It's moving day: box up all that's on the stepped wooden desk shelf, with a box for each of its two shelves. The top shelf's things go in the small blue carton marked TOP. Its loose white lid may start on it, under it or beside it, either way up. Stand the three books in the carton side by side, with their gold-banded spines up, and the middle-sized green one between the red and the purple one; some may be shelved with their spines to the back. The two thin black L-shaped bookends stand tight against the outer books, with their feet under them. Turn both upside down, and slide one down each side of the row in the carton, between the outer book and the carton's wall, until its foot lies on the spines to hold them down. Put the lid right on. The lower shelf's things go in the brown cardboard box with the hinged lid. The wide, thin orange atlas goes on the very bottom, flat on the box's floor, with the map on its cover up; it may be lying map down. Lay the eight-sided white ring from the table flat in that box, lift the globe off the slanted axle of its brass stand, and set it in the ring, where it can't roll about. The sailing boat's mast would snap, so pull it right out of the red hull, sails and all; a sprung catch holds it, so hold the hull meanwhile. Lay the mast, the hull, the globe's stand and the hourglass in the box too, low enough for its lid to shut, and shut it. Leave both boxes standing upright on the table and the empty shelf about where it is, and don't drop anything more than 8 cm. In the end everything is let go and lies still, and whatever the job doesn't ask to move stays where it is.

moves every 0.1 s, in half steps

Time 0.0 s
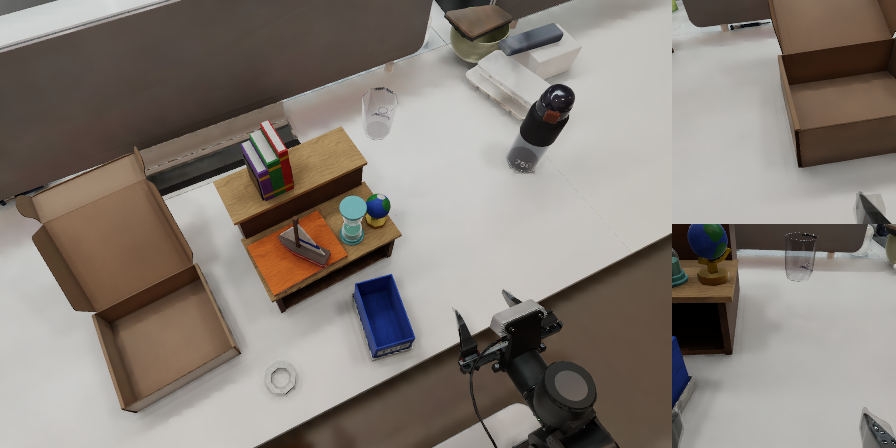C561 R561677311471526592595499530088 L418685244458524588591514539088

R516484503498508499500 L501476503500500500460
R533466509496516498500 L502450505502500501460
R539456510496518498500 L501406521505500504467
R534460508496516498500 L500382533505500507487
R519480502496508500500 L499370557509500509500
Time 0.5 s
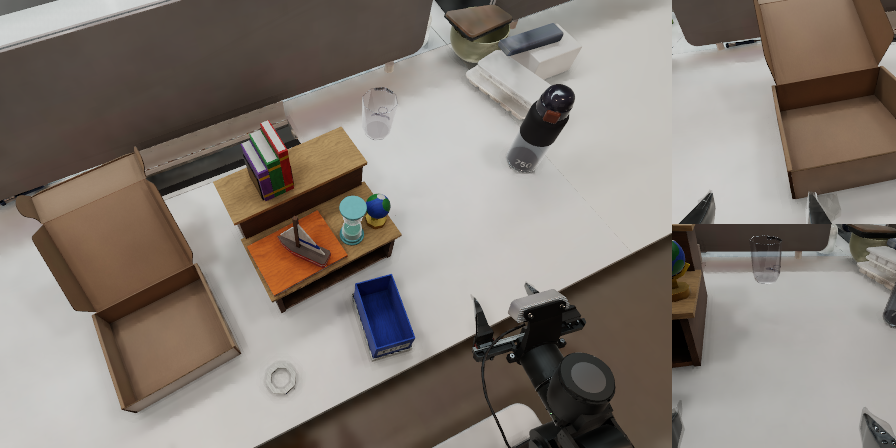C561 R568670312482529594598498519088 L420669249461523589592516536042

R506494501 L498370572512500508500
L504382589513498506500
R496498498 L508388597514498507500
R496496498 L519402607515498505500
L527408611516498503500
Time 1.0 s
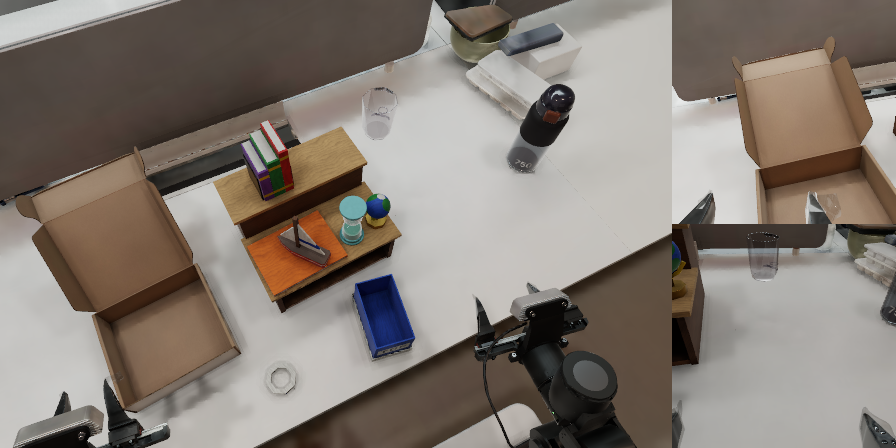C561 R569670312483530594598498519088 L424646272462517591592519535042

R498496499 L538424614514498502500
L546432616515498501500
L561450614515498501500
L569460611516498499500
L579474603514498498500
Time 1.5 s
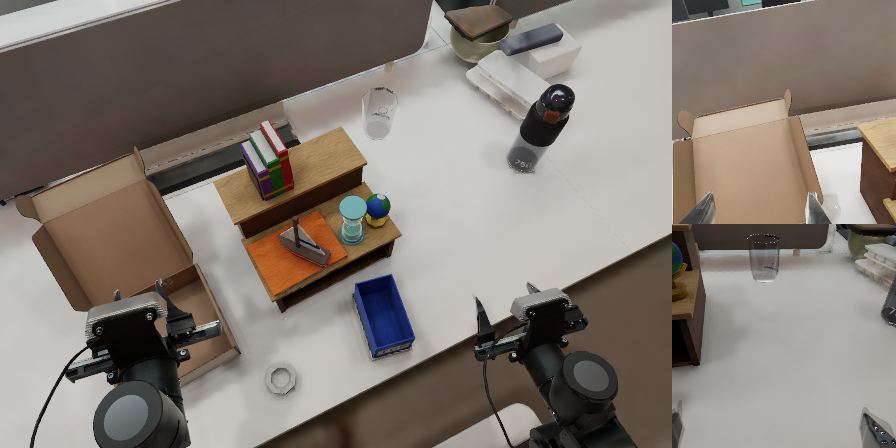C561 R569670312482530594598499519088 L439637301463510592592518535042

L585482599515496496500
L594494590513496495500
L600504582513498495500
L606514569514498494500
L608522561512498493500
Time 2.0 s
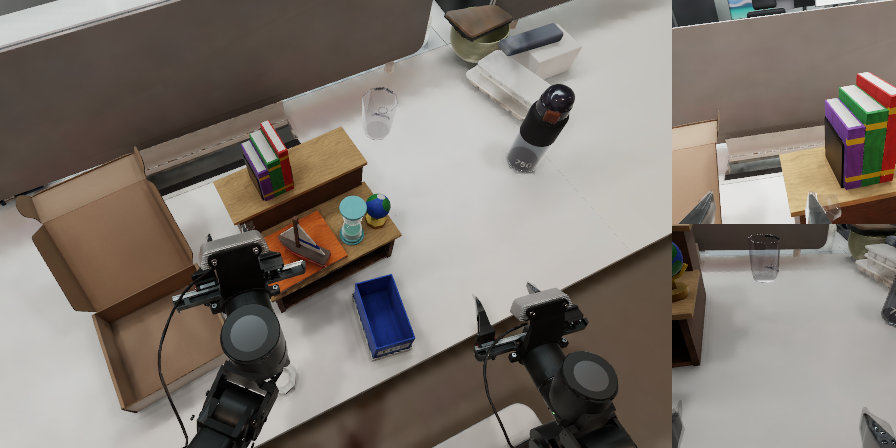C561 R569670312482530594598499519088 L462641320464505593592515535042

L611532551512498493500
L611536542512498493500
L615544529511498492500
L615550520511498492500
L611556509509498491500
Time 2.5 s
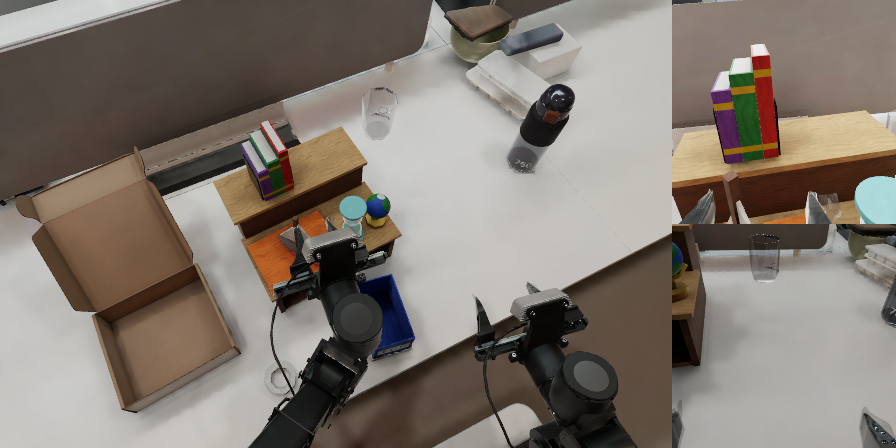C561 R569670312482530594598499519088 L494656330465501594593509535042

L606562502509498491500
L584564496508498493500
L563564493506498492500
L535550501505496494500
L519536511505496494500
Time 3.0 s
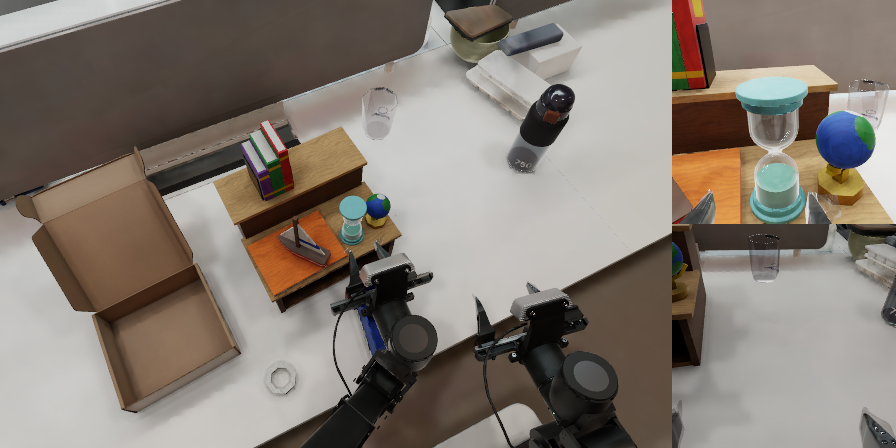C561 R569670312482530594598499519088 L512673330465500594594506535042

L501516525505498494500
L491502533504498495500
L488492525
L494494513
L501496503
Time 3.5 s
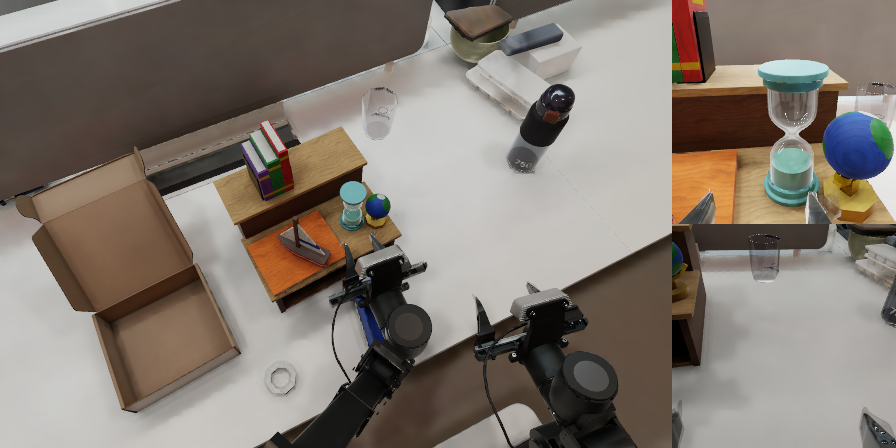C561 R569670312482530594598499519088 L510675334463499593593504537042

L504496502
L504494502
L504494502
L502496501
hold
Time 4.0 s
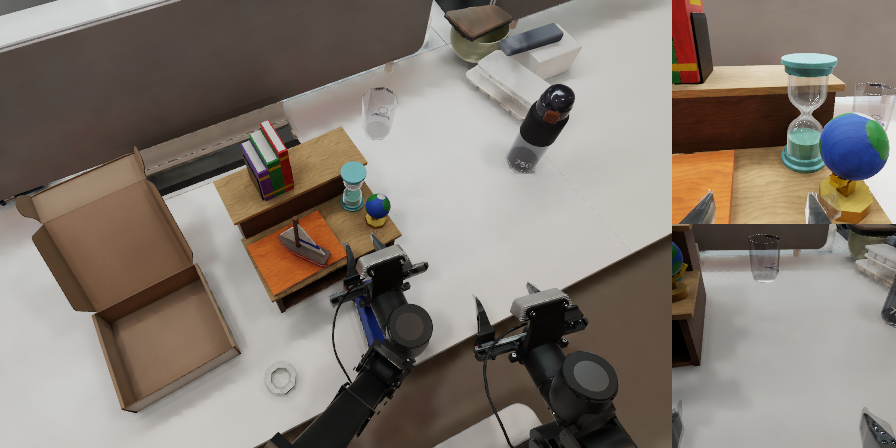C561 R569670312482530594598499519088 L510675334463498593593503537042

hold
hold
R484490506500492500462 L483480494
R469482509498484499462 L467462486499500502500
R438466519498472499475 L436430471496498503500
R417458524500462500494 L412412462496494503500
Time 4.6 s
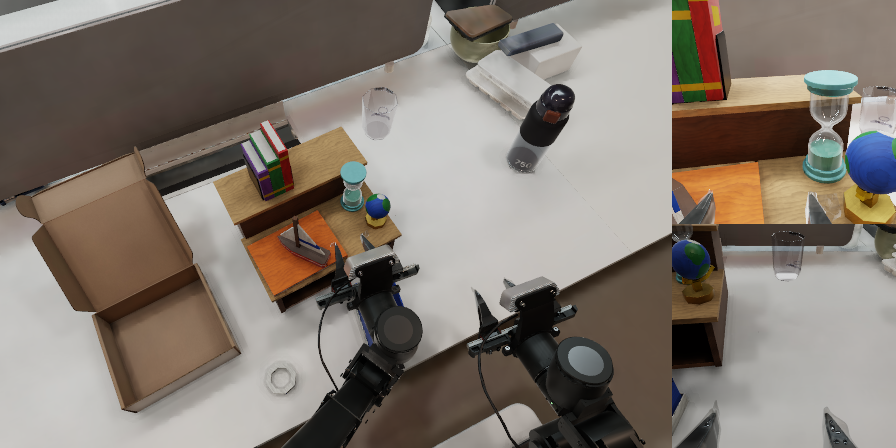C561 R561667315472534590595499530051 L503667330463500593593506537042

R398456531500456500500 L389414458496492505500
R392460535502456501500 L380428458493494505500
R383470535502454501500 L370446475489494508500
R381478534502454501500 L363456489488492507500
R374492530501454503500 L359474507486492506500
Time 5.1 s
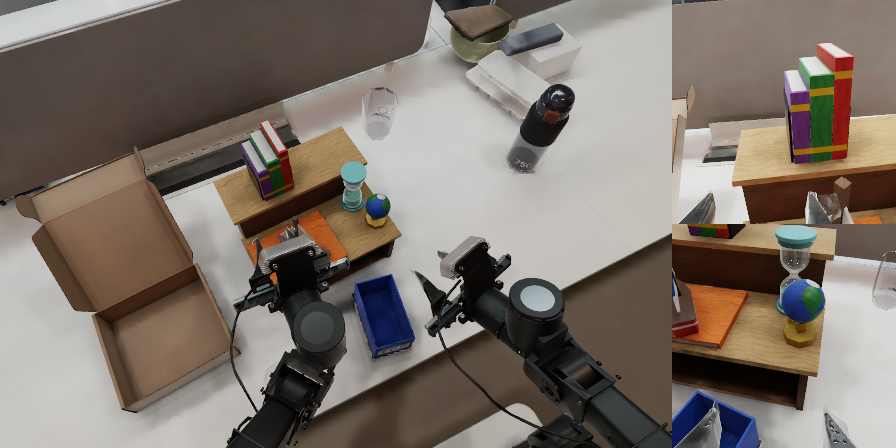C561 R533663324443538573579501561051 L473651325457504590590512542042

R373504528501454503500 L358482518484492506500
R372518520503454504500 L360488519482492505500
R373526514503456504500 L362488515483492503500
R391528510503464504500 L381486507487494500500
R406526510505472504500 L395488501487494498500
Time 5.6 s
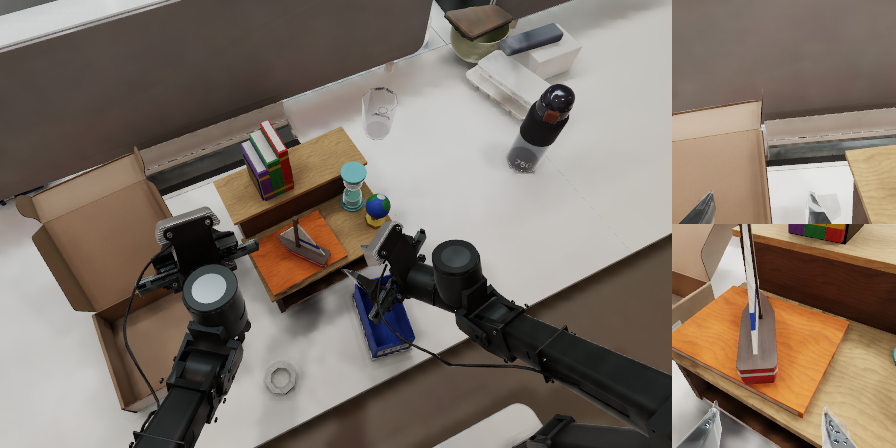C561 R506671328424540551557504582051 L442649328451514586587519546042

R432518512505484504500 L425492495489496499500
R452512512503492504500 L445492494494496499500
R476500508 L471494495
R491496505 L490494497
R499496502 L498492499
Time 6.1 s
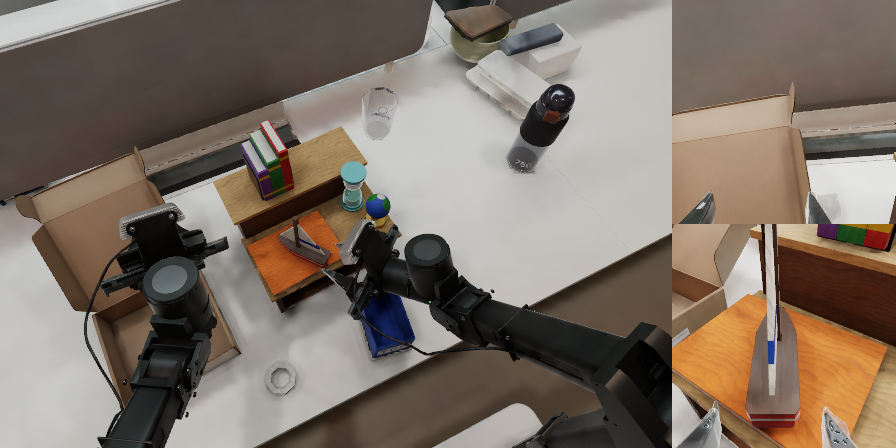C561 R496674330420538545551504586051 L431649328449519584586521547042

L498492499
L498492499
L498492499
L498492499
L498494499
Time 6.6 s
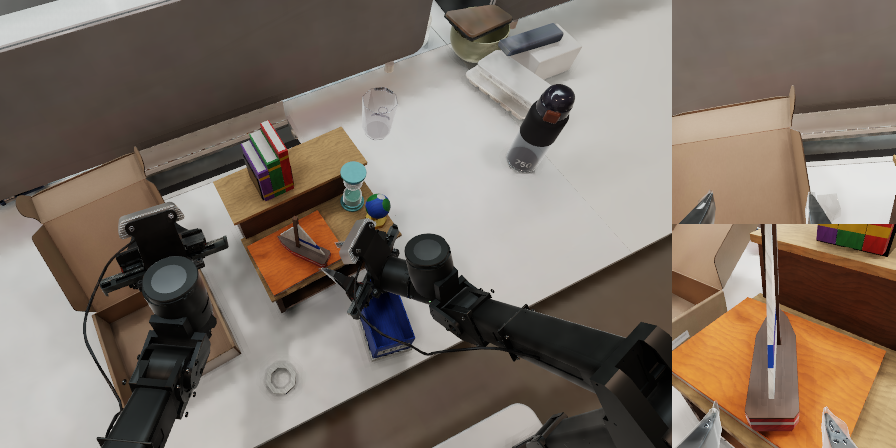C561 R495673331419537546551504586051 L431648328450519584586521547042

L498496499
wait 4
R480506508
R460512518
R446512525
R445508527
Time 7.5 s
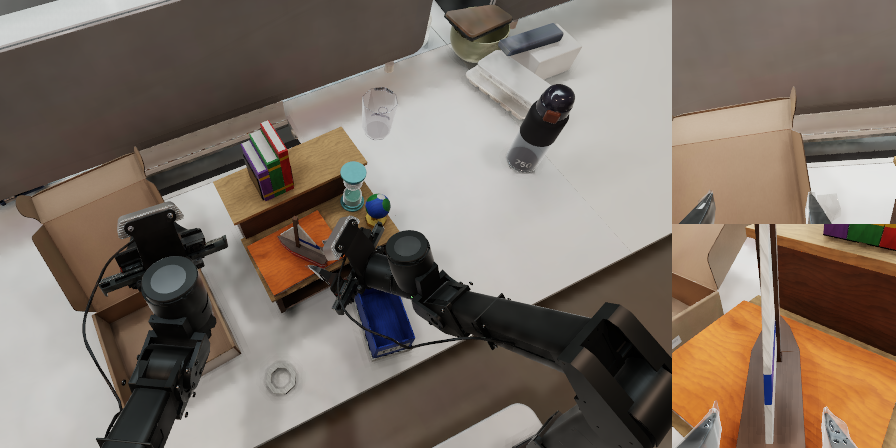C561 R488677334420538545551504586051 L431648328449518584586521547042

R456506523504500502500
R464506518
R481500511
R491494505
R496492503
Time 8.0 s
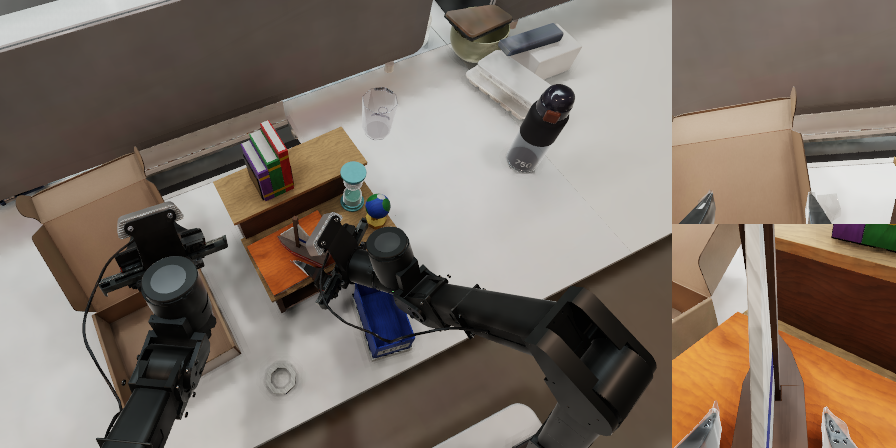C561 R483679336420538546551503586051 L431648328449518584586521547042

R496494503
R497494501
R497494501
R499496502
hold
R500498500500500500460
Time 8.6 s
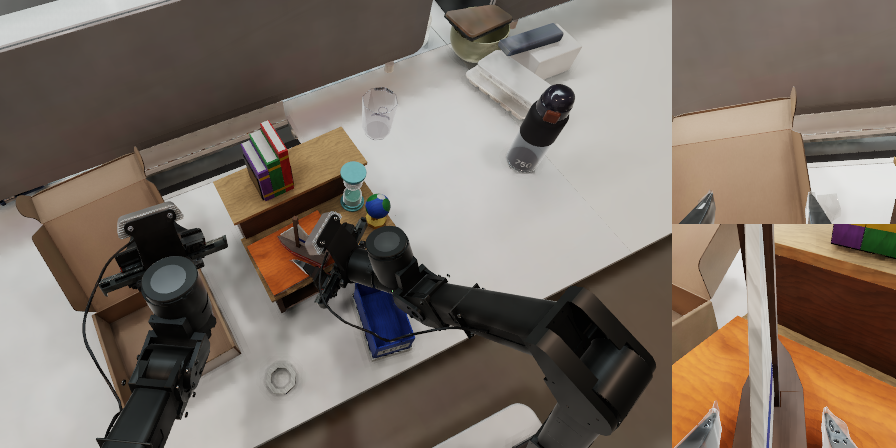C561 R482678337419537546551503586044 L431648328449518584586521547042

R500498500500500500460
R500500500500500500463
R500500500500500500471
R500500500500500500471
R500500500500500500471
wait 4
R505482498 L519514489506498487494
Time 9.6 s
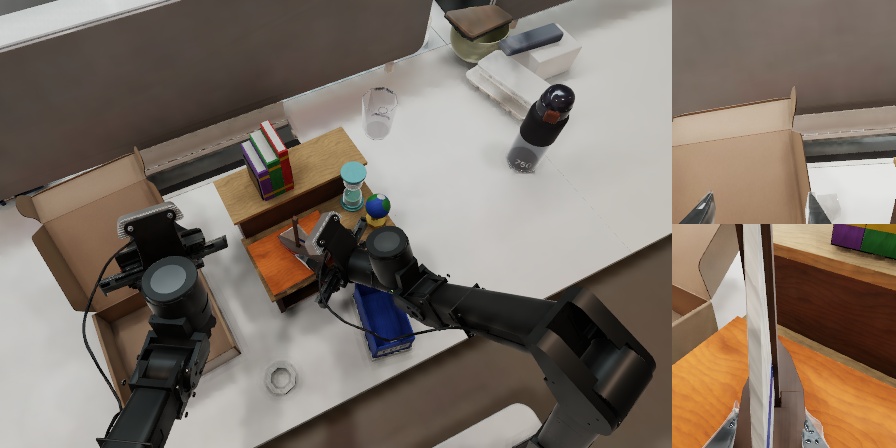C561 R482678337419537546551503586030 L431648327449518584586519548041

R509466495 L537526478512496475494
R527464486 L568550464524492454500
R544474479 L585566457532486438500
R567488472 L600578455542482423500
R579490469499502497490 L603580457548478414500
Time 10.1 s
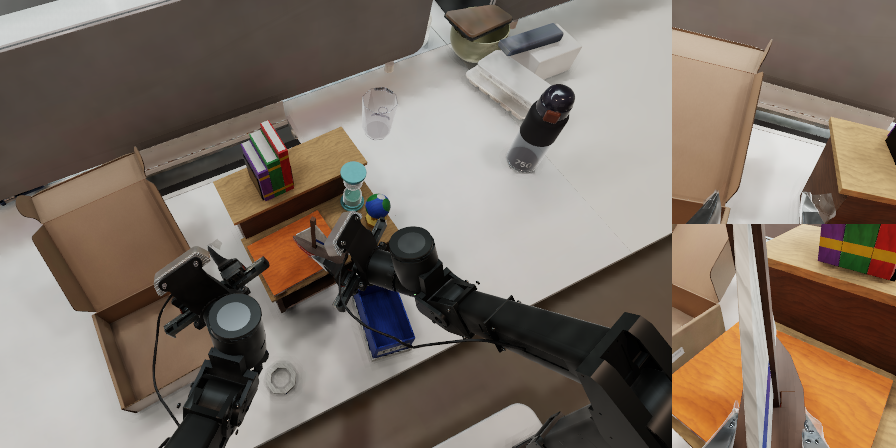C561 R492671333420537547552503586030 L450659319450520584580473554036

R586484488498510495490 L604582459552476412500
R590480508496520494490 L605590462552476412500
R589484523495526491490 L601586458553476413500
R582490528494528488490 L599582452556476412500
R565496522494522490490 L590570466552478421500
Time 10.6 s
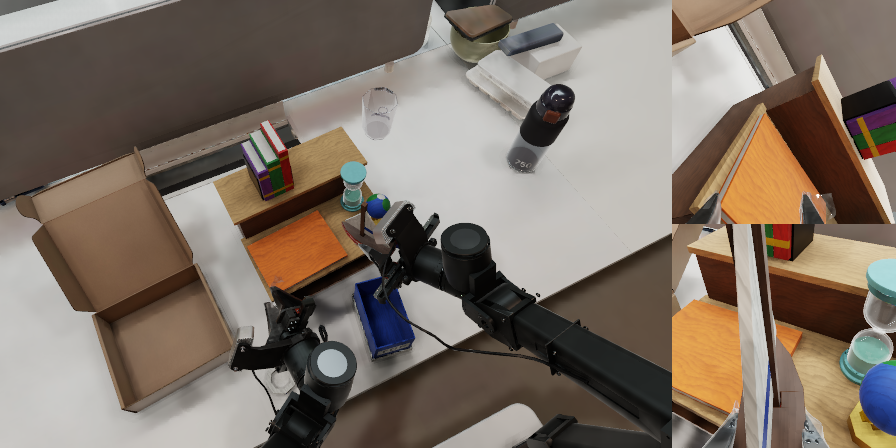C561 R513666336431541559566502575030 L476675309450520584531413539036

R548496515495516493490 L584562483546482429500
R525496508497508496490 L562548501536486444500
R510498503 L544540510527488458500
L515530519516492477500
L497524525508496488500
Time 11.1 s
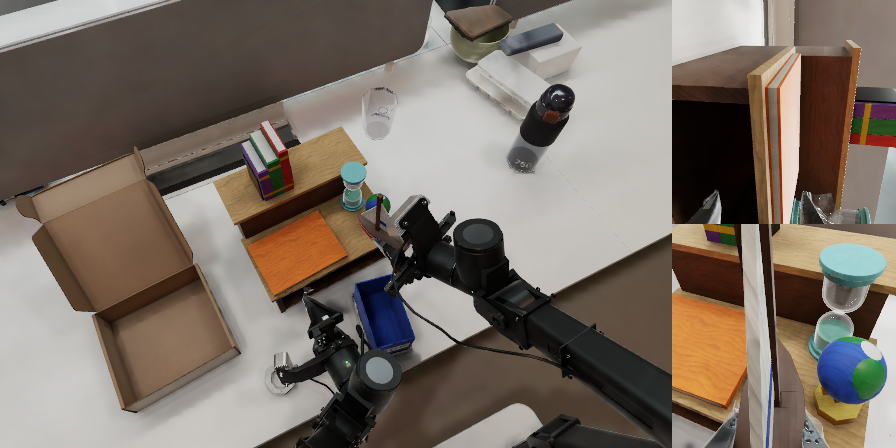C561 R518665338435544562570502571030 L487683311449518584494402517036

L491516518
L494514508
L500512500
L503514499
L503514499
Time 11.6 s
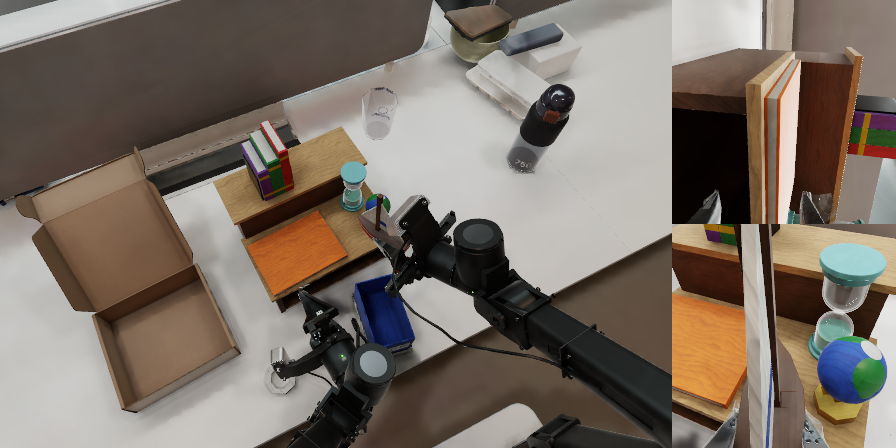C561 R518665338435544562570502571030 L486684312449517584492402516036

L503514499
L503510499
L501508498
L501506498
L499504497
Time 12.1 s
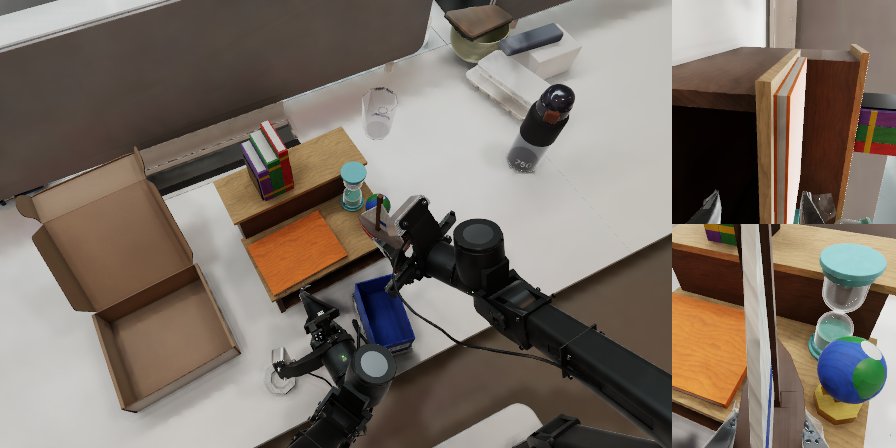C561 R518665338435544562570502571030 L486685312449518584493402517036

hold
hold
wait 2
L490500515
L482498533
L470498548
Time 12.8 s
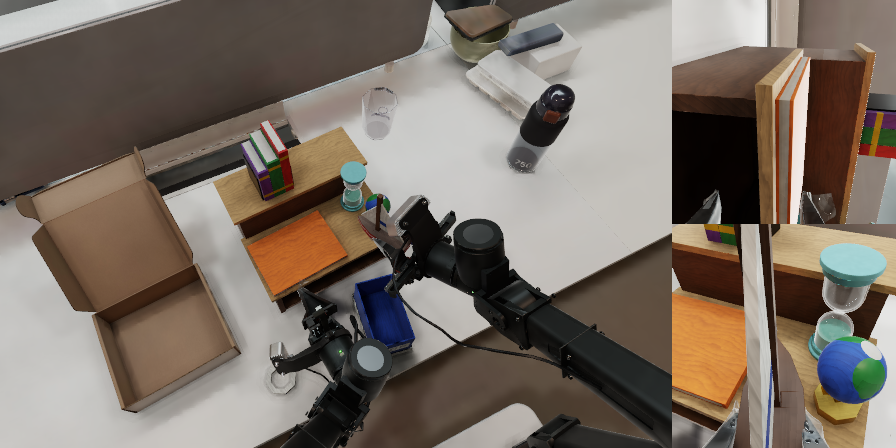C561 R518665338435544562570502571030 L484685316449519584493402517036

L466498552
L471498550
L476496546
L483504532
L490514520
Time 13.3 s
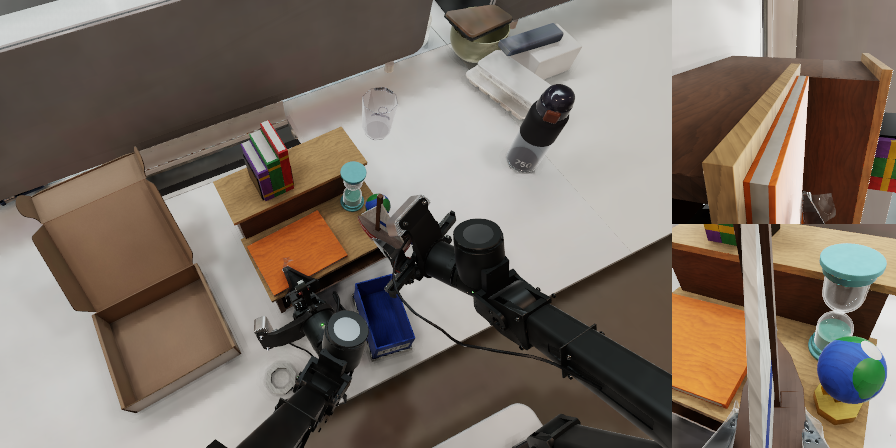C561 R518665338435544562570502571030 L478686325449519584493402517036

L497524510
L499530506
L507528490
L514528476493502505500
L517528464490502506500
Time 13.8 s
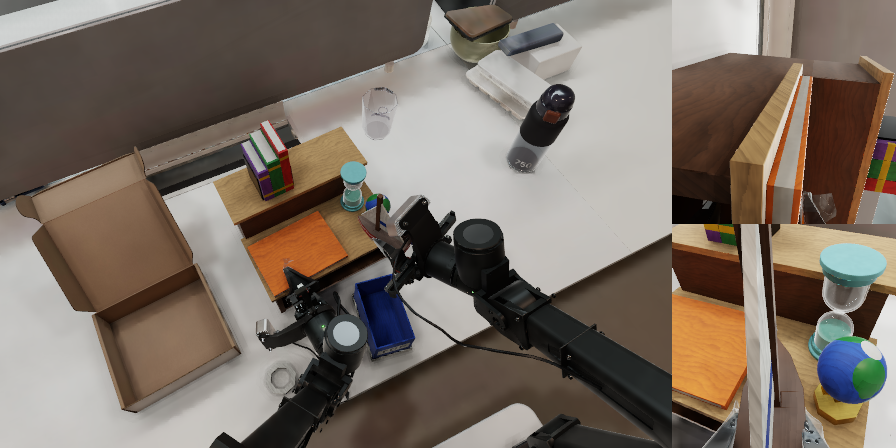C561 R518665338435544562570502571030 L479687324448515584490401512037

L525528457490502506500
L524528459488504506500
L524528460488504506500
L519512469488504506500
L513494477490502506500
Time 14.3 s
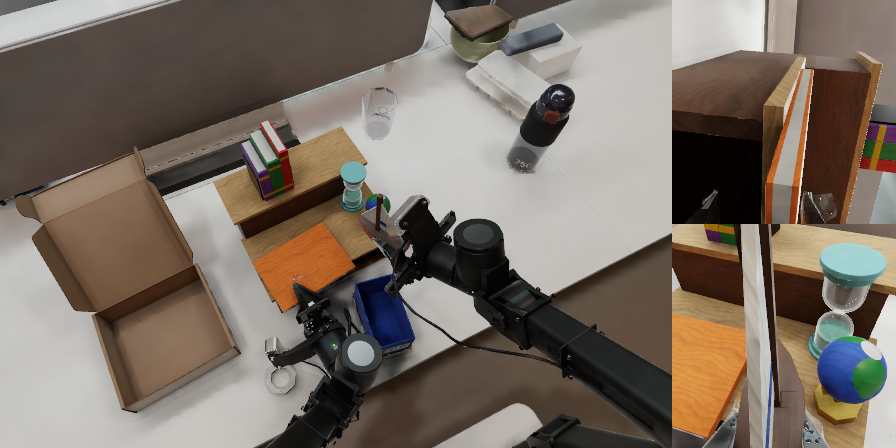C561 R518665338435544562570502571030 L483687317449517584491401514037

L508494488492502507500
L503492493499502506500
L499490497505500504500
L498488499507500503500
L497488501507498503500
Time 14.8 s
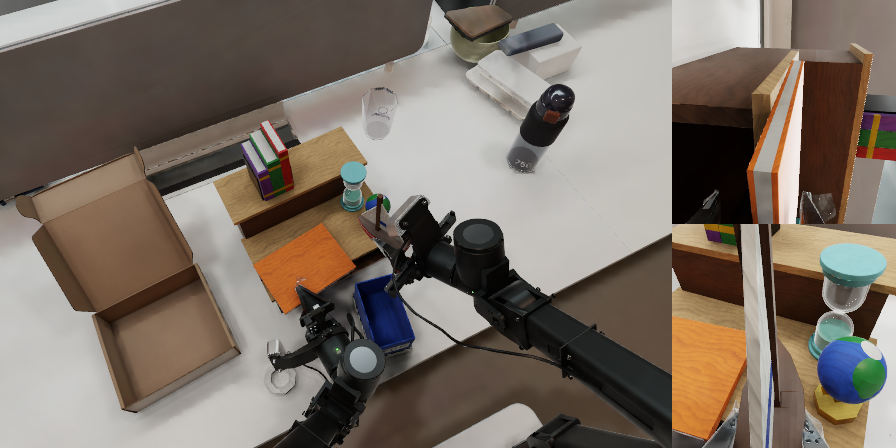C561 R518665338435544562570502571030 L484686316450515585495401514036

L498492499506498505500
L498494499506498505500
L498492499507498503500
L496492500507498503500
L496492500507498503500
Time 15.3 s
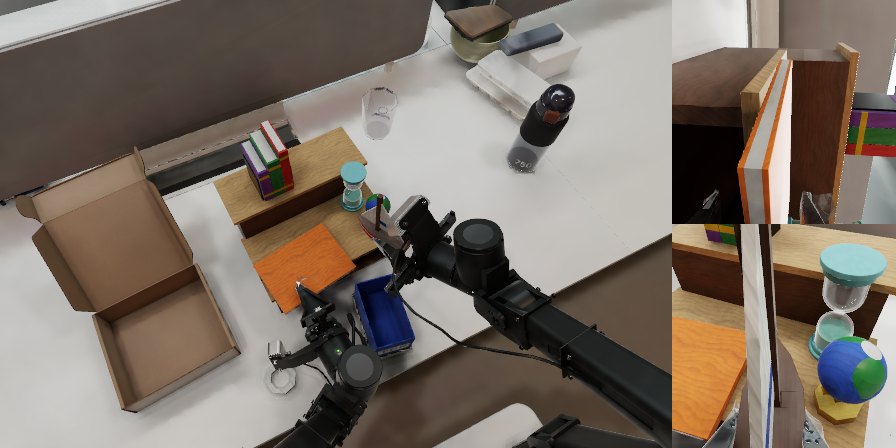C561 R518665338435544562570502571030 L484685316449509586498400509036

L496492498506498505500
L496492498508498506500
L496492500508498506500
L497494501507498503500
L498494499
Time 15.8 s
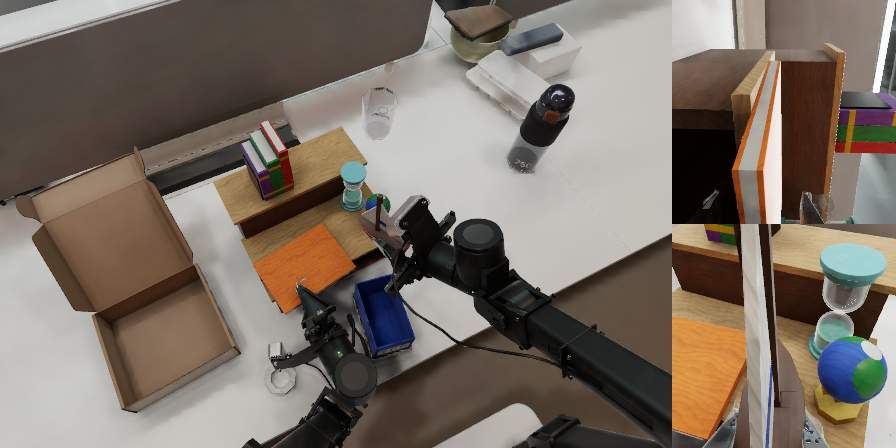C561 R518665338435544562570502571030 L484684316449503586501400505036

L498494499
L497494501
L498496499
hold
hold
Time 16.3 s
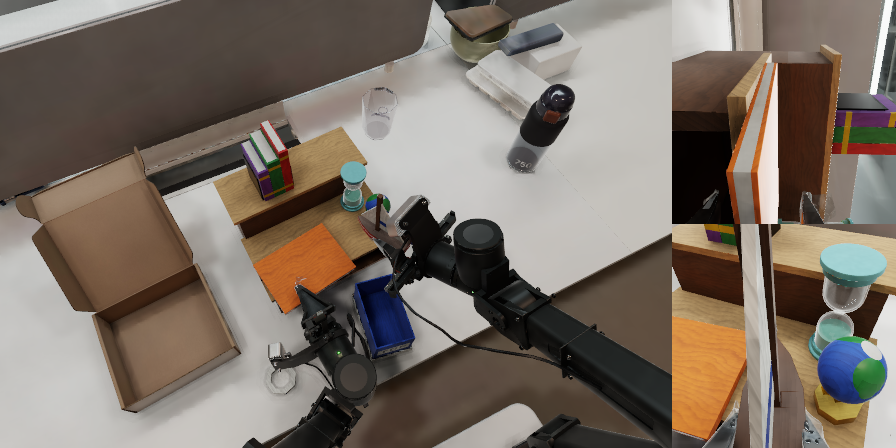C561 R518665338435544562570502571030 L484683316448503586501400504036

hold
hold
L499500502500500500464
L499500502500500500464
L500500500500500500479
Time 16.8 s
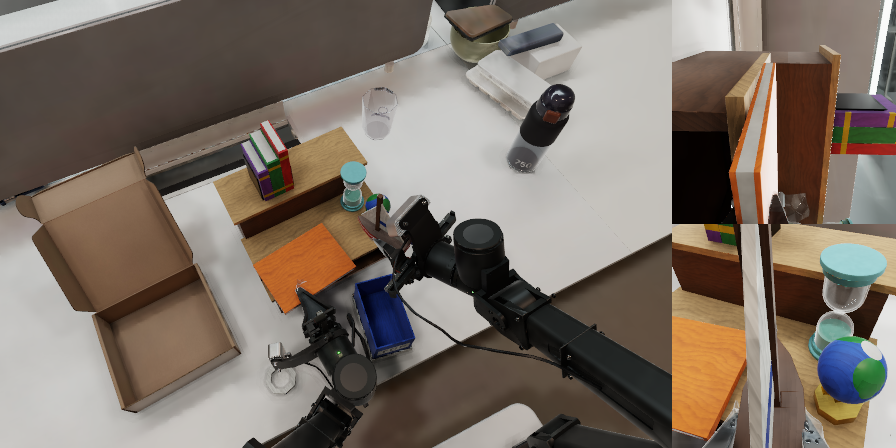C561 R518665338435544562570502571030 L484683316448503585501400504009

L500500500500500500492
L500500500500500500492
L500500500500500500492
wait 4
L503476495498500504492
L504452487495500506492
L494428488479502525492
L483416494466506543492
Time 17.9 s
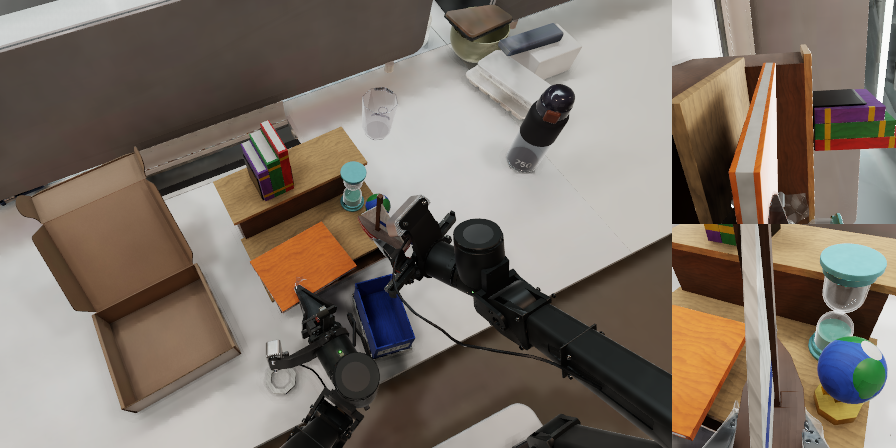C561 R518665338435544562570502571030 L483674314448504585511401512009

L462414491447510568492
L448414488435512584492
L438418472428514590492
L433428459425516590492
L429442444423520591492
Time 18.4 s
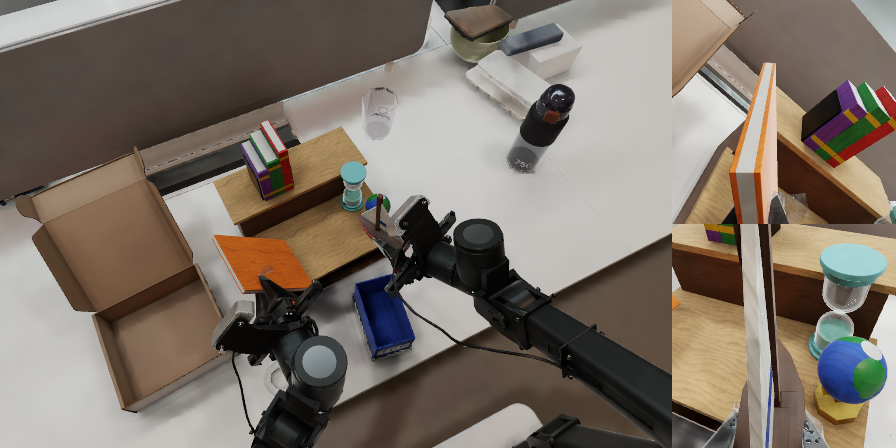C561 R518665338435544562570502571030 L472657310451514586561435546009

L425452435421524591492
L425474439416528591492
L427492449414530590492
L431518473411538588492
L436528489413542584492
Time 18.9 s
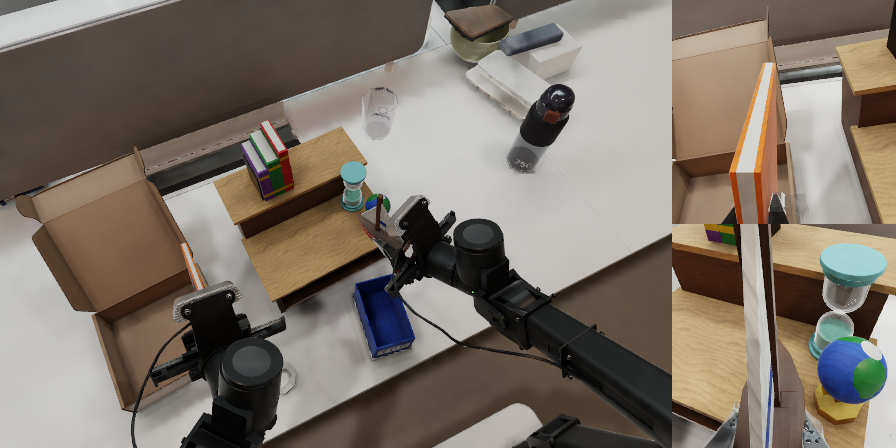C561 R518665338435544562570502571030 L452654297453538580588530538009

L438544514413548580492
L438556532411552575492
L433574538410558567492
L429578537410564561492
L432576530421564548492
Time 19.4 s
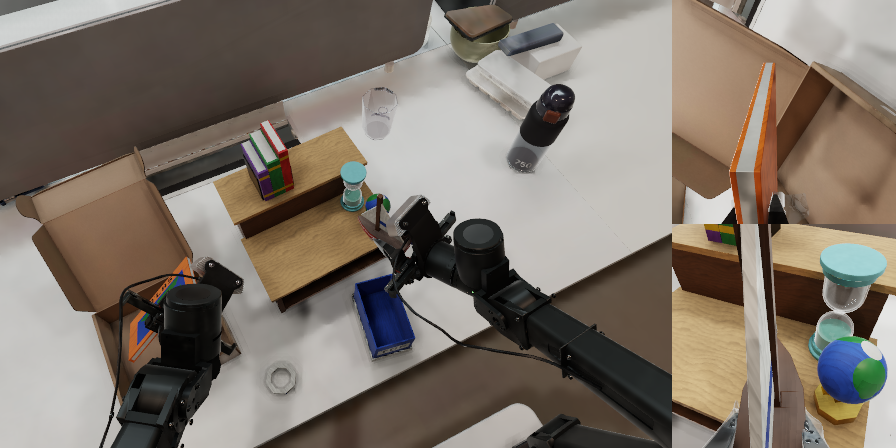C561 R518665338435544562570502571030 L436668303457563564564572472009

L438574523432562540492
L456578521455546525492
L470582521473530514492
L484574523490514506492
L490564524498506504492
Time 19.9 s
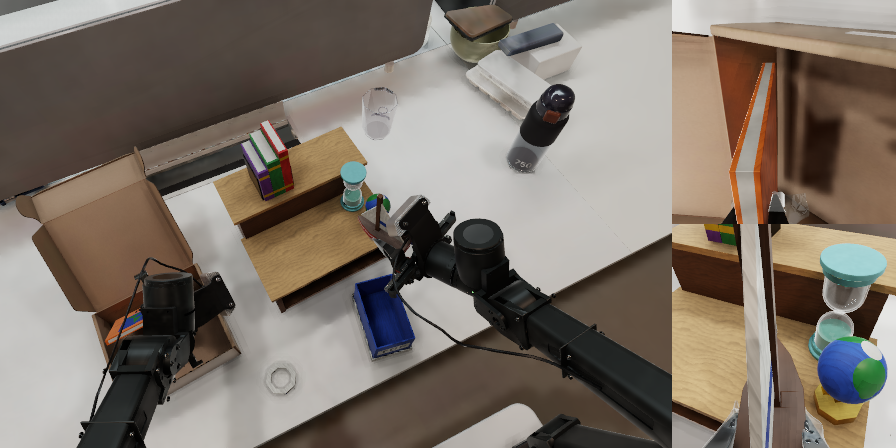C561 R518665338435544562570502571030 L425690306463577551536563431009

L492542521
L493526519
L496508513
L498500508
hold
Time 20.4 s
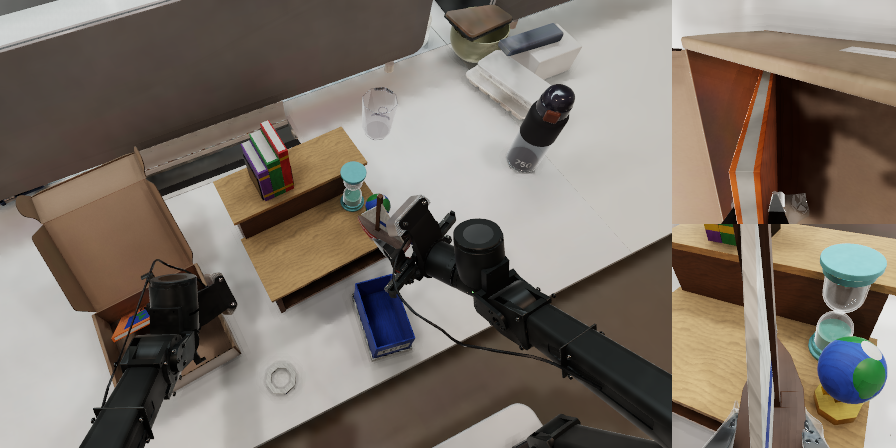C561 R518665338435544562570502571030 L424695309463577552535564432009

hold
hold
L499500502503500499540
L499500502502500501540
L499500502500500500540
L500498500500500500540
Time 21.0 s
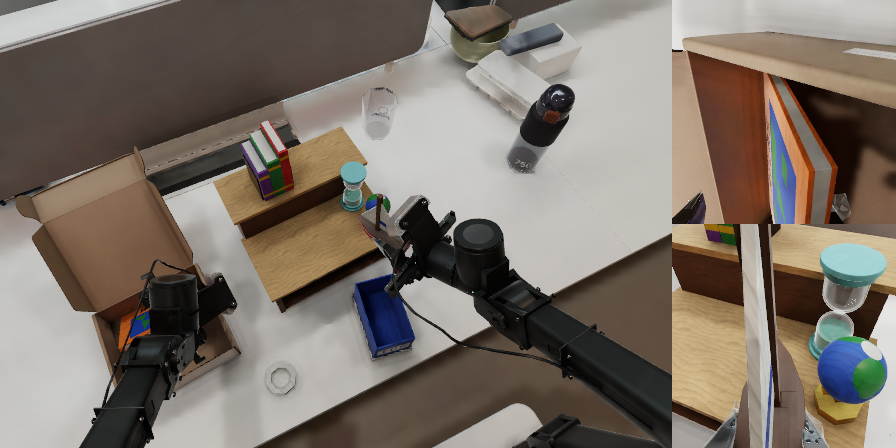C561 R518665338435544562570502571030 L424695309463576553535564432059

L500498500500500500536
L500498500500500500522
L500500500500500500507
hold
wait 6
L508484488
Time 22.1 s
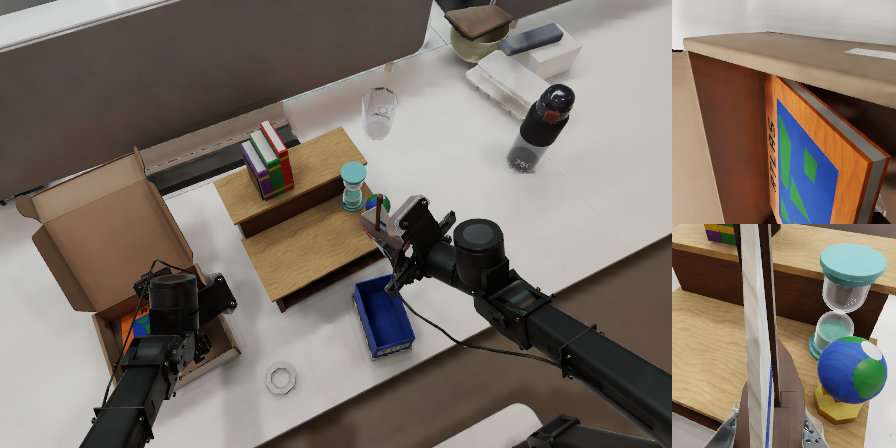C561 R518665338435544562570502571030 L424695309463576553535564432087

L516466477
L521442470
L522430468
L522438473500496496500
L523450476500494491500
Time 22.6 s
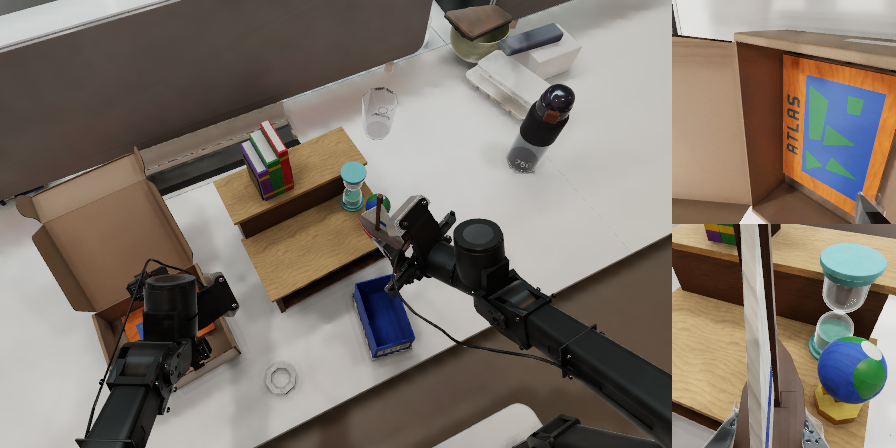C561 R518665338435544562570502571030 L429681304464576554536565433087

L546484473502486479500
L566510470506480465500
L599534457506468447500
L616546443505458434500
L625550429499448428500
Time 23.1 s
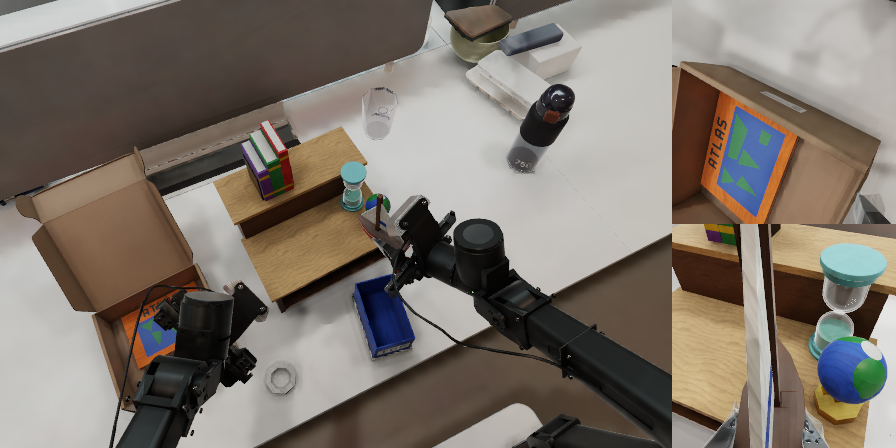C561 R518665338435544562570502571030 L449685295480584550568549446087

L622548421495442427500
L606544418489442435500
L595540417484444441500
L570538434483452456500
L554538448485460466500
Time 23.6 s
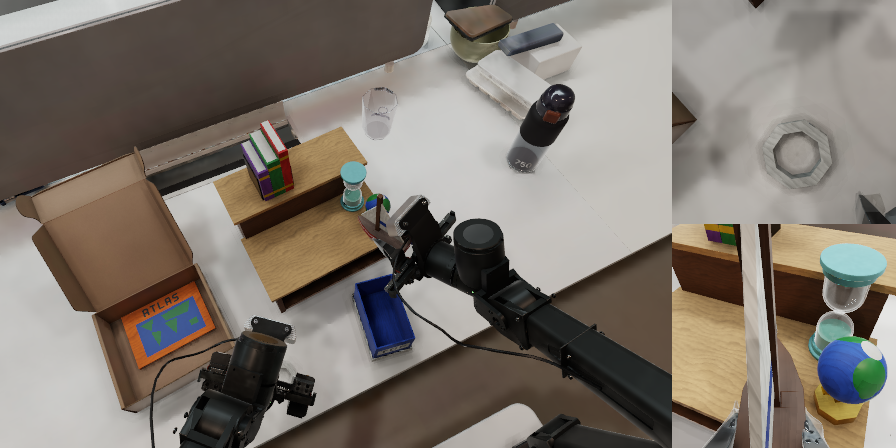C561 R518665338435544562570502571030 L472694278500592538597509477087

L530542475490474480500
L516542494494486488500
L507530503498494495500
L504516500
L503504499
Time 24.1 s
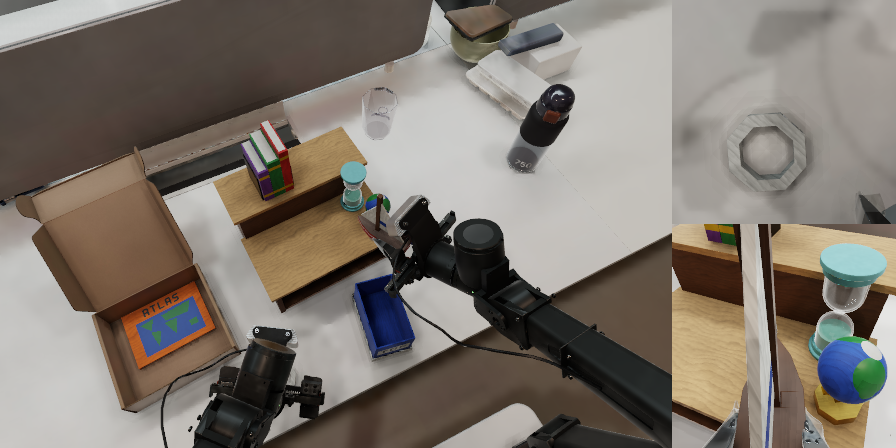C561 R518665338435544562570502571030 L475699277503593536599502486087

L502504496
L502506496
L502506496
L502504496
L501504498
hold
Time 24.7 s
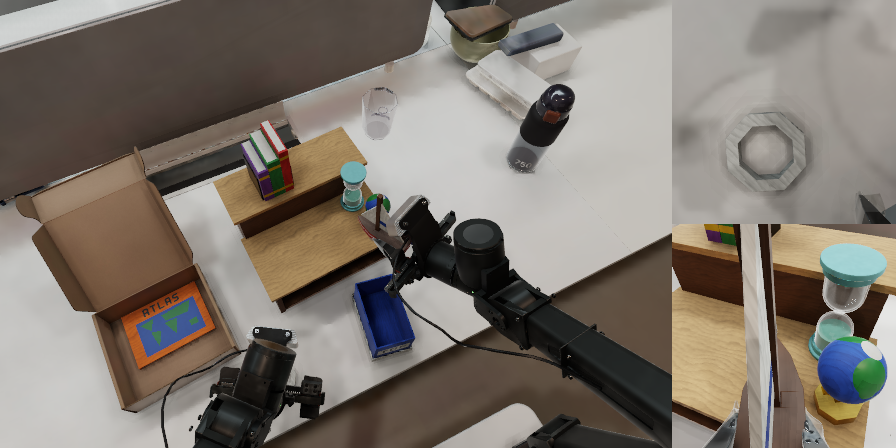C561 R518665338435544562570502571030 L475700277503594535599502486087

hold
hold
hold
L499516506500498500487
L500532513500496500487
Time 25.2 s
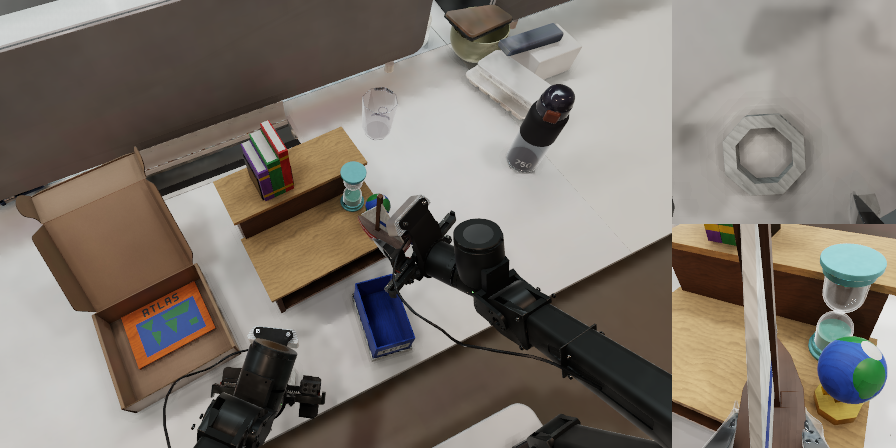C561 R518665338435544562570502571030 L475702277503594535599501487079

L500542518500494500492
L499542520
L498534517
L498526514
L497512510
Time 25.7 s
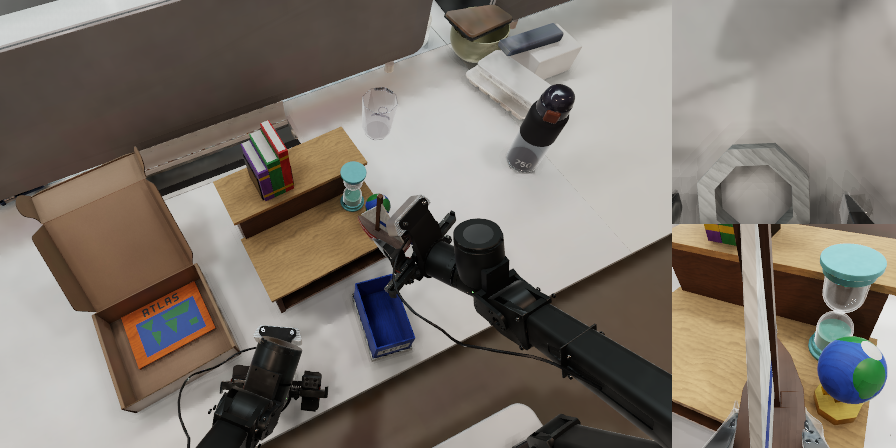C561 R518665338435544562570502571030 L476710280503594535599501488075

L497504505
L496500503
L495500502
L495500502
L496500500
hold
L499500502501498503460
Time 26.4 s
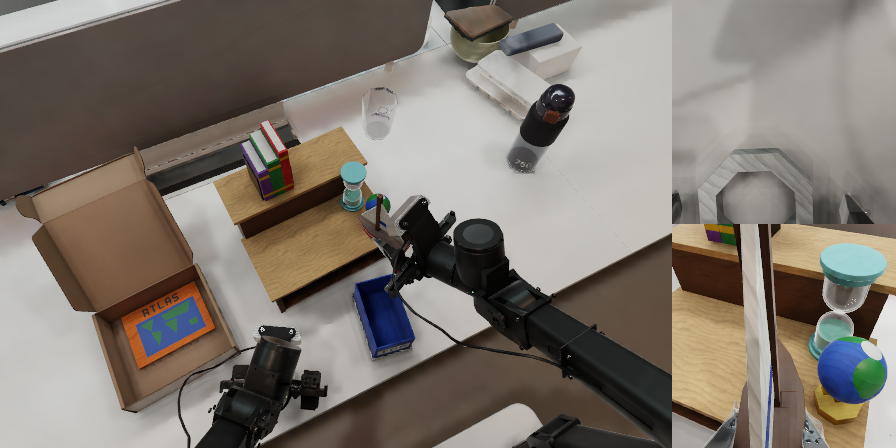C561 R518665338435544562570502571030 L476711280503594535599501489068

L499500502501498503460
L499498502502500501460
L499498502500500500460
L500498500500500500460
L500500500500500500460
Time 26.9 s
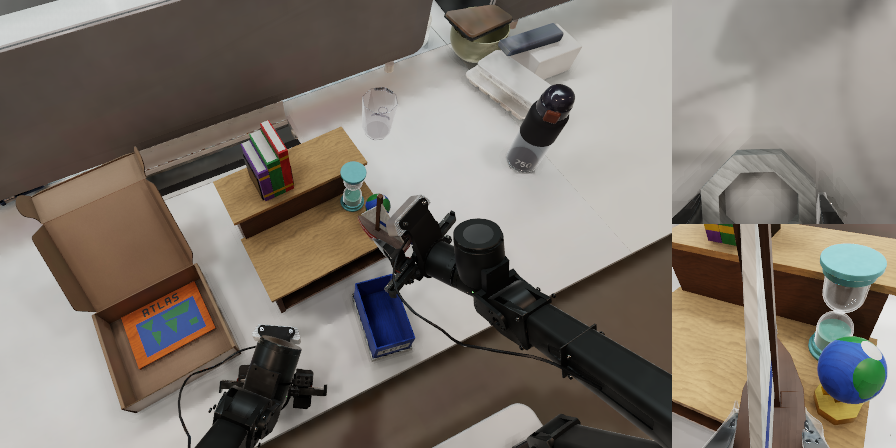C561 R518665338435544562570502571030 L475711281502594535599502490051

L500500500
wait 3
L498474499
L494448499500498500490
L469416500500488500490
L444402497500478500490
L417408502497466501490
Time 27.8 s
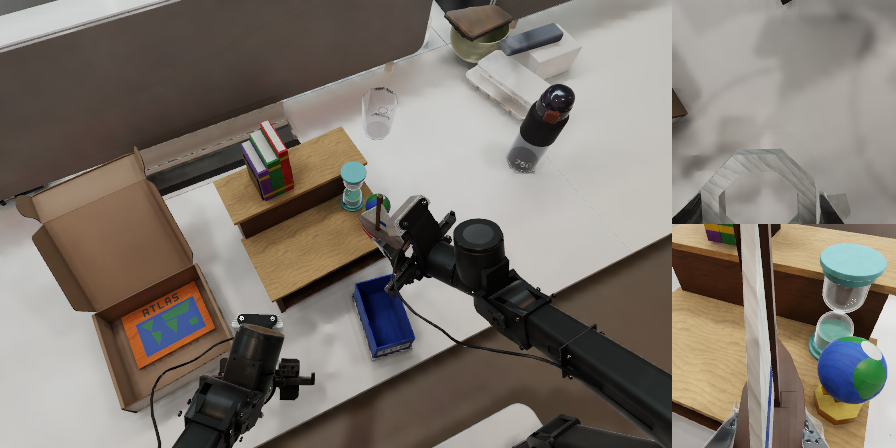C561 R518665338435544562570502571030 L471697282500593536600502496051

L405420508497460501490
L391446527496452500490
L382460543498450499490
L371474546498448499490
L366480542497446501490
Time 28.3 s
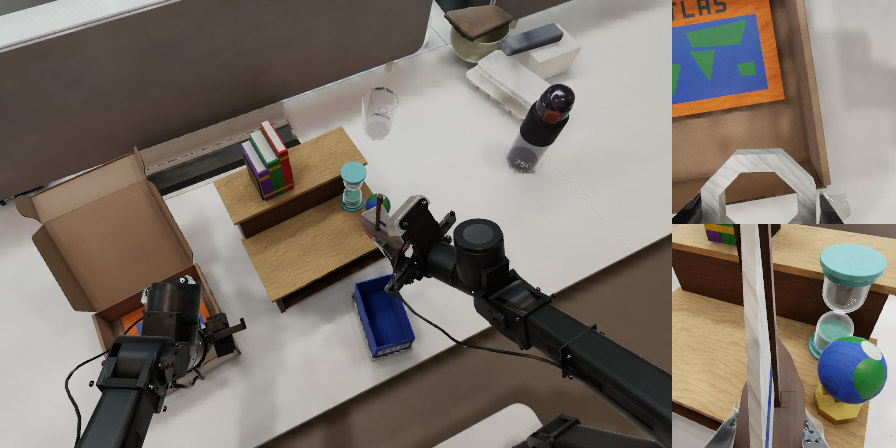C561 R518665338435544562570502571030 L441683293486593533593501537051

L366496544497448501490
L369512546498452499490
L385534544498462499490
L402546546500468500490
L432562536500478500490
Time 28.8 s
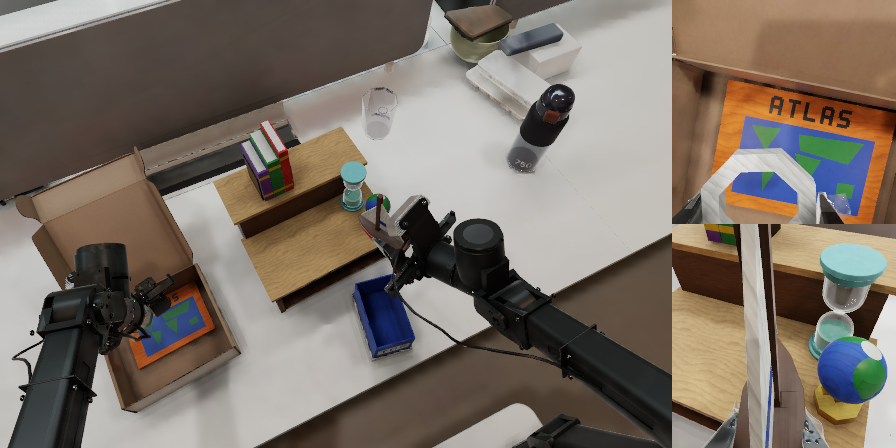C561 R518665338435544562570502571030 L415688304476594526577502564051

L453570528502486501490
L476572517502492501490
L491576509
L497560505
L497544507
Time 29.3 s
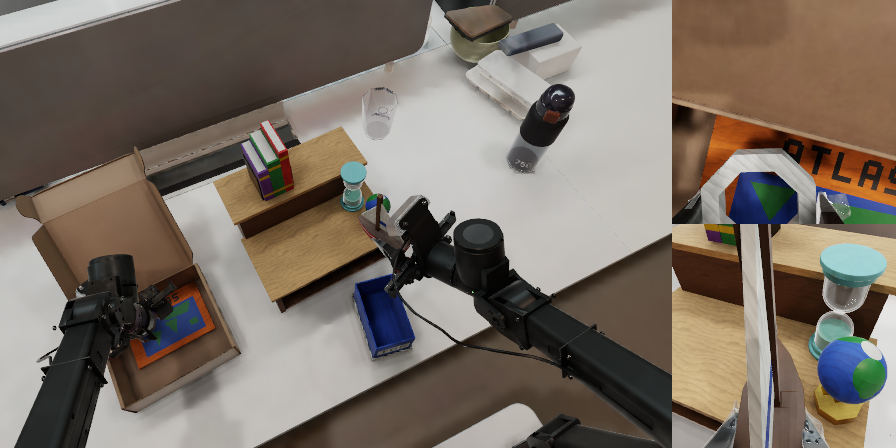C561 R518665338435544562570502571030 L409706306475594523573503568051

L497520507
L498508504
hold
hold
L500500500502500501514
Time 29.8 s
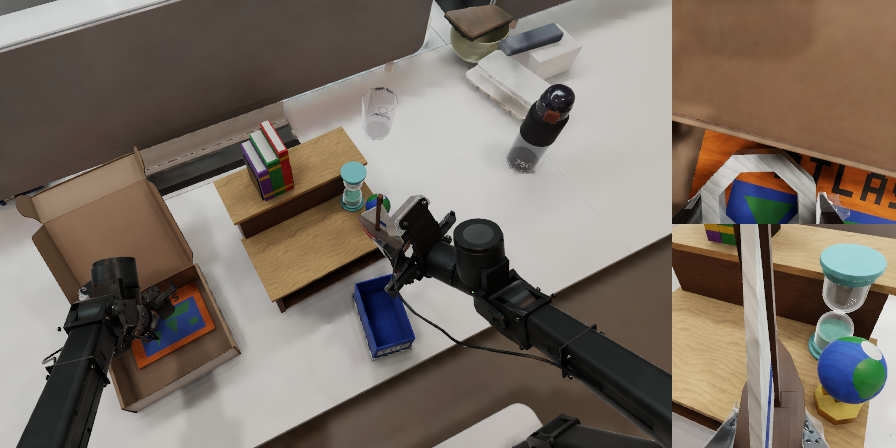C561 R518665338435544562570502571030 L409708307474594524573502568052

L500500500502500501510
L500498500500500500508
L499494502
L500496500
hold
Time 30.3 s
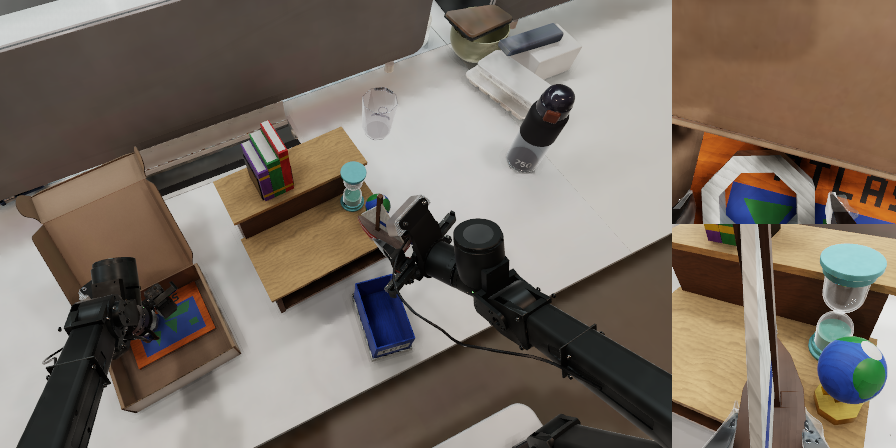C561 R518665338435544562570502571030 L409708307474593525573502568061

hold
R521490497501506498490 L501476498
R546482493503512499490 L501452498
R585474485504522497490 L505424503504502502500
R611476478501530494490 L511414505504504502500
R625474480501538494490 L533428514508512506500
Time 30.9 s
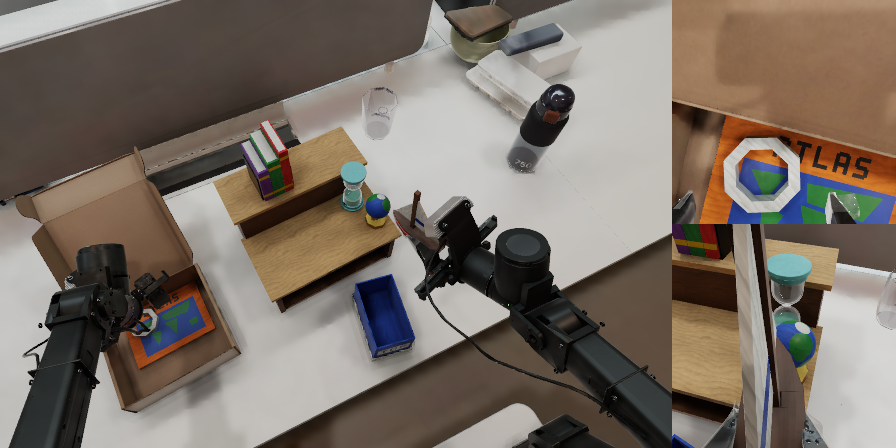C561 R534657334446541573580499560030 L410694308473593527574501568061

R630480485500544491490 L554446522513520511500
R618486495499544493490 L588460538523532516500
R604490501499540493490 L605462553532538520500
R577494506498532495490 L615466569536540522500
R557494505498524495490 L615468580539538521500
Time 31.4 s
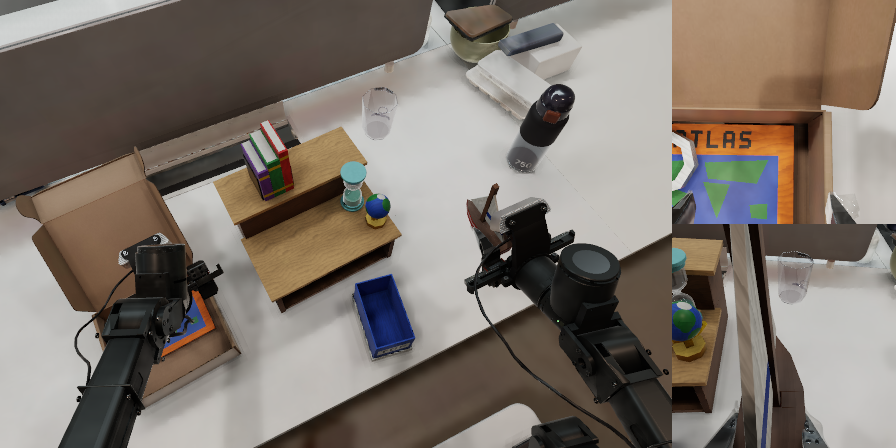C561 R559652333472541587594494533030 L433686317473581551589501546061

R530496503499514497490 L616472576540534519500
R511500501 L619470571539532516500
R504504502 L623464562540532515500
R504504502 L625464554540530515500
R502504501 L628468538539528512500
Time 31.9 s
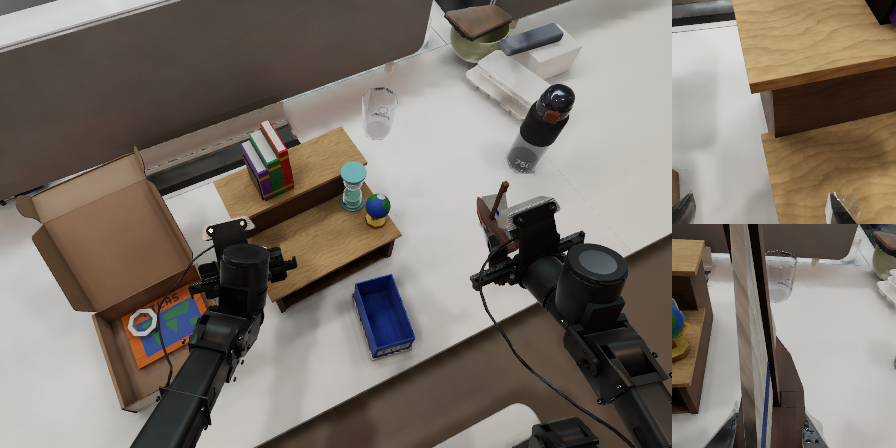C561 R562651334476541588595493529030 L463680330482560578598502522061

L633466529538526509500
L634462521539526508500
L635462514539524508500
L634468512538522505500
L634472512537520502500
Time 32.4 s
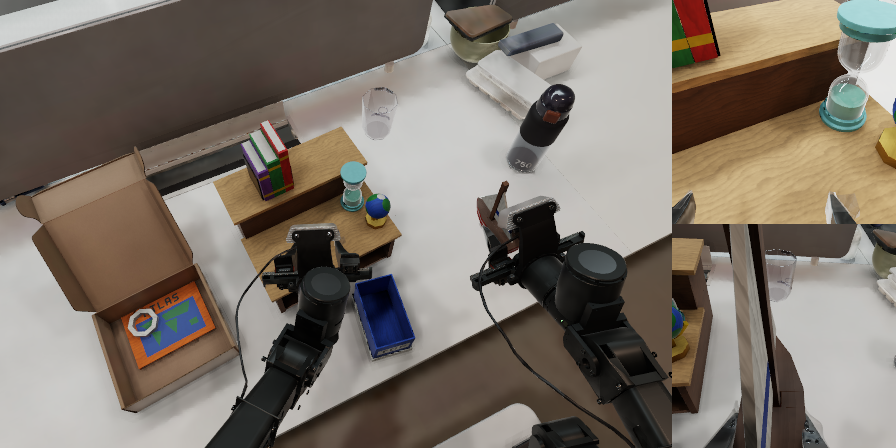C561 R562651334476542588595493529030 L496674333497535593600503502061

L623480513533518500500
L612482512531516500500
L586484519525512499500
L567490526519508498500
L540494533512504497500
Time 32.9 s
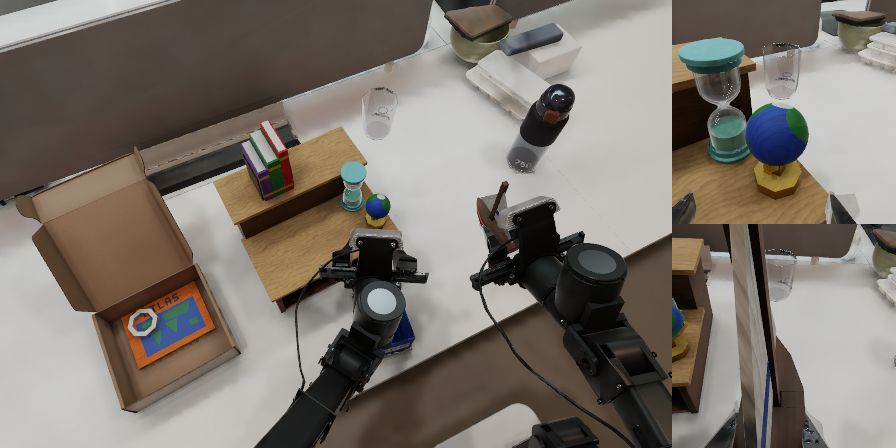C561 R562651334476542588595493529030 L518672336507519598600503492061

L517498537507502499500
L507498523
L501498512
L505500504
L507500503
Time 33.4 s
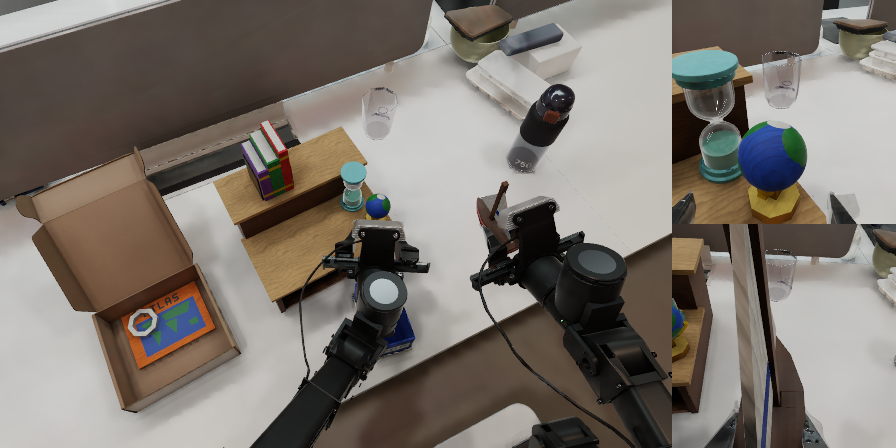C561 R562651334476542588595493529030 L518672340506517598600503493061

L508502502
L508502502
L506500501
L504496502
L502496501
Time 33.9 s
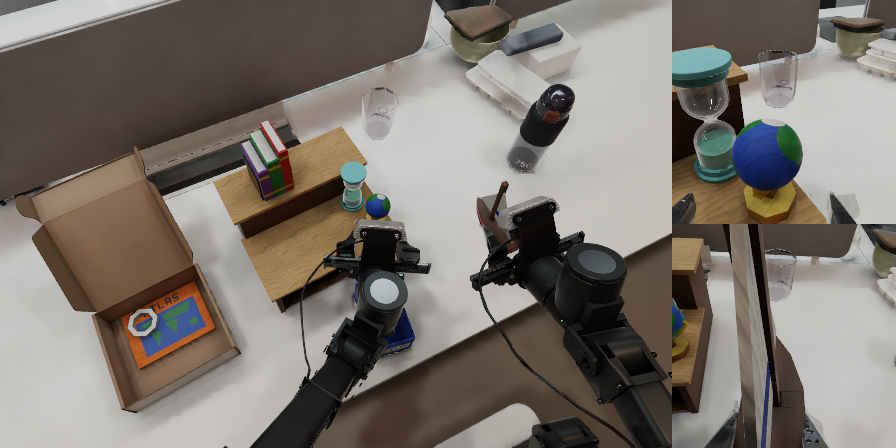C561 R562651334476542588595493529030 L519672340507517598600503492061

hold
hold
hold
hold
L501504516500498500507
L502506532500496500507
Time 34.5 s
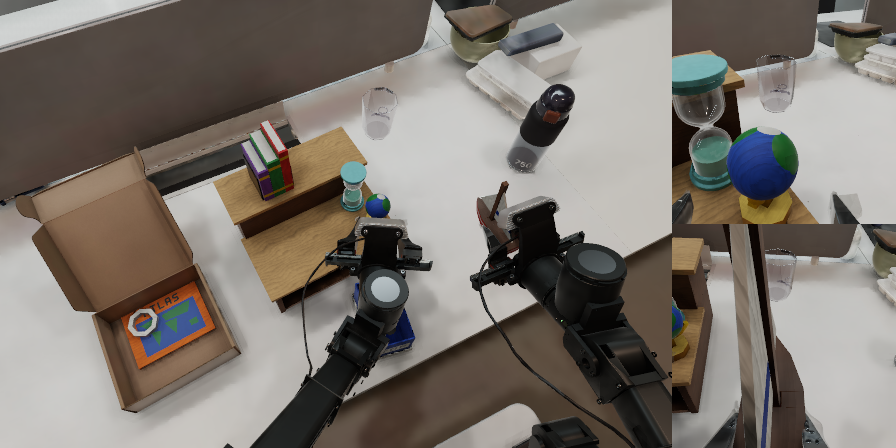C561 R562651334476542588595493529030 L520672342508515599600503492065

L500510542
L495512542499494502500
L493510537
L494508530
L496504522
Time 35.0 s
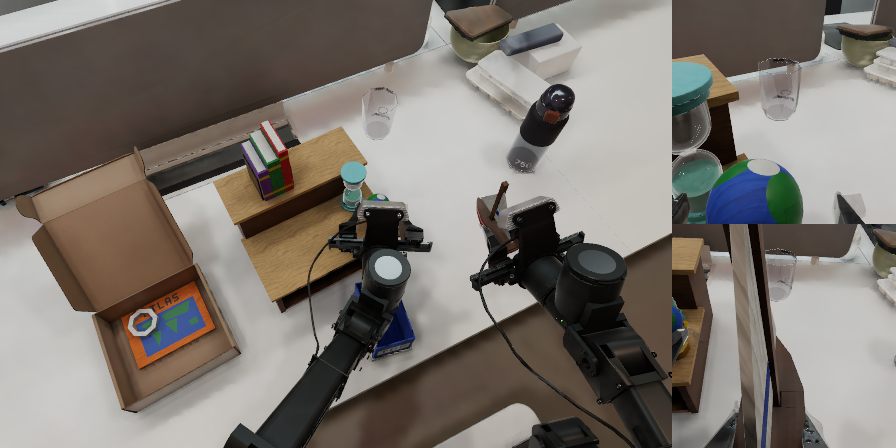C561 R562651334476542588595493529030 L520674351505515599600503494067

L495504520
L497506512
L496504505
L495502502
hold
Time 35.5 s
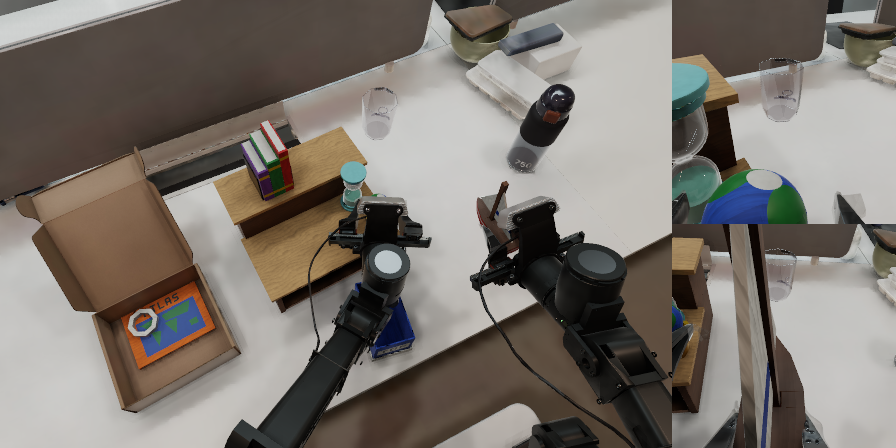C561 R562651334476542588595493529030 L520675352505515599600503495067

hold
hold
hold
hold
L500498500500500500460
L500498500500500500460
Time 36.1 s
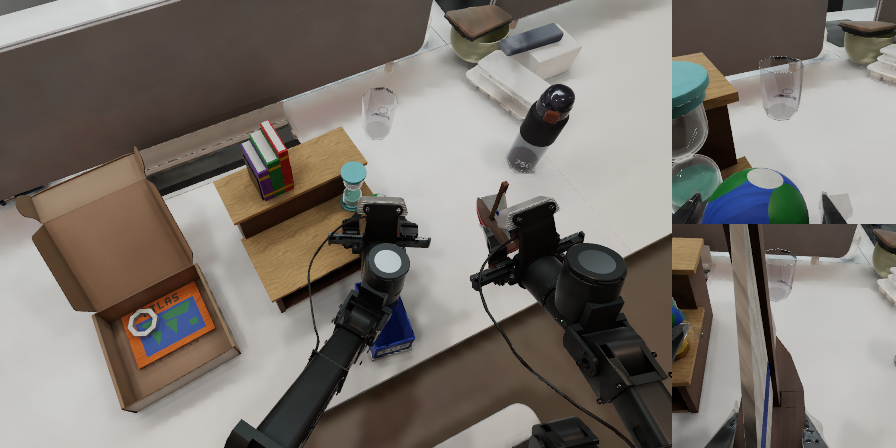C561 R562651334476542588595493529030 L520675352505516599600503495050

L500498500500500500460
L500498500500500500460
L500498500500500500460
L500498500500500500460
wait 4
L503488504
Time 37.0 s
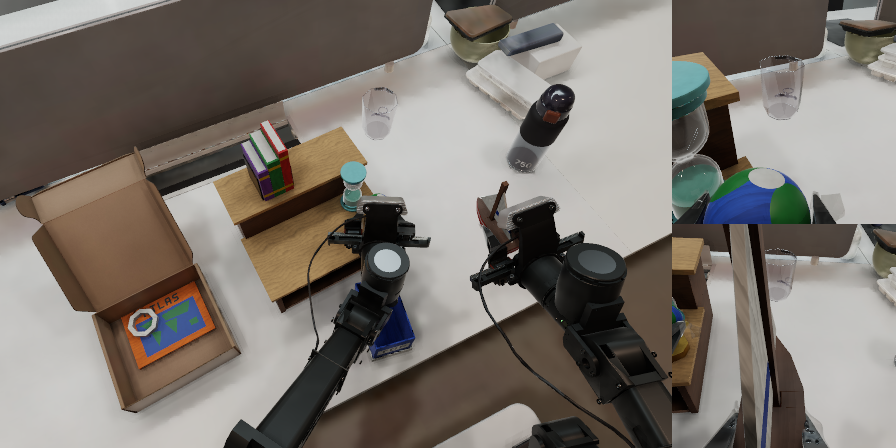C561 R562651334476542588595493529030 L520674353505516599600504495046

L505474507
L506468510
L507474512
L507476512
L507474512
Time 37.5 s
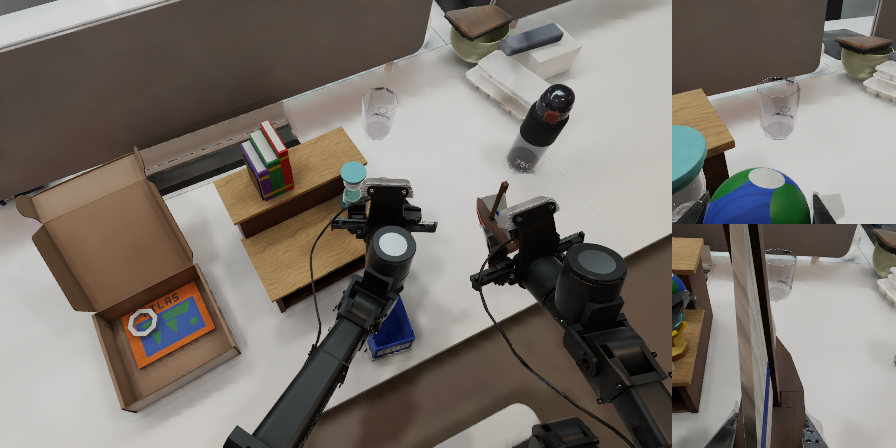C561 R562651334476542588595493529030 L522665356505515599600503495046

L506478510
L505486507
L499484497
L494478490
L478444472496498500490
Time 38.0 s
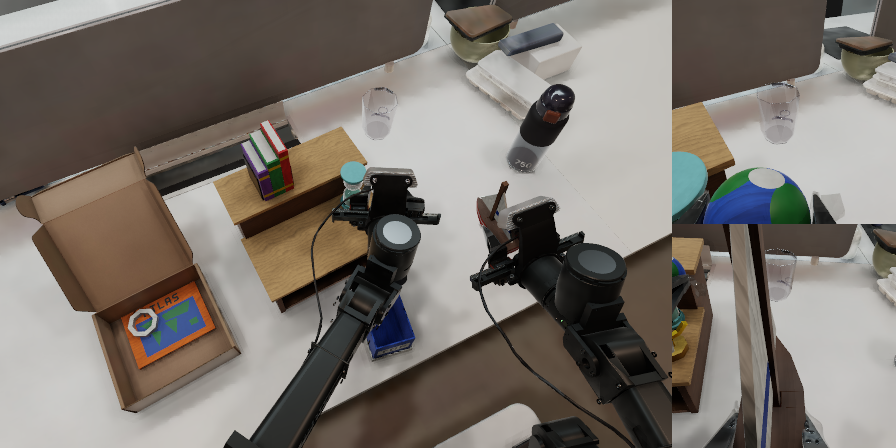C561 R562651334476542588595493529030 L521661356505518598600505494046

L466406455
L450390443498498499490
L439398437496496500490
L422440445487494505490
L408470456481494507490
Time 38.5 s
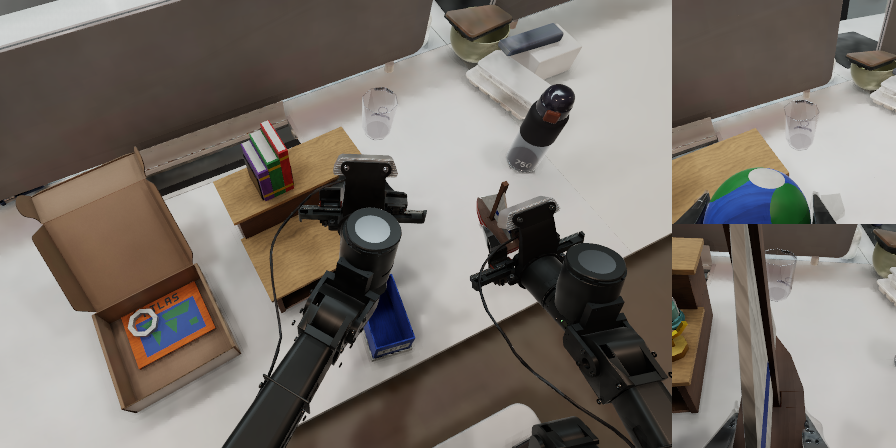C561 R562651334476542588595493529030 L508638343502522598600506496046

L386508474471490508490
L374532486467488508490
L367552487461486508490
L366558484457488506490
L369556472457486501490
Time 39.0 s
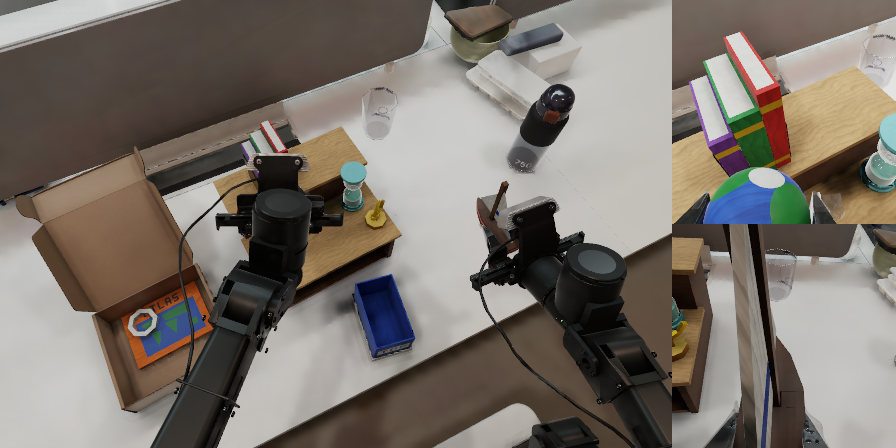C561 R562651334476542588595493529030 L477646339490548587599513504046

L370548461459486498490
L374544448460484496490
L378542439458484495490
L383540426457482493490
L385540416456480490490
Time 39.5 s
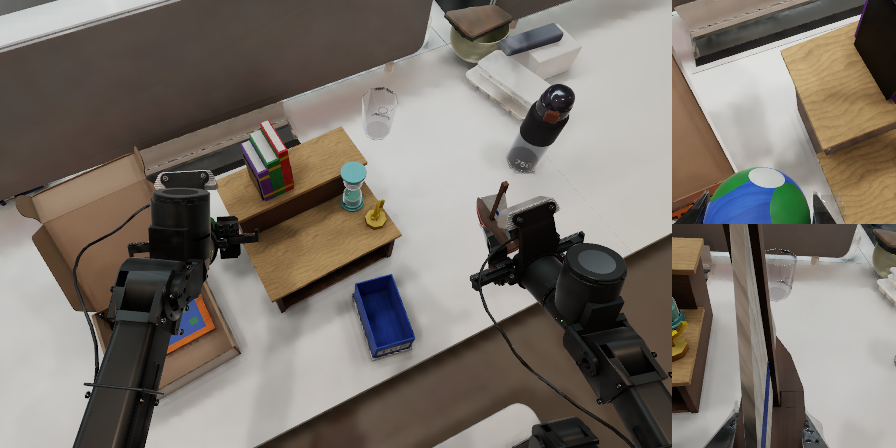C561 R562651334476542588595493529030 L446656327482574565598512514046

L394534402458478486490
L400530394457478484490
L414524389459478480490
L422524387459478480490
L439530406465478481490
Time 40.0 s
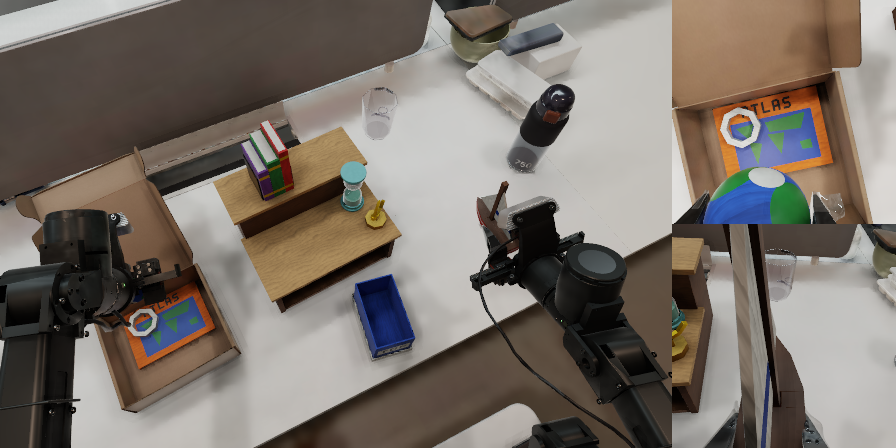C561 R562651334476542588595493529030 L423661304484592535596506528046

L449536426468480483490
L458556467475484483490
L464578496478488485490
L466606528485492490490
L468618549490494493490
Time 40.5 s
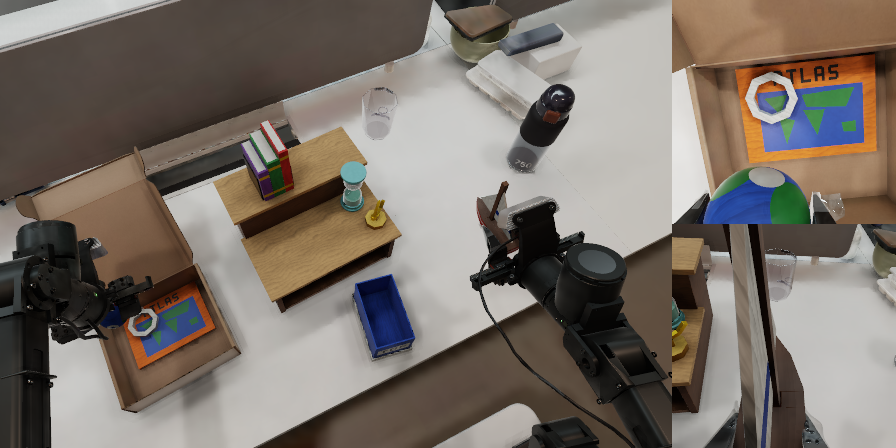C561 R562651334476542588595493529030 L412676301490598519593502538046

L476620550495496496490
L481618540495496497490
L490600522
L496590509
L497566501
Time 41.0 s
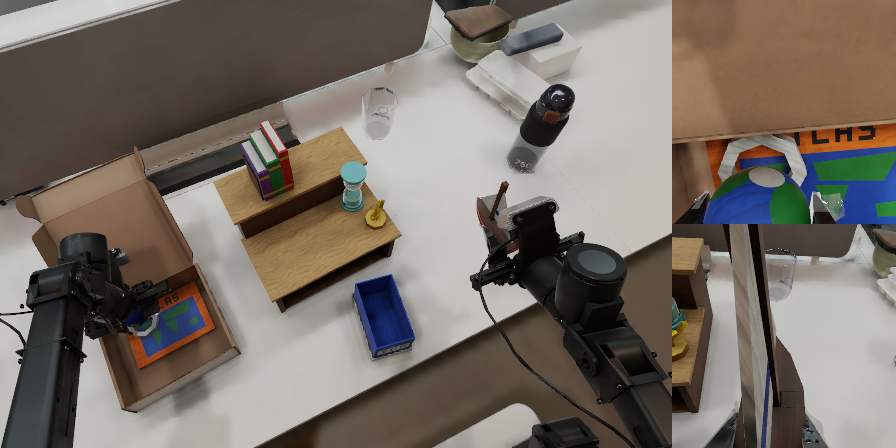C561 R562651334476542588595493529030 L410698307492598516592501539046

L497550501
L498528499
L499516497
L500508496
L501508494
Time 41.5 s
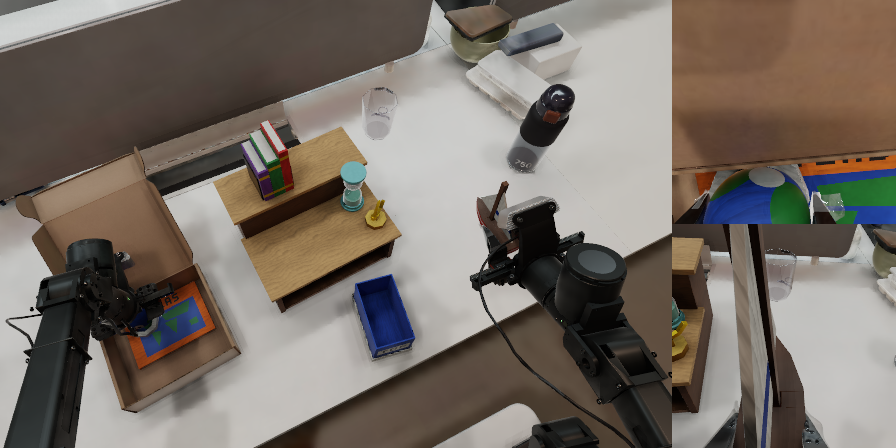C561 R562651334476542588595493529030 L409704308491598518592501539046

L501508494
L501508494
L501508494
L501506494
L500504496
hold
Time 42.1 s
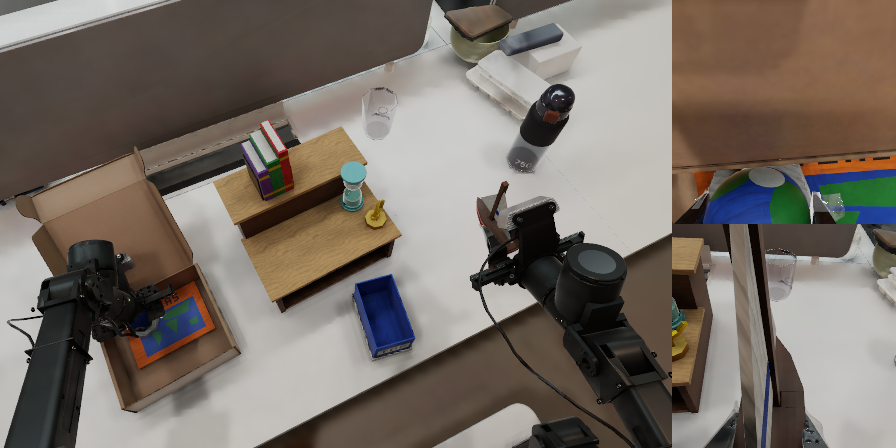C561 R562651334476542588595493529030 L409704307491598517592501539046

L501502498500500500514
L501500498500500500510
L500500500500500500509
L499496502
L499496502
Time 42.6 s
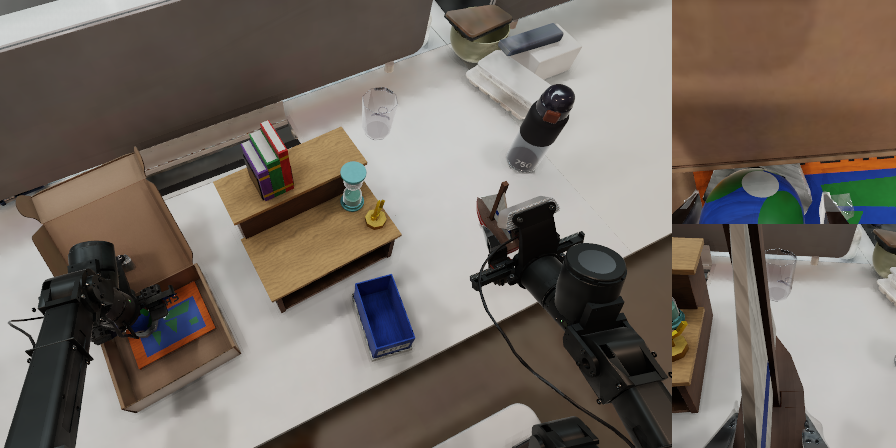C561 R562651334476542588595493529030 L409705307491598516592502539055

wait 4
L500476500
L500452500
L505434503503502499500
L513430502503504499500
L539444512509512500500
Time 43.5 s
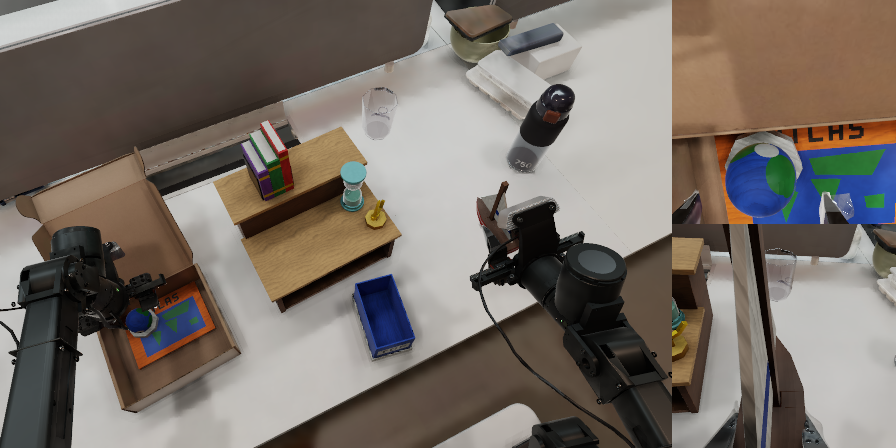C561 R562651334476542588595493529030 L410693308491598519592501539055

L562458523515520501500
L600470537528532502500
L620474547537538502500
L633470547545542499500
L637470544547544498500
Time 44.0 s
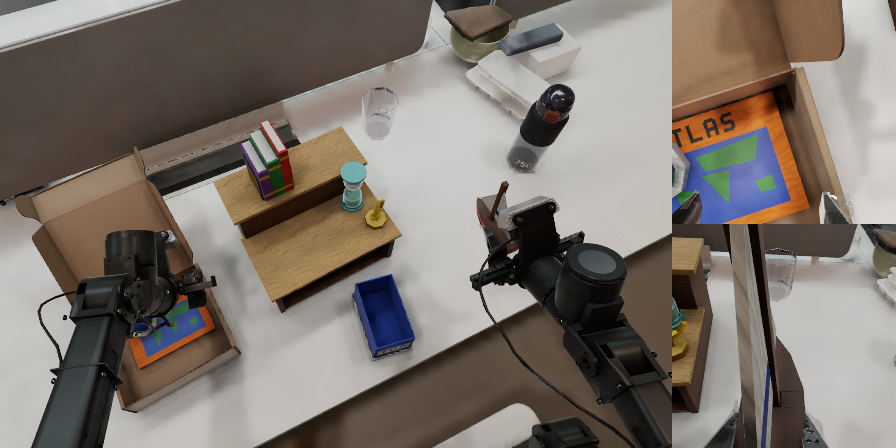C561 R562651334476542588595493529030 L435687314497591541599497514055

L637470542549542499500
L637468544549542499500
L638466551546540498500
L635466556544540497500
L632468562542536496500
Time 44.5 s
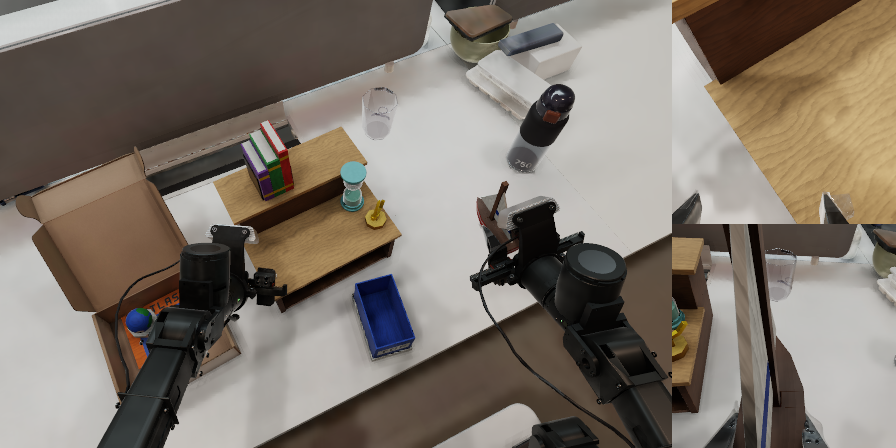C561 R562651334476542588595493529030 L466682323515573566598496482055

L633474564540536495500
L635480561536534495500
L636474555537534493500
L636470541537532493500
L633470533537530493500
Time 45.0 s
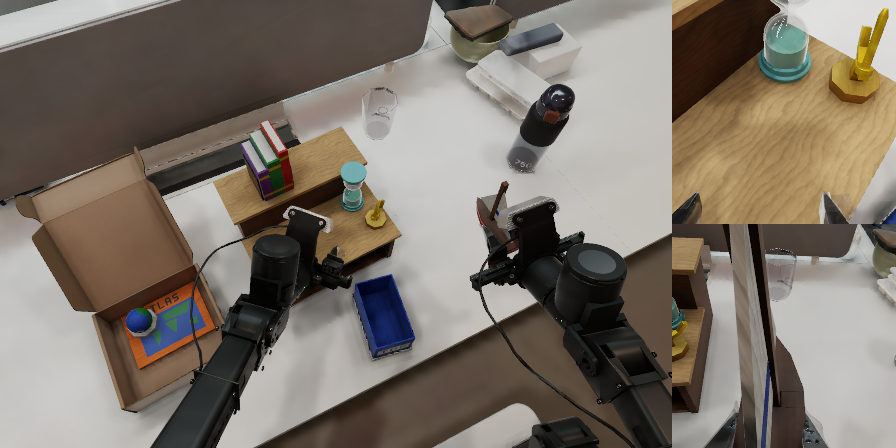C561 R562651334476542588595493529030 L497679334536554576590500457055

L614478531529524494500
L594484530525520494500
L562494532517512497500
L540502533510508498500
L519500520507504499500
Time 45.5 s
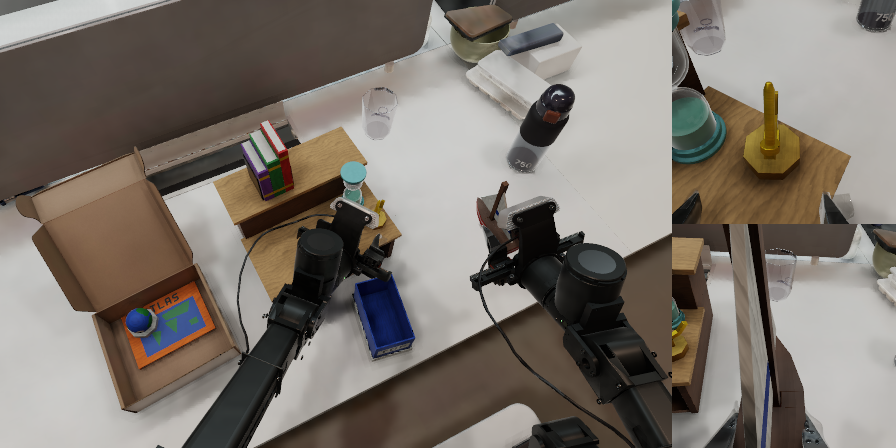C561 R562651334476542588595493529030 L513679340545544577586503448055

L510498507
L505494503
L505492503
L505492503
L505494503
L505494503
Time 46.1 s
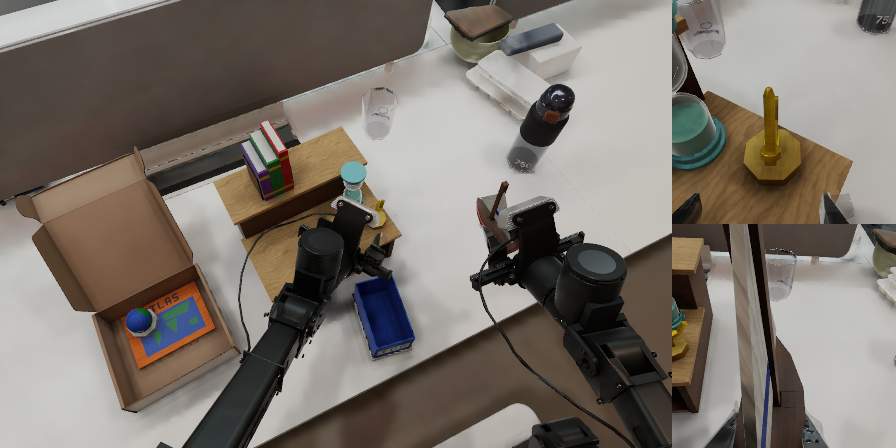C561 R562651334476542588595493529030 L514679341545543578585504448055

L504498500
hold
hold
hold
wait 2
L509508513
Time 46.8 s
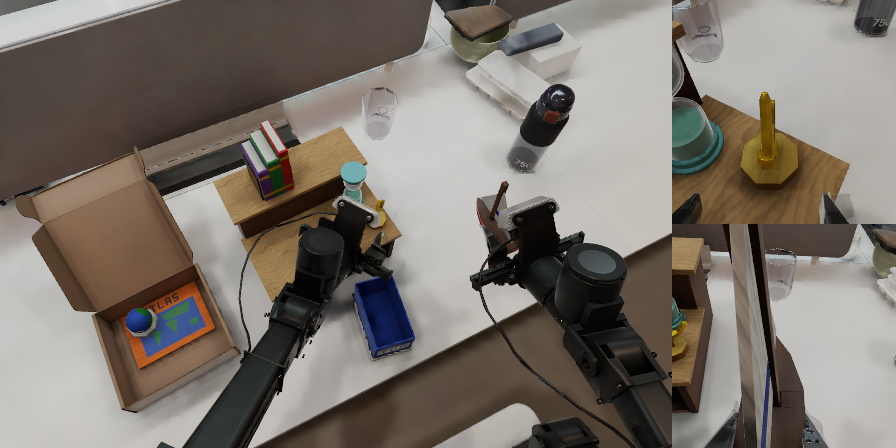C561 R562651334476542588595493529030 L514679341546542578585504448055

L516514526
L520520532
L518522531
L515516525
L509514518
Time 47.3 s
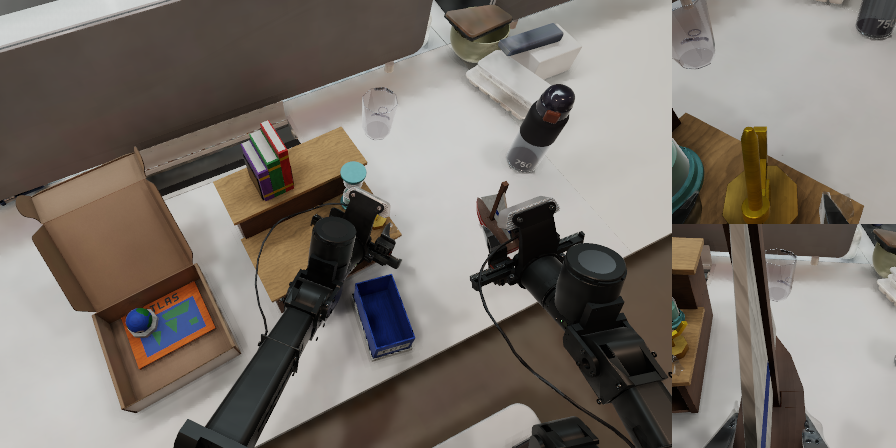C561 R562651334476542588595493529030 L519683348547542578584504447055

L506510514
L505508513
L501506507
L499504502
hold
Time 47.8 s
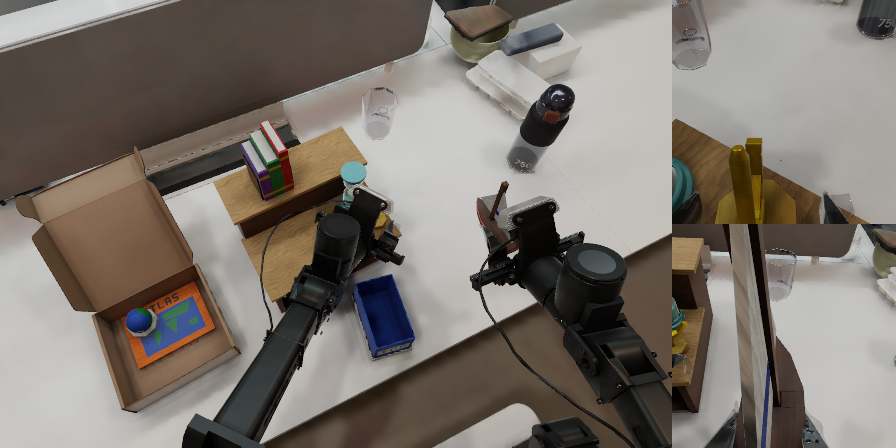C561 R562651334476542588595493529030 L520684350547542577584504446055

hold
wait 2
L497500501498498499460
L497500501498498499460
L497500501500500500460
L500502500500500500463
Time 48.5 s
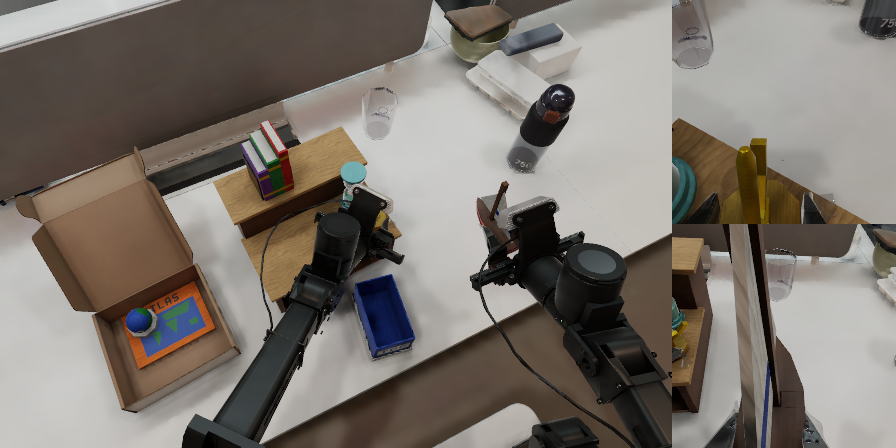C561 R562651334476542588595493529030 L520684350547543578585504447038

L500500500500500500463
L497500501500500500463
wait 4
L496476498498498499490
L494452495
L472438480492494494490
L454422467488490488490
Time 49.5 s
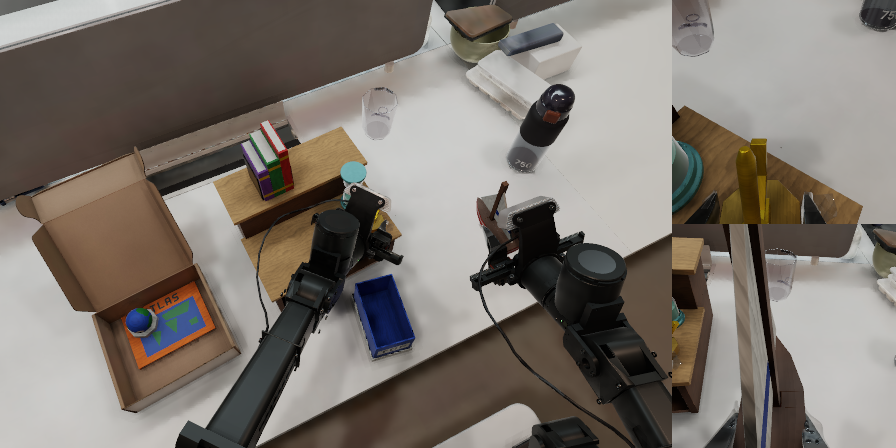C561 R562651334476542588595493529030 L517681347545548576586500449038

L424416446480482481490
L410426425473480478490
L406446406469478476490
L411456395469476476490
L409478394463468471490
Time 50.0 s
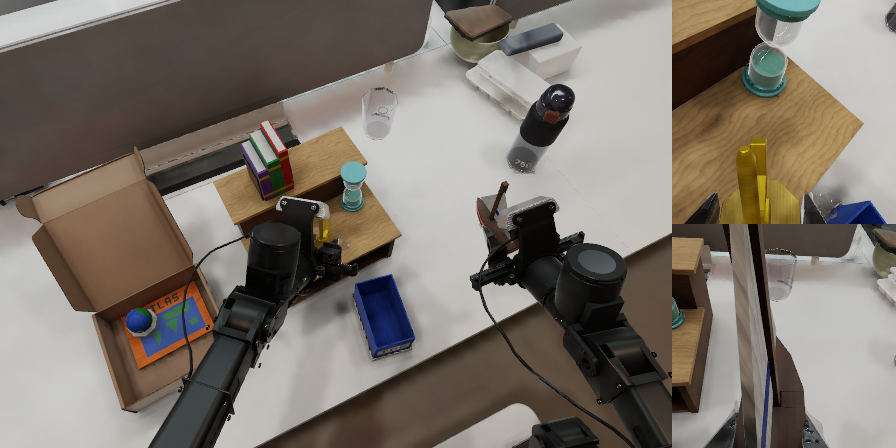C561 R562651334476542588595493529030 L495669327538559571593477470038

L408496396454462467490
L401524415440446458490
L394544431430434453490
L399556451425422448490
L406558464422416449490
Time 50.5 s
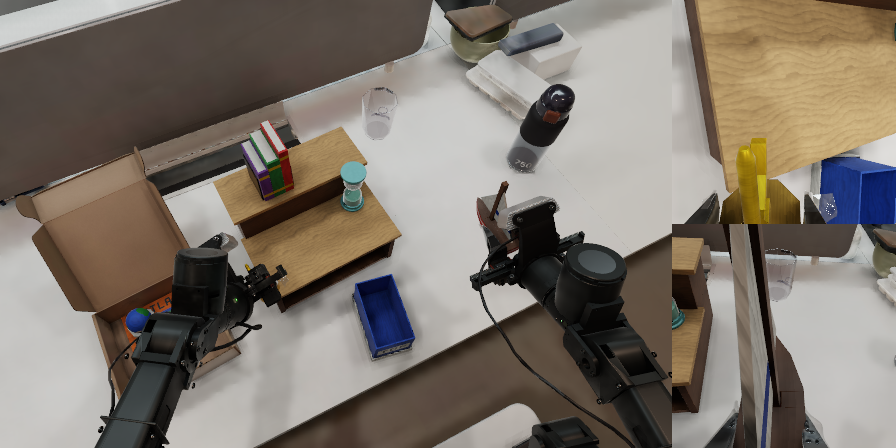C561 R562651334476542588595493529030 L472674312529578555583451526038

L415552470426412451490
L420554464425410453490
L423546458426408455490
L429540454427408458490
L443528452436418467490
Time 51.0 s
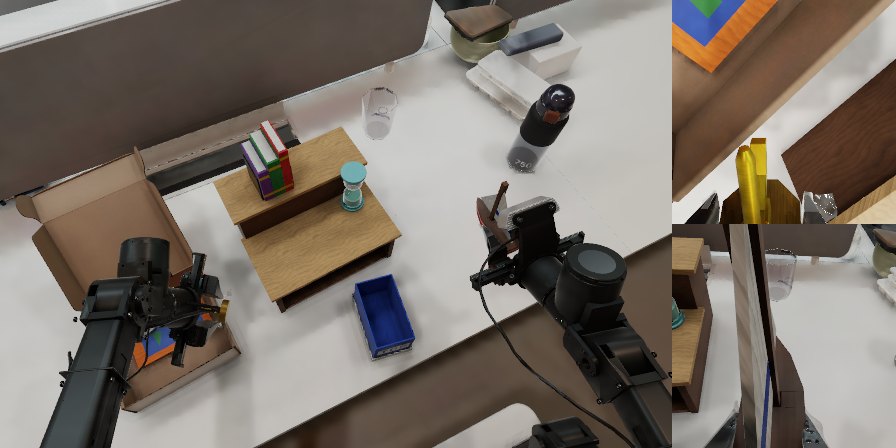C561 R562651334476542588595493529030 L449687306528593523514472595038

L456522454442428472490
L471532464457446479490
L483548472467458482490
L493564481481476489490
L503572490490490493490
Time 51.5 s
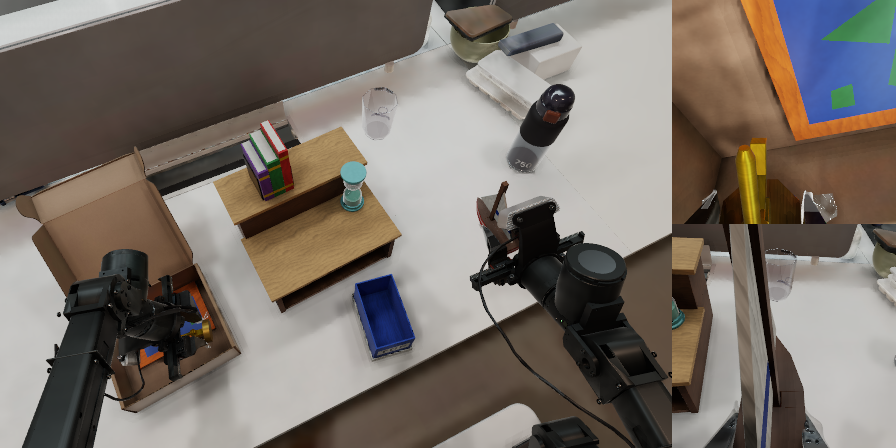C561 R562651334476542588595493529030 L441699301533594509478499598038

L507558499498498495490
L508544502
L509520500
L508506497
L508500497
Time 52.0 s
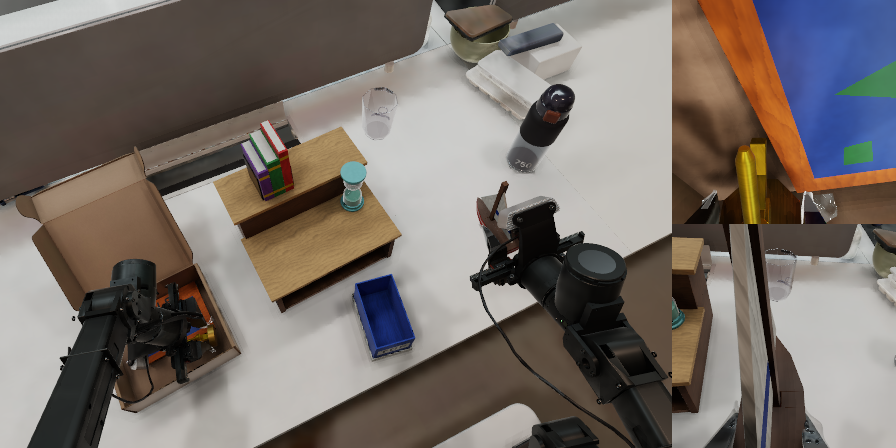C561 R562651334476542588595493529030 L441706301533594509478498597038

L508500497
L509500495
L508502497
L508502497
L506500496
L506500496
L506500496
L506500496
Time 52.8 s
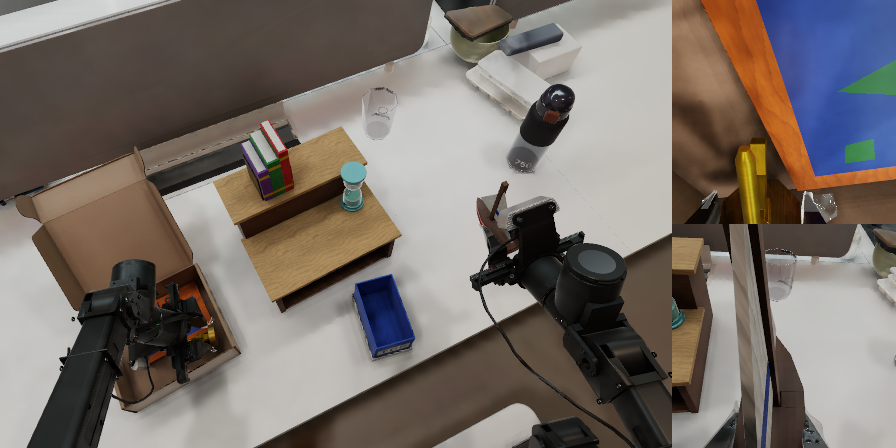C561 R562651334476542588595493529030 L441706301534593509477498597038

L504502497
L502502496
L502500496
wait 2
L503500499498500499514
L503500499500500500509
L500500500500500500507
L486500502501498507500
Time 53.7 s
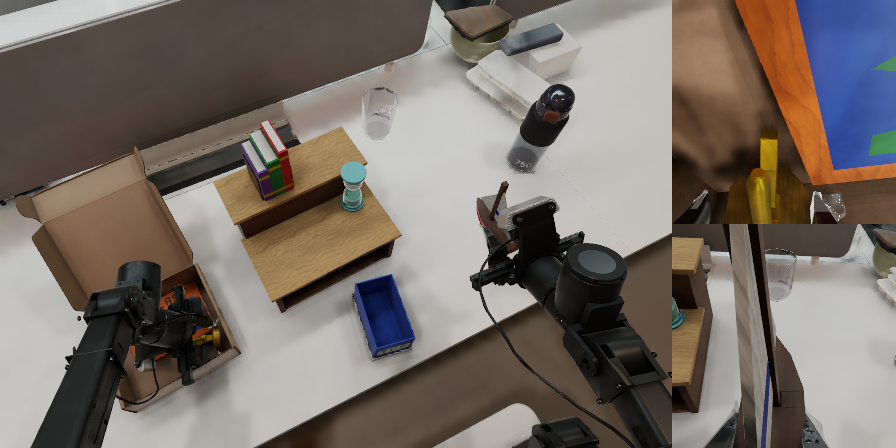C561 R562651334476542588595493529030 L444706300537593508479501598046

L485498504501498507500
L488498503
L492498503
L495498502
hold
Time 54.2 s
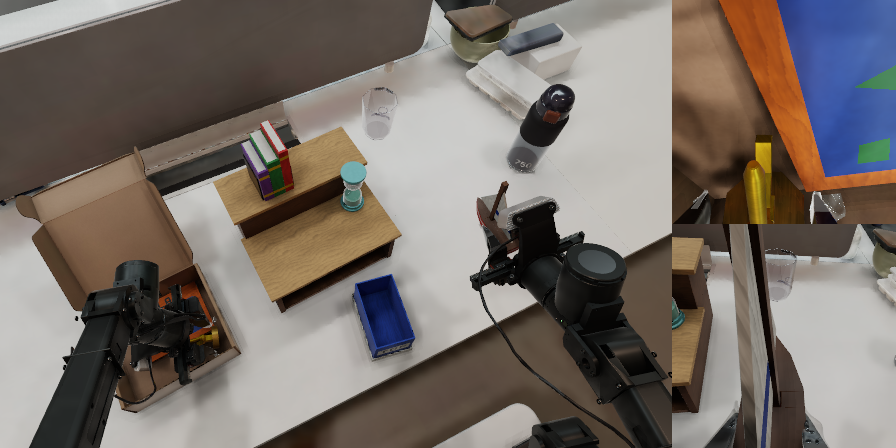C561 R562651334476542588595493529030 L442706300535593508478500598046

hold
hold
hold
L500476500
L500452500
L502432501502502501500
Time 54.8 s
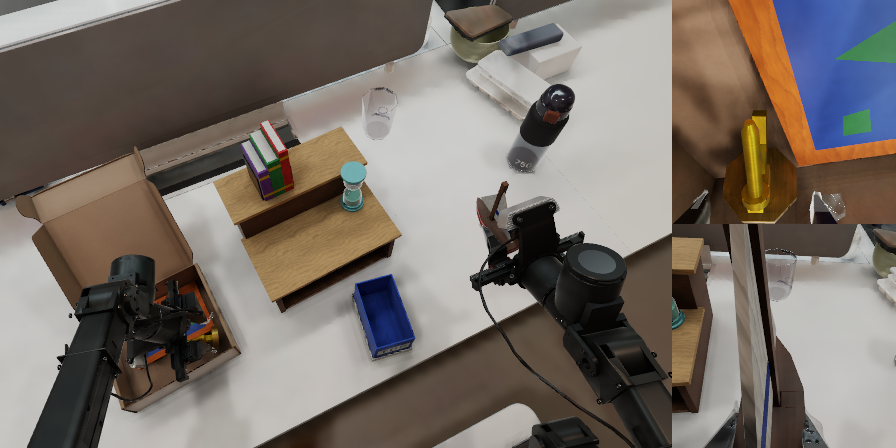C561 R562651334476542588595493529030 L442702301534594508478499598046

L504422502504506502500
L510442511514518511500
L516466523522530519500
L531484551540548533500
L539490572554562544500
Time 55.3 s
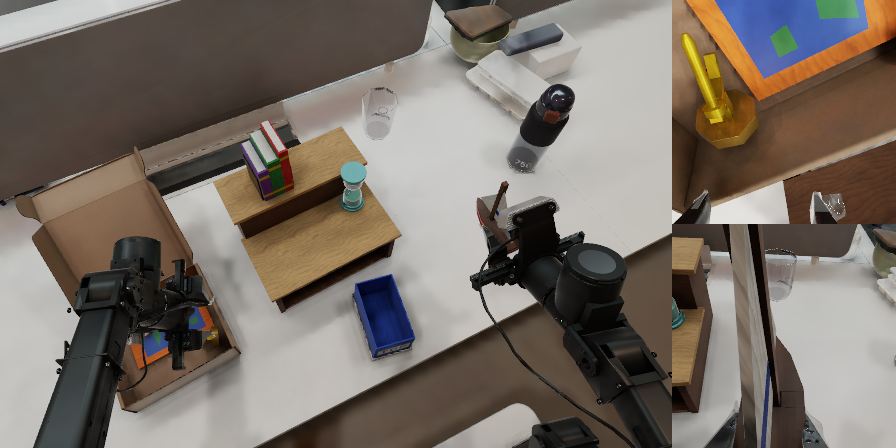C561 R562651334476542588595493529030 L446691307524595519500480598046

L551476587565572554500
L559464595571574561500
L568444593574572567500
L575428589577568571500
L582408578577560571500
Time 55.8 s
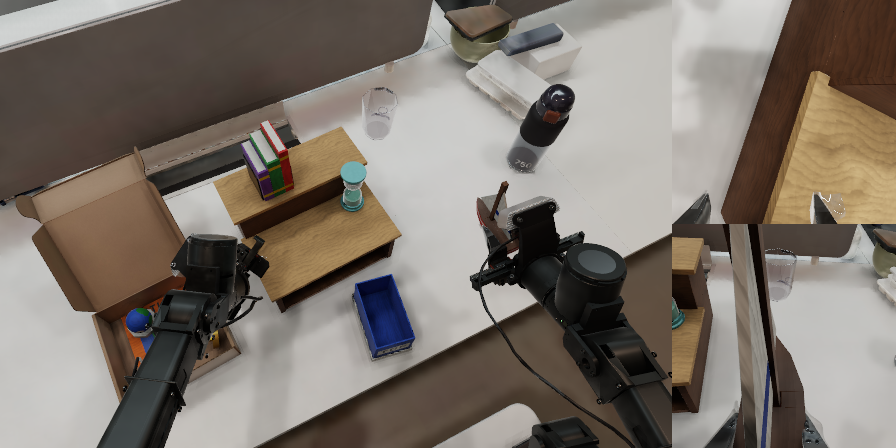C561 R562651334476542588595493529030 L462684322505583555560453565046

L586394566577552571500
L590390552573540569500
L593390543572534566500
L593416543567522559500
L590436548563514553500
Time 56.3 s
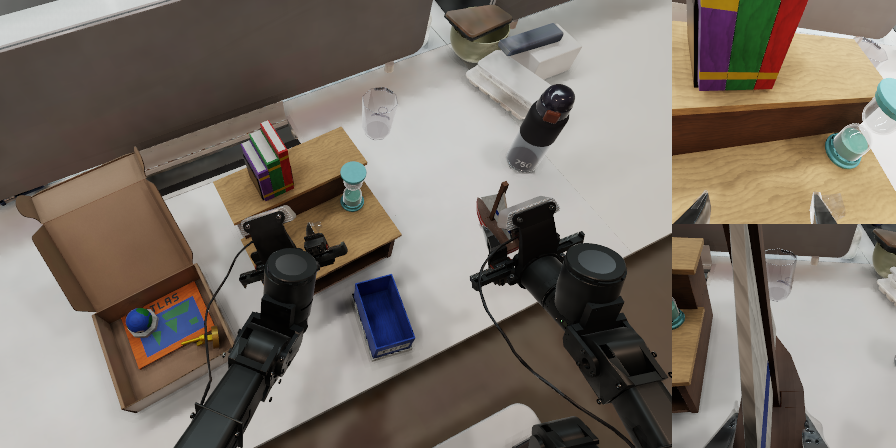C561 R562651334476542588595493529030 L487663334498538592596475513046

L586478553554506544500
L584512552546502538500
L577530542541498531500
L573536533539496525500
L556526531532496517500
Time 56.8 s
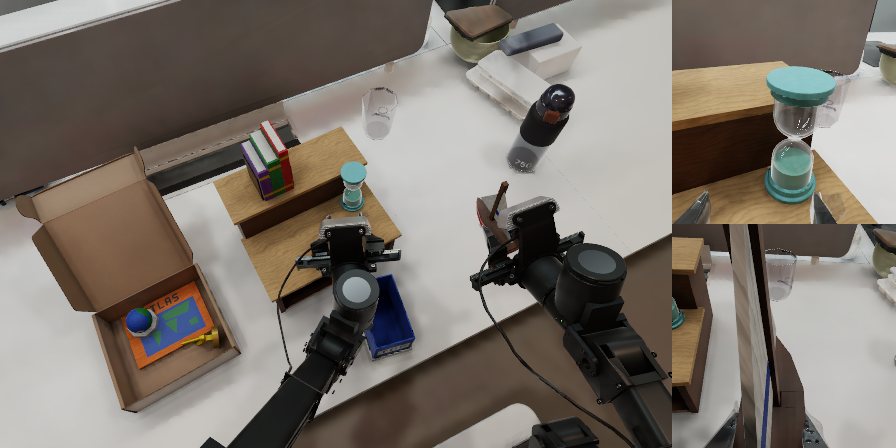C561 R562651334476542588595493529030 L506673344494509599600499506046

L538518532525496512500
L517498533519496507500
L502492532512498503500
L499490520506500501500
L498492508
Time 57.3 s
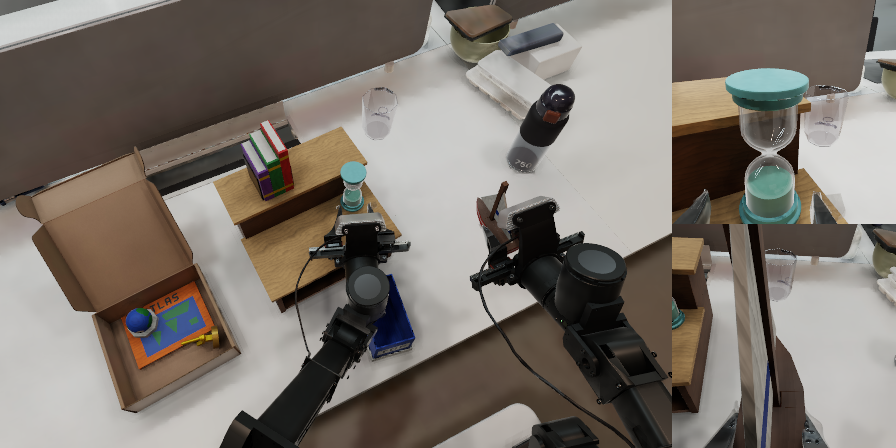C561 R562651334476542588595493529030 L509674350491499600600503509046

hold
L504498500
L504498500
L504498500
L504496500
L504496500
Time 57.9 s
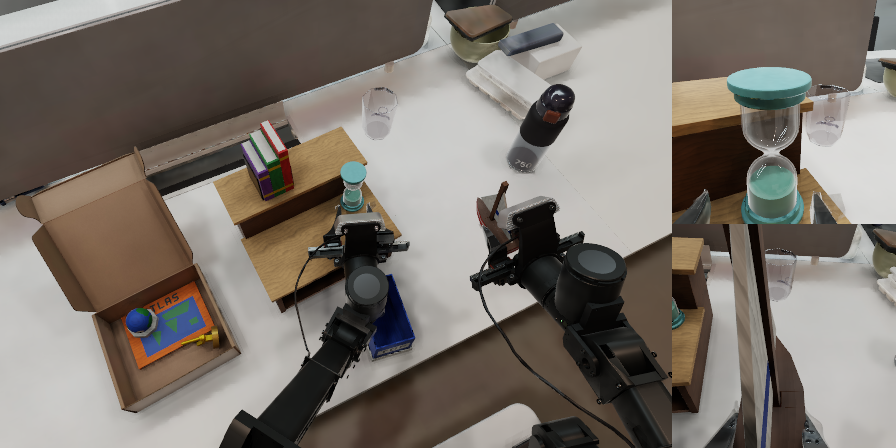C561 R562651334476542588595493529030 L509674351491499600600503509046

L503496499
hold
hold
hold
hold
L499500515500500500495
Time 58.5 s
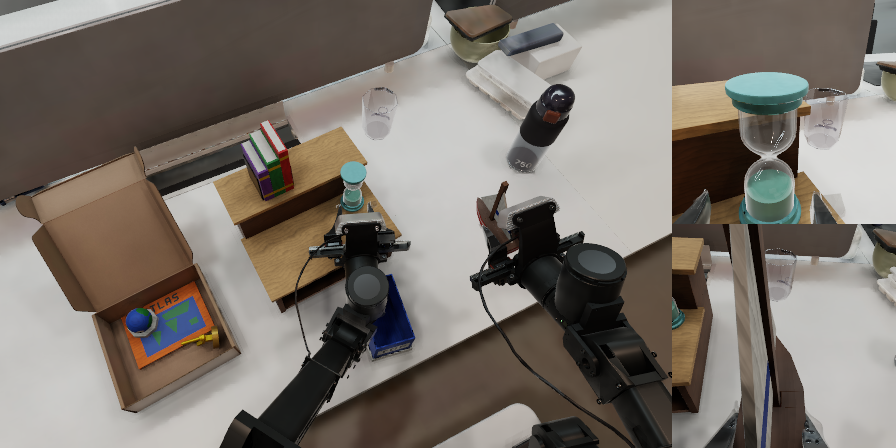C561 R562651334476542588595493529030 L509674351492498600600502508045

L498500528500498500495
L495502538
L492506540
L492506536
L495506529
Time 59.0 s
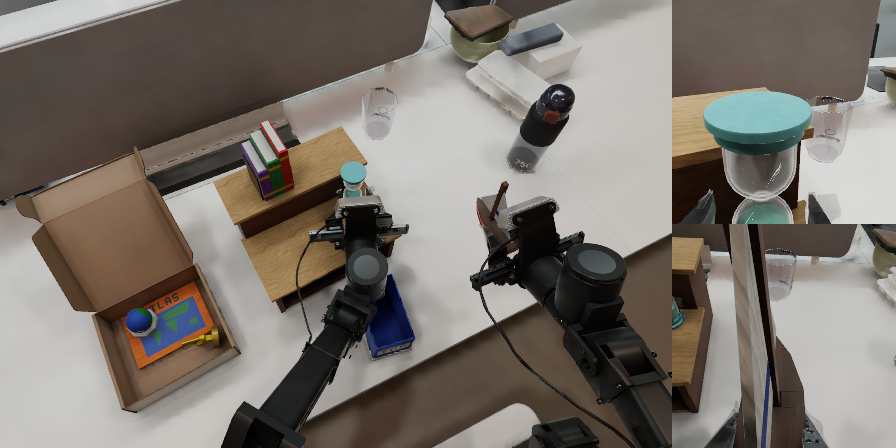C561 R562651334476542588595493529030 L509673358491497600600502509042

L496504522
L498504517
L497504516
L495504515
L496504509
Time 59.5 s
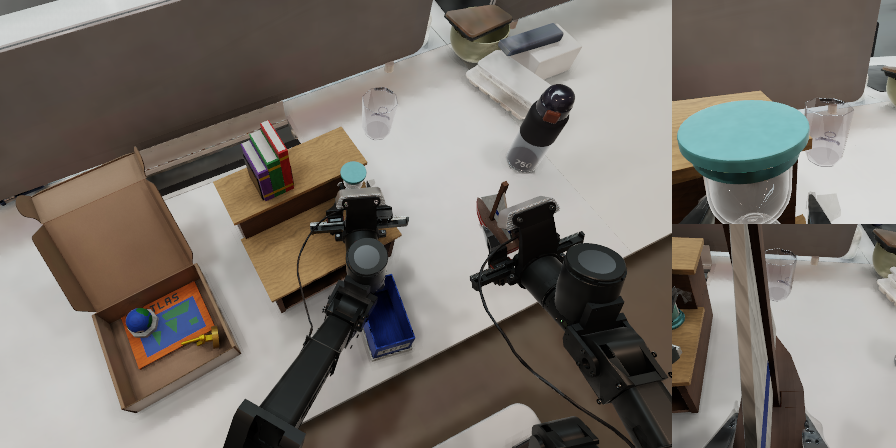C561 R562651334476542588595493529030 L509674362491498600600503509042

L496504505
L496502503
L496502503
L496502503
L497502501
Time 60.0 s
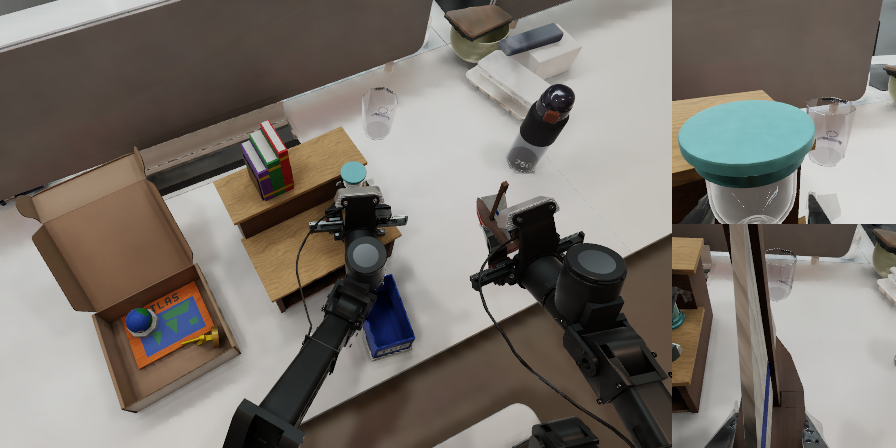C561 R562651334476542588595493529030 L509674363491498600600503509042

hold
L497500501500500500460
L497500501500500500460
L500500500500500500473
L500498500500500500479
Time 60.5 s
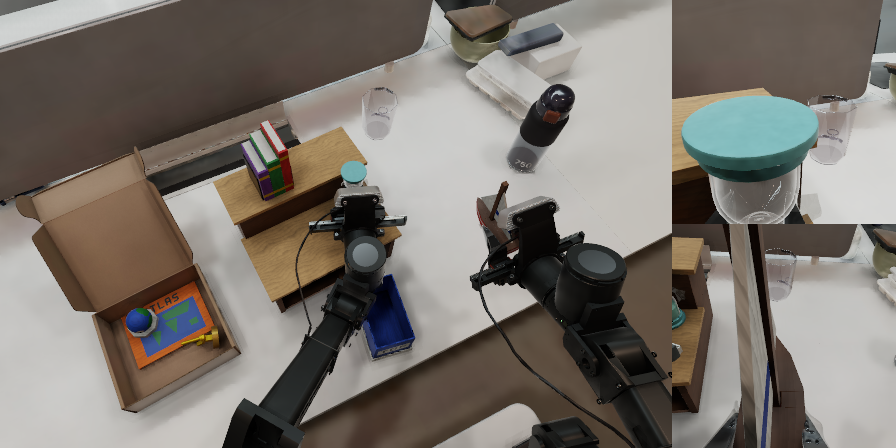C561 R562651334476542588595493529030 L508674363491499600600503509022

L498498499500500500479
L498498499500500500479
hold
hold
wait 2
L501484489
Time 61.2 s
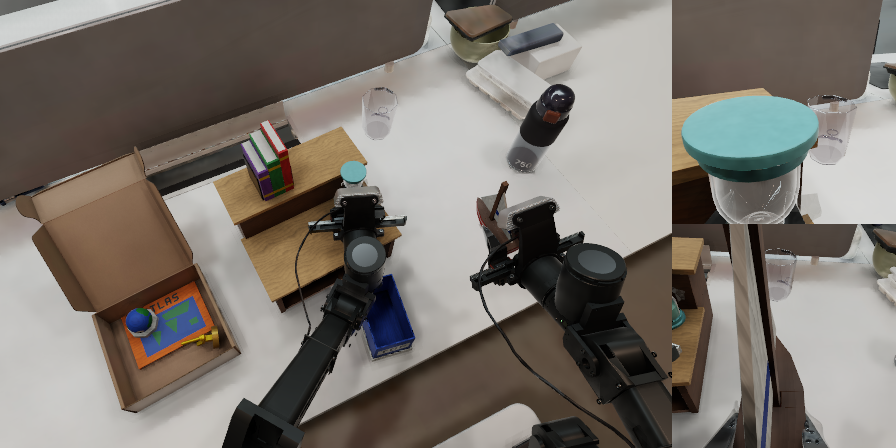C561 R562651334476542588595493529030 L508674363492499600600503509022

L502470479
L504462460
L508454446
L494444444503500504490
L479440448498498508490
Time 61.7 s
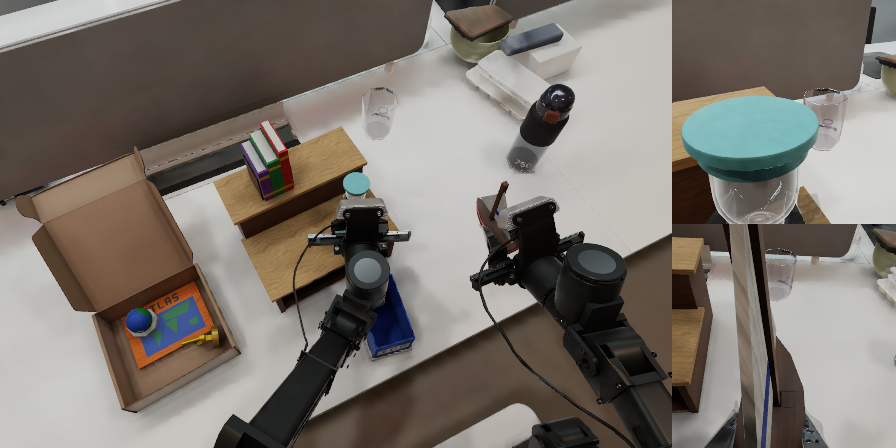C561 R562651334476542588595493529030 L509669352493503600600507507022

L438440448486498524490
L407444448473496538490
L383462443462498546490
L377484436455502552490
L379520437447508554490
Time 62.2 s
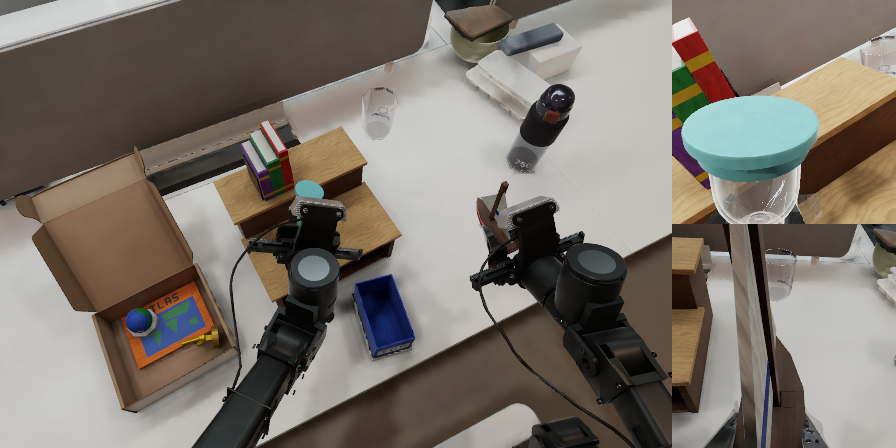C561 R562651334476542588595493529030 L486659340488522597594534504022

L379540442441510554490
L381558443435514551490
L380564440431516547490
L388562428430520539490
L393554417431522533490
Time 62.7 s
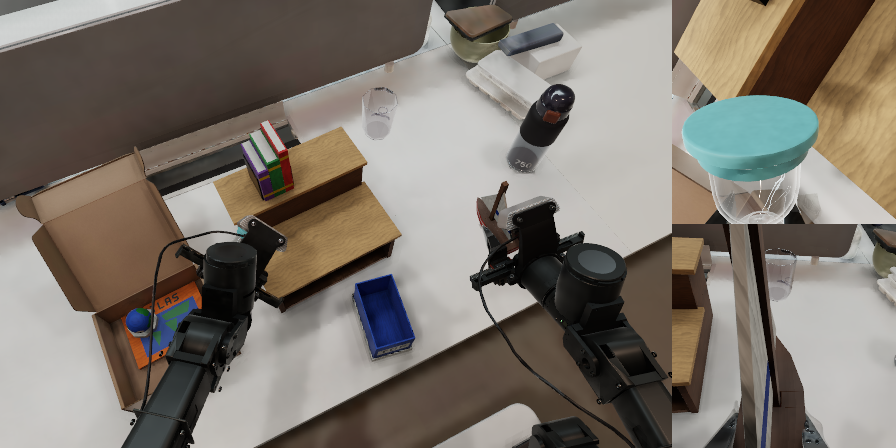C561 R562651334476542588595493529030 L454672322482566573573559465021

L403540402433524523490
L410534392432526516490
L422524380436526509490
L434518375437524503490
L444522391440524495490
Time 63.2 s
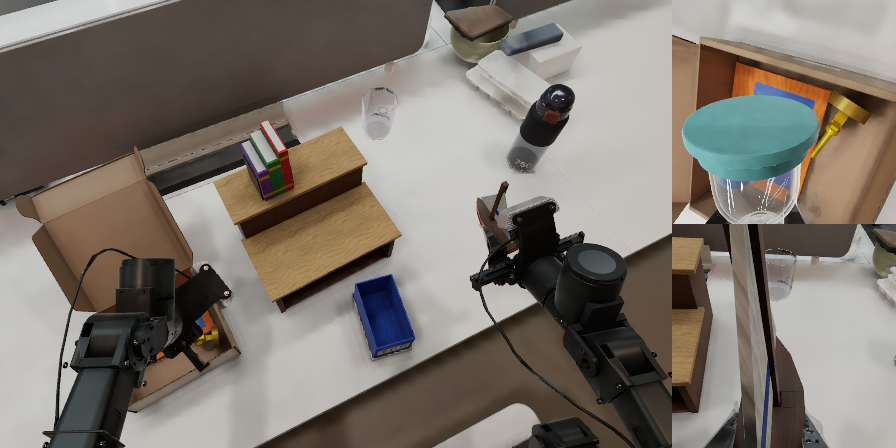C561 R562651334476542588595493529030 L433677296485592535559537428021

L450530409443524490490
L450556434442524481490
L447578448439524475490
L460594463451520477490
L475598468466516479490
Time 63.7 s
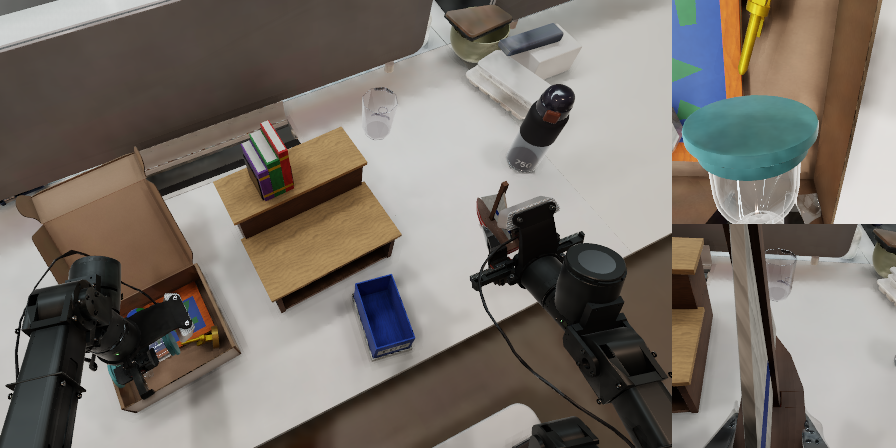C561 R562651334476542588595493529030 L420691283501600497550497414021

L494588484484510488490
L503584495495506493490
L504564502
L503550504
L504528502
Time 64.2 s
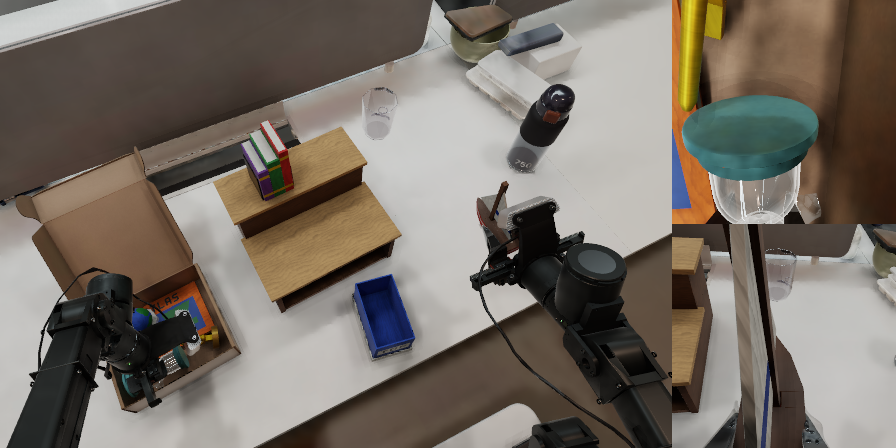C561 R562651334476542588595493529030 L419706282505600494547492412021

L504514500
L505506498
L504506495
L504506495
L504506495
L504504495
L504504495
L504504497
L504504497
L503504499
L503504499
L503502499
L504502497498500499514
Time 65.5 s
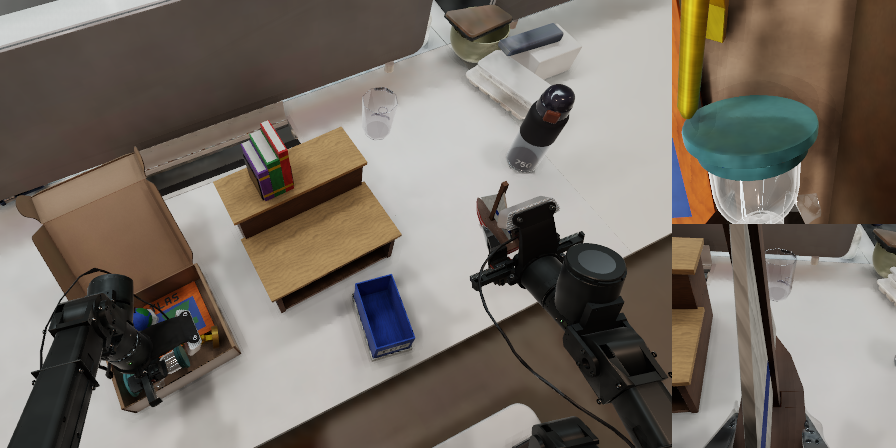C561 R562651334476542588595493529030 L419707282505600494547492412022

L503502499498500499514
L503502499498500499511
L496494500
L495492502
L496494503
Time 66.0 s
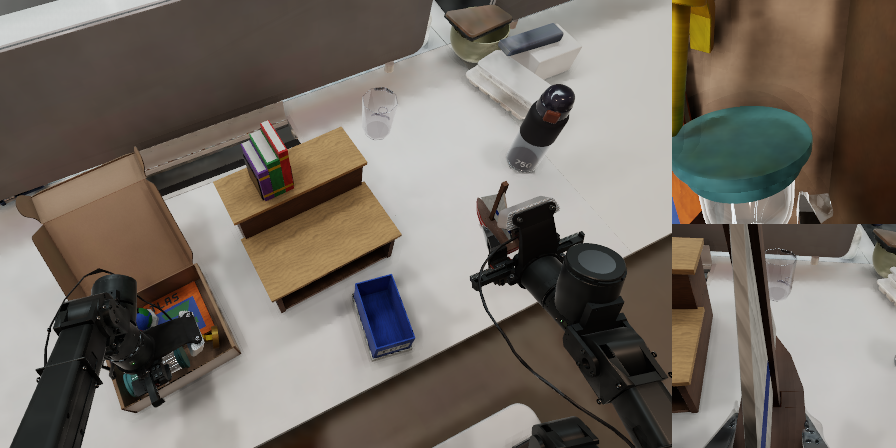C561 R562651334476542588595493529030 L420708282506599492547490412033

L497496501
L497496501
L497496501
L497496501
hold
hold
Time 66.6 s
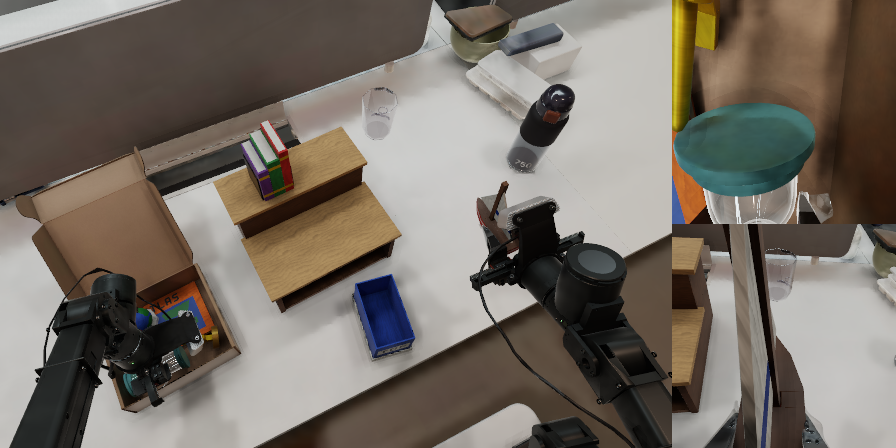C561 R562651334476542588595493529030 L420708282506600492547491412033

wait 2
R473500505499490502490 L500474500
R447498508501482503490 L500450500
R405494508502468505490 L502426501502498501500
R378488505505460509490 L505418503504498502500
R360492495504456511490 L515436519513492502500
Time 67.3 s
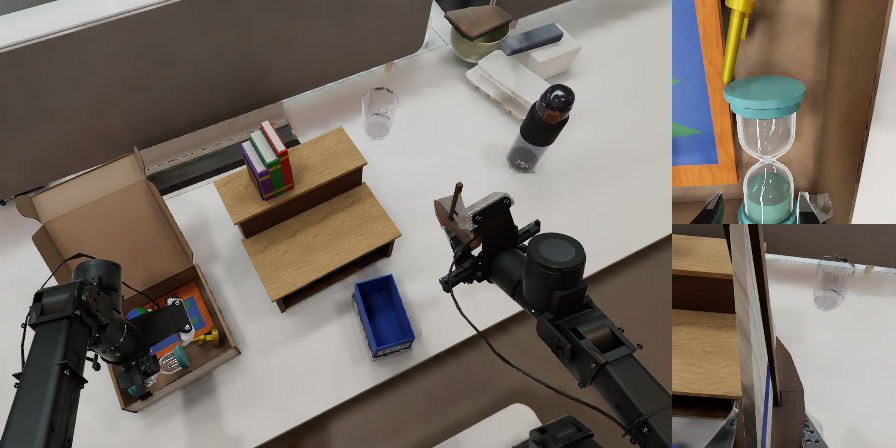C561 R543654335458543580587496548030 L420694284504600496548494412033

R356494486504456511490 L528458534523488502500
R355496474504454511490 L546474560539480501500
R357496464504456511490 L559476584554474499500
R363498452502458510490 L576464596564470491500
R367500445502458510490 L585454599572470484500
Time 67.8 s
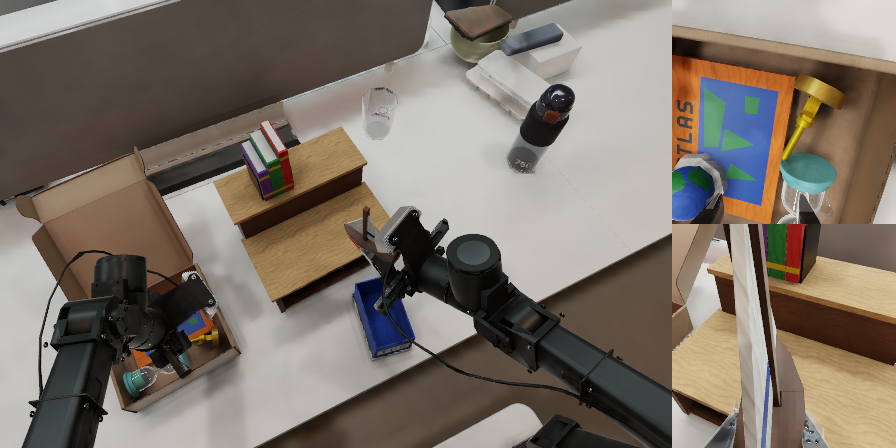C561 R508657327431540560565500576030 L433687297502595530561523424033

R389502444500464509490 L592436589575472474500
R406500446500470509490 L596422582574474467500
R433496459501478507490 L601406562571480459500
R449494468501482507490 L605398549571484454500
R474492485500490504490 L606388525568488446500
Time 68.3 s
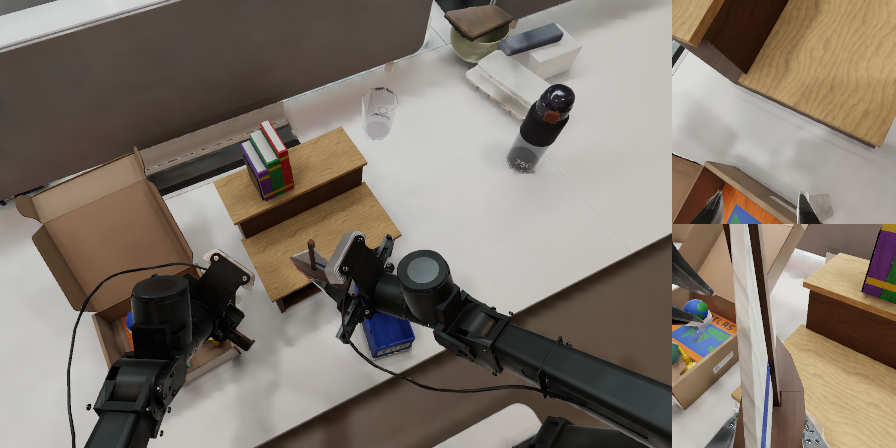C561 R490659317419538545549502587030 L457670310515565575580536453033

R488490492500496504490 L604382510566494441500
R496490498 L597378487561500438500
R496492498 L592376471557504437500
R498492499 L576388461549508444500
R498492499 L562402459542510449500
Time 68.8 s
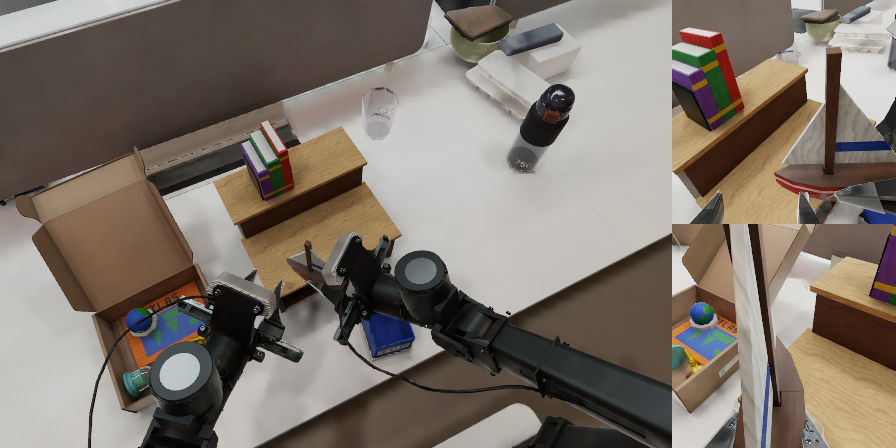C561 R490659317418537544549503587030 L477648305533523592591517463033

R498494499 L546424469531510459500
R498494499 L537440483525510467500
R498496499 L530460506517506479500
L526474524512504488500
L516486521507502495500
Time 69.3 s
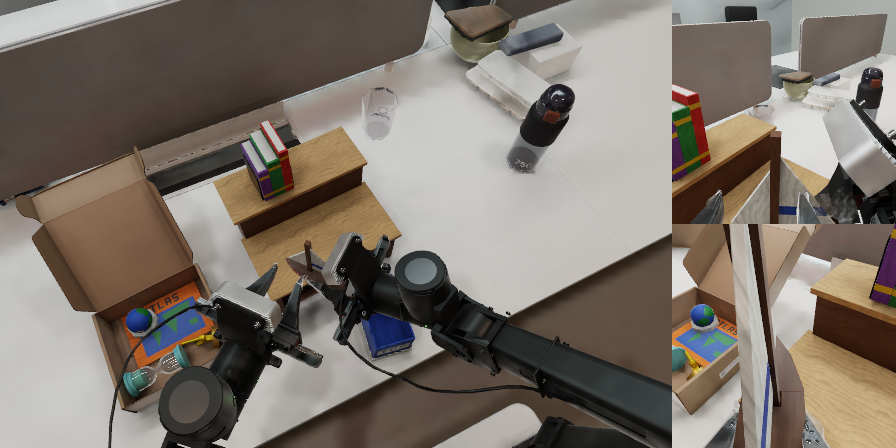C561 R489658317418537544548503587030 L486637302541501591591504459033

L508488511506502496500
L503488504
L503490504
L503490504
L503492504
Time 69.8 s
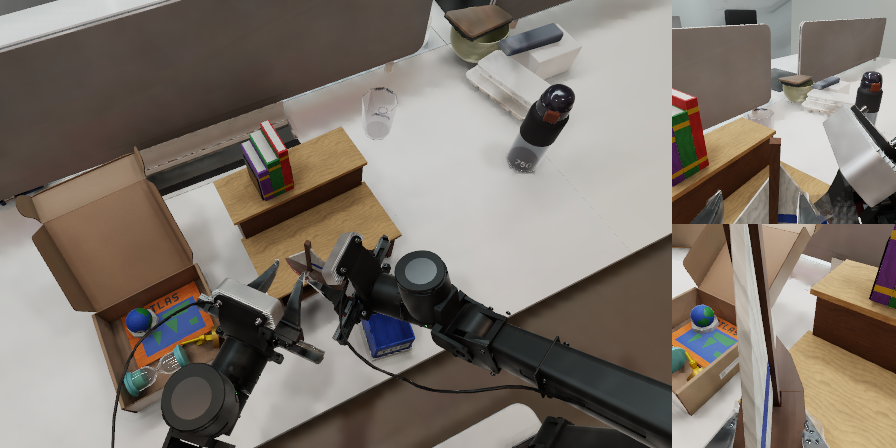C561 R489658317418537544548503587030 L486637304541500591591503459033

L501494503
L502496501
hold
hold
hold
L510498516501500503500
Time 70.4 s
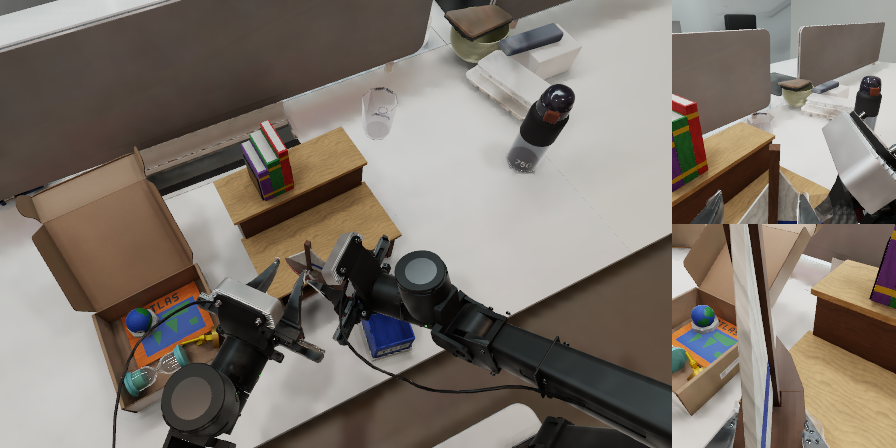C561 R489658317418537544548503587030 L487636304541498591591503459033

L519498529503500504500
L523500535504500506500
L521500535504500506500
L514498531
L510498525
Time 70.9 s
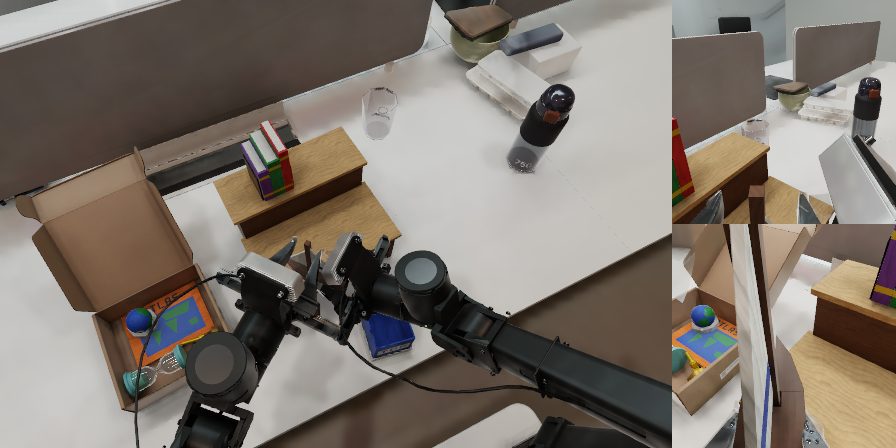C561 R489658317418537544548503587030 L492636312543498590590506457033

L505500513
L502500505
hold
hold
L497500501502498501467
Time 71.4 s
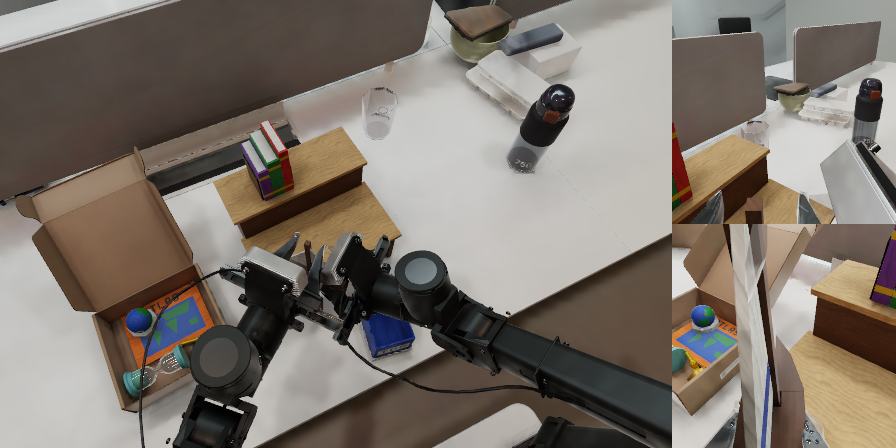C561 R489658317418537544548503587030 L493636313543498590590506457027

L497500501502498501467
L498500499500498500481
L500502500499500502495
L503504499499500502495
L501504498497500501495
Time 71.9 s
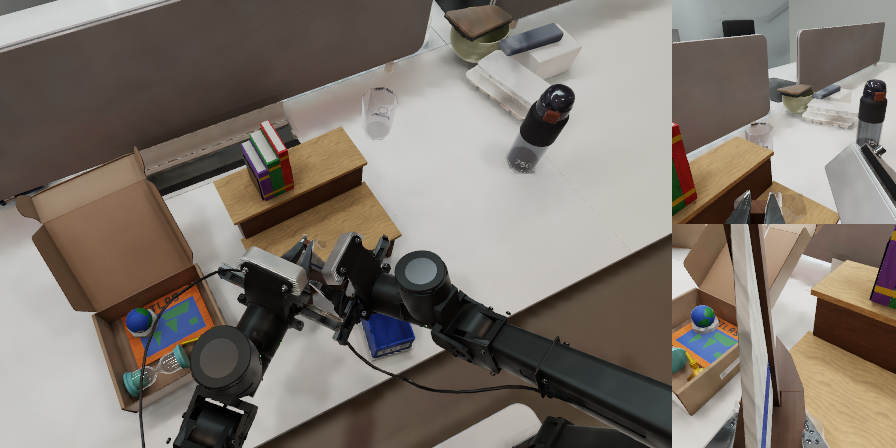C561 R489658317418537544548503587030 L492636313542497591591507459006

hold
hold
hold
hold
L500488500
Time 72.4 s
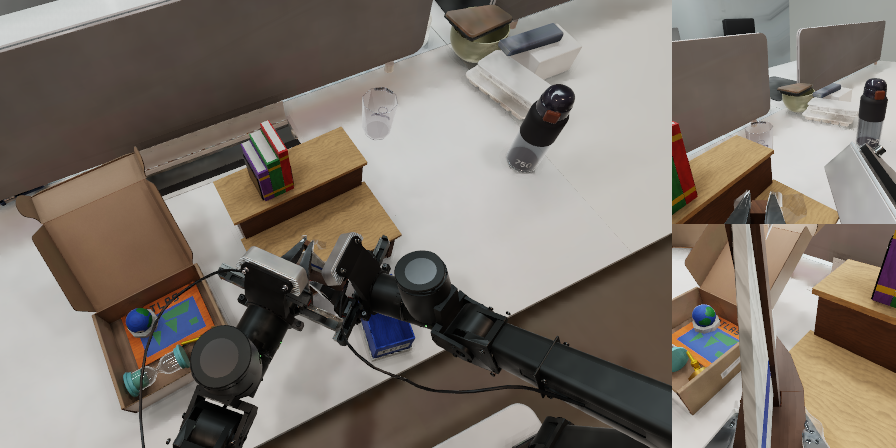C561 R489658316418537544548503588030 L492636313541497591591507459007

L500474500
L500456500
L501440498
R504508502 L498442490508502497495
R504516502498502495490 L495448482510502498495
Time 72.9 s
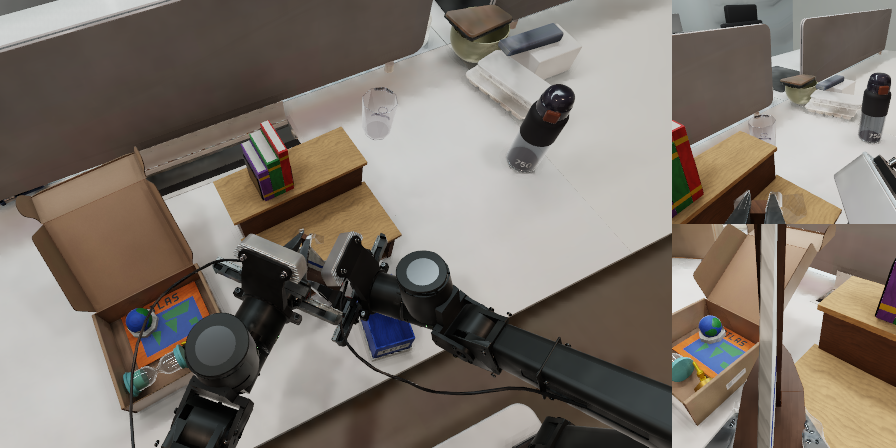C561 R488655315416533542546503589030 L491632313540504592591507460006

R505520503496502494490 L488450465509502495495
R508520506496504494490 L479452452508502493495
R509518509496506494490 L472464466498498486494
R499496502 L466498492480494481494
R491482491504494506490 L449530513457484470494
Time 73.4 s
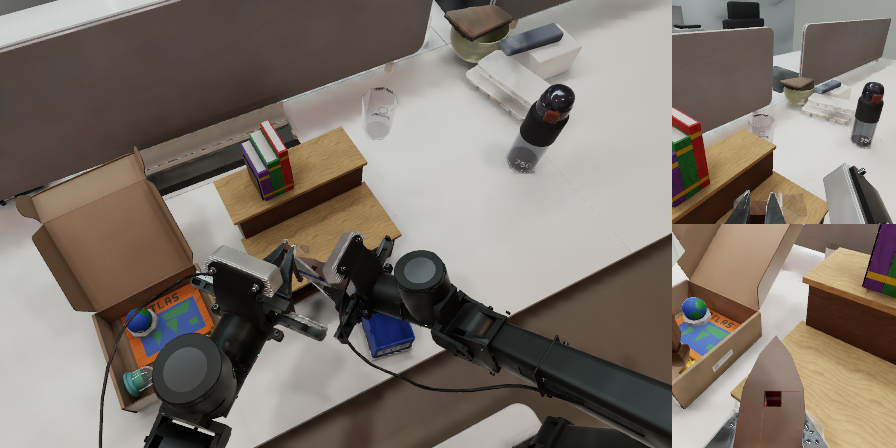C561 R490660318420539545550503586030 L486627307539507592592496462007

R491482491504494506490 L437530521444478460494
R492486494503496504490 L420544523432466447494
R497490496 L411566524423456438494
R498494499 L405594523420446435494
L405606523422438436494
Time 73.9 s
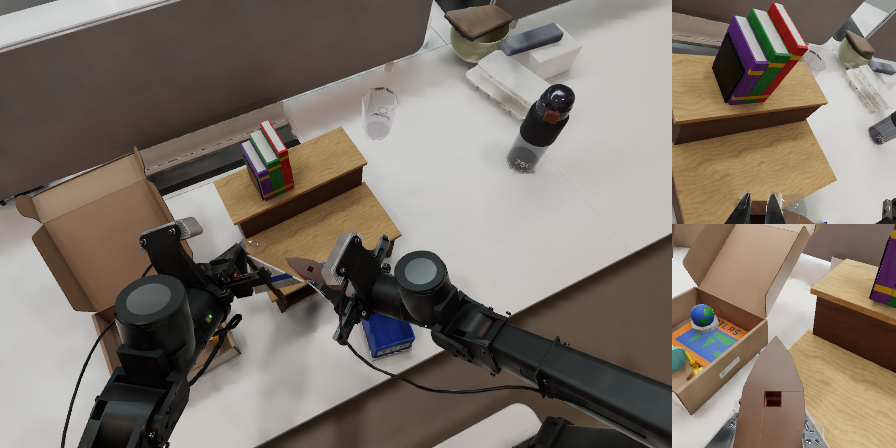C561 R489658317418537544549503587030 L467640313520545587585448507007

L405616518428432438494
L407616513432428443494
L406614501436422445494
L404612491438416448494
L403608475440410453494
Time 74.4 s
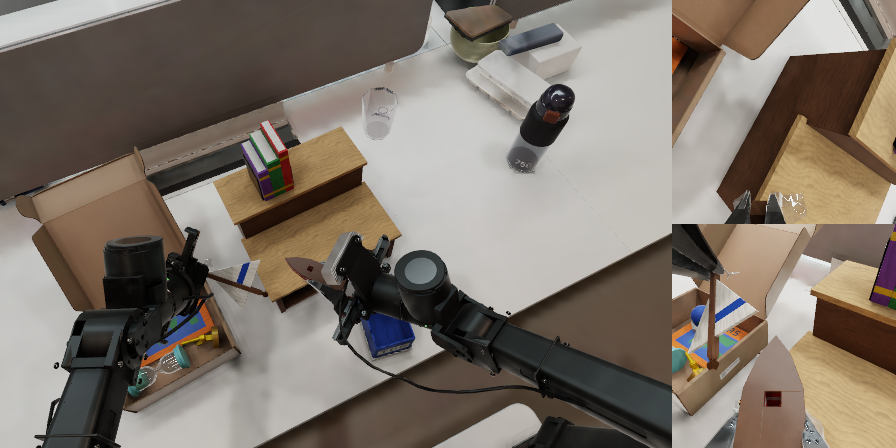C561 R489658317418537544548503587030 L445666316503581558533444576007

L402606464440406458494
L407600448440400462494
L410596439441398467494
L421582433445404476494
L432568434451412483495
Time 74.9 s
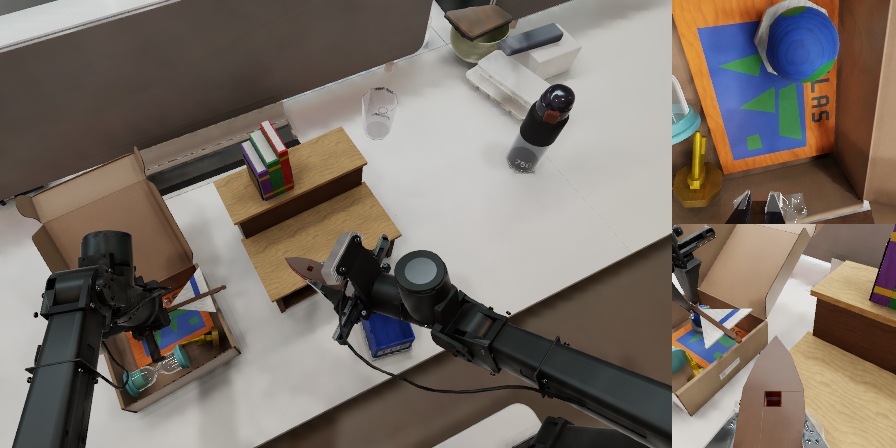C561 R489658317418537544548503587030 L423688305498599516456485589006

L451566445462432491495
L465570457470448494495
L479576474483470498495
L489578486491486500494
L491566496496494503494
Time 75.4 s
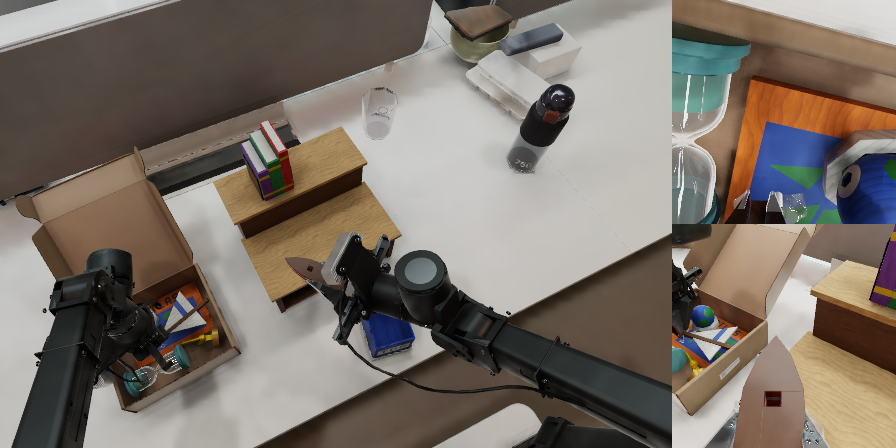C561 R489658317418537544548503587030 L418704298501600498433502574007

L492546503
L493524501
L494512499
L495506497
L495504496
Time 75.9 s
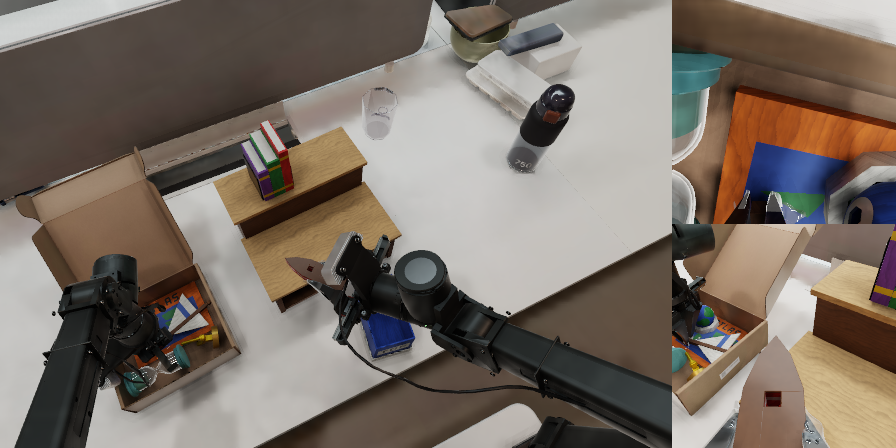C561 R489658317418537544548503587030 L417708299500600499432501574007

L495504497
L495504496
L495504496
L497502496
hold
L498502499499500502514
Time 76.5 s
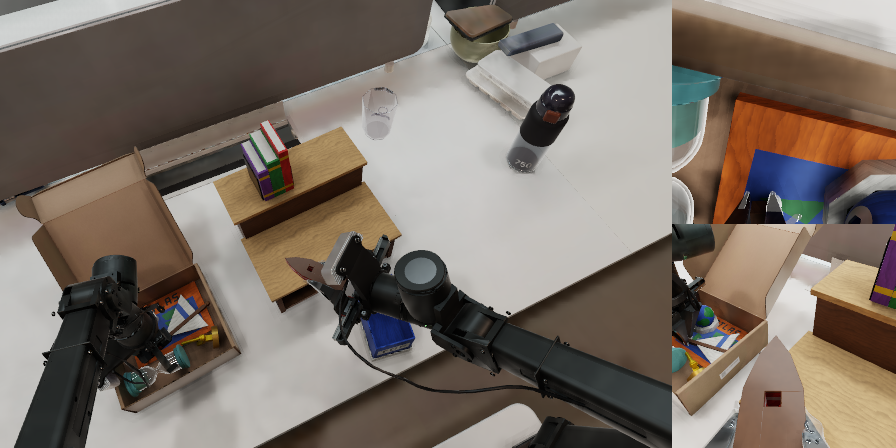C561 R489658317418537544548503587030 L417708298500600499432501573008

L498500499500500500512
L500500500500500500509
hold
hold
hold
R484510483500488500490 L502476501
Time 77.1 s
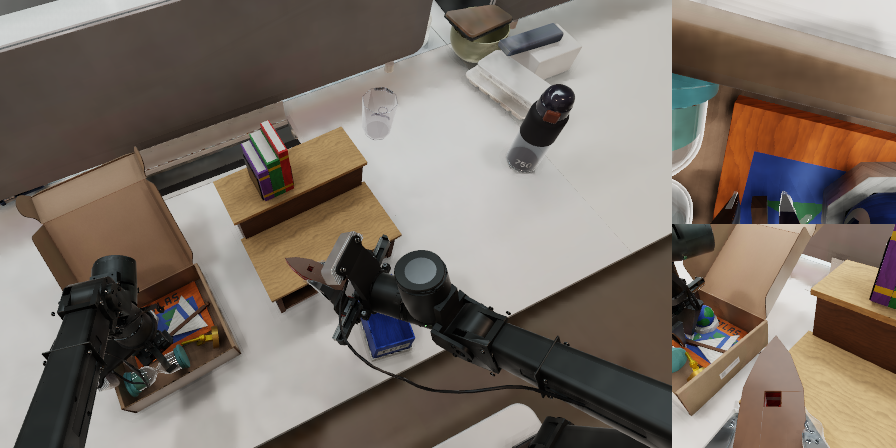C561 R489658317418537544548503588030 L417708298499600499432500573018

R466518464501478498490 L501454498
R443532430503458499490 L508426497500502500500
R428538410502446501490 L516410494498504499500
R430544393501438503490 L543408490501512498500
R436544385503436504490 L567420481502520496500
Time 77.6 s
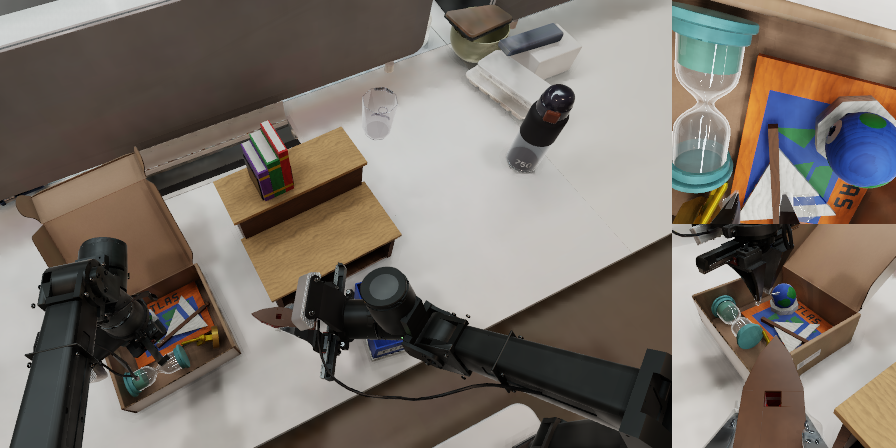C561 R474669298409540512514504599030 L421692298499600499434500576018

R449534393504444506490 L594424472503528495500
R462528404504450506490 L606422469503532493500
R475518428502462505490 L609422457504534491500
R485514444502472505490 L608424450503534490500
R492504470500484504490 L599428441503534490500
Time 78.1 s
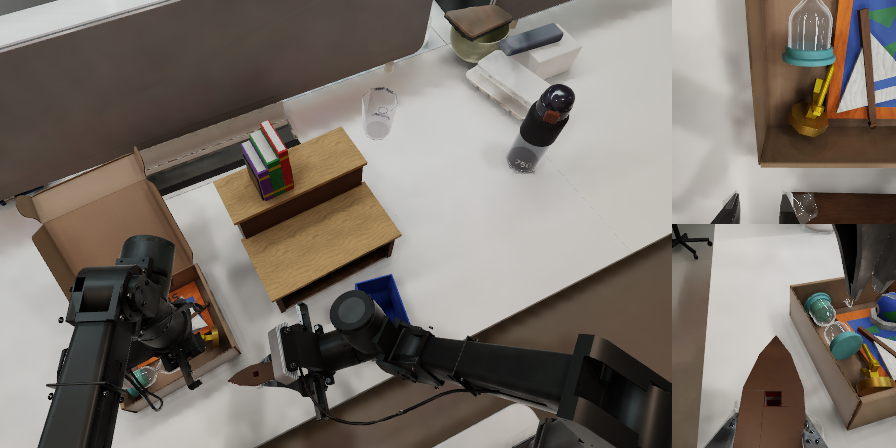C561 R466676280409538483483503599030 L446675290505600502455501589018

R498498486500492504490 L592432438502534492500
R501498494 L577442442503530493500
R500498496 L564454446503526495500
R502500496 L547478458500518496500
R503500495 L536496466500514496500
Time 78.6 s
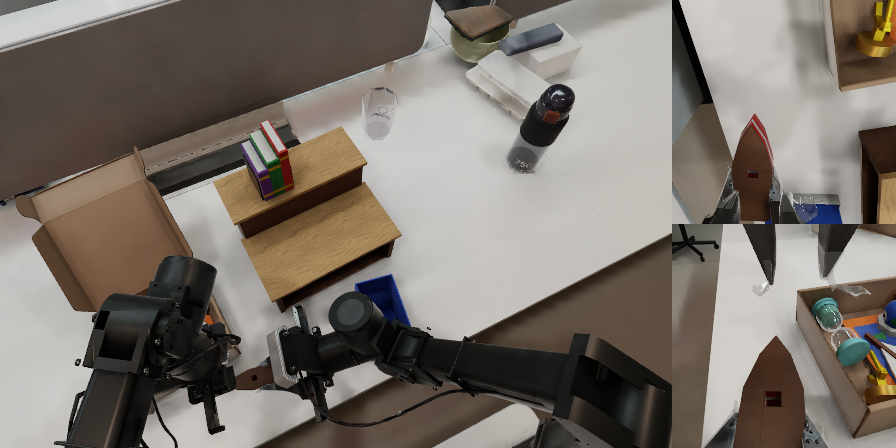C561 R466675279409536482481503598030 L461665278509600501474501596018

R502500496 L525514481502508496500
L516522494504506497500
L507514503
L505502504
L504494502
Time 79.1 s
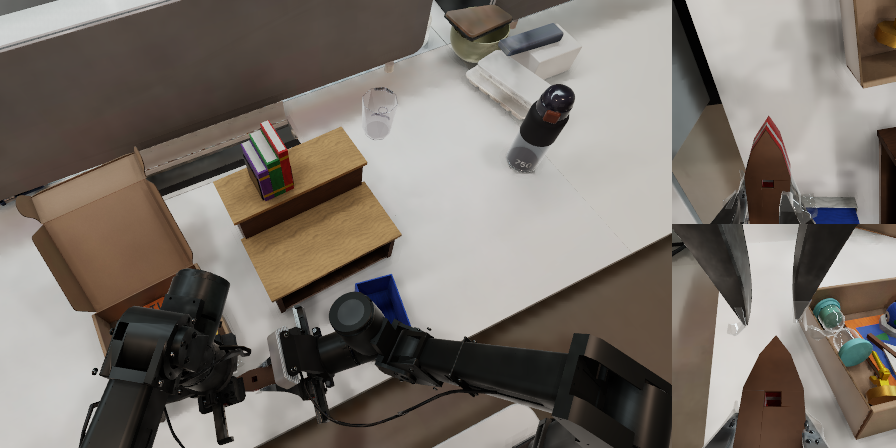C561 R466675279409536481481503598030 L464668276510600501476501597018

L503494499
L504496500
L504496500
L503496499
hold
hold
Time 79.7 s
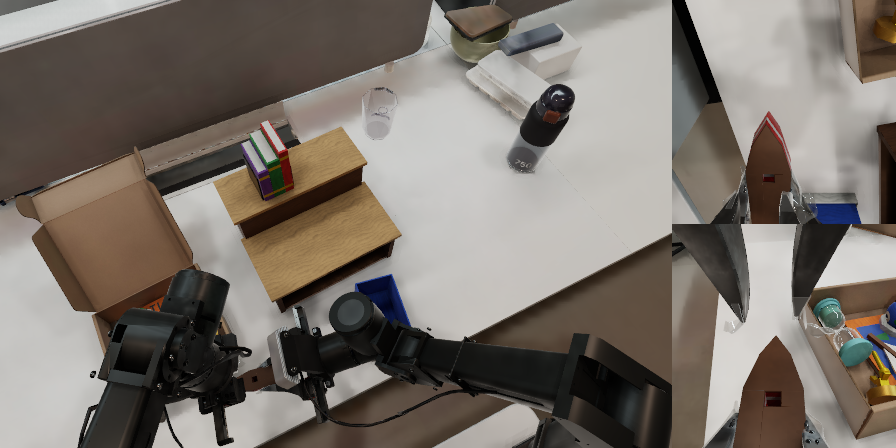C561 R466675279409536481481503598030 L464668276511599502477501597018

hold
hold
L502518501500500500532
L504536502501500498532
L505548504502500496519
L505550509
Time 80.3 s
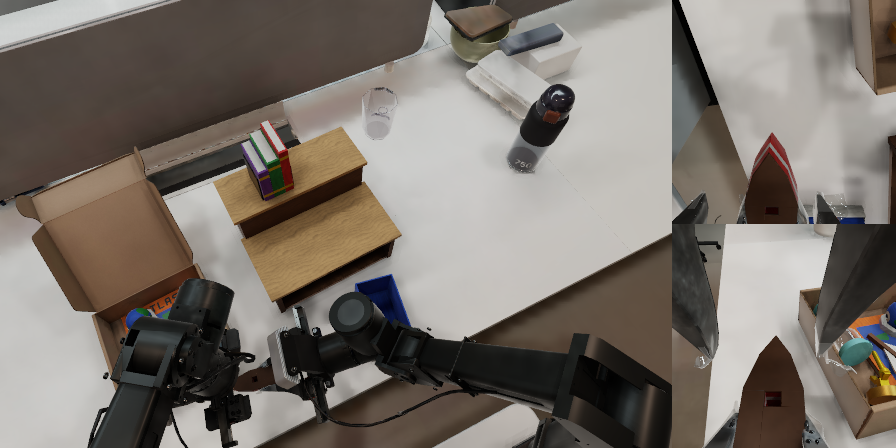C561 R466675279409536481481503598030 L465675275511599501477502597049

L505540509
L505532509
L504516506
L503506504
hold
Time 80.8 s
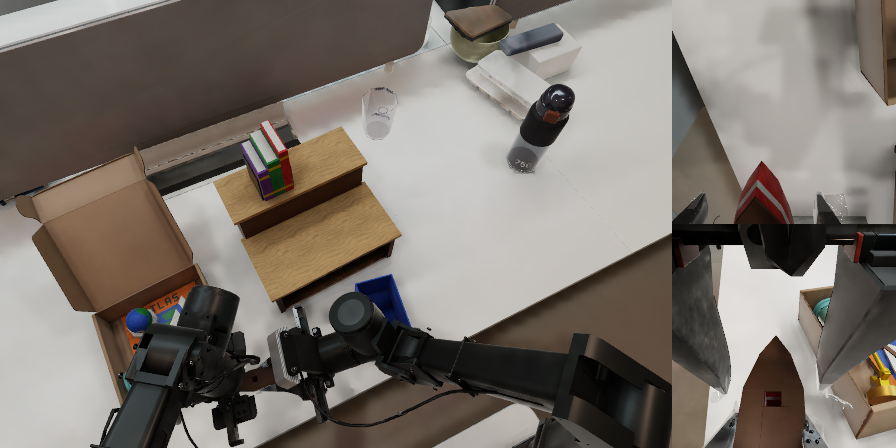C561 R466675279409536481481503598030 L465680276512599502478501597049

hold
L499500502500500500460
L499500502500500500460
L500500500500500500465
L500500500500500500473
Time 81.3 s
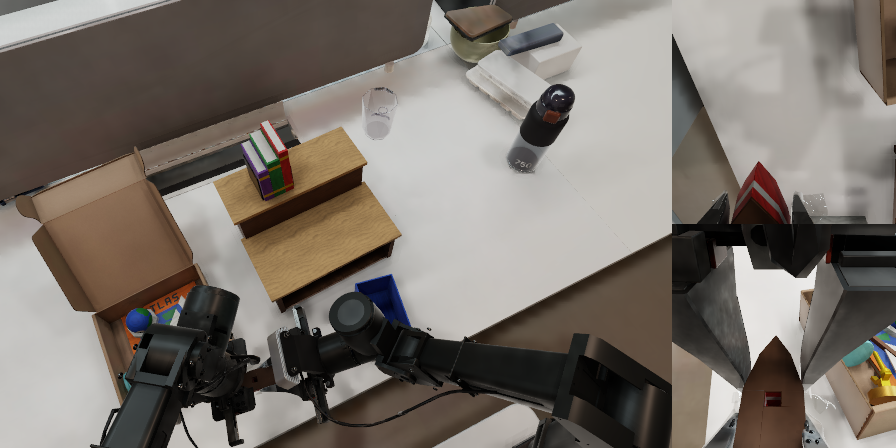C561 R466675279409536481481503598030 L465680276512599502478500597028

L500500500500500500473
L500500500500500500473
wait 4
R500500500500500500516
R500500500500500500516
R500500500500500500514
hold
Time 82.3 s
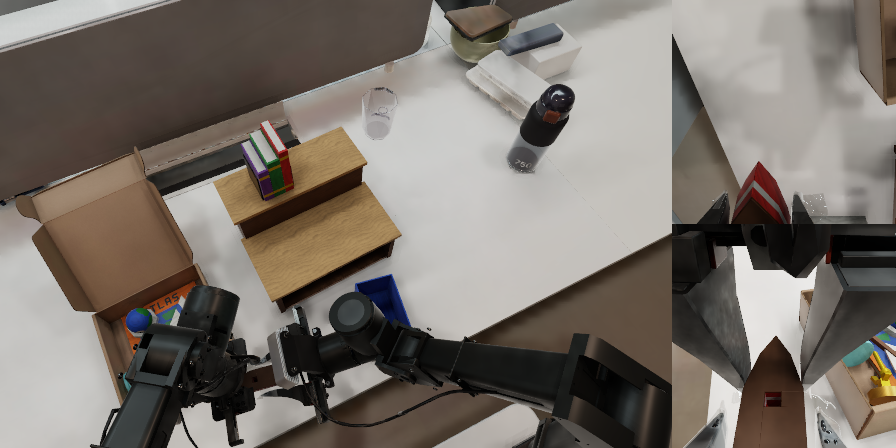C561 R466675279409536481481503598044 L465680276512599502478500597028

hold
hold
R518494504
R535488510
R554484513
R563486513
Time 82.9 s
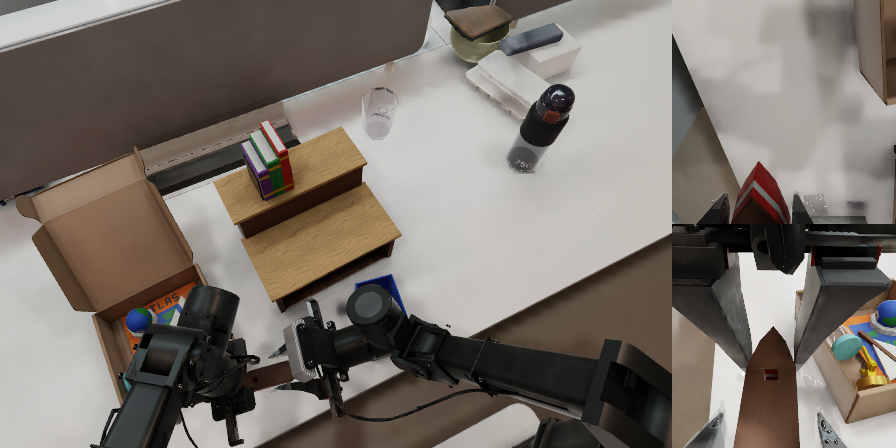C561 R473672281408535482482502598044 L465680276512599502478500597028

R555490506 L487500518500486500490
R541494502 L472502535500472500490
R521500497 L444510562499450502490
R510504494 L426516575497436501490
R503506495 L405520581499426502490
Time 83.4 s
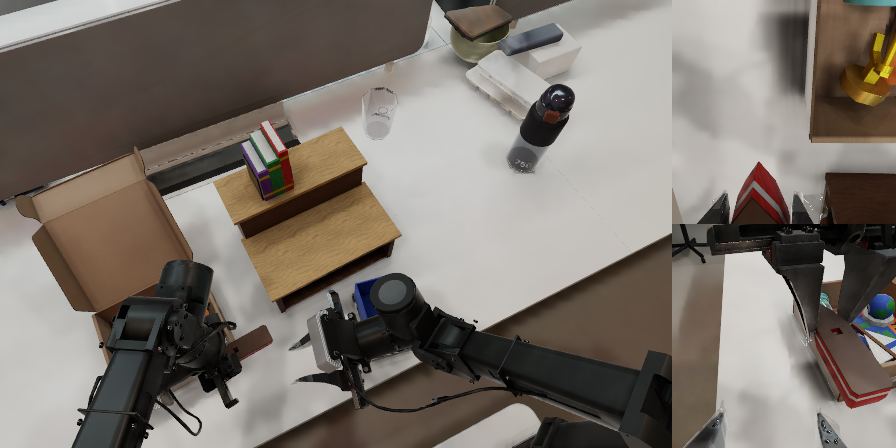C561 R479670283408535482482502598044 L454682289511599506448501586028

R503504495 L397522579499422502490
R503504495 L390524571499422502490
R503504495 L390528562497424501490
R502502496 L402528546498434499490
L415530534500444500490
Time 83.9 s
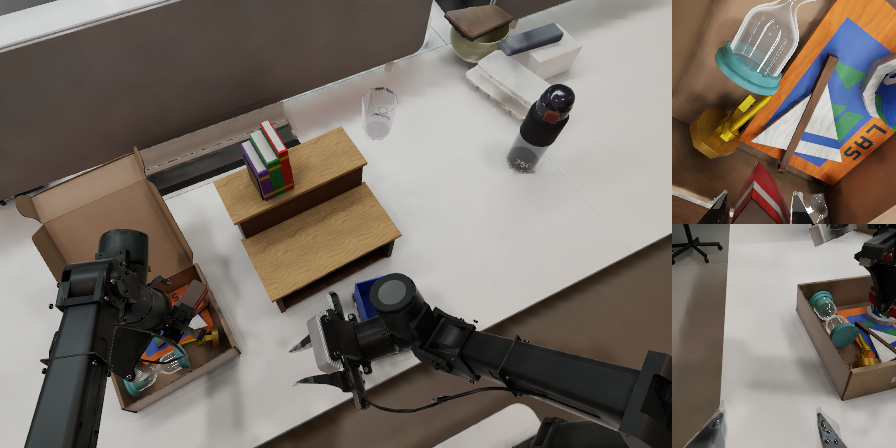C561 R480670283409536481481503598044 L431687303506599510412501548028

L440540522500460500490
L461552517502472501490
L481562511500486500490
L491568509
L495556506
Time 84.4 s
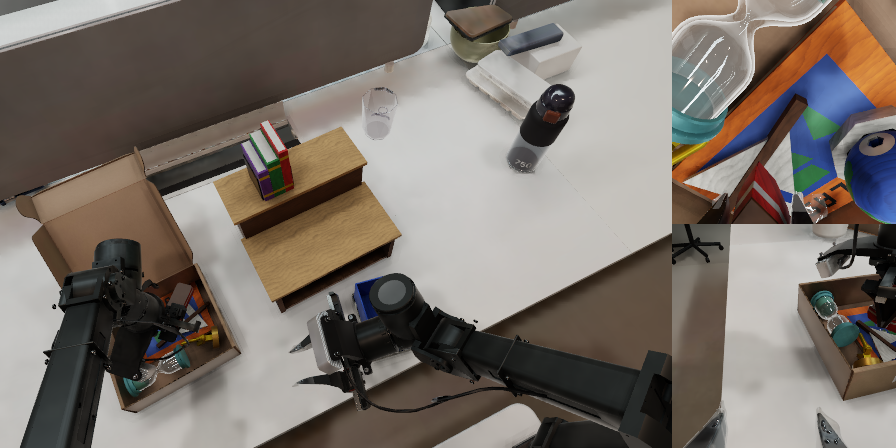C561 R480671282409536481480503598044 L422701305504599509405501530028

L496542505
L495522506
L496510505
L496504503
L497504501
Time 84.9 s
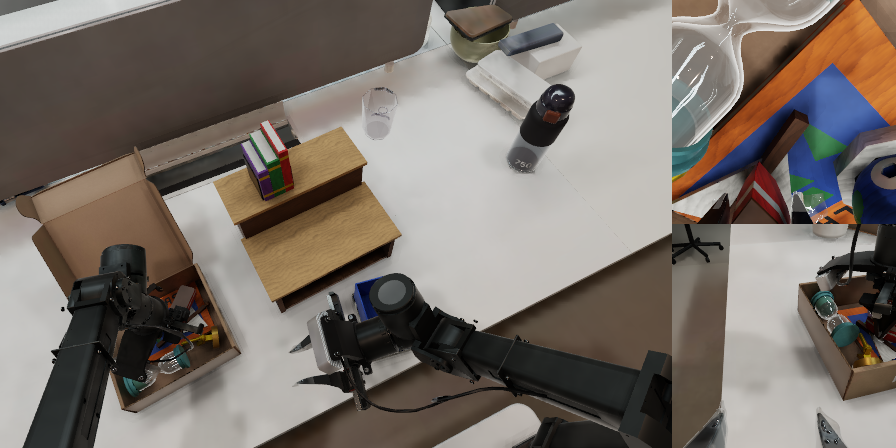C561 R480671282409536481480503598044 L422705306504599510405501530028

L497504501
L497504501
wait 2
L498500499500500500514
L498500499500500500511
L500500500500500500509
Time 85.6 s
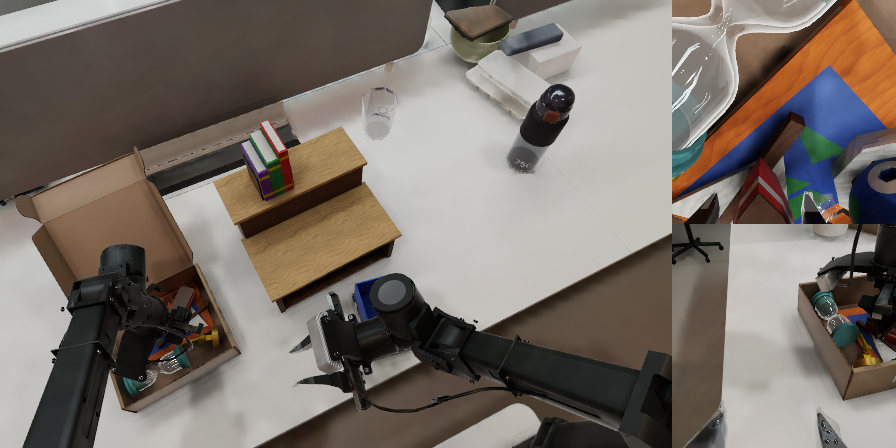C561 R480671282409536481480503598044 L422705306504599511404501529038

hold
hold
hold
L501474498
L501450498
L497428501502508501500
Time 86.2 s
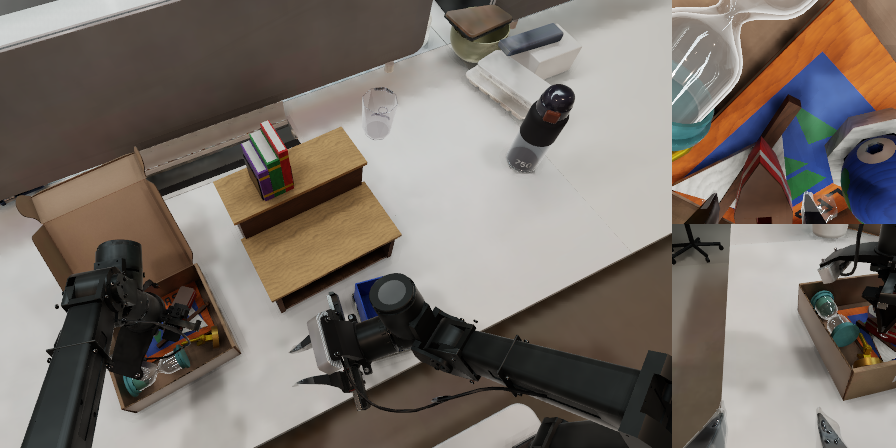C561 R480671282409536481480503598044 L422700306504599511404501530038

L494416499504514502500
L482430505510534507500
L472450507515550510500
L456460517522574519500
L444456528530592526500
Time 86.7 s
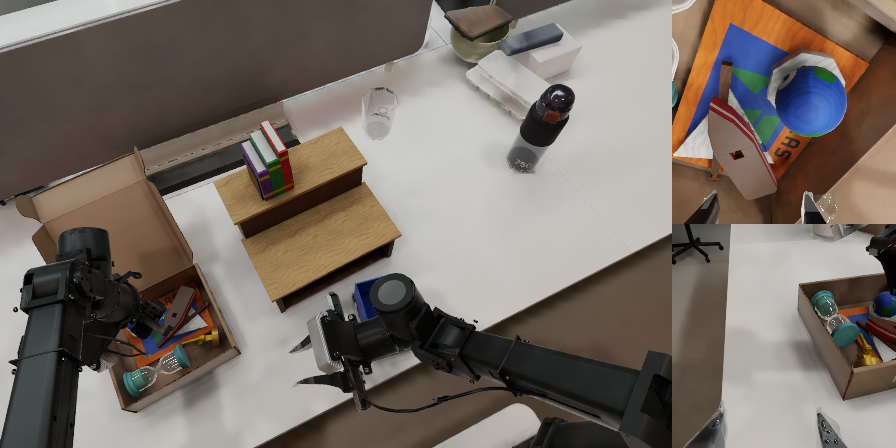C561 R480671282409536481480503598044 L415687309502598520421489560038

L438452532532602535500
L436450531533606542500
L435444529533606551500
L433440528532606558500
L431436522528602567500
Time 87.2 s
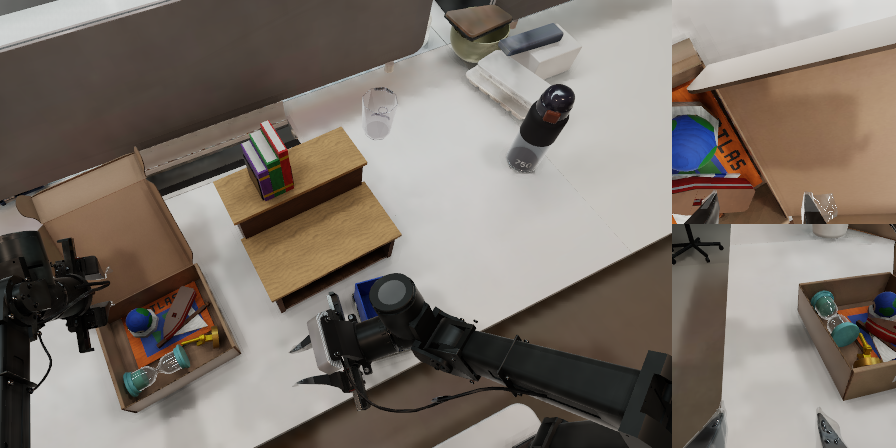C561 R480671282409536481480503598044 L401677315496590544494456590038

L432434521527600573500
L432432516524596578500
L431428513523594582500
L440432509518580578500
L448436506514570571500
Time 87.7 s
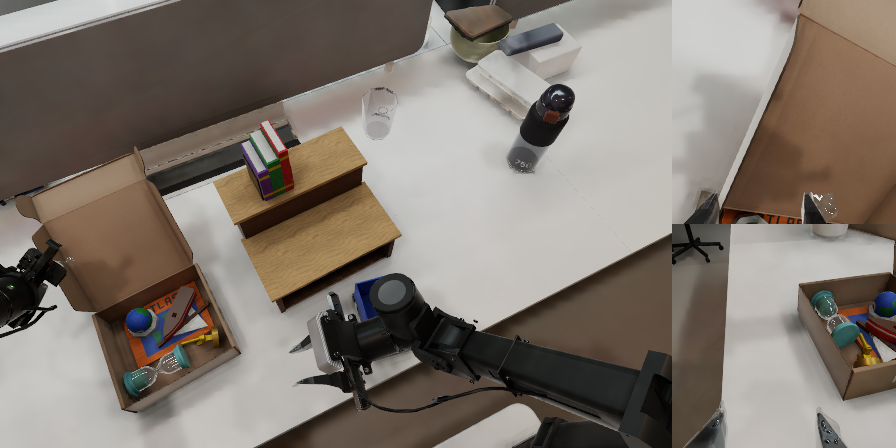C561 R480671282409536481480503598044 L386666316486577563572464560038

L461452512512554559500
L468466516510542547500
L478484527509526531500
L486500533507516519500
L493504528505508509500
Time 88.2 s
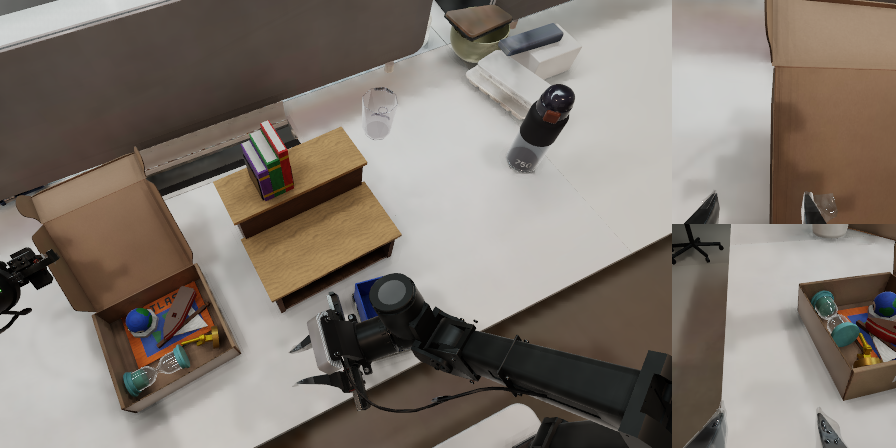C561 R480671282409536481480503598044 L380664318483570569590483540038

L498496514505504504500
L497484510506502505500
L498482508506502505500
L498484508505502504500
L499484506505502504500
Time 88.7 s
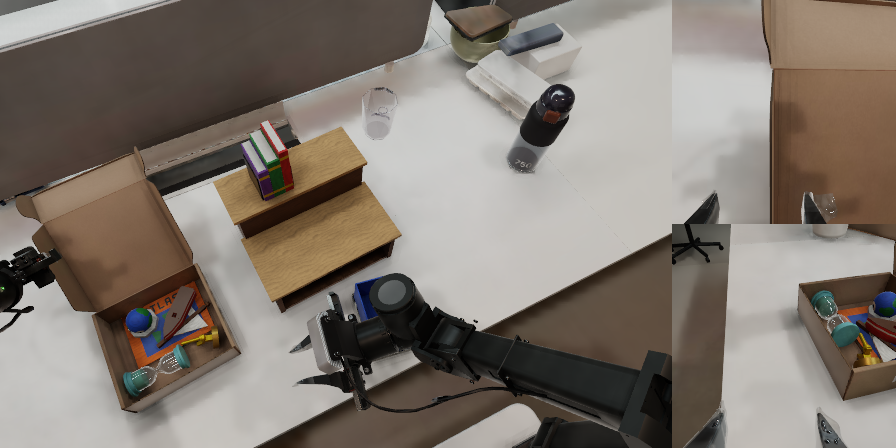C561 R480671282409536481480503598044 L379665320483570570591484539038

L500488504
L499494502
L500496500
L500496500
hold
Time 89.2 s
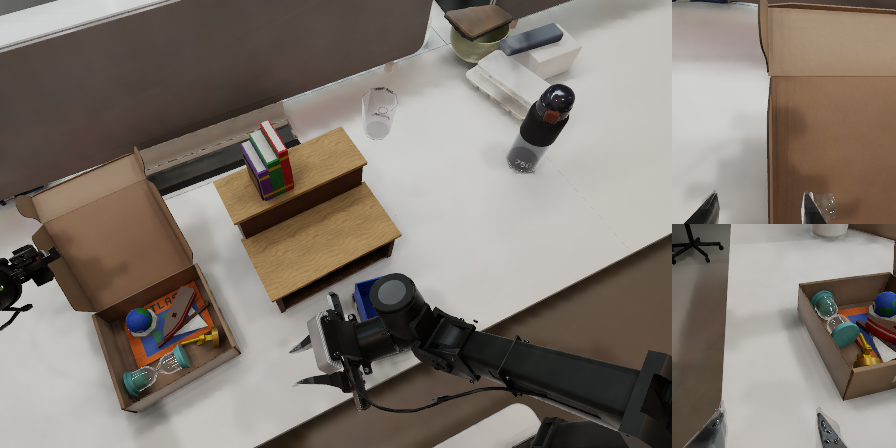C561 R480671282409536481480503598044 L379664320482569570591484538038

hold
hold
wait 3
L498510513500500500488
L495522524500500500488
L492532534500500500493
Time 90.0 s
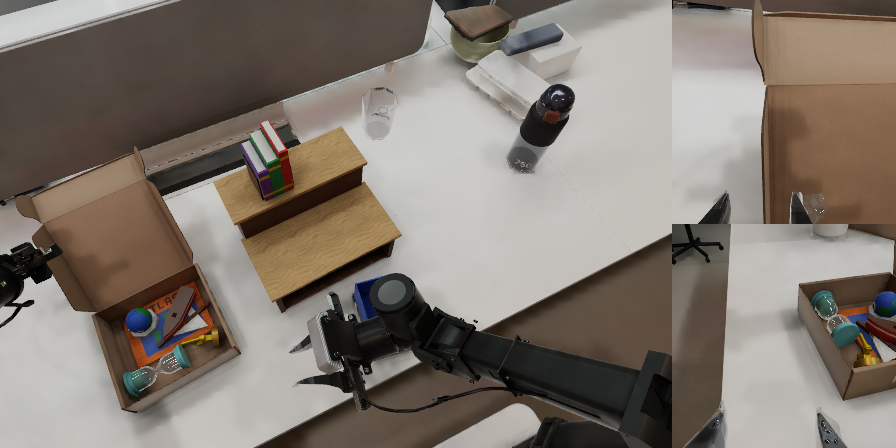C561 R480671282409536481480503598044 L379665323482568571591485538027

L491540533
L491532529
L492524525
L495516515
L497510507
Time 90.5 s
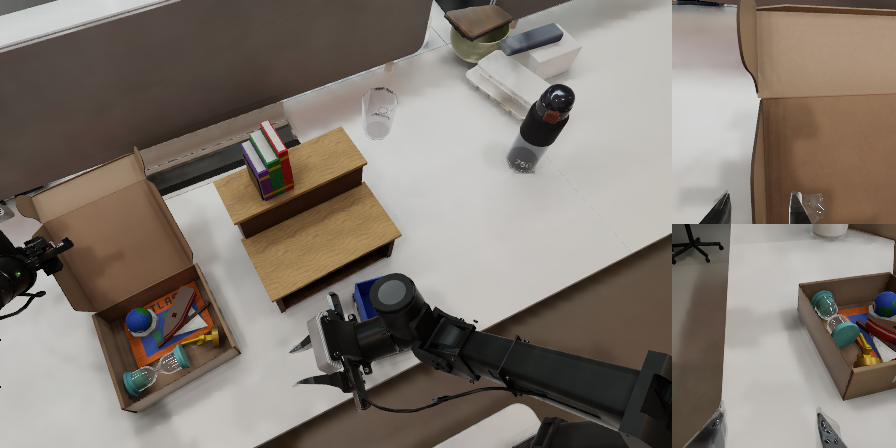C561 R480671282409536481480503598044 L378670328482568571592485537026

L496506503
L497506501
L499508502
L499508502
L497508501
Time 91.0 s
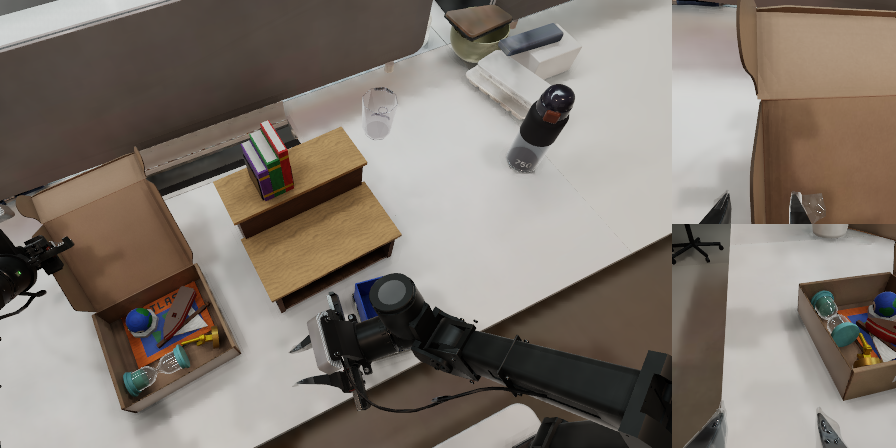C561 R480671282409536481480503598044 L378671328482568571591485538026

L497504501
hold
hold
L500500500501500498495
L500500500501500498495
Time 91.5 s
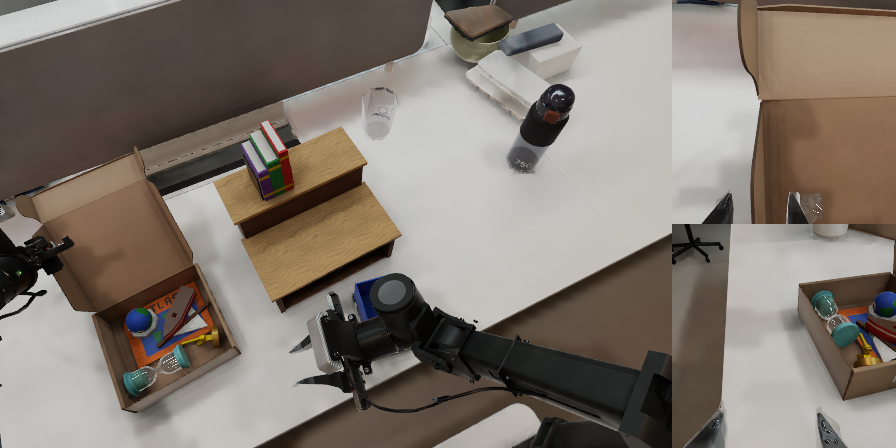C561 R480671282409536481480503598044 L378671328482568571591484538023

L503500499500502500495
L501500498500502500495
L500500500500500500495
L500500500500500500495
L500500500500500500495
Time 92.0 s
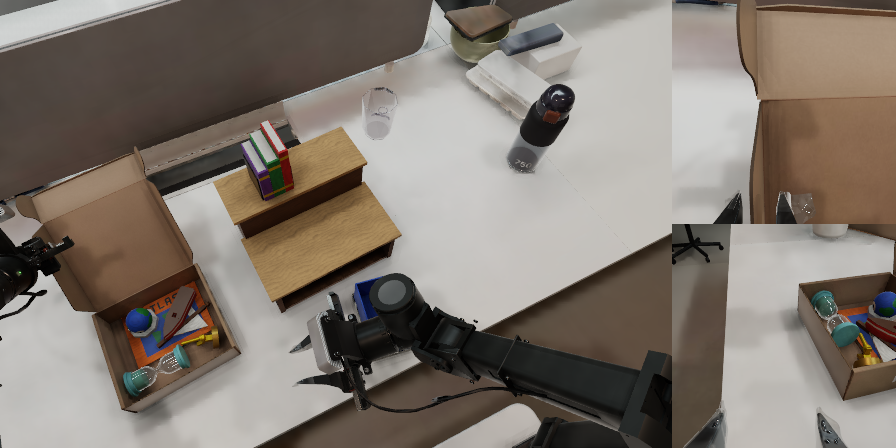C561 R480671282409536481480503598044 L378671328483568571591484538014

L500500500500500500495
L500500500500500500495
L500500500500500500495
L500500500500500500495
L500500500500500500495
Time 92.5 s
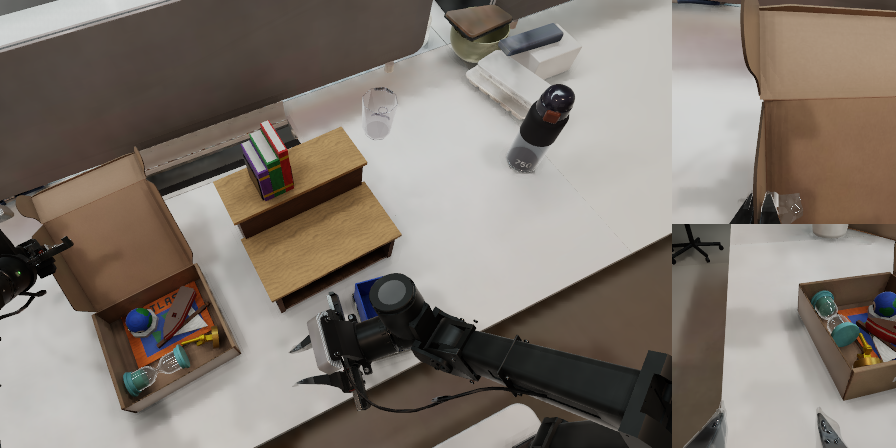C561 R480671282409536481480503598044 L378671328482568571591484538003

hold
hold
hold
L502500501500500500508
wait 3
L503494493504502502500
L510490485506502505500
L518480473510504507500
L524474465513506511500
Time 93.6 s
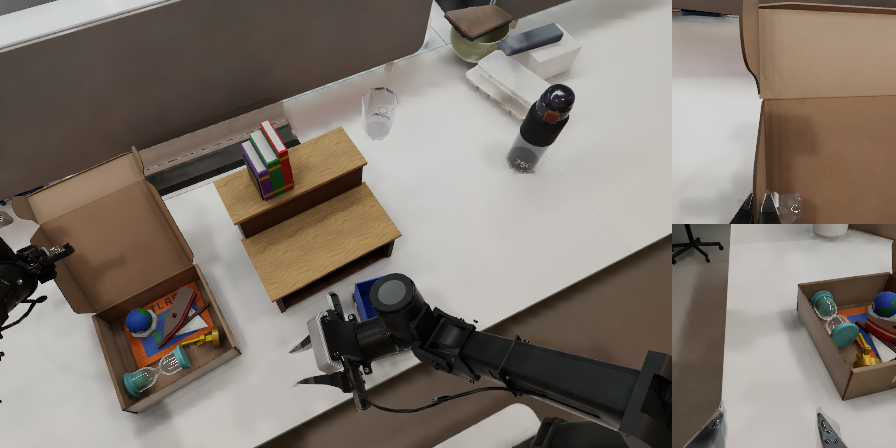C561 R480671282409536481480503598044 L379670326480564574592485537003

L526472459514506513500
L529474458515506514500
L531478455515506516500
L532480453516506517500
L531486450515506519500
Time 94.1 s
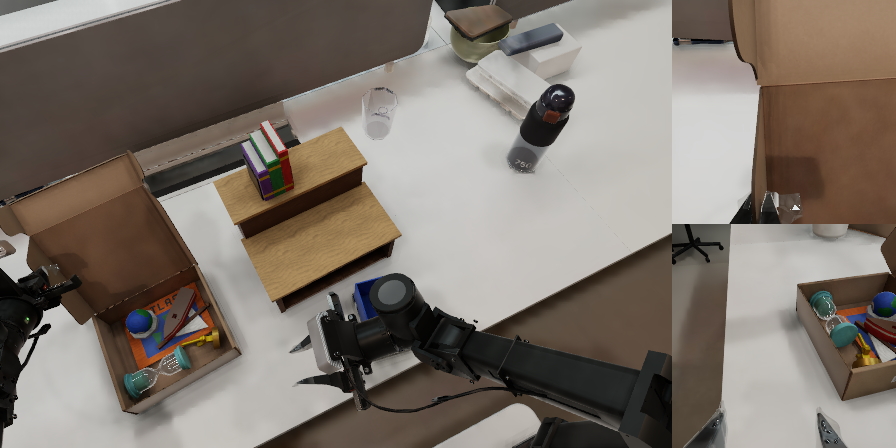C561 R480671282409536481480503598044 L385664314476550583594492533003

L533490449517504519500
L534496448517504519500
L534502448516504521500
L534508448516504521500
L534514448518502522500
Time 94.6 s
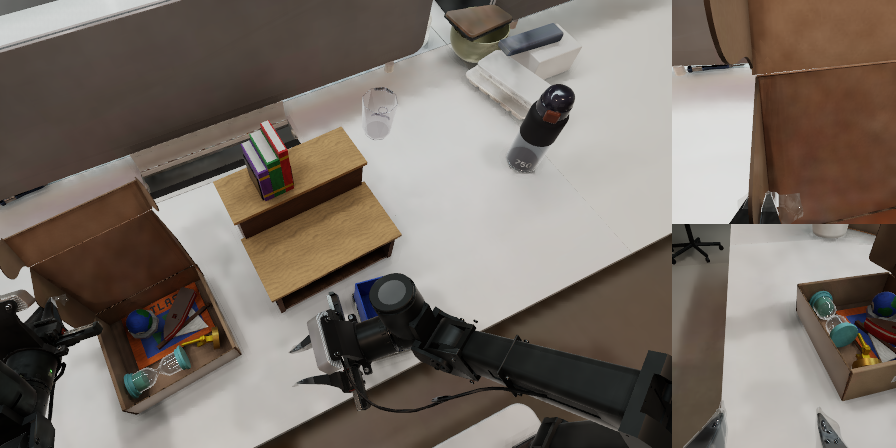C561 R480671282409536481480503598044 L393664301471533590595501531003

L532518451516502521500
L529522454516500521500
L527526458515500519500
L525528461514500518500
L522528468512500517500
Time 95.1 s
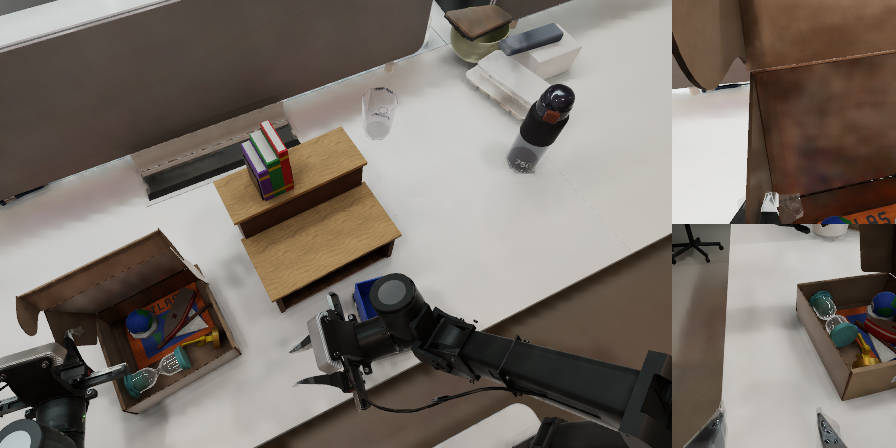C561 R480671282409536481480503598044 L399669291466516593594510532003

L520528472511500514500
L514520480510500511500
L511516486506500510500
L508510493504500506500
L505504498
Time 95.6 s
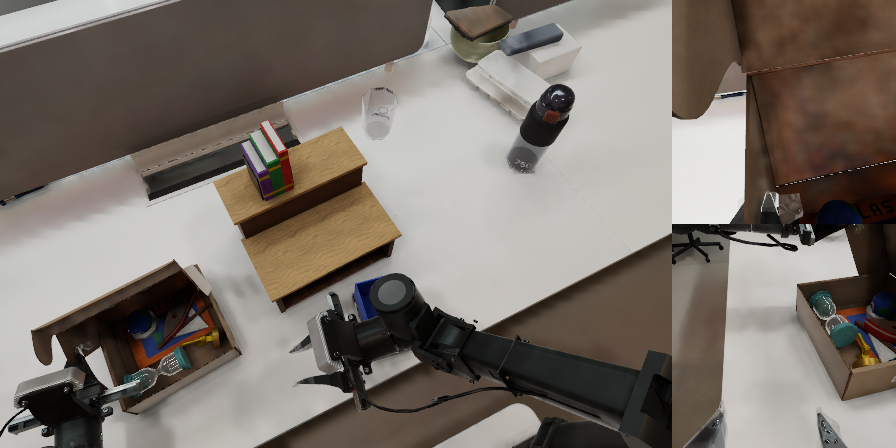C561 R480671282409536481480503598044 L401673287465508593593513534003

hold
hold
L502502501498502504518
L502502501498502504518
L500502500499500502511
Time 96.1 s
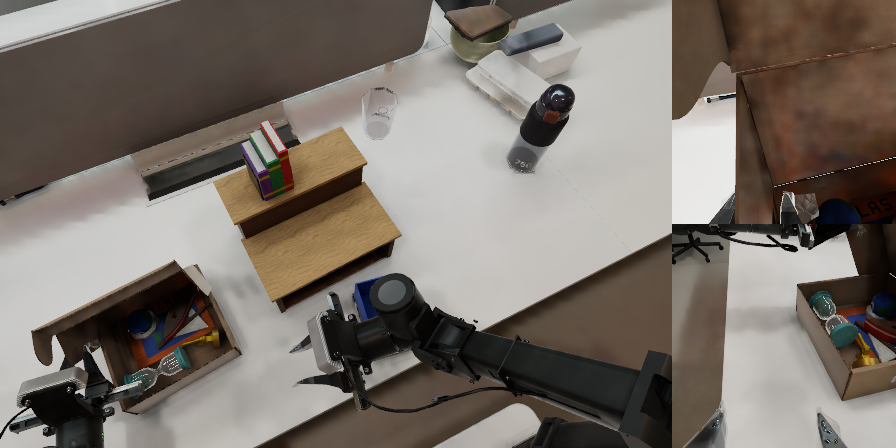C561 R480671282409536481480503598044 L402673287466508594593515533019

hold
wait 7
L509498478
L517496455
L521488443
L519488442497500496500
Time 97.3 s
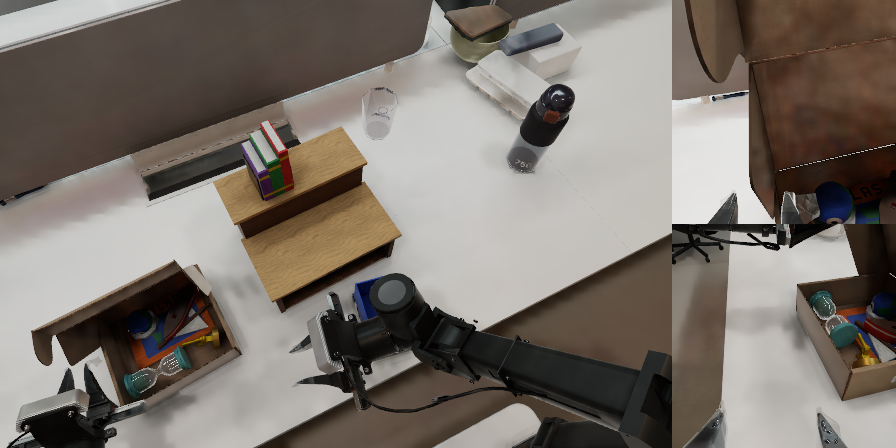C561 R480671282409536481480503598044 L405671279465507594593515533020

L515480460494500495500
L512472479493500492500
L512464484489500490500
L517454479488500488500
L519450483483500485500
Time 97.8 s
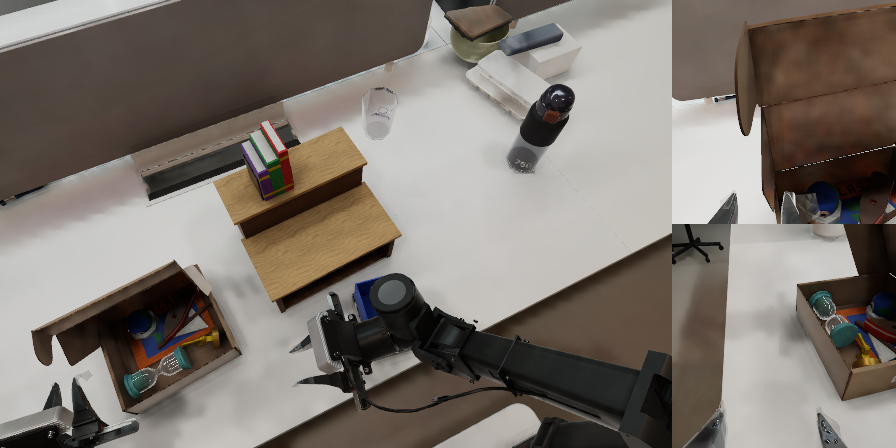C561 R480671282409536481480503598044 L408661273466511593594514533020

L520452487480500481500
L516448499476498480500
L514444509473496478500
L514442527470494479500
L511446537467494477500
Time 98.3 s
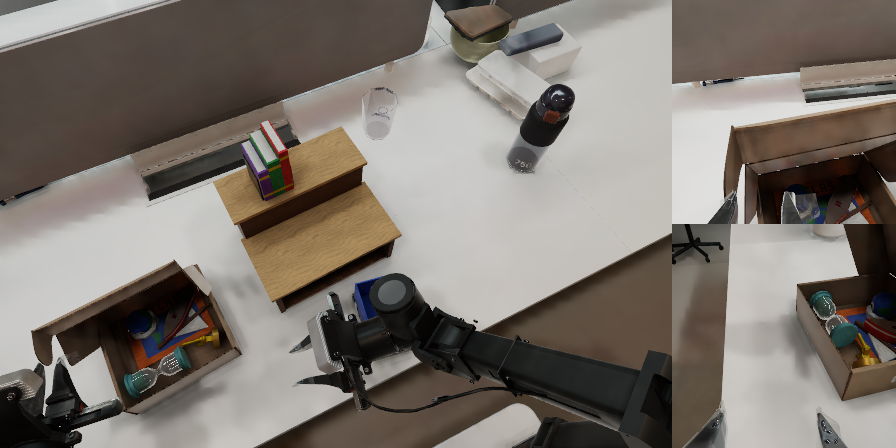C561 R480671282409536481480503598044 L412642277469531590595506531020

L510456543466494479500
L513460542467494482500
L509482555469494485500
L501496567472494489500
L493518574476494490500
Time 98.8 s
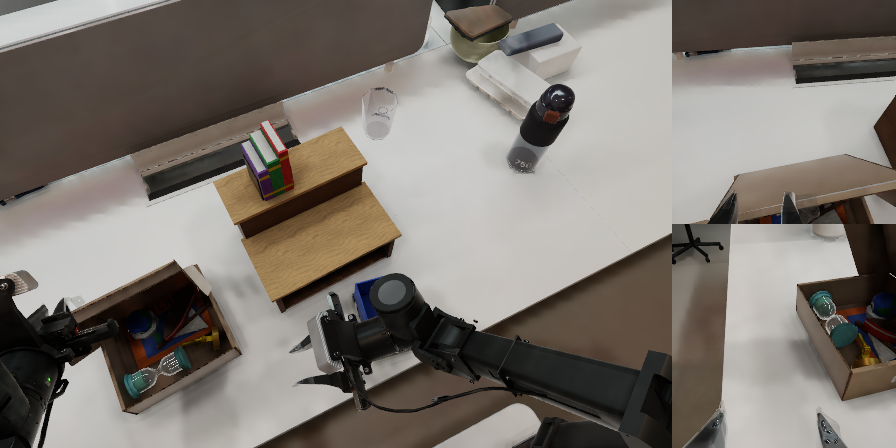C561 R480671282409536481480503598044 L414635293471553580595503532020

L491524573481494493500
L494532555487496496500
L496536536492496498500
L503538504495496497500
L510538485
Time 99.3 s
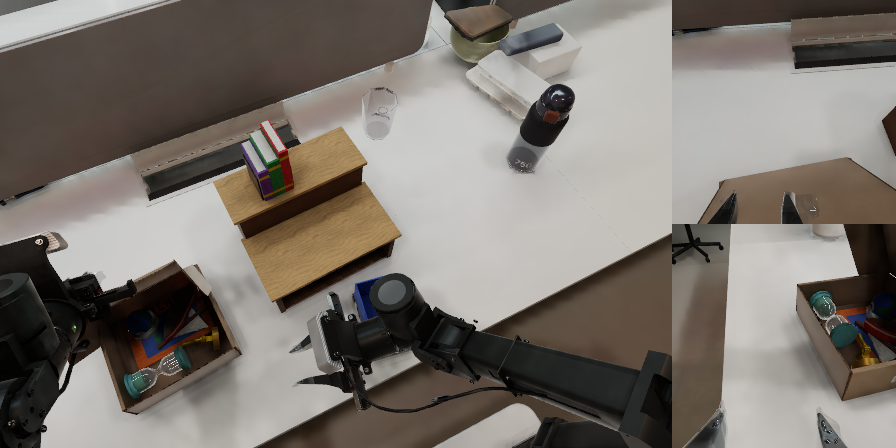C561 R480671282409536481480503598044 L414645303472562574594503533020

L524540456495498497500
L534534439493498497500
L536546435489498495500
L532562438487496494500
L527576444487496494500
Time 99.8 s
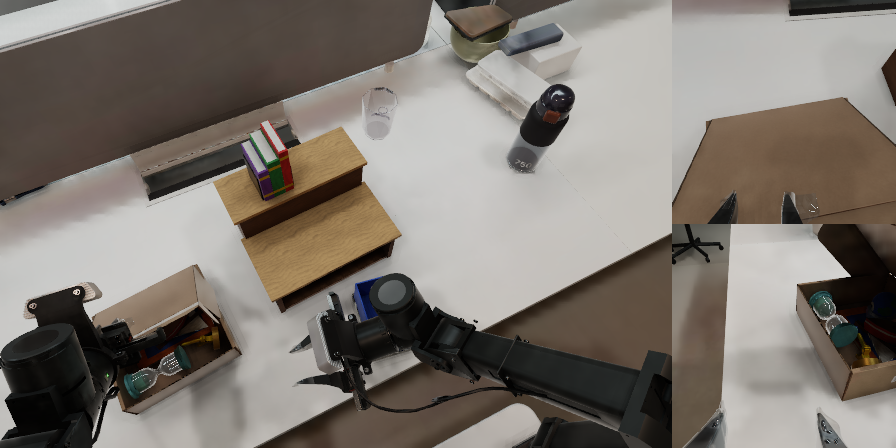C561 R480671282409536481480503598044 L422657289474568568595503532020

L523578453487498494500
L517580464489498495500
L515584469488498497500
L511586477488496497500
L508586484491496496500
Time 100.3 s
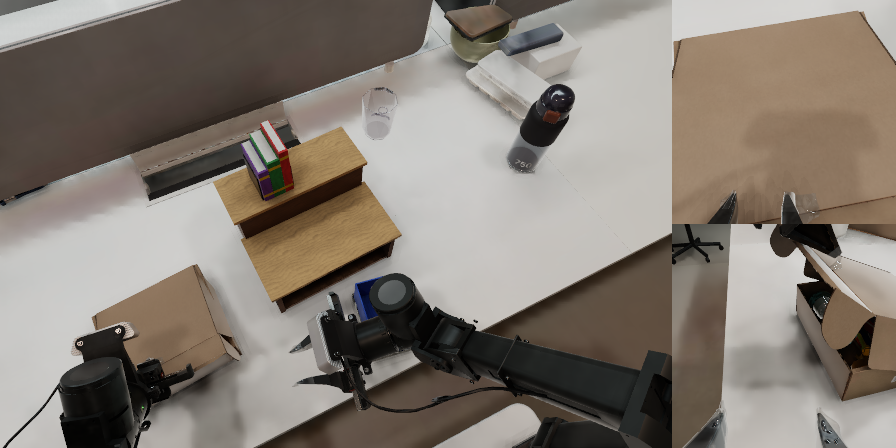C561 R480671282409536481480503598044 L427679281477576560595503532020

L501580494491496496500
L498574499491498496500
L498554504493498497500
L498542504495498497500
L496534505495498497500
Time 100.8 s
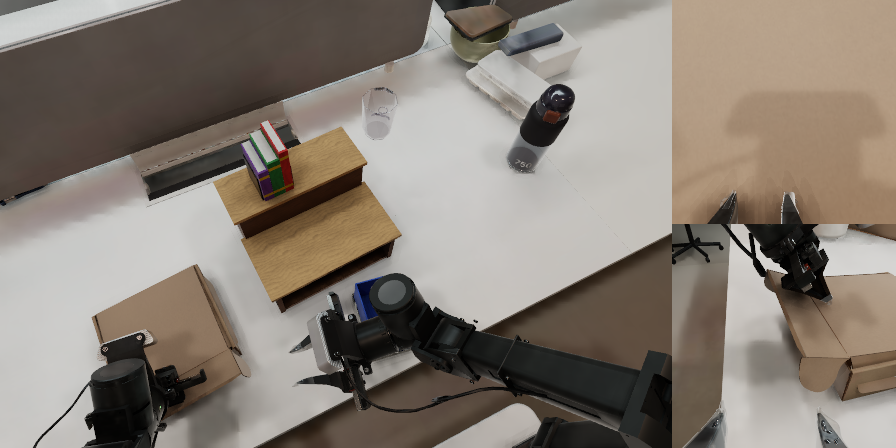C561 R480671282409536481480503598044 L427692281478580555595503532020

L496534503495498497500
L497522501
L498508499
L500508491
L500508491
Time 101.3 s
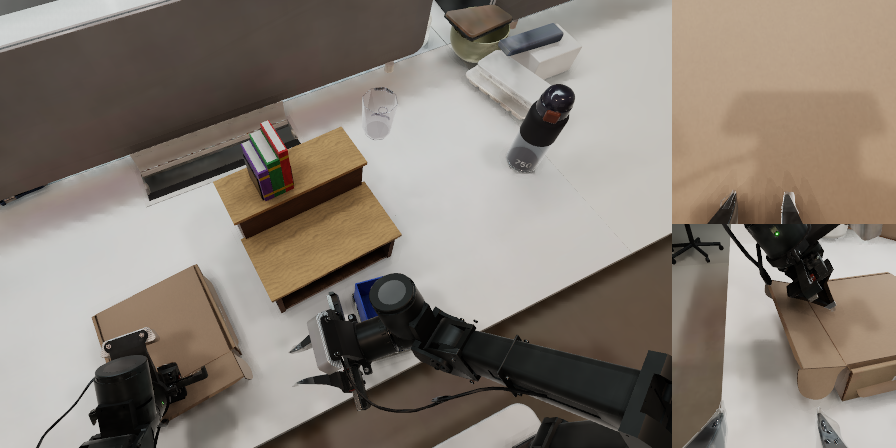C561 R480671282409536481480503598044 L426695282479581555594503533020

L500508491
L500508491
L500508491
L500508491
L500508491
L500508491
L500508491
L499506493
L499506493
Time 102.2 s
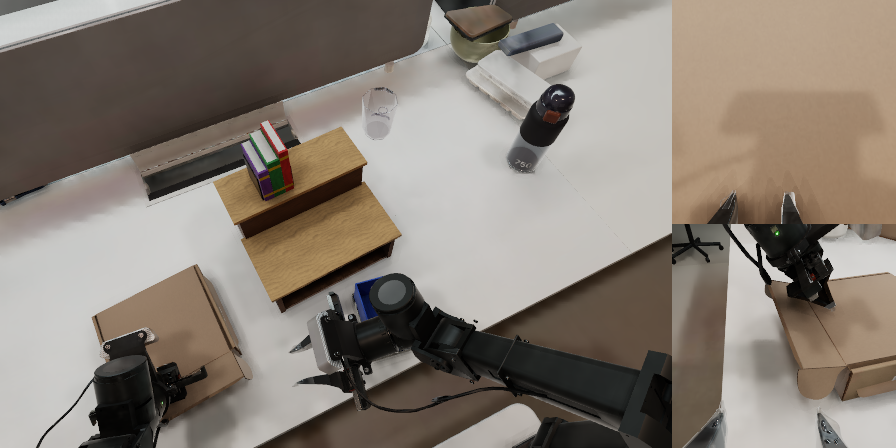C561 R480671282409536481480503598044 L426695282479581555594502533020

L501506494
L500506496
R498504514492510489540 L501482494
R493508528484518479540 L500458496
R494514550471532464530 L499446497
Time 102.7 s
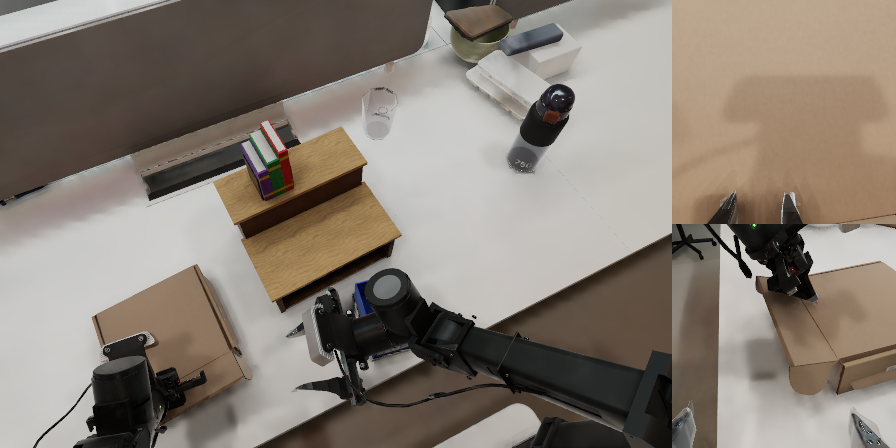C561 R478671286410541484487510599081 L427694278480585549594503533020

R498522564461542452511 L498432514508500502500
R513526566455552445500 L496444522513500502500
R525526563455556441500 L497464521513500502500
R542526556456558439500 L498474521513502502500
R557528552457560437500 L498472523514502502500
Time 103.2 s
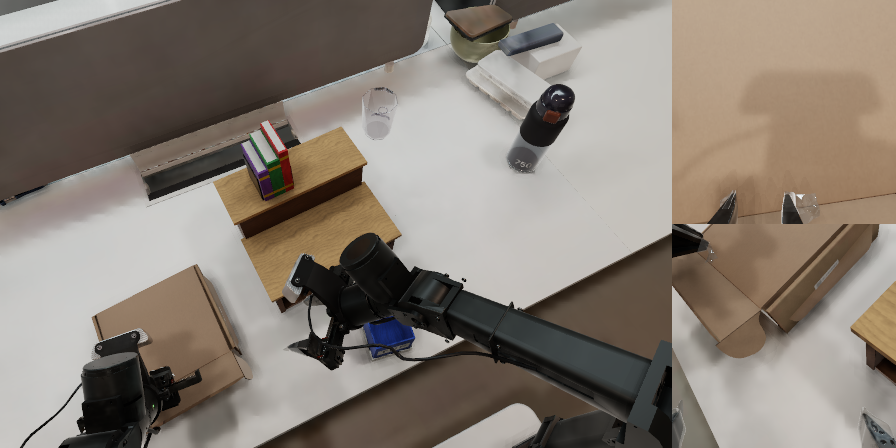C561 R482675302431572499535535587087 L427690278480586548594504533020

R576530541459564433500 L499472524514502502500
R589528536462566433500 L499472524514502502500
R605522526467568431500 L498478521513500502500
R614518522470568428500 L499484515509500500500
R610510511479560434500 L501492507
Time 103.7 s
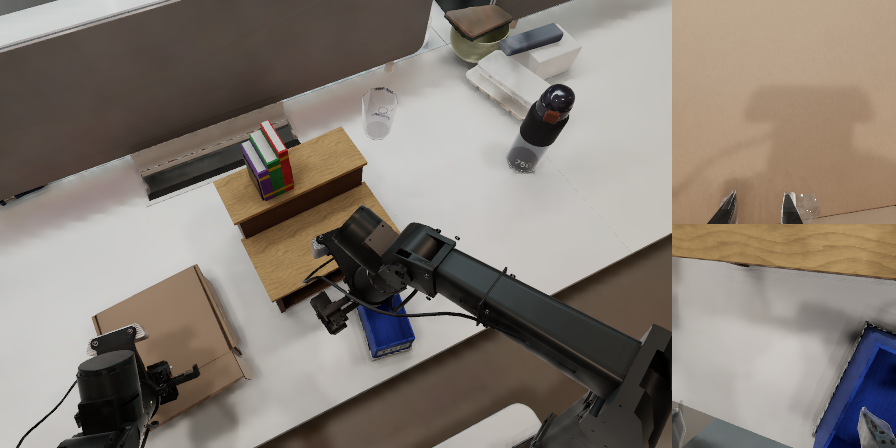C561 R504680311475597502585521548087 L426687281479583552594503533020

R605502504485554439500 L503496504
R586504502490540453500
R569510500492530461500
R545526499496518476500
R530536499499512484500
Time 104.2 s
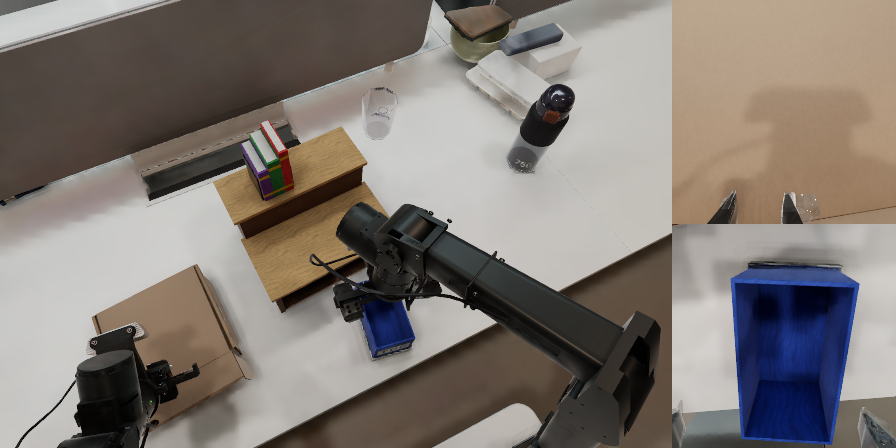C561 R520682311503600498597498525087 L426687281479582553594502533020

R516526499500506491500
R508510502
R505504503
R508504502
R508504502
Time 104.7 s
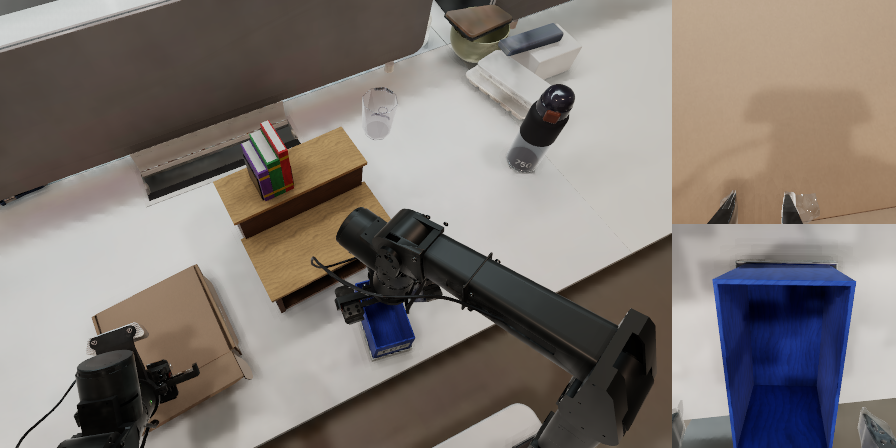C561 R521685311505600498597496523087 L426687281479582553594502533020

R508502502
R507502499
R505502498
R504502497
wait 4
R499518502
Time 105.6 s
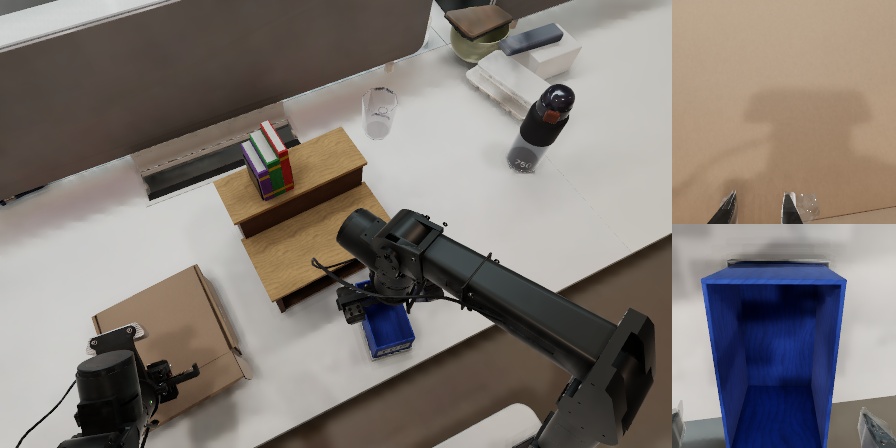C561 R522685311507600498597494522087 L426687281479582553594502533020

R498536504
R497544507
R494544508
R492536507
R495530506
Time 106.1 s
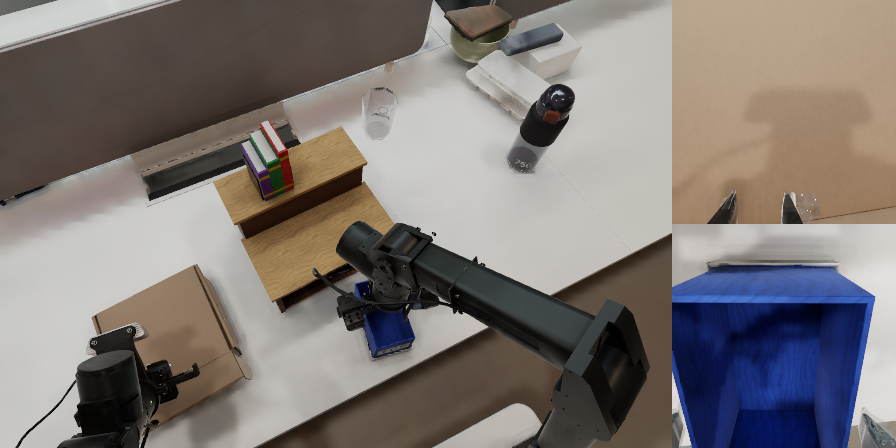C561 R522694311507600497597493522087 L426687281479582553594502533020

R495514506
R496504505
R496500505
R496500503
R496500503
R496500503
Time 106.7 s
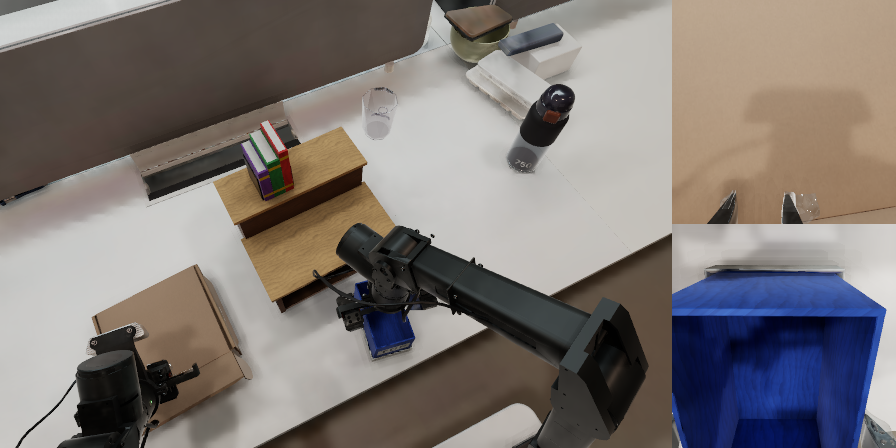C561 R522696312507600497597494522087 L426687281479582553594502533020

hold
R499500502499500502460
R500500500499502502460
R500500500499500502460
R498500499499500502460
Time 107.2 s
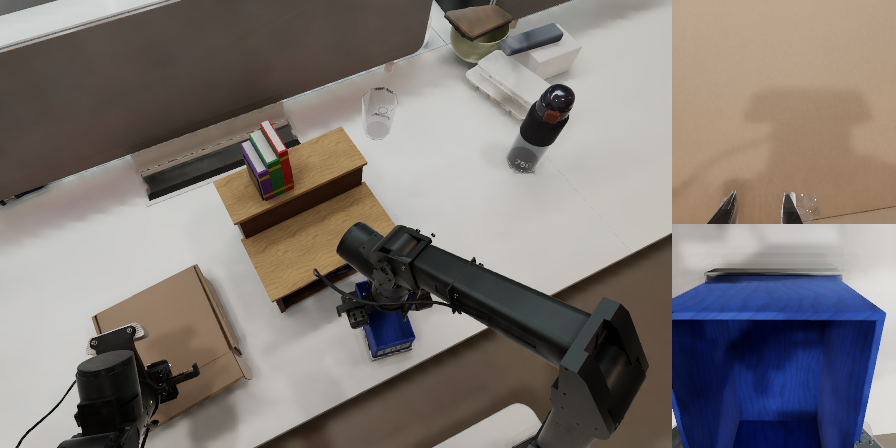C561 R522696312506600498597494522071 L426687281479582553594502533020

R498500499499500502460
R498500499500500500460
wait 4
R500478500
R500456500
R504446500
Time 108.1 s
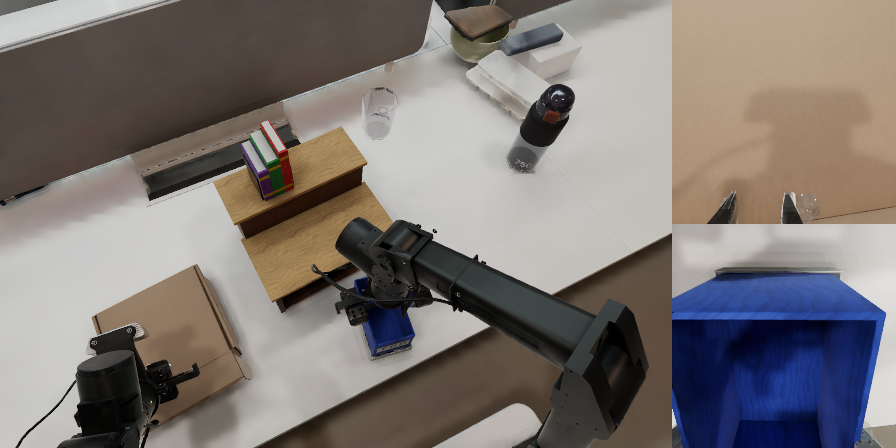C561 R521692312506600498597495522071 L426687281479582553594502533020

R510450498
R531470510498504499490
R549486522
R586496539501510498490
R607498545501510498490
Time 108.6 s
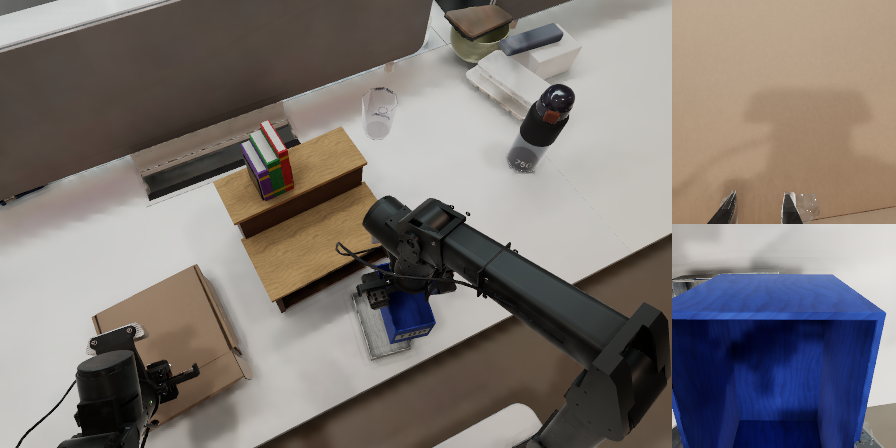C561 R533688318506600496599495516071 L426687281479582553594502533020

R615498542501512498490
R610500533503508499490
R591504519502506501490
R569504513502504501490
R539520508
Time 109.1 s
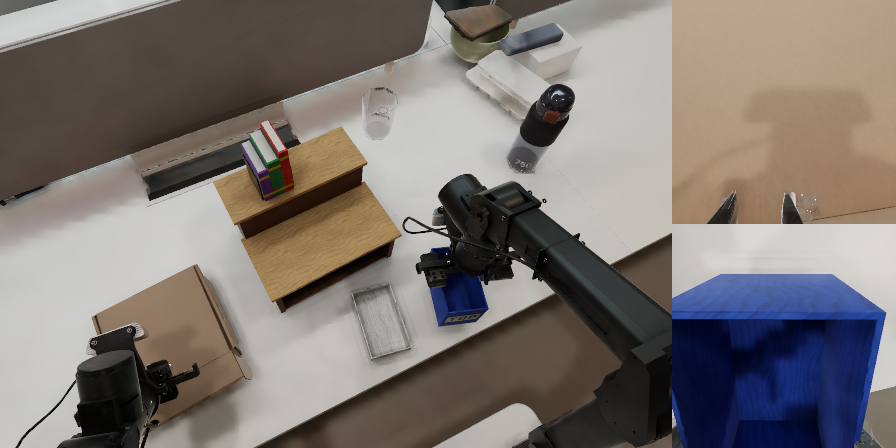C561 R556689324506600496600495506071 L426687281479582553594502533020

R521536503
R505540503
R500536504
R500520504
R499508502
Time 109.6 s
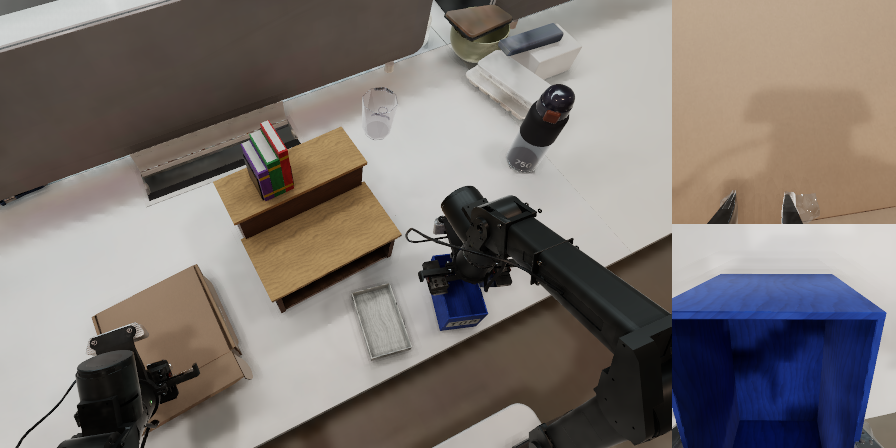C561 R557697324505600497600495508071 L426687281479582553594502533020

hold
hold
R503500499501500498518
R502498501500500500518
R500498500500500500516
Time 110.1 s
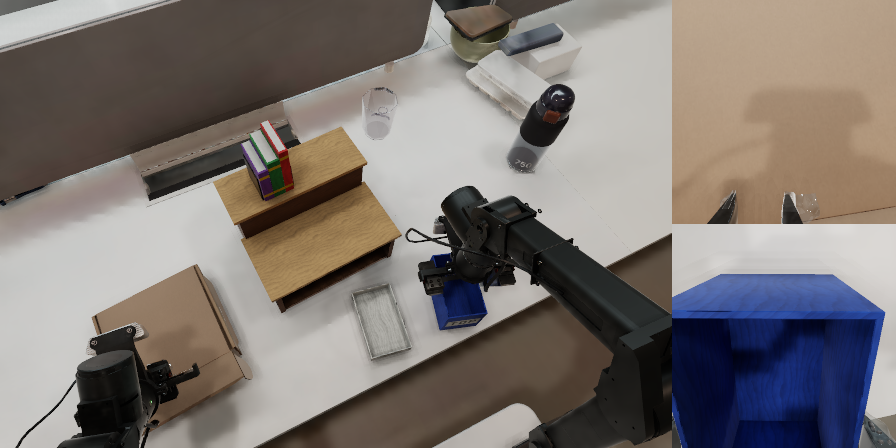C561 R557697324505600497600495508086 L426687281479582553594502533020

hold
hold
hold
R498474504
R495450506503498499500
R477444524515492501500
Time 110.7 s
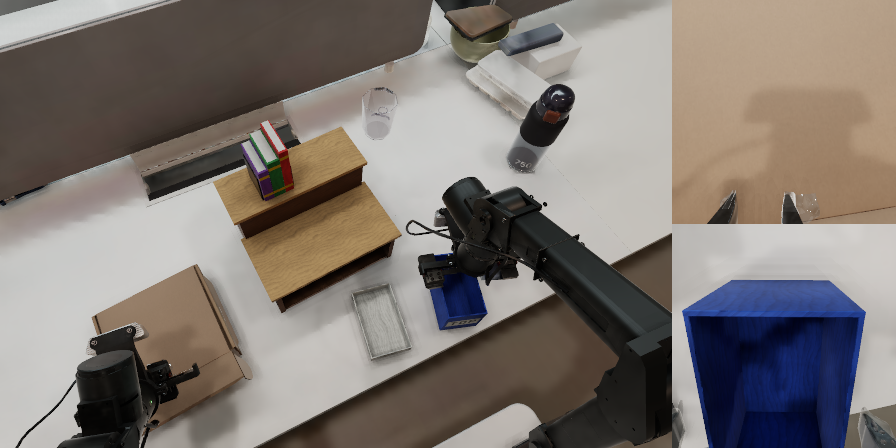C561 R556691326505600499600495508087 L426687281479582553594502533020

R464450538524488501500
R432452563539480503500
R411450583553476506500
R392442586558476508500
R387434581559478511500
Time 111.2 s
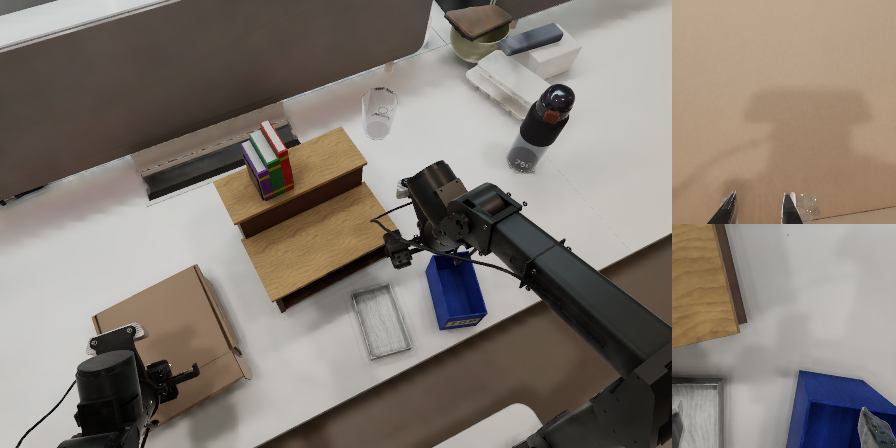C561 R539679339499596529597494522087 L426687281479582553594502533020

R385422569557482514500
R383414559557482516500
R383404545555484520500
R383398535553486523500
R388392521550490526500
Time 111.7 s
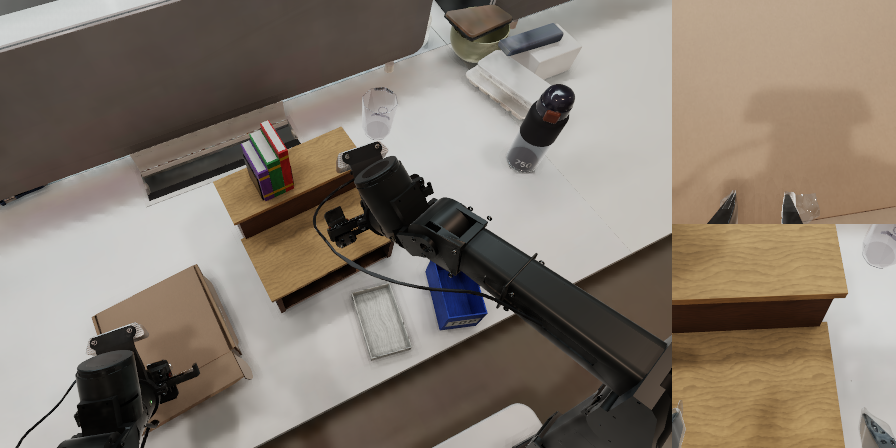C561 R509656349478572566593496535087 L426687281479582553594502533020

R391388510549490528500
R405392499542492527500
R416398495536494526500
R436420500529498523500
R448440506523498518500
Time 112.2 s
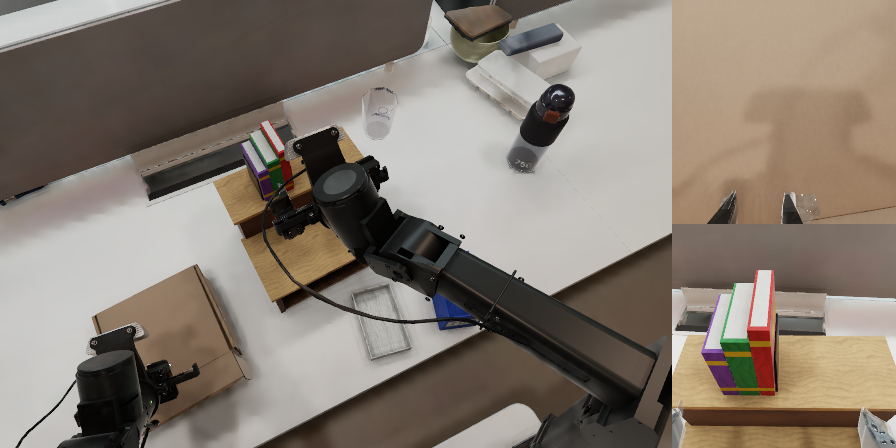C561 R489635348462547580591502542087 L426687281479582553594502533020

R463468522514500511500
R468486534509500509500
R482494524506502505500
R490492511505500504500
R496484505505500504500
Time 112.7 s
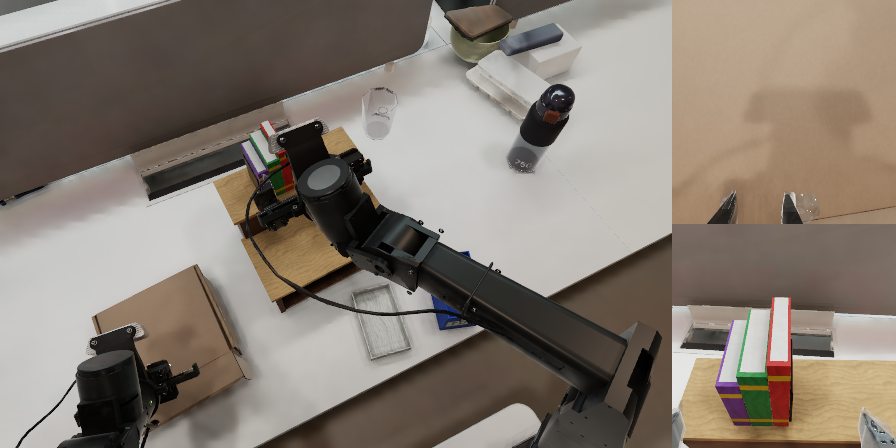C561 R484635351461544581590502543087 L426687281479582553594502533020

R496484505505500504500
R496486505505502504500
R496490503
R498492504
R500496504
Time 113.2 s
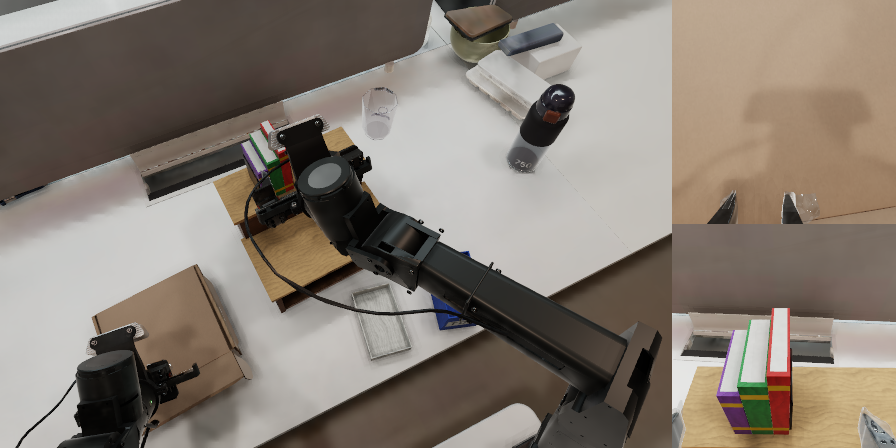C561 R484633351461542582591503542087 L426687281479582553594502533020

hold
hold
hold
hold
R492506516500500500460
R484514532500498500460
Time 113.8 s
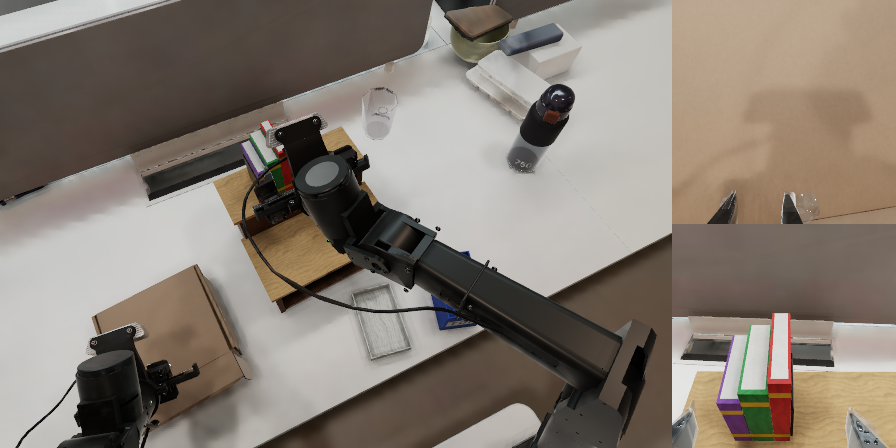C561 R483633353461541582591503542065 L426687281479582553594502533020

R478520541498498499460
R476522541498498499479
R478516532500498500491
R482514523
R489504513
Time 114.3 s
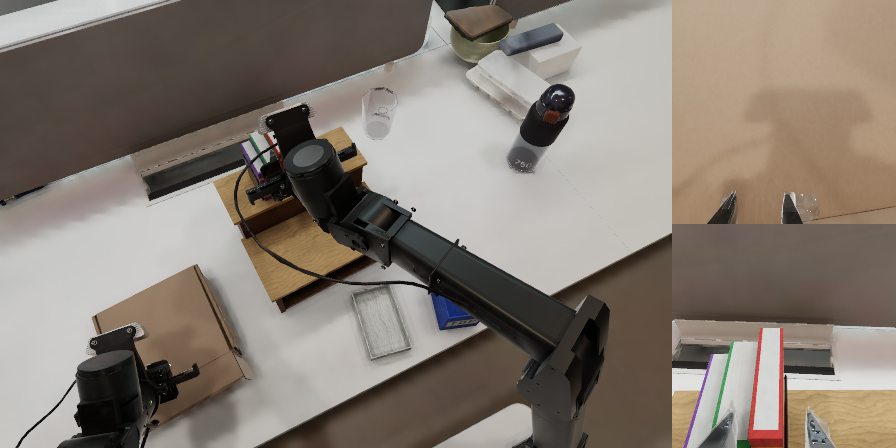C561 R479638362462542583591503541035 L426687281479582553594502533020

R494498504
R496496498
R497498496
R497500496
hold
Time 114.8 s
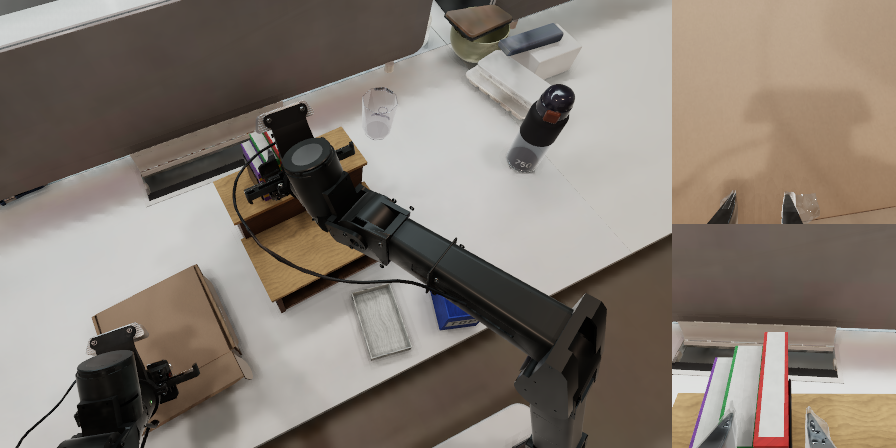C561 R478638362461541582591503542035 L426687281479582553594502533020

R498500499500498500466
R500500500500498500466
R501500498500500500479
R501500498500500500486
R500500500500500500485
R502500501498500499485
hold
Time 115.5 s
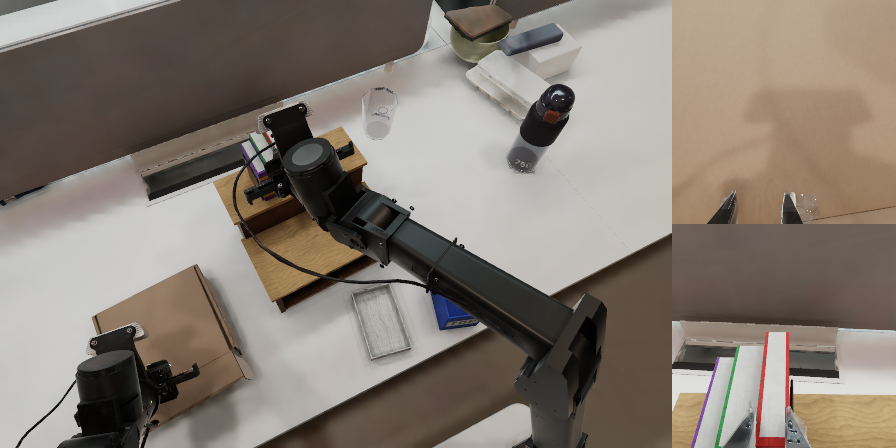C561 R478638362460541582591503542016 L426687281479582553594502533020

hold
hold
hold
R502488496
R503474493
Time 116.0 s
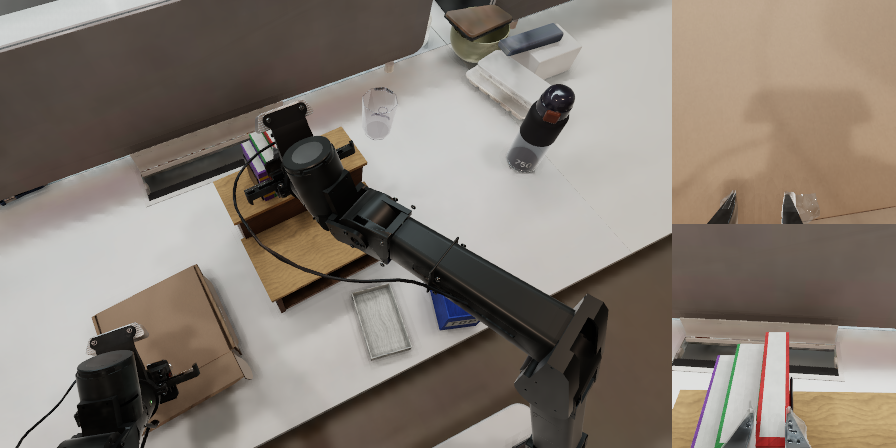C561 R478638362460542581590503543016 L426687281479582553594502533020

R515474474
R526478455
R540478431
R547474416505504504490
R548474423506502501490
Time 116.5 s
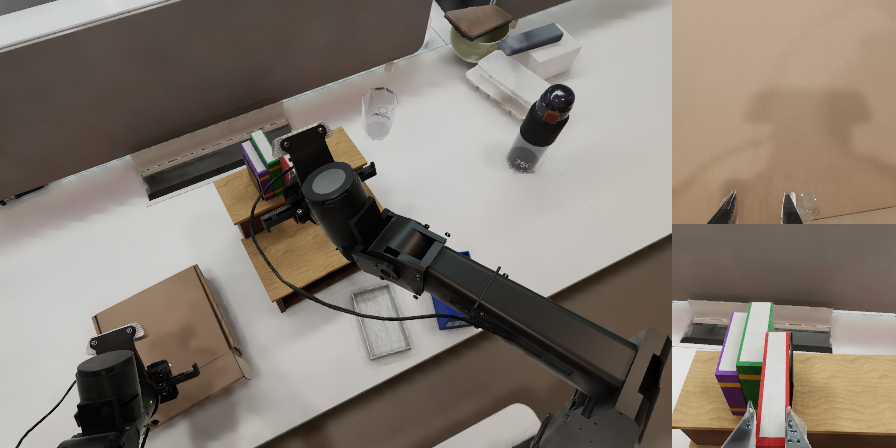C561 R485635349461544581590501543016 L426687281479582553594502533020

R545478435506500496490
R546500464510492474490
R548518483515486452490
R561540489520472423490
R576552490524462405490
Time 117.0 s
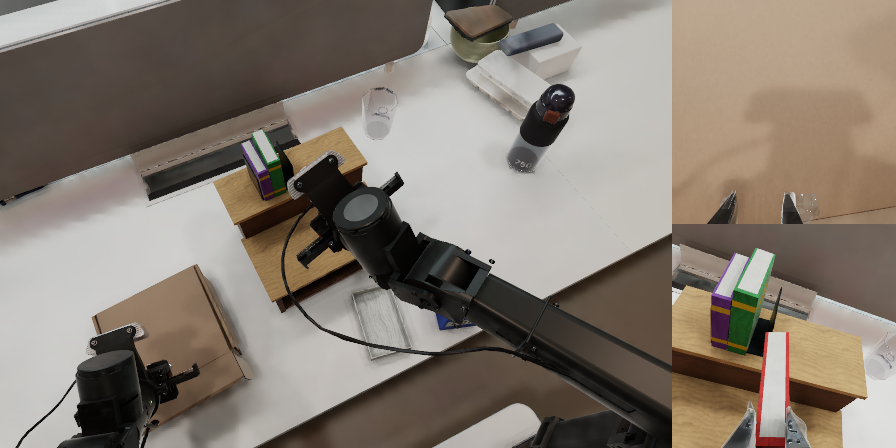C561 R496637339465549580578468554016 L426687281479582553594502533020

R585556485522450395490
R586556479521444392490
R587558471517436391490
R589560467514430393490
R590560461510424396490
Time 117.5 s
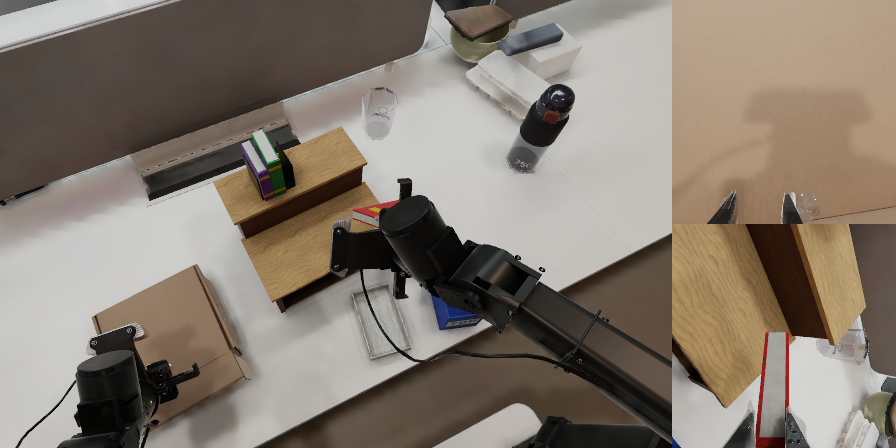C561 R513651331475564572499425566016 L426687281479582553594502533020

R590560457507420399490
R589558450500416402490
R589558445496412407490
R588558438491408413490
R588556434488404419490
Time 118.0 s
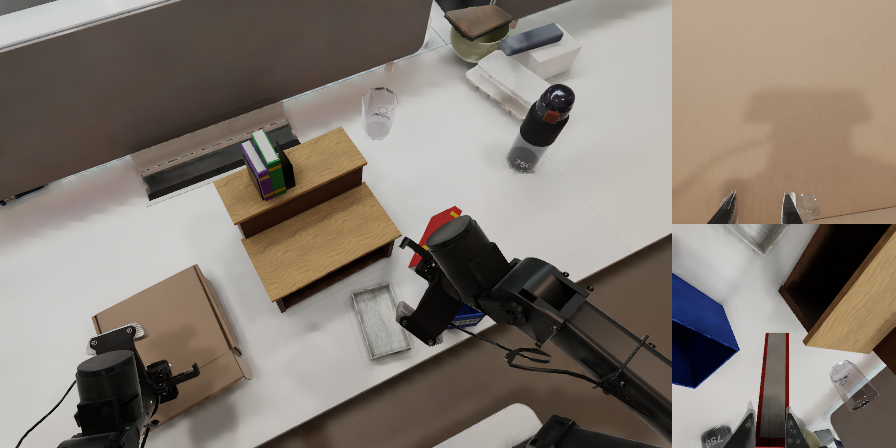C561 R534667316483581556418457537016 L426687281479582553594502533020

R575548436487412431490
R564542442486422442490
R546532456487440458490
R534524466488454470490
R520514481493474483490
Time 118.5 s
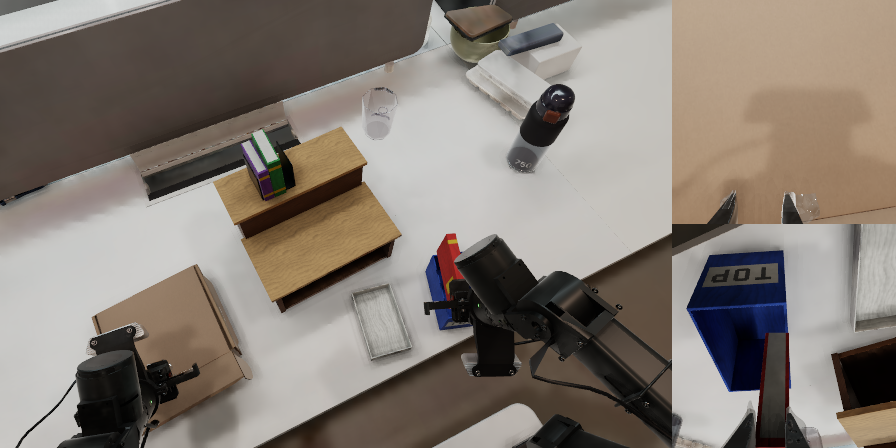C561 R547674303488590542401490493016 L426687281479582553594502533020

R511508490495488491490
R506506496
R504506497
R504506497
R504506497
R504506497
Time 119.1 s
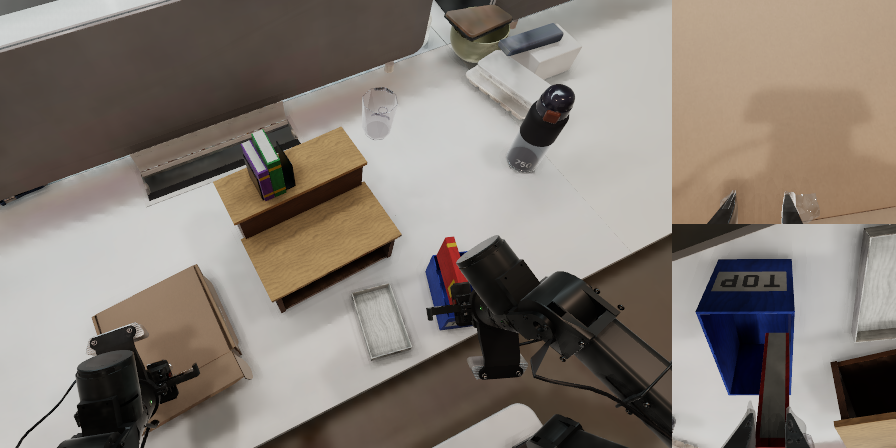C561 R548675302488591540401492490016 L426687281479582553594502533020

R503504499
hold
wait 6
R500514500
R499530502
R498542504
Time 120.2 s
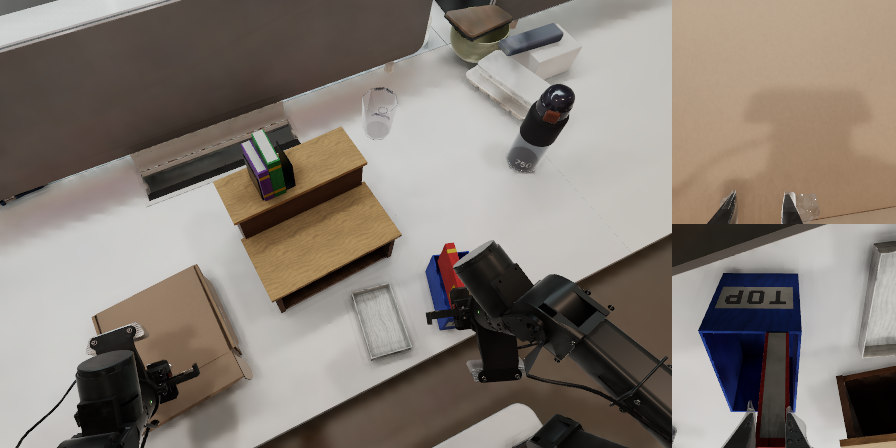C561 R549679302490591539401493490016 L426687281479582553594502533020

R497546507
R495560506
R500500500500500500490
R500500500
R504494487494500499490
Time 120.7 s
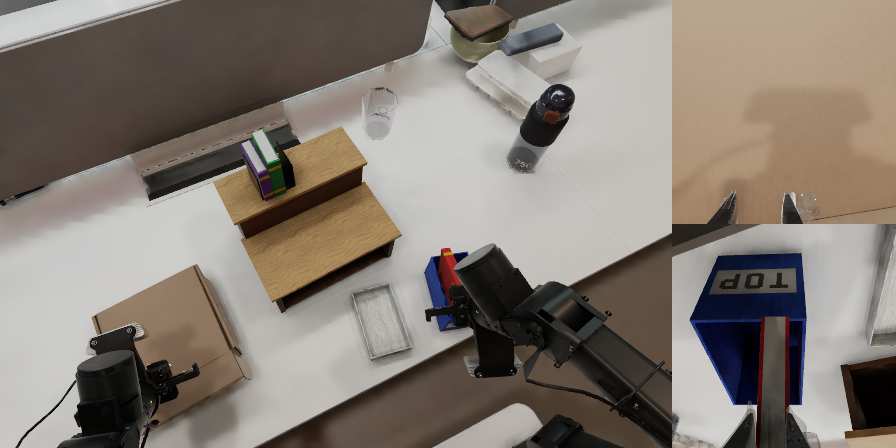C561 R549680305490589545401493491016 L426687281479582553594502533020

R500496496
R500498496
hold
hold
R500492496504498502490
R501488494508498502490
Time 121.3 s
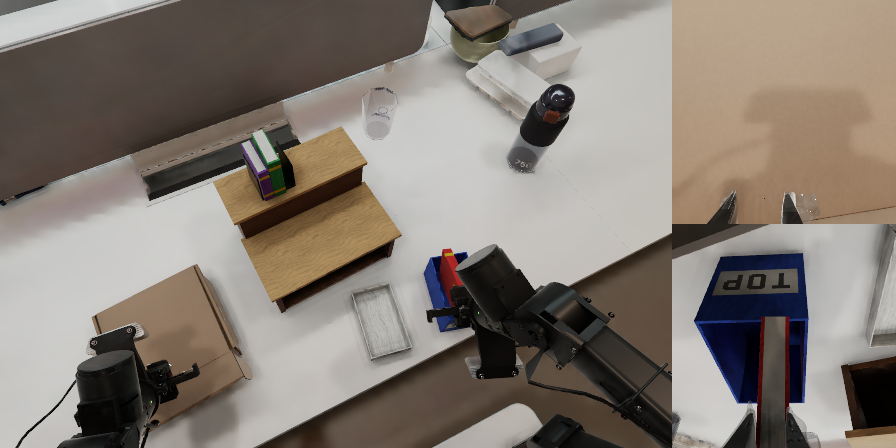C561 R549680304489589545401493490016 L426687281479582553594502533020

R499488493517496502490
R498492495523496502490
R496492500529498505490
R494492504531498509490
R494492504531500509490
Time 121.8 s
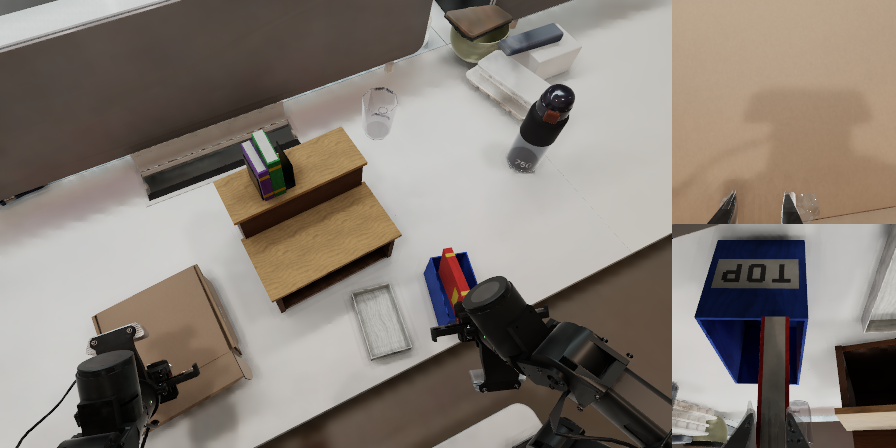C561 R550680302486581558401494485016 L426687281479582553594502533020

R495490502531500509490
R494490504530500508490
R494490504528500507490
R495490506520500505490
R497490507511502505490
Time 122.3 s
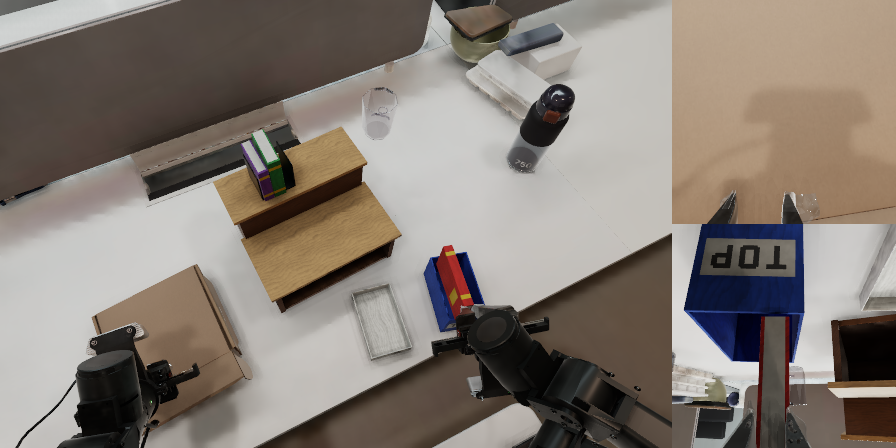C561 R549680301482568571402494482016 L426687281479582553594502533020

R497490507505502503490
R497492505
R497492505
R497492505
R497494505
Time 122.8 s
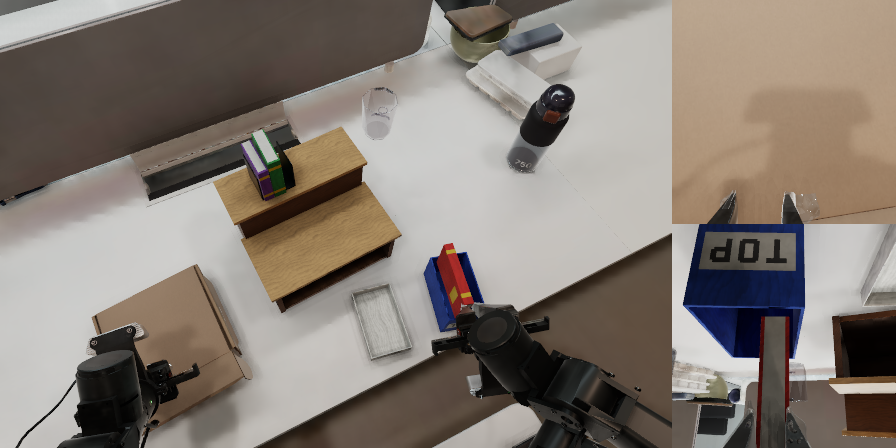C561 R549679302482567572402494482016 L426687281479582553594502533020

R496494503
R499496502
hold
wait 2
R497502505
R496504509
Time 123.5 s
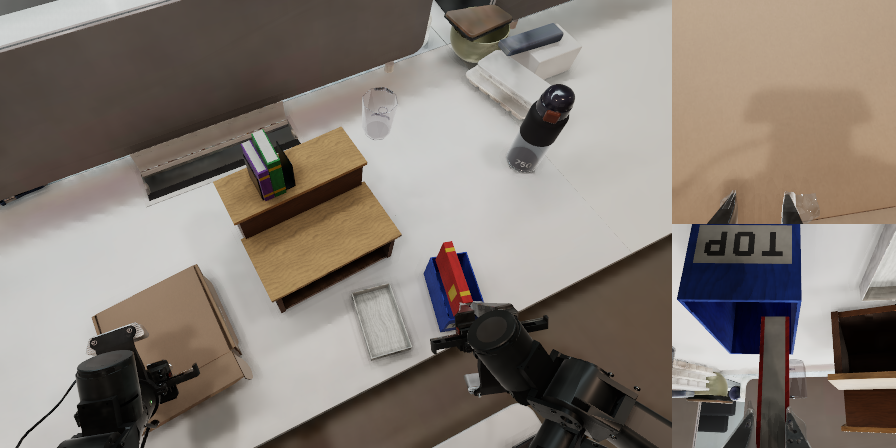C561 R548679303482566573402493482016 L426687281479582553594502533020

R497510507
R497514501
R499518497
R499518497
R497520496
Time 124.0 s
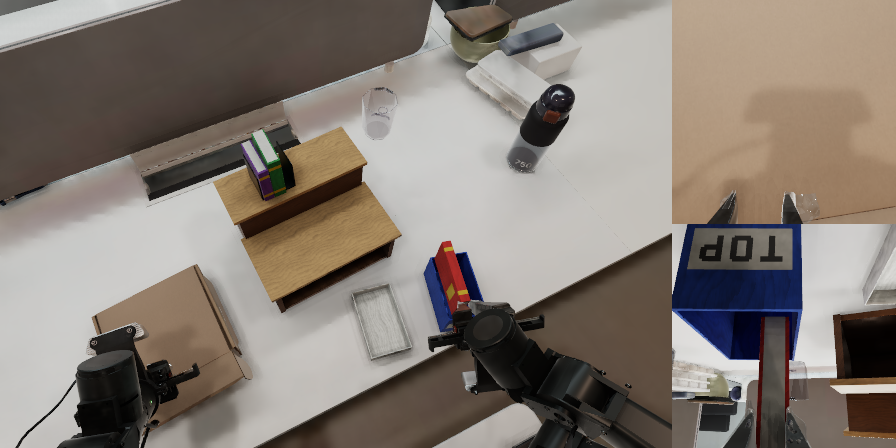C561 R548681304483566573402493483016 L426687281479582553594502533020

R497518496
R499518497
R499518497
R499518497
R499518497
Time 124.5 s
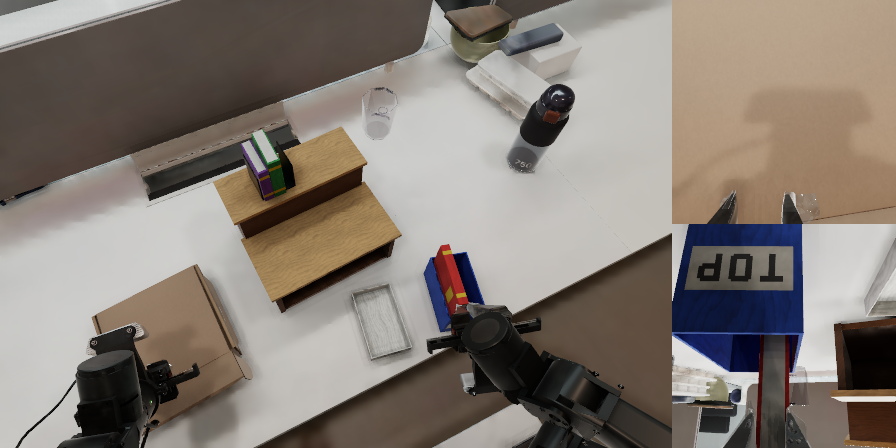C561 R548684304483566573402493483016 L426687281479582553594502533020

R498520499
R499518497
R499516497
R499518497
R499518497
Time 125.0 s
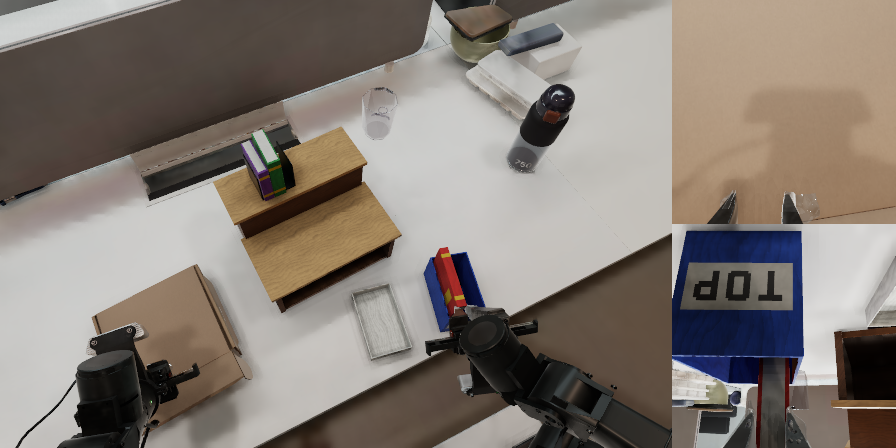C561 R548687304482566573402493483016 L426687281479582553594502533020

R499518497
R497520496
R497518496
R499518497
R498518499
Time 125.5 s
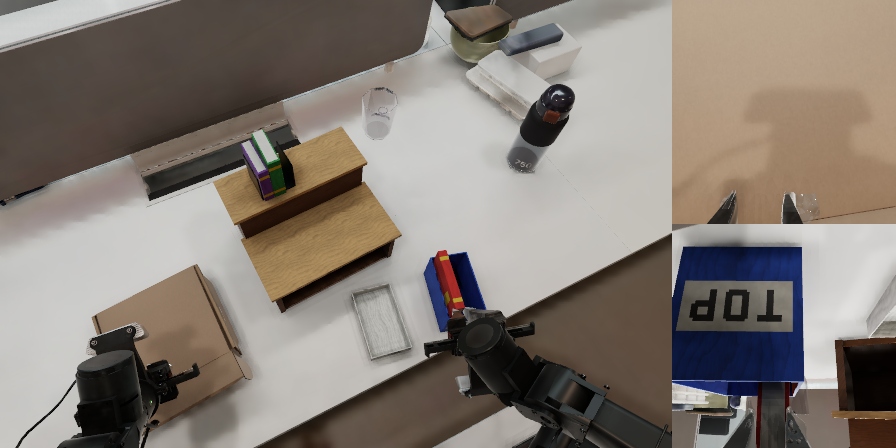C561 R548691304483566573402493483016 L426687281479582553594502533020

R499518497
R499512497
R501508498
R501506498
R499506497
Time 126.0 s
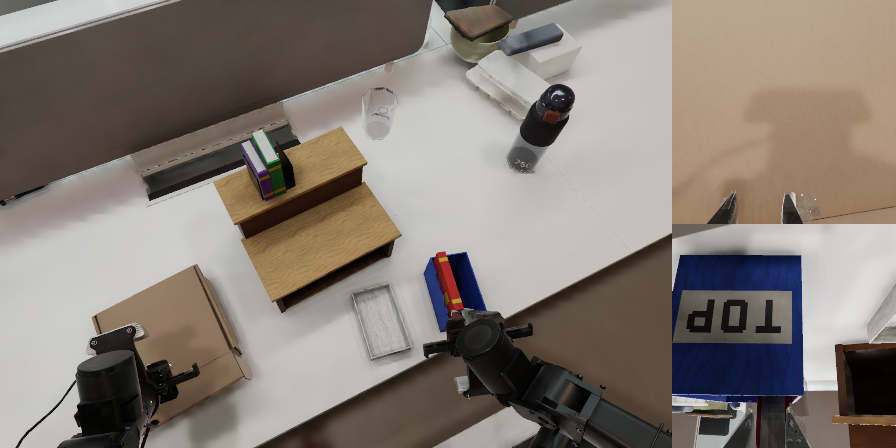C561 R548692304482566573402493483016 L426687281479582553594502533020

R499506497
R499506497
R499504497
hold
R501502498499500502514
hold
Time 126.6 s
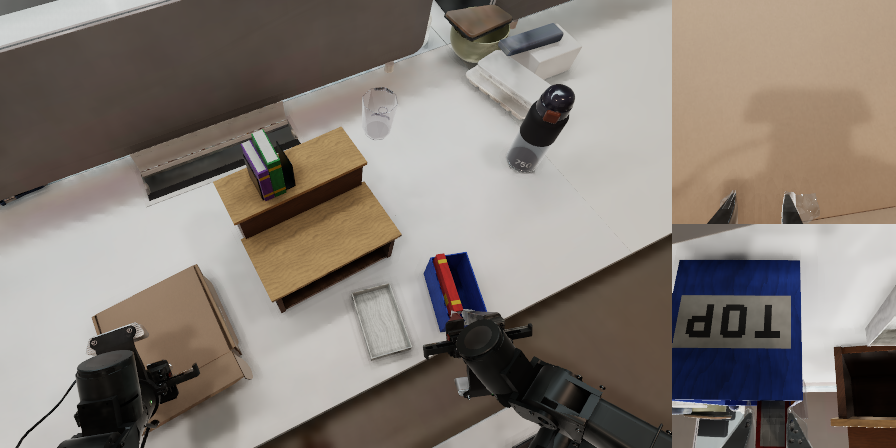C561 R548692303482566573402493483017 L426687281479582553594502533020

hold
R501504498498500499492
R501502498498500499491
R501502498500500500494
hold
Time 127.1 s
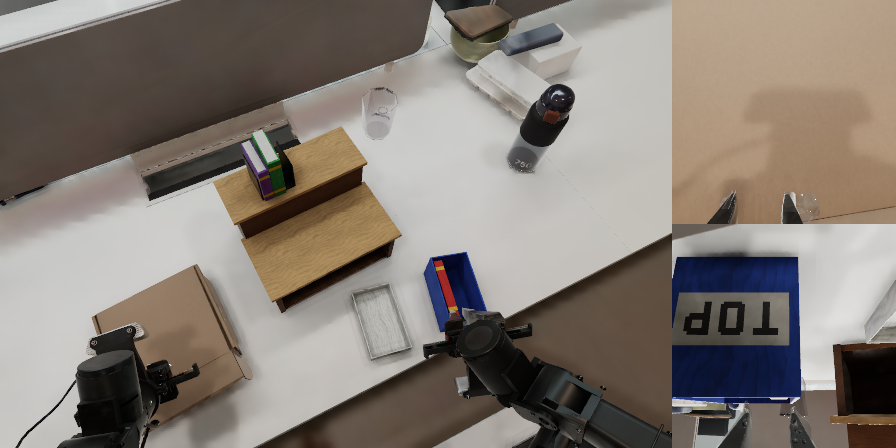C561 R548692303482566573402492482020 L426687281479582553594502533020

hold
hold
hold
R497476501499502502500
R496452503500502504500
R480436515500516522500
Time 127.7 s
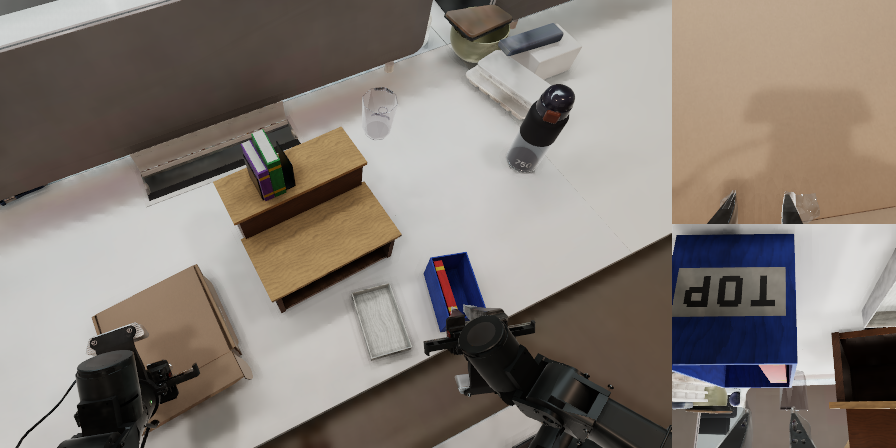C561 R548688304481565573402491483020 L426687281479582553594502533020

R467440522500528538500
R444438537497544565500
R428432547498556586500
R413422556497562603500
R408420558496564609500
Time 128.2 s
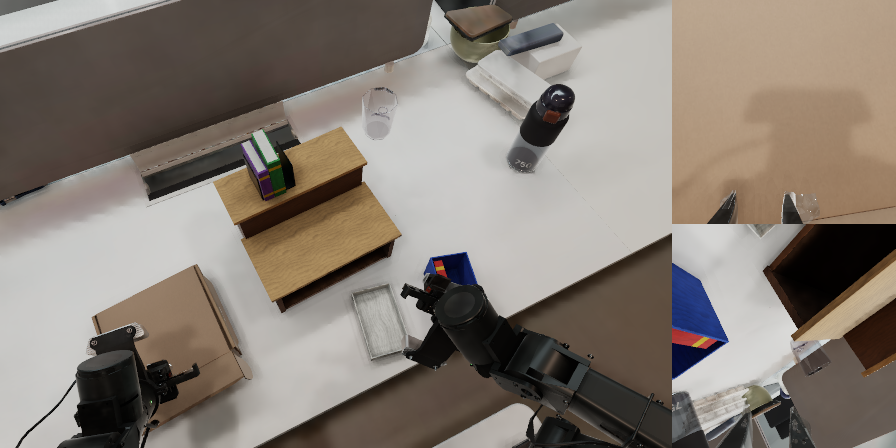C561 R530670315476555580423439519020 L426687281479582553594502533020

R404422556490562613500
R403424553488558616500
R402426551485556619500
R402428551482552620500
R401432548479548621500
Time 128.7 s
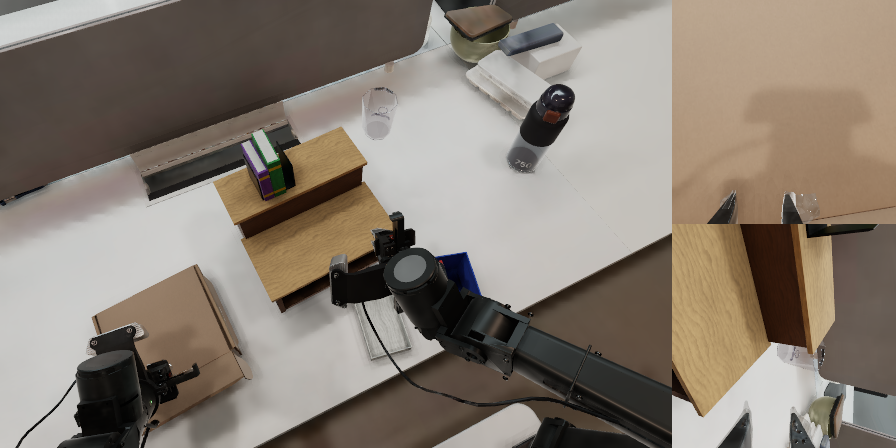C561 R508652330471542586508412546020 L426687281479582553594502533020

R401434543477544622500
R401438539474540623500
R403440535471538624500
R412446531473530616500
R421452526475526606500
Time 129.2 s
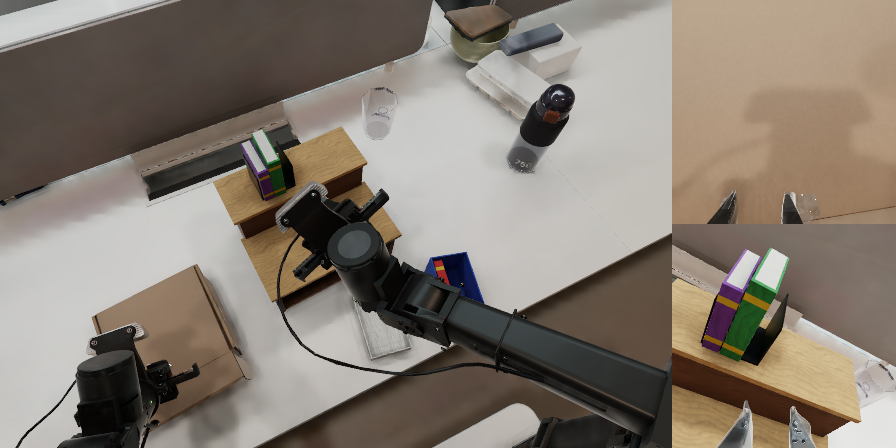C561 R490641340464532588581464546020 L426687281479582553594502533020

R433460528478518587500
R441466529483514572500
R458478533491508547500
R467486535496504527500
R482488523500500513500
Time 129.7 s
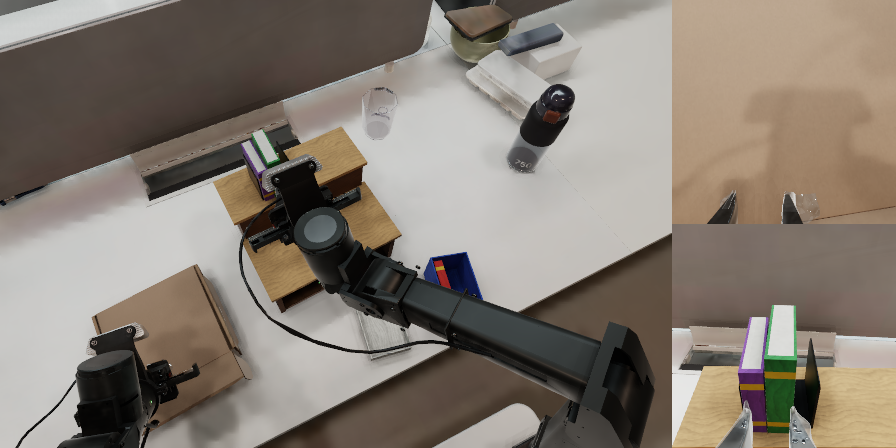C561 R480640347461528588591502540020 L426687281479582553594502533020

R493486510500500509500
R497482501501500507500
R498484499502500505500
R496488498
R496488498
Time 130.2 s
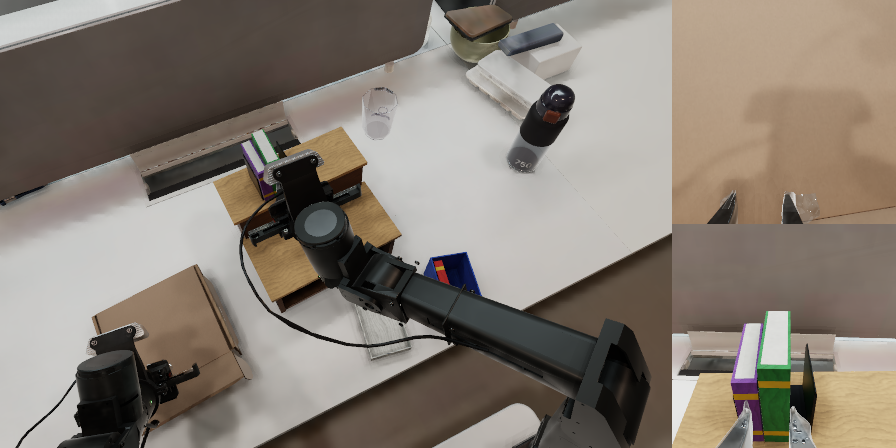C561 R481640348461527588592503540020 L426687281479582553594502533020

R498488499
R498492499
R498494499
R500494500
R500496500
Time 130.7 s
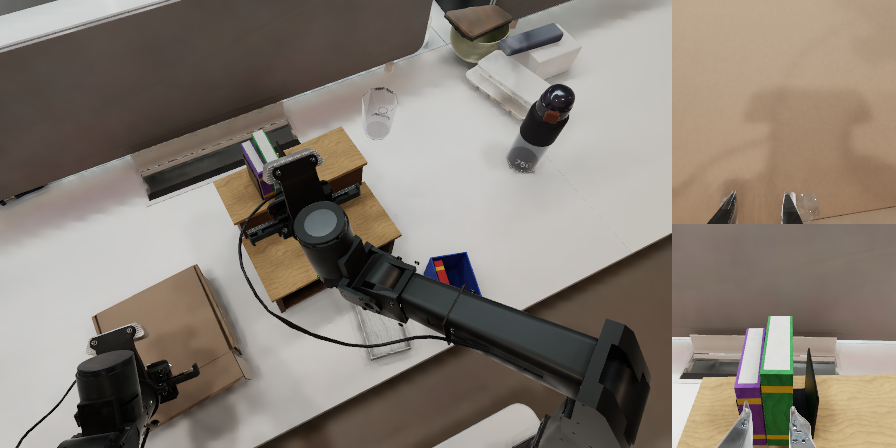C561 R480639348461526588592504540020 L426687281479582553594502533020

hold
hold
R492502516502500501521
R482504533502500501521
R475512543500500500512
R477518547
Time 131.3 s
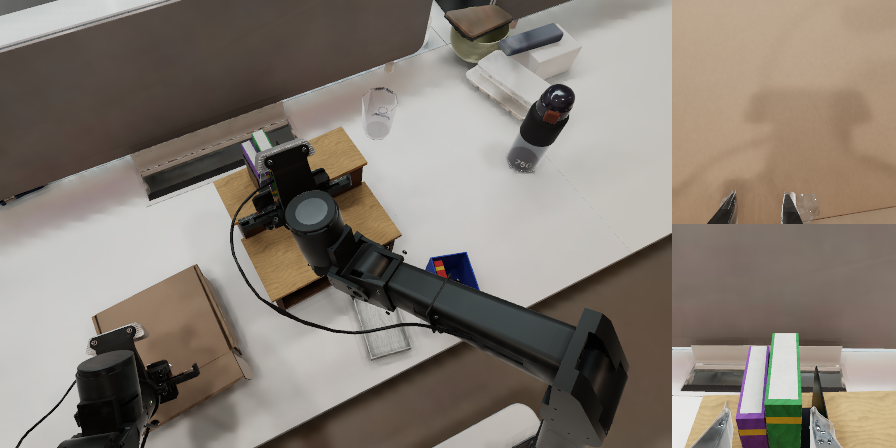C561 R476638353460524588592506540039 L426687281479582553594502533020

R482516538
R486516529
R494514517
R499512506
R501510503
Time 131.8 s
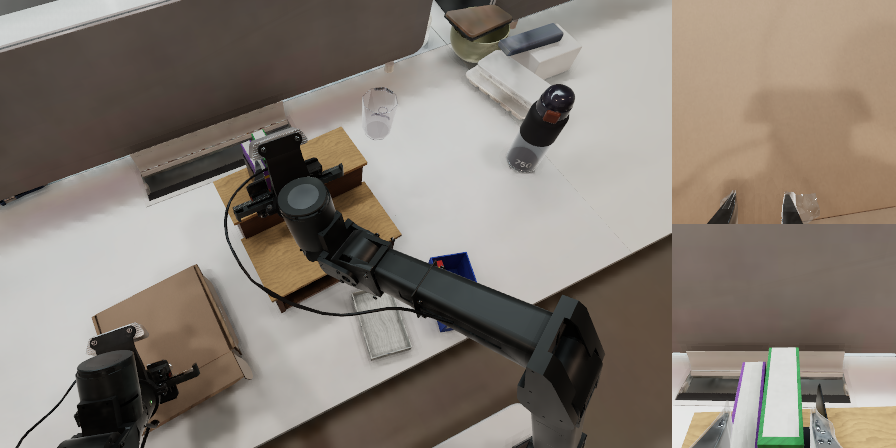C561 R474640358460524588592506540039 L426687281479582553594502533020

R499510502
R499510502
R502510501
R502508501
R500506500
R500504500
hold
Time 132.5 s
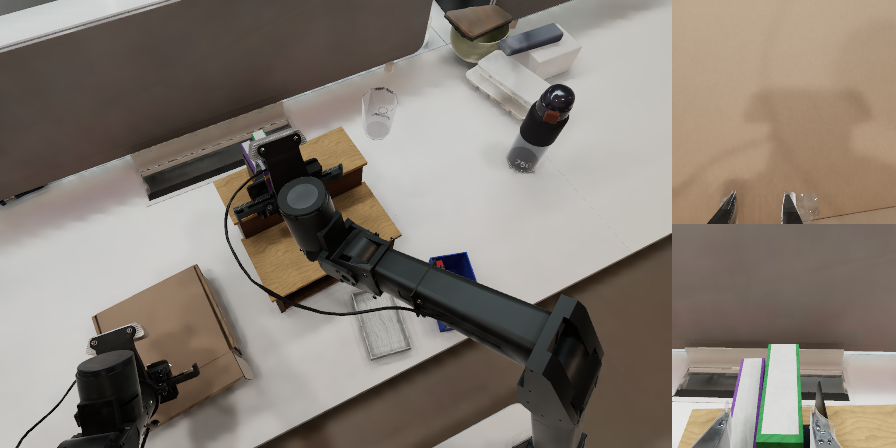C561 R474640358460525588592505540039 L426687281479582553594502533020

R500502500500502500461
R500502500500502500461
R502500501500502500475
R502500501500502500479
R502500501500502500479
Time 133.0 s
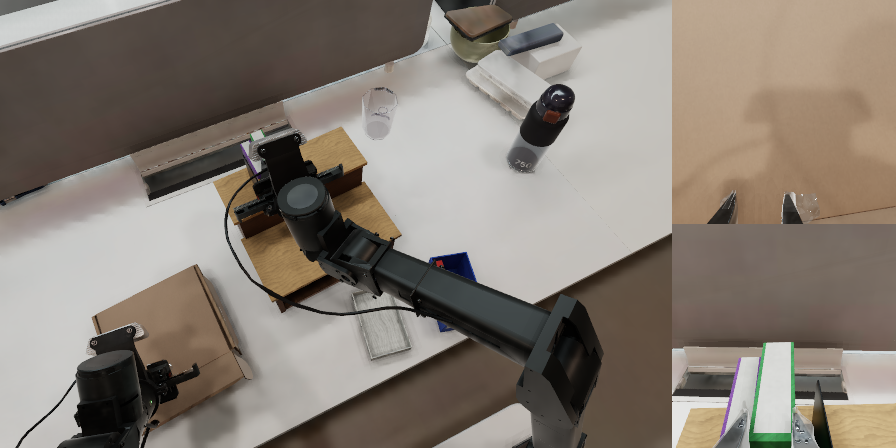C561 R474641358460526588592505540022 L426687281479582553594502533020

R502500501500502500479
hold
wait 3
R504488500
R508474497
R518474477
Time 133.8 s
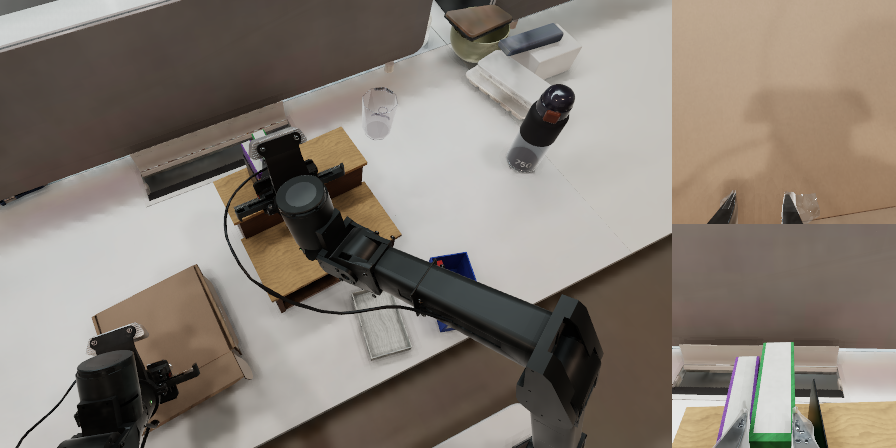C561 R475640358462527588592504538022 L426687281479582553594502533020

R525474457
R538470430
R543468412502498505490
R540466417503498504490
R539470432504498502490
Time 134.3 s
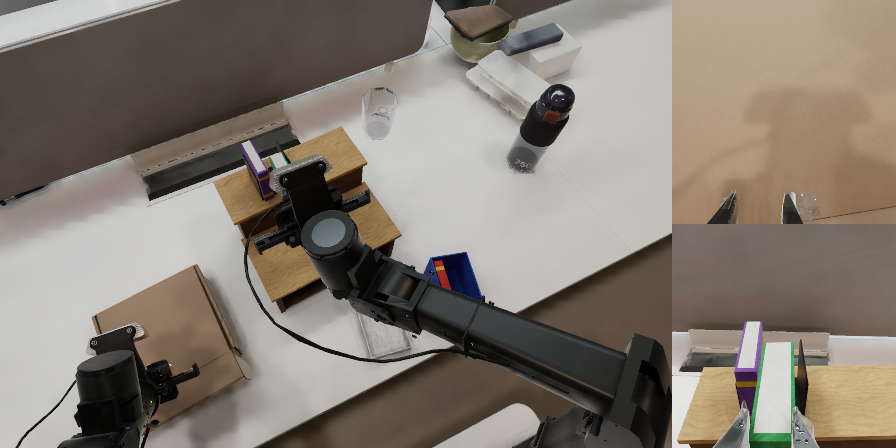C561 R485636342462527588592502539022 L426687281479582553594502533020

R536494462506496483490
R536508484508492464490
R546524502513484435490
R557536512515478414490
R570544512514468398490
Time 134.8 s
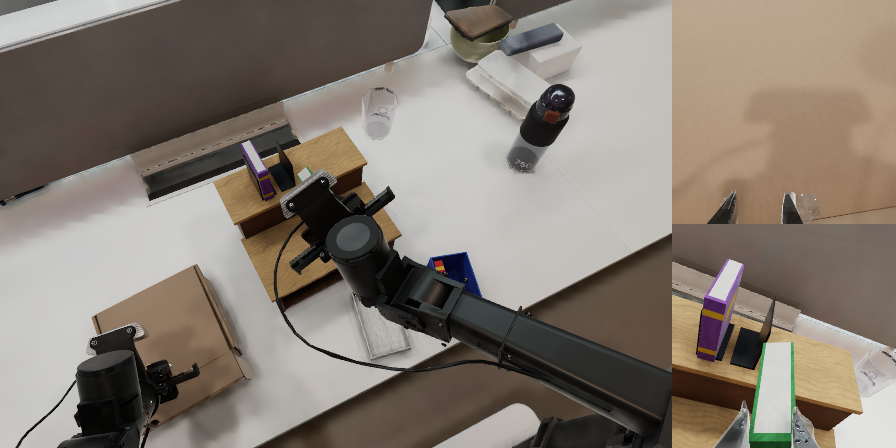C561 R493639340467535588584468544022 L426687281479582553594502533020

R575552505512460388490
R581554497510450387490
R584556492505444389490
R587554480499438393490
R591552473495434395490
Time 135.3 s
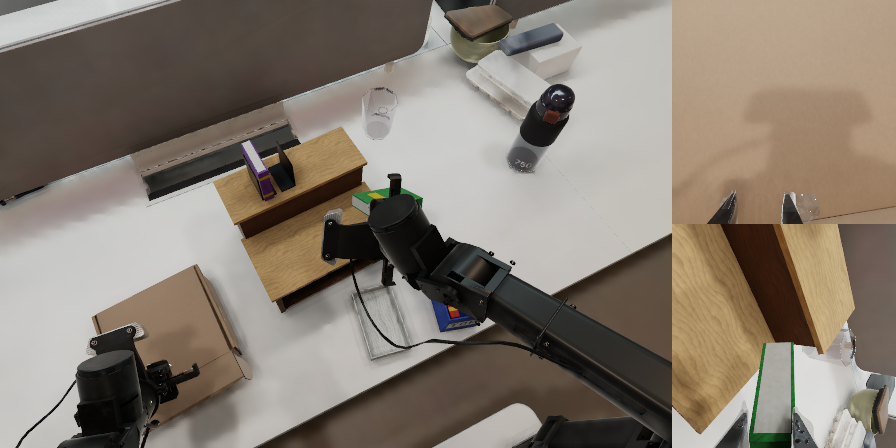C561 R511655339478559577501421561022 L426687281479582553594502533020

R594552461491426400490
R596552453486420404490
R596548440479412410490
R596546431474408416490
R592540420469404427490
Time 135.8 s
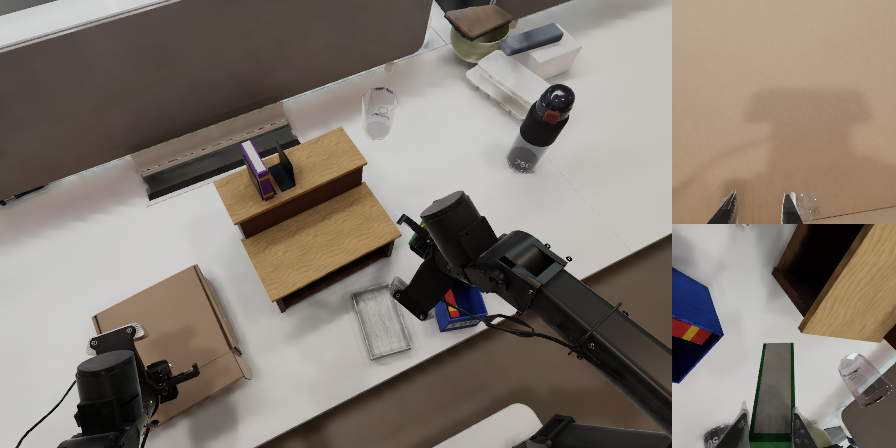C561 R534669325487582555420458543022 L426687281479582553594502533020

R588536414464402436490
R572526415465412452490
R559522420468422465490
R539514437475440479490
R527510449480454486490
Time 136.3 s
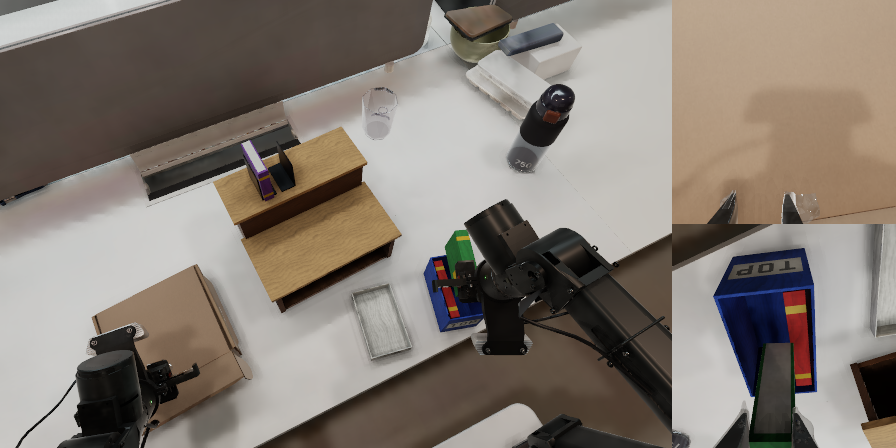C561 R552673307491595529400492495022 L426687281479582553594502533020

R513506469487472494490
R504504482492486498490
R498504490495496502490
R497504492
R497504492
R497504492
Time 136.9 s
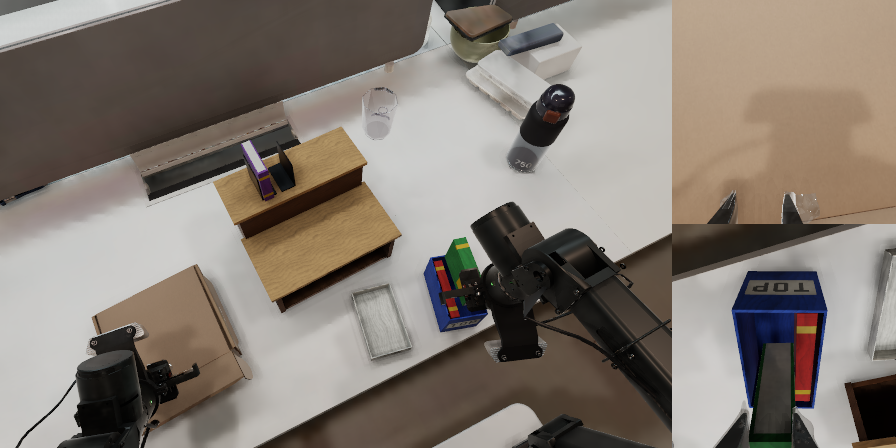C561 R553674304491596525401494487022 L426687281479582553594502533020

R499502493
R500502496
hold
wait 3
R501514498499498497490
R503526499497496496490
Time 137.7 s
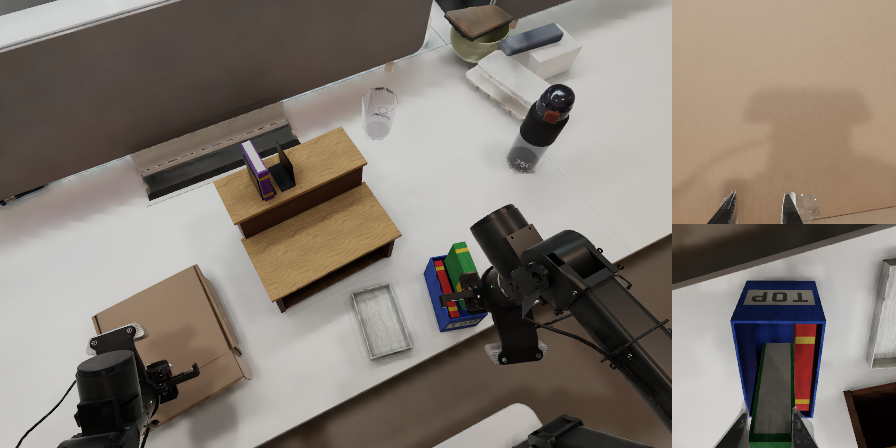C561 R554676303491597523401494487022 L426687281479582553594502533020

R502540501
R498546504
R497550505
R497550505
R494546508
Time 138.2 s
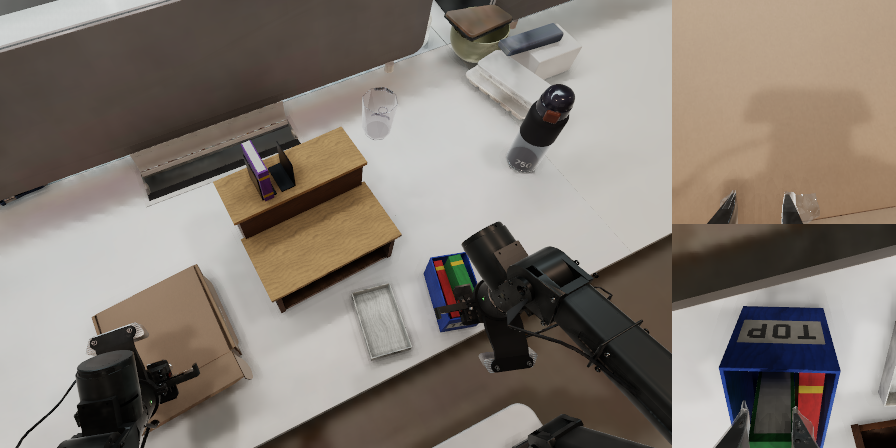C561 R554687302492597521401495486022 L426687281479582553594502533020

R495544506
R495534506
R493522505
R493510505
R494504504
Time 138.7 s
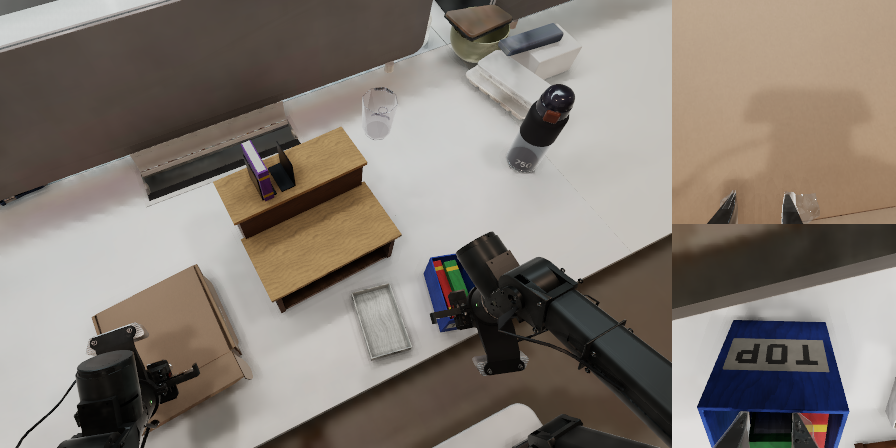C561 R554693303491597522401494486022 L426687281479582553594502533020

R496500503
R496500503
R496500503
R496500503
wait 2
R499500502500500500514
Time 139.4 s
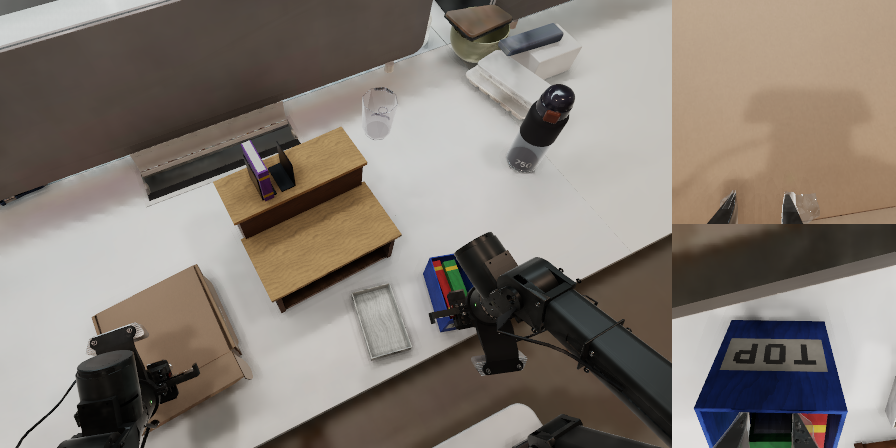C561 R553693303491597522401495486022 L426687281479582553594502533020

hold
hold
R501500498500500500491
R501500498500500500490
R501500498500500500494
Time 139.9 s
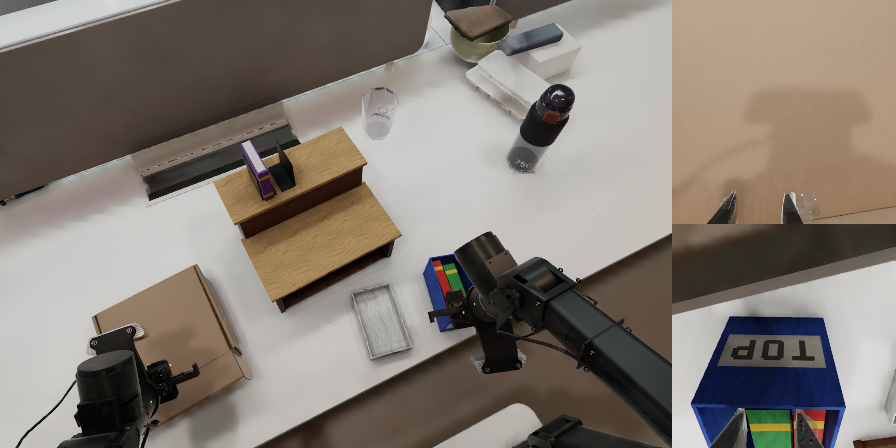C561 R553693303491597523401494486025 L426687281479582553594502533020

hold
hold
R500480500500502500500
R499460502
R489458517506512505500
R480470528510522507500
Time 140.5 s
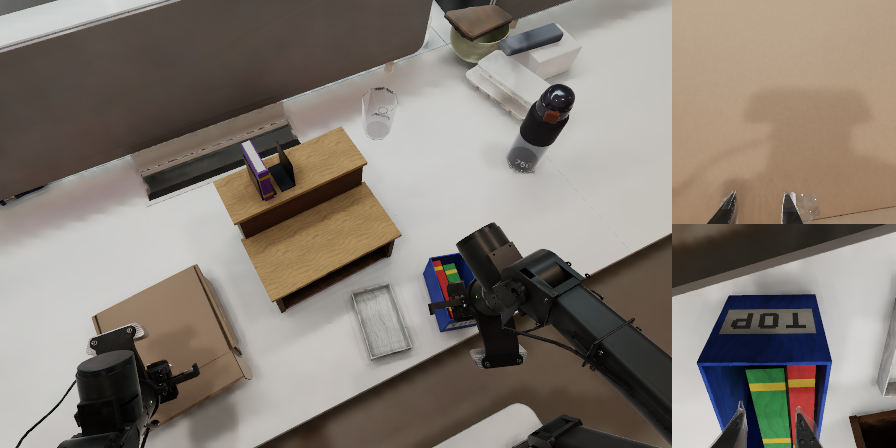C561 R551687305490596525401493489025 L426687281479582553594502533020

R458484555520538519500
R438490581531552528500
R417486598537566542500
R403478604539574552500
R392468599537578567500
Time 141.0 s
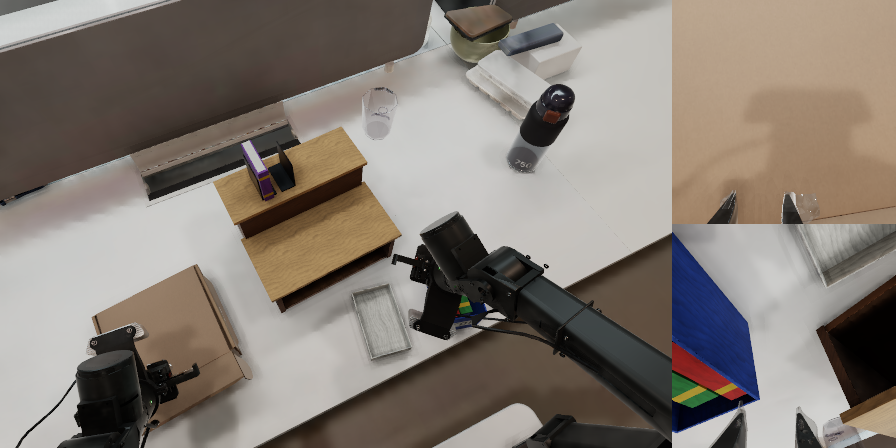C561 R532685325483584552410465527025 L426687281479582553594502533020

R388458595536578577500
R385448582532574591500
R383442572527570600500
R385434558519562607500
R390432544515556612500
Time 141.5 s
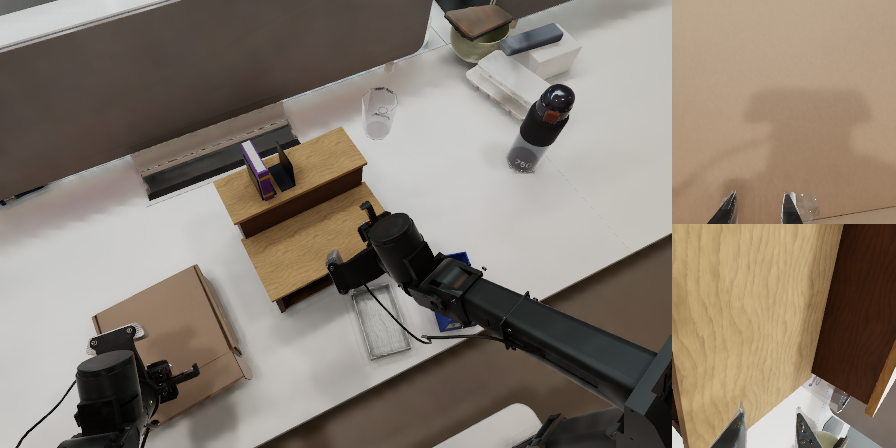C561 R506674342470555578475416549025 L426687281479582553594502533020

R396424532511550616500
R399422520504544620500
R410420507499536622500
R419422498495530624500
R428424488491522624500
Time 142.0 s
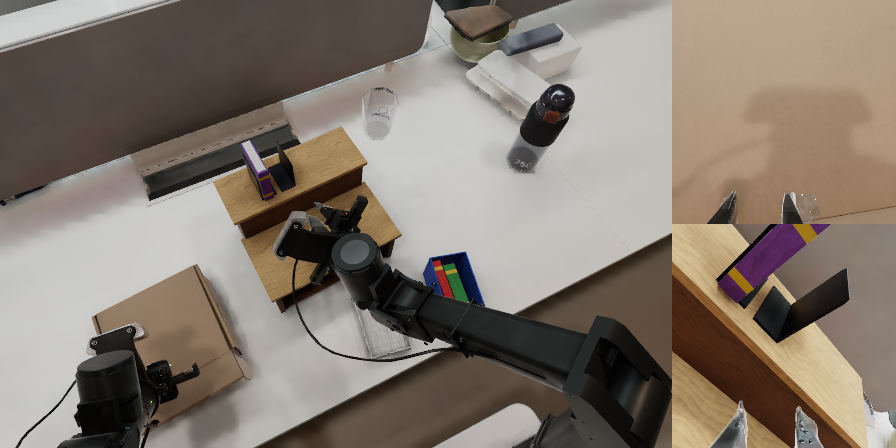C561 R487658345461524589560434545025 L426687281479582553594502533020

R437426483489516624500
R452432479489510610500
R464440478489506597500
R471450491492504576500
R475460501493502561500
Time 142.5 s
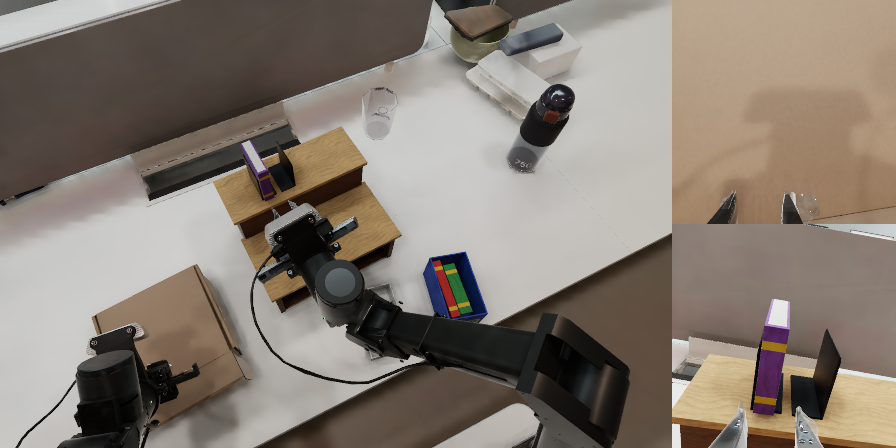C561 R479649341457503590590493543025 L426687281479582553594502533020

R480468519496502540500
R482474529499500524500
R490482522502500514500
R499486511503500508500
R501486503502500505500
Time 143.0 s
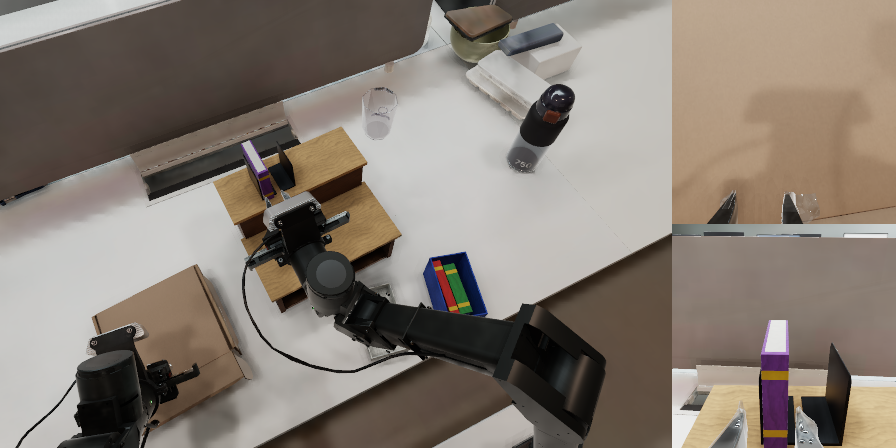C561 R476648345458500591590504542025 L426687281479582553594502533020

R499484502502500505500
R499484502502500505500
R500486500
R500490500
R500492500
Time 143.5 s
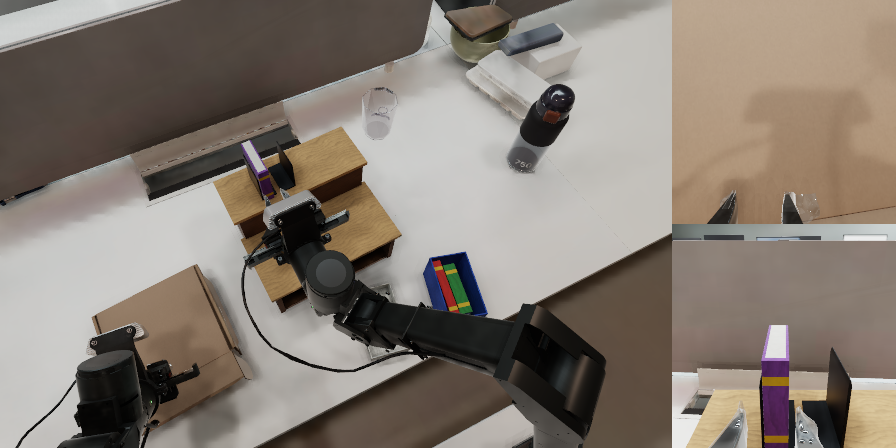C561 R476647345458499591590505542025 L426687281479582553594502533020

R500492500
R500496500
hold
hold
hold
R491498518500500500511
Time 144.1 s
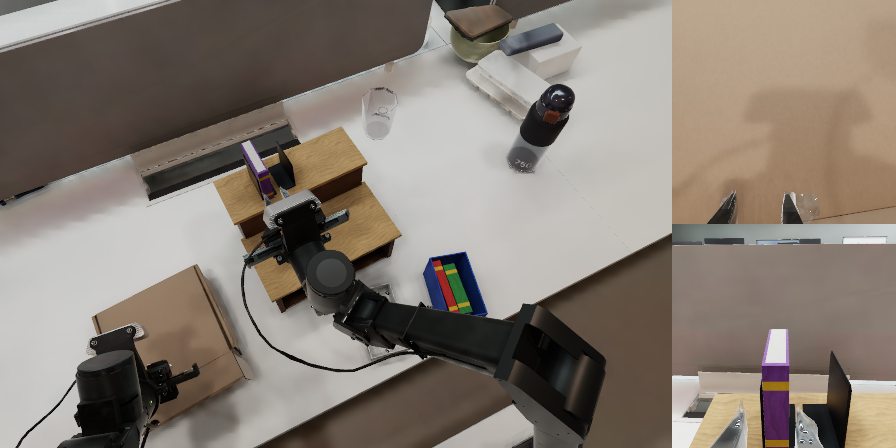C561 R476645345458498591590506542027 L426687281479582553594502533020

R482496533500500500511
R474502541499498497507
R476510546
R477510538
R482512529
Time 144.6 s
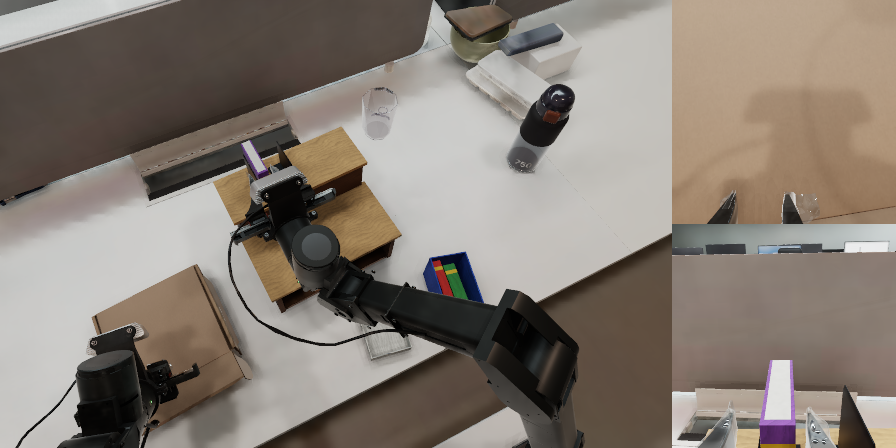C561 R471643354457497590590507543035 L426687281479582553594502533020

R490512515
R497512507
R498510504
R497510501
R497510501
R499512502
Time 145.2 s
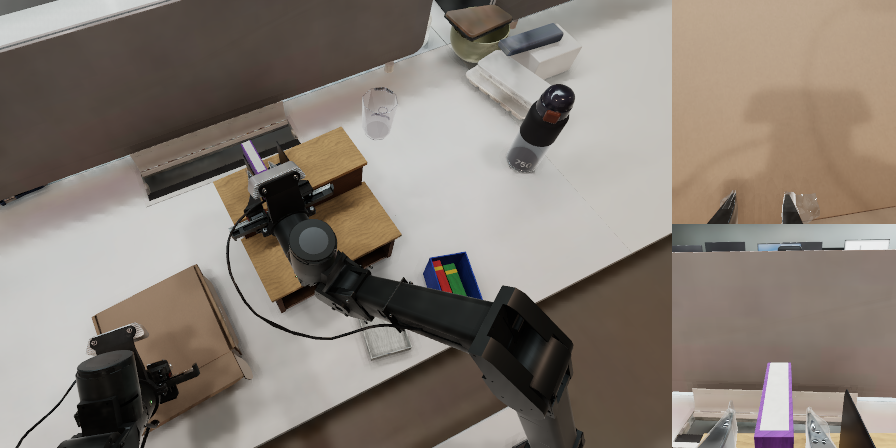C561 R470644355457497590590507543035 L426687281479582553594502533020

R499510502
R500504500
hold
hold
R500502500500502500465
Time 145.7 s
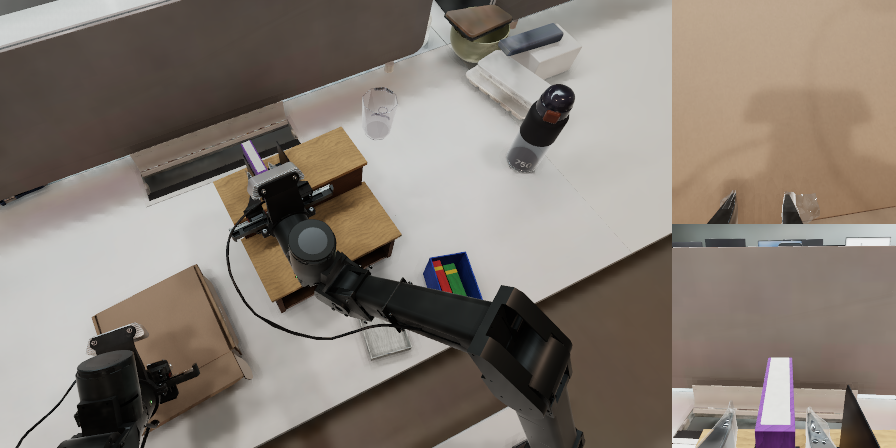C561 R470645355457498590590506543029 L426687281479582553594502533020

R500502500500500500465
R502500501500502500478
R500500500502500501483
R502500501502500501483
R502500501500500500483
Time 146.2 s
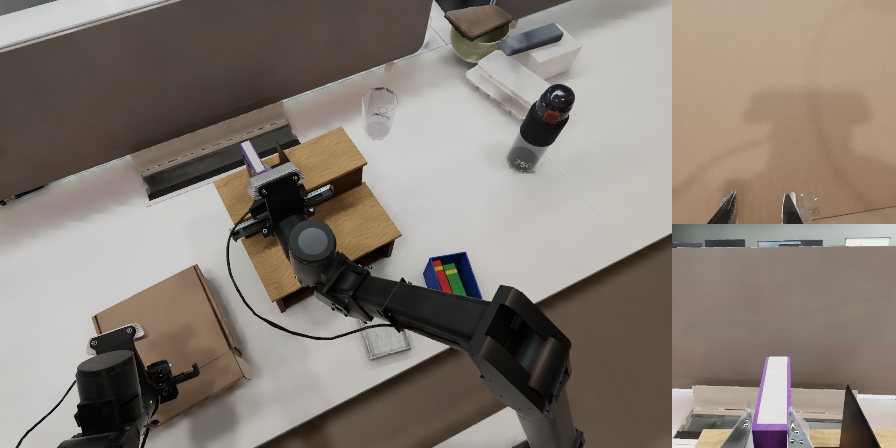C561 R470645355457498590590506543018 L426687281479582553594502533020

hold
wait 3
R504488497
R509474495
R520474476
R528474456
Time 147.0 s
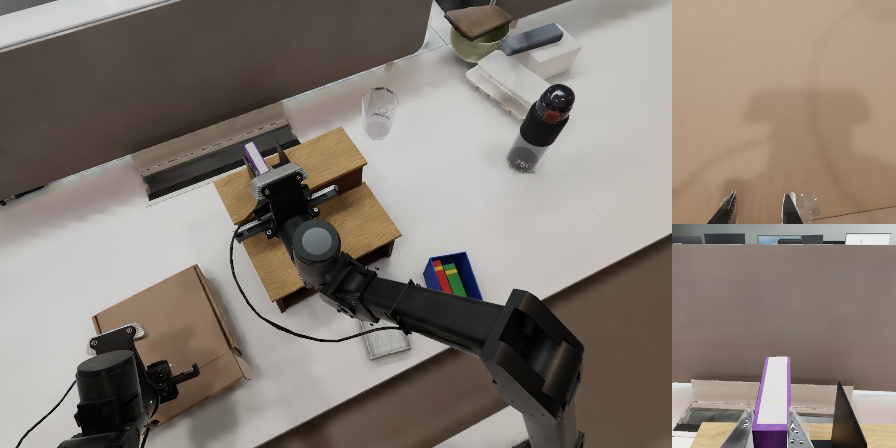C561 R472644354457500590590505543018 L426687281479582553594502533020

R541472433
R546468414504502506490
R546464422504502506490
R542468440504502506490
R535480473498504499490
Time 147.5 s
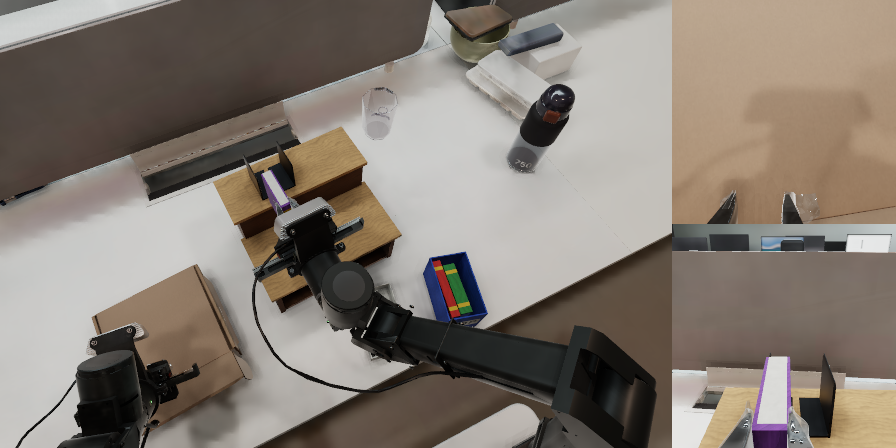C561 R482640337456501590590505544018 L426687281479582553594502533020

R531486500495504493490
R538496523486504482490
R547504536479504474490
R562506537474506472490
R570510529470504470490
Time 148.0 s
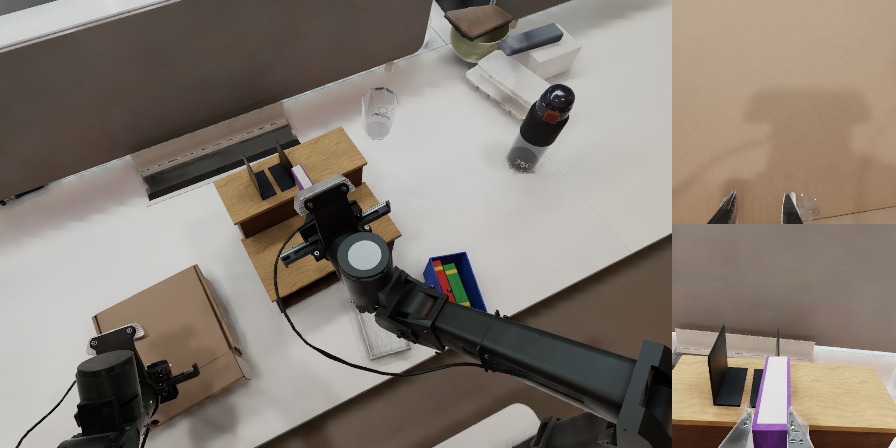C561 R493641343462521590591494540018 L426687281479582553594502533020

R583514518466506470490
R591516509463506471490
R600520495459508474490
R606524487459510476490
R613540481452512475490
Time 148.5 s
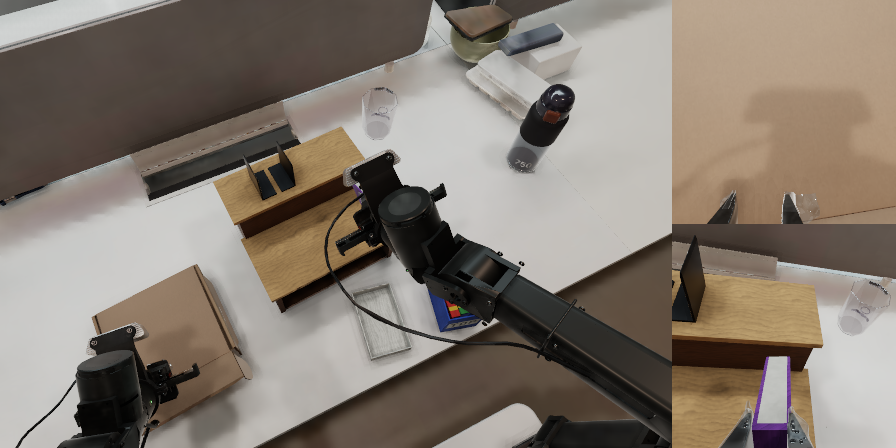C561 R515646345476555580592486538018 L426687281479582553594502533020

R616552481446514474490
R620568478436520476490
R620578473428524479490
R616582467424526483490
R610578460421528489490
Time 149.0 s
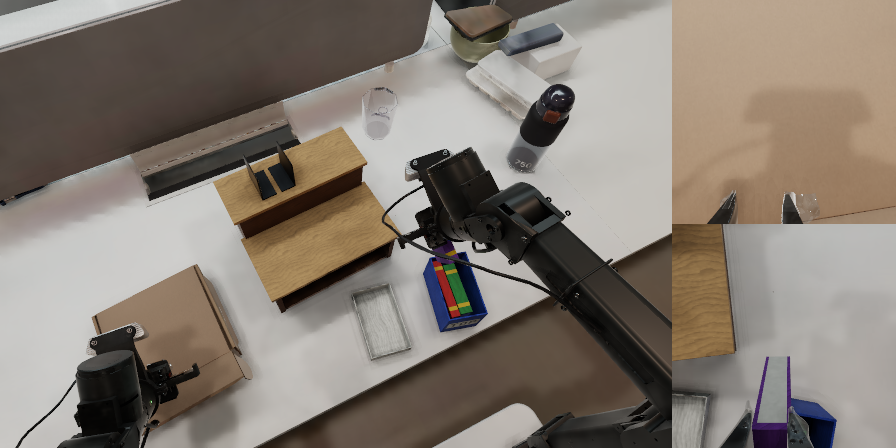C561 R544664342499591542595488528018 L426687281479582553594502533020

R591558455429528495490
R574542452439528497490
R551522458455522501490
R535514464465516503490
R518506477479508501490
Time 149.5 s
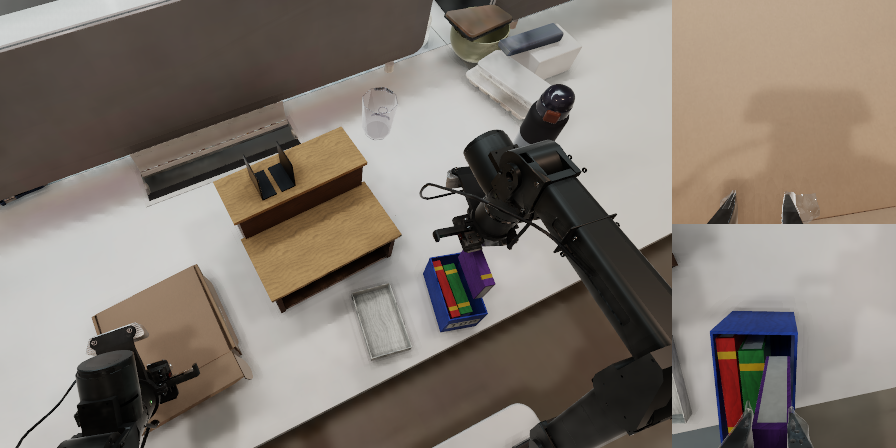C561 R560673334505600505599494513018 L426687281479582553594502533020

R506502487489504499490
R501498494
R500498496
R501500494
R501500494
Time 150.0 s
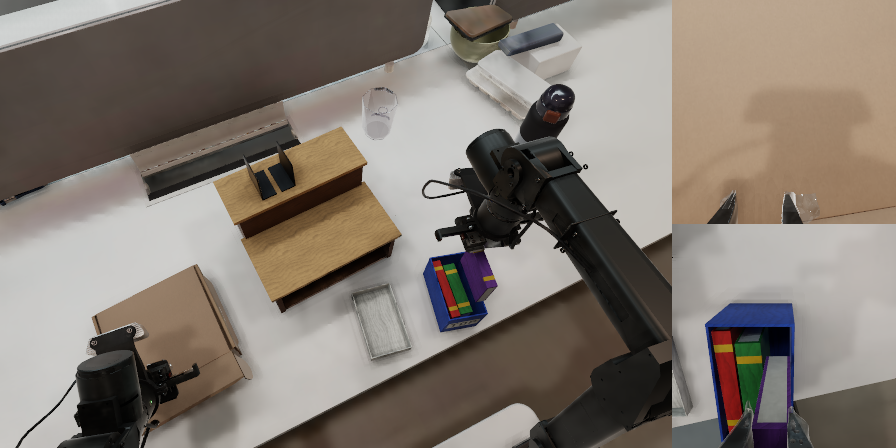C561 R560673333505600503599495512018 L426687281479582553594502533020

R500500496
hold
hold
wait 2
R499516502499498502490
R498532504499496502490
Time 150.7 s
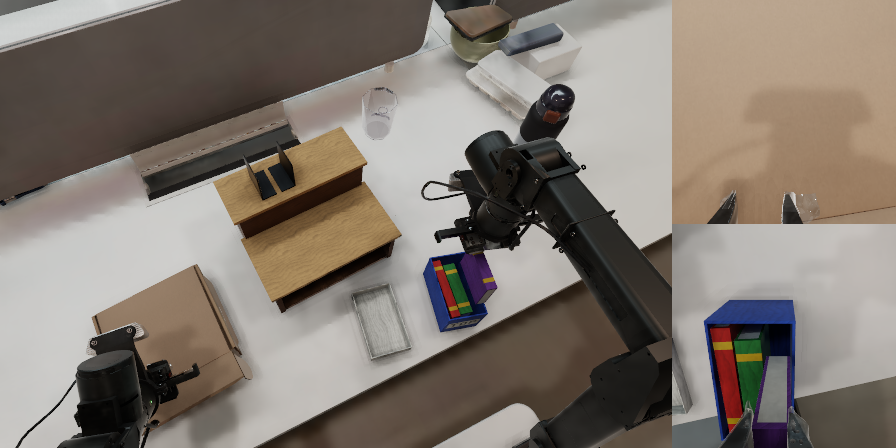C561 R560674333505600502599495512018 L426687281479582553594502533020

R498550504
R499558506
R499560506
R498558508
R497546507
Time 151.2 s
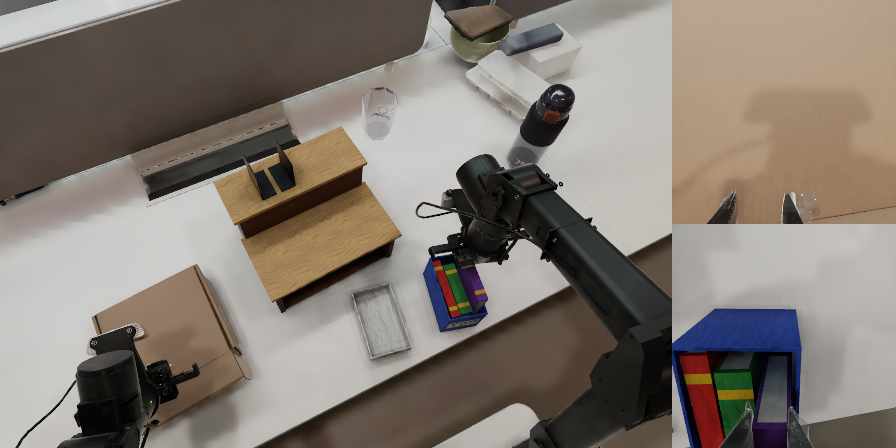C561 R560688332505600500599495513018 L426687281479582553594502533020

R495536506
R496520505
R498508504
R499502502
hold
hold
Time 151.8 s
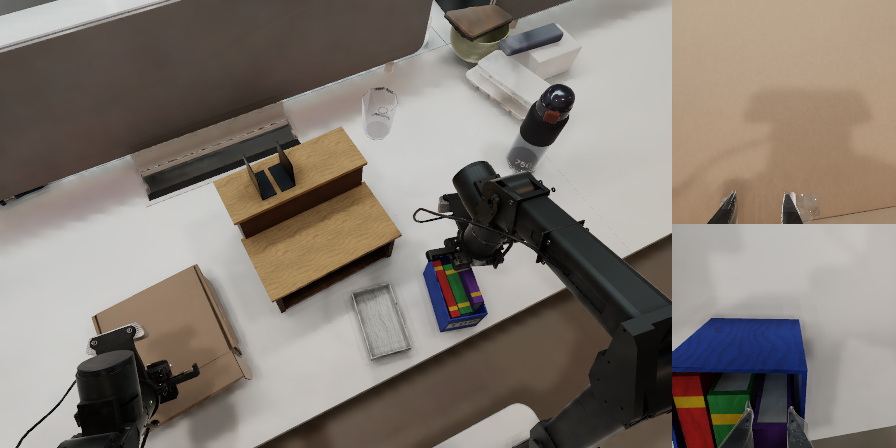C561 R559691333505600501599495513018 L426687281479582553594502533020

hold
hold
hold
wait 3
R498500499500500500514
hold
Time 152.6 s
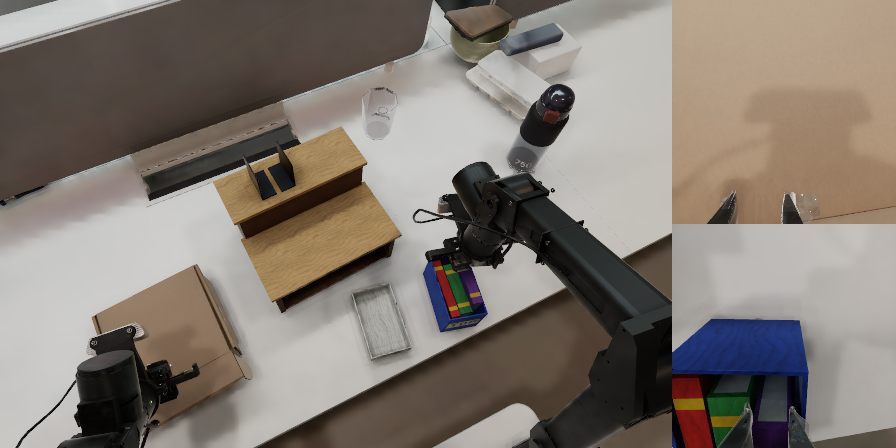C561 R559692333505600501599495513024 L426687281479582553594502533020

hold
R500498500502500501492
R500498500502500501490
R500498500500500500493
hold
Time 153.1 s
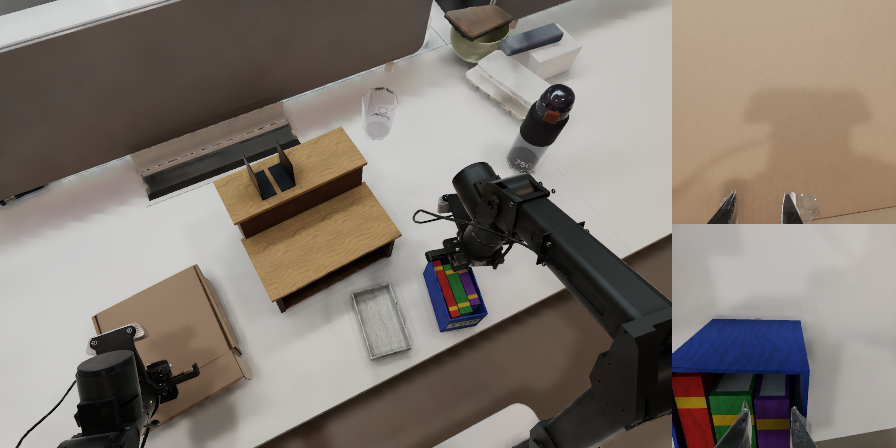C561 R559691333504600502599495514021 L426687281479582553594502533020

hold
hold
R500484500 L502488523504502506500
R500466500 L504478546508502511500
R501462498 L514460582518502518500
R502466496 L518448604524500523500
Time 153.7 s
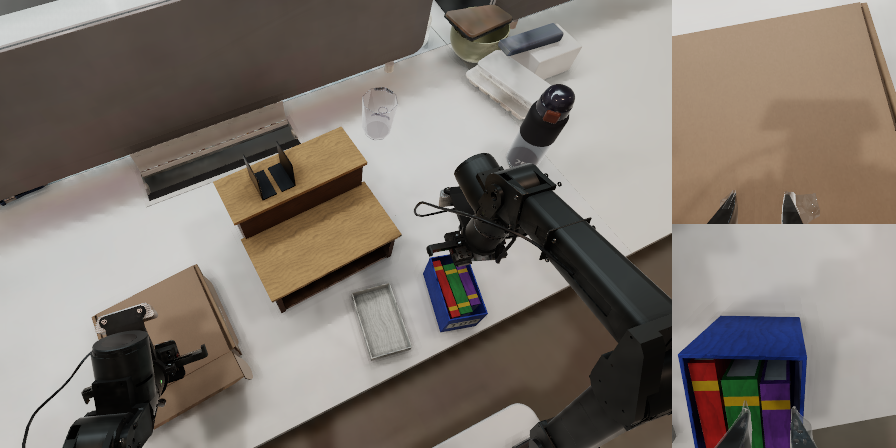C561 R559686333505600502599495513021 L429682291475577559595507532020

R502480496 L531438619531498524500
R502490496 L539434621533496523500
R502498496 L553434616534496521500
L560432611535494519500
L573434602537492516500
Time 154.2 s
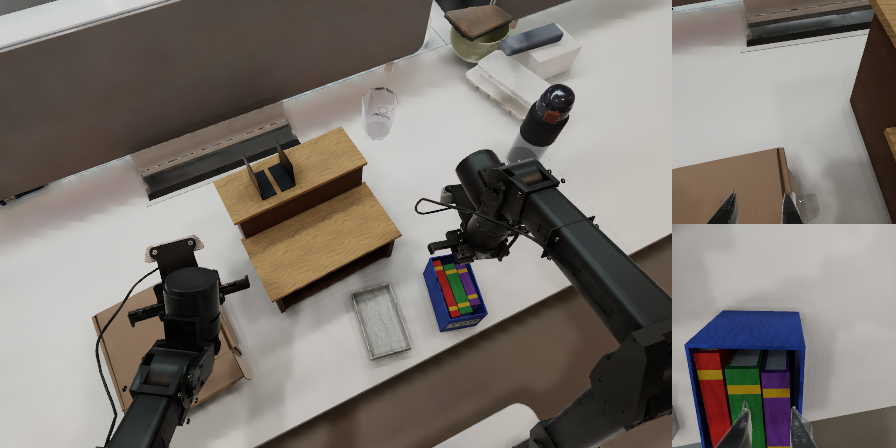C561 R559684333505600501599495514021 L440671317464557574593515534020

L581434595540490513500
L592436580540490508500
L597438571539490506500
L592446553537490502500
L586456539534490499500
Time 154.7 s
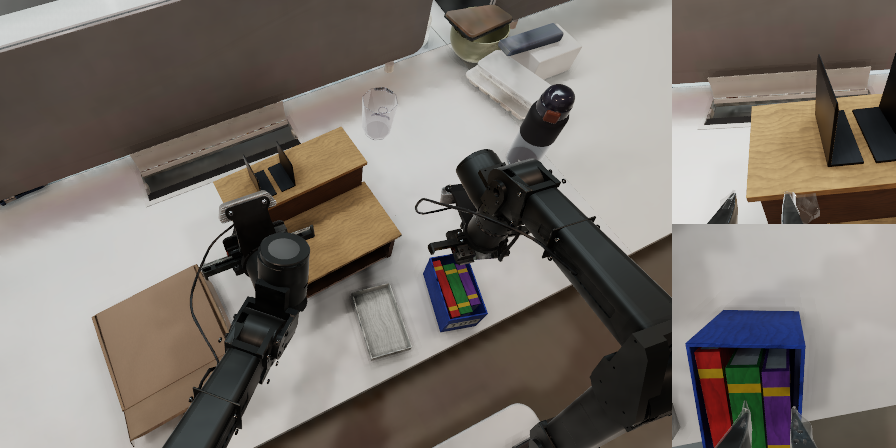C561 R559684333505600502599495514021 L465657337457529585590510542020

L560468531526490497500
L541476531521492497500
L510488534514494498500
L492496536507494499500
L489496523
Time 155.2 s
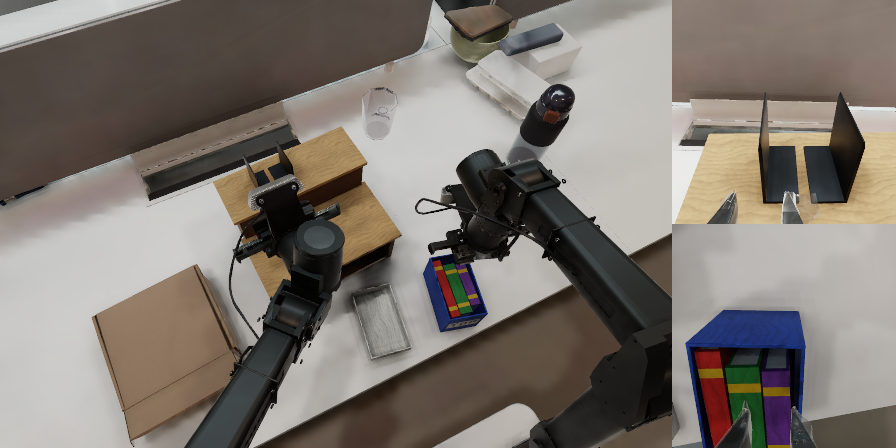C561 R559684333505600502599495514021 L473655344454520587589503546020

L491496509
hold
hold
hold
L491504518
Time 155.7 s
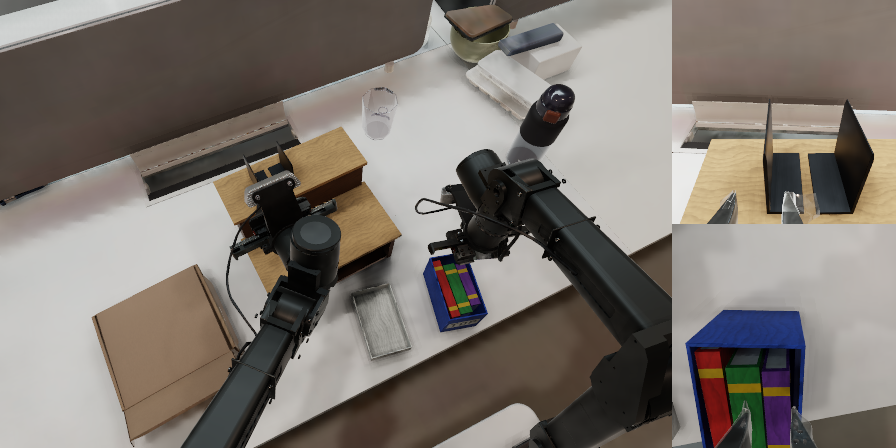C561 R559684333505600502599495514021 L472654346453519586588503547020

L481508535
L474512545
L472512544
L481508535
L487506527
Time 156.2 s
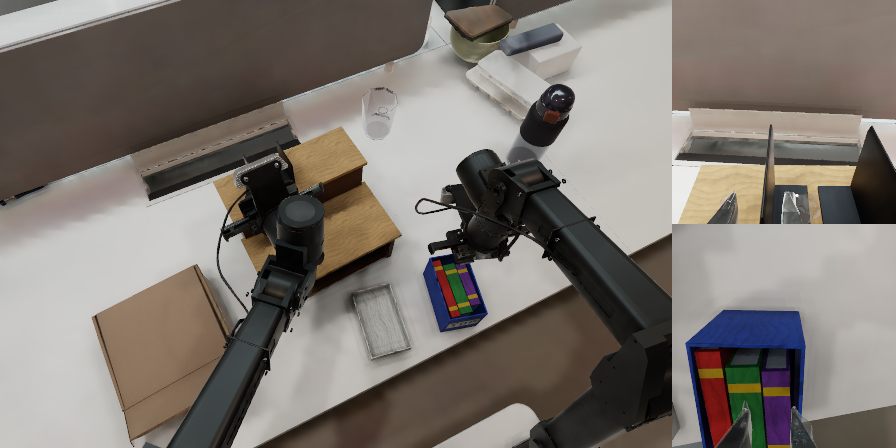C561 R559684333505600502599495514021 L466656355452519586588503548020

L498504514
L500502504
hold
hold
hold
L501498503502500501480
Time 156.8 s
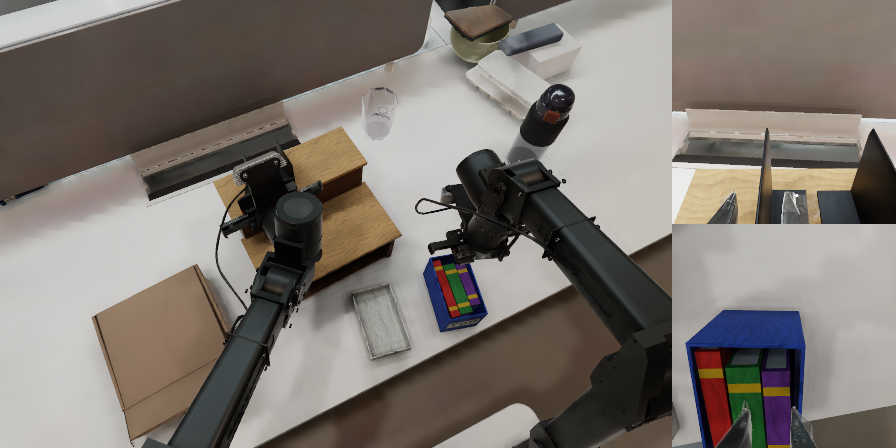C561 R559684333505600502599495514021 L465657356453520586588504548014

L501498503502500501480
L500498500503500499492
hold
hold
hold
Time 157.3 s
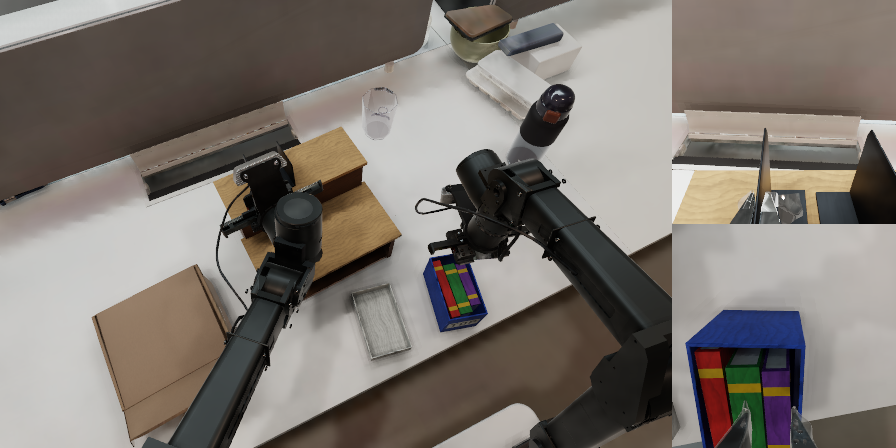C561 R559684333505600502599495514021 L466657356453519586588503548002

hold
hold
hold
hold
R480488499507496508540 L503486493
R460476496512492517540 L507474486
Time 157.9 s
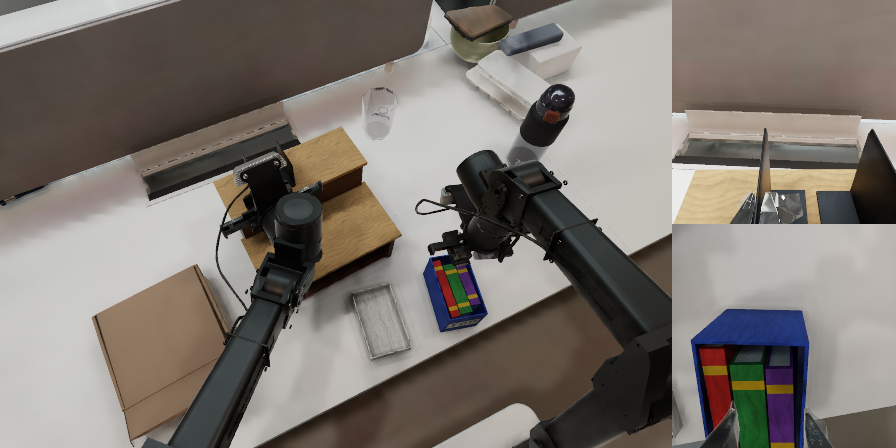C561 R559684333504600502599496514033 L466657356453519586588503548003

R426456493521486530540 L522470464
R404444487526482539528 L531468444
R391428476527476544515 L534472439508504484498
R390420469528474547505 L530474443513510469499
R397416457526472548500 L520484454518518440499
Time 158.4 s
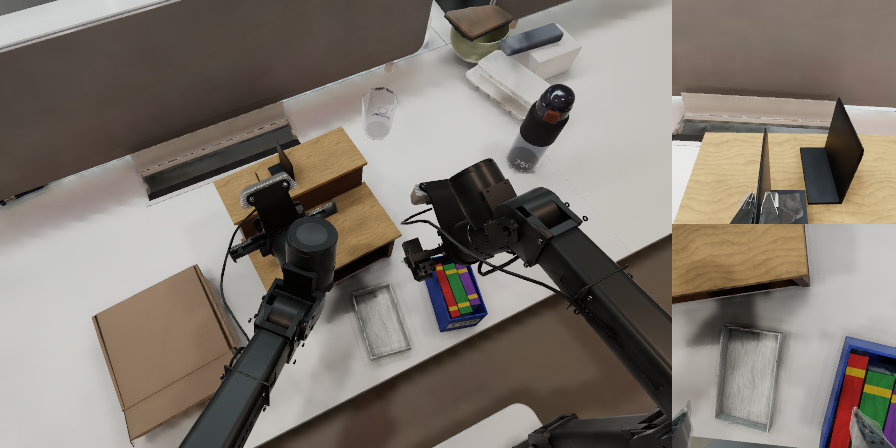C561 R535667326469593520591523534079 L473653343460524589590493542002

R402414450523470549500 L516492461521522419499
R412412442521468548500 L521502452516526399499
R420410437522468546500 L526506442510528387499
R435420437518470540500 L537508433501526383498
R447428443514474536500 L544510432493524381499
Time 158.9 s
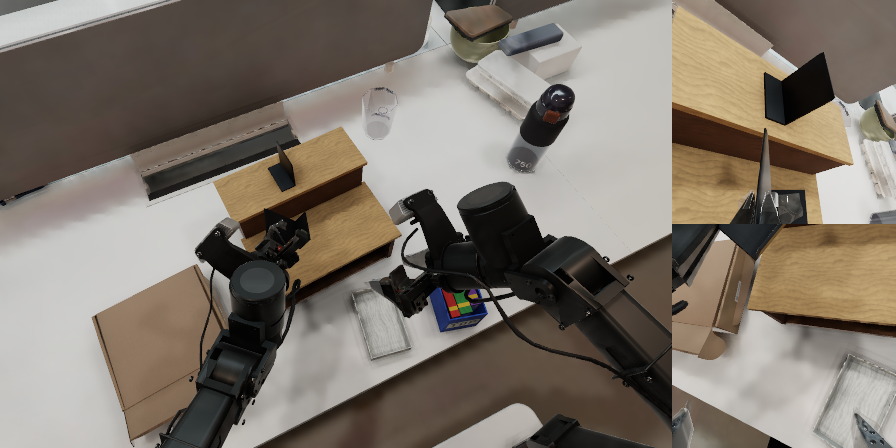C561 R517649313438575523571542557079 L477655329497536593568432528002

R456452459509480527500 L547510430481522382498
R457468470507484521500 L550508429472522384499
R457490488506490514500 L549502430465518390499
R458502500505494509500 L548502432457518395499
R471502504504498506500 L540498440457516410498
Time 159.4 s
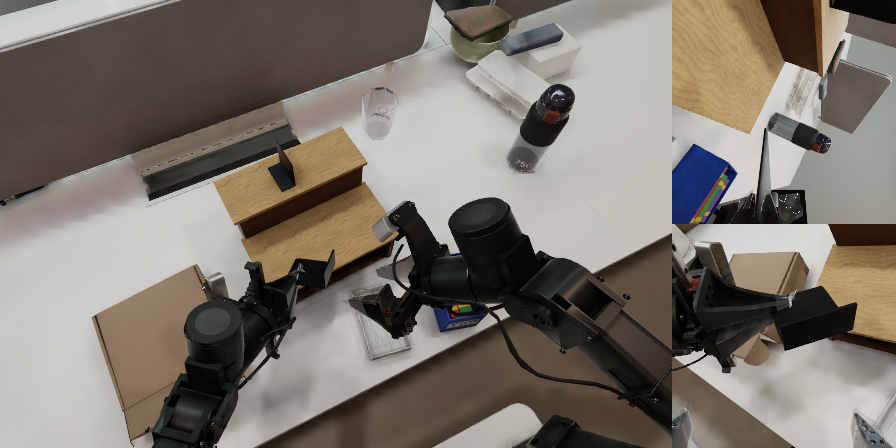C561 R507644306426565517557548566079 L486658310547541579494413549003

R485500508 L534492443459516425498
R494496508 L525490457469512445498
R495496506 L520490468475510459498
R495496506 L512490484488504479499
R495496506 L505490494496502489499
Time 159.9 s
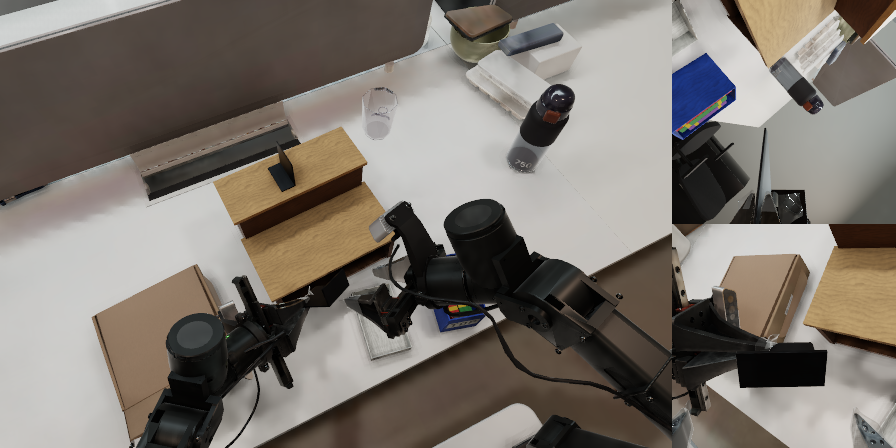C561 R507644306425564518557548566079 L490658302564538567470432567002

R496496505 L502492501
R498498504 L504494502
L503494504
L503494504
L502496501
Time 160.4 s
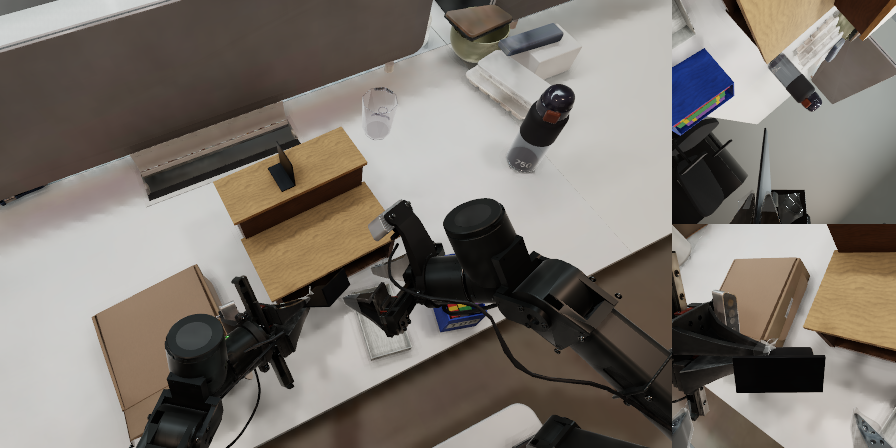C561 R506644306425563518557548567079 L490657302565537567469432567003

hold
hold
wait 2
R485510504
R471522506497498501500
R463530507
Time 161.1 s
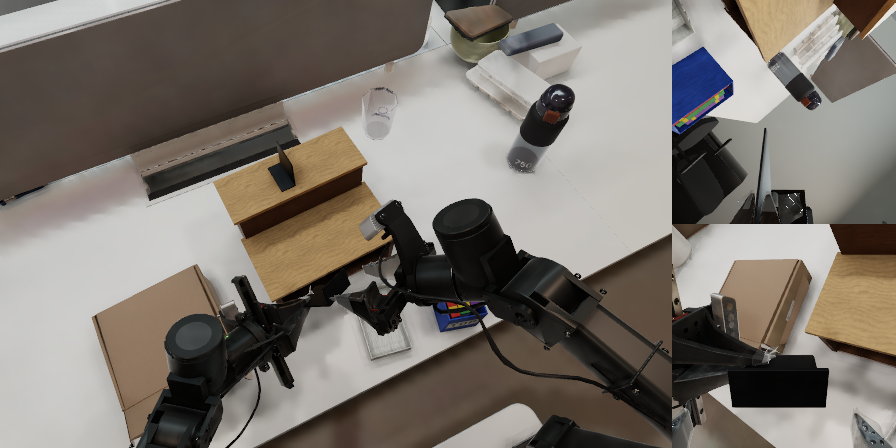C561 R503646307425563517556549567079 L490657302565536567469432567003

R465532508
R470524508
R475518506
R486510502
R496506500
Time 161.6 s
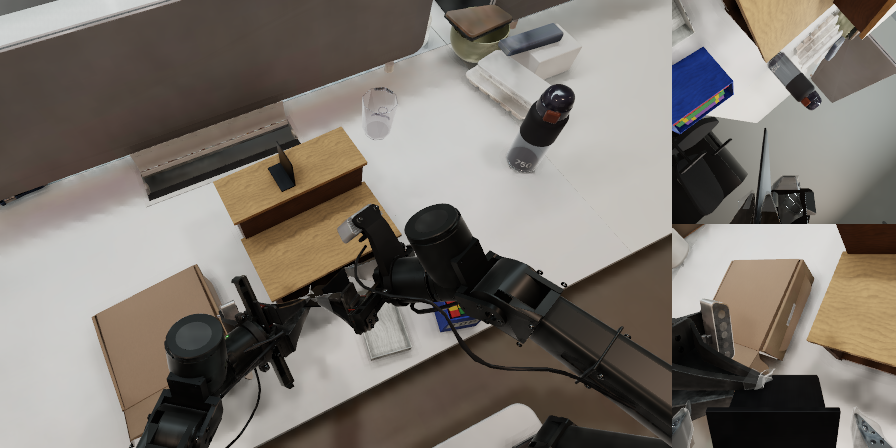C561 R497650309424563517556549567079 L490657302565536567469432567003

hold
R501504498
R501504498
R501504498
hold
hold
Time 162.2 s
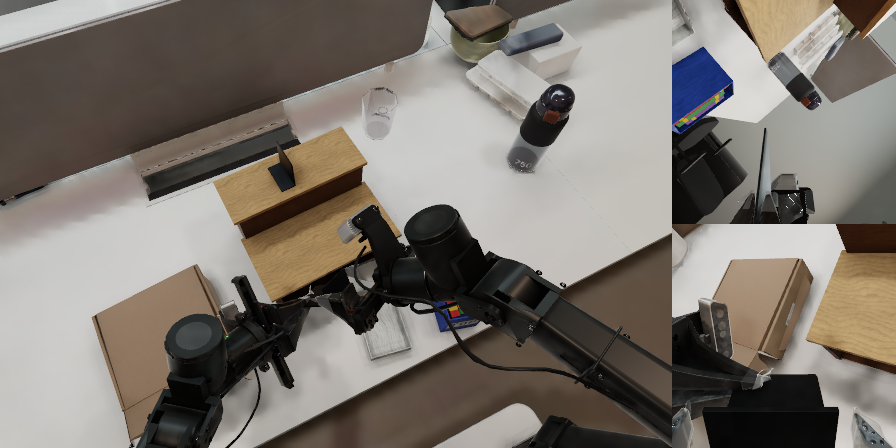C561 R497651309425563517556549567079 L490657302565536567469432567003

R500500500499500502460
R500500500499500502460
R500498500500500500460
R500498500500500500460
R500498500500500500460
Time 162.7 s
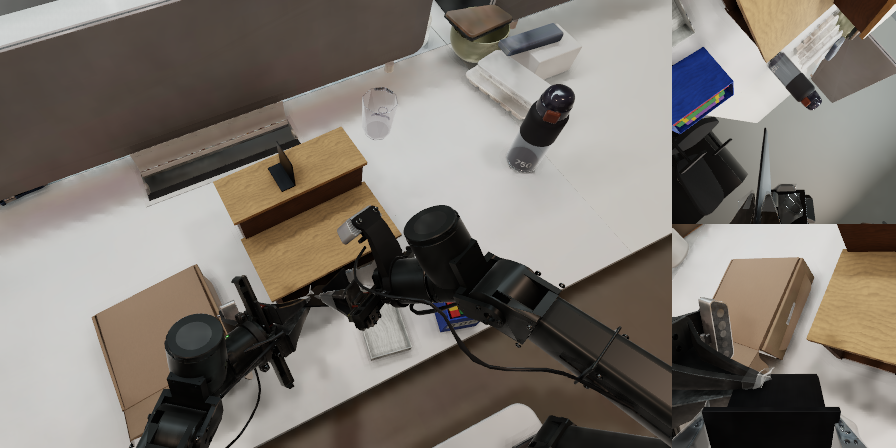C561 R497651309424563517556549566059 L490657302565536567469432567003

R500498500500500500460
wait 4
L500500500500500500516
L500500500500500500516
L500500500500500500512
hold
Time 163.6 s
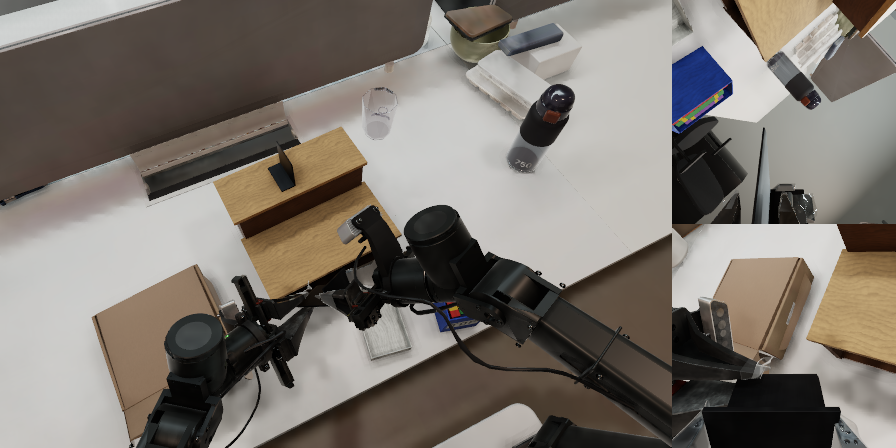C561 R497651309425563517556549566059 L490657302565536567469432567017

hold
hold
R514510507486514498490 L486494487
R530522517472530493490 L475488474
R557538525454558489490 L462484459
R576550532441578485490 L457484450
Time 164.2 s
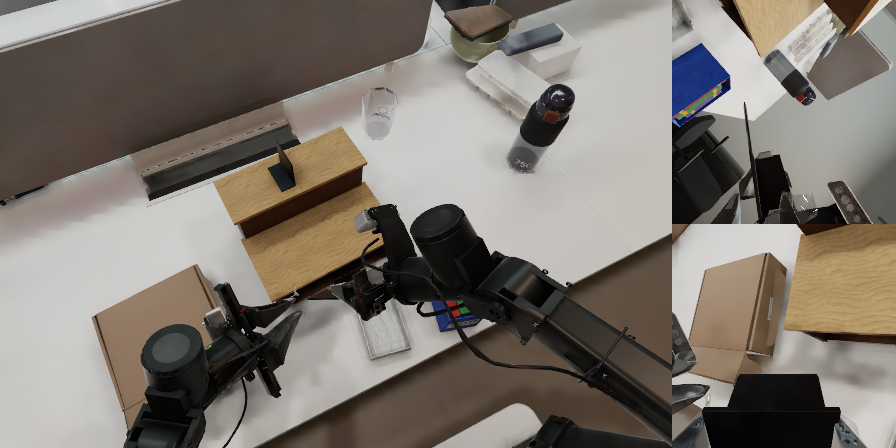C561 R505656312432570521571557541059 L485653298565535568468432566017

R593558529434594486490 L465490457
R601562525431602487490 L474494467
R609556517436608489490 L487504480
R612554512441612489490 L496506489
R617550501448614488490 L501508494
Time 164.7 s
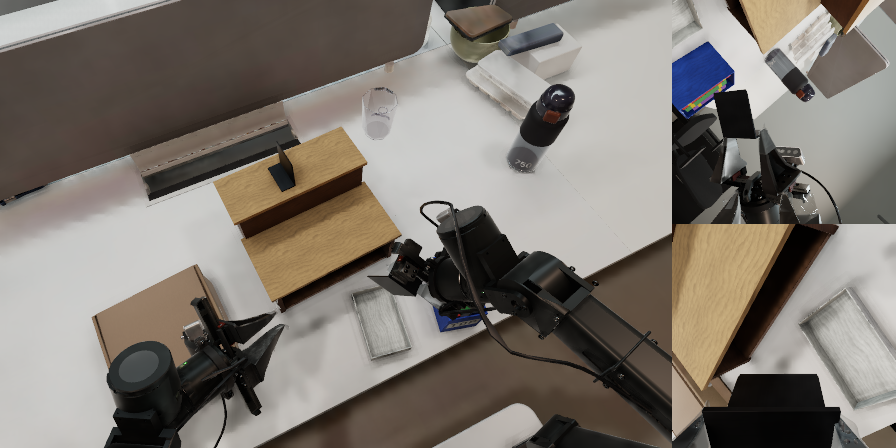C561 R531668314459587528572549451059 L480651293565535567468432566017

R618546495454614489490 L501506494
R607536490465604490490 L501506494
R596530486474592490490 L500506496
R573522486482568491490 L502506496
R560518487486552491490
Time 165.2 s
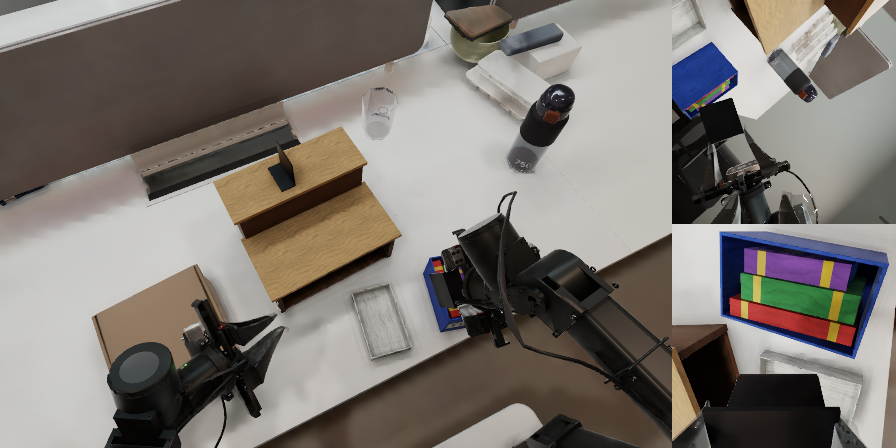C561 R552674309484595527522531407059 L480652292565536567469432566017

R536512491492530494490
R520510494496514494490
R511508496498504495490
R511506496
R511506496
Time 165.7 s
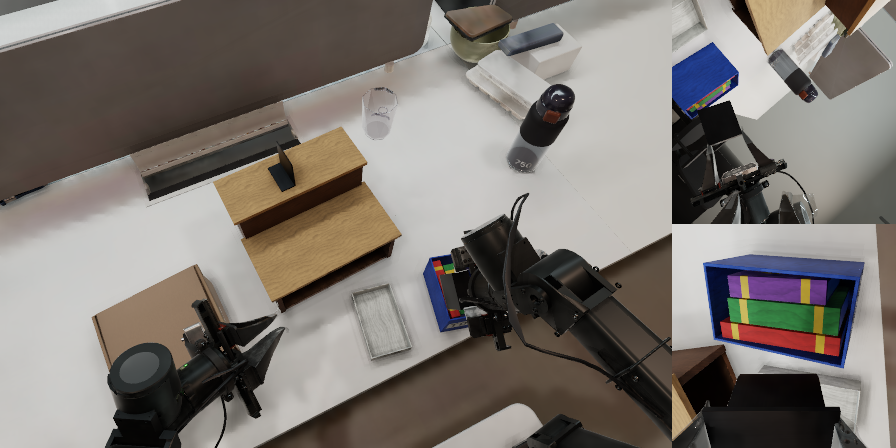C561 R554674308487595527514529405059 L480652292565536567469432567017

R509506495
R506506496
R505504498
hold
hold
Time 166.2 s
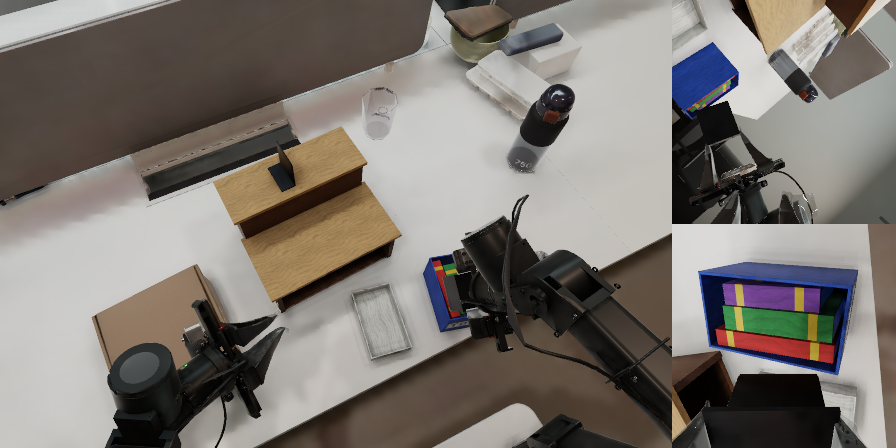C561 R555675308489596527514528405059 L480652292565536567469432567017

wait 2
R500506500
R500512500502502501490
R499514502504504500490
R497512505
R496512505
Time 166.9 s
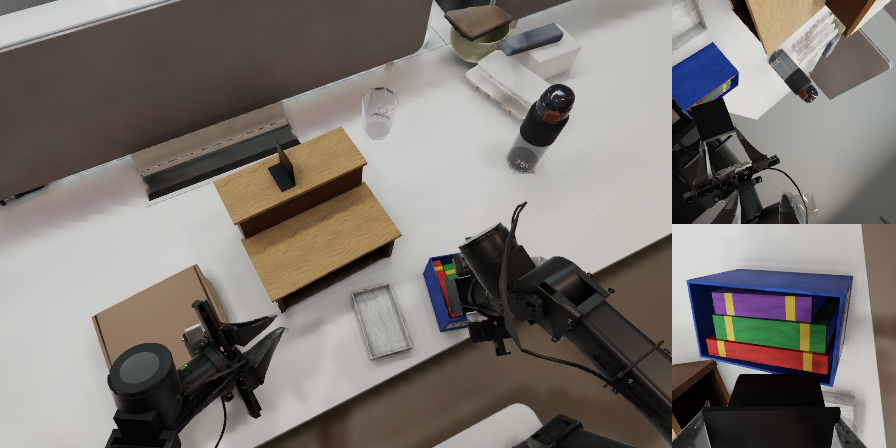C561 R556677307491596527513528405059 L480652292565536567469432567017

R496510505
R496510505
R497516505499500502490
R497520507
R500500500500500500490
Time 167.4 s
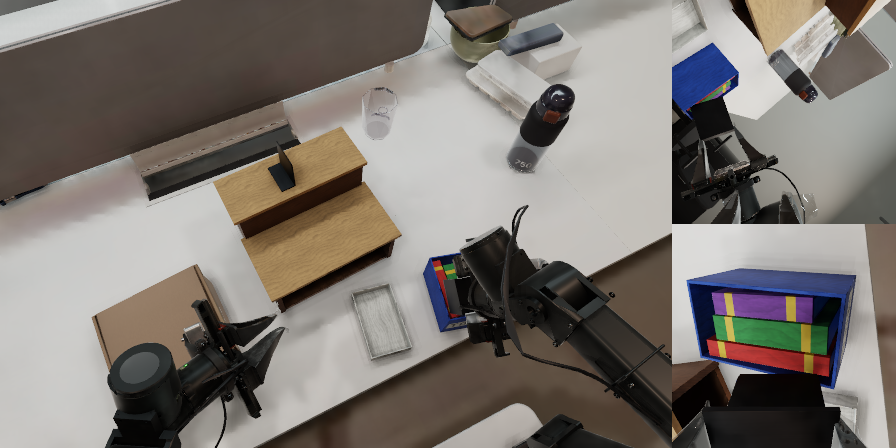C561 R556678307490595529512530405059 L480652292565536567469432567017

R500500500
R500504500
R500504500
R500502500
R498500499
R496500498
R496502498
hold
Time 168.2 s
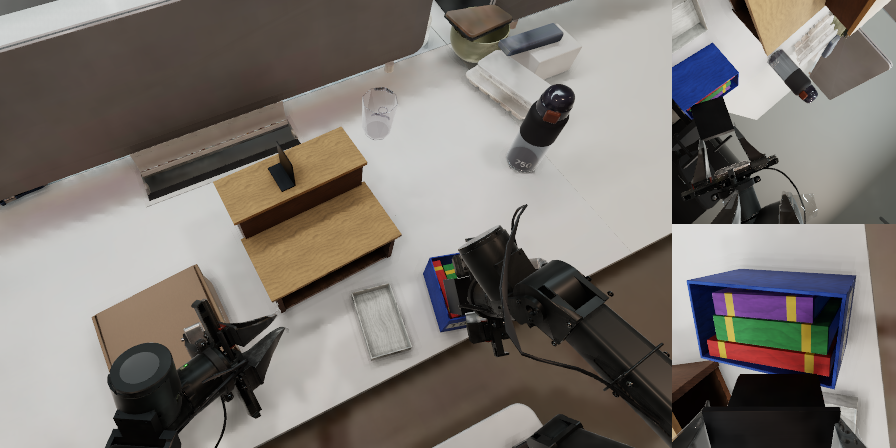C561 R556678307490595529512530405059 L480652292565536567469432567017

hold
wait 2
R498498499
R498496499
R498496499
R498494499
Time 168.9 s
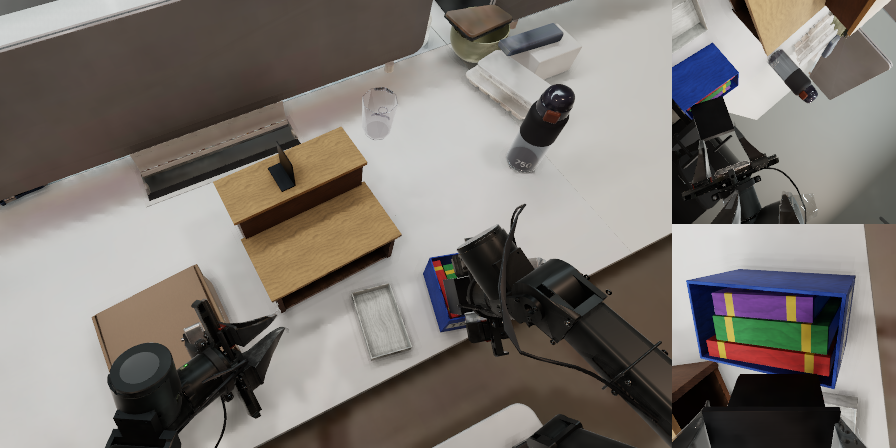C561 R556678307491595528512529405059 L480652292565536567469432567017

R498494499
R498494499
R497494501
R497494501
R497496501
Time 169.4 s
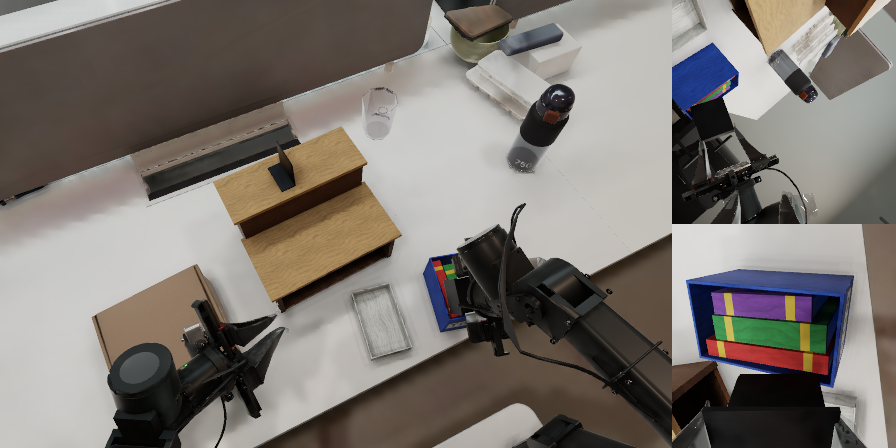C561 R556678307491596528512529405059 L480652292565536567469432567017

hold
hold
R496498500
R496498500
R496500500
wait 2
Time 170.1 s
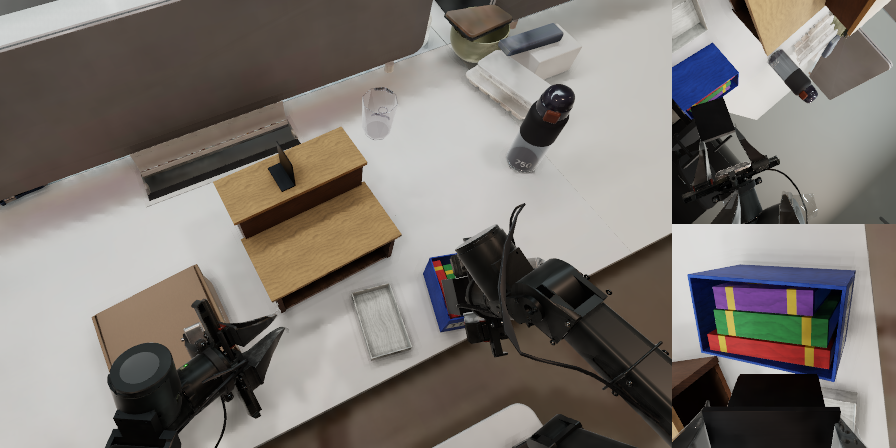C561 R555678307490595528512529405059 L480652292565536567469432567017

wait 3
R500506500
R500512500
R500514500
R499514502
R500516504497500501490
R500516504
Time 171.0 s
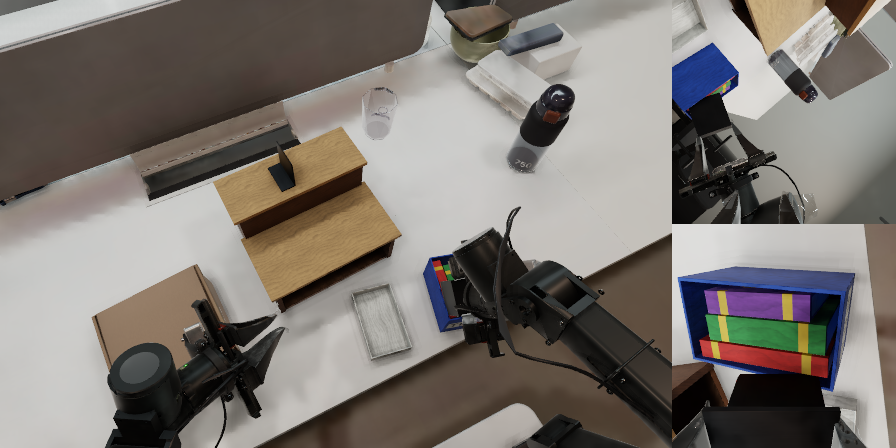C561 R555680307491596527512528405059 L480652292565536567469432567017

R498518504496500500490
R498518504
R498518504496498500490
R499512502
R496512503493498501490
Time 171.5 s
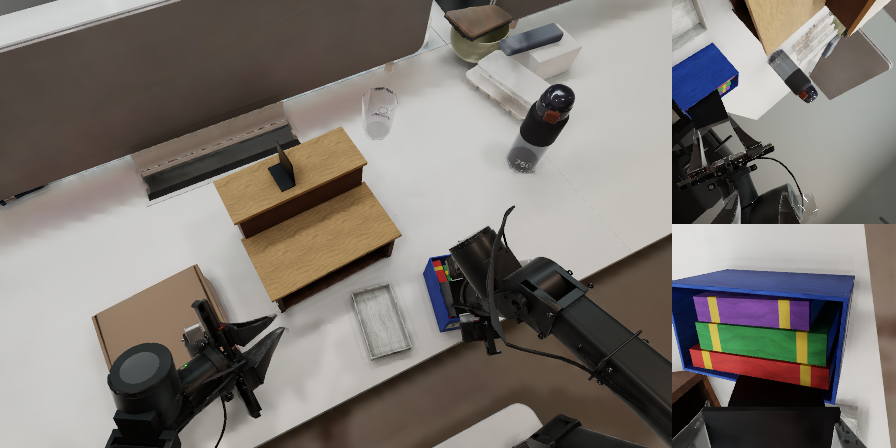C561 R555683308491596525512526404059 L480652292565536567469432567017

R497514505489498499490
R497514507487498498490
R496510503491498500490
R497510501489498499490
R498512504487498498490
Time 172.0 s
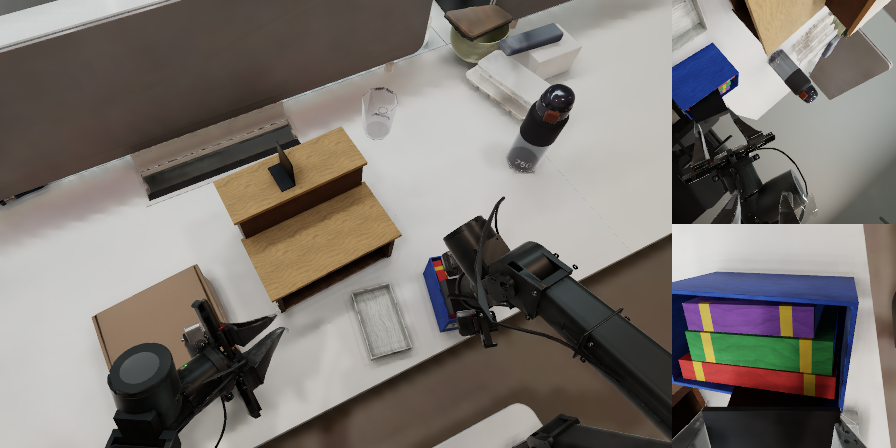C561 R554686310493598519512519403059 L480652292565536567469432567017

R497514505485498499490
R497510501489498499490
R498508499489498499490
R499510502487500498490
R498514504485500499490
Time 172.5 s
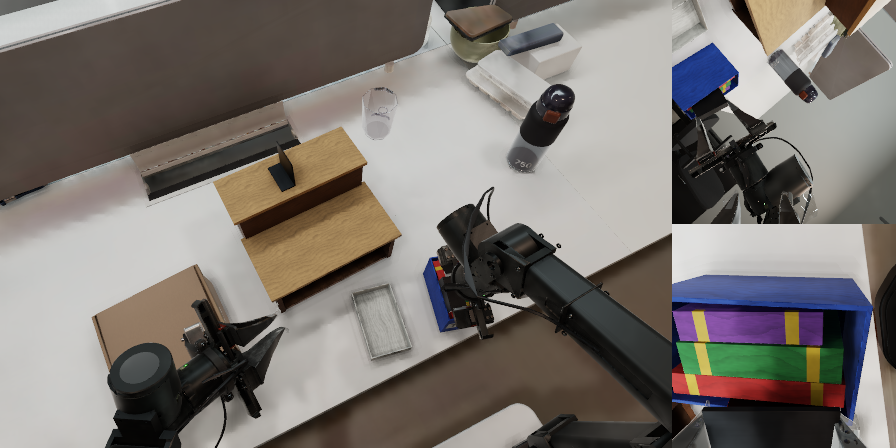C561 R554688312495599509512510401059 L480652292565536567469432567017

R498510499489498499490
R498508499489498499490
R500510500487500498490
R499514502487500498490
R499514502487500498490
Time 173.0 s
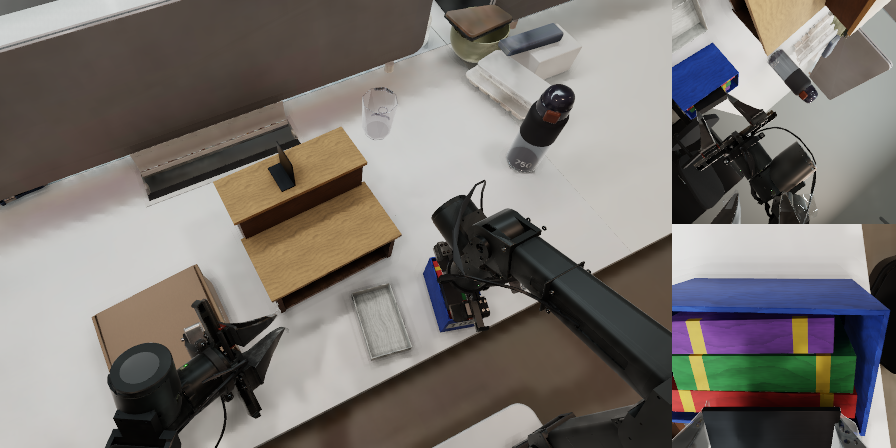C561 R554690313496600502511502401059 L480652292565536567469432567017

R500514500489498499490
R499510497491498500490
R499510497491500500490
R500512500491500500490
R501510498493500501490
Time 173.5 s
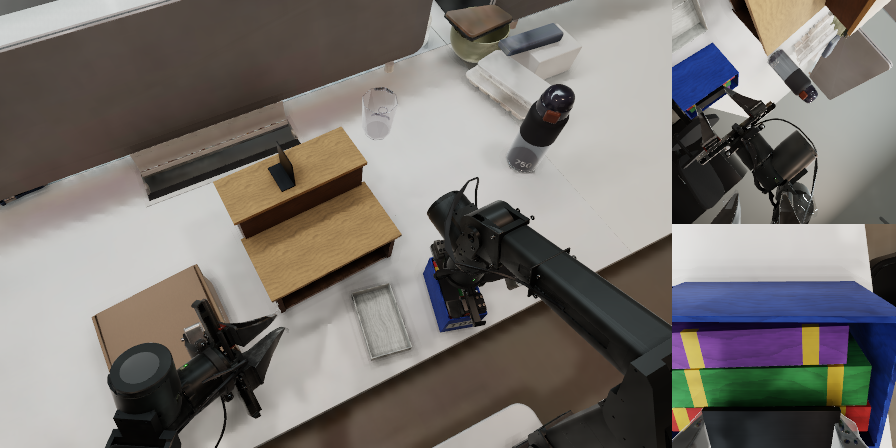C561 R553693314497600496511497401059 L480652292565536567469432567017

R500504496
R500500496
R500500496
R500500496
R500502496
R500500496
hold
R501500498498500499514
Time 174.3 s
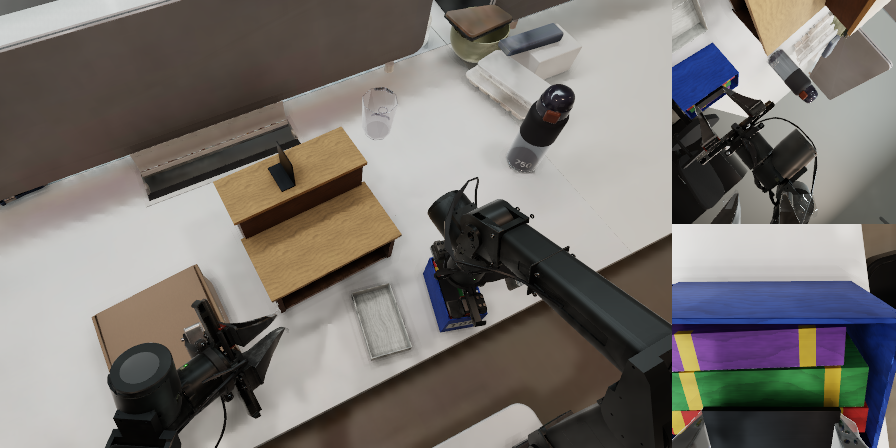C561 R554693314497600495511495401060 L480652292565536567469432567017

R500500500500500500509
R500500500500500500507
hold
hold
hold
R502476501 L498496523513498515507
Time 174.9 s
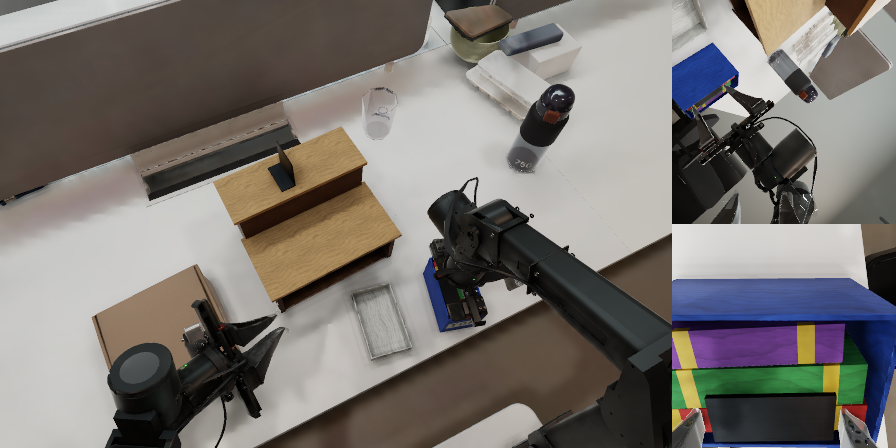C561 R553693314496600494511495401068 L480652293565536567470431566019

R502452501504498500500 L498492546525496526507
R504446502515494505500 L496484582544492546500
R505450503524492510500 L494478608559490562500
R504466506528492511500 L495470626569486578500
R502476510526492510500 L494468632572482586500
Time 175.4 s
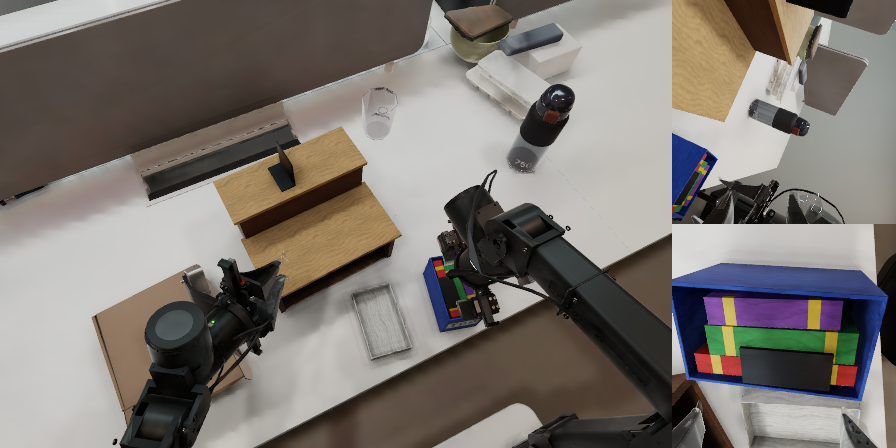C561 R553683314490599506515508402068 L481650311549533581497408539024

R500488509517494506500 L498466628570476594500
R498494508508498502500 L498466623567472597500
R497500505 L501470609559466598500
L500472600555460598500
R500500504 L505482582543452599500
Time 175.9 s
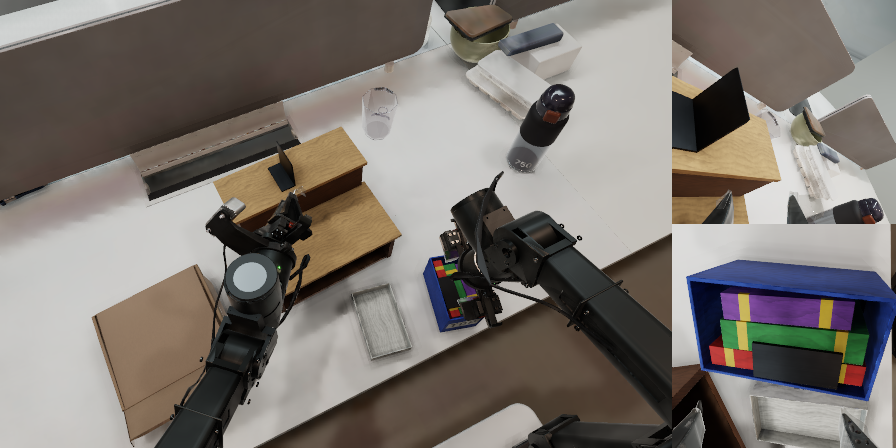C561 R554682315488598512517515403068 L484647341509509599567426501024

R502500505 L507488568536444600500
L509506542523438595500
L510520525512434590500
L508530506502438574500
L508534493495444562500
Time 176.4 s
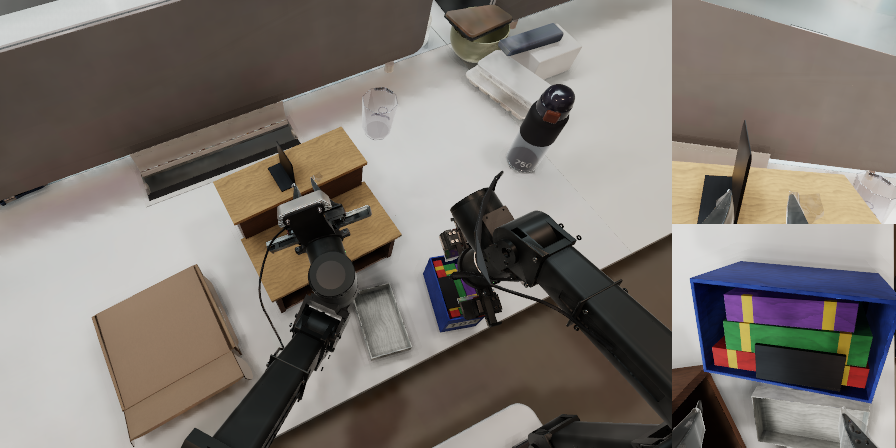C561 R554682315488598513517515403068 L488653350470489595594479527024

L497526496491456542500
L492520503490466531500
L486508515494480517500
L480500524497490510500
L485498517
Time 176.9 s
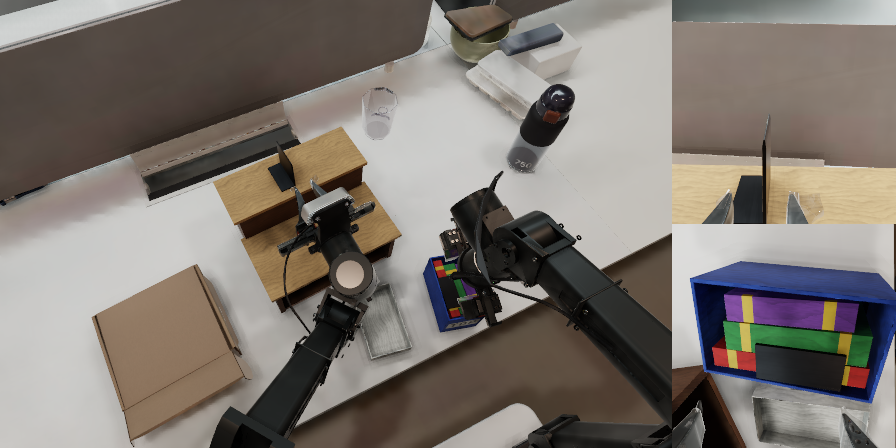C561 R554682315488598513517515403068 L486657352451484586587502550024

L491500509
L501502503
L505502503
L505502503
L505502503
L505500503
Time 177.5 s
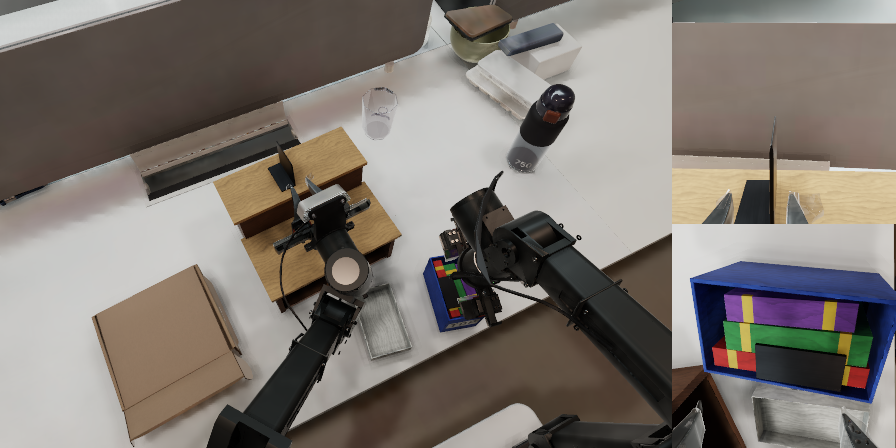C561 R554682315488598513517515403068 L484657353451484586587503550024

hold
hold
hold
hold
L494498513
L485496526
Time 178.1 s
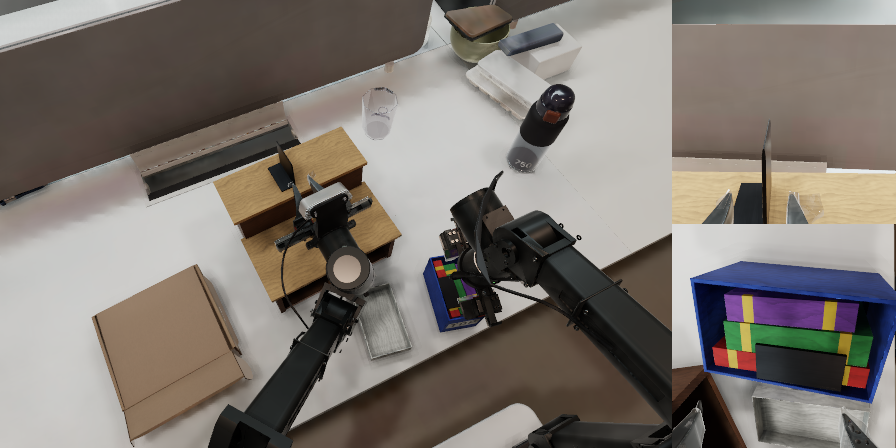C561 R554682315488598513517515403068 L485657354452484586587503549024

L480496532500498500500
L474498536
L479498530
L484500523
L489498517
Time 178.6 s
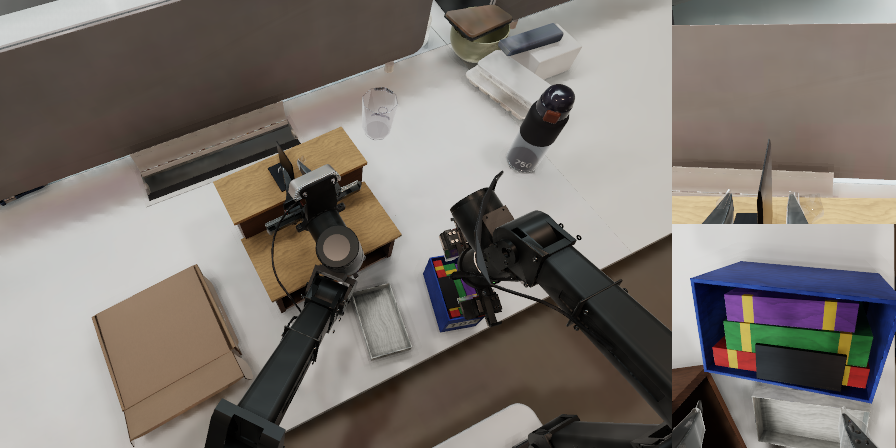C561 R554682315488598513517515403068 L481656361451484585586504550024

L490498515
L489498513
L490498511
L494500508
L496500505
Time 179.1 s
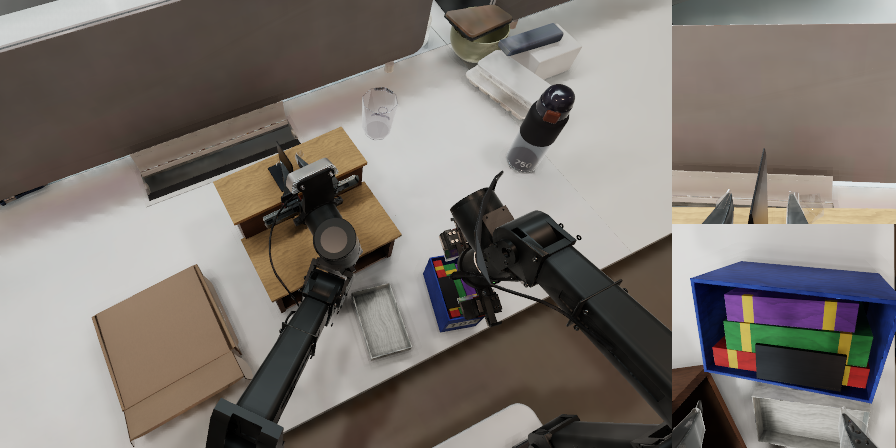C561 R554682315488598513517515403068 L480656364451484586586504550024

L496500500
L496500500
L496498500
L496496498
L498496499
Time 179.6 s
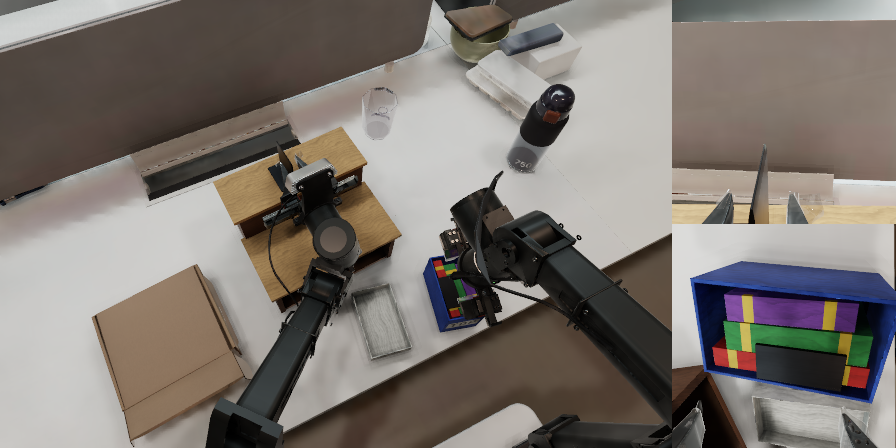C561 R554682315488598513517515403068 L480657364451485586586504550024

L498496499
L498494499
L498494499
L500494500
L500496500
hold
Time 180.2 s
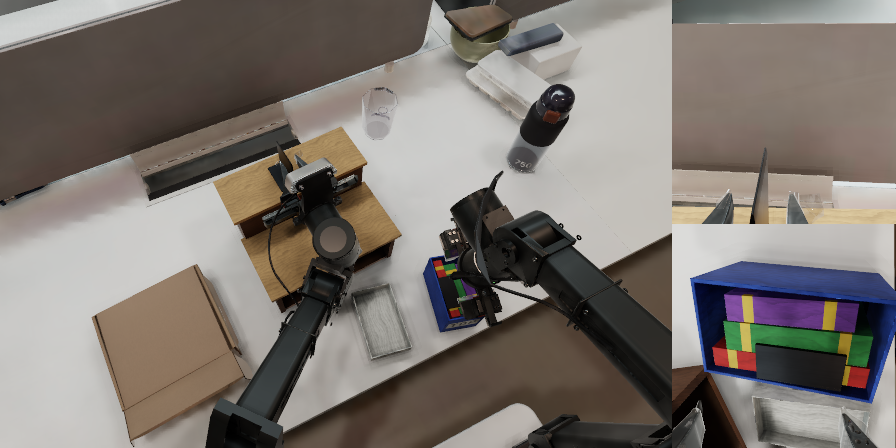C561 R554682315488598513517515403068 L480656364451484586586503550024

hold
L500502500500500500476
L500502500500500500476
L500502500500500500489
hold
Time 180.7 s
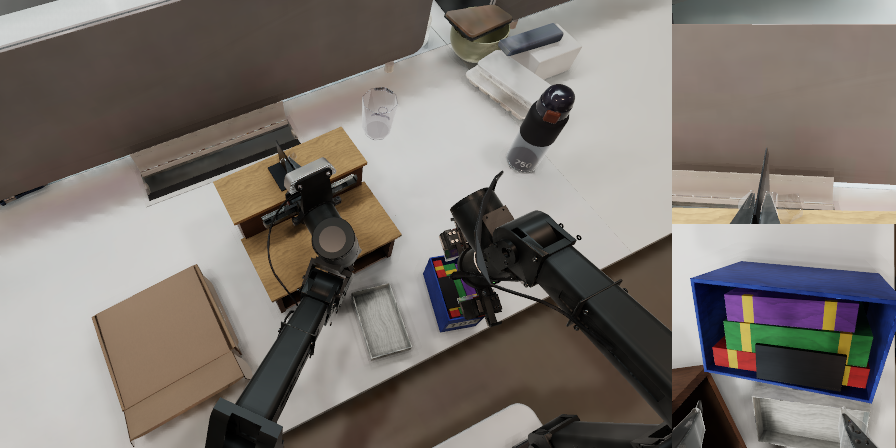C561 R554682315488598513517515403068 L479656364451484585586503550002

hold
hold
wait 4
R500500500500500500513 L503488493
R500500500500498500513 L506476487
R500500500500498500508 L515474474
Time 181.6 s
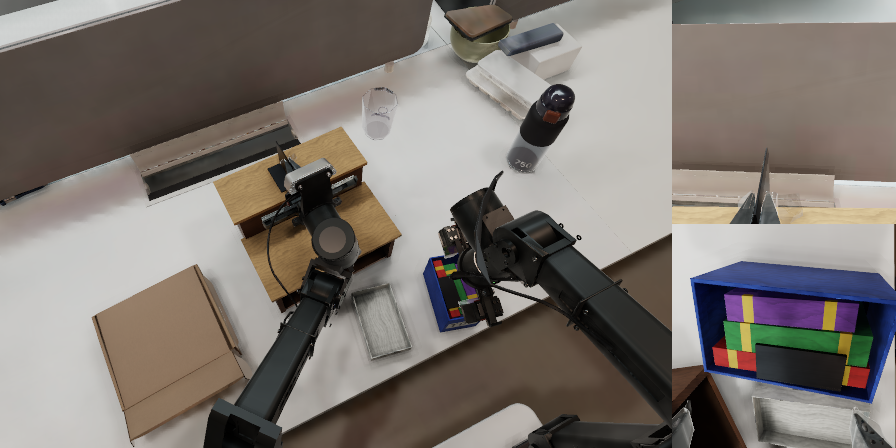C561 R554682315488598513517515403079 L480655363451485586586504550003

L522474464
L528468451503502495498
L530462448503504493498
L519452465507518481498
L507448486509532469499
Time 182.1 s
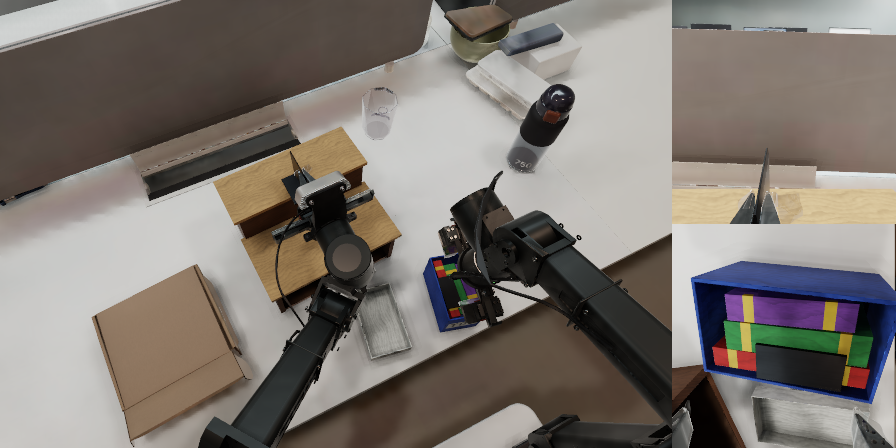C561 R554682315488598513518515403080 L486649353457488590590498543002

R479490501506480505500 L496458494500548445499
R459478502514460509500 L490470493491556427499
R426454502528430516500 L492496474476554408499
R404436500538408518500 L500520458462552399499
R393422492549392517500 L503544439449538395499
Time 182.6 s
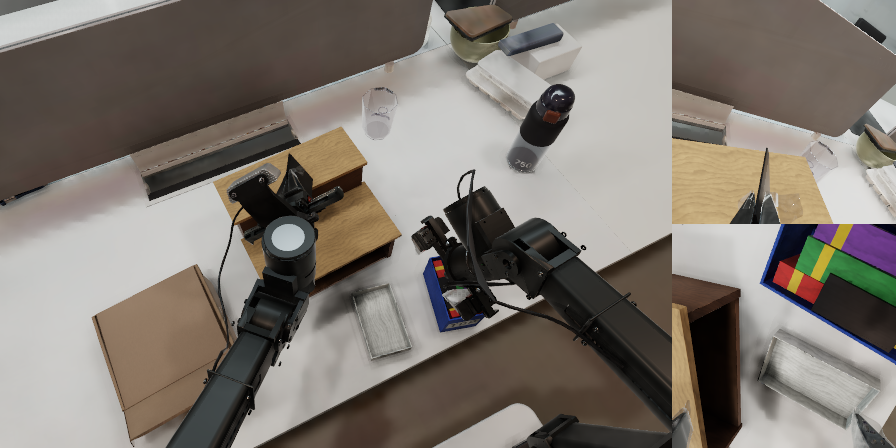C561 R540674318472594521556534424080 L484645347496519598582444514002

R392416485555388515500 L507554430440528393499
R395408474562390514500 L508558424432514396499
R398404466568392515500 L510556420429506399498
R412408462566404514500 L506546414424494405499
R423412461562414514500 L506538410422488409498
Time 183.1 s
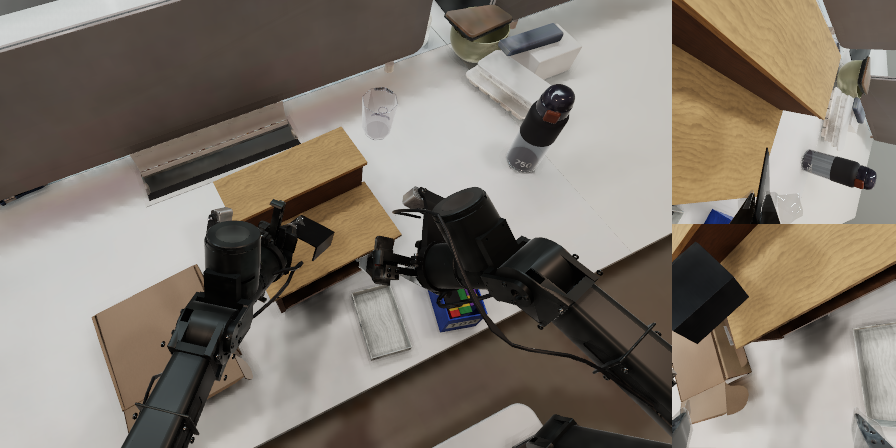C561 R516654315442578526581558508080 L484656329533556576524417551003

R439434466552434512500 L507522417428486423498
R446452474541450511500 L507512426438486435499
R452482488527470509500 L505506443451488454499
R454500498514482507500 L506500456463490467499
R470506501506492505500 L505498476480494481499
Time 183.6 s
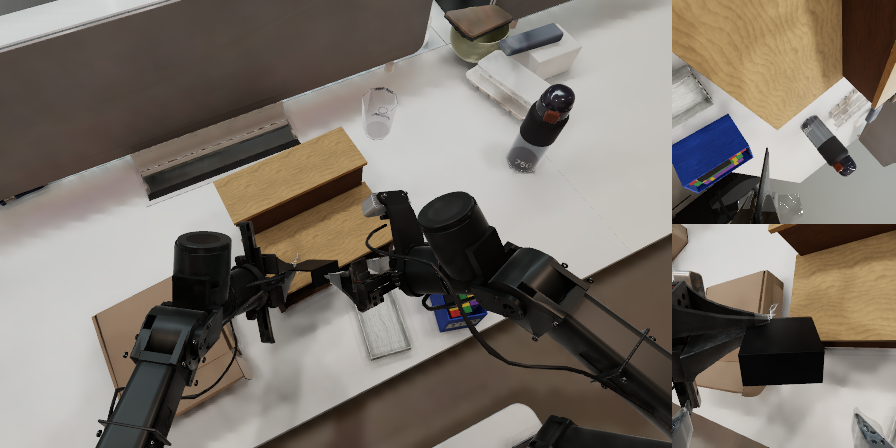C561 R504647312431569524571556543080 L484659316551566555487443581002

R487500500 L503494490493498492499
R494494499 L501494498
R496494500
R496494500 L500496500
R496494498 L500496500
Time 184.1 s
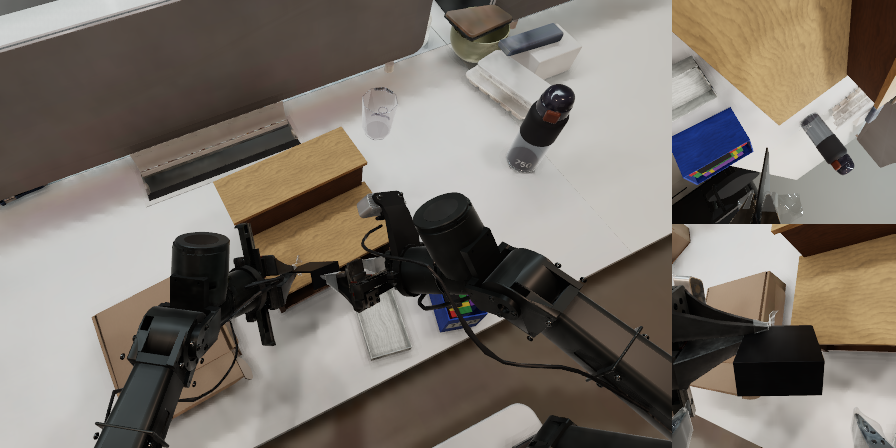C561 R503648313431568524570556544080 L484659315552566554486444582003

R496496498
hold
hold
hold
hold
R488512503
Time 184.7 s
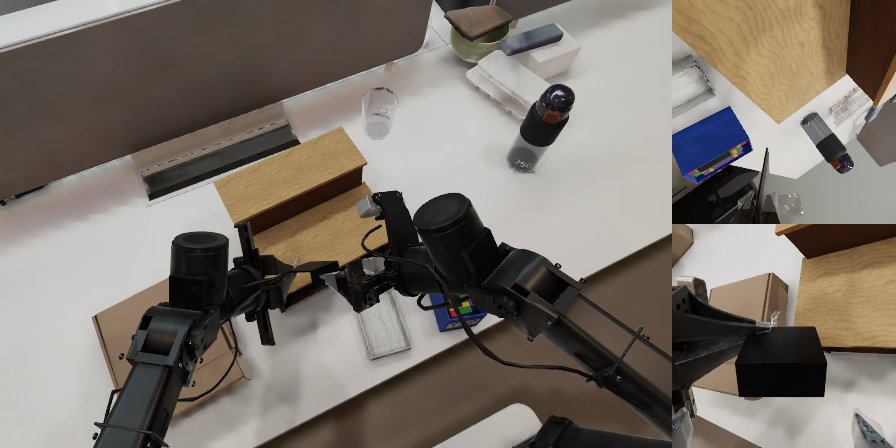C561 R502647312430567524569556545080 L484658315552566554486444582003

R476526508
R467534513
R467534517
R472526517
R477520516
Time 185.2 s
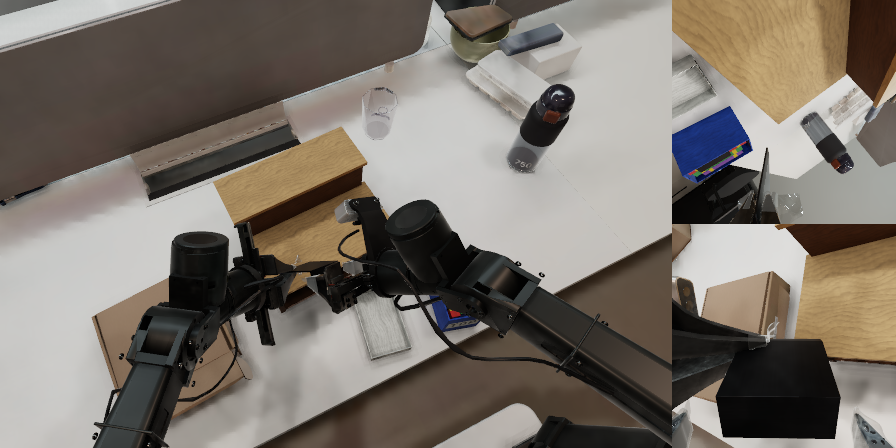C561 R496654314430567523569557546080 L484658315552566554486444582003

R489512510
R497506507
R500502504
R500502504
R500502504
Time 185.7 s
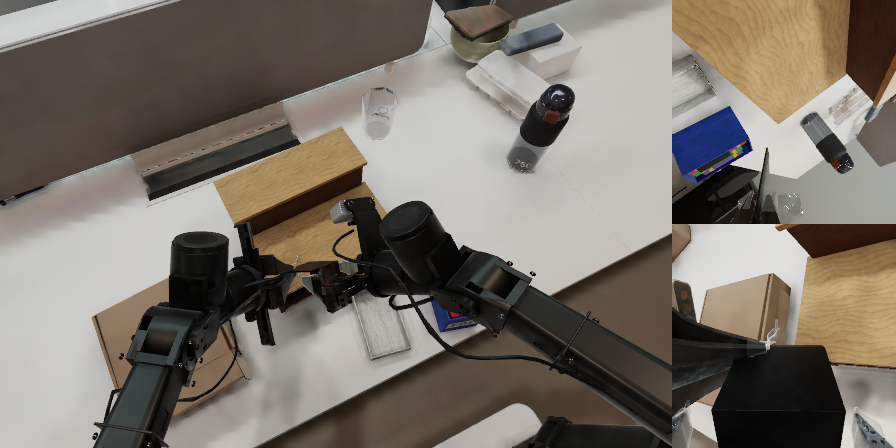C561 R494655315429567523569557546080 L484658315552566554486444582003

R502502505
R501502503
hold
R501500503502500501460
R500500500502500501460
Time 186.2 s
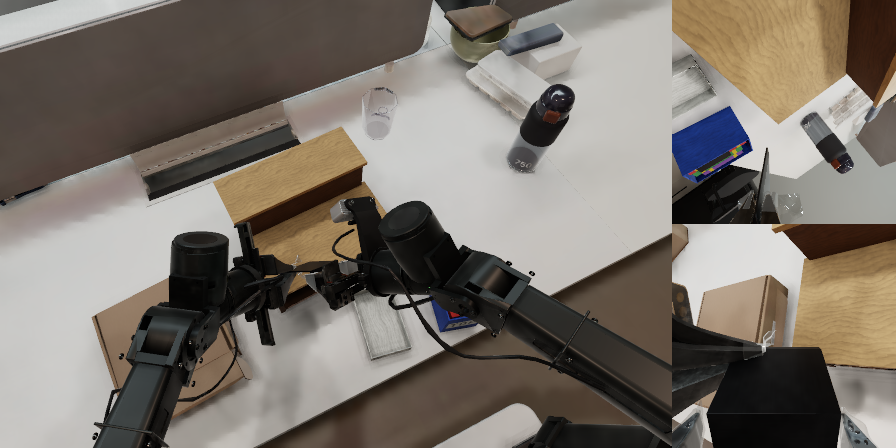C561 R494655315430567524569556545063 L484658315552566554486444582003

R500500500500500500460
R500500500500500500460
R501500498500500500460
R501500498500500500460
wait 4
L500500500500500500516
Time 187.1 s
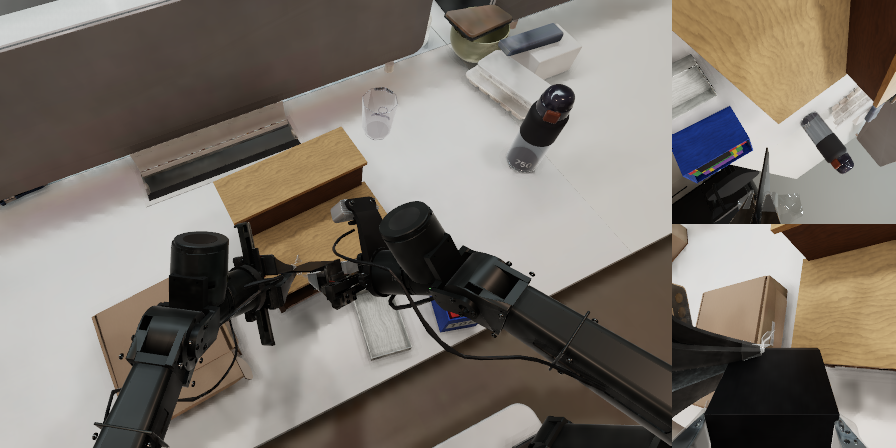C561 R494655315430567525570556545059 L484658315552566554486444582004

L500498500500500500516
L500500500500500500512
hold
hold
hold
R515508519487514494490 L490490489
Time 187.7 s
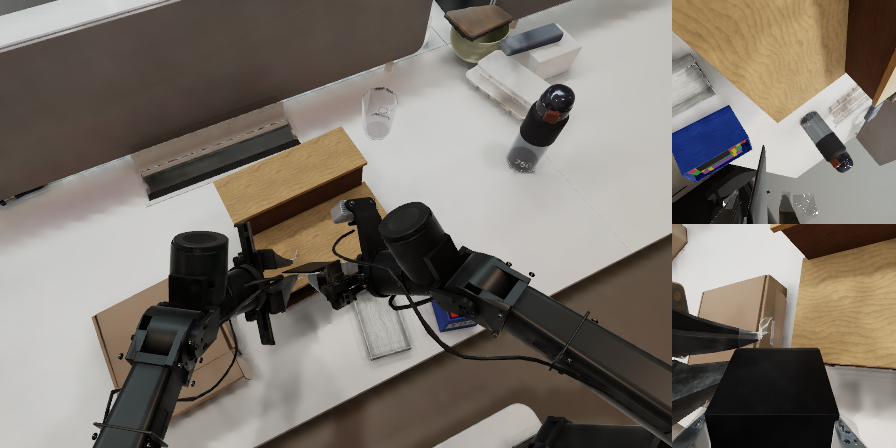C561 R495655315430568524570556544059 L484658315552566554486444582017

R532518535474528490490 L480478477
R566536556454554480490 L467464466
R592548567439572475490 L464458460
R614550562432586471490 L470468466
R627548550428592470490 L478476472
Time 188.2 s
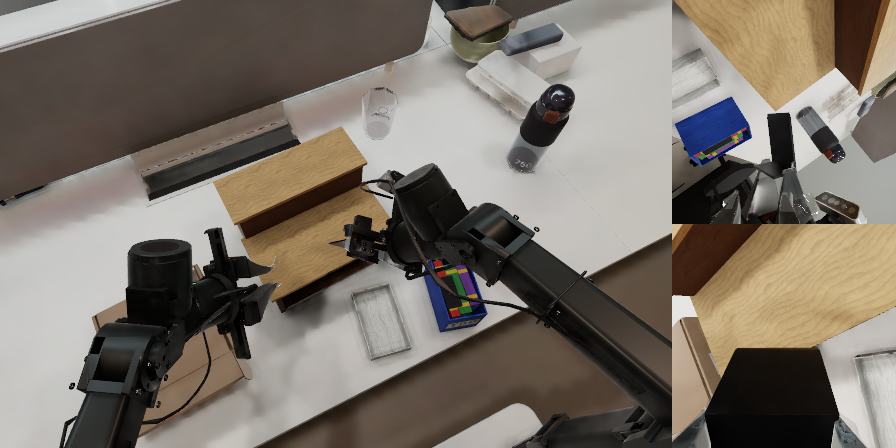C561 R515664328455586523586549484059 L477650308552566555484444582017

R638542531431598469490 L488490483
R644538519432600467490 L495494491
R644536501437600465490 L499498497
R641538488440600464490 L501498498
R624536478447588468490
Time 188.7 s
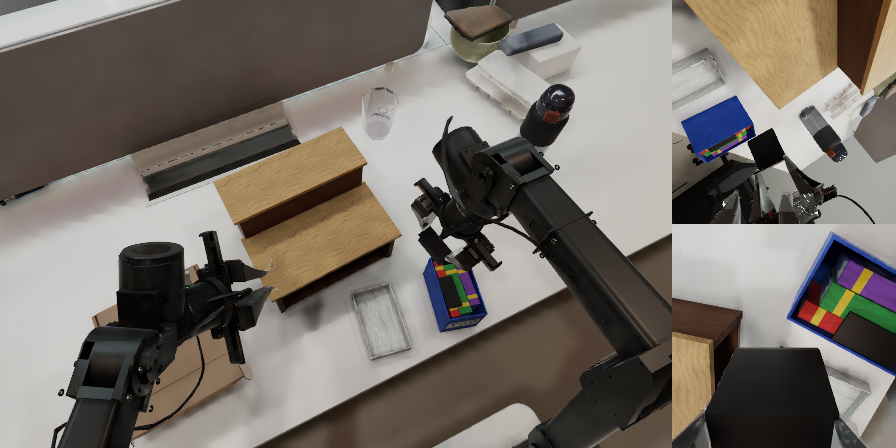C561 R545670329485599502555510417059 L476649307552566554485445582017

R606530474455576469490
R579522474466556475490
R561516476474542481490
R533508483484524488490
R517504488490510493490
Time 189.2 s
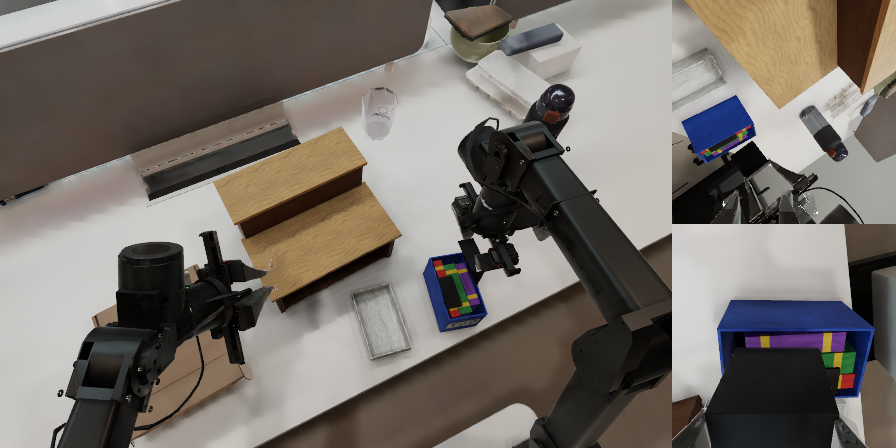C561 R561674324498598483515483403059 L476649307552566554485445582017

R509502491495504496490
R506502492495502496490
R507502490495502496490
R509500491495500496490
R505500494
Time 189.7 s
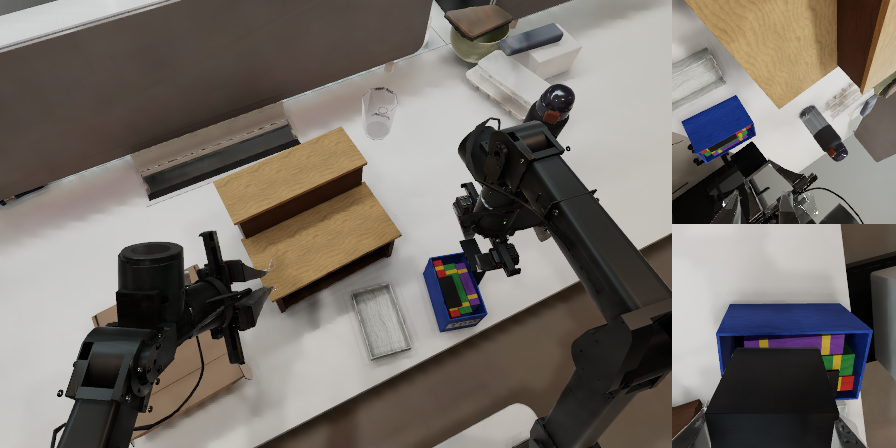C561 R562674323499598482514483403059 L476649307552566554485445582017

R504500495
hold
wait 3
R500506500
R500512500
R502516501
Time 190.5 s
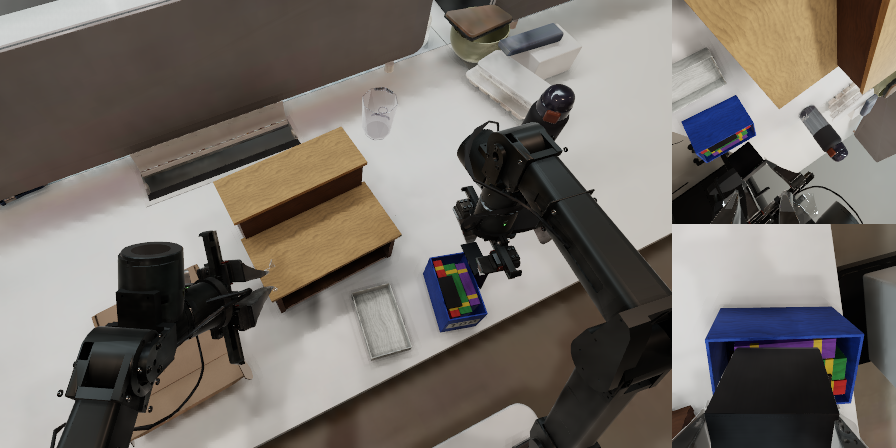C561 R562675322500598480514480403059 L476649307552566554485445582017

R501516503
R499516502
R499514502
R499512502
R499512502
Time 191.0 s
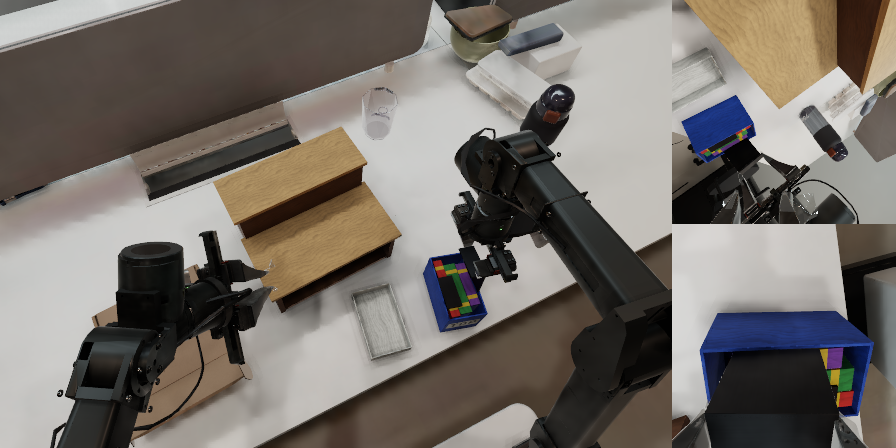C561 R562679322500598480514480403059 L476649307552566554485445582017

R499510502
R499512502
R500512500
R500512500504500502490
R501510498508502502490
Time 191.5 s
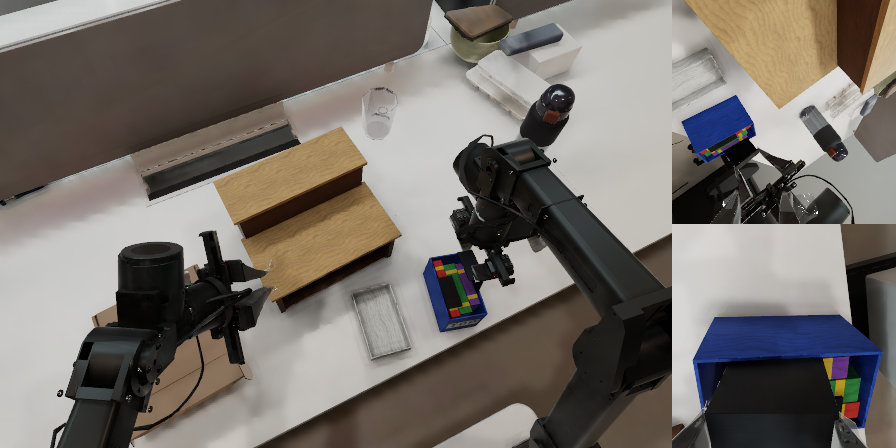C561 R562683322500598480514481403059 L476649307552566554485445582017

R499510497510502503490
R500506500508500502490
R501508498508500502490
R502510496508502502490
R501508498508502502490
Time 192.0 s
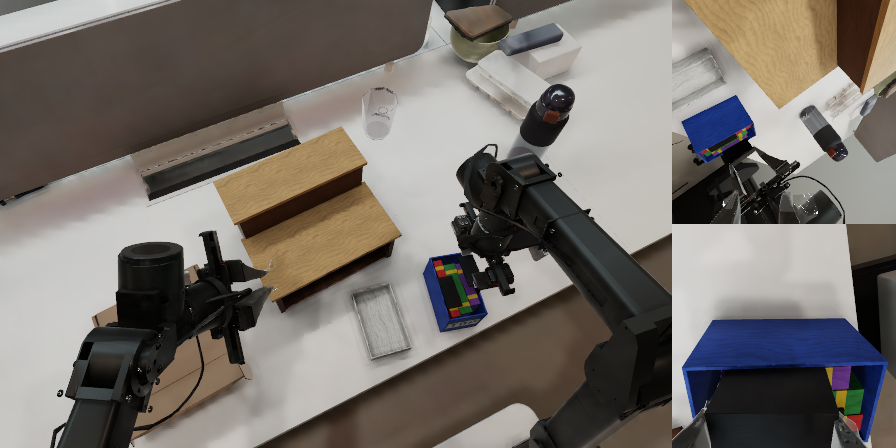C561 R563685320498599485514485402059 L476649307552566554485445582017

R501508498509502500490
R501510498509500500490
R501508498509500500490
R500510500508502502490
R501512498508502502490
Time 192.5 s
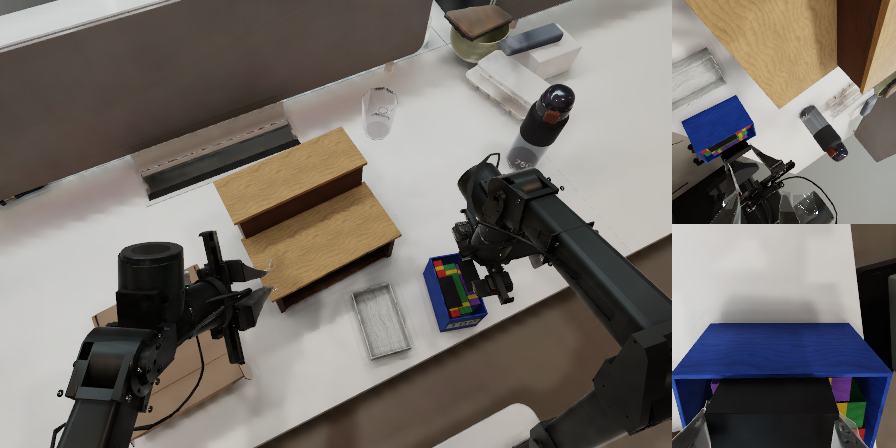C561 R563688319497599490513490401059 L476649307552566554485445582017

R501510498508500502490
R501510503506500501490
R501512503
R501514503
R501510503
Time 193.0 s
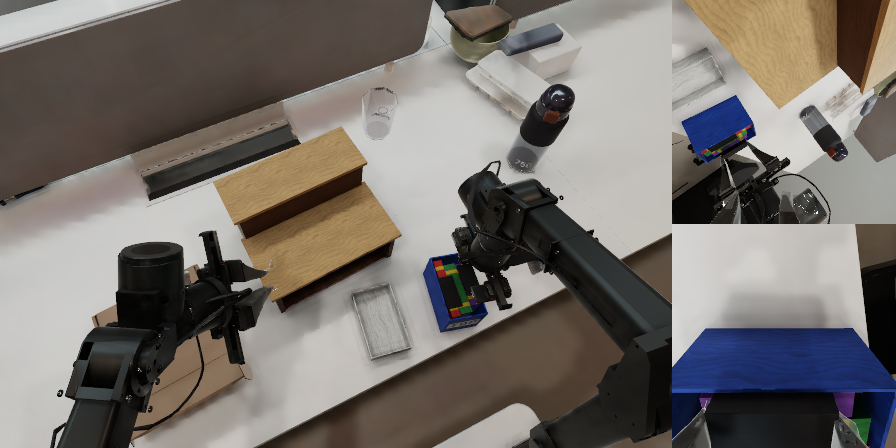C561 R563691319497600492513492401059 L476649307552566554485445582017

R500510504
R500514504
R501516503
R499510502
R501506503
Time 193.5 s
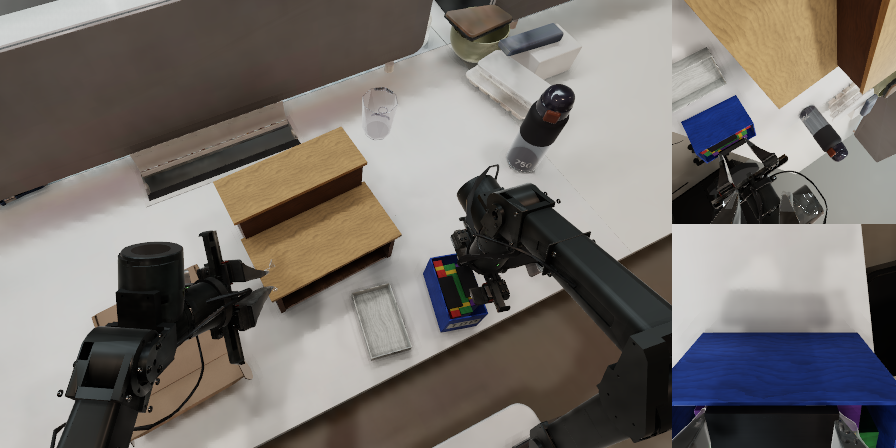C561 R563693319497600492513493401059 L476649307552566554485445582017

R501502503
R501502503
R501502503
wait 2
R499500502503500499514
R499500502503500499509
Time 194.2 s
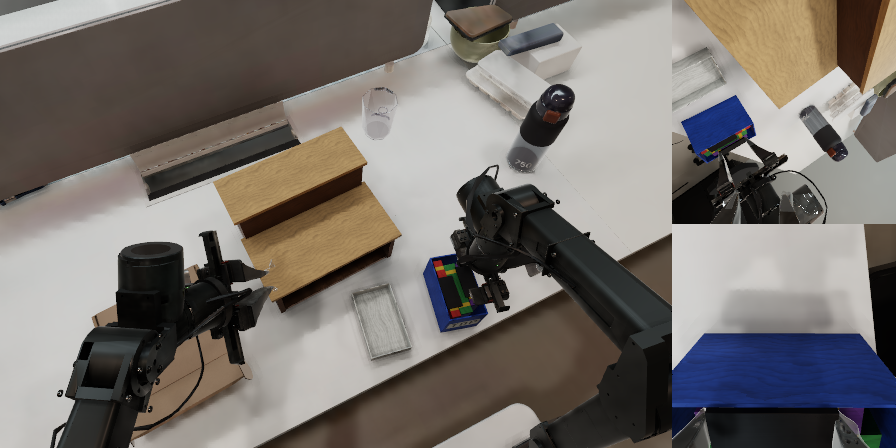C561 R563693319497600493513493401064 L476649307552566554485445582017

R499500502501500498507
hold
hold
hold
hold
R501478498501500503500 L508510502508512515540
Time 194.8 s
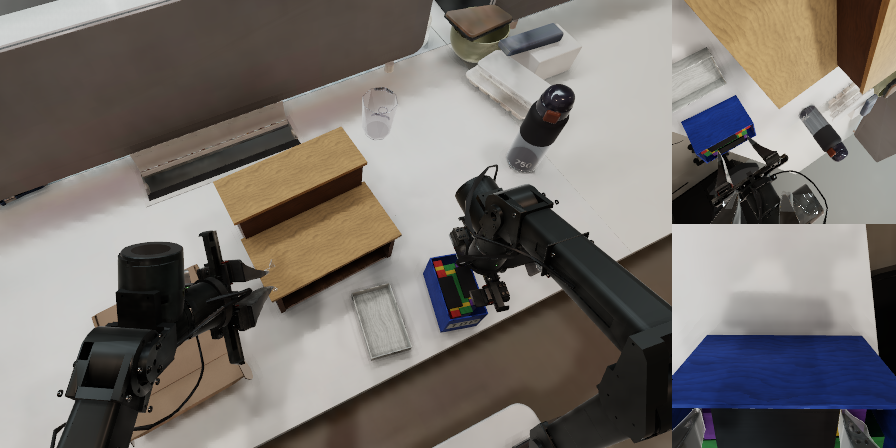C561 R563693319498600493513494401068 L476649307552566554487444582024

R501456498 L518520504517526530540
R509444500511504505500 L530536508528548552540
R518444500519506507500 L538552509536564568537
R535444501535508510500 L541560507540576579525
R543446503546510511500 L544560506542582583510
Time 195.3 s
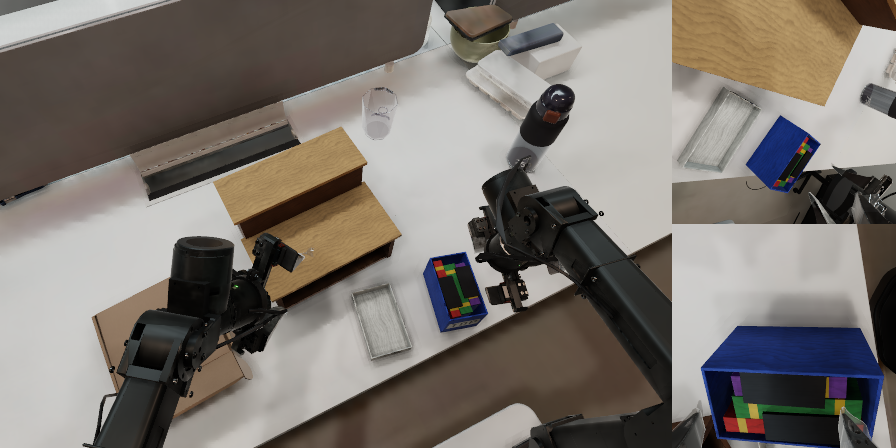C561 R566682319494600506509506401068 L485655307546573550539432563087

R547440505557510512500 L542560505542588583500
R548440507560510509500 L541558502540590584500
R542446505555510506500 L540556499538592583500
R536454504547508505500 L540554495536594582500
R527466504537506502500 L538554494532598580500
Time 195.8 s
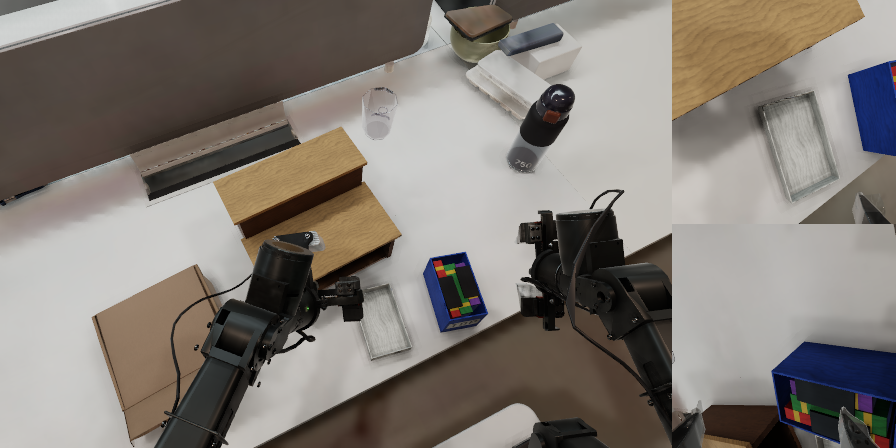C561 R578671318490587548497548412067 L498670305532583545595472484087

R518472504529504501500 L537552493529598578500
R508484506517500502500 L536550491527600577500
R503490508509500500500 L537548487525600577500
R498496508 L537546487521602577500
R499496506 L536544486519602576500
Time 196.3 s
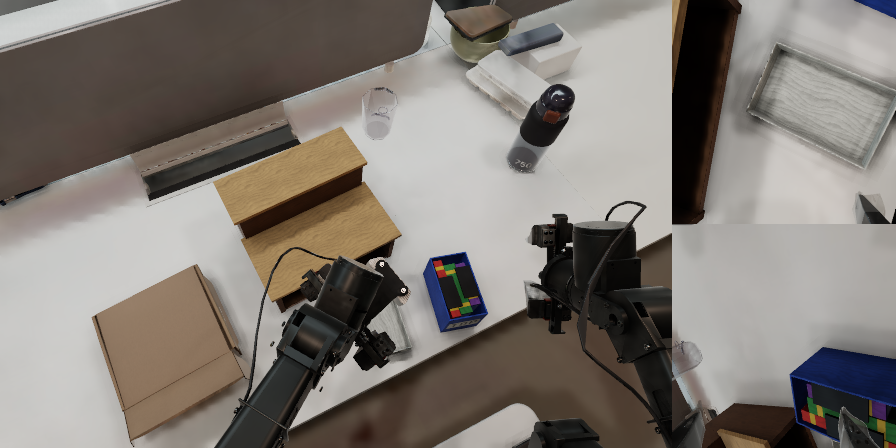C561 R579668318491583556496555417067 L507681301518589542552528419087

R501496507 L535544483516602577500
R501496507 L534542481514604576500
R500498504 L535540479512604577500
L535538479510604576500
L533536478507602577500
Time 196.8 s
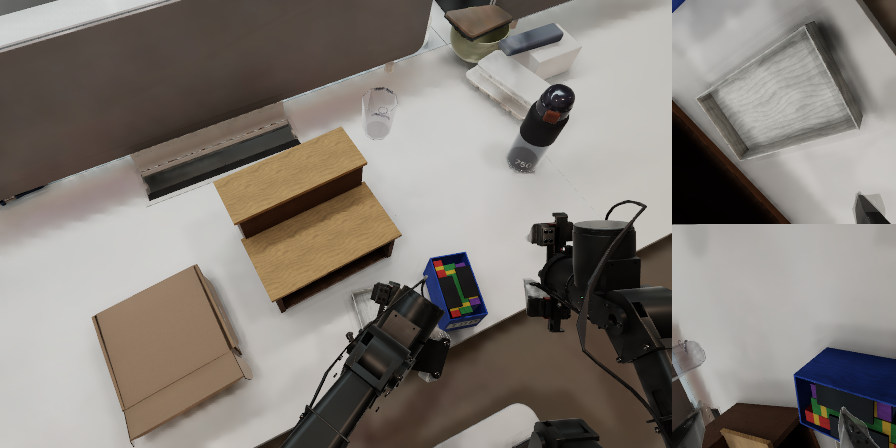C561 R579668319491582557496557418067 L516689297503590543458540419087

L531534477505602578500
L526528479501592572500
L523526480500582564500
L514526489500564551500
L509530495500550542500
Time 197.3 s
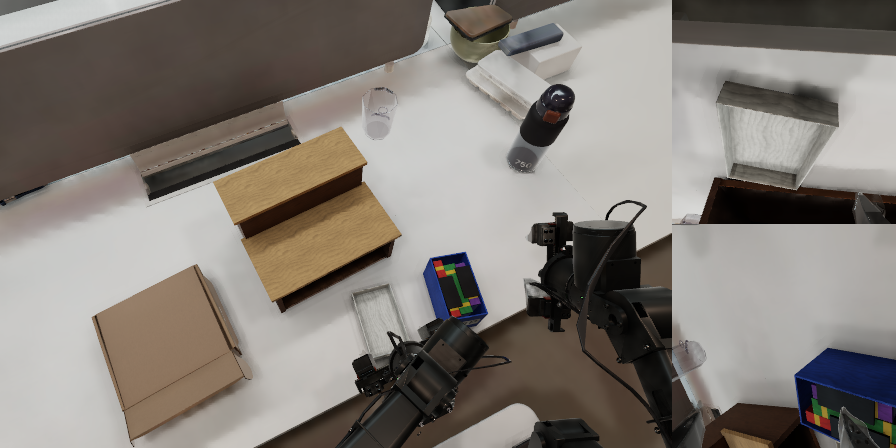C561 R579668319491582557496557418067 L522694293492588546406509466087

L500538509500530527500
L493542519501516516500
L492530516502506510500
L491516509501500507500
L492508503
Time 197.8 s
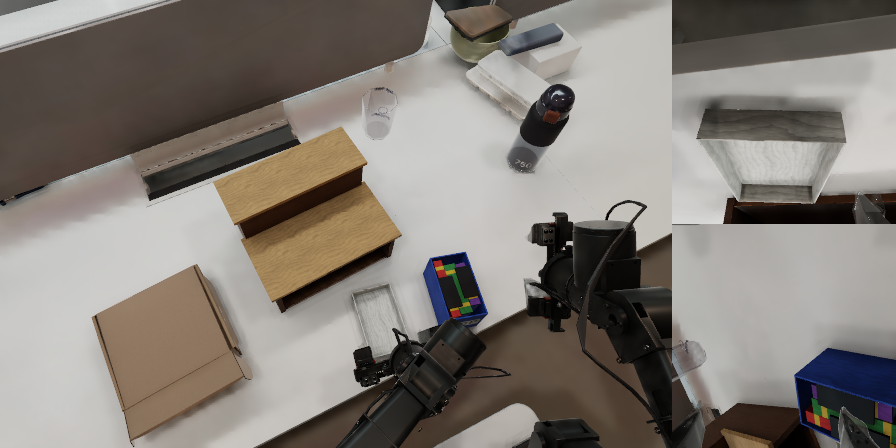C561 R579668319491582557496557418067 L523699296490588547403501476087

L496506500
L494506499
L494506499
L494506499
L496504498
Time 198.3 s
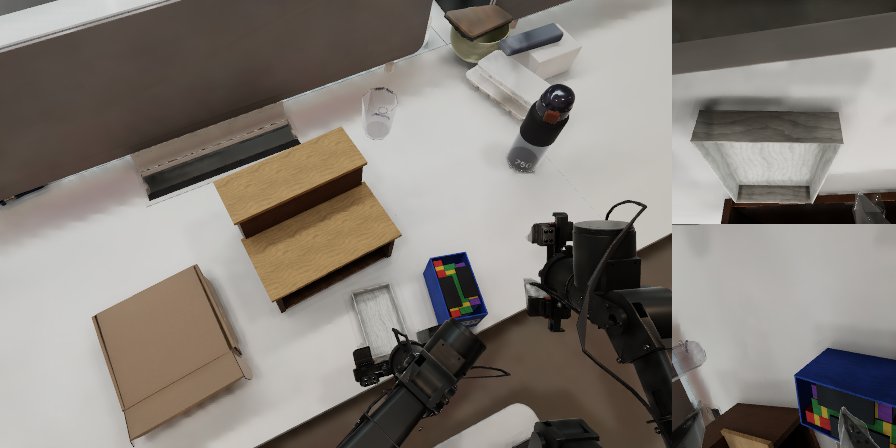C561 R579668319491582557496557418067 L522699296488587547403500476087

hold
hold
L496518509
L493532519
L494540526
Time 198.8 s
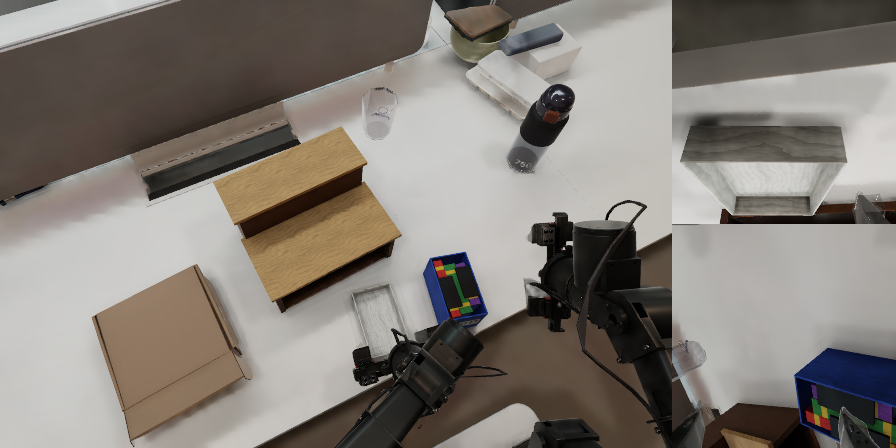C561 R579668319491582557496557418067 L521703297487587547403499476087

L492538530
L497530525
L498526519
L502514510
L504506506
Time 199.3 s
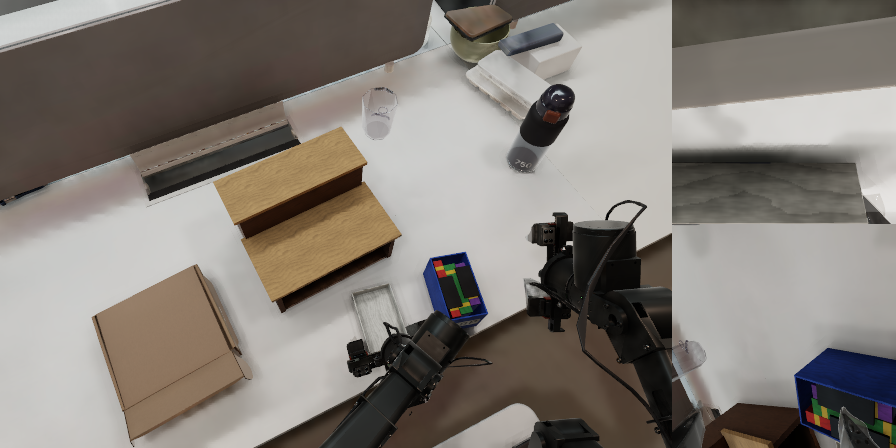C561 R579668319491582557496557418067 L519709301486587547403498475087

L505500504
L505500503
L504500502
L504498502
hold
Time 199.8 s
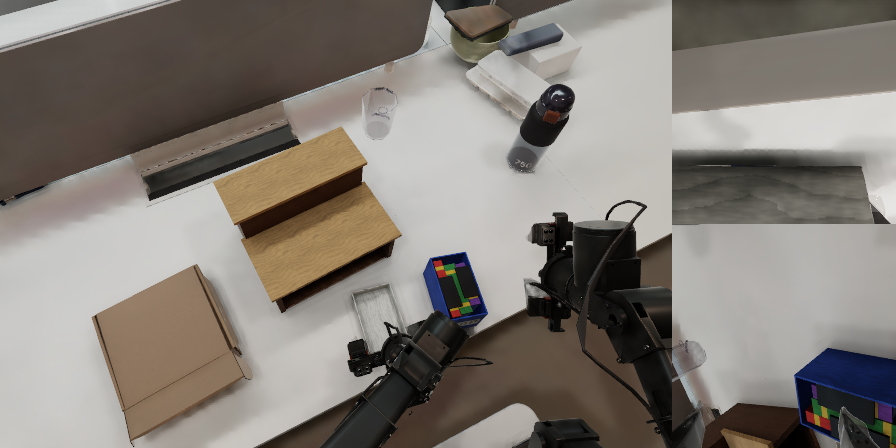C561 R579668319491582557496557418067 L520710301487587547403499476087

hold
L502498501501500498460
L500498500501500498460
L500498500500500500460
L500498500500500500460
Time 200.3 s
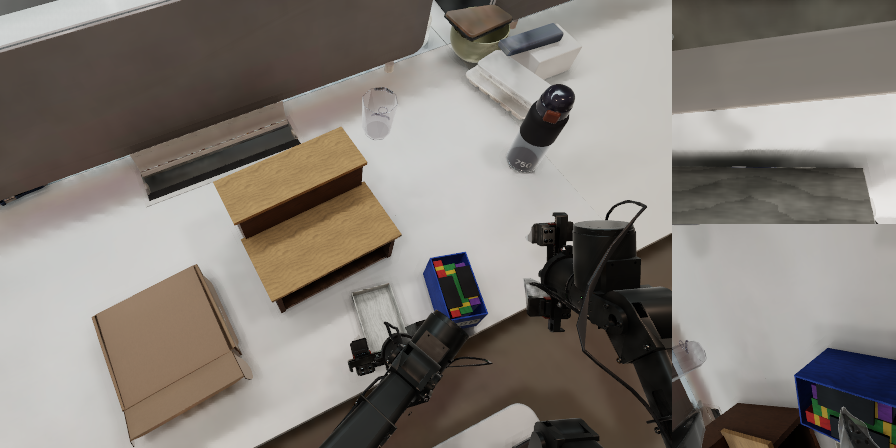C561 R579668319491582557496557418067 L520710301488587547403500476078

L500498500500500500460
hold
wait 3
R500500500500500500521 L497476501501498498490
R500500500500500500521 L497452501
R500500500500500500512 L484416497502484481490
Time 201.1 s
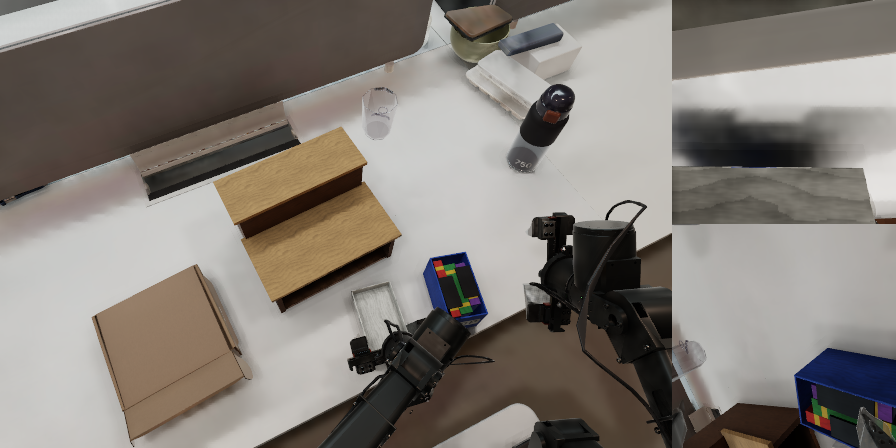C561 R579668319491582557496557418086 L520705301489588547403501475078

L470394492504470464490
R477502502494488504500 L447388486505450440490
R454506502487478509500 L434396479504436422490
R414508498476462517500 L439410484501430410490
R388508493467452522500 L449418491502428403490
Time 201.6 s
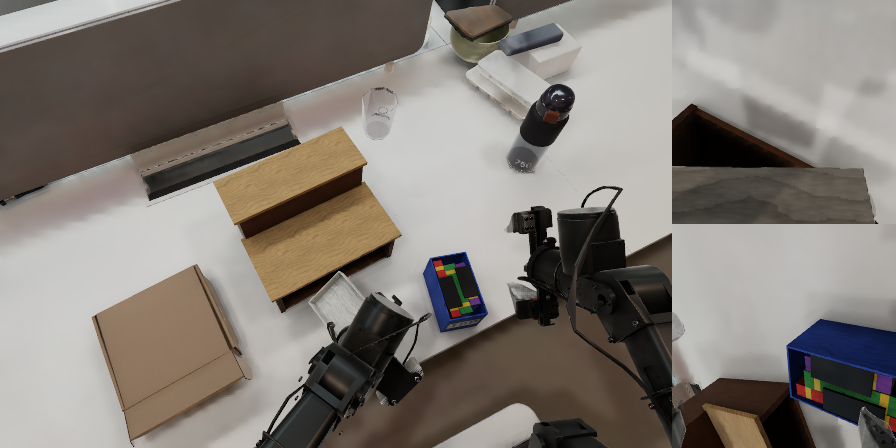C561 R570669320478586546506548413087 L505681297512586550435545438078

R369510481461444526500 L454430493499430402490
R365508470457444528500 L457434493496432398490
R364506459455444529500 L459432489493438395490
R366502451454446531500 L457428484492442392490
R369498441451448532500 L459434476490448391490
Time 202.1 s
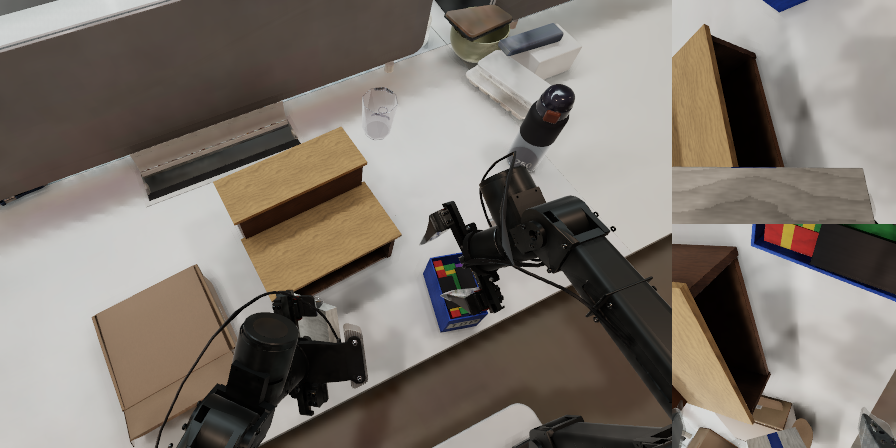C561 R541672317451587506535526410087 L494669292541570559510561421078

R370492437449450531500 L460442472488454387490
R374488430448454530500 L468462469487466394490
R376486425445458531500 L475474470488474401490
R384484422444462528500 L485486475489486421490
R389482422442466528500 L492490480493492437490
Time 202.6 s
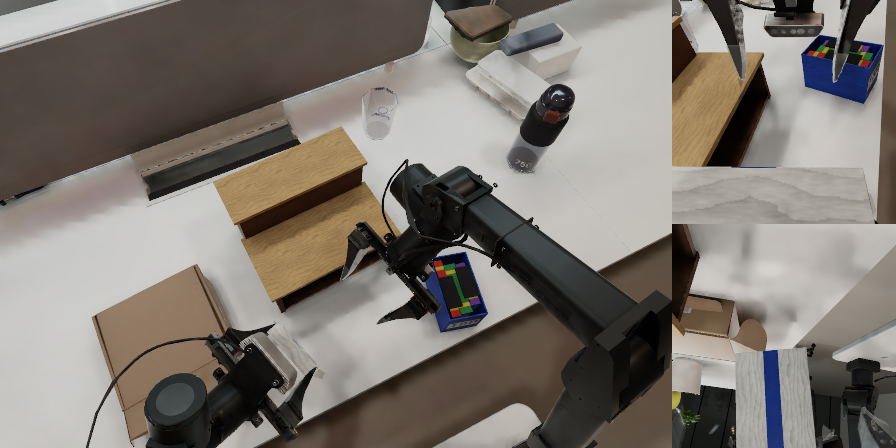C561 R511673303441567455563503422087 L485664284562538569567520428078

R410486430454476522500 L495492487497496456490
R426494437464484516500 L499494488500500469490
R448496455478494509500 L503490495503502484490
R463500467486498506500 L503490499503502493490
R483496481489502504500 L504490502
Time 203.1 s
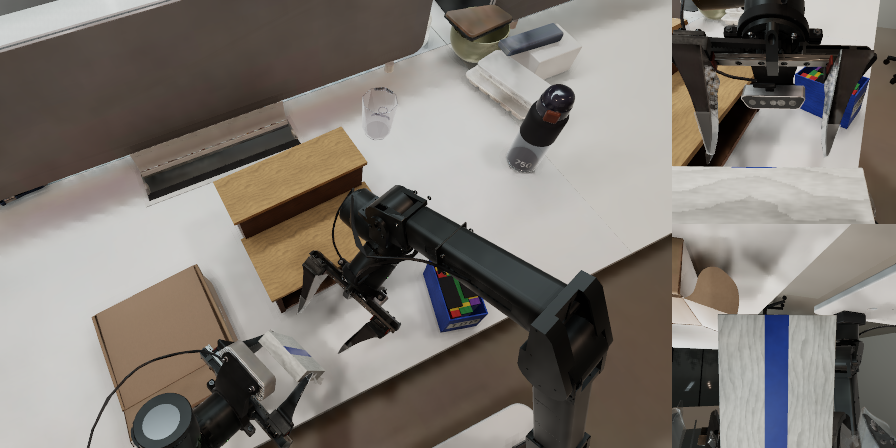C561 R494675291442549435573494432087 L484664281567527569571503430078

R494492490492502503500 L504492502
R497488492493502501500 L504492502
R499486493493502501500 L504492502
R500486491492502503500 L502494501
R500486491494500504500
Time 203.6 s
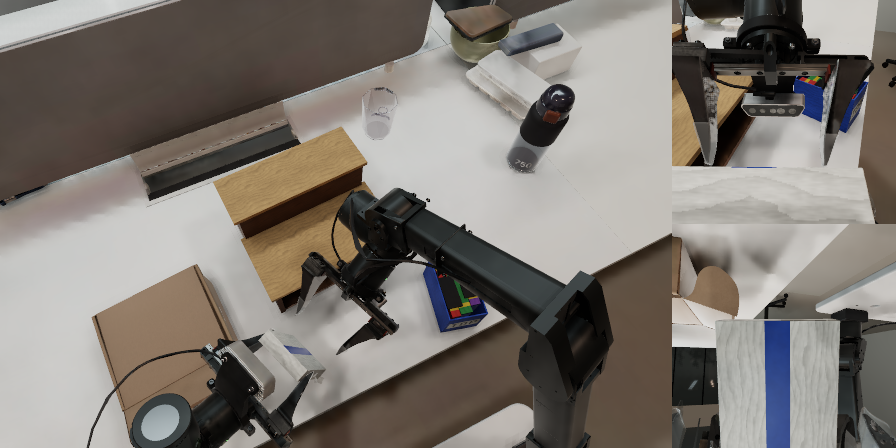C561 R494674290442548434572493431087 L485663281567525569571504430078

R499488493
R500494496
R499496497
hold
hold
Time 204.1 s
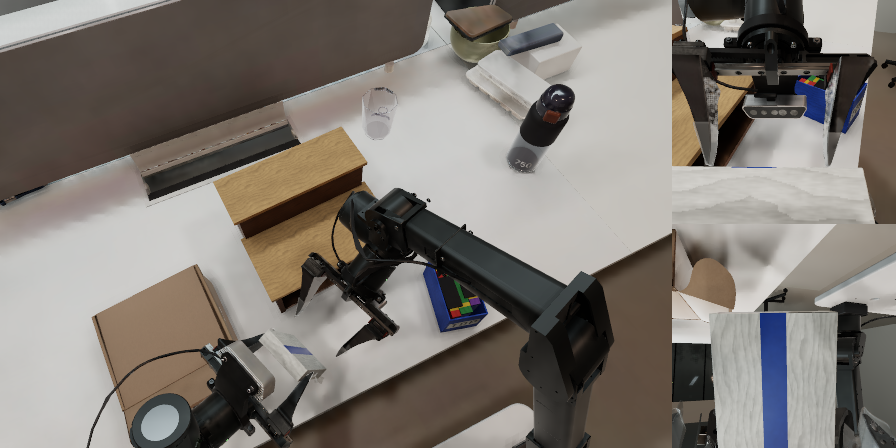C561 R494673290441546433572492431087 L485663281568525569571504430078

hold
R490506493
R483512485
R475520479
R473524478502500501500
R475520483
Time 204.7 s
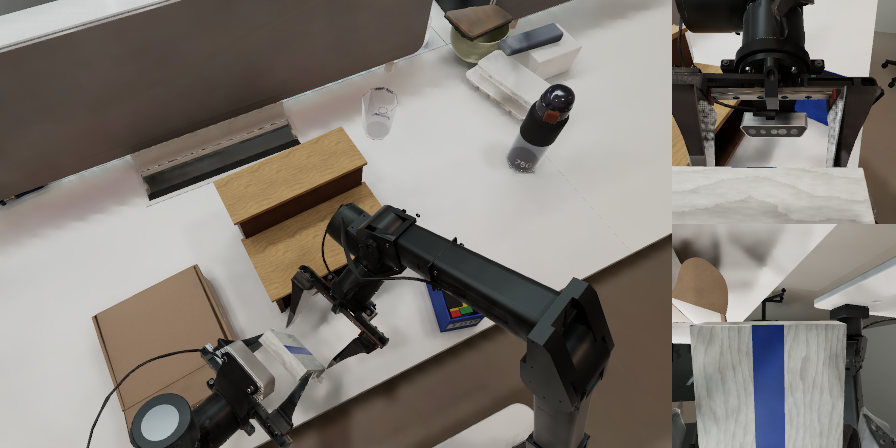C561 R490677285442546433573493432087 L485663282568525569571504430078

R478518485
R483516489
R486514491
R492510498
R496506503
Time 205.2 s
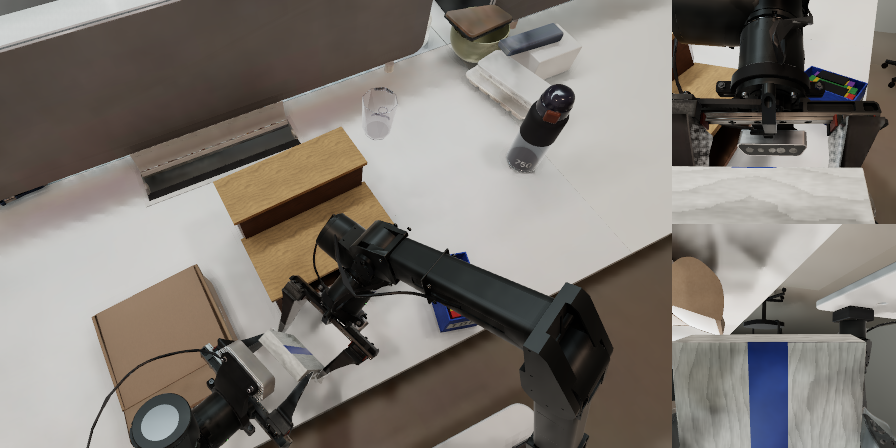C561 R486679282441546433573493432087 L485663282568525569571504430078

R498506504
R499506502
R499506502
R501506503
R501504503
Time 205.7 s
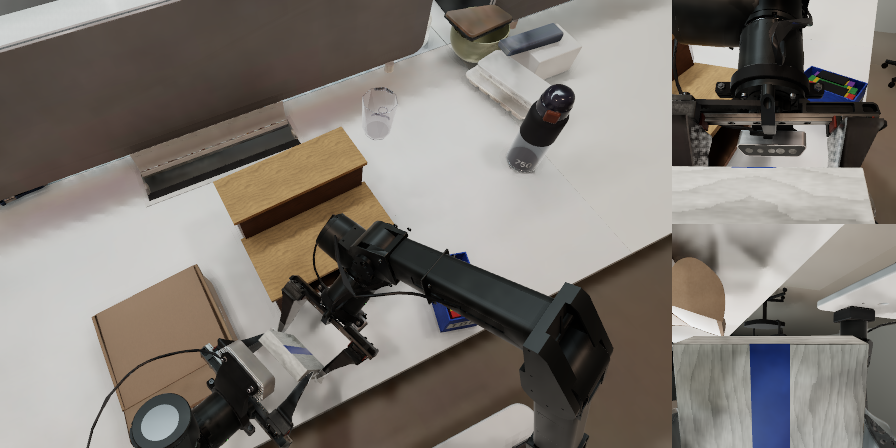C561 R486679282441546433573494432087 L485663282568525569571504430078

hold
hold
R501502503502500501460
R500502500502500501460
R500500500502500501460
R499500502500500500460
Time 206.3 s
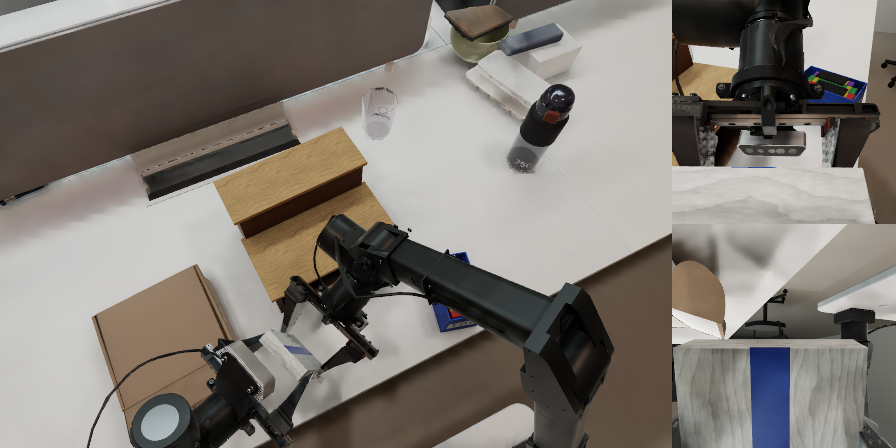C561 R486679282441546434572494431078 L485663281568525569571504429078

R499500502500500500460
hold
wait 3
L500500500500500500514
L500500500500500500511
L500500500500500500510
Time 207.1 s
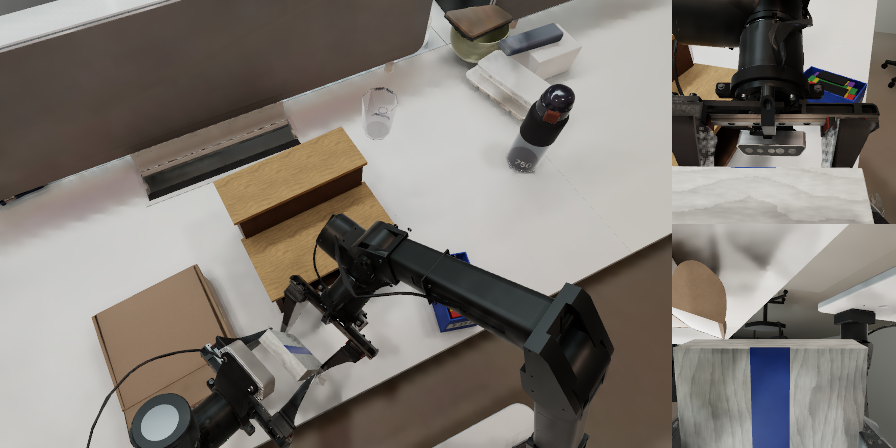C561 R486679283441546434572494431078 L485663282568525569571504430087

hold
hold
hold
L486496487
L474490472
R515504519518498504490 L463488458
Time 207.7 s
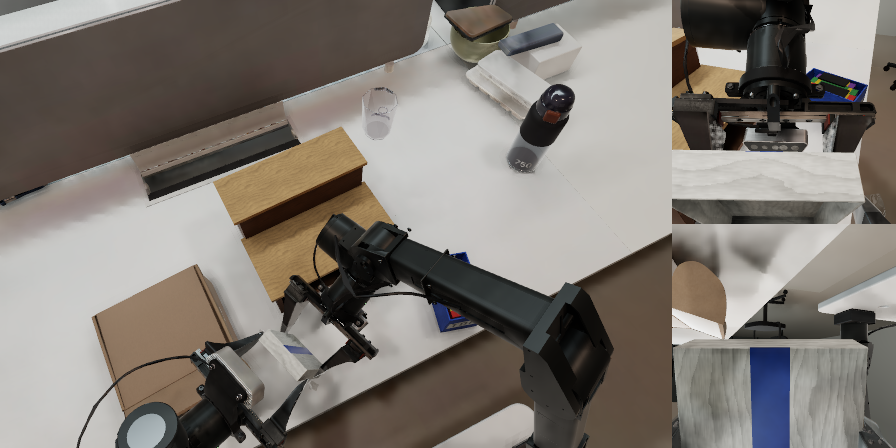C561 R486680283441547434573495432078 L481661279567524570572504430087

R529506536535496506490 L459490451
R560510564563492504490 L465494457
R581510581580486501490 L474498465
R599510590588480493490 L488504479
R609510588587474486490 L498506490
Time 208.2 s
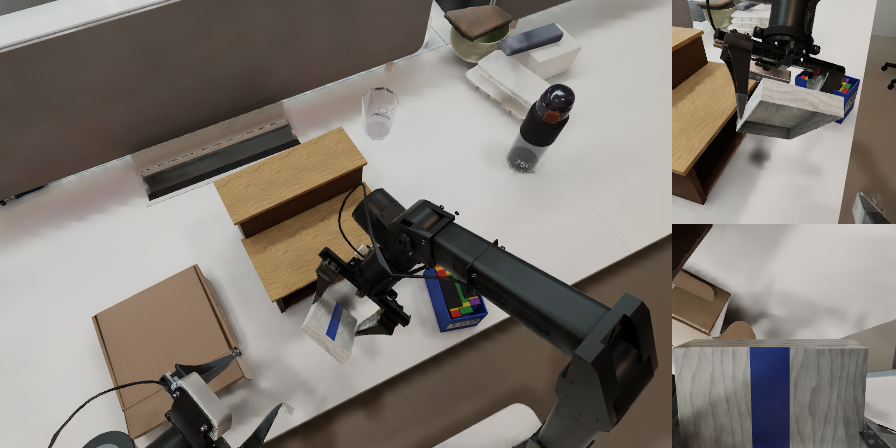C561 R502681302446574461579529445078 L474658272567524570572504430087

R618508582582470477490 L502506496
R625506576577468473490 L502506496
R629510569570464465490 L502506496
R631516564564464460490 L502506496
R631526555556464454490 L501504498
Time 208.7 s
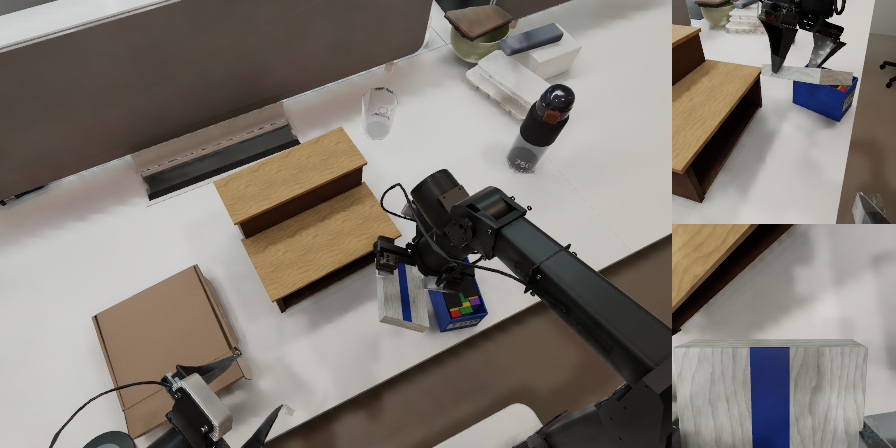C561 R531681321471596498595528485078 L475659271568524570571503430087

R629530549551464454490
R611532541541470457490
R595532533533474460490
R569526522524480469490
R552518516518486477490
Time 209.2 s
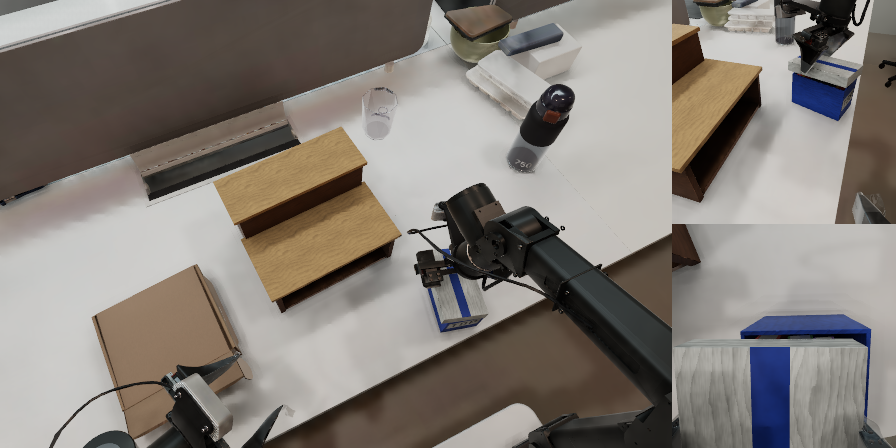C561 R552687328496598518600502509078 L475659271568525569571503430087

R528508511511492487490
R514500509506498492490
R506498505504500495490
R506498505
R505498504
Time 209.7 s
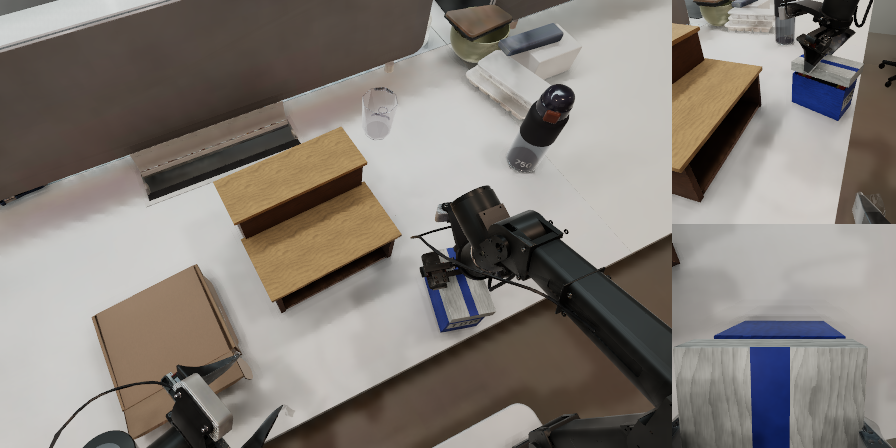C561 R555687329500598521599498511078 L475659271568525569571503430087

R505498504
R503498504
hold
hold
hold
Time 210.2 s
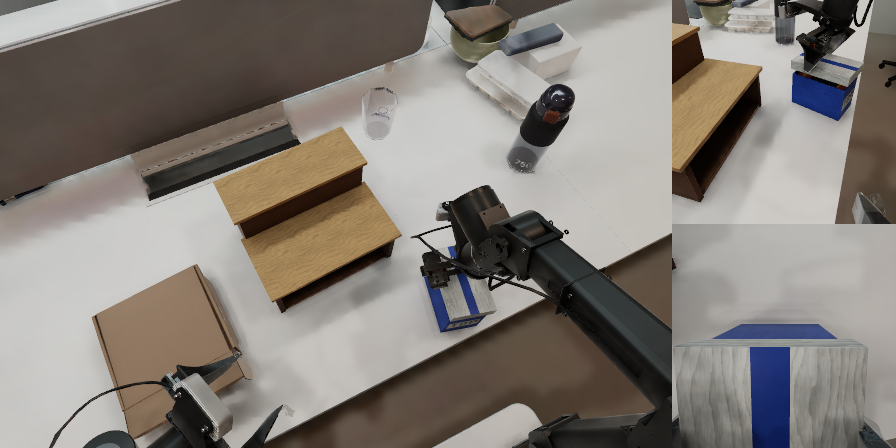C561 R555687330501598522599497511078 L474659271568525569571503430087

R500506500
R500512500
R499516502
R499516502
R499518502
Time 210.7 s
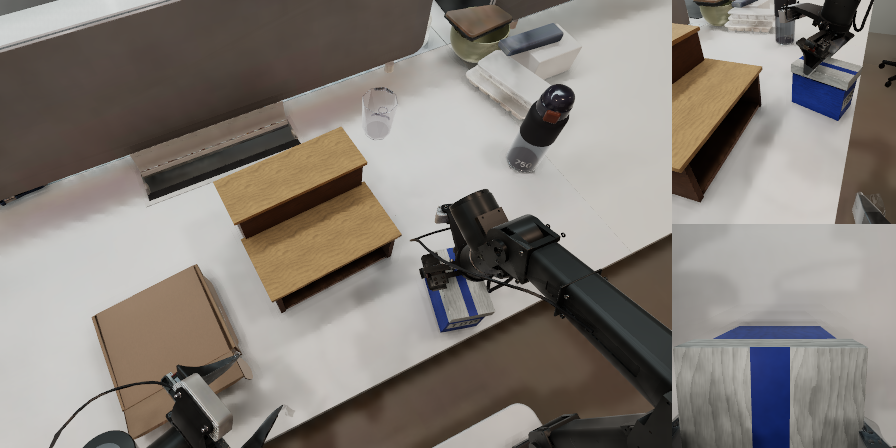C561 R555689330501597522599497511078 L474659271568525569571503430087

R500516500
R499516502
R499516502
R500516500
R500516500
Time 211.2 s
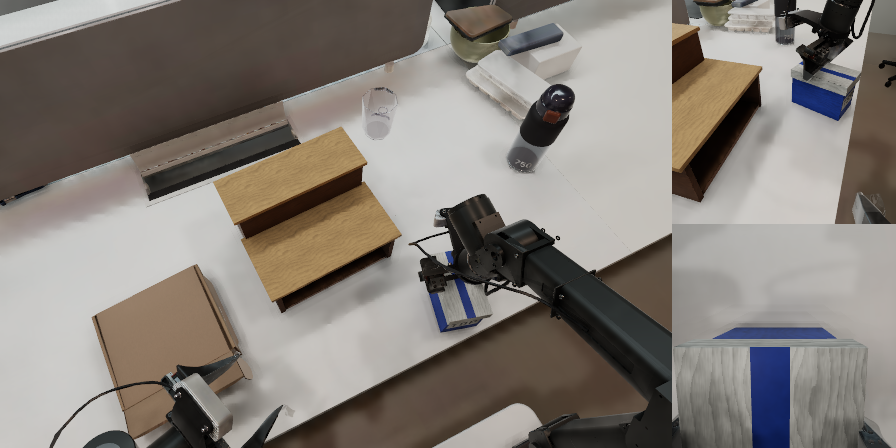C561 R555692330501597522599497511078 L474659271568525569571503430087

R499518502
R499516502
R500510500
R500506500
R500506500
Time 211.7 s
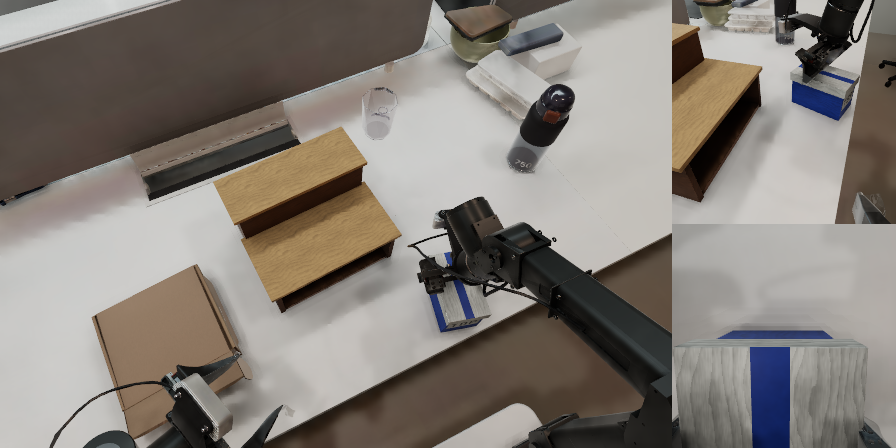C561 R555694330501597523599497511078 L474659271568525569571503430087

R501506498
R501506498
R500506500
R498504499
R498504499
R500504500499500502514
R500504500499500502511
R498504499498500499510
hold
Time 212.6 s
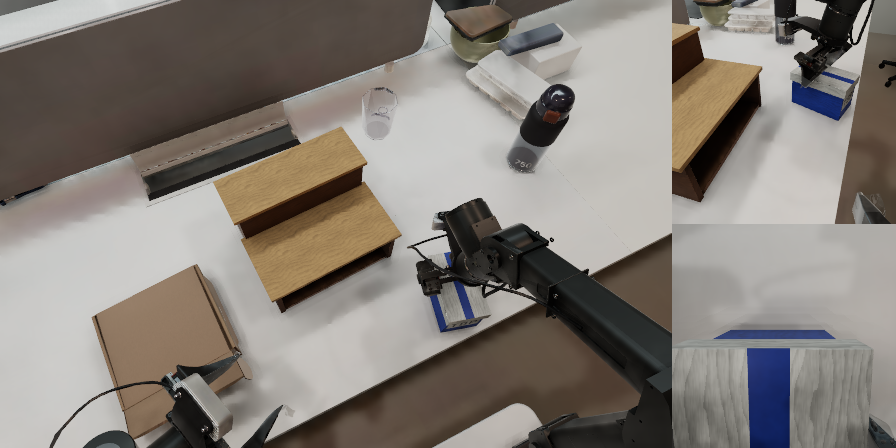C561 R555695330501598522599496511087 L474659271568525569571503430087

R500496500
R501496498
hold
R500480500
R500464500
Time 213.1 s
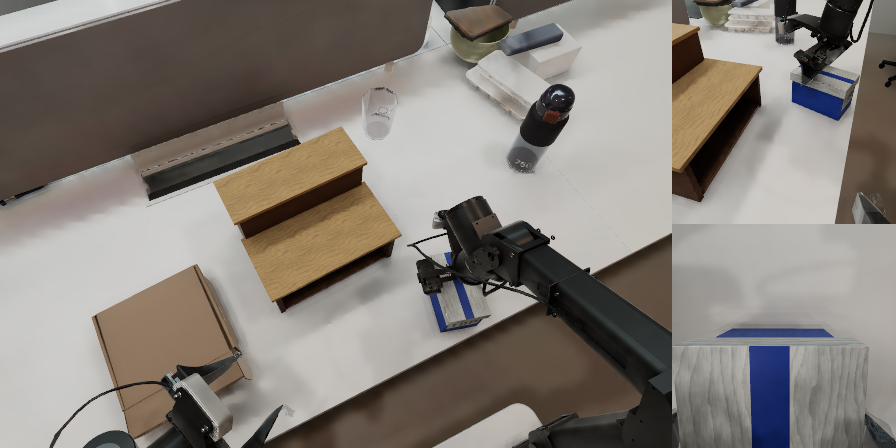C561 R555693330501598522599496511087 L474659271568525569571503430087

R501450498
R502448496
R503456495
R503466495
R503484495
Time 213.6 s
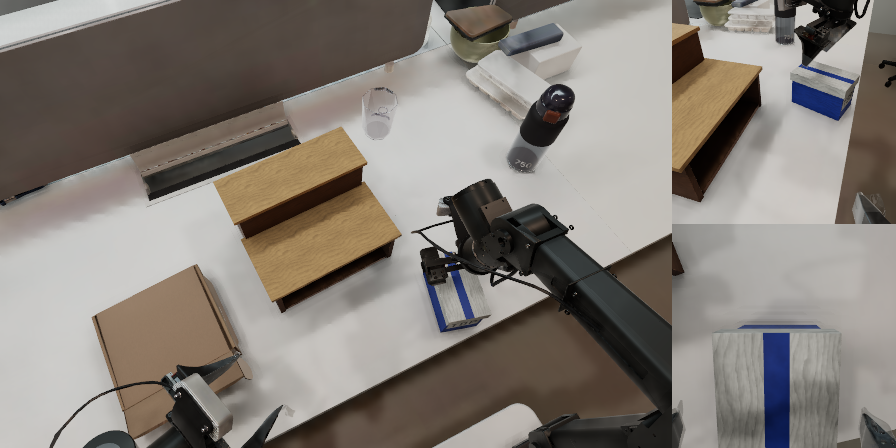C561 R555683330501597522599496511087 L474659271568525569571503430087

R502494496
hold
hold
hold
hold
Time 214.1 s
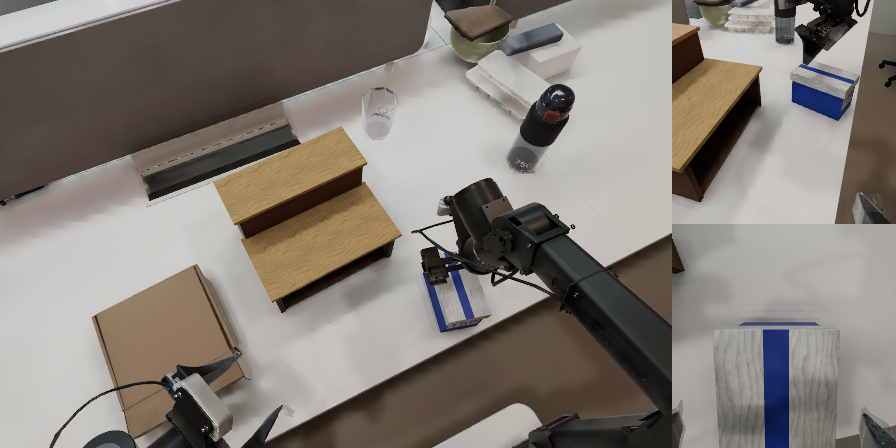C561 R555683330501598522599496511087 L474659271568525569571503430087

hold
hold
hold
hold
hold
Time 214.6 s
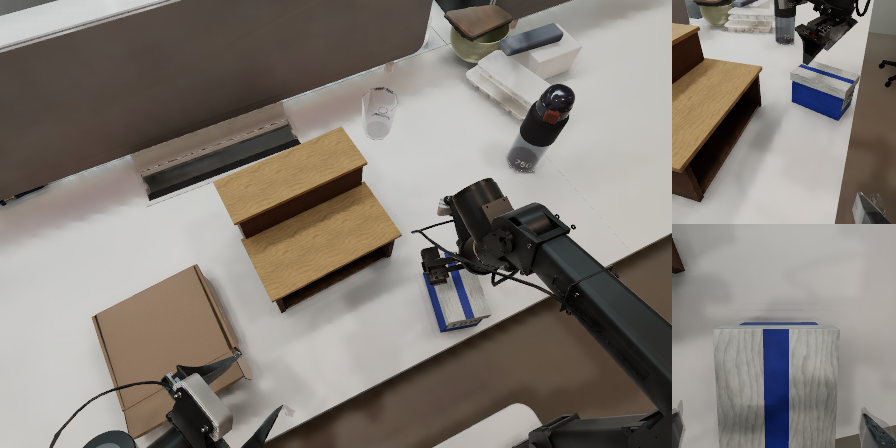C561 R555682330501598522599496511087 L474659271568525569571503430087

hold
hold
hold
hold
hold
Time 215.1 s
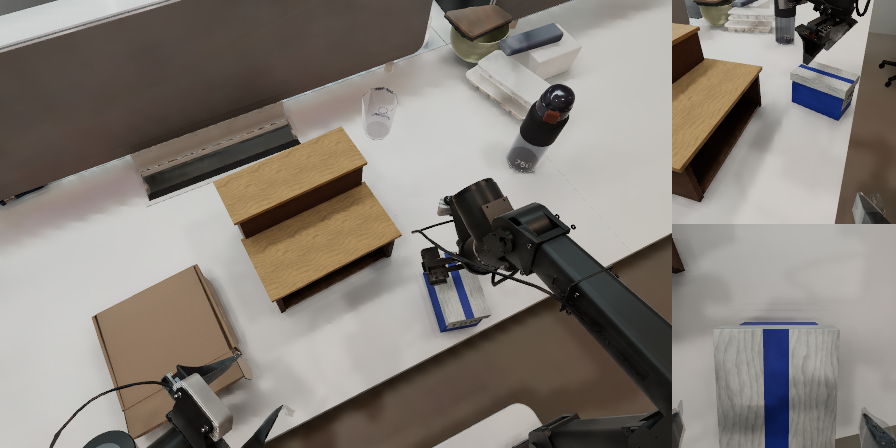C561 R555682330501598522599496511087 L474659271568525569571503430087

done
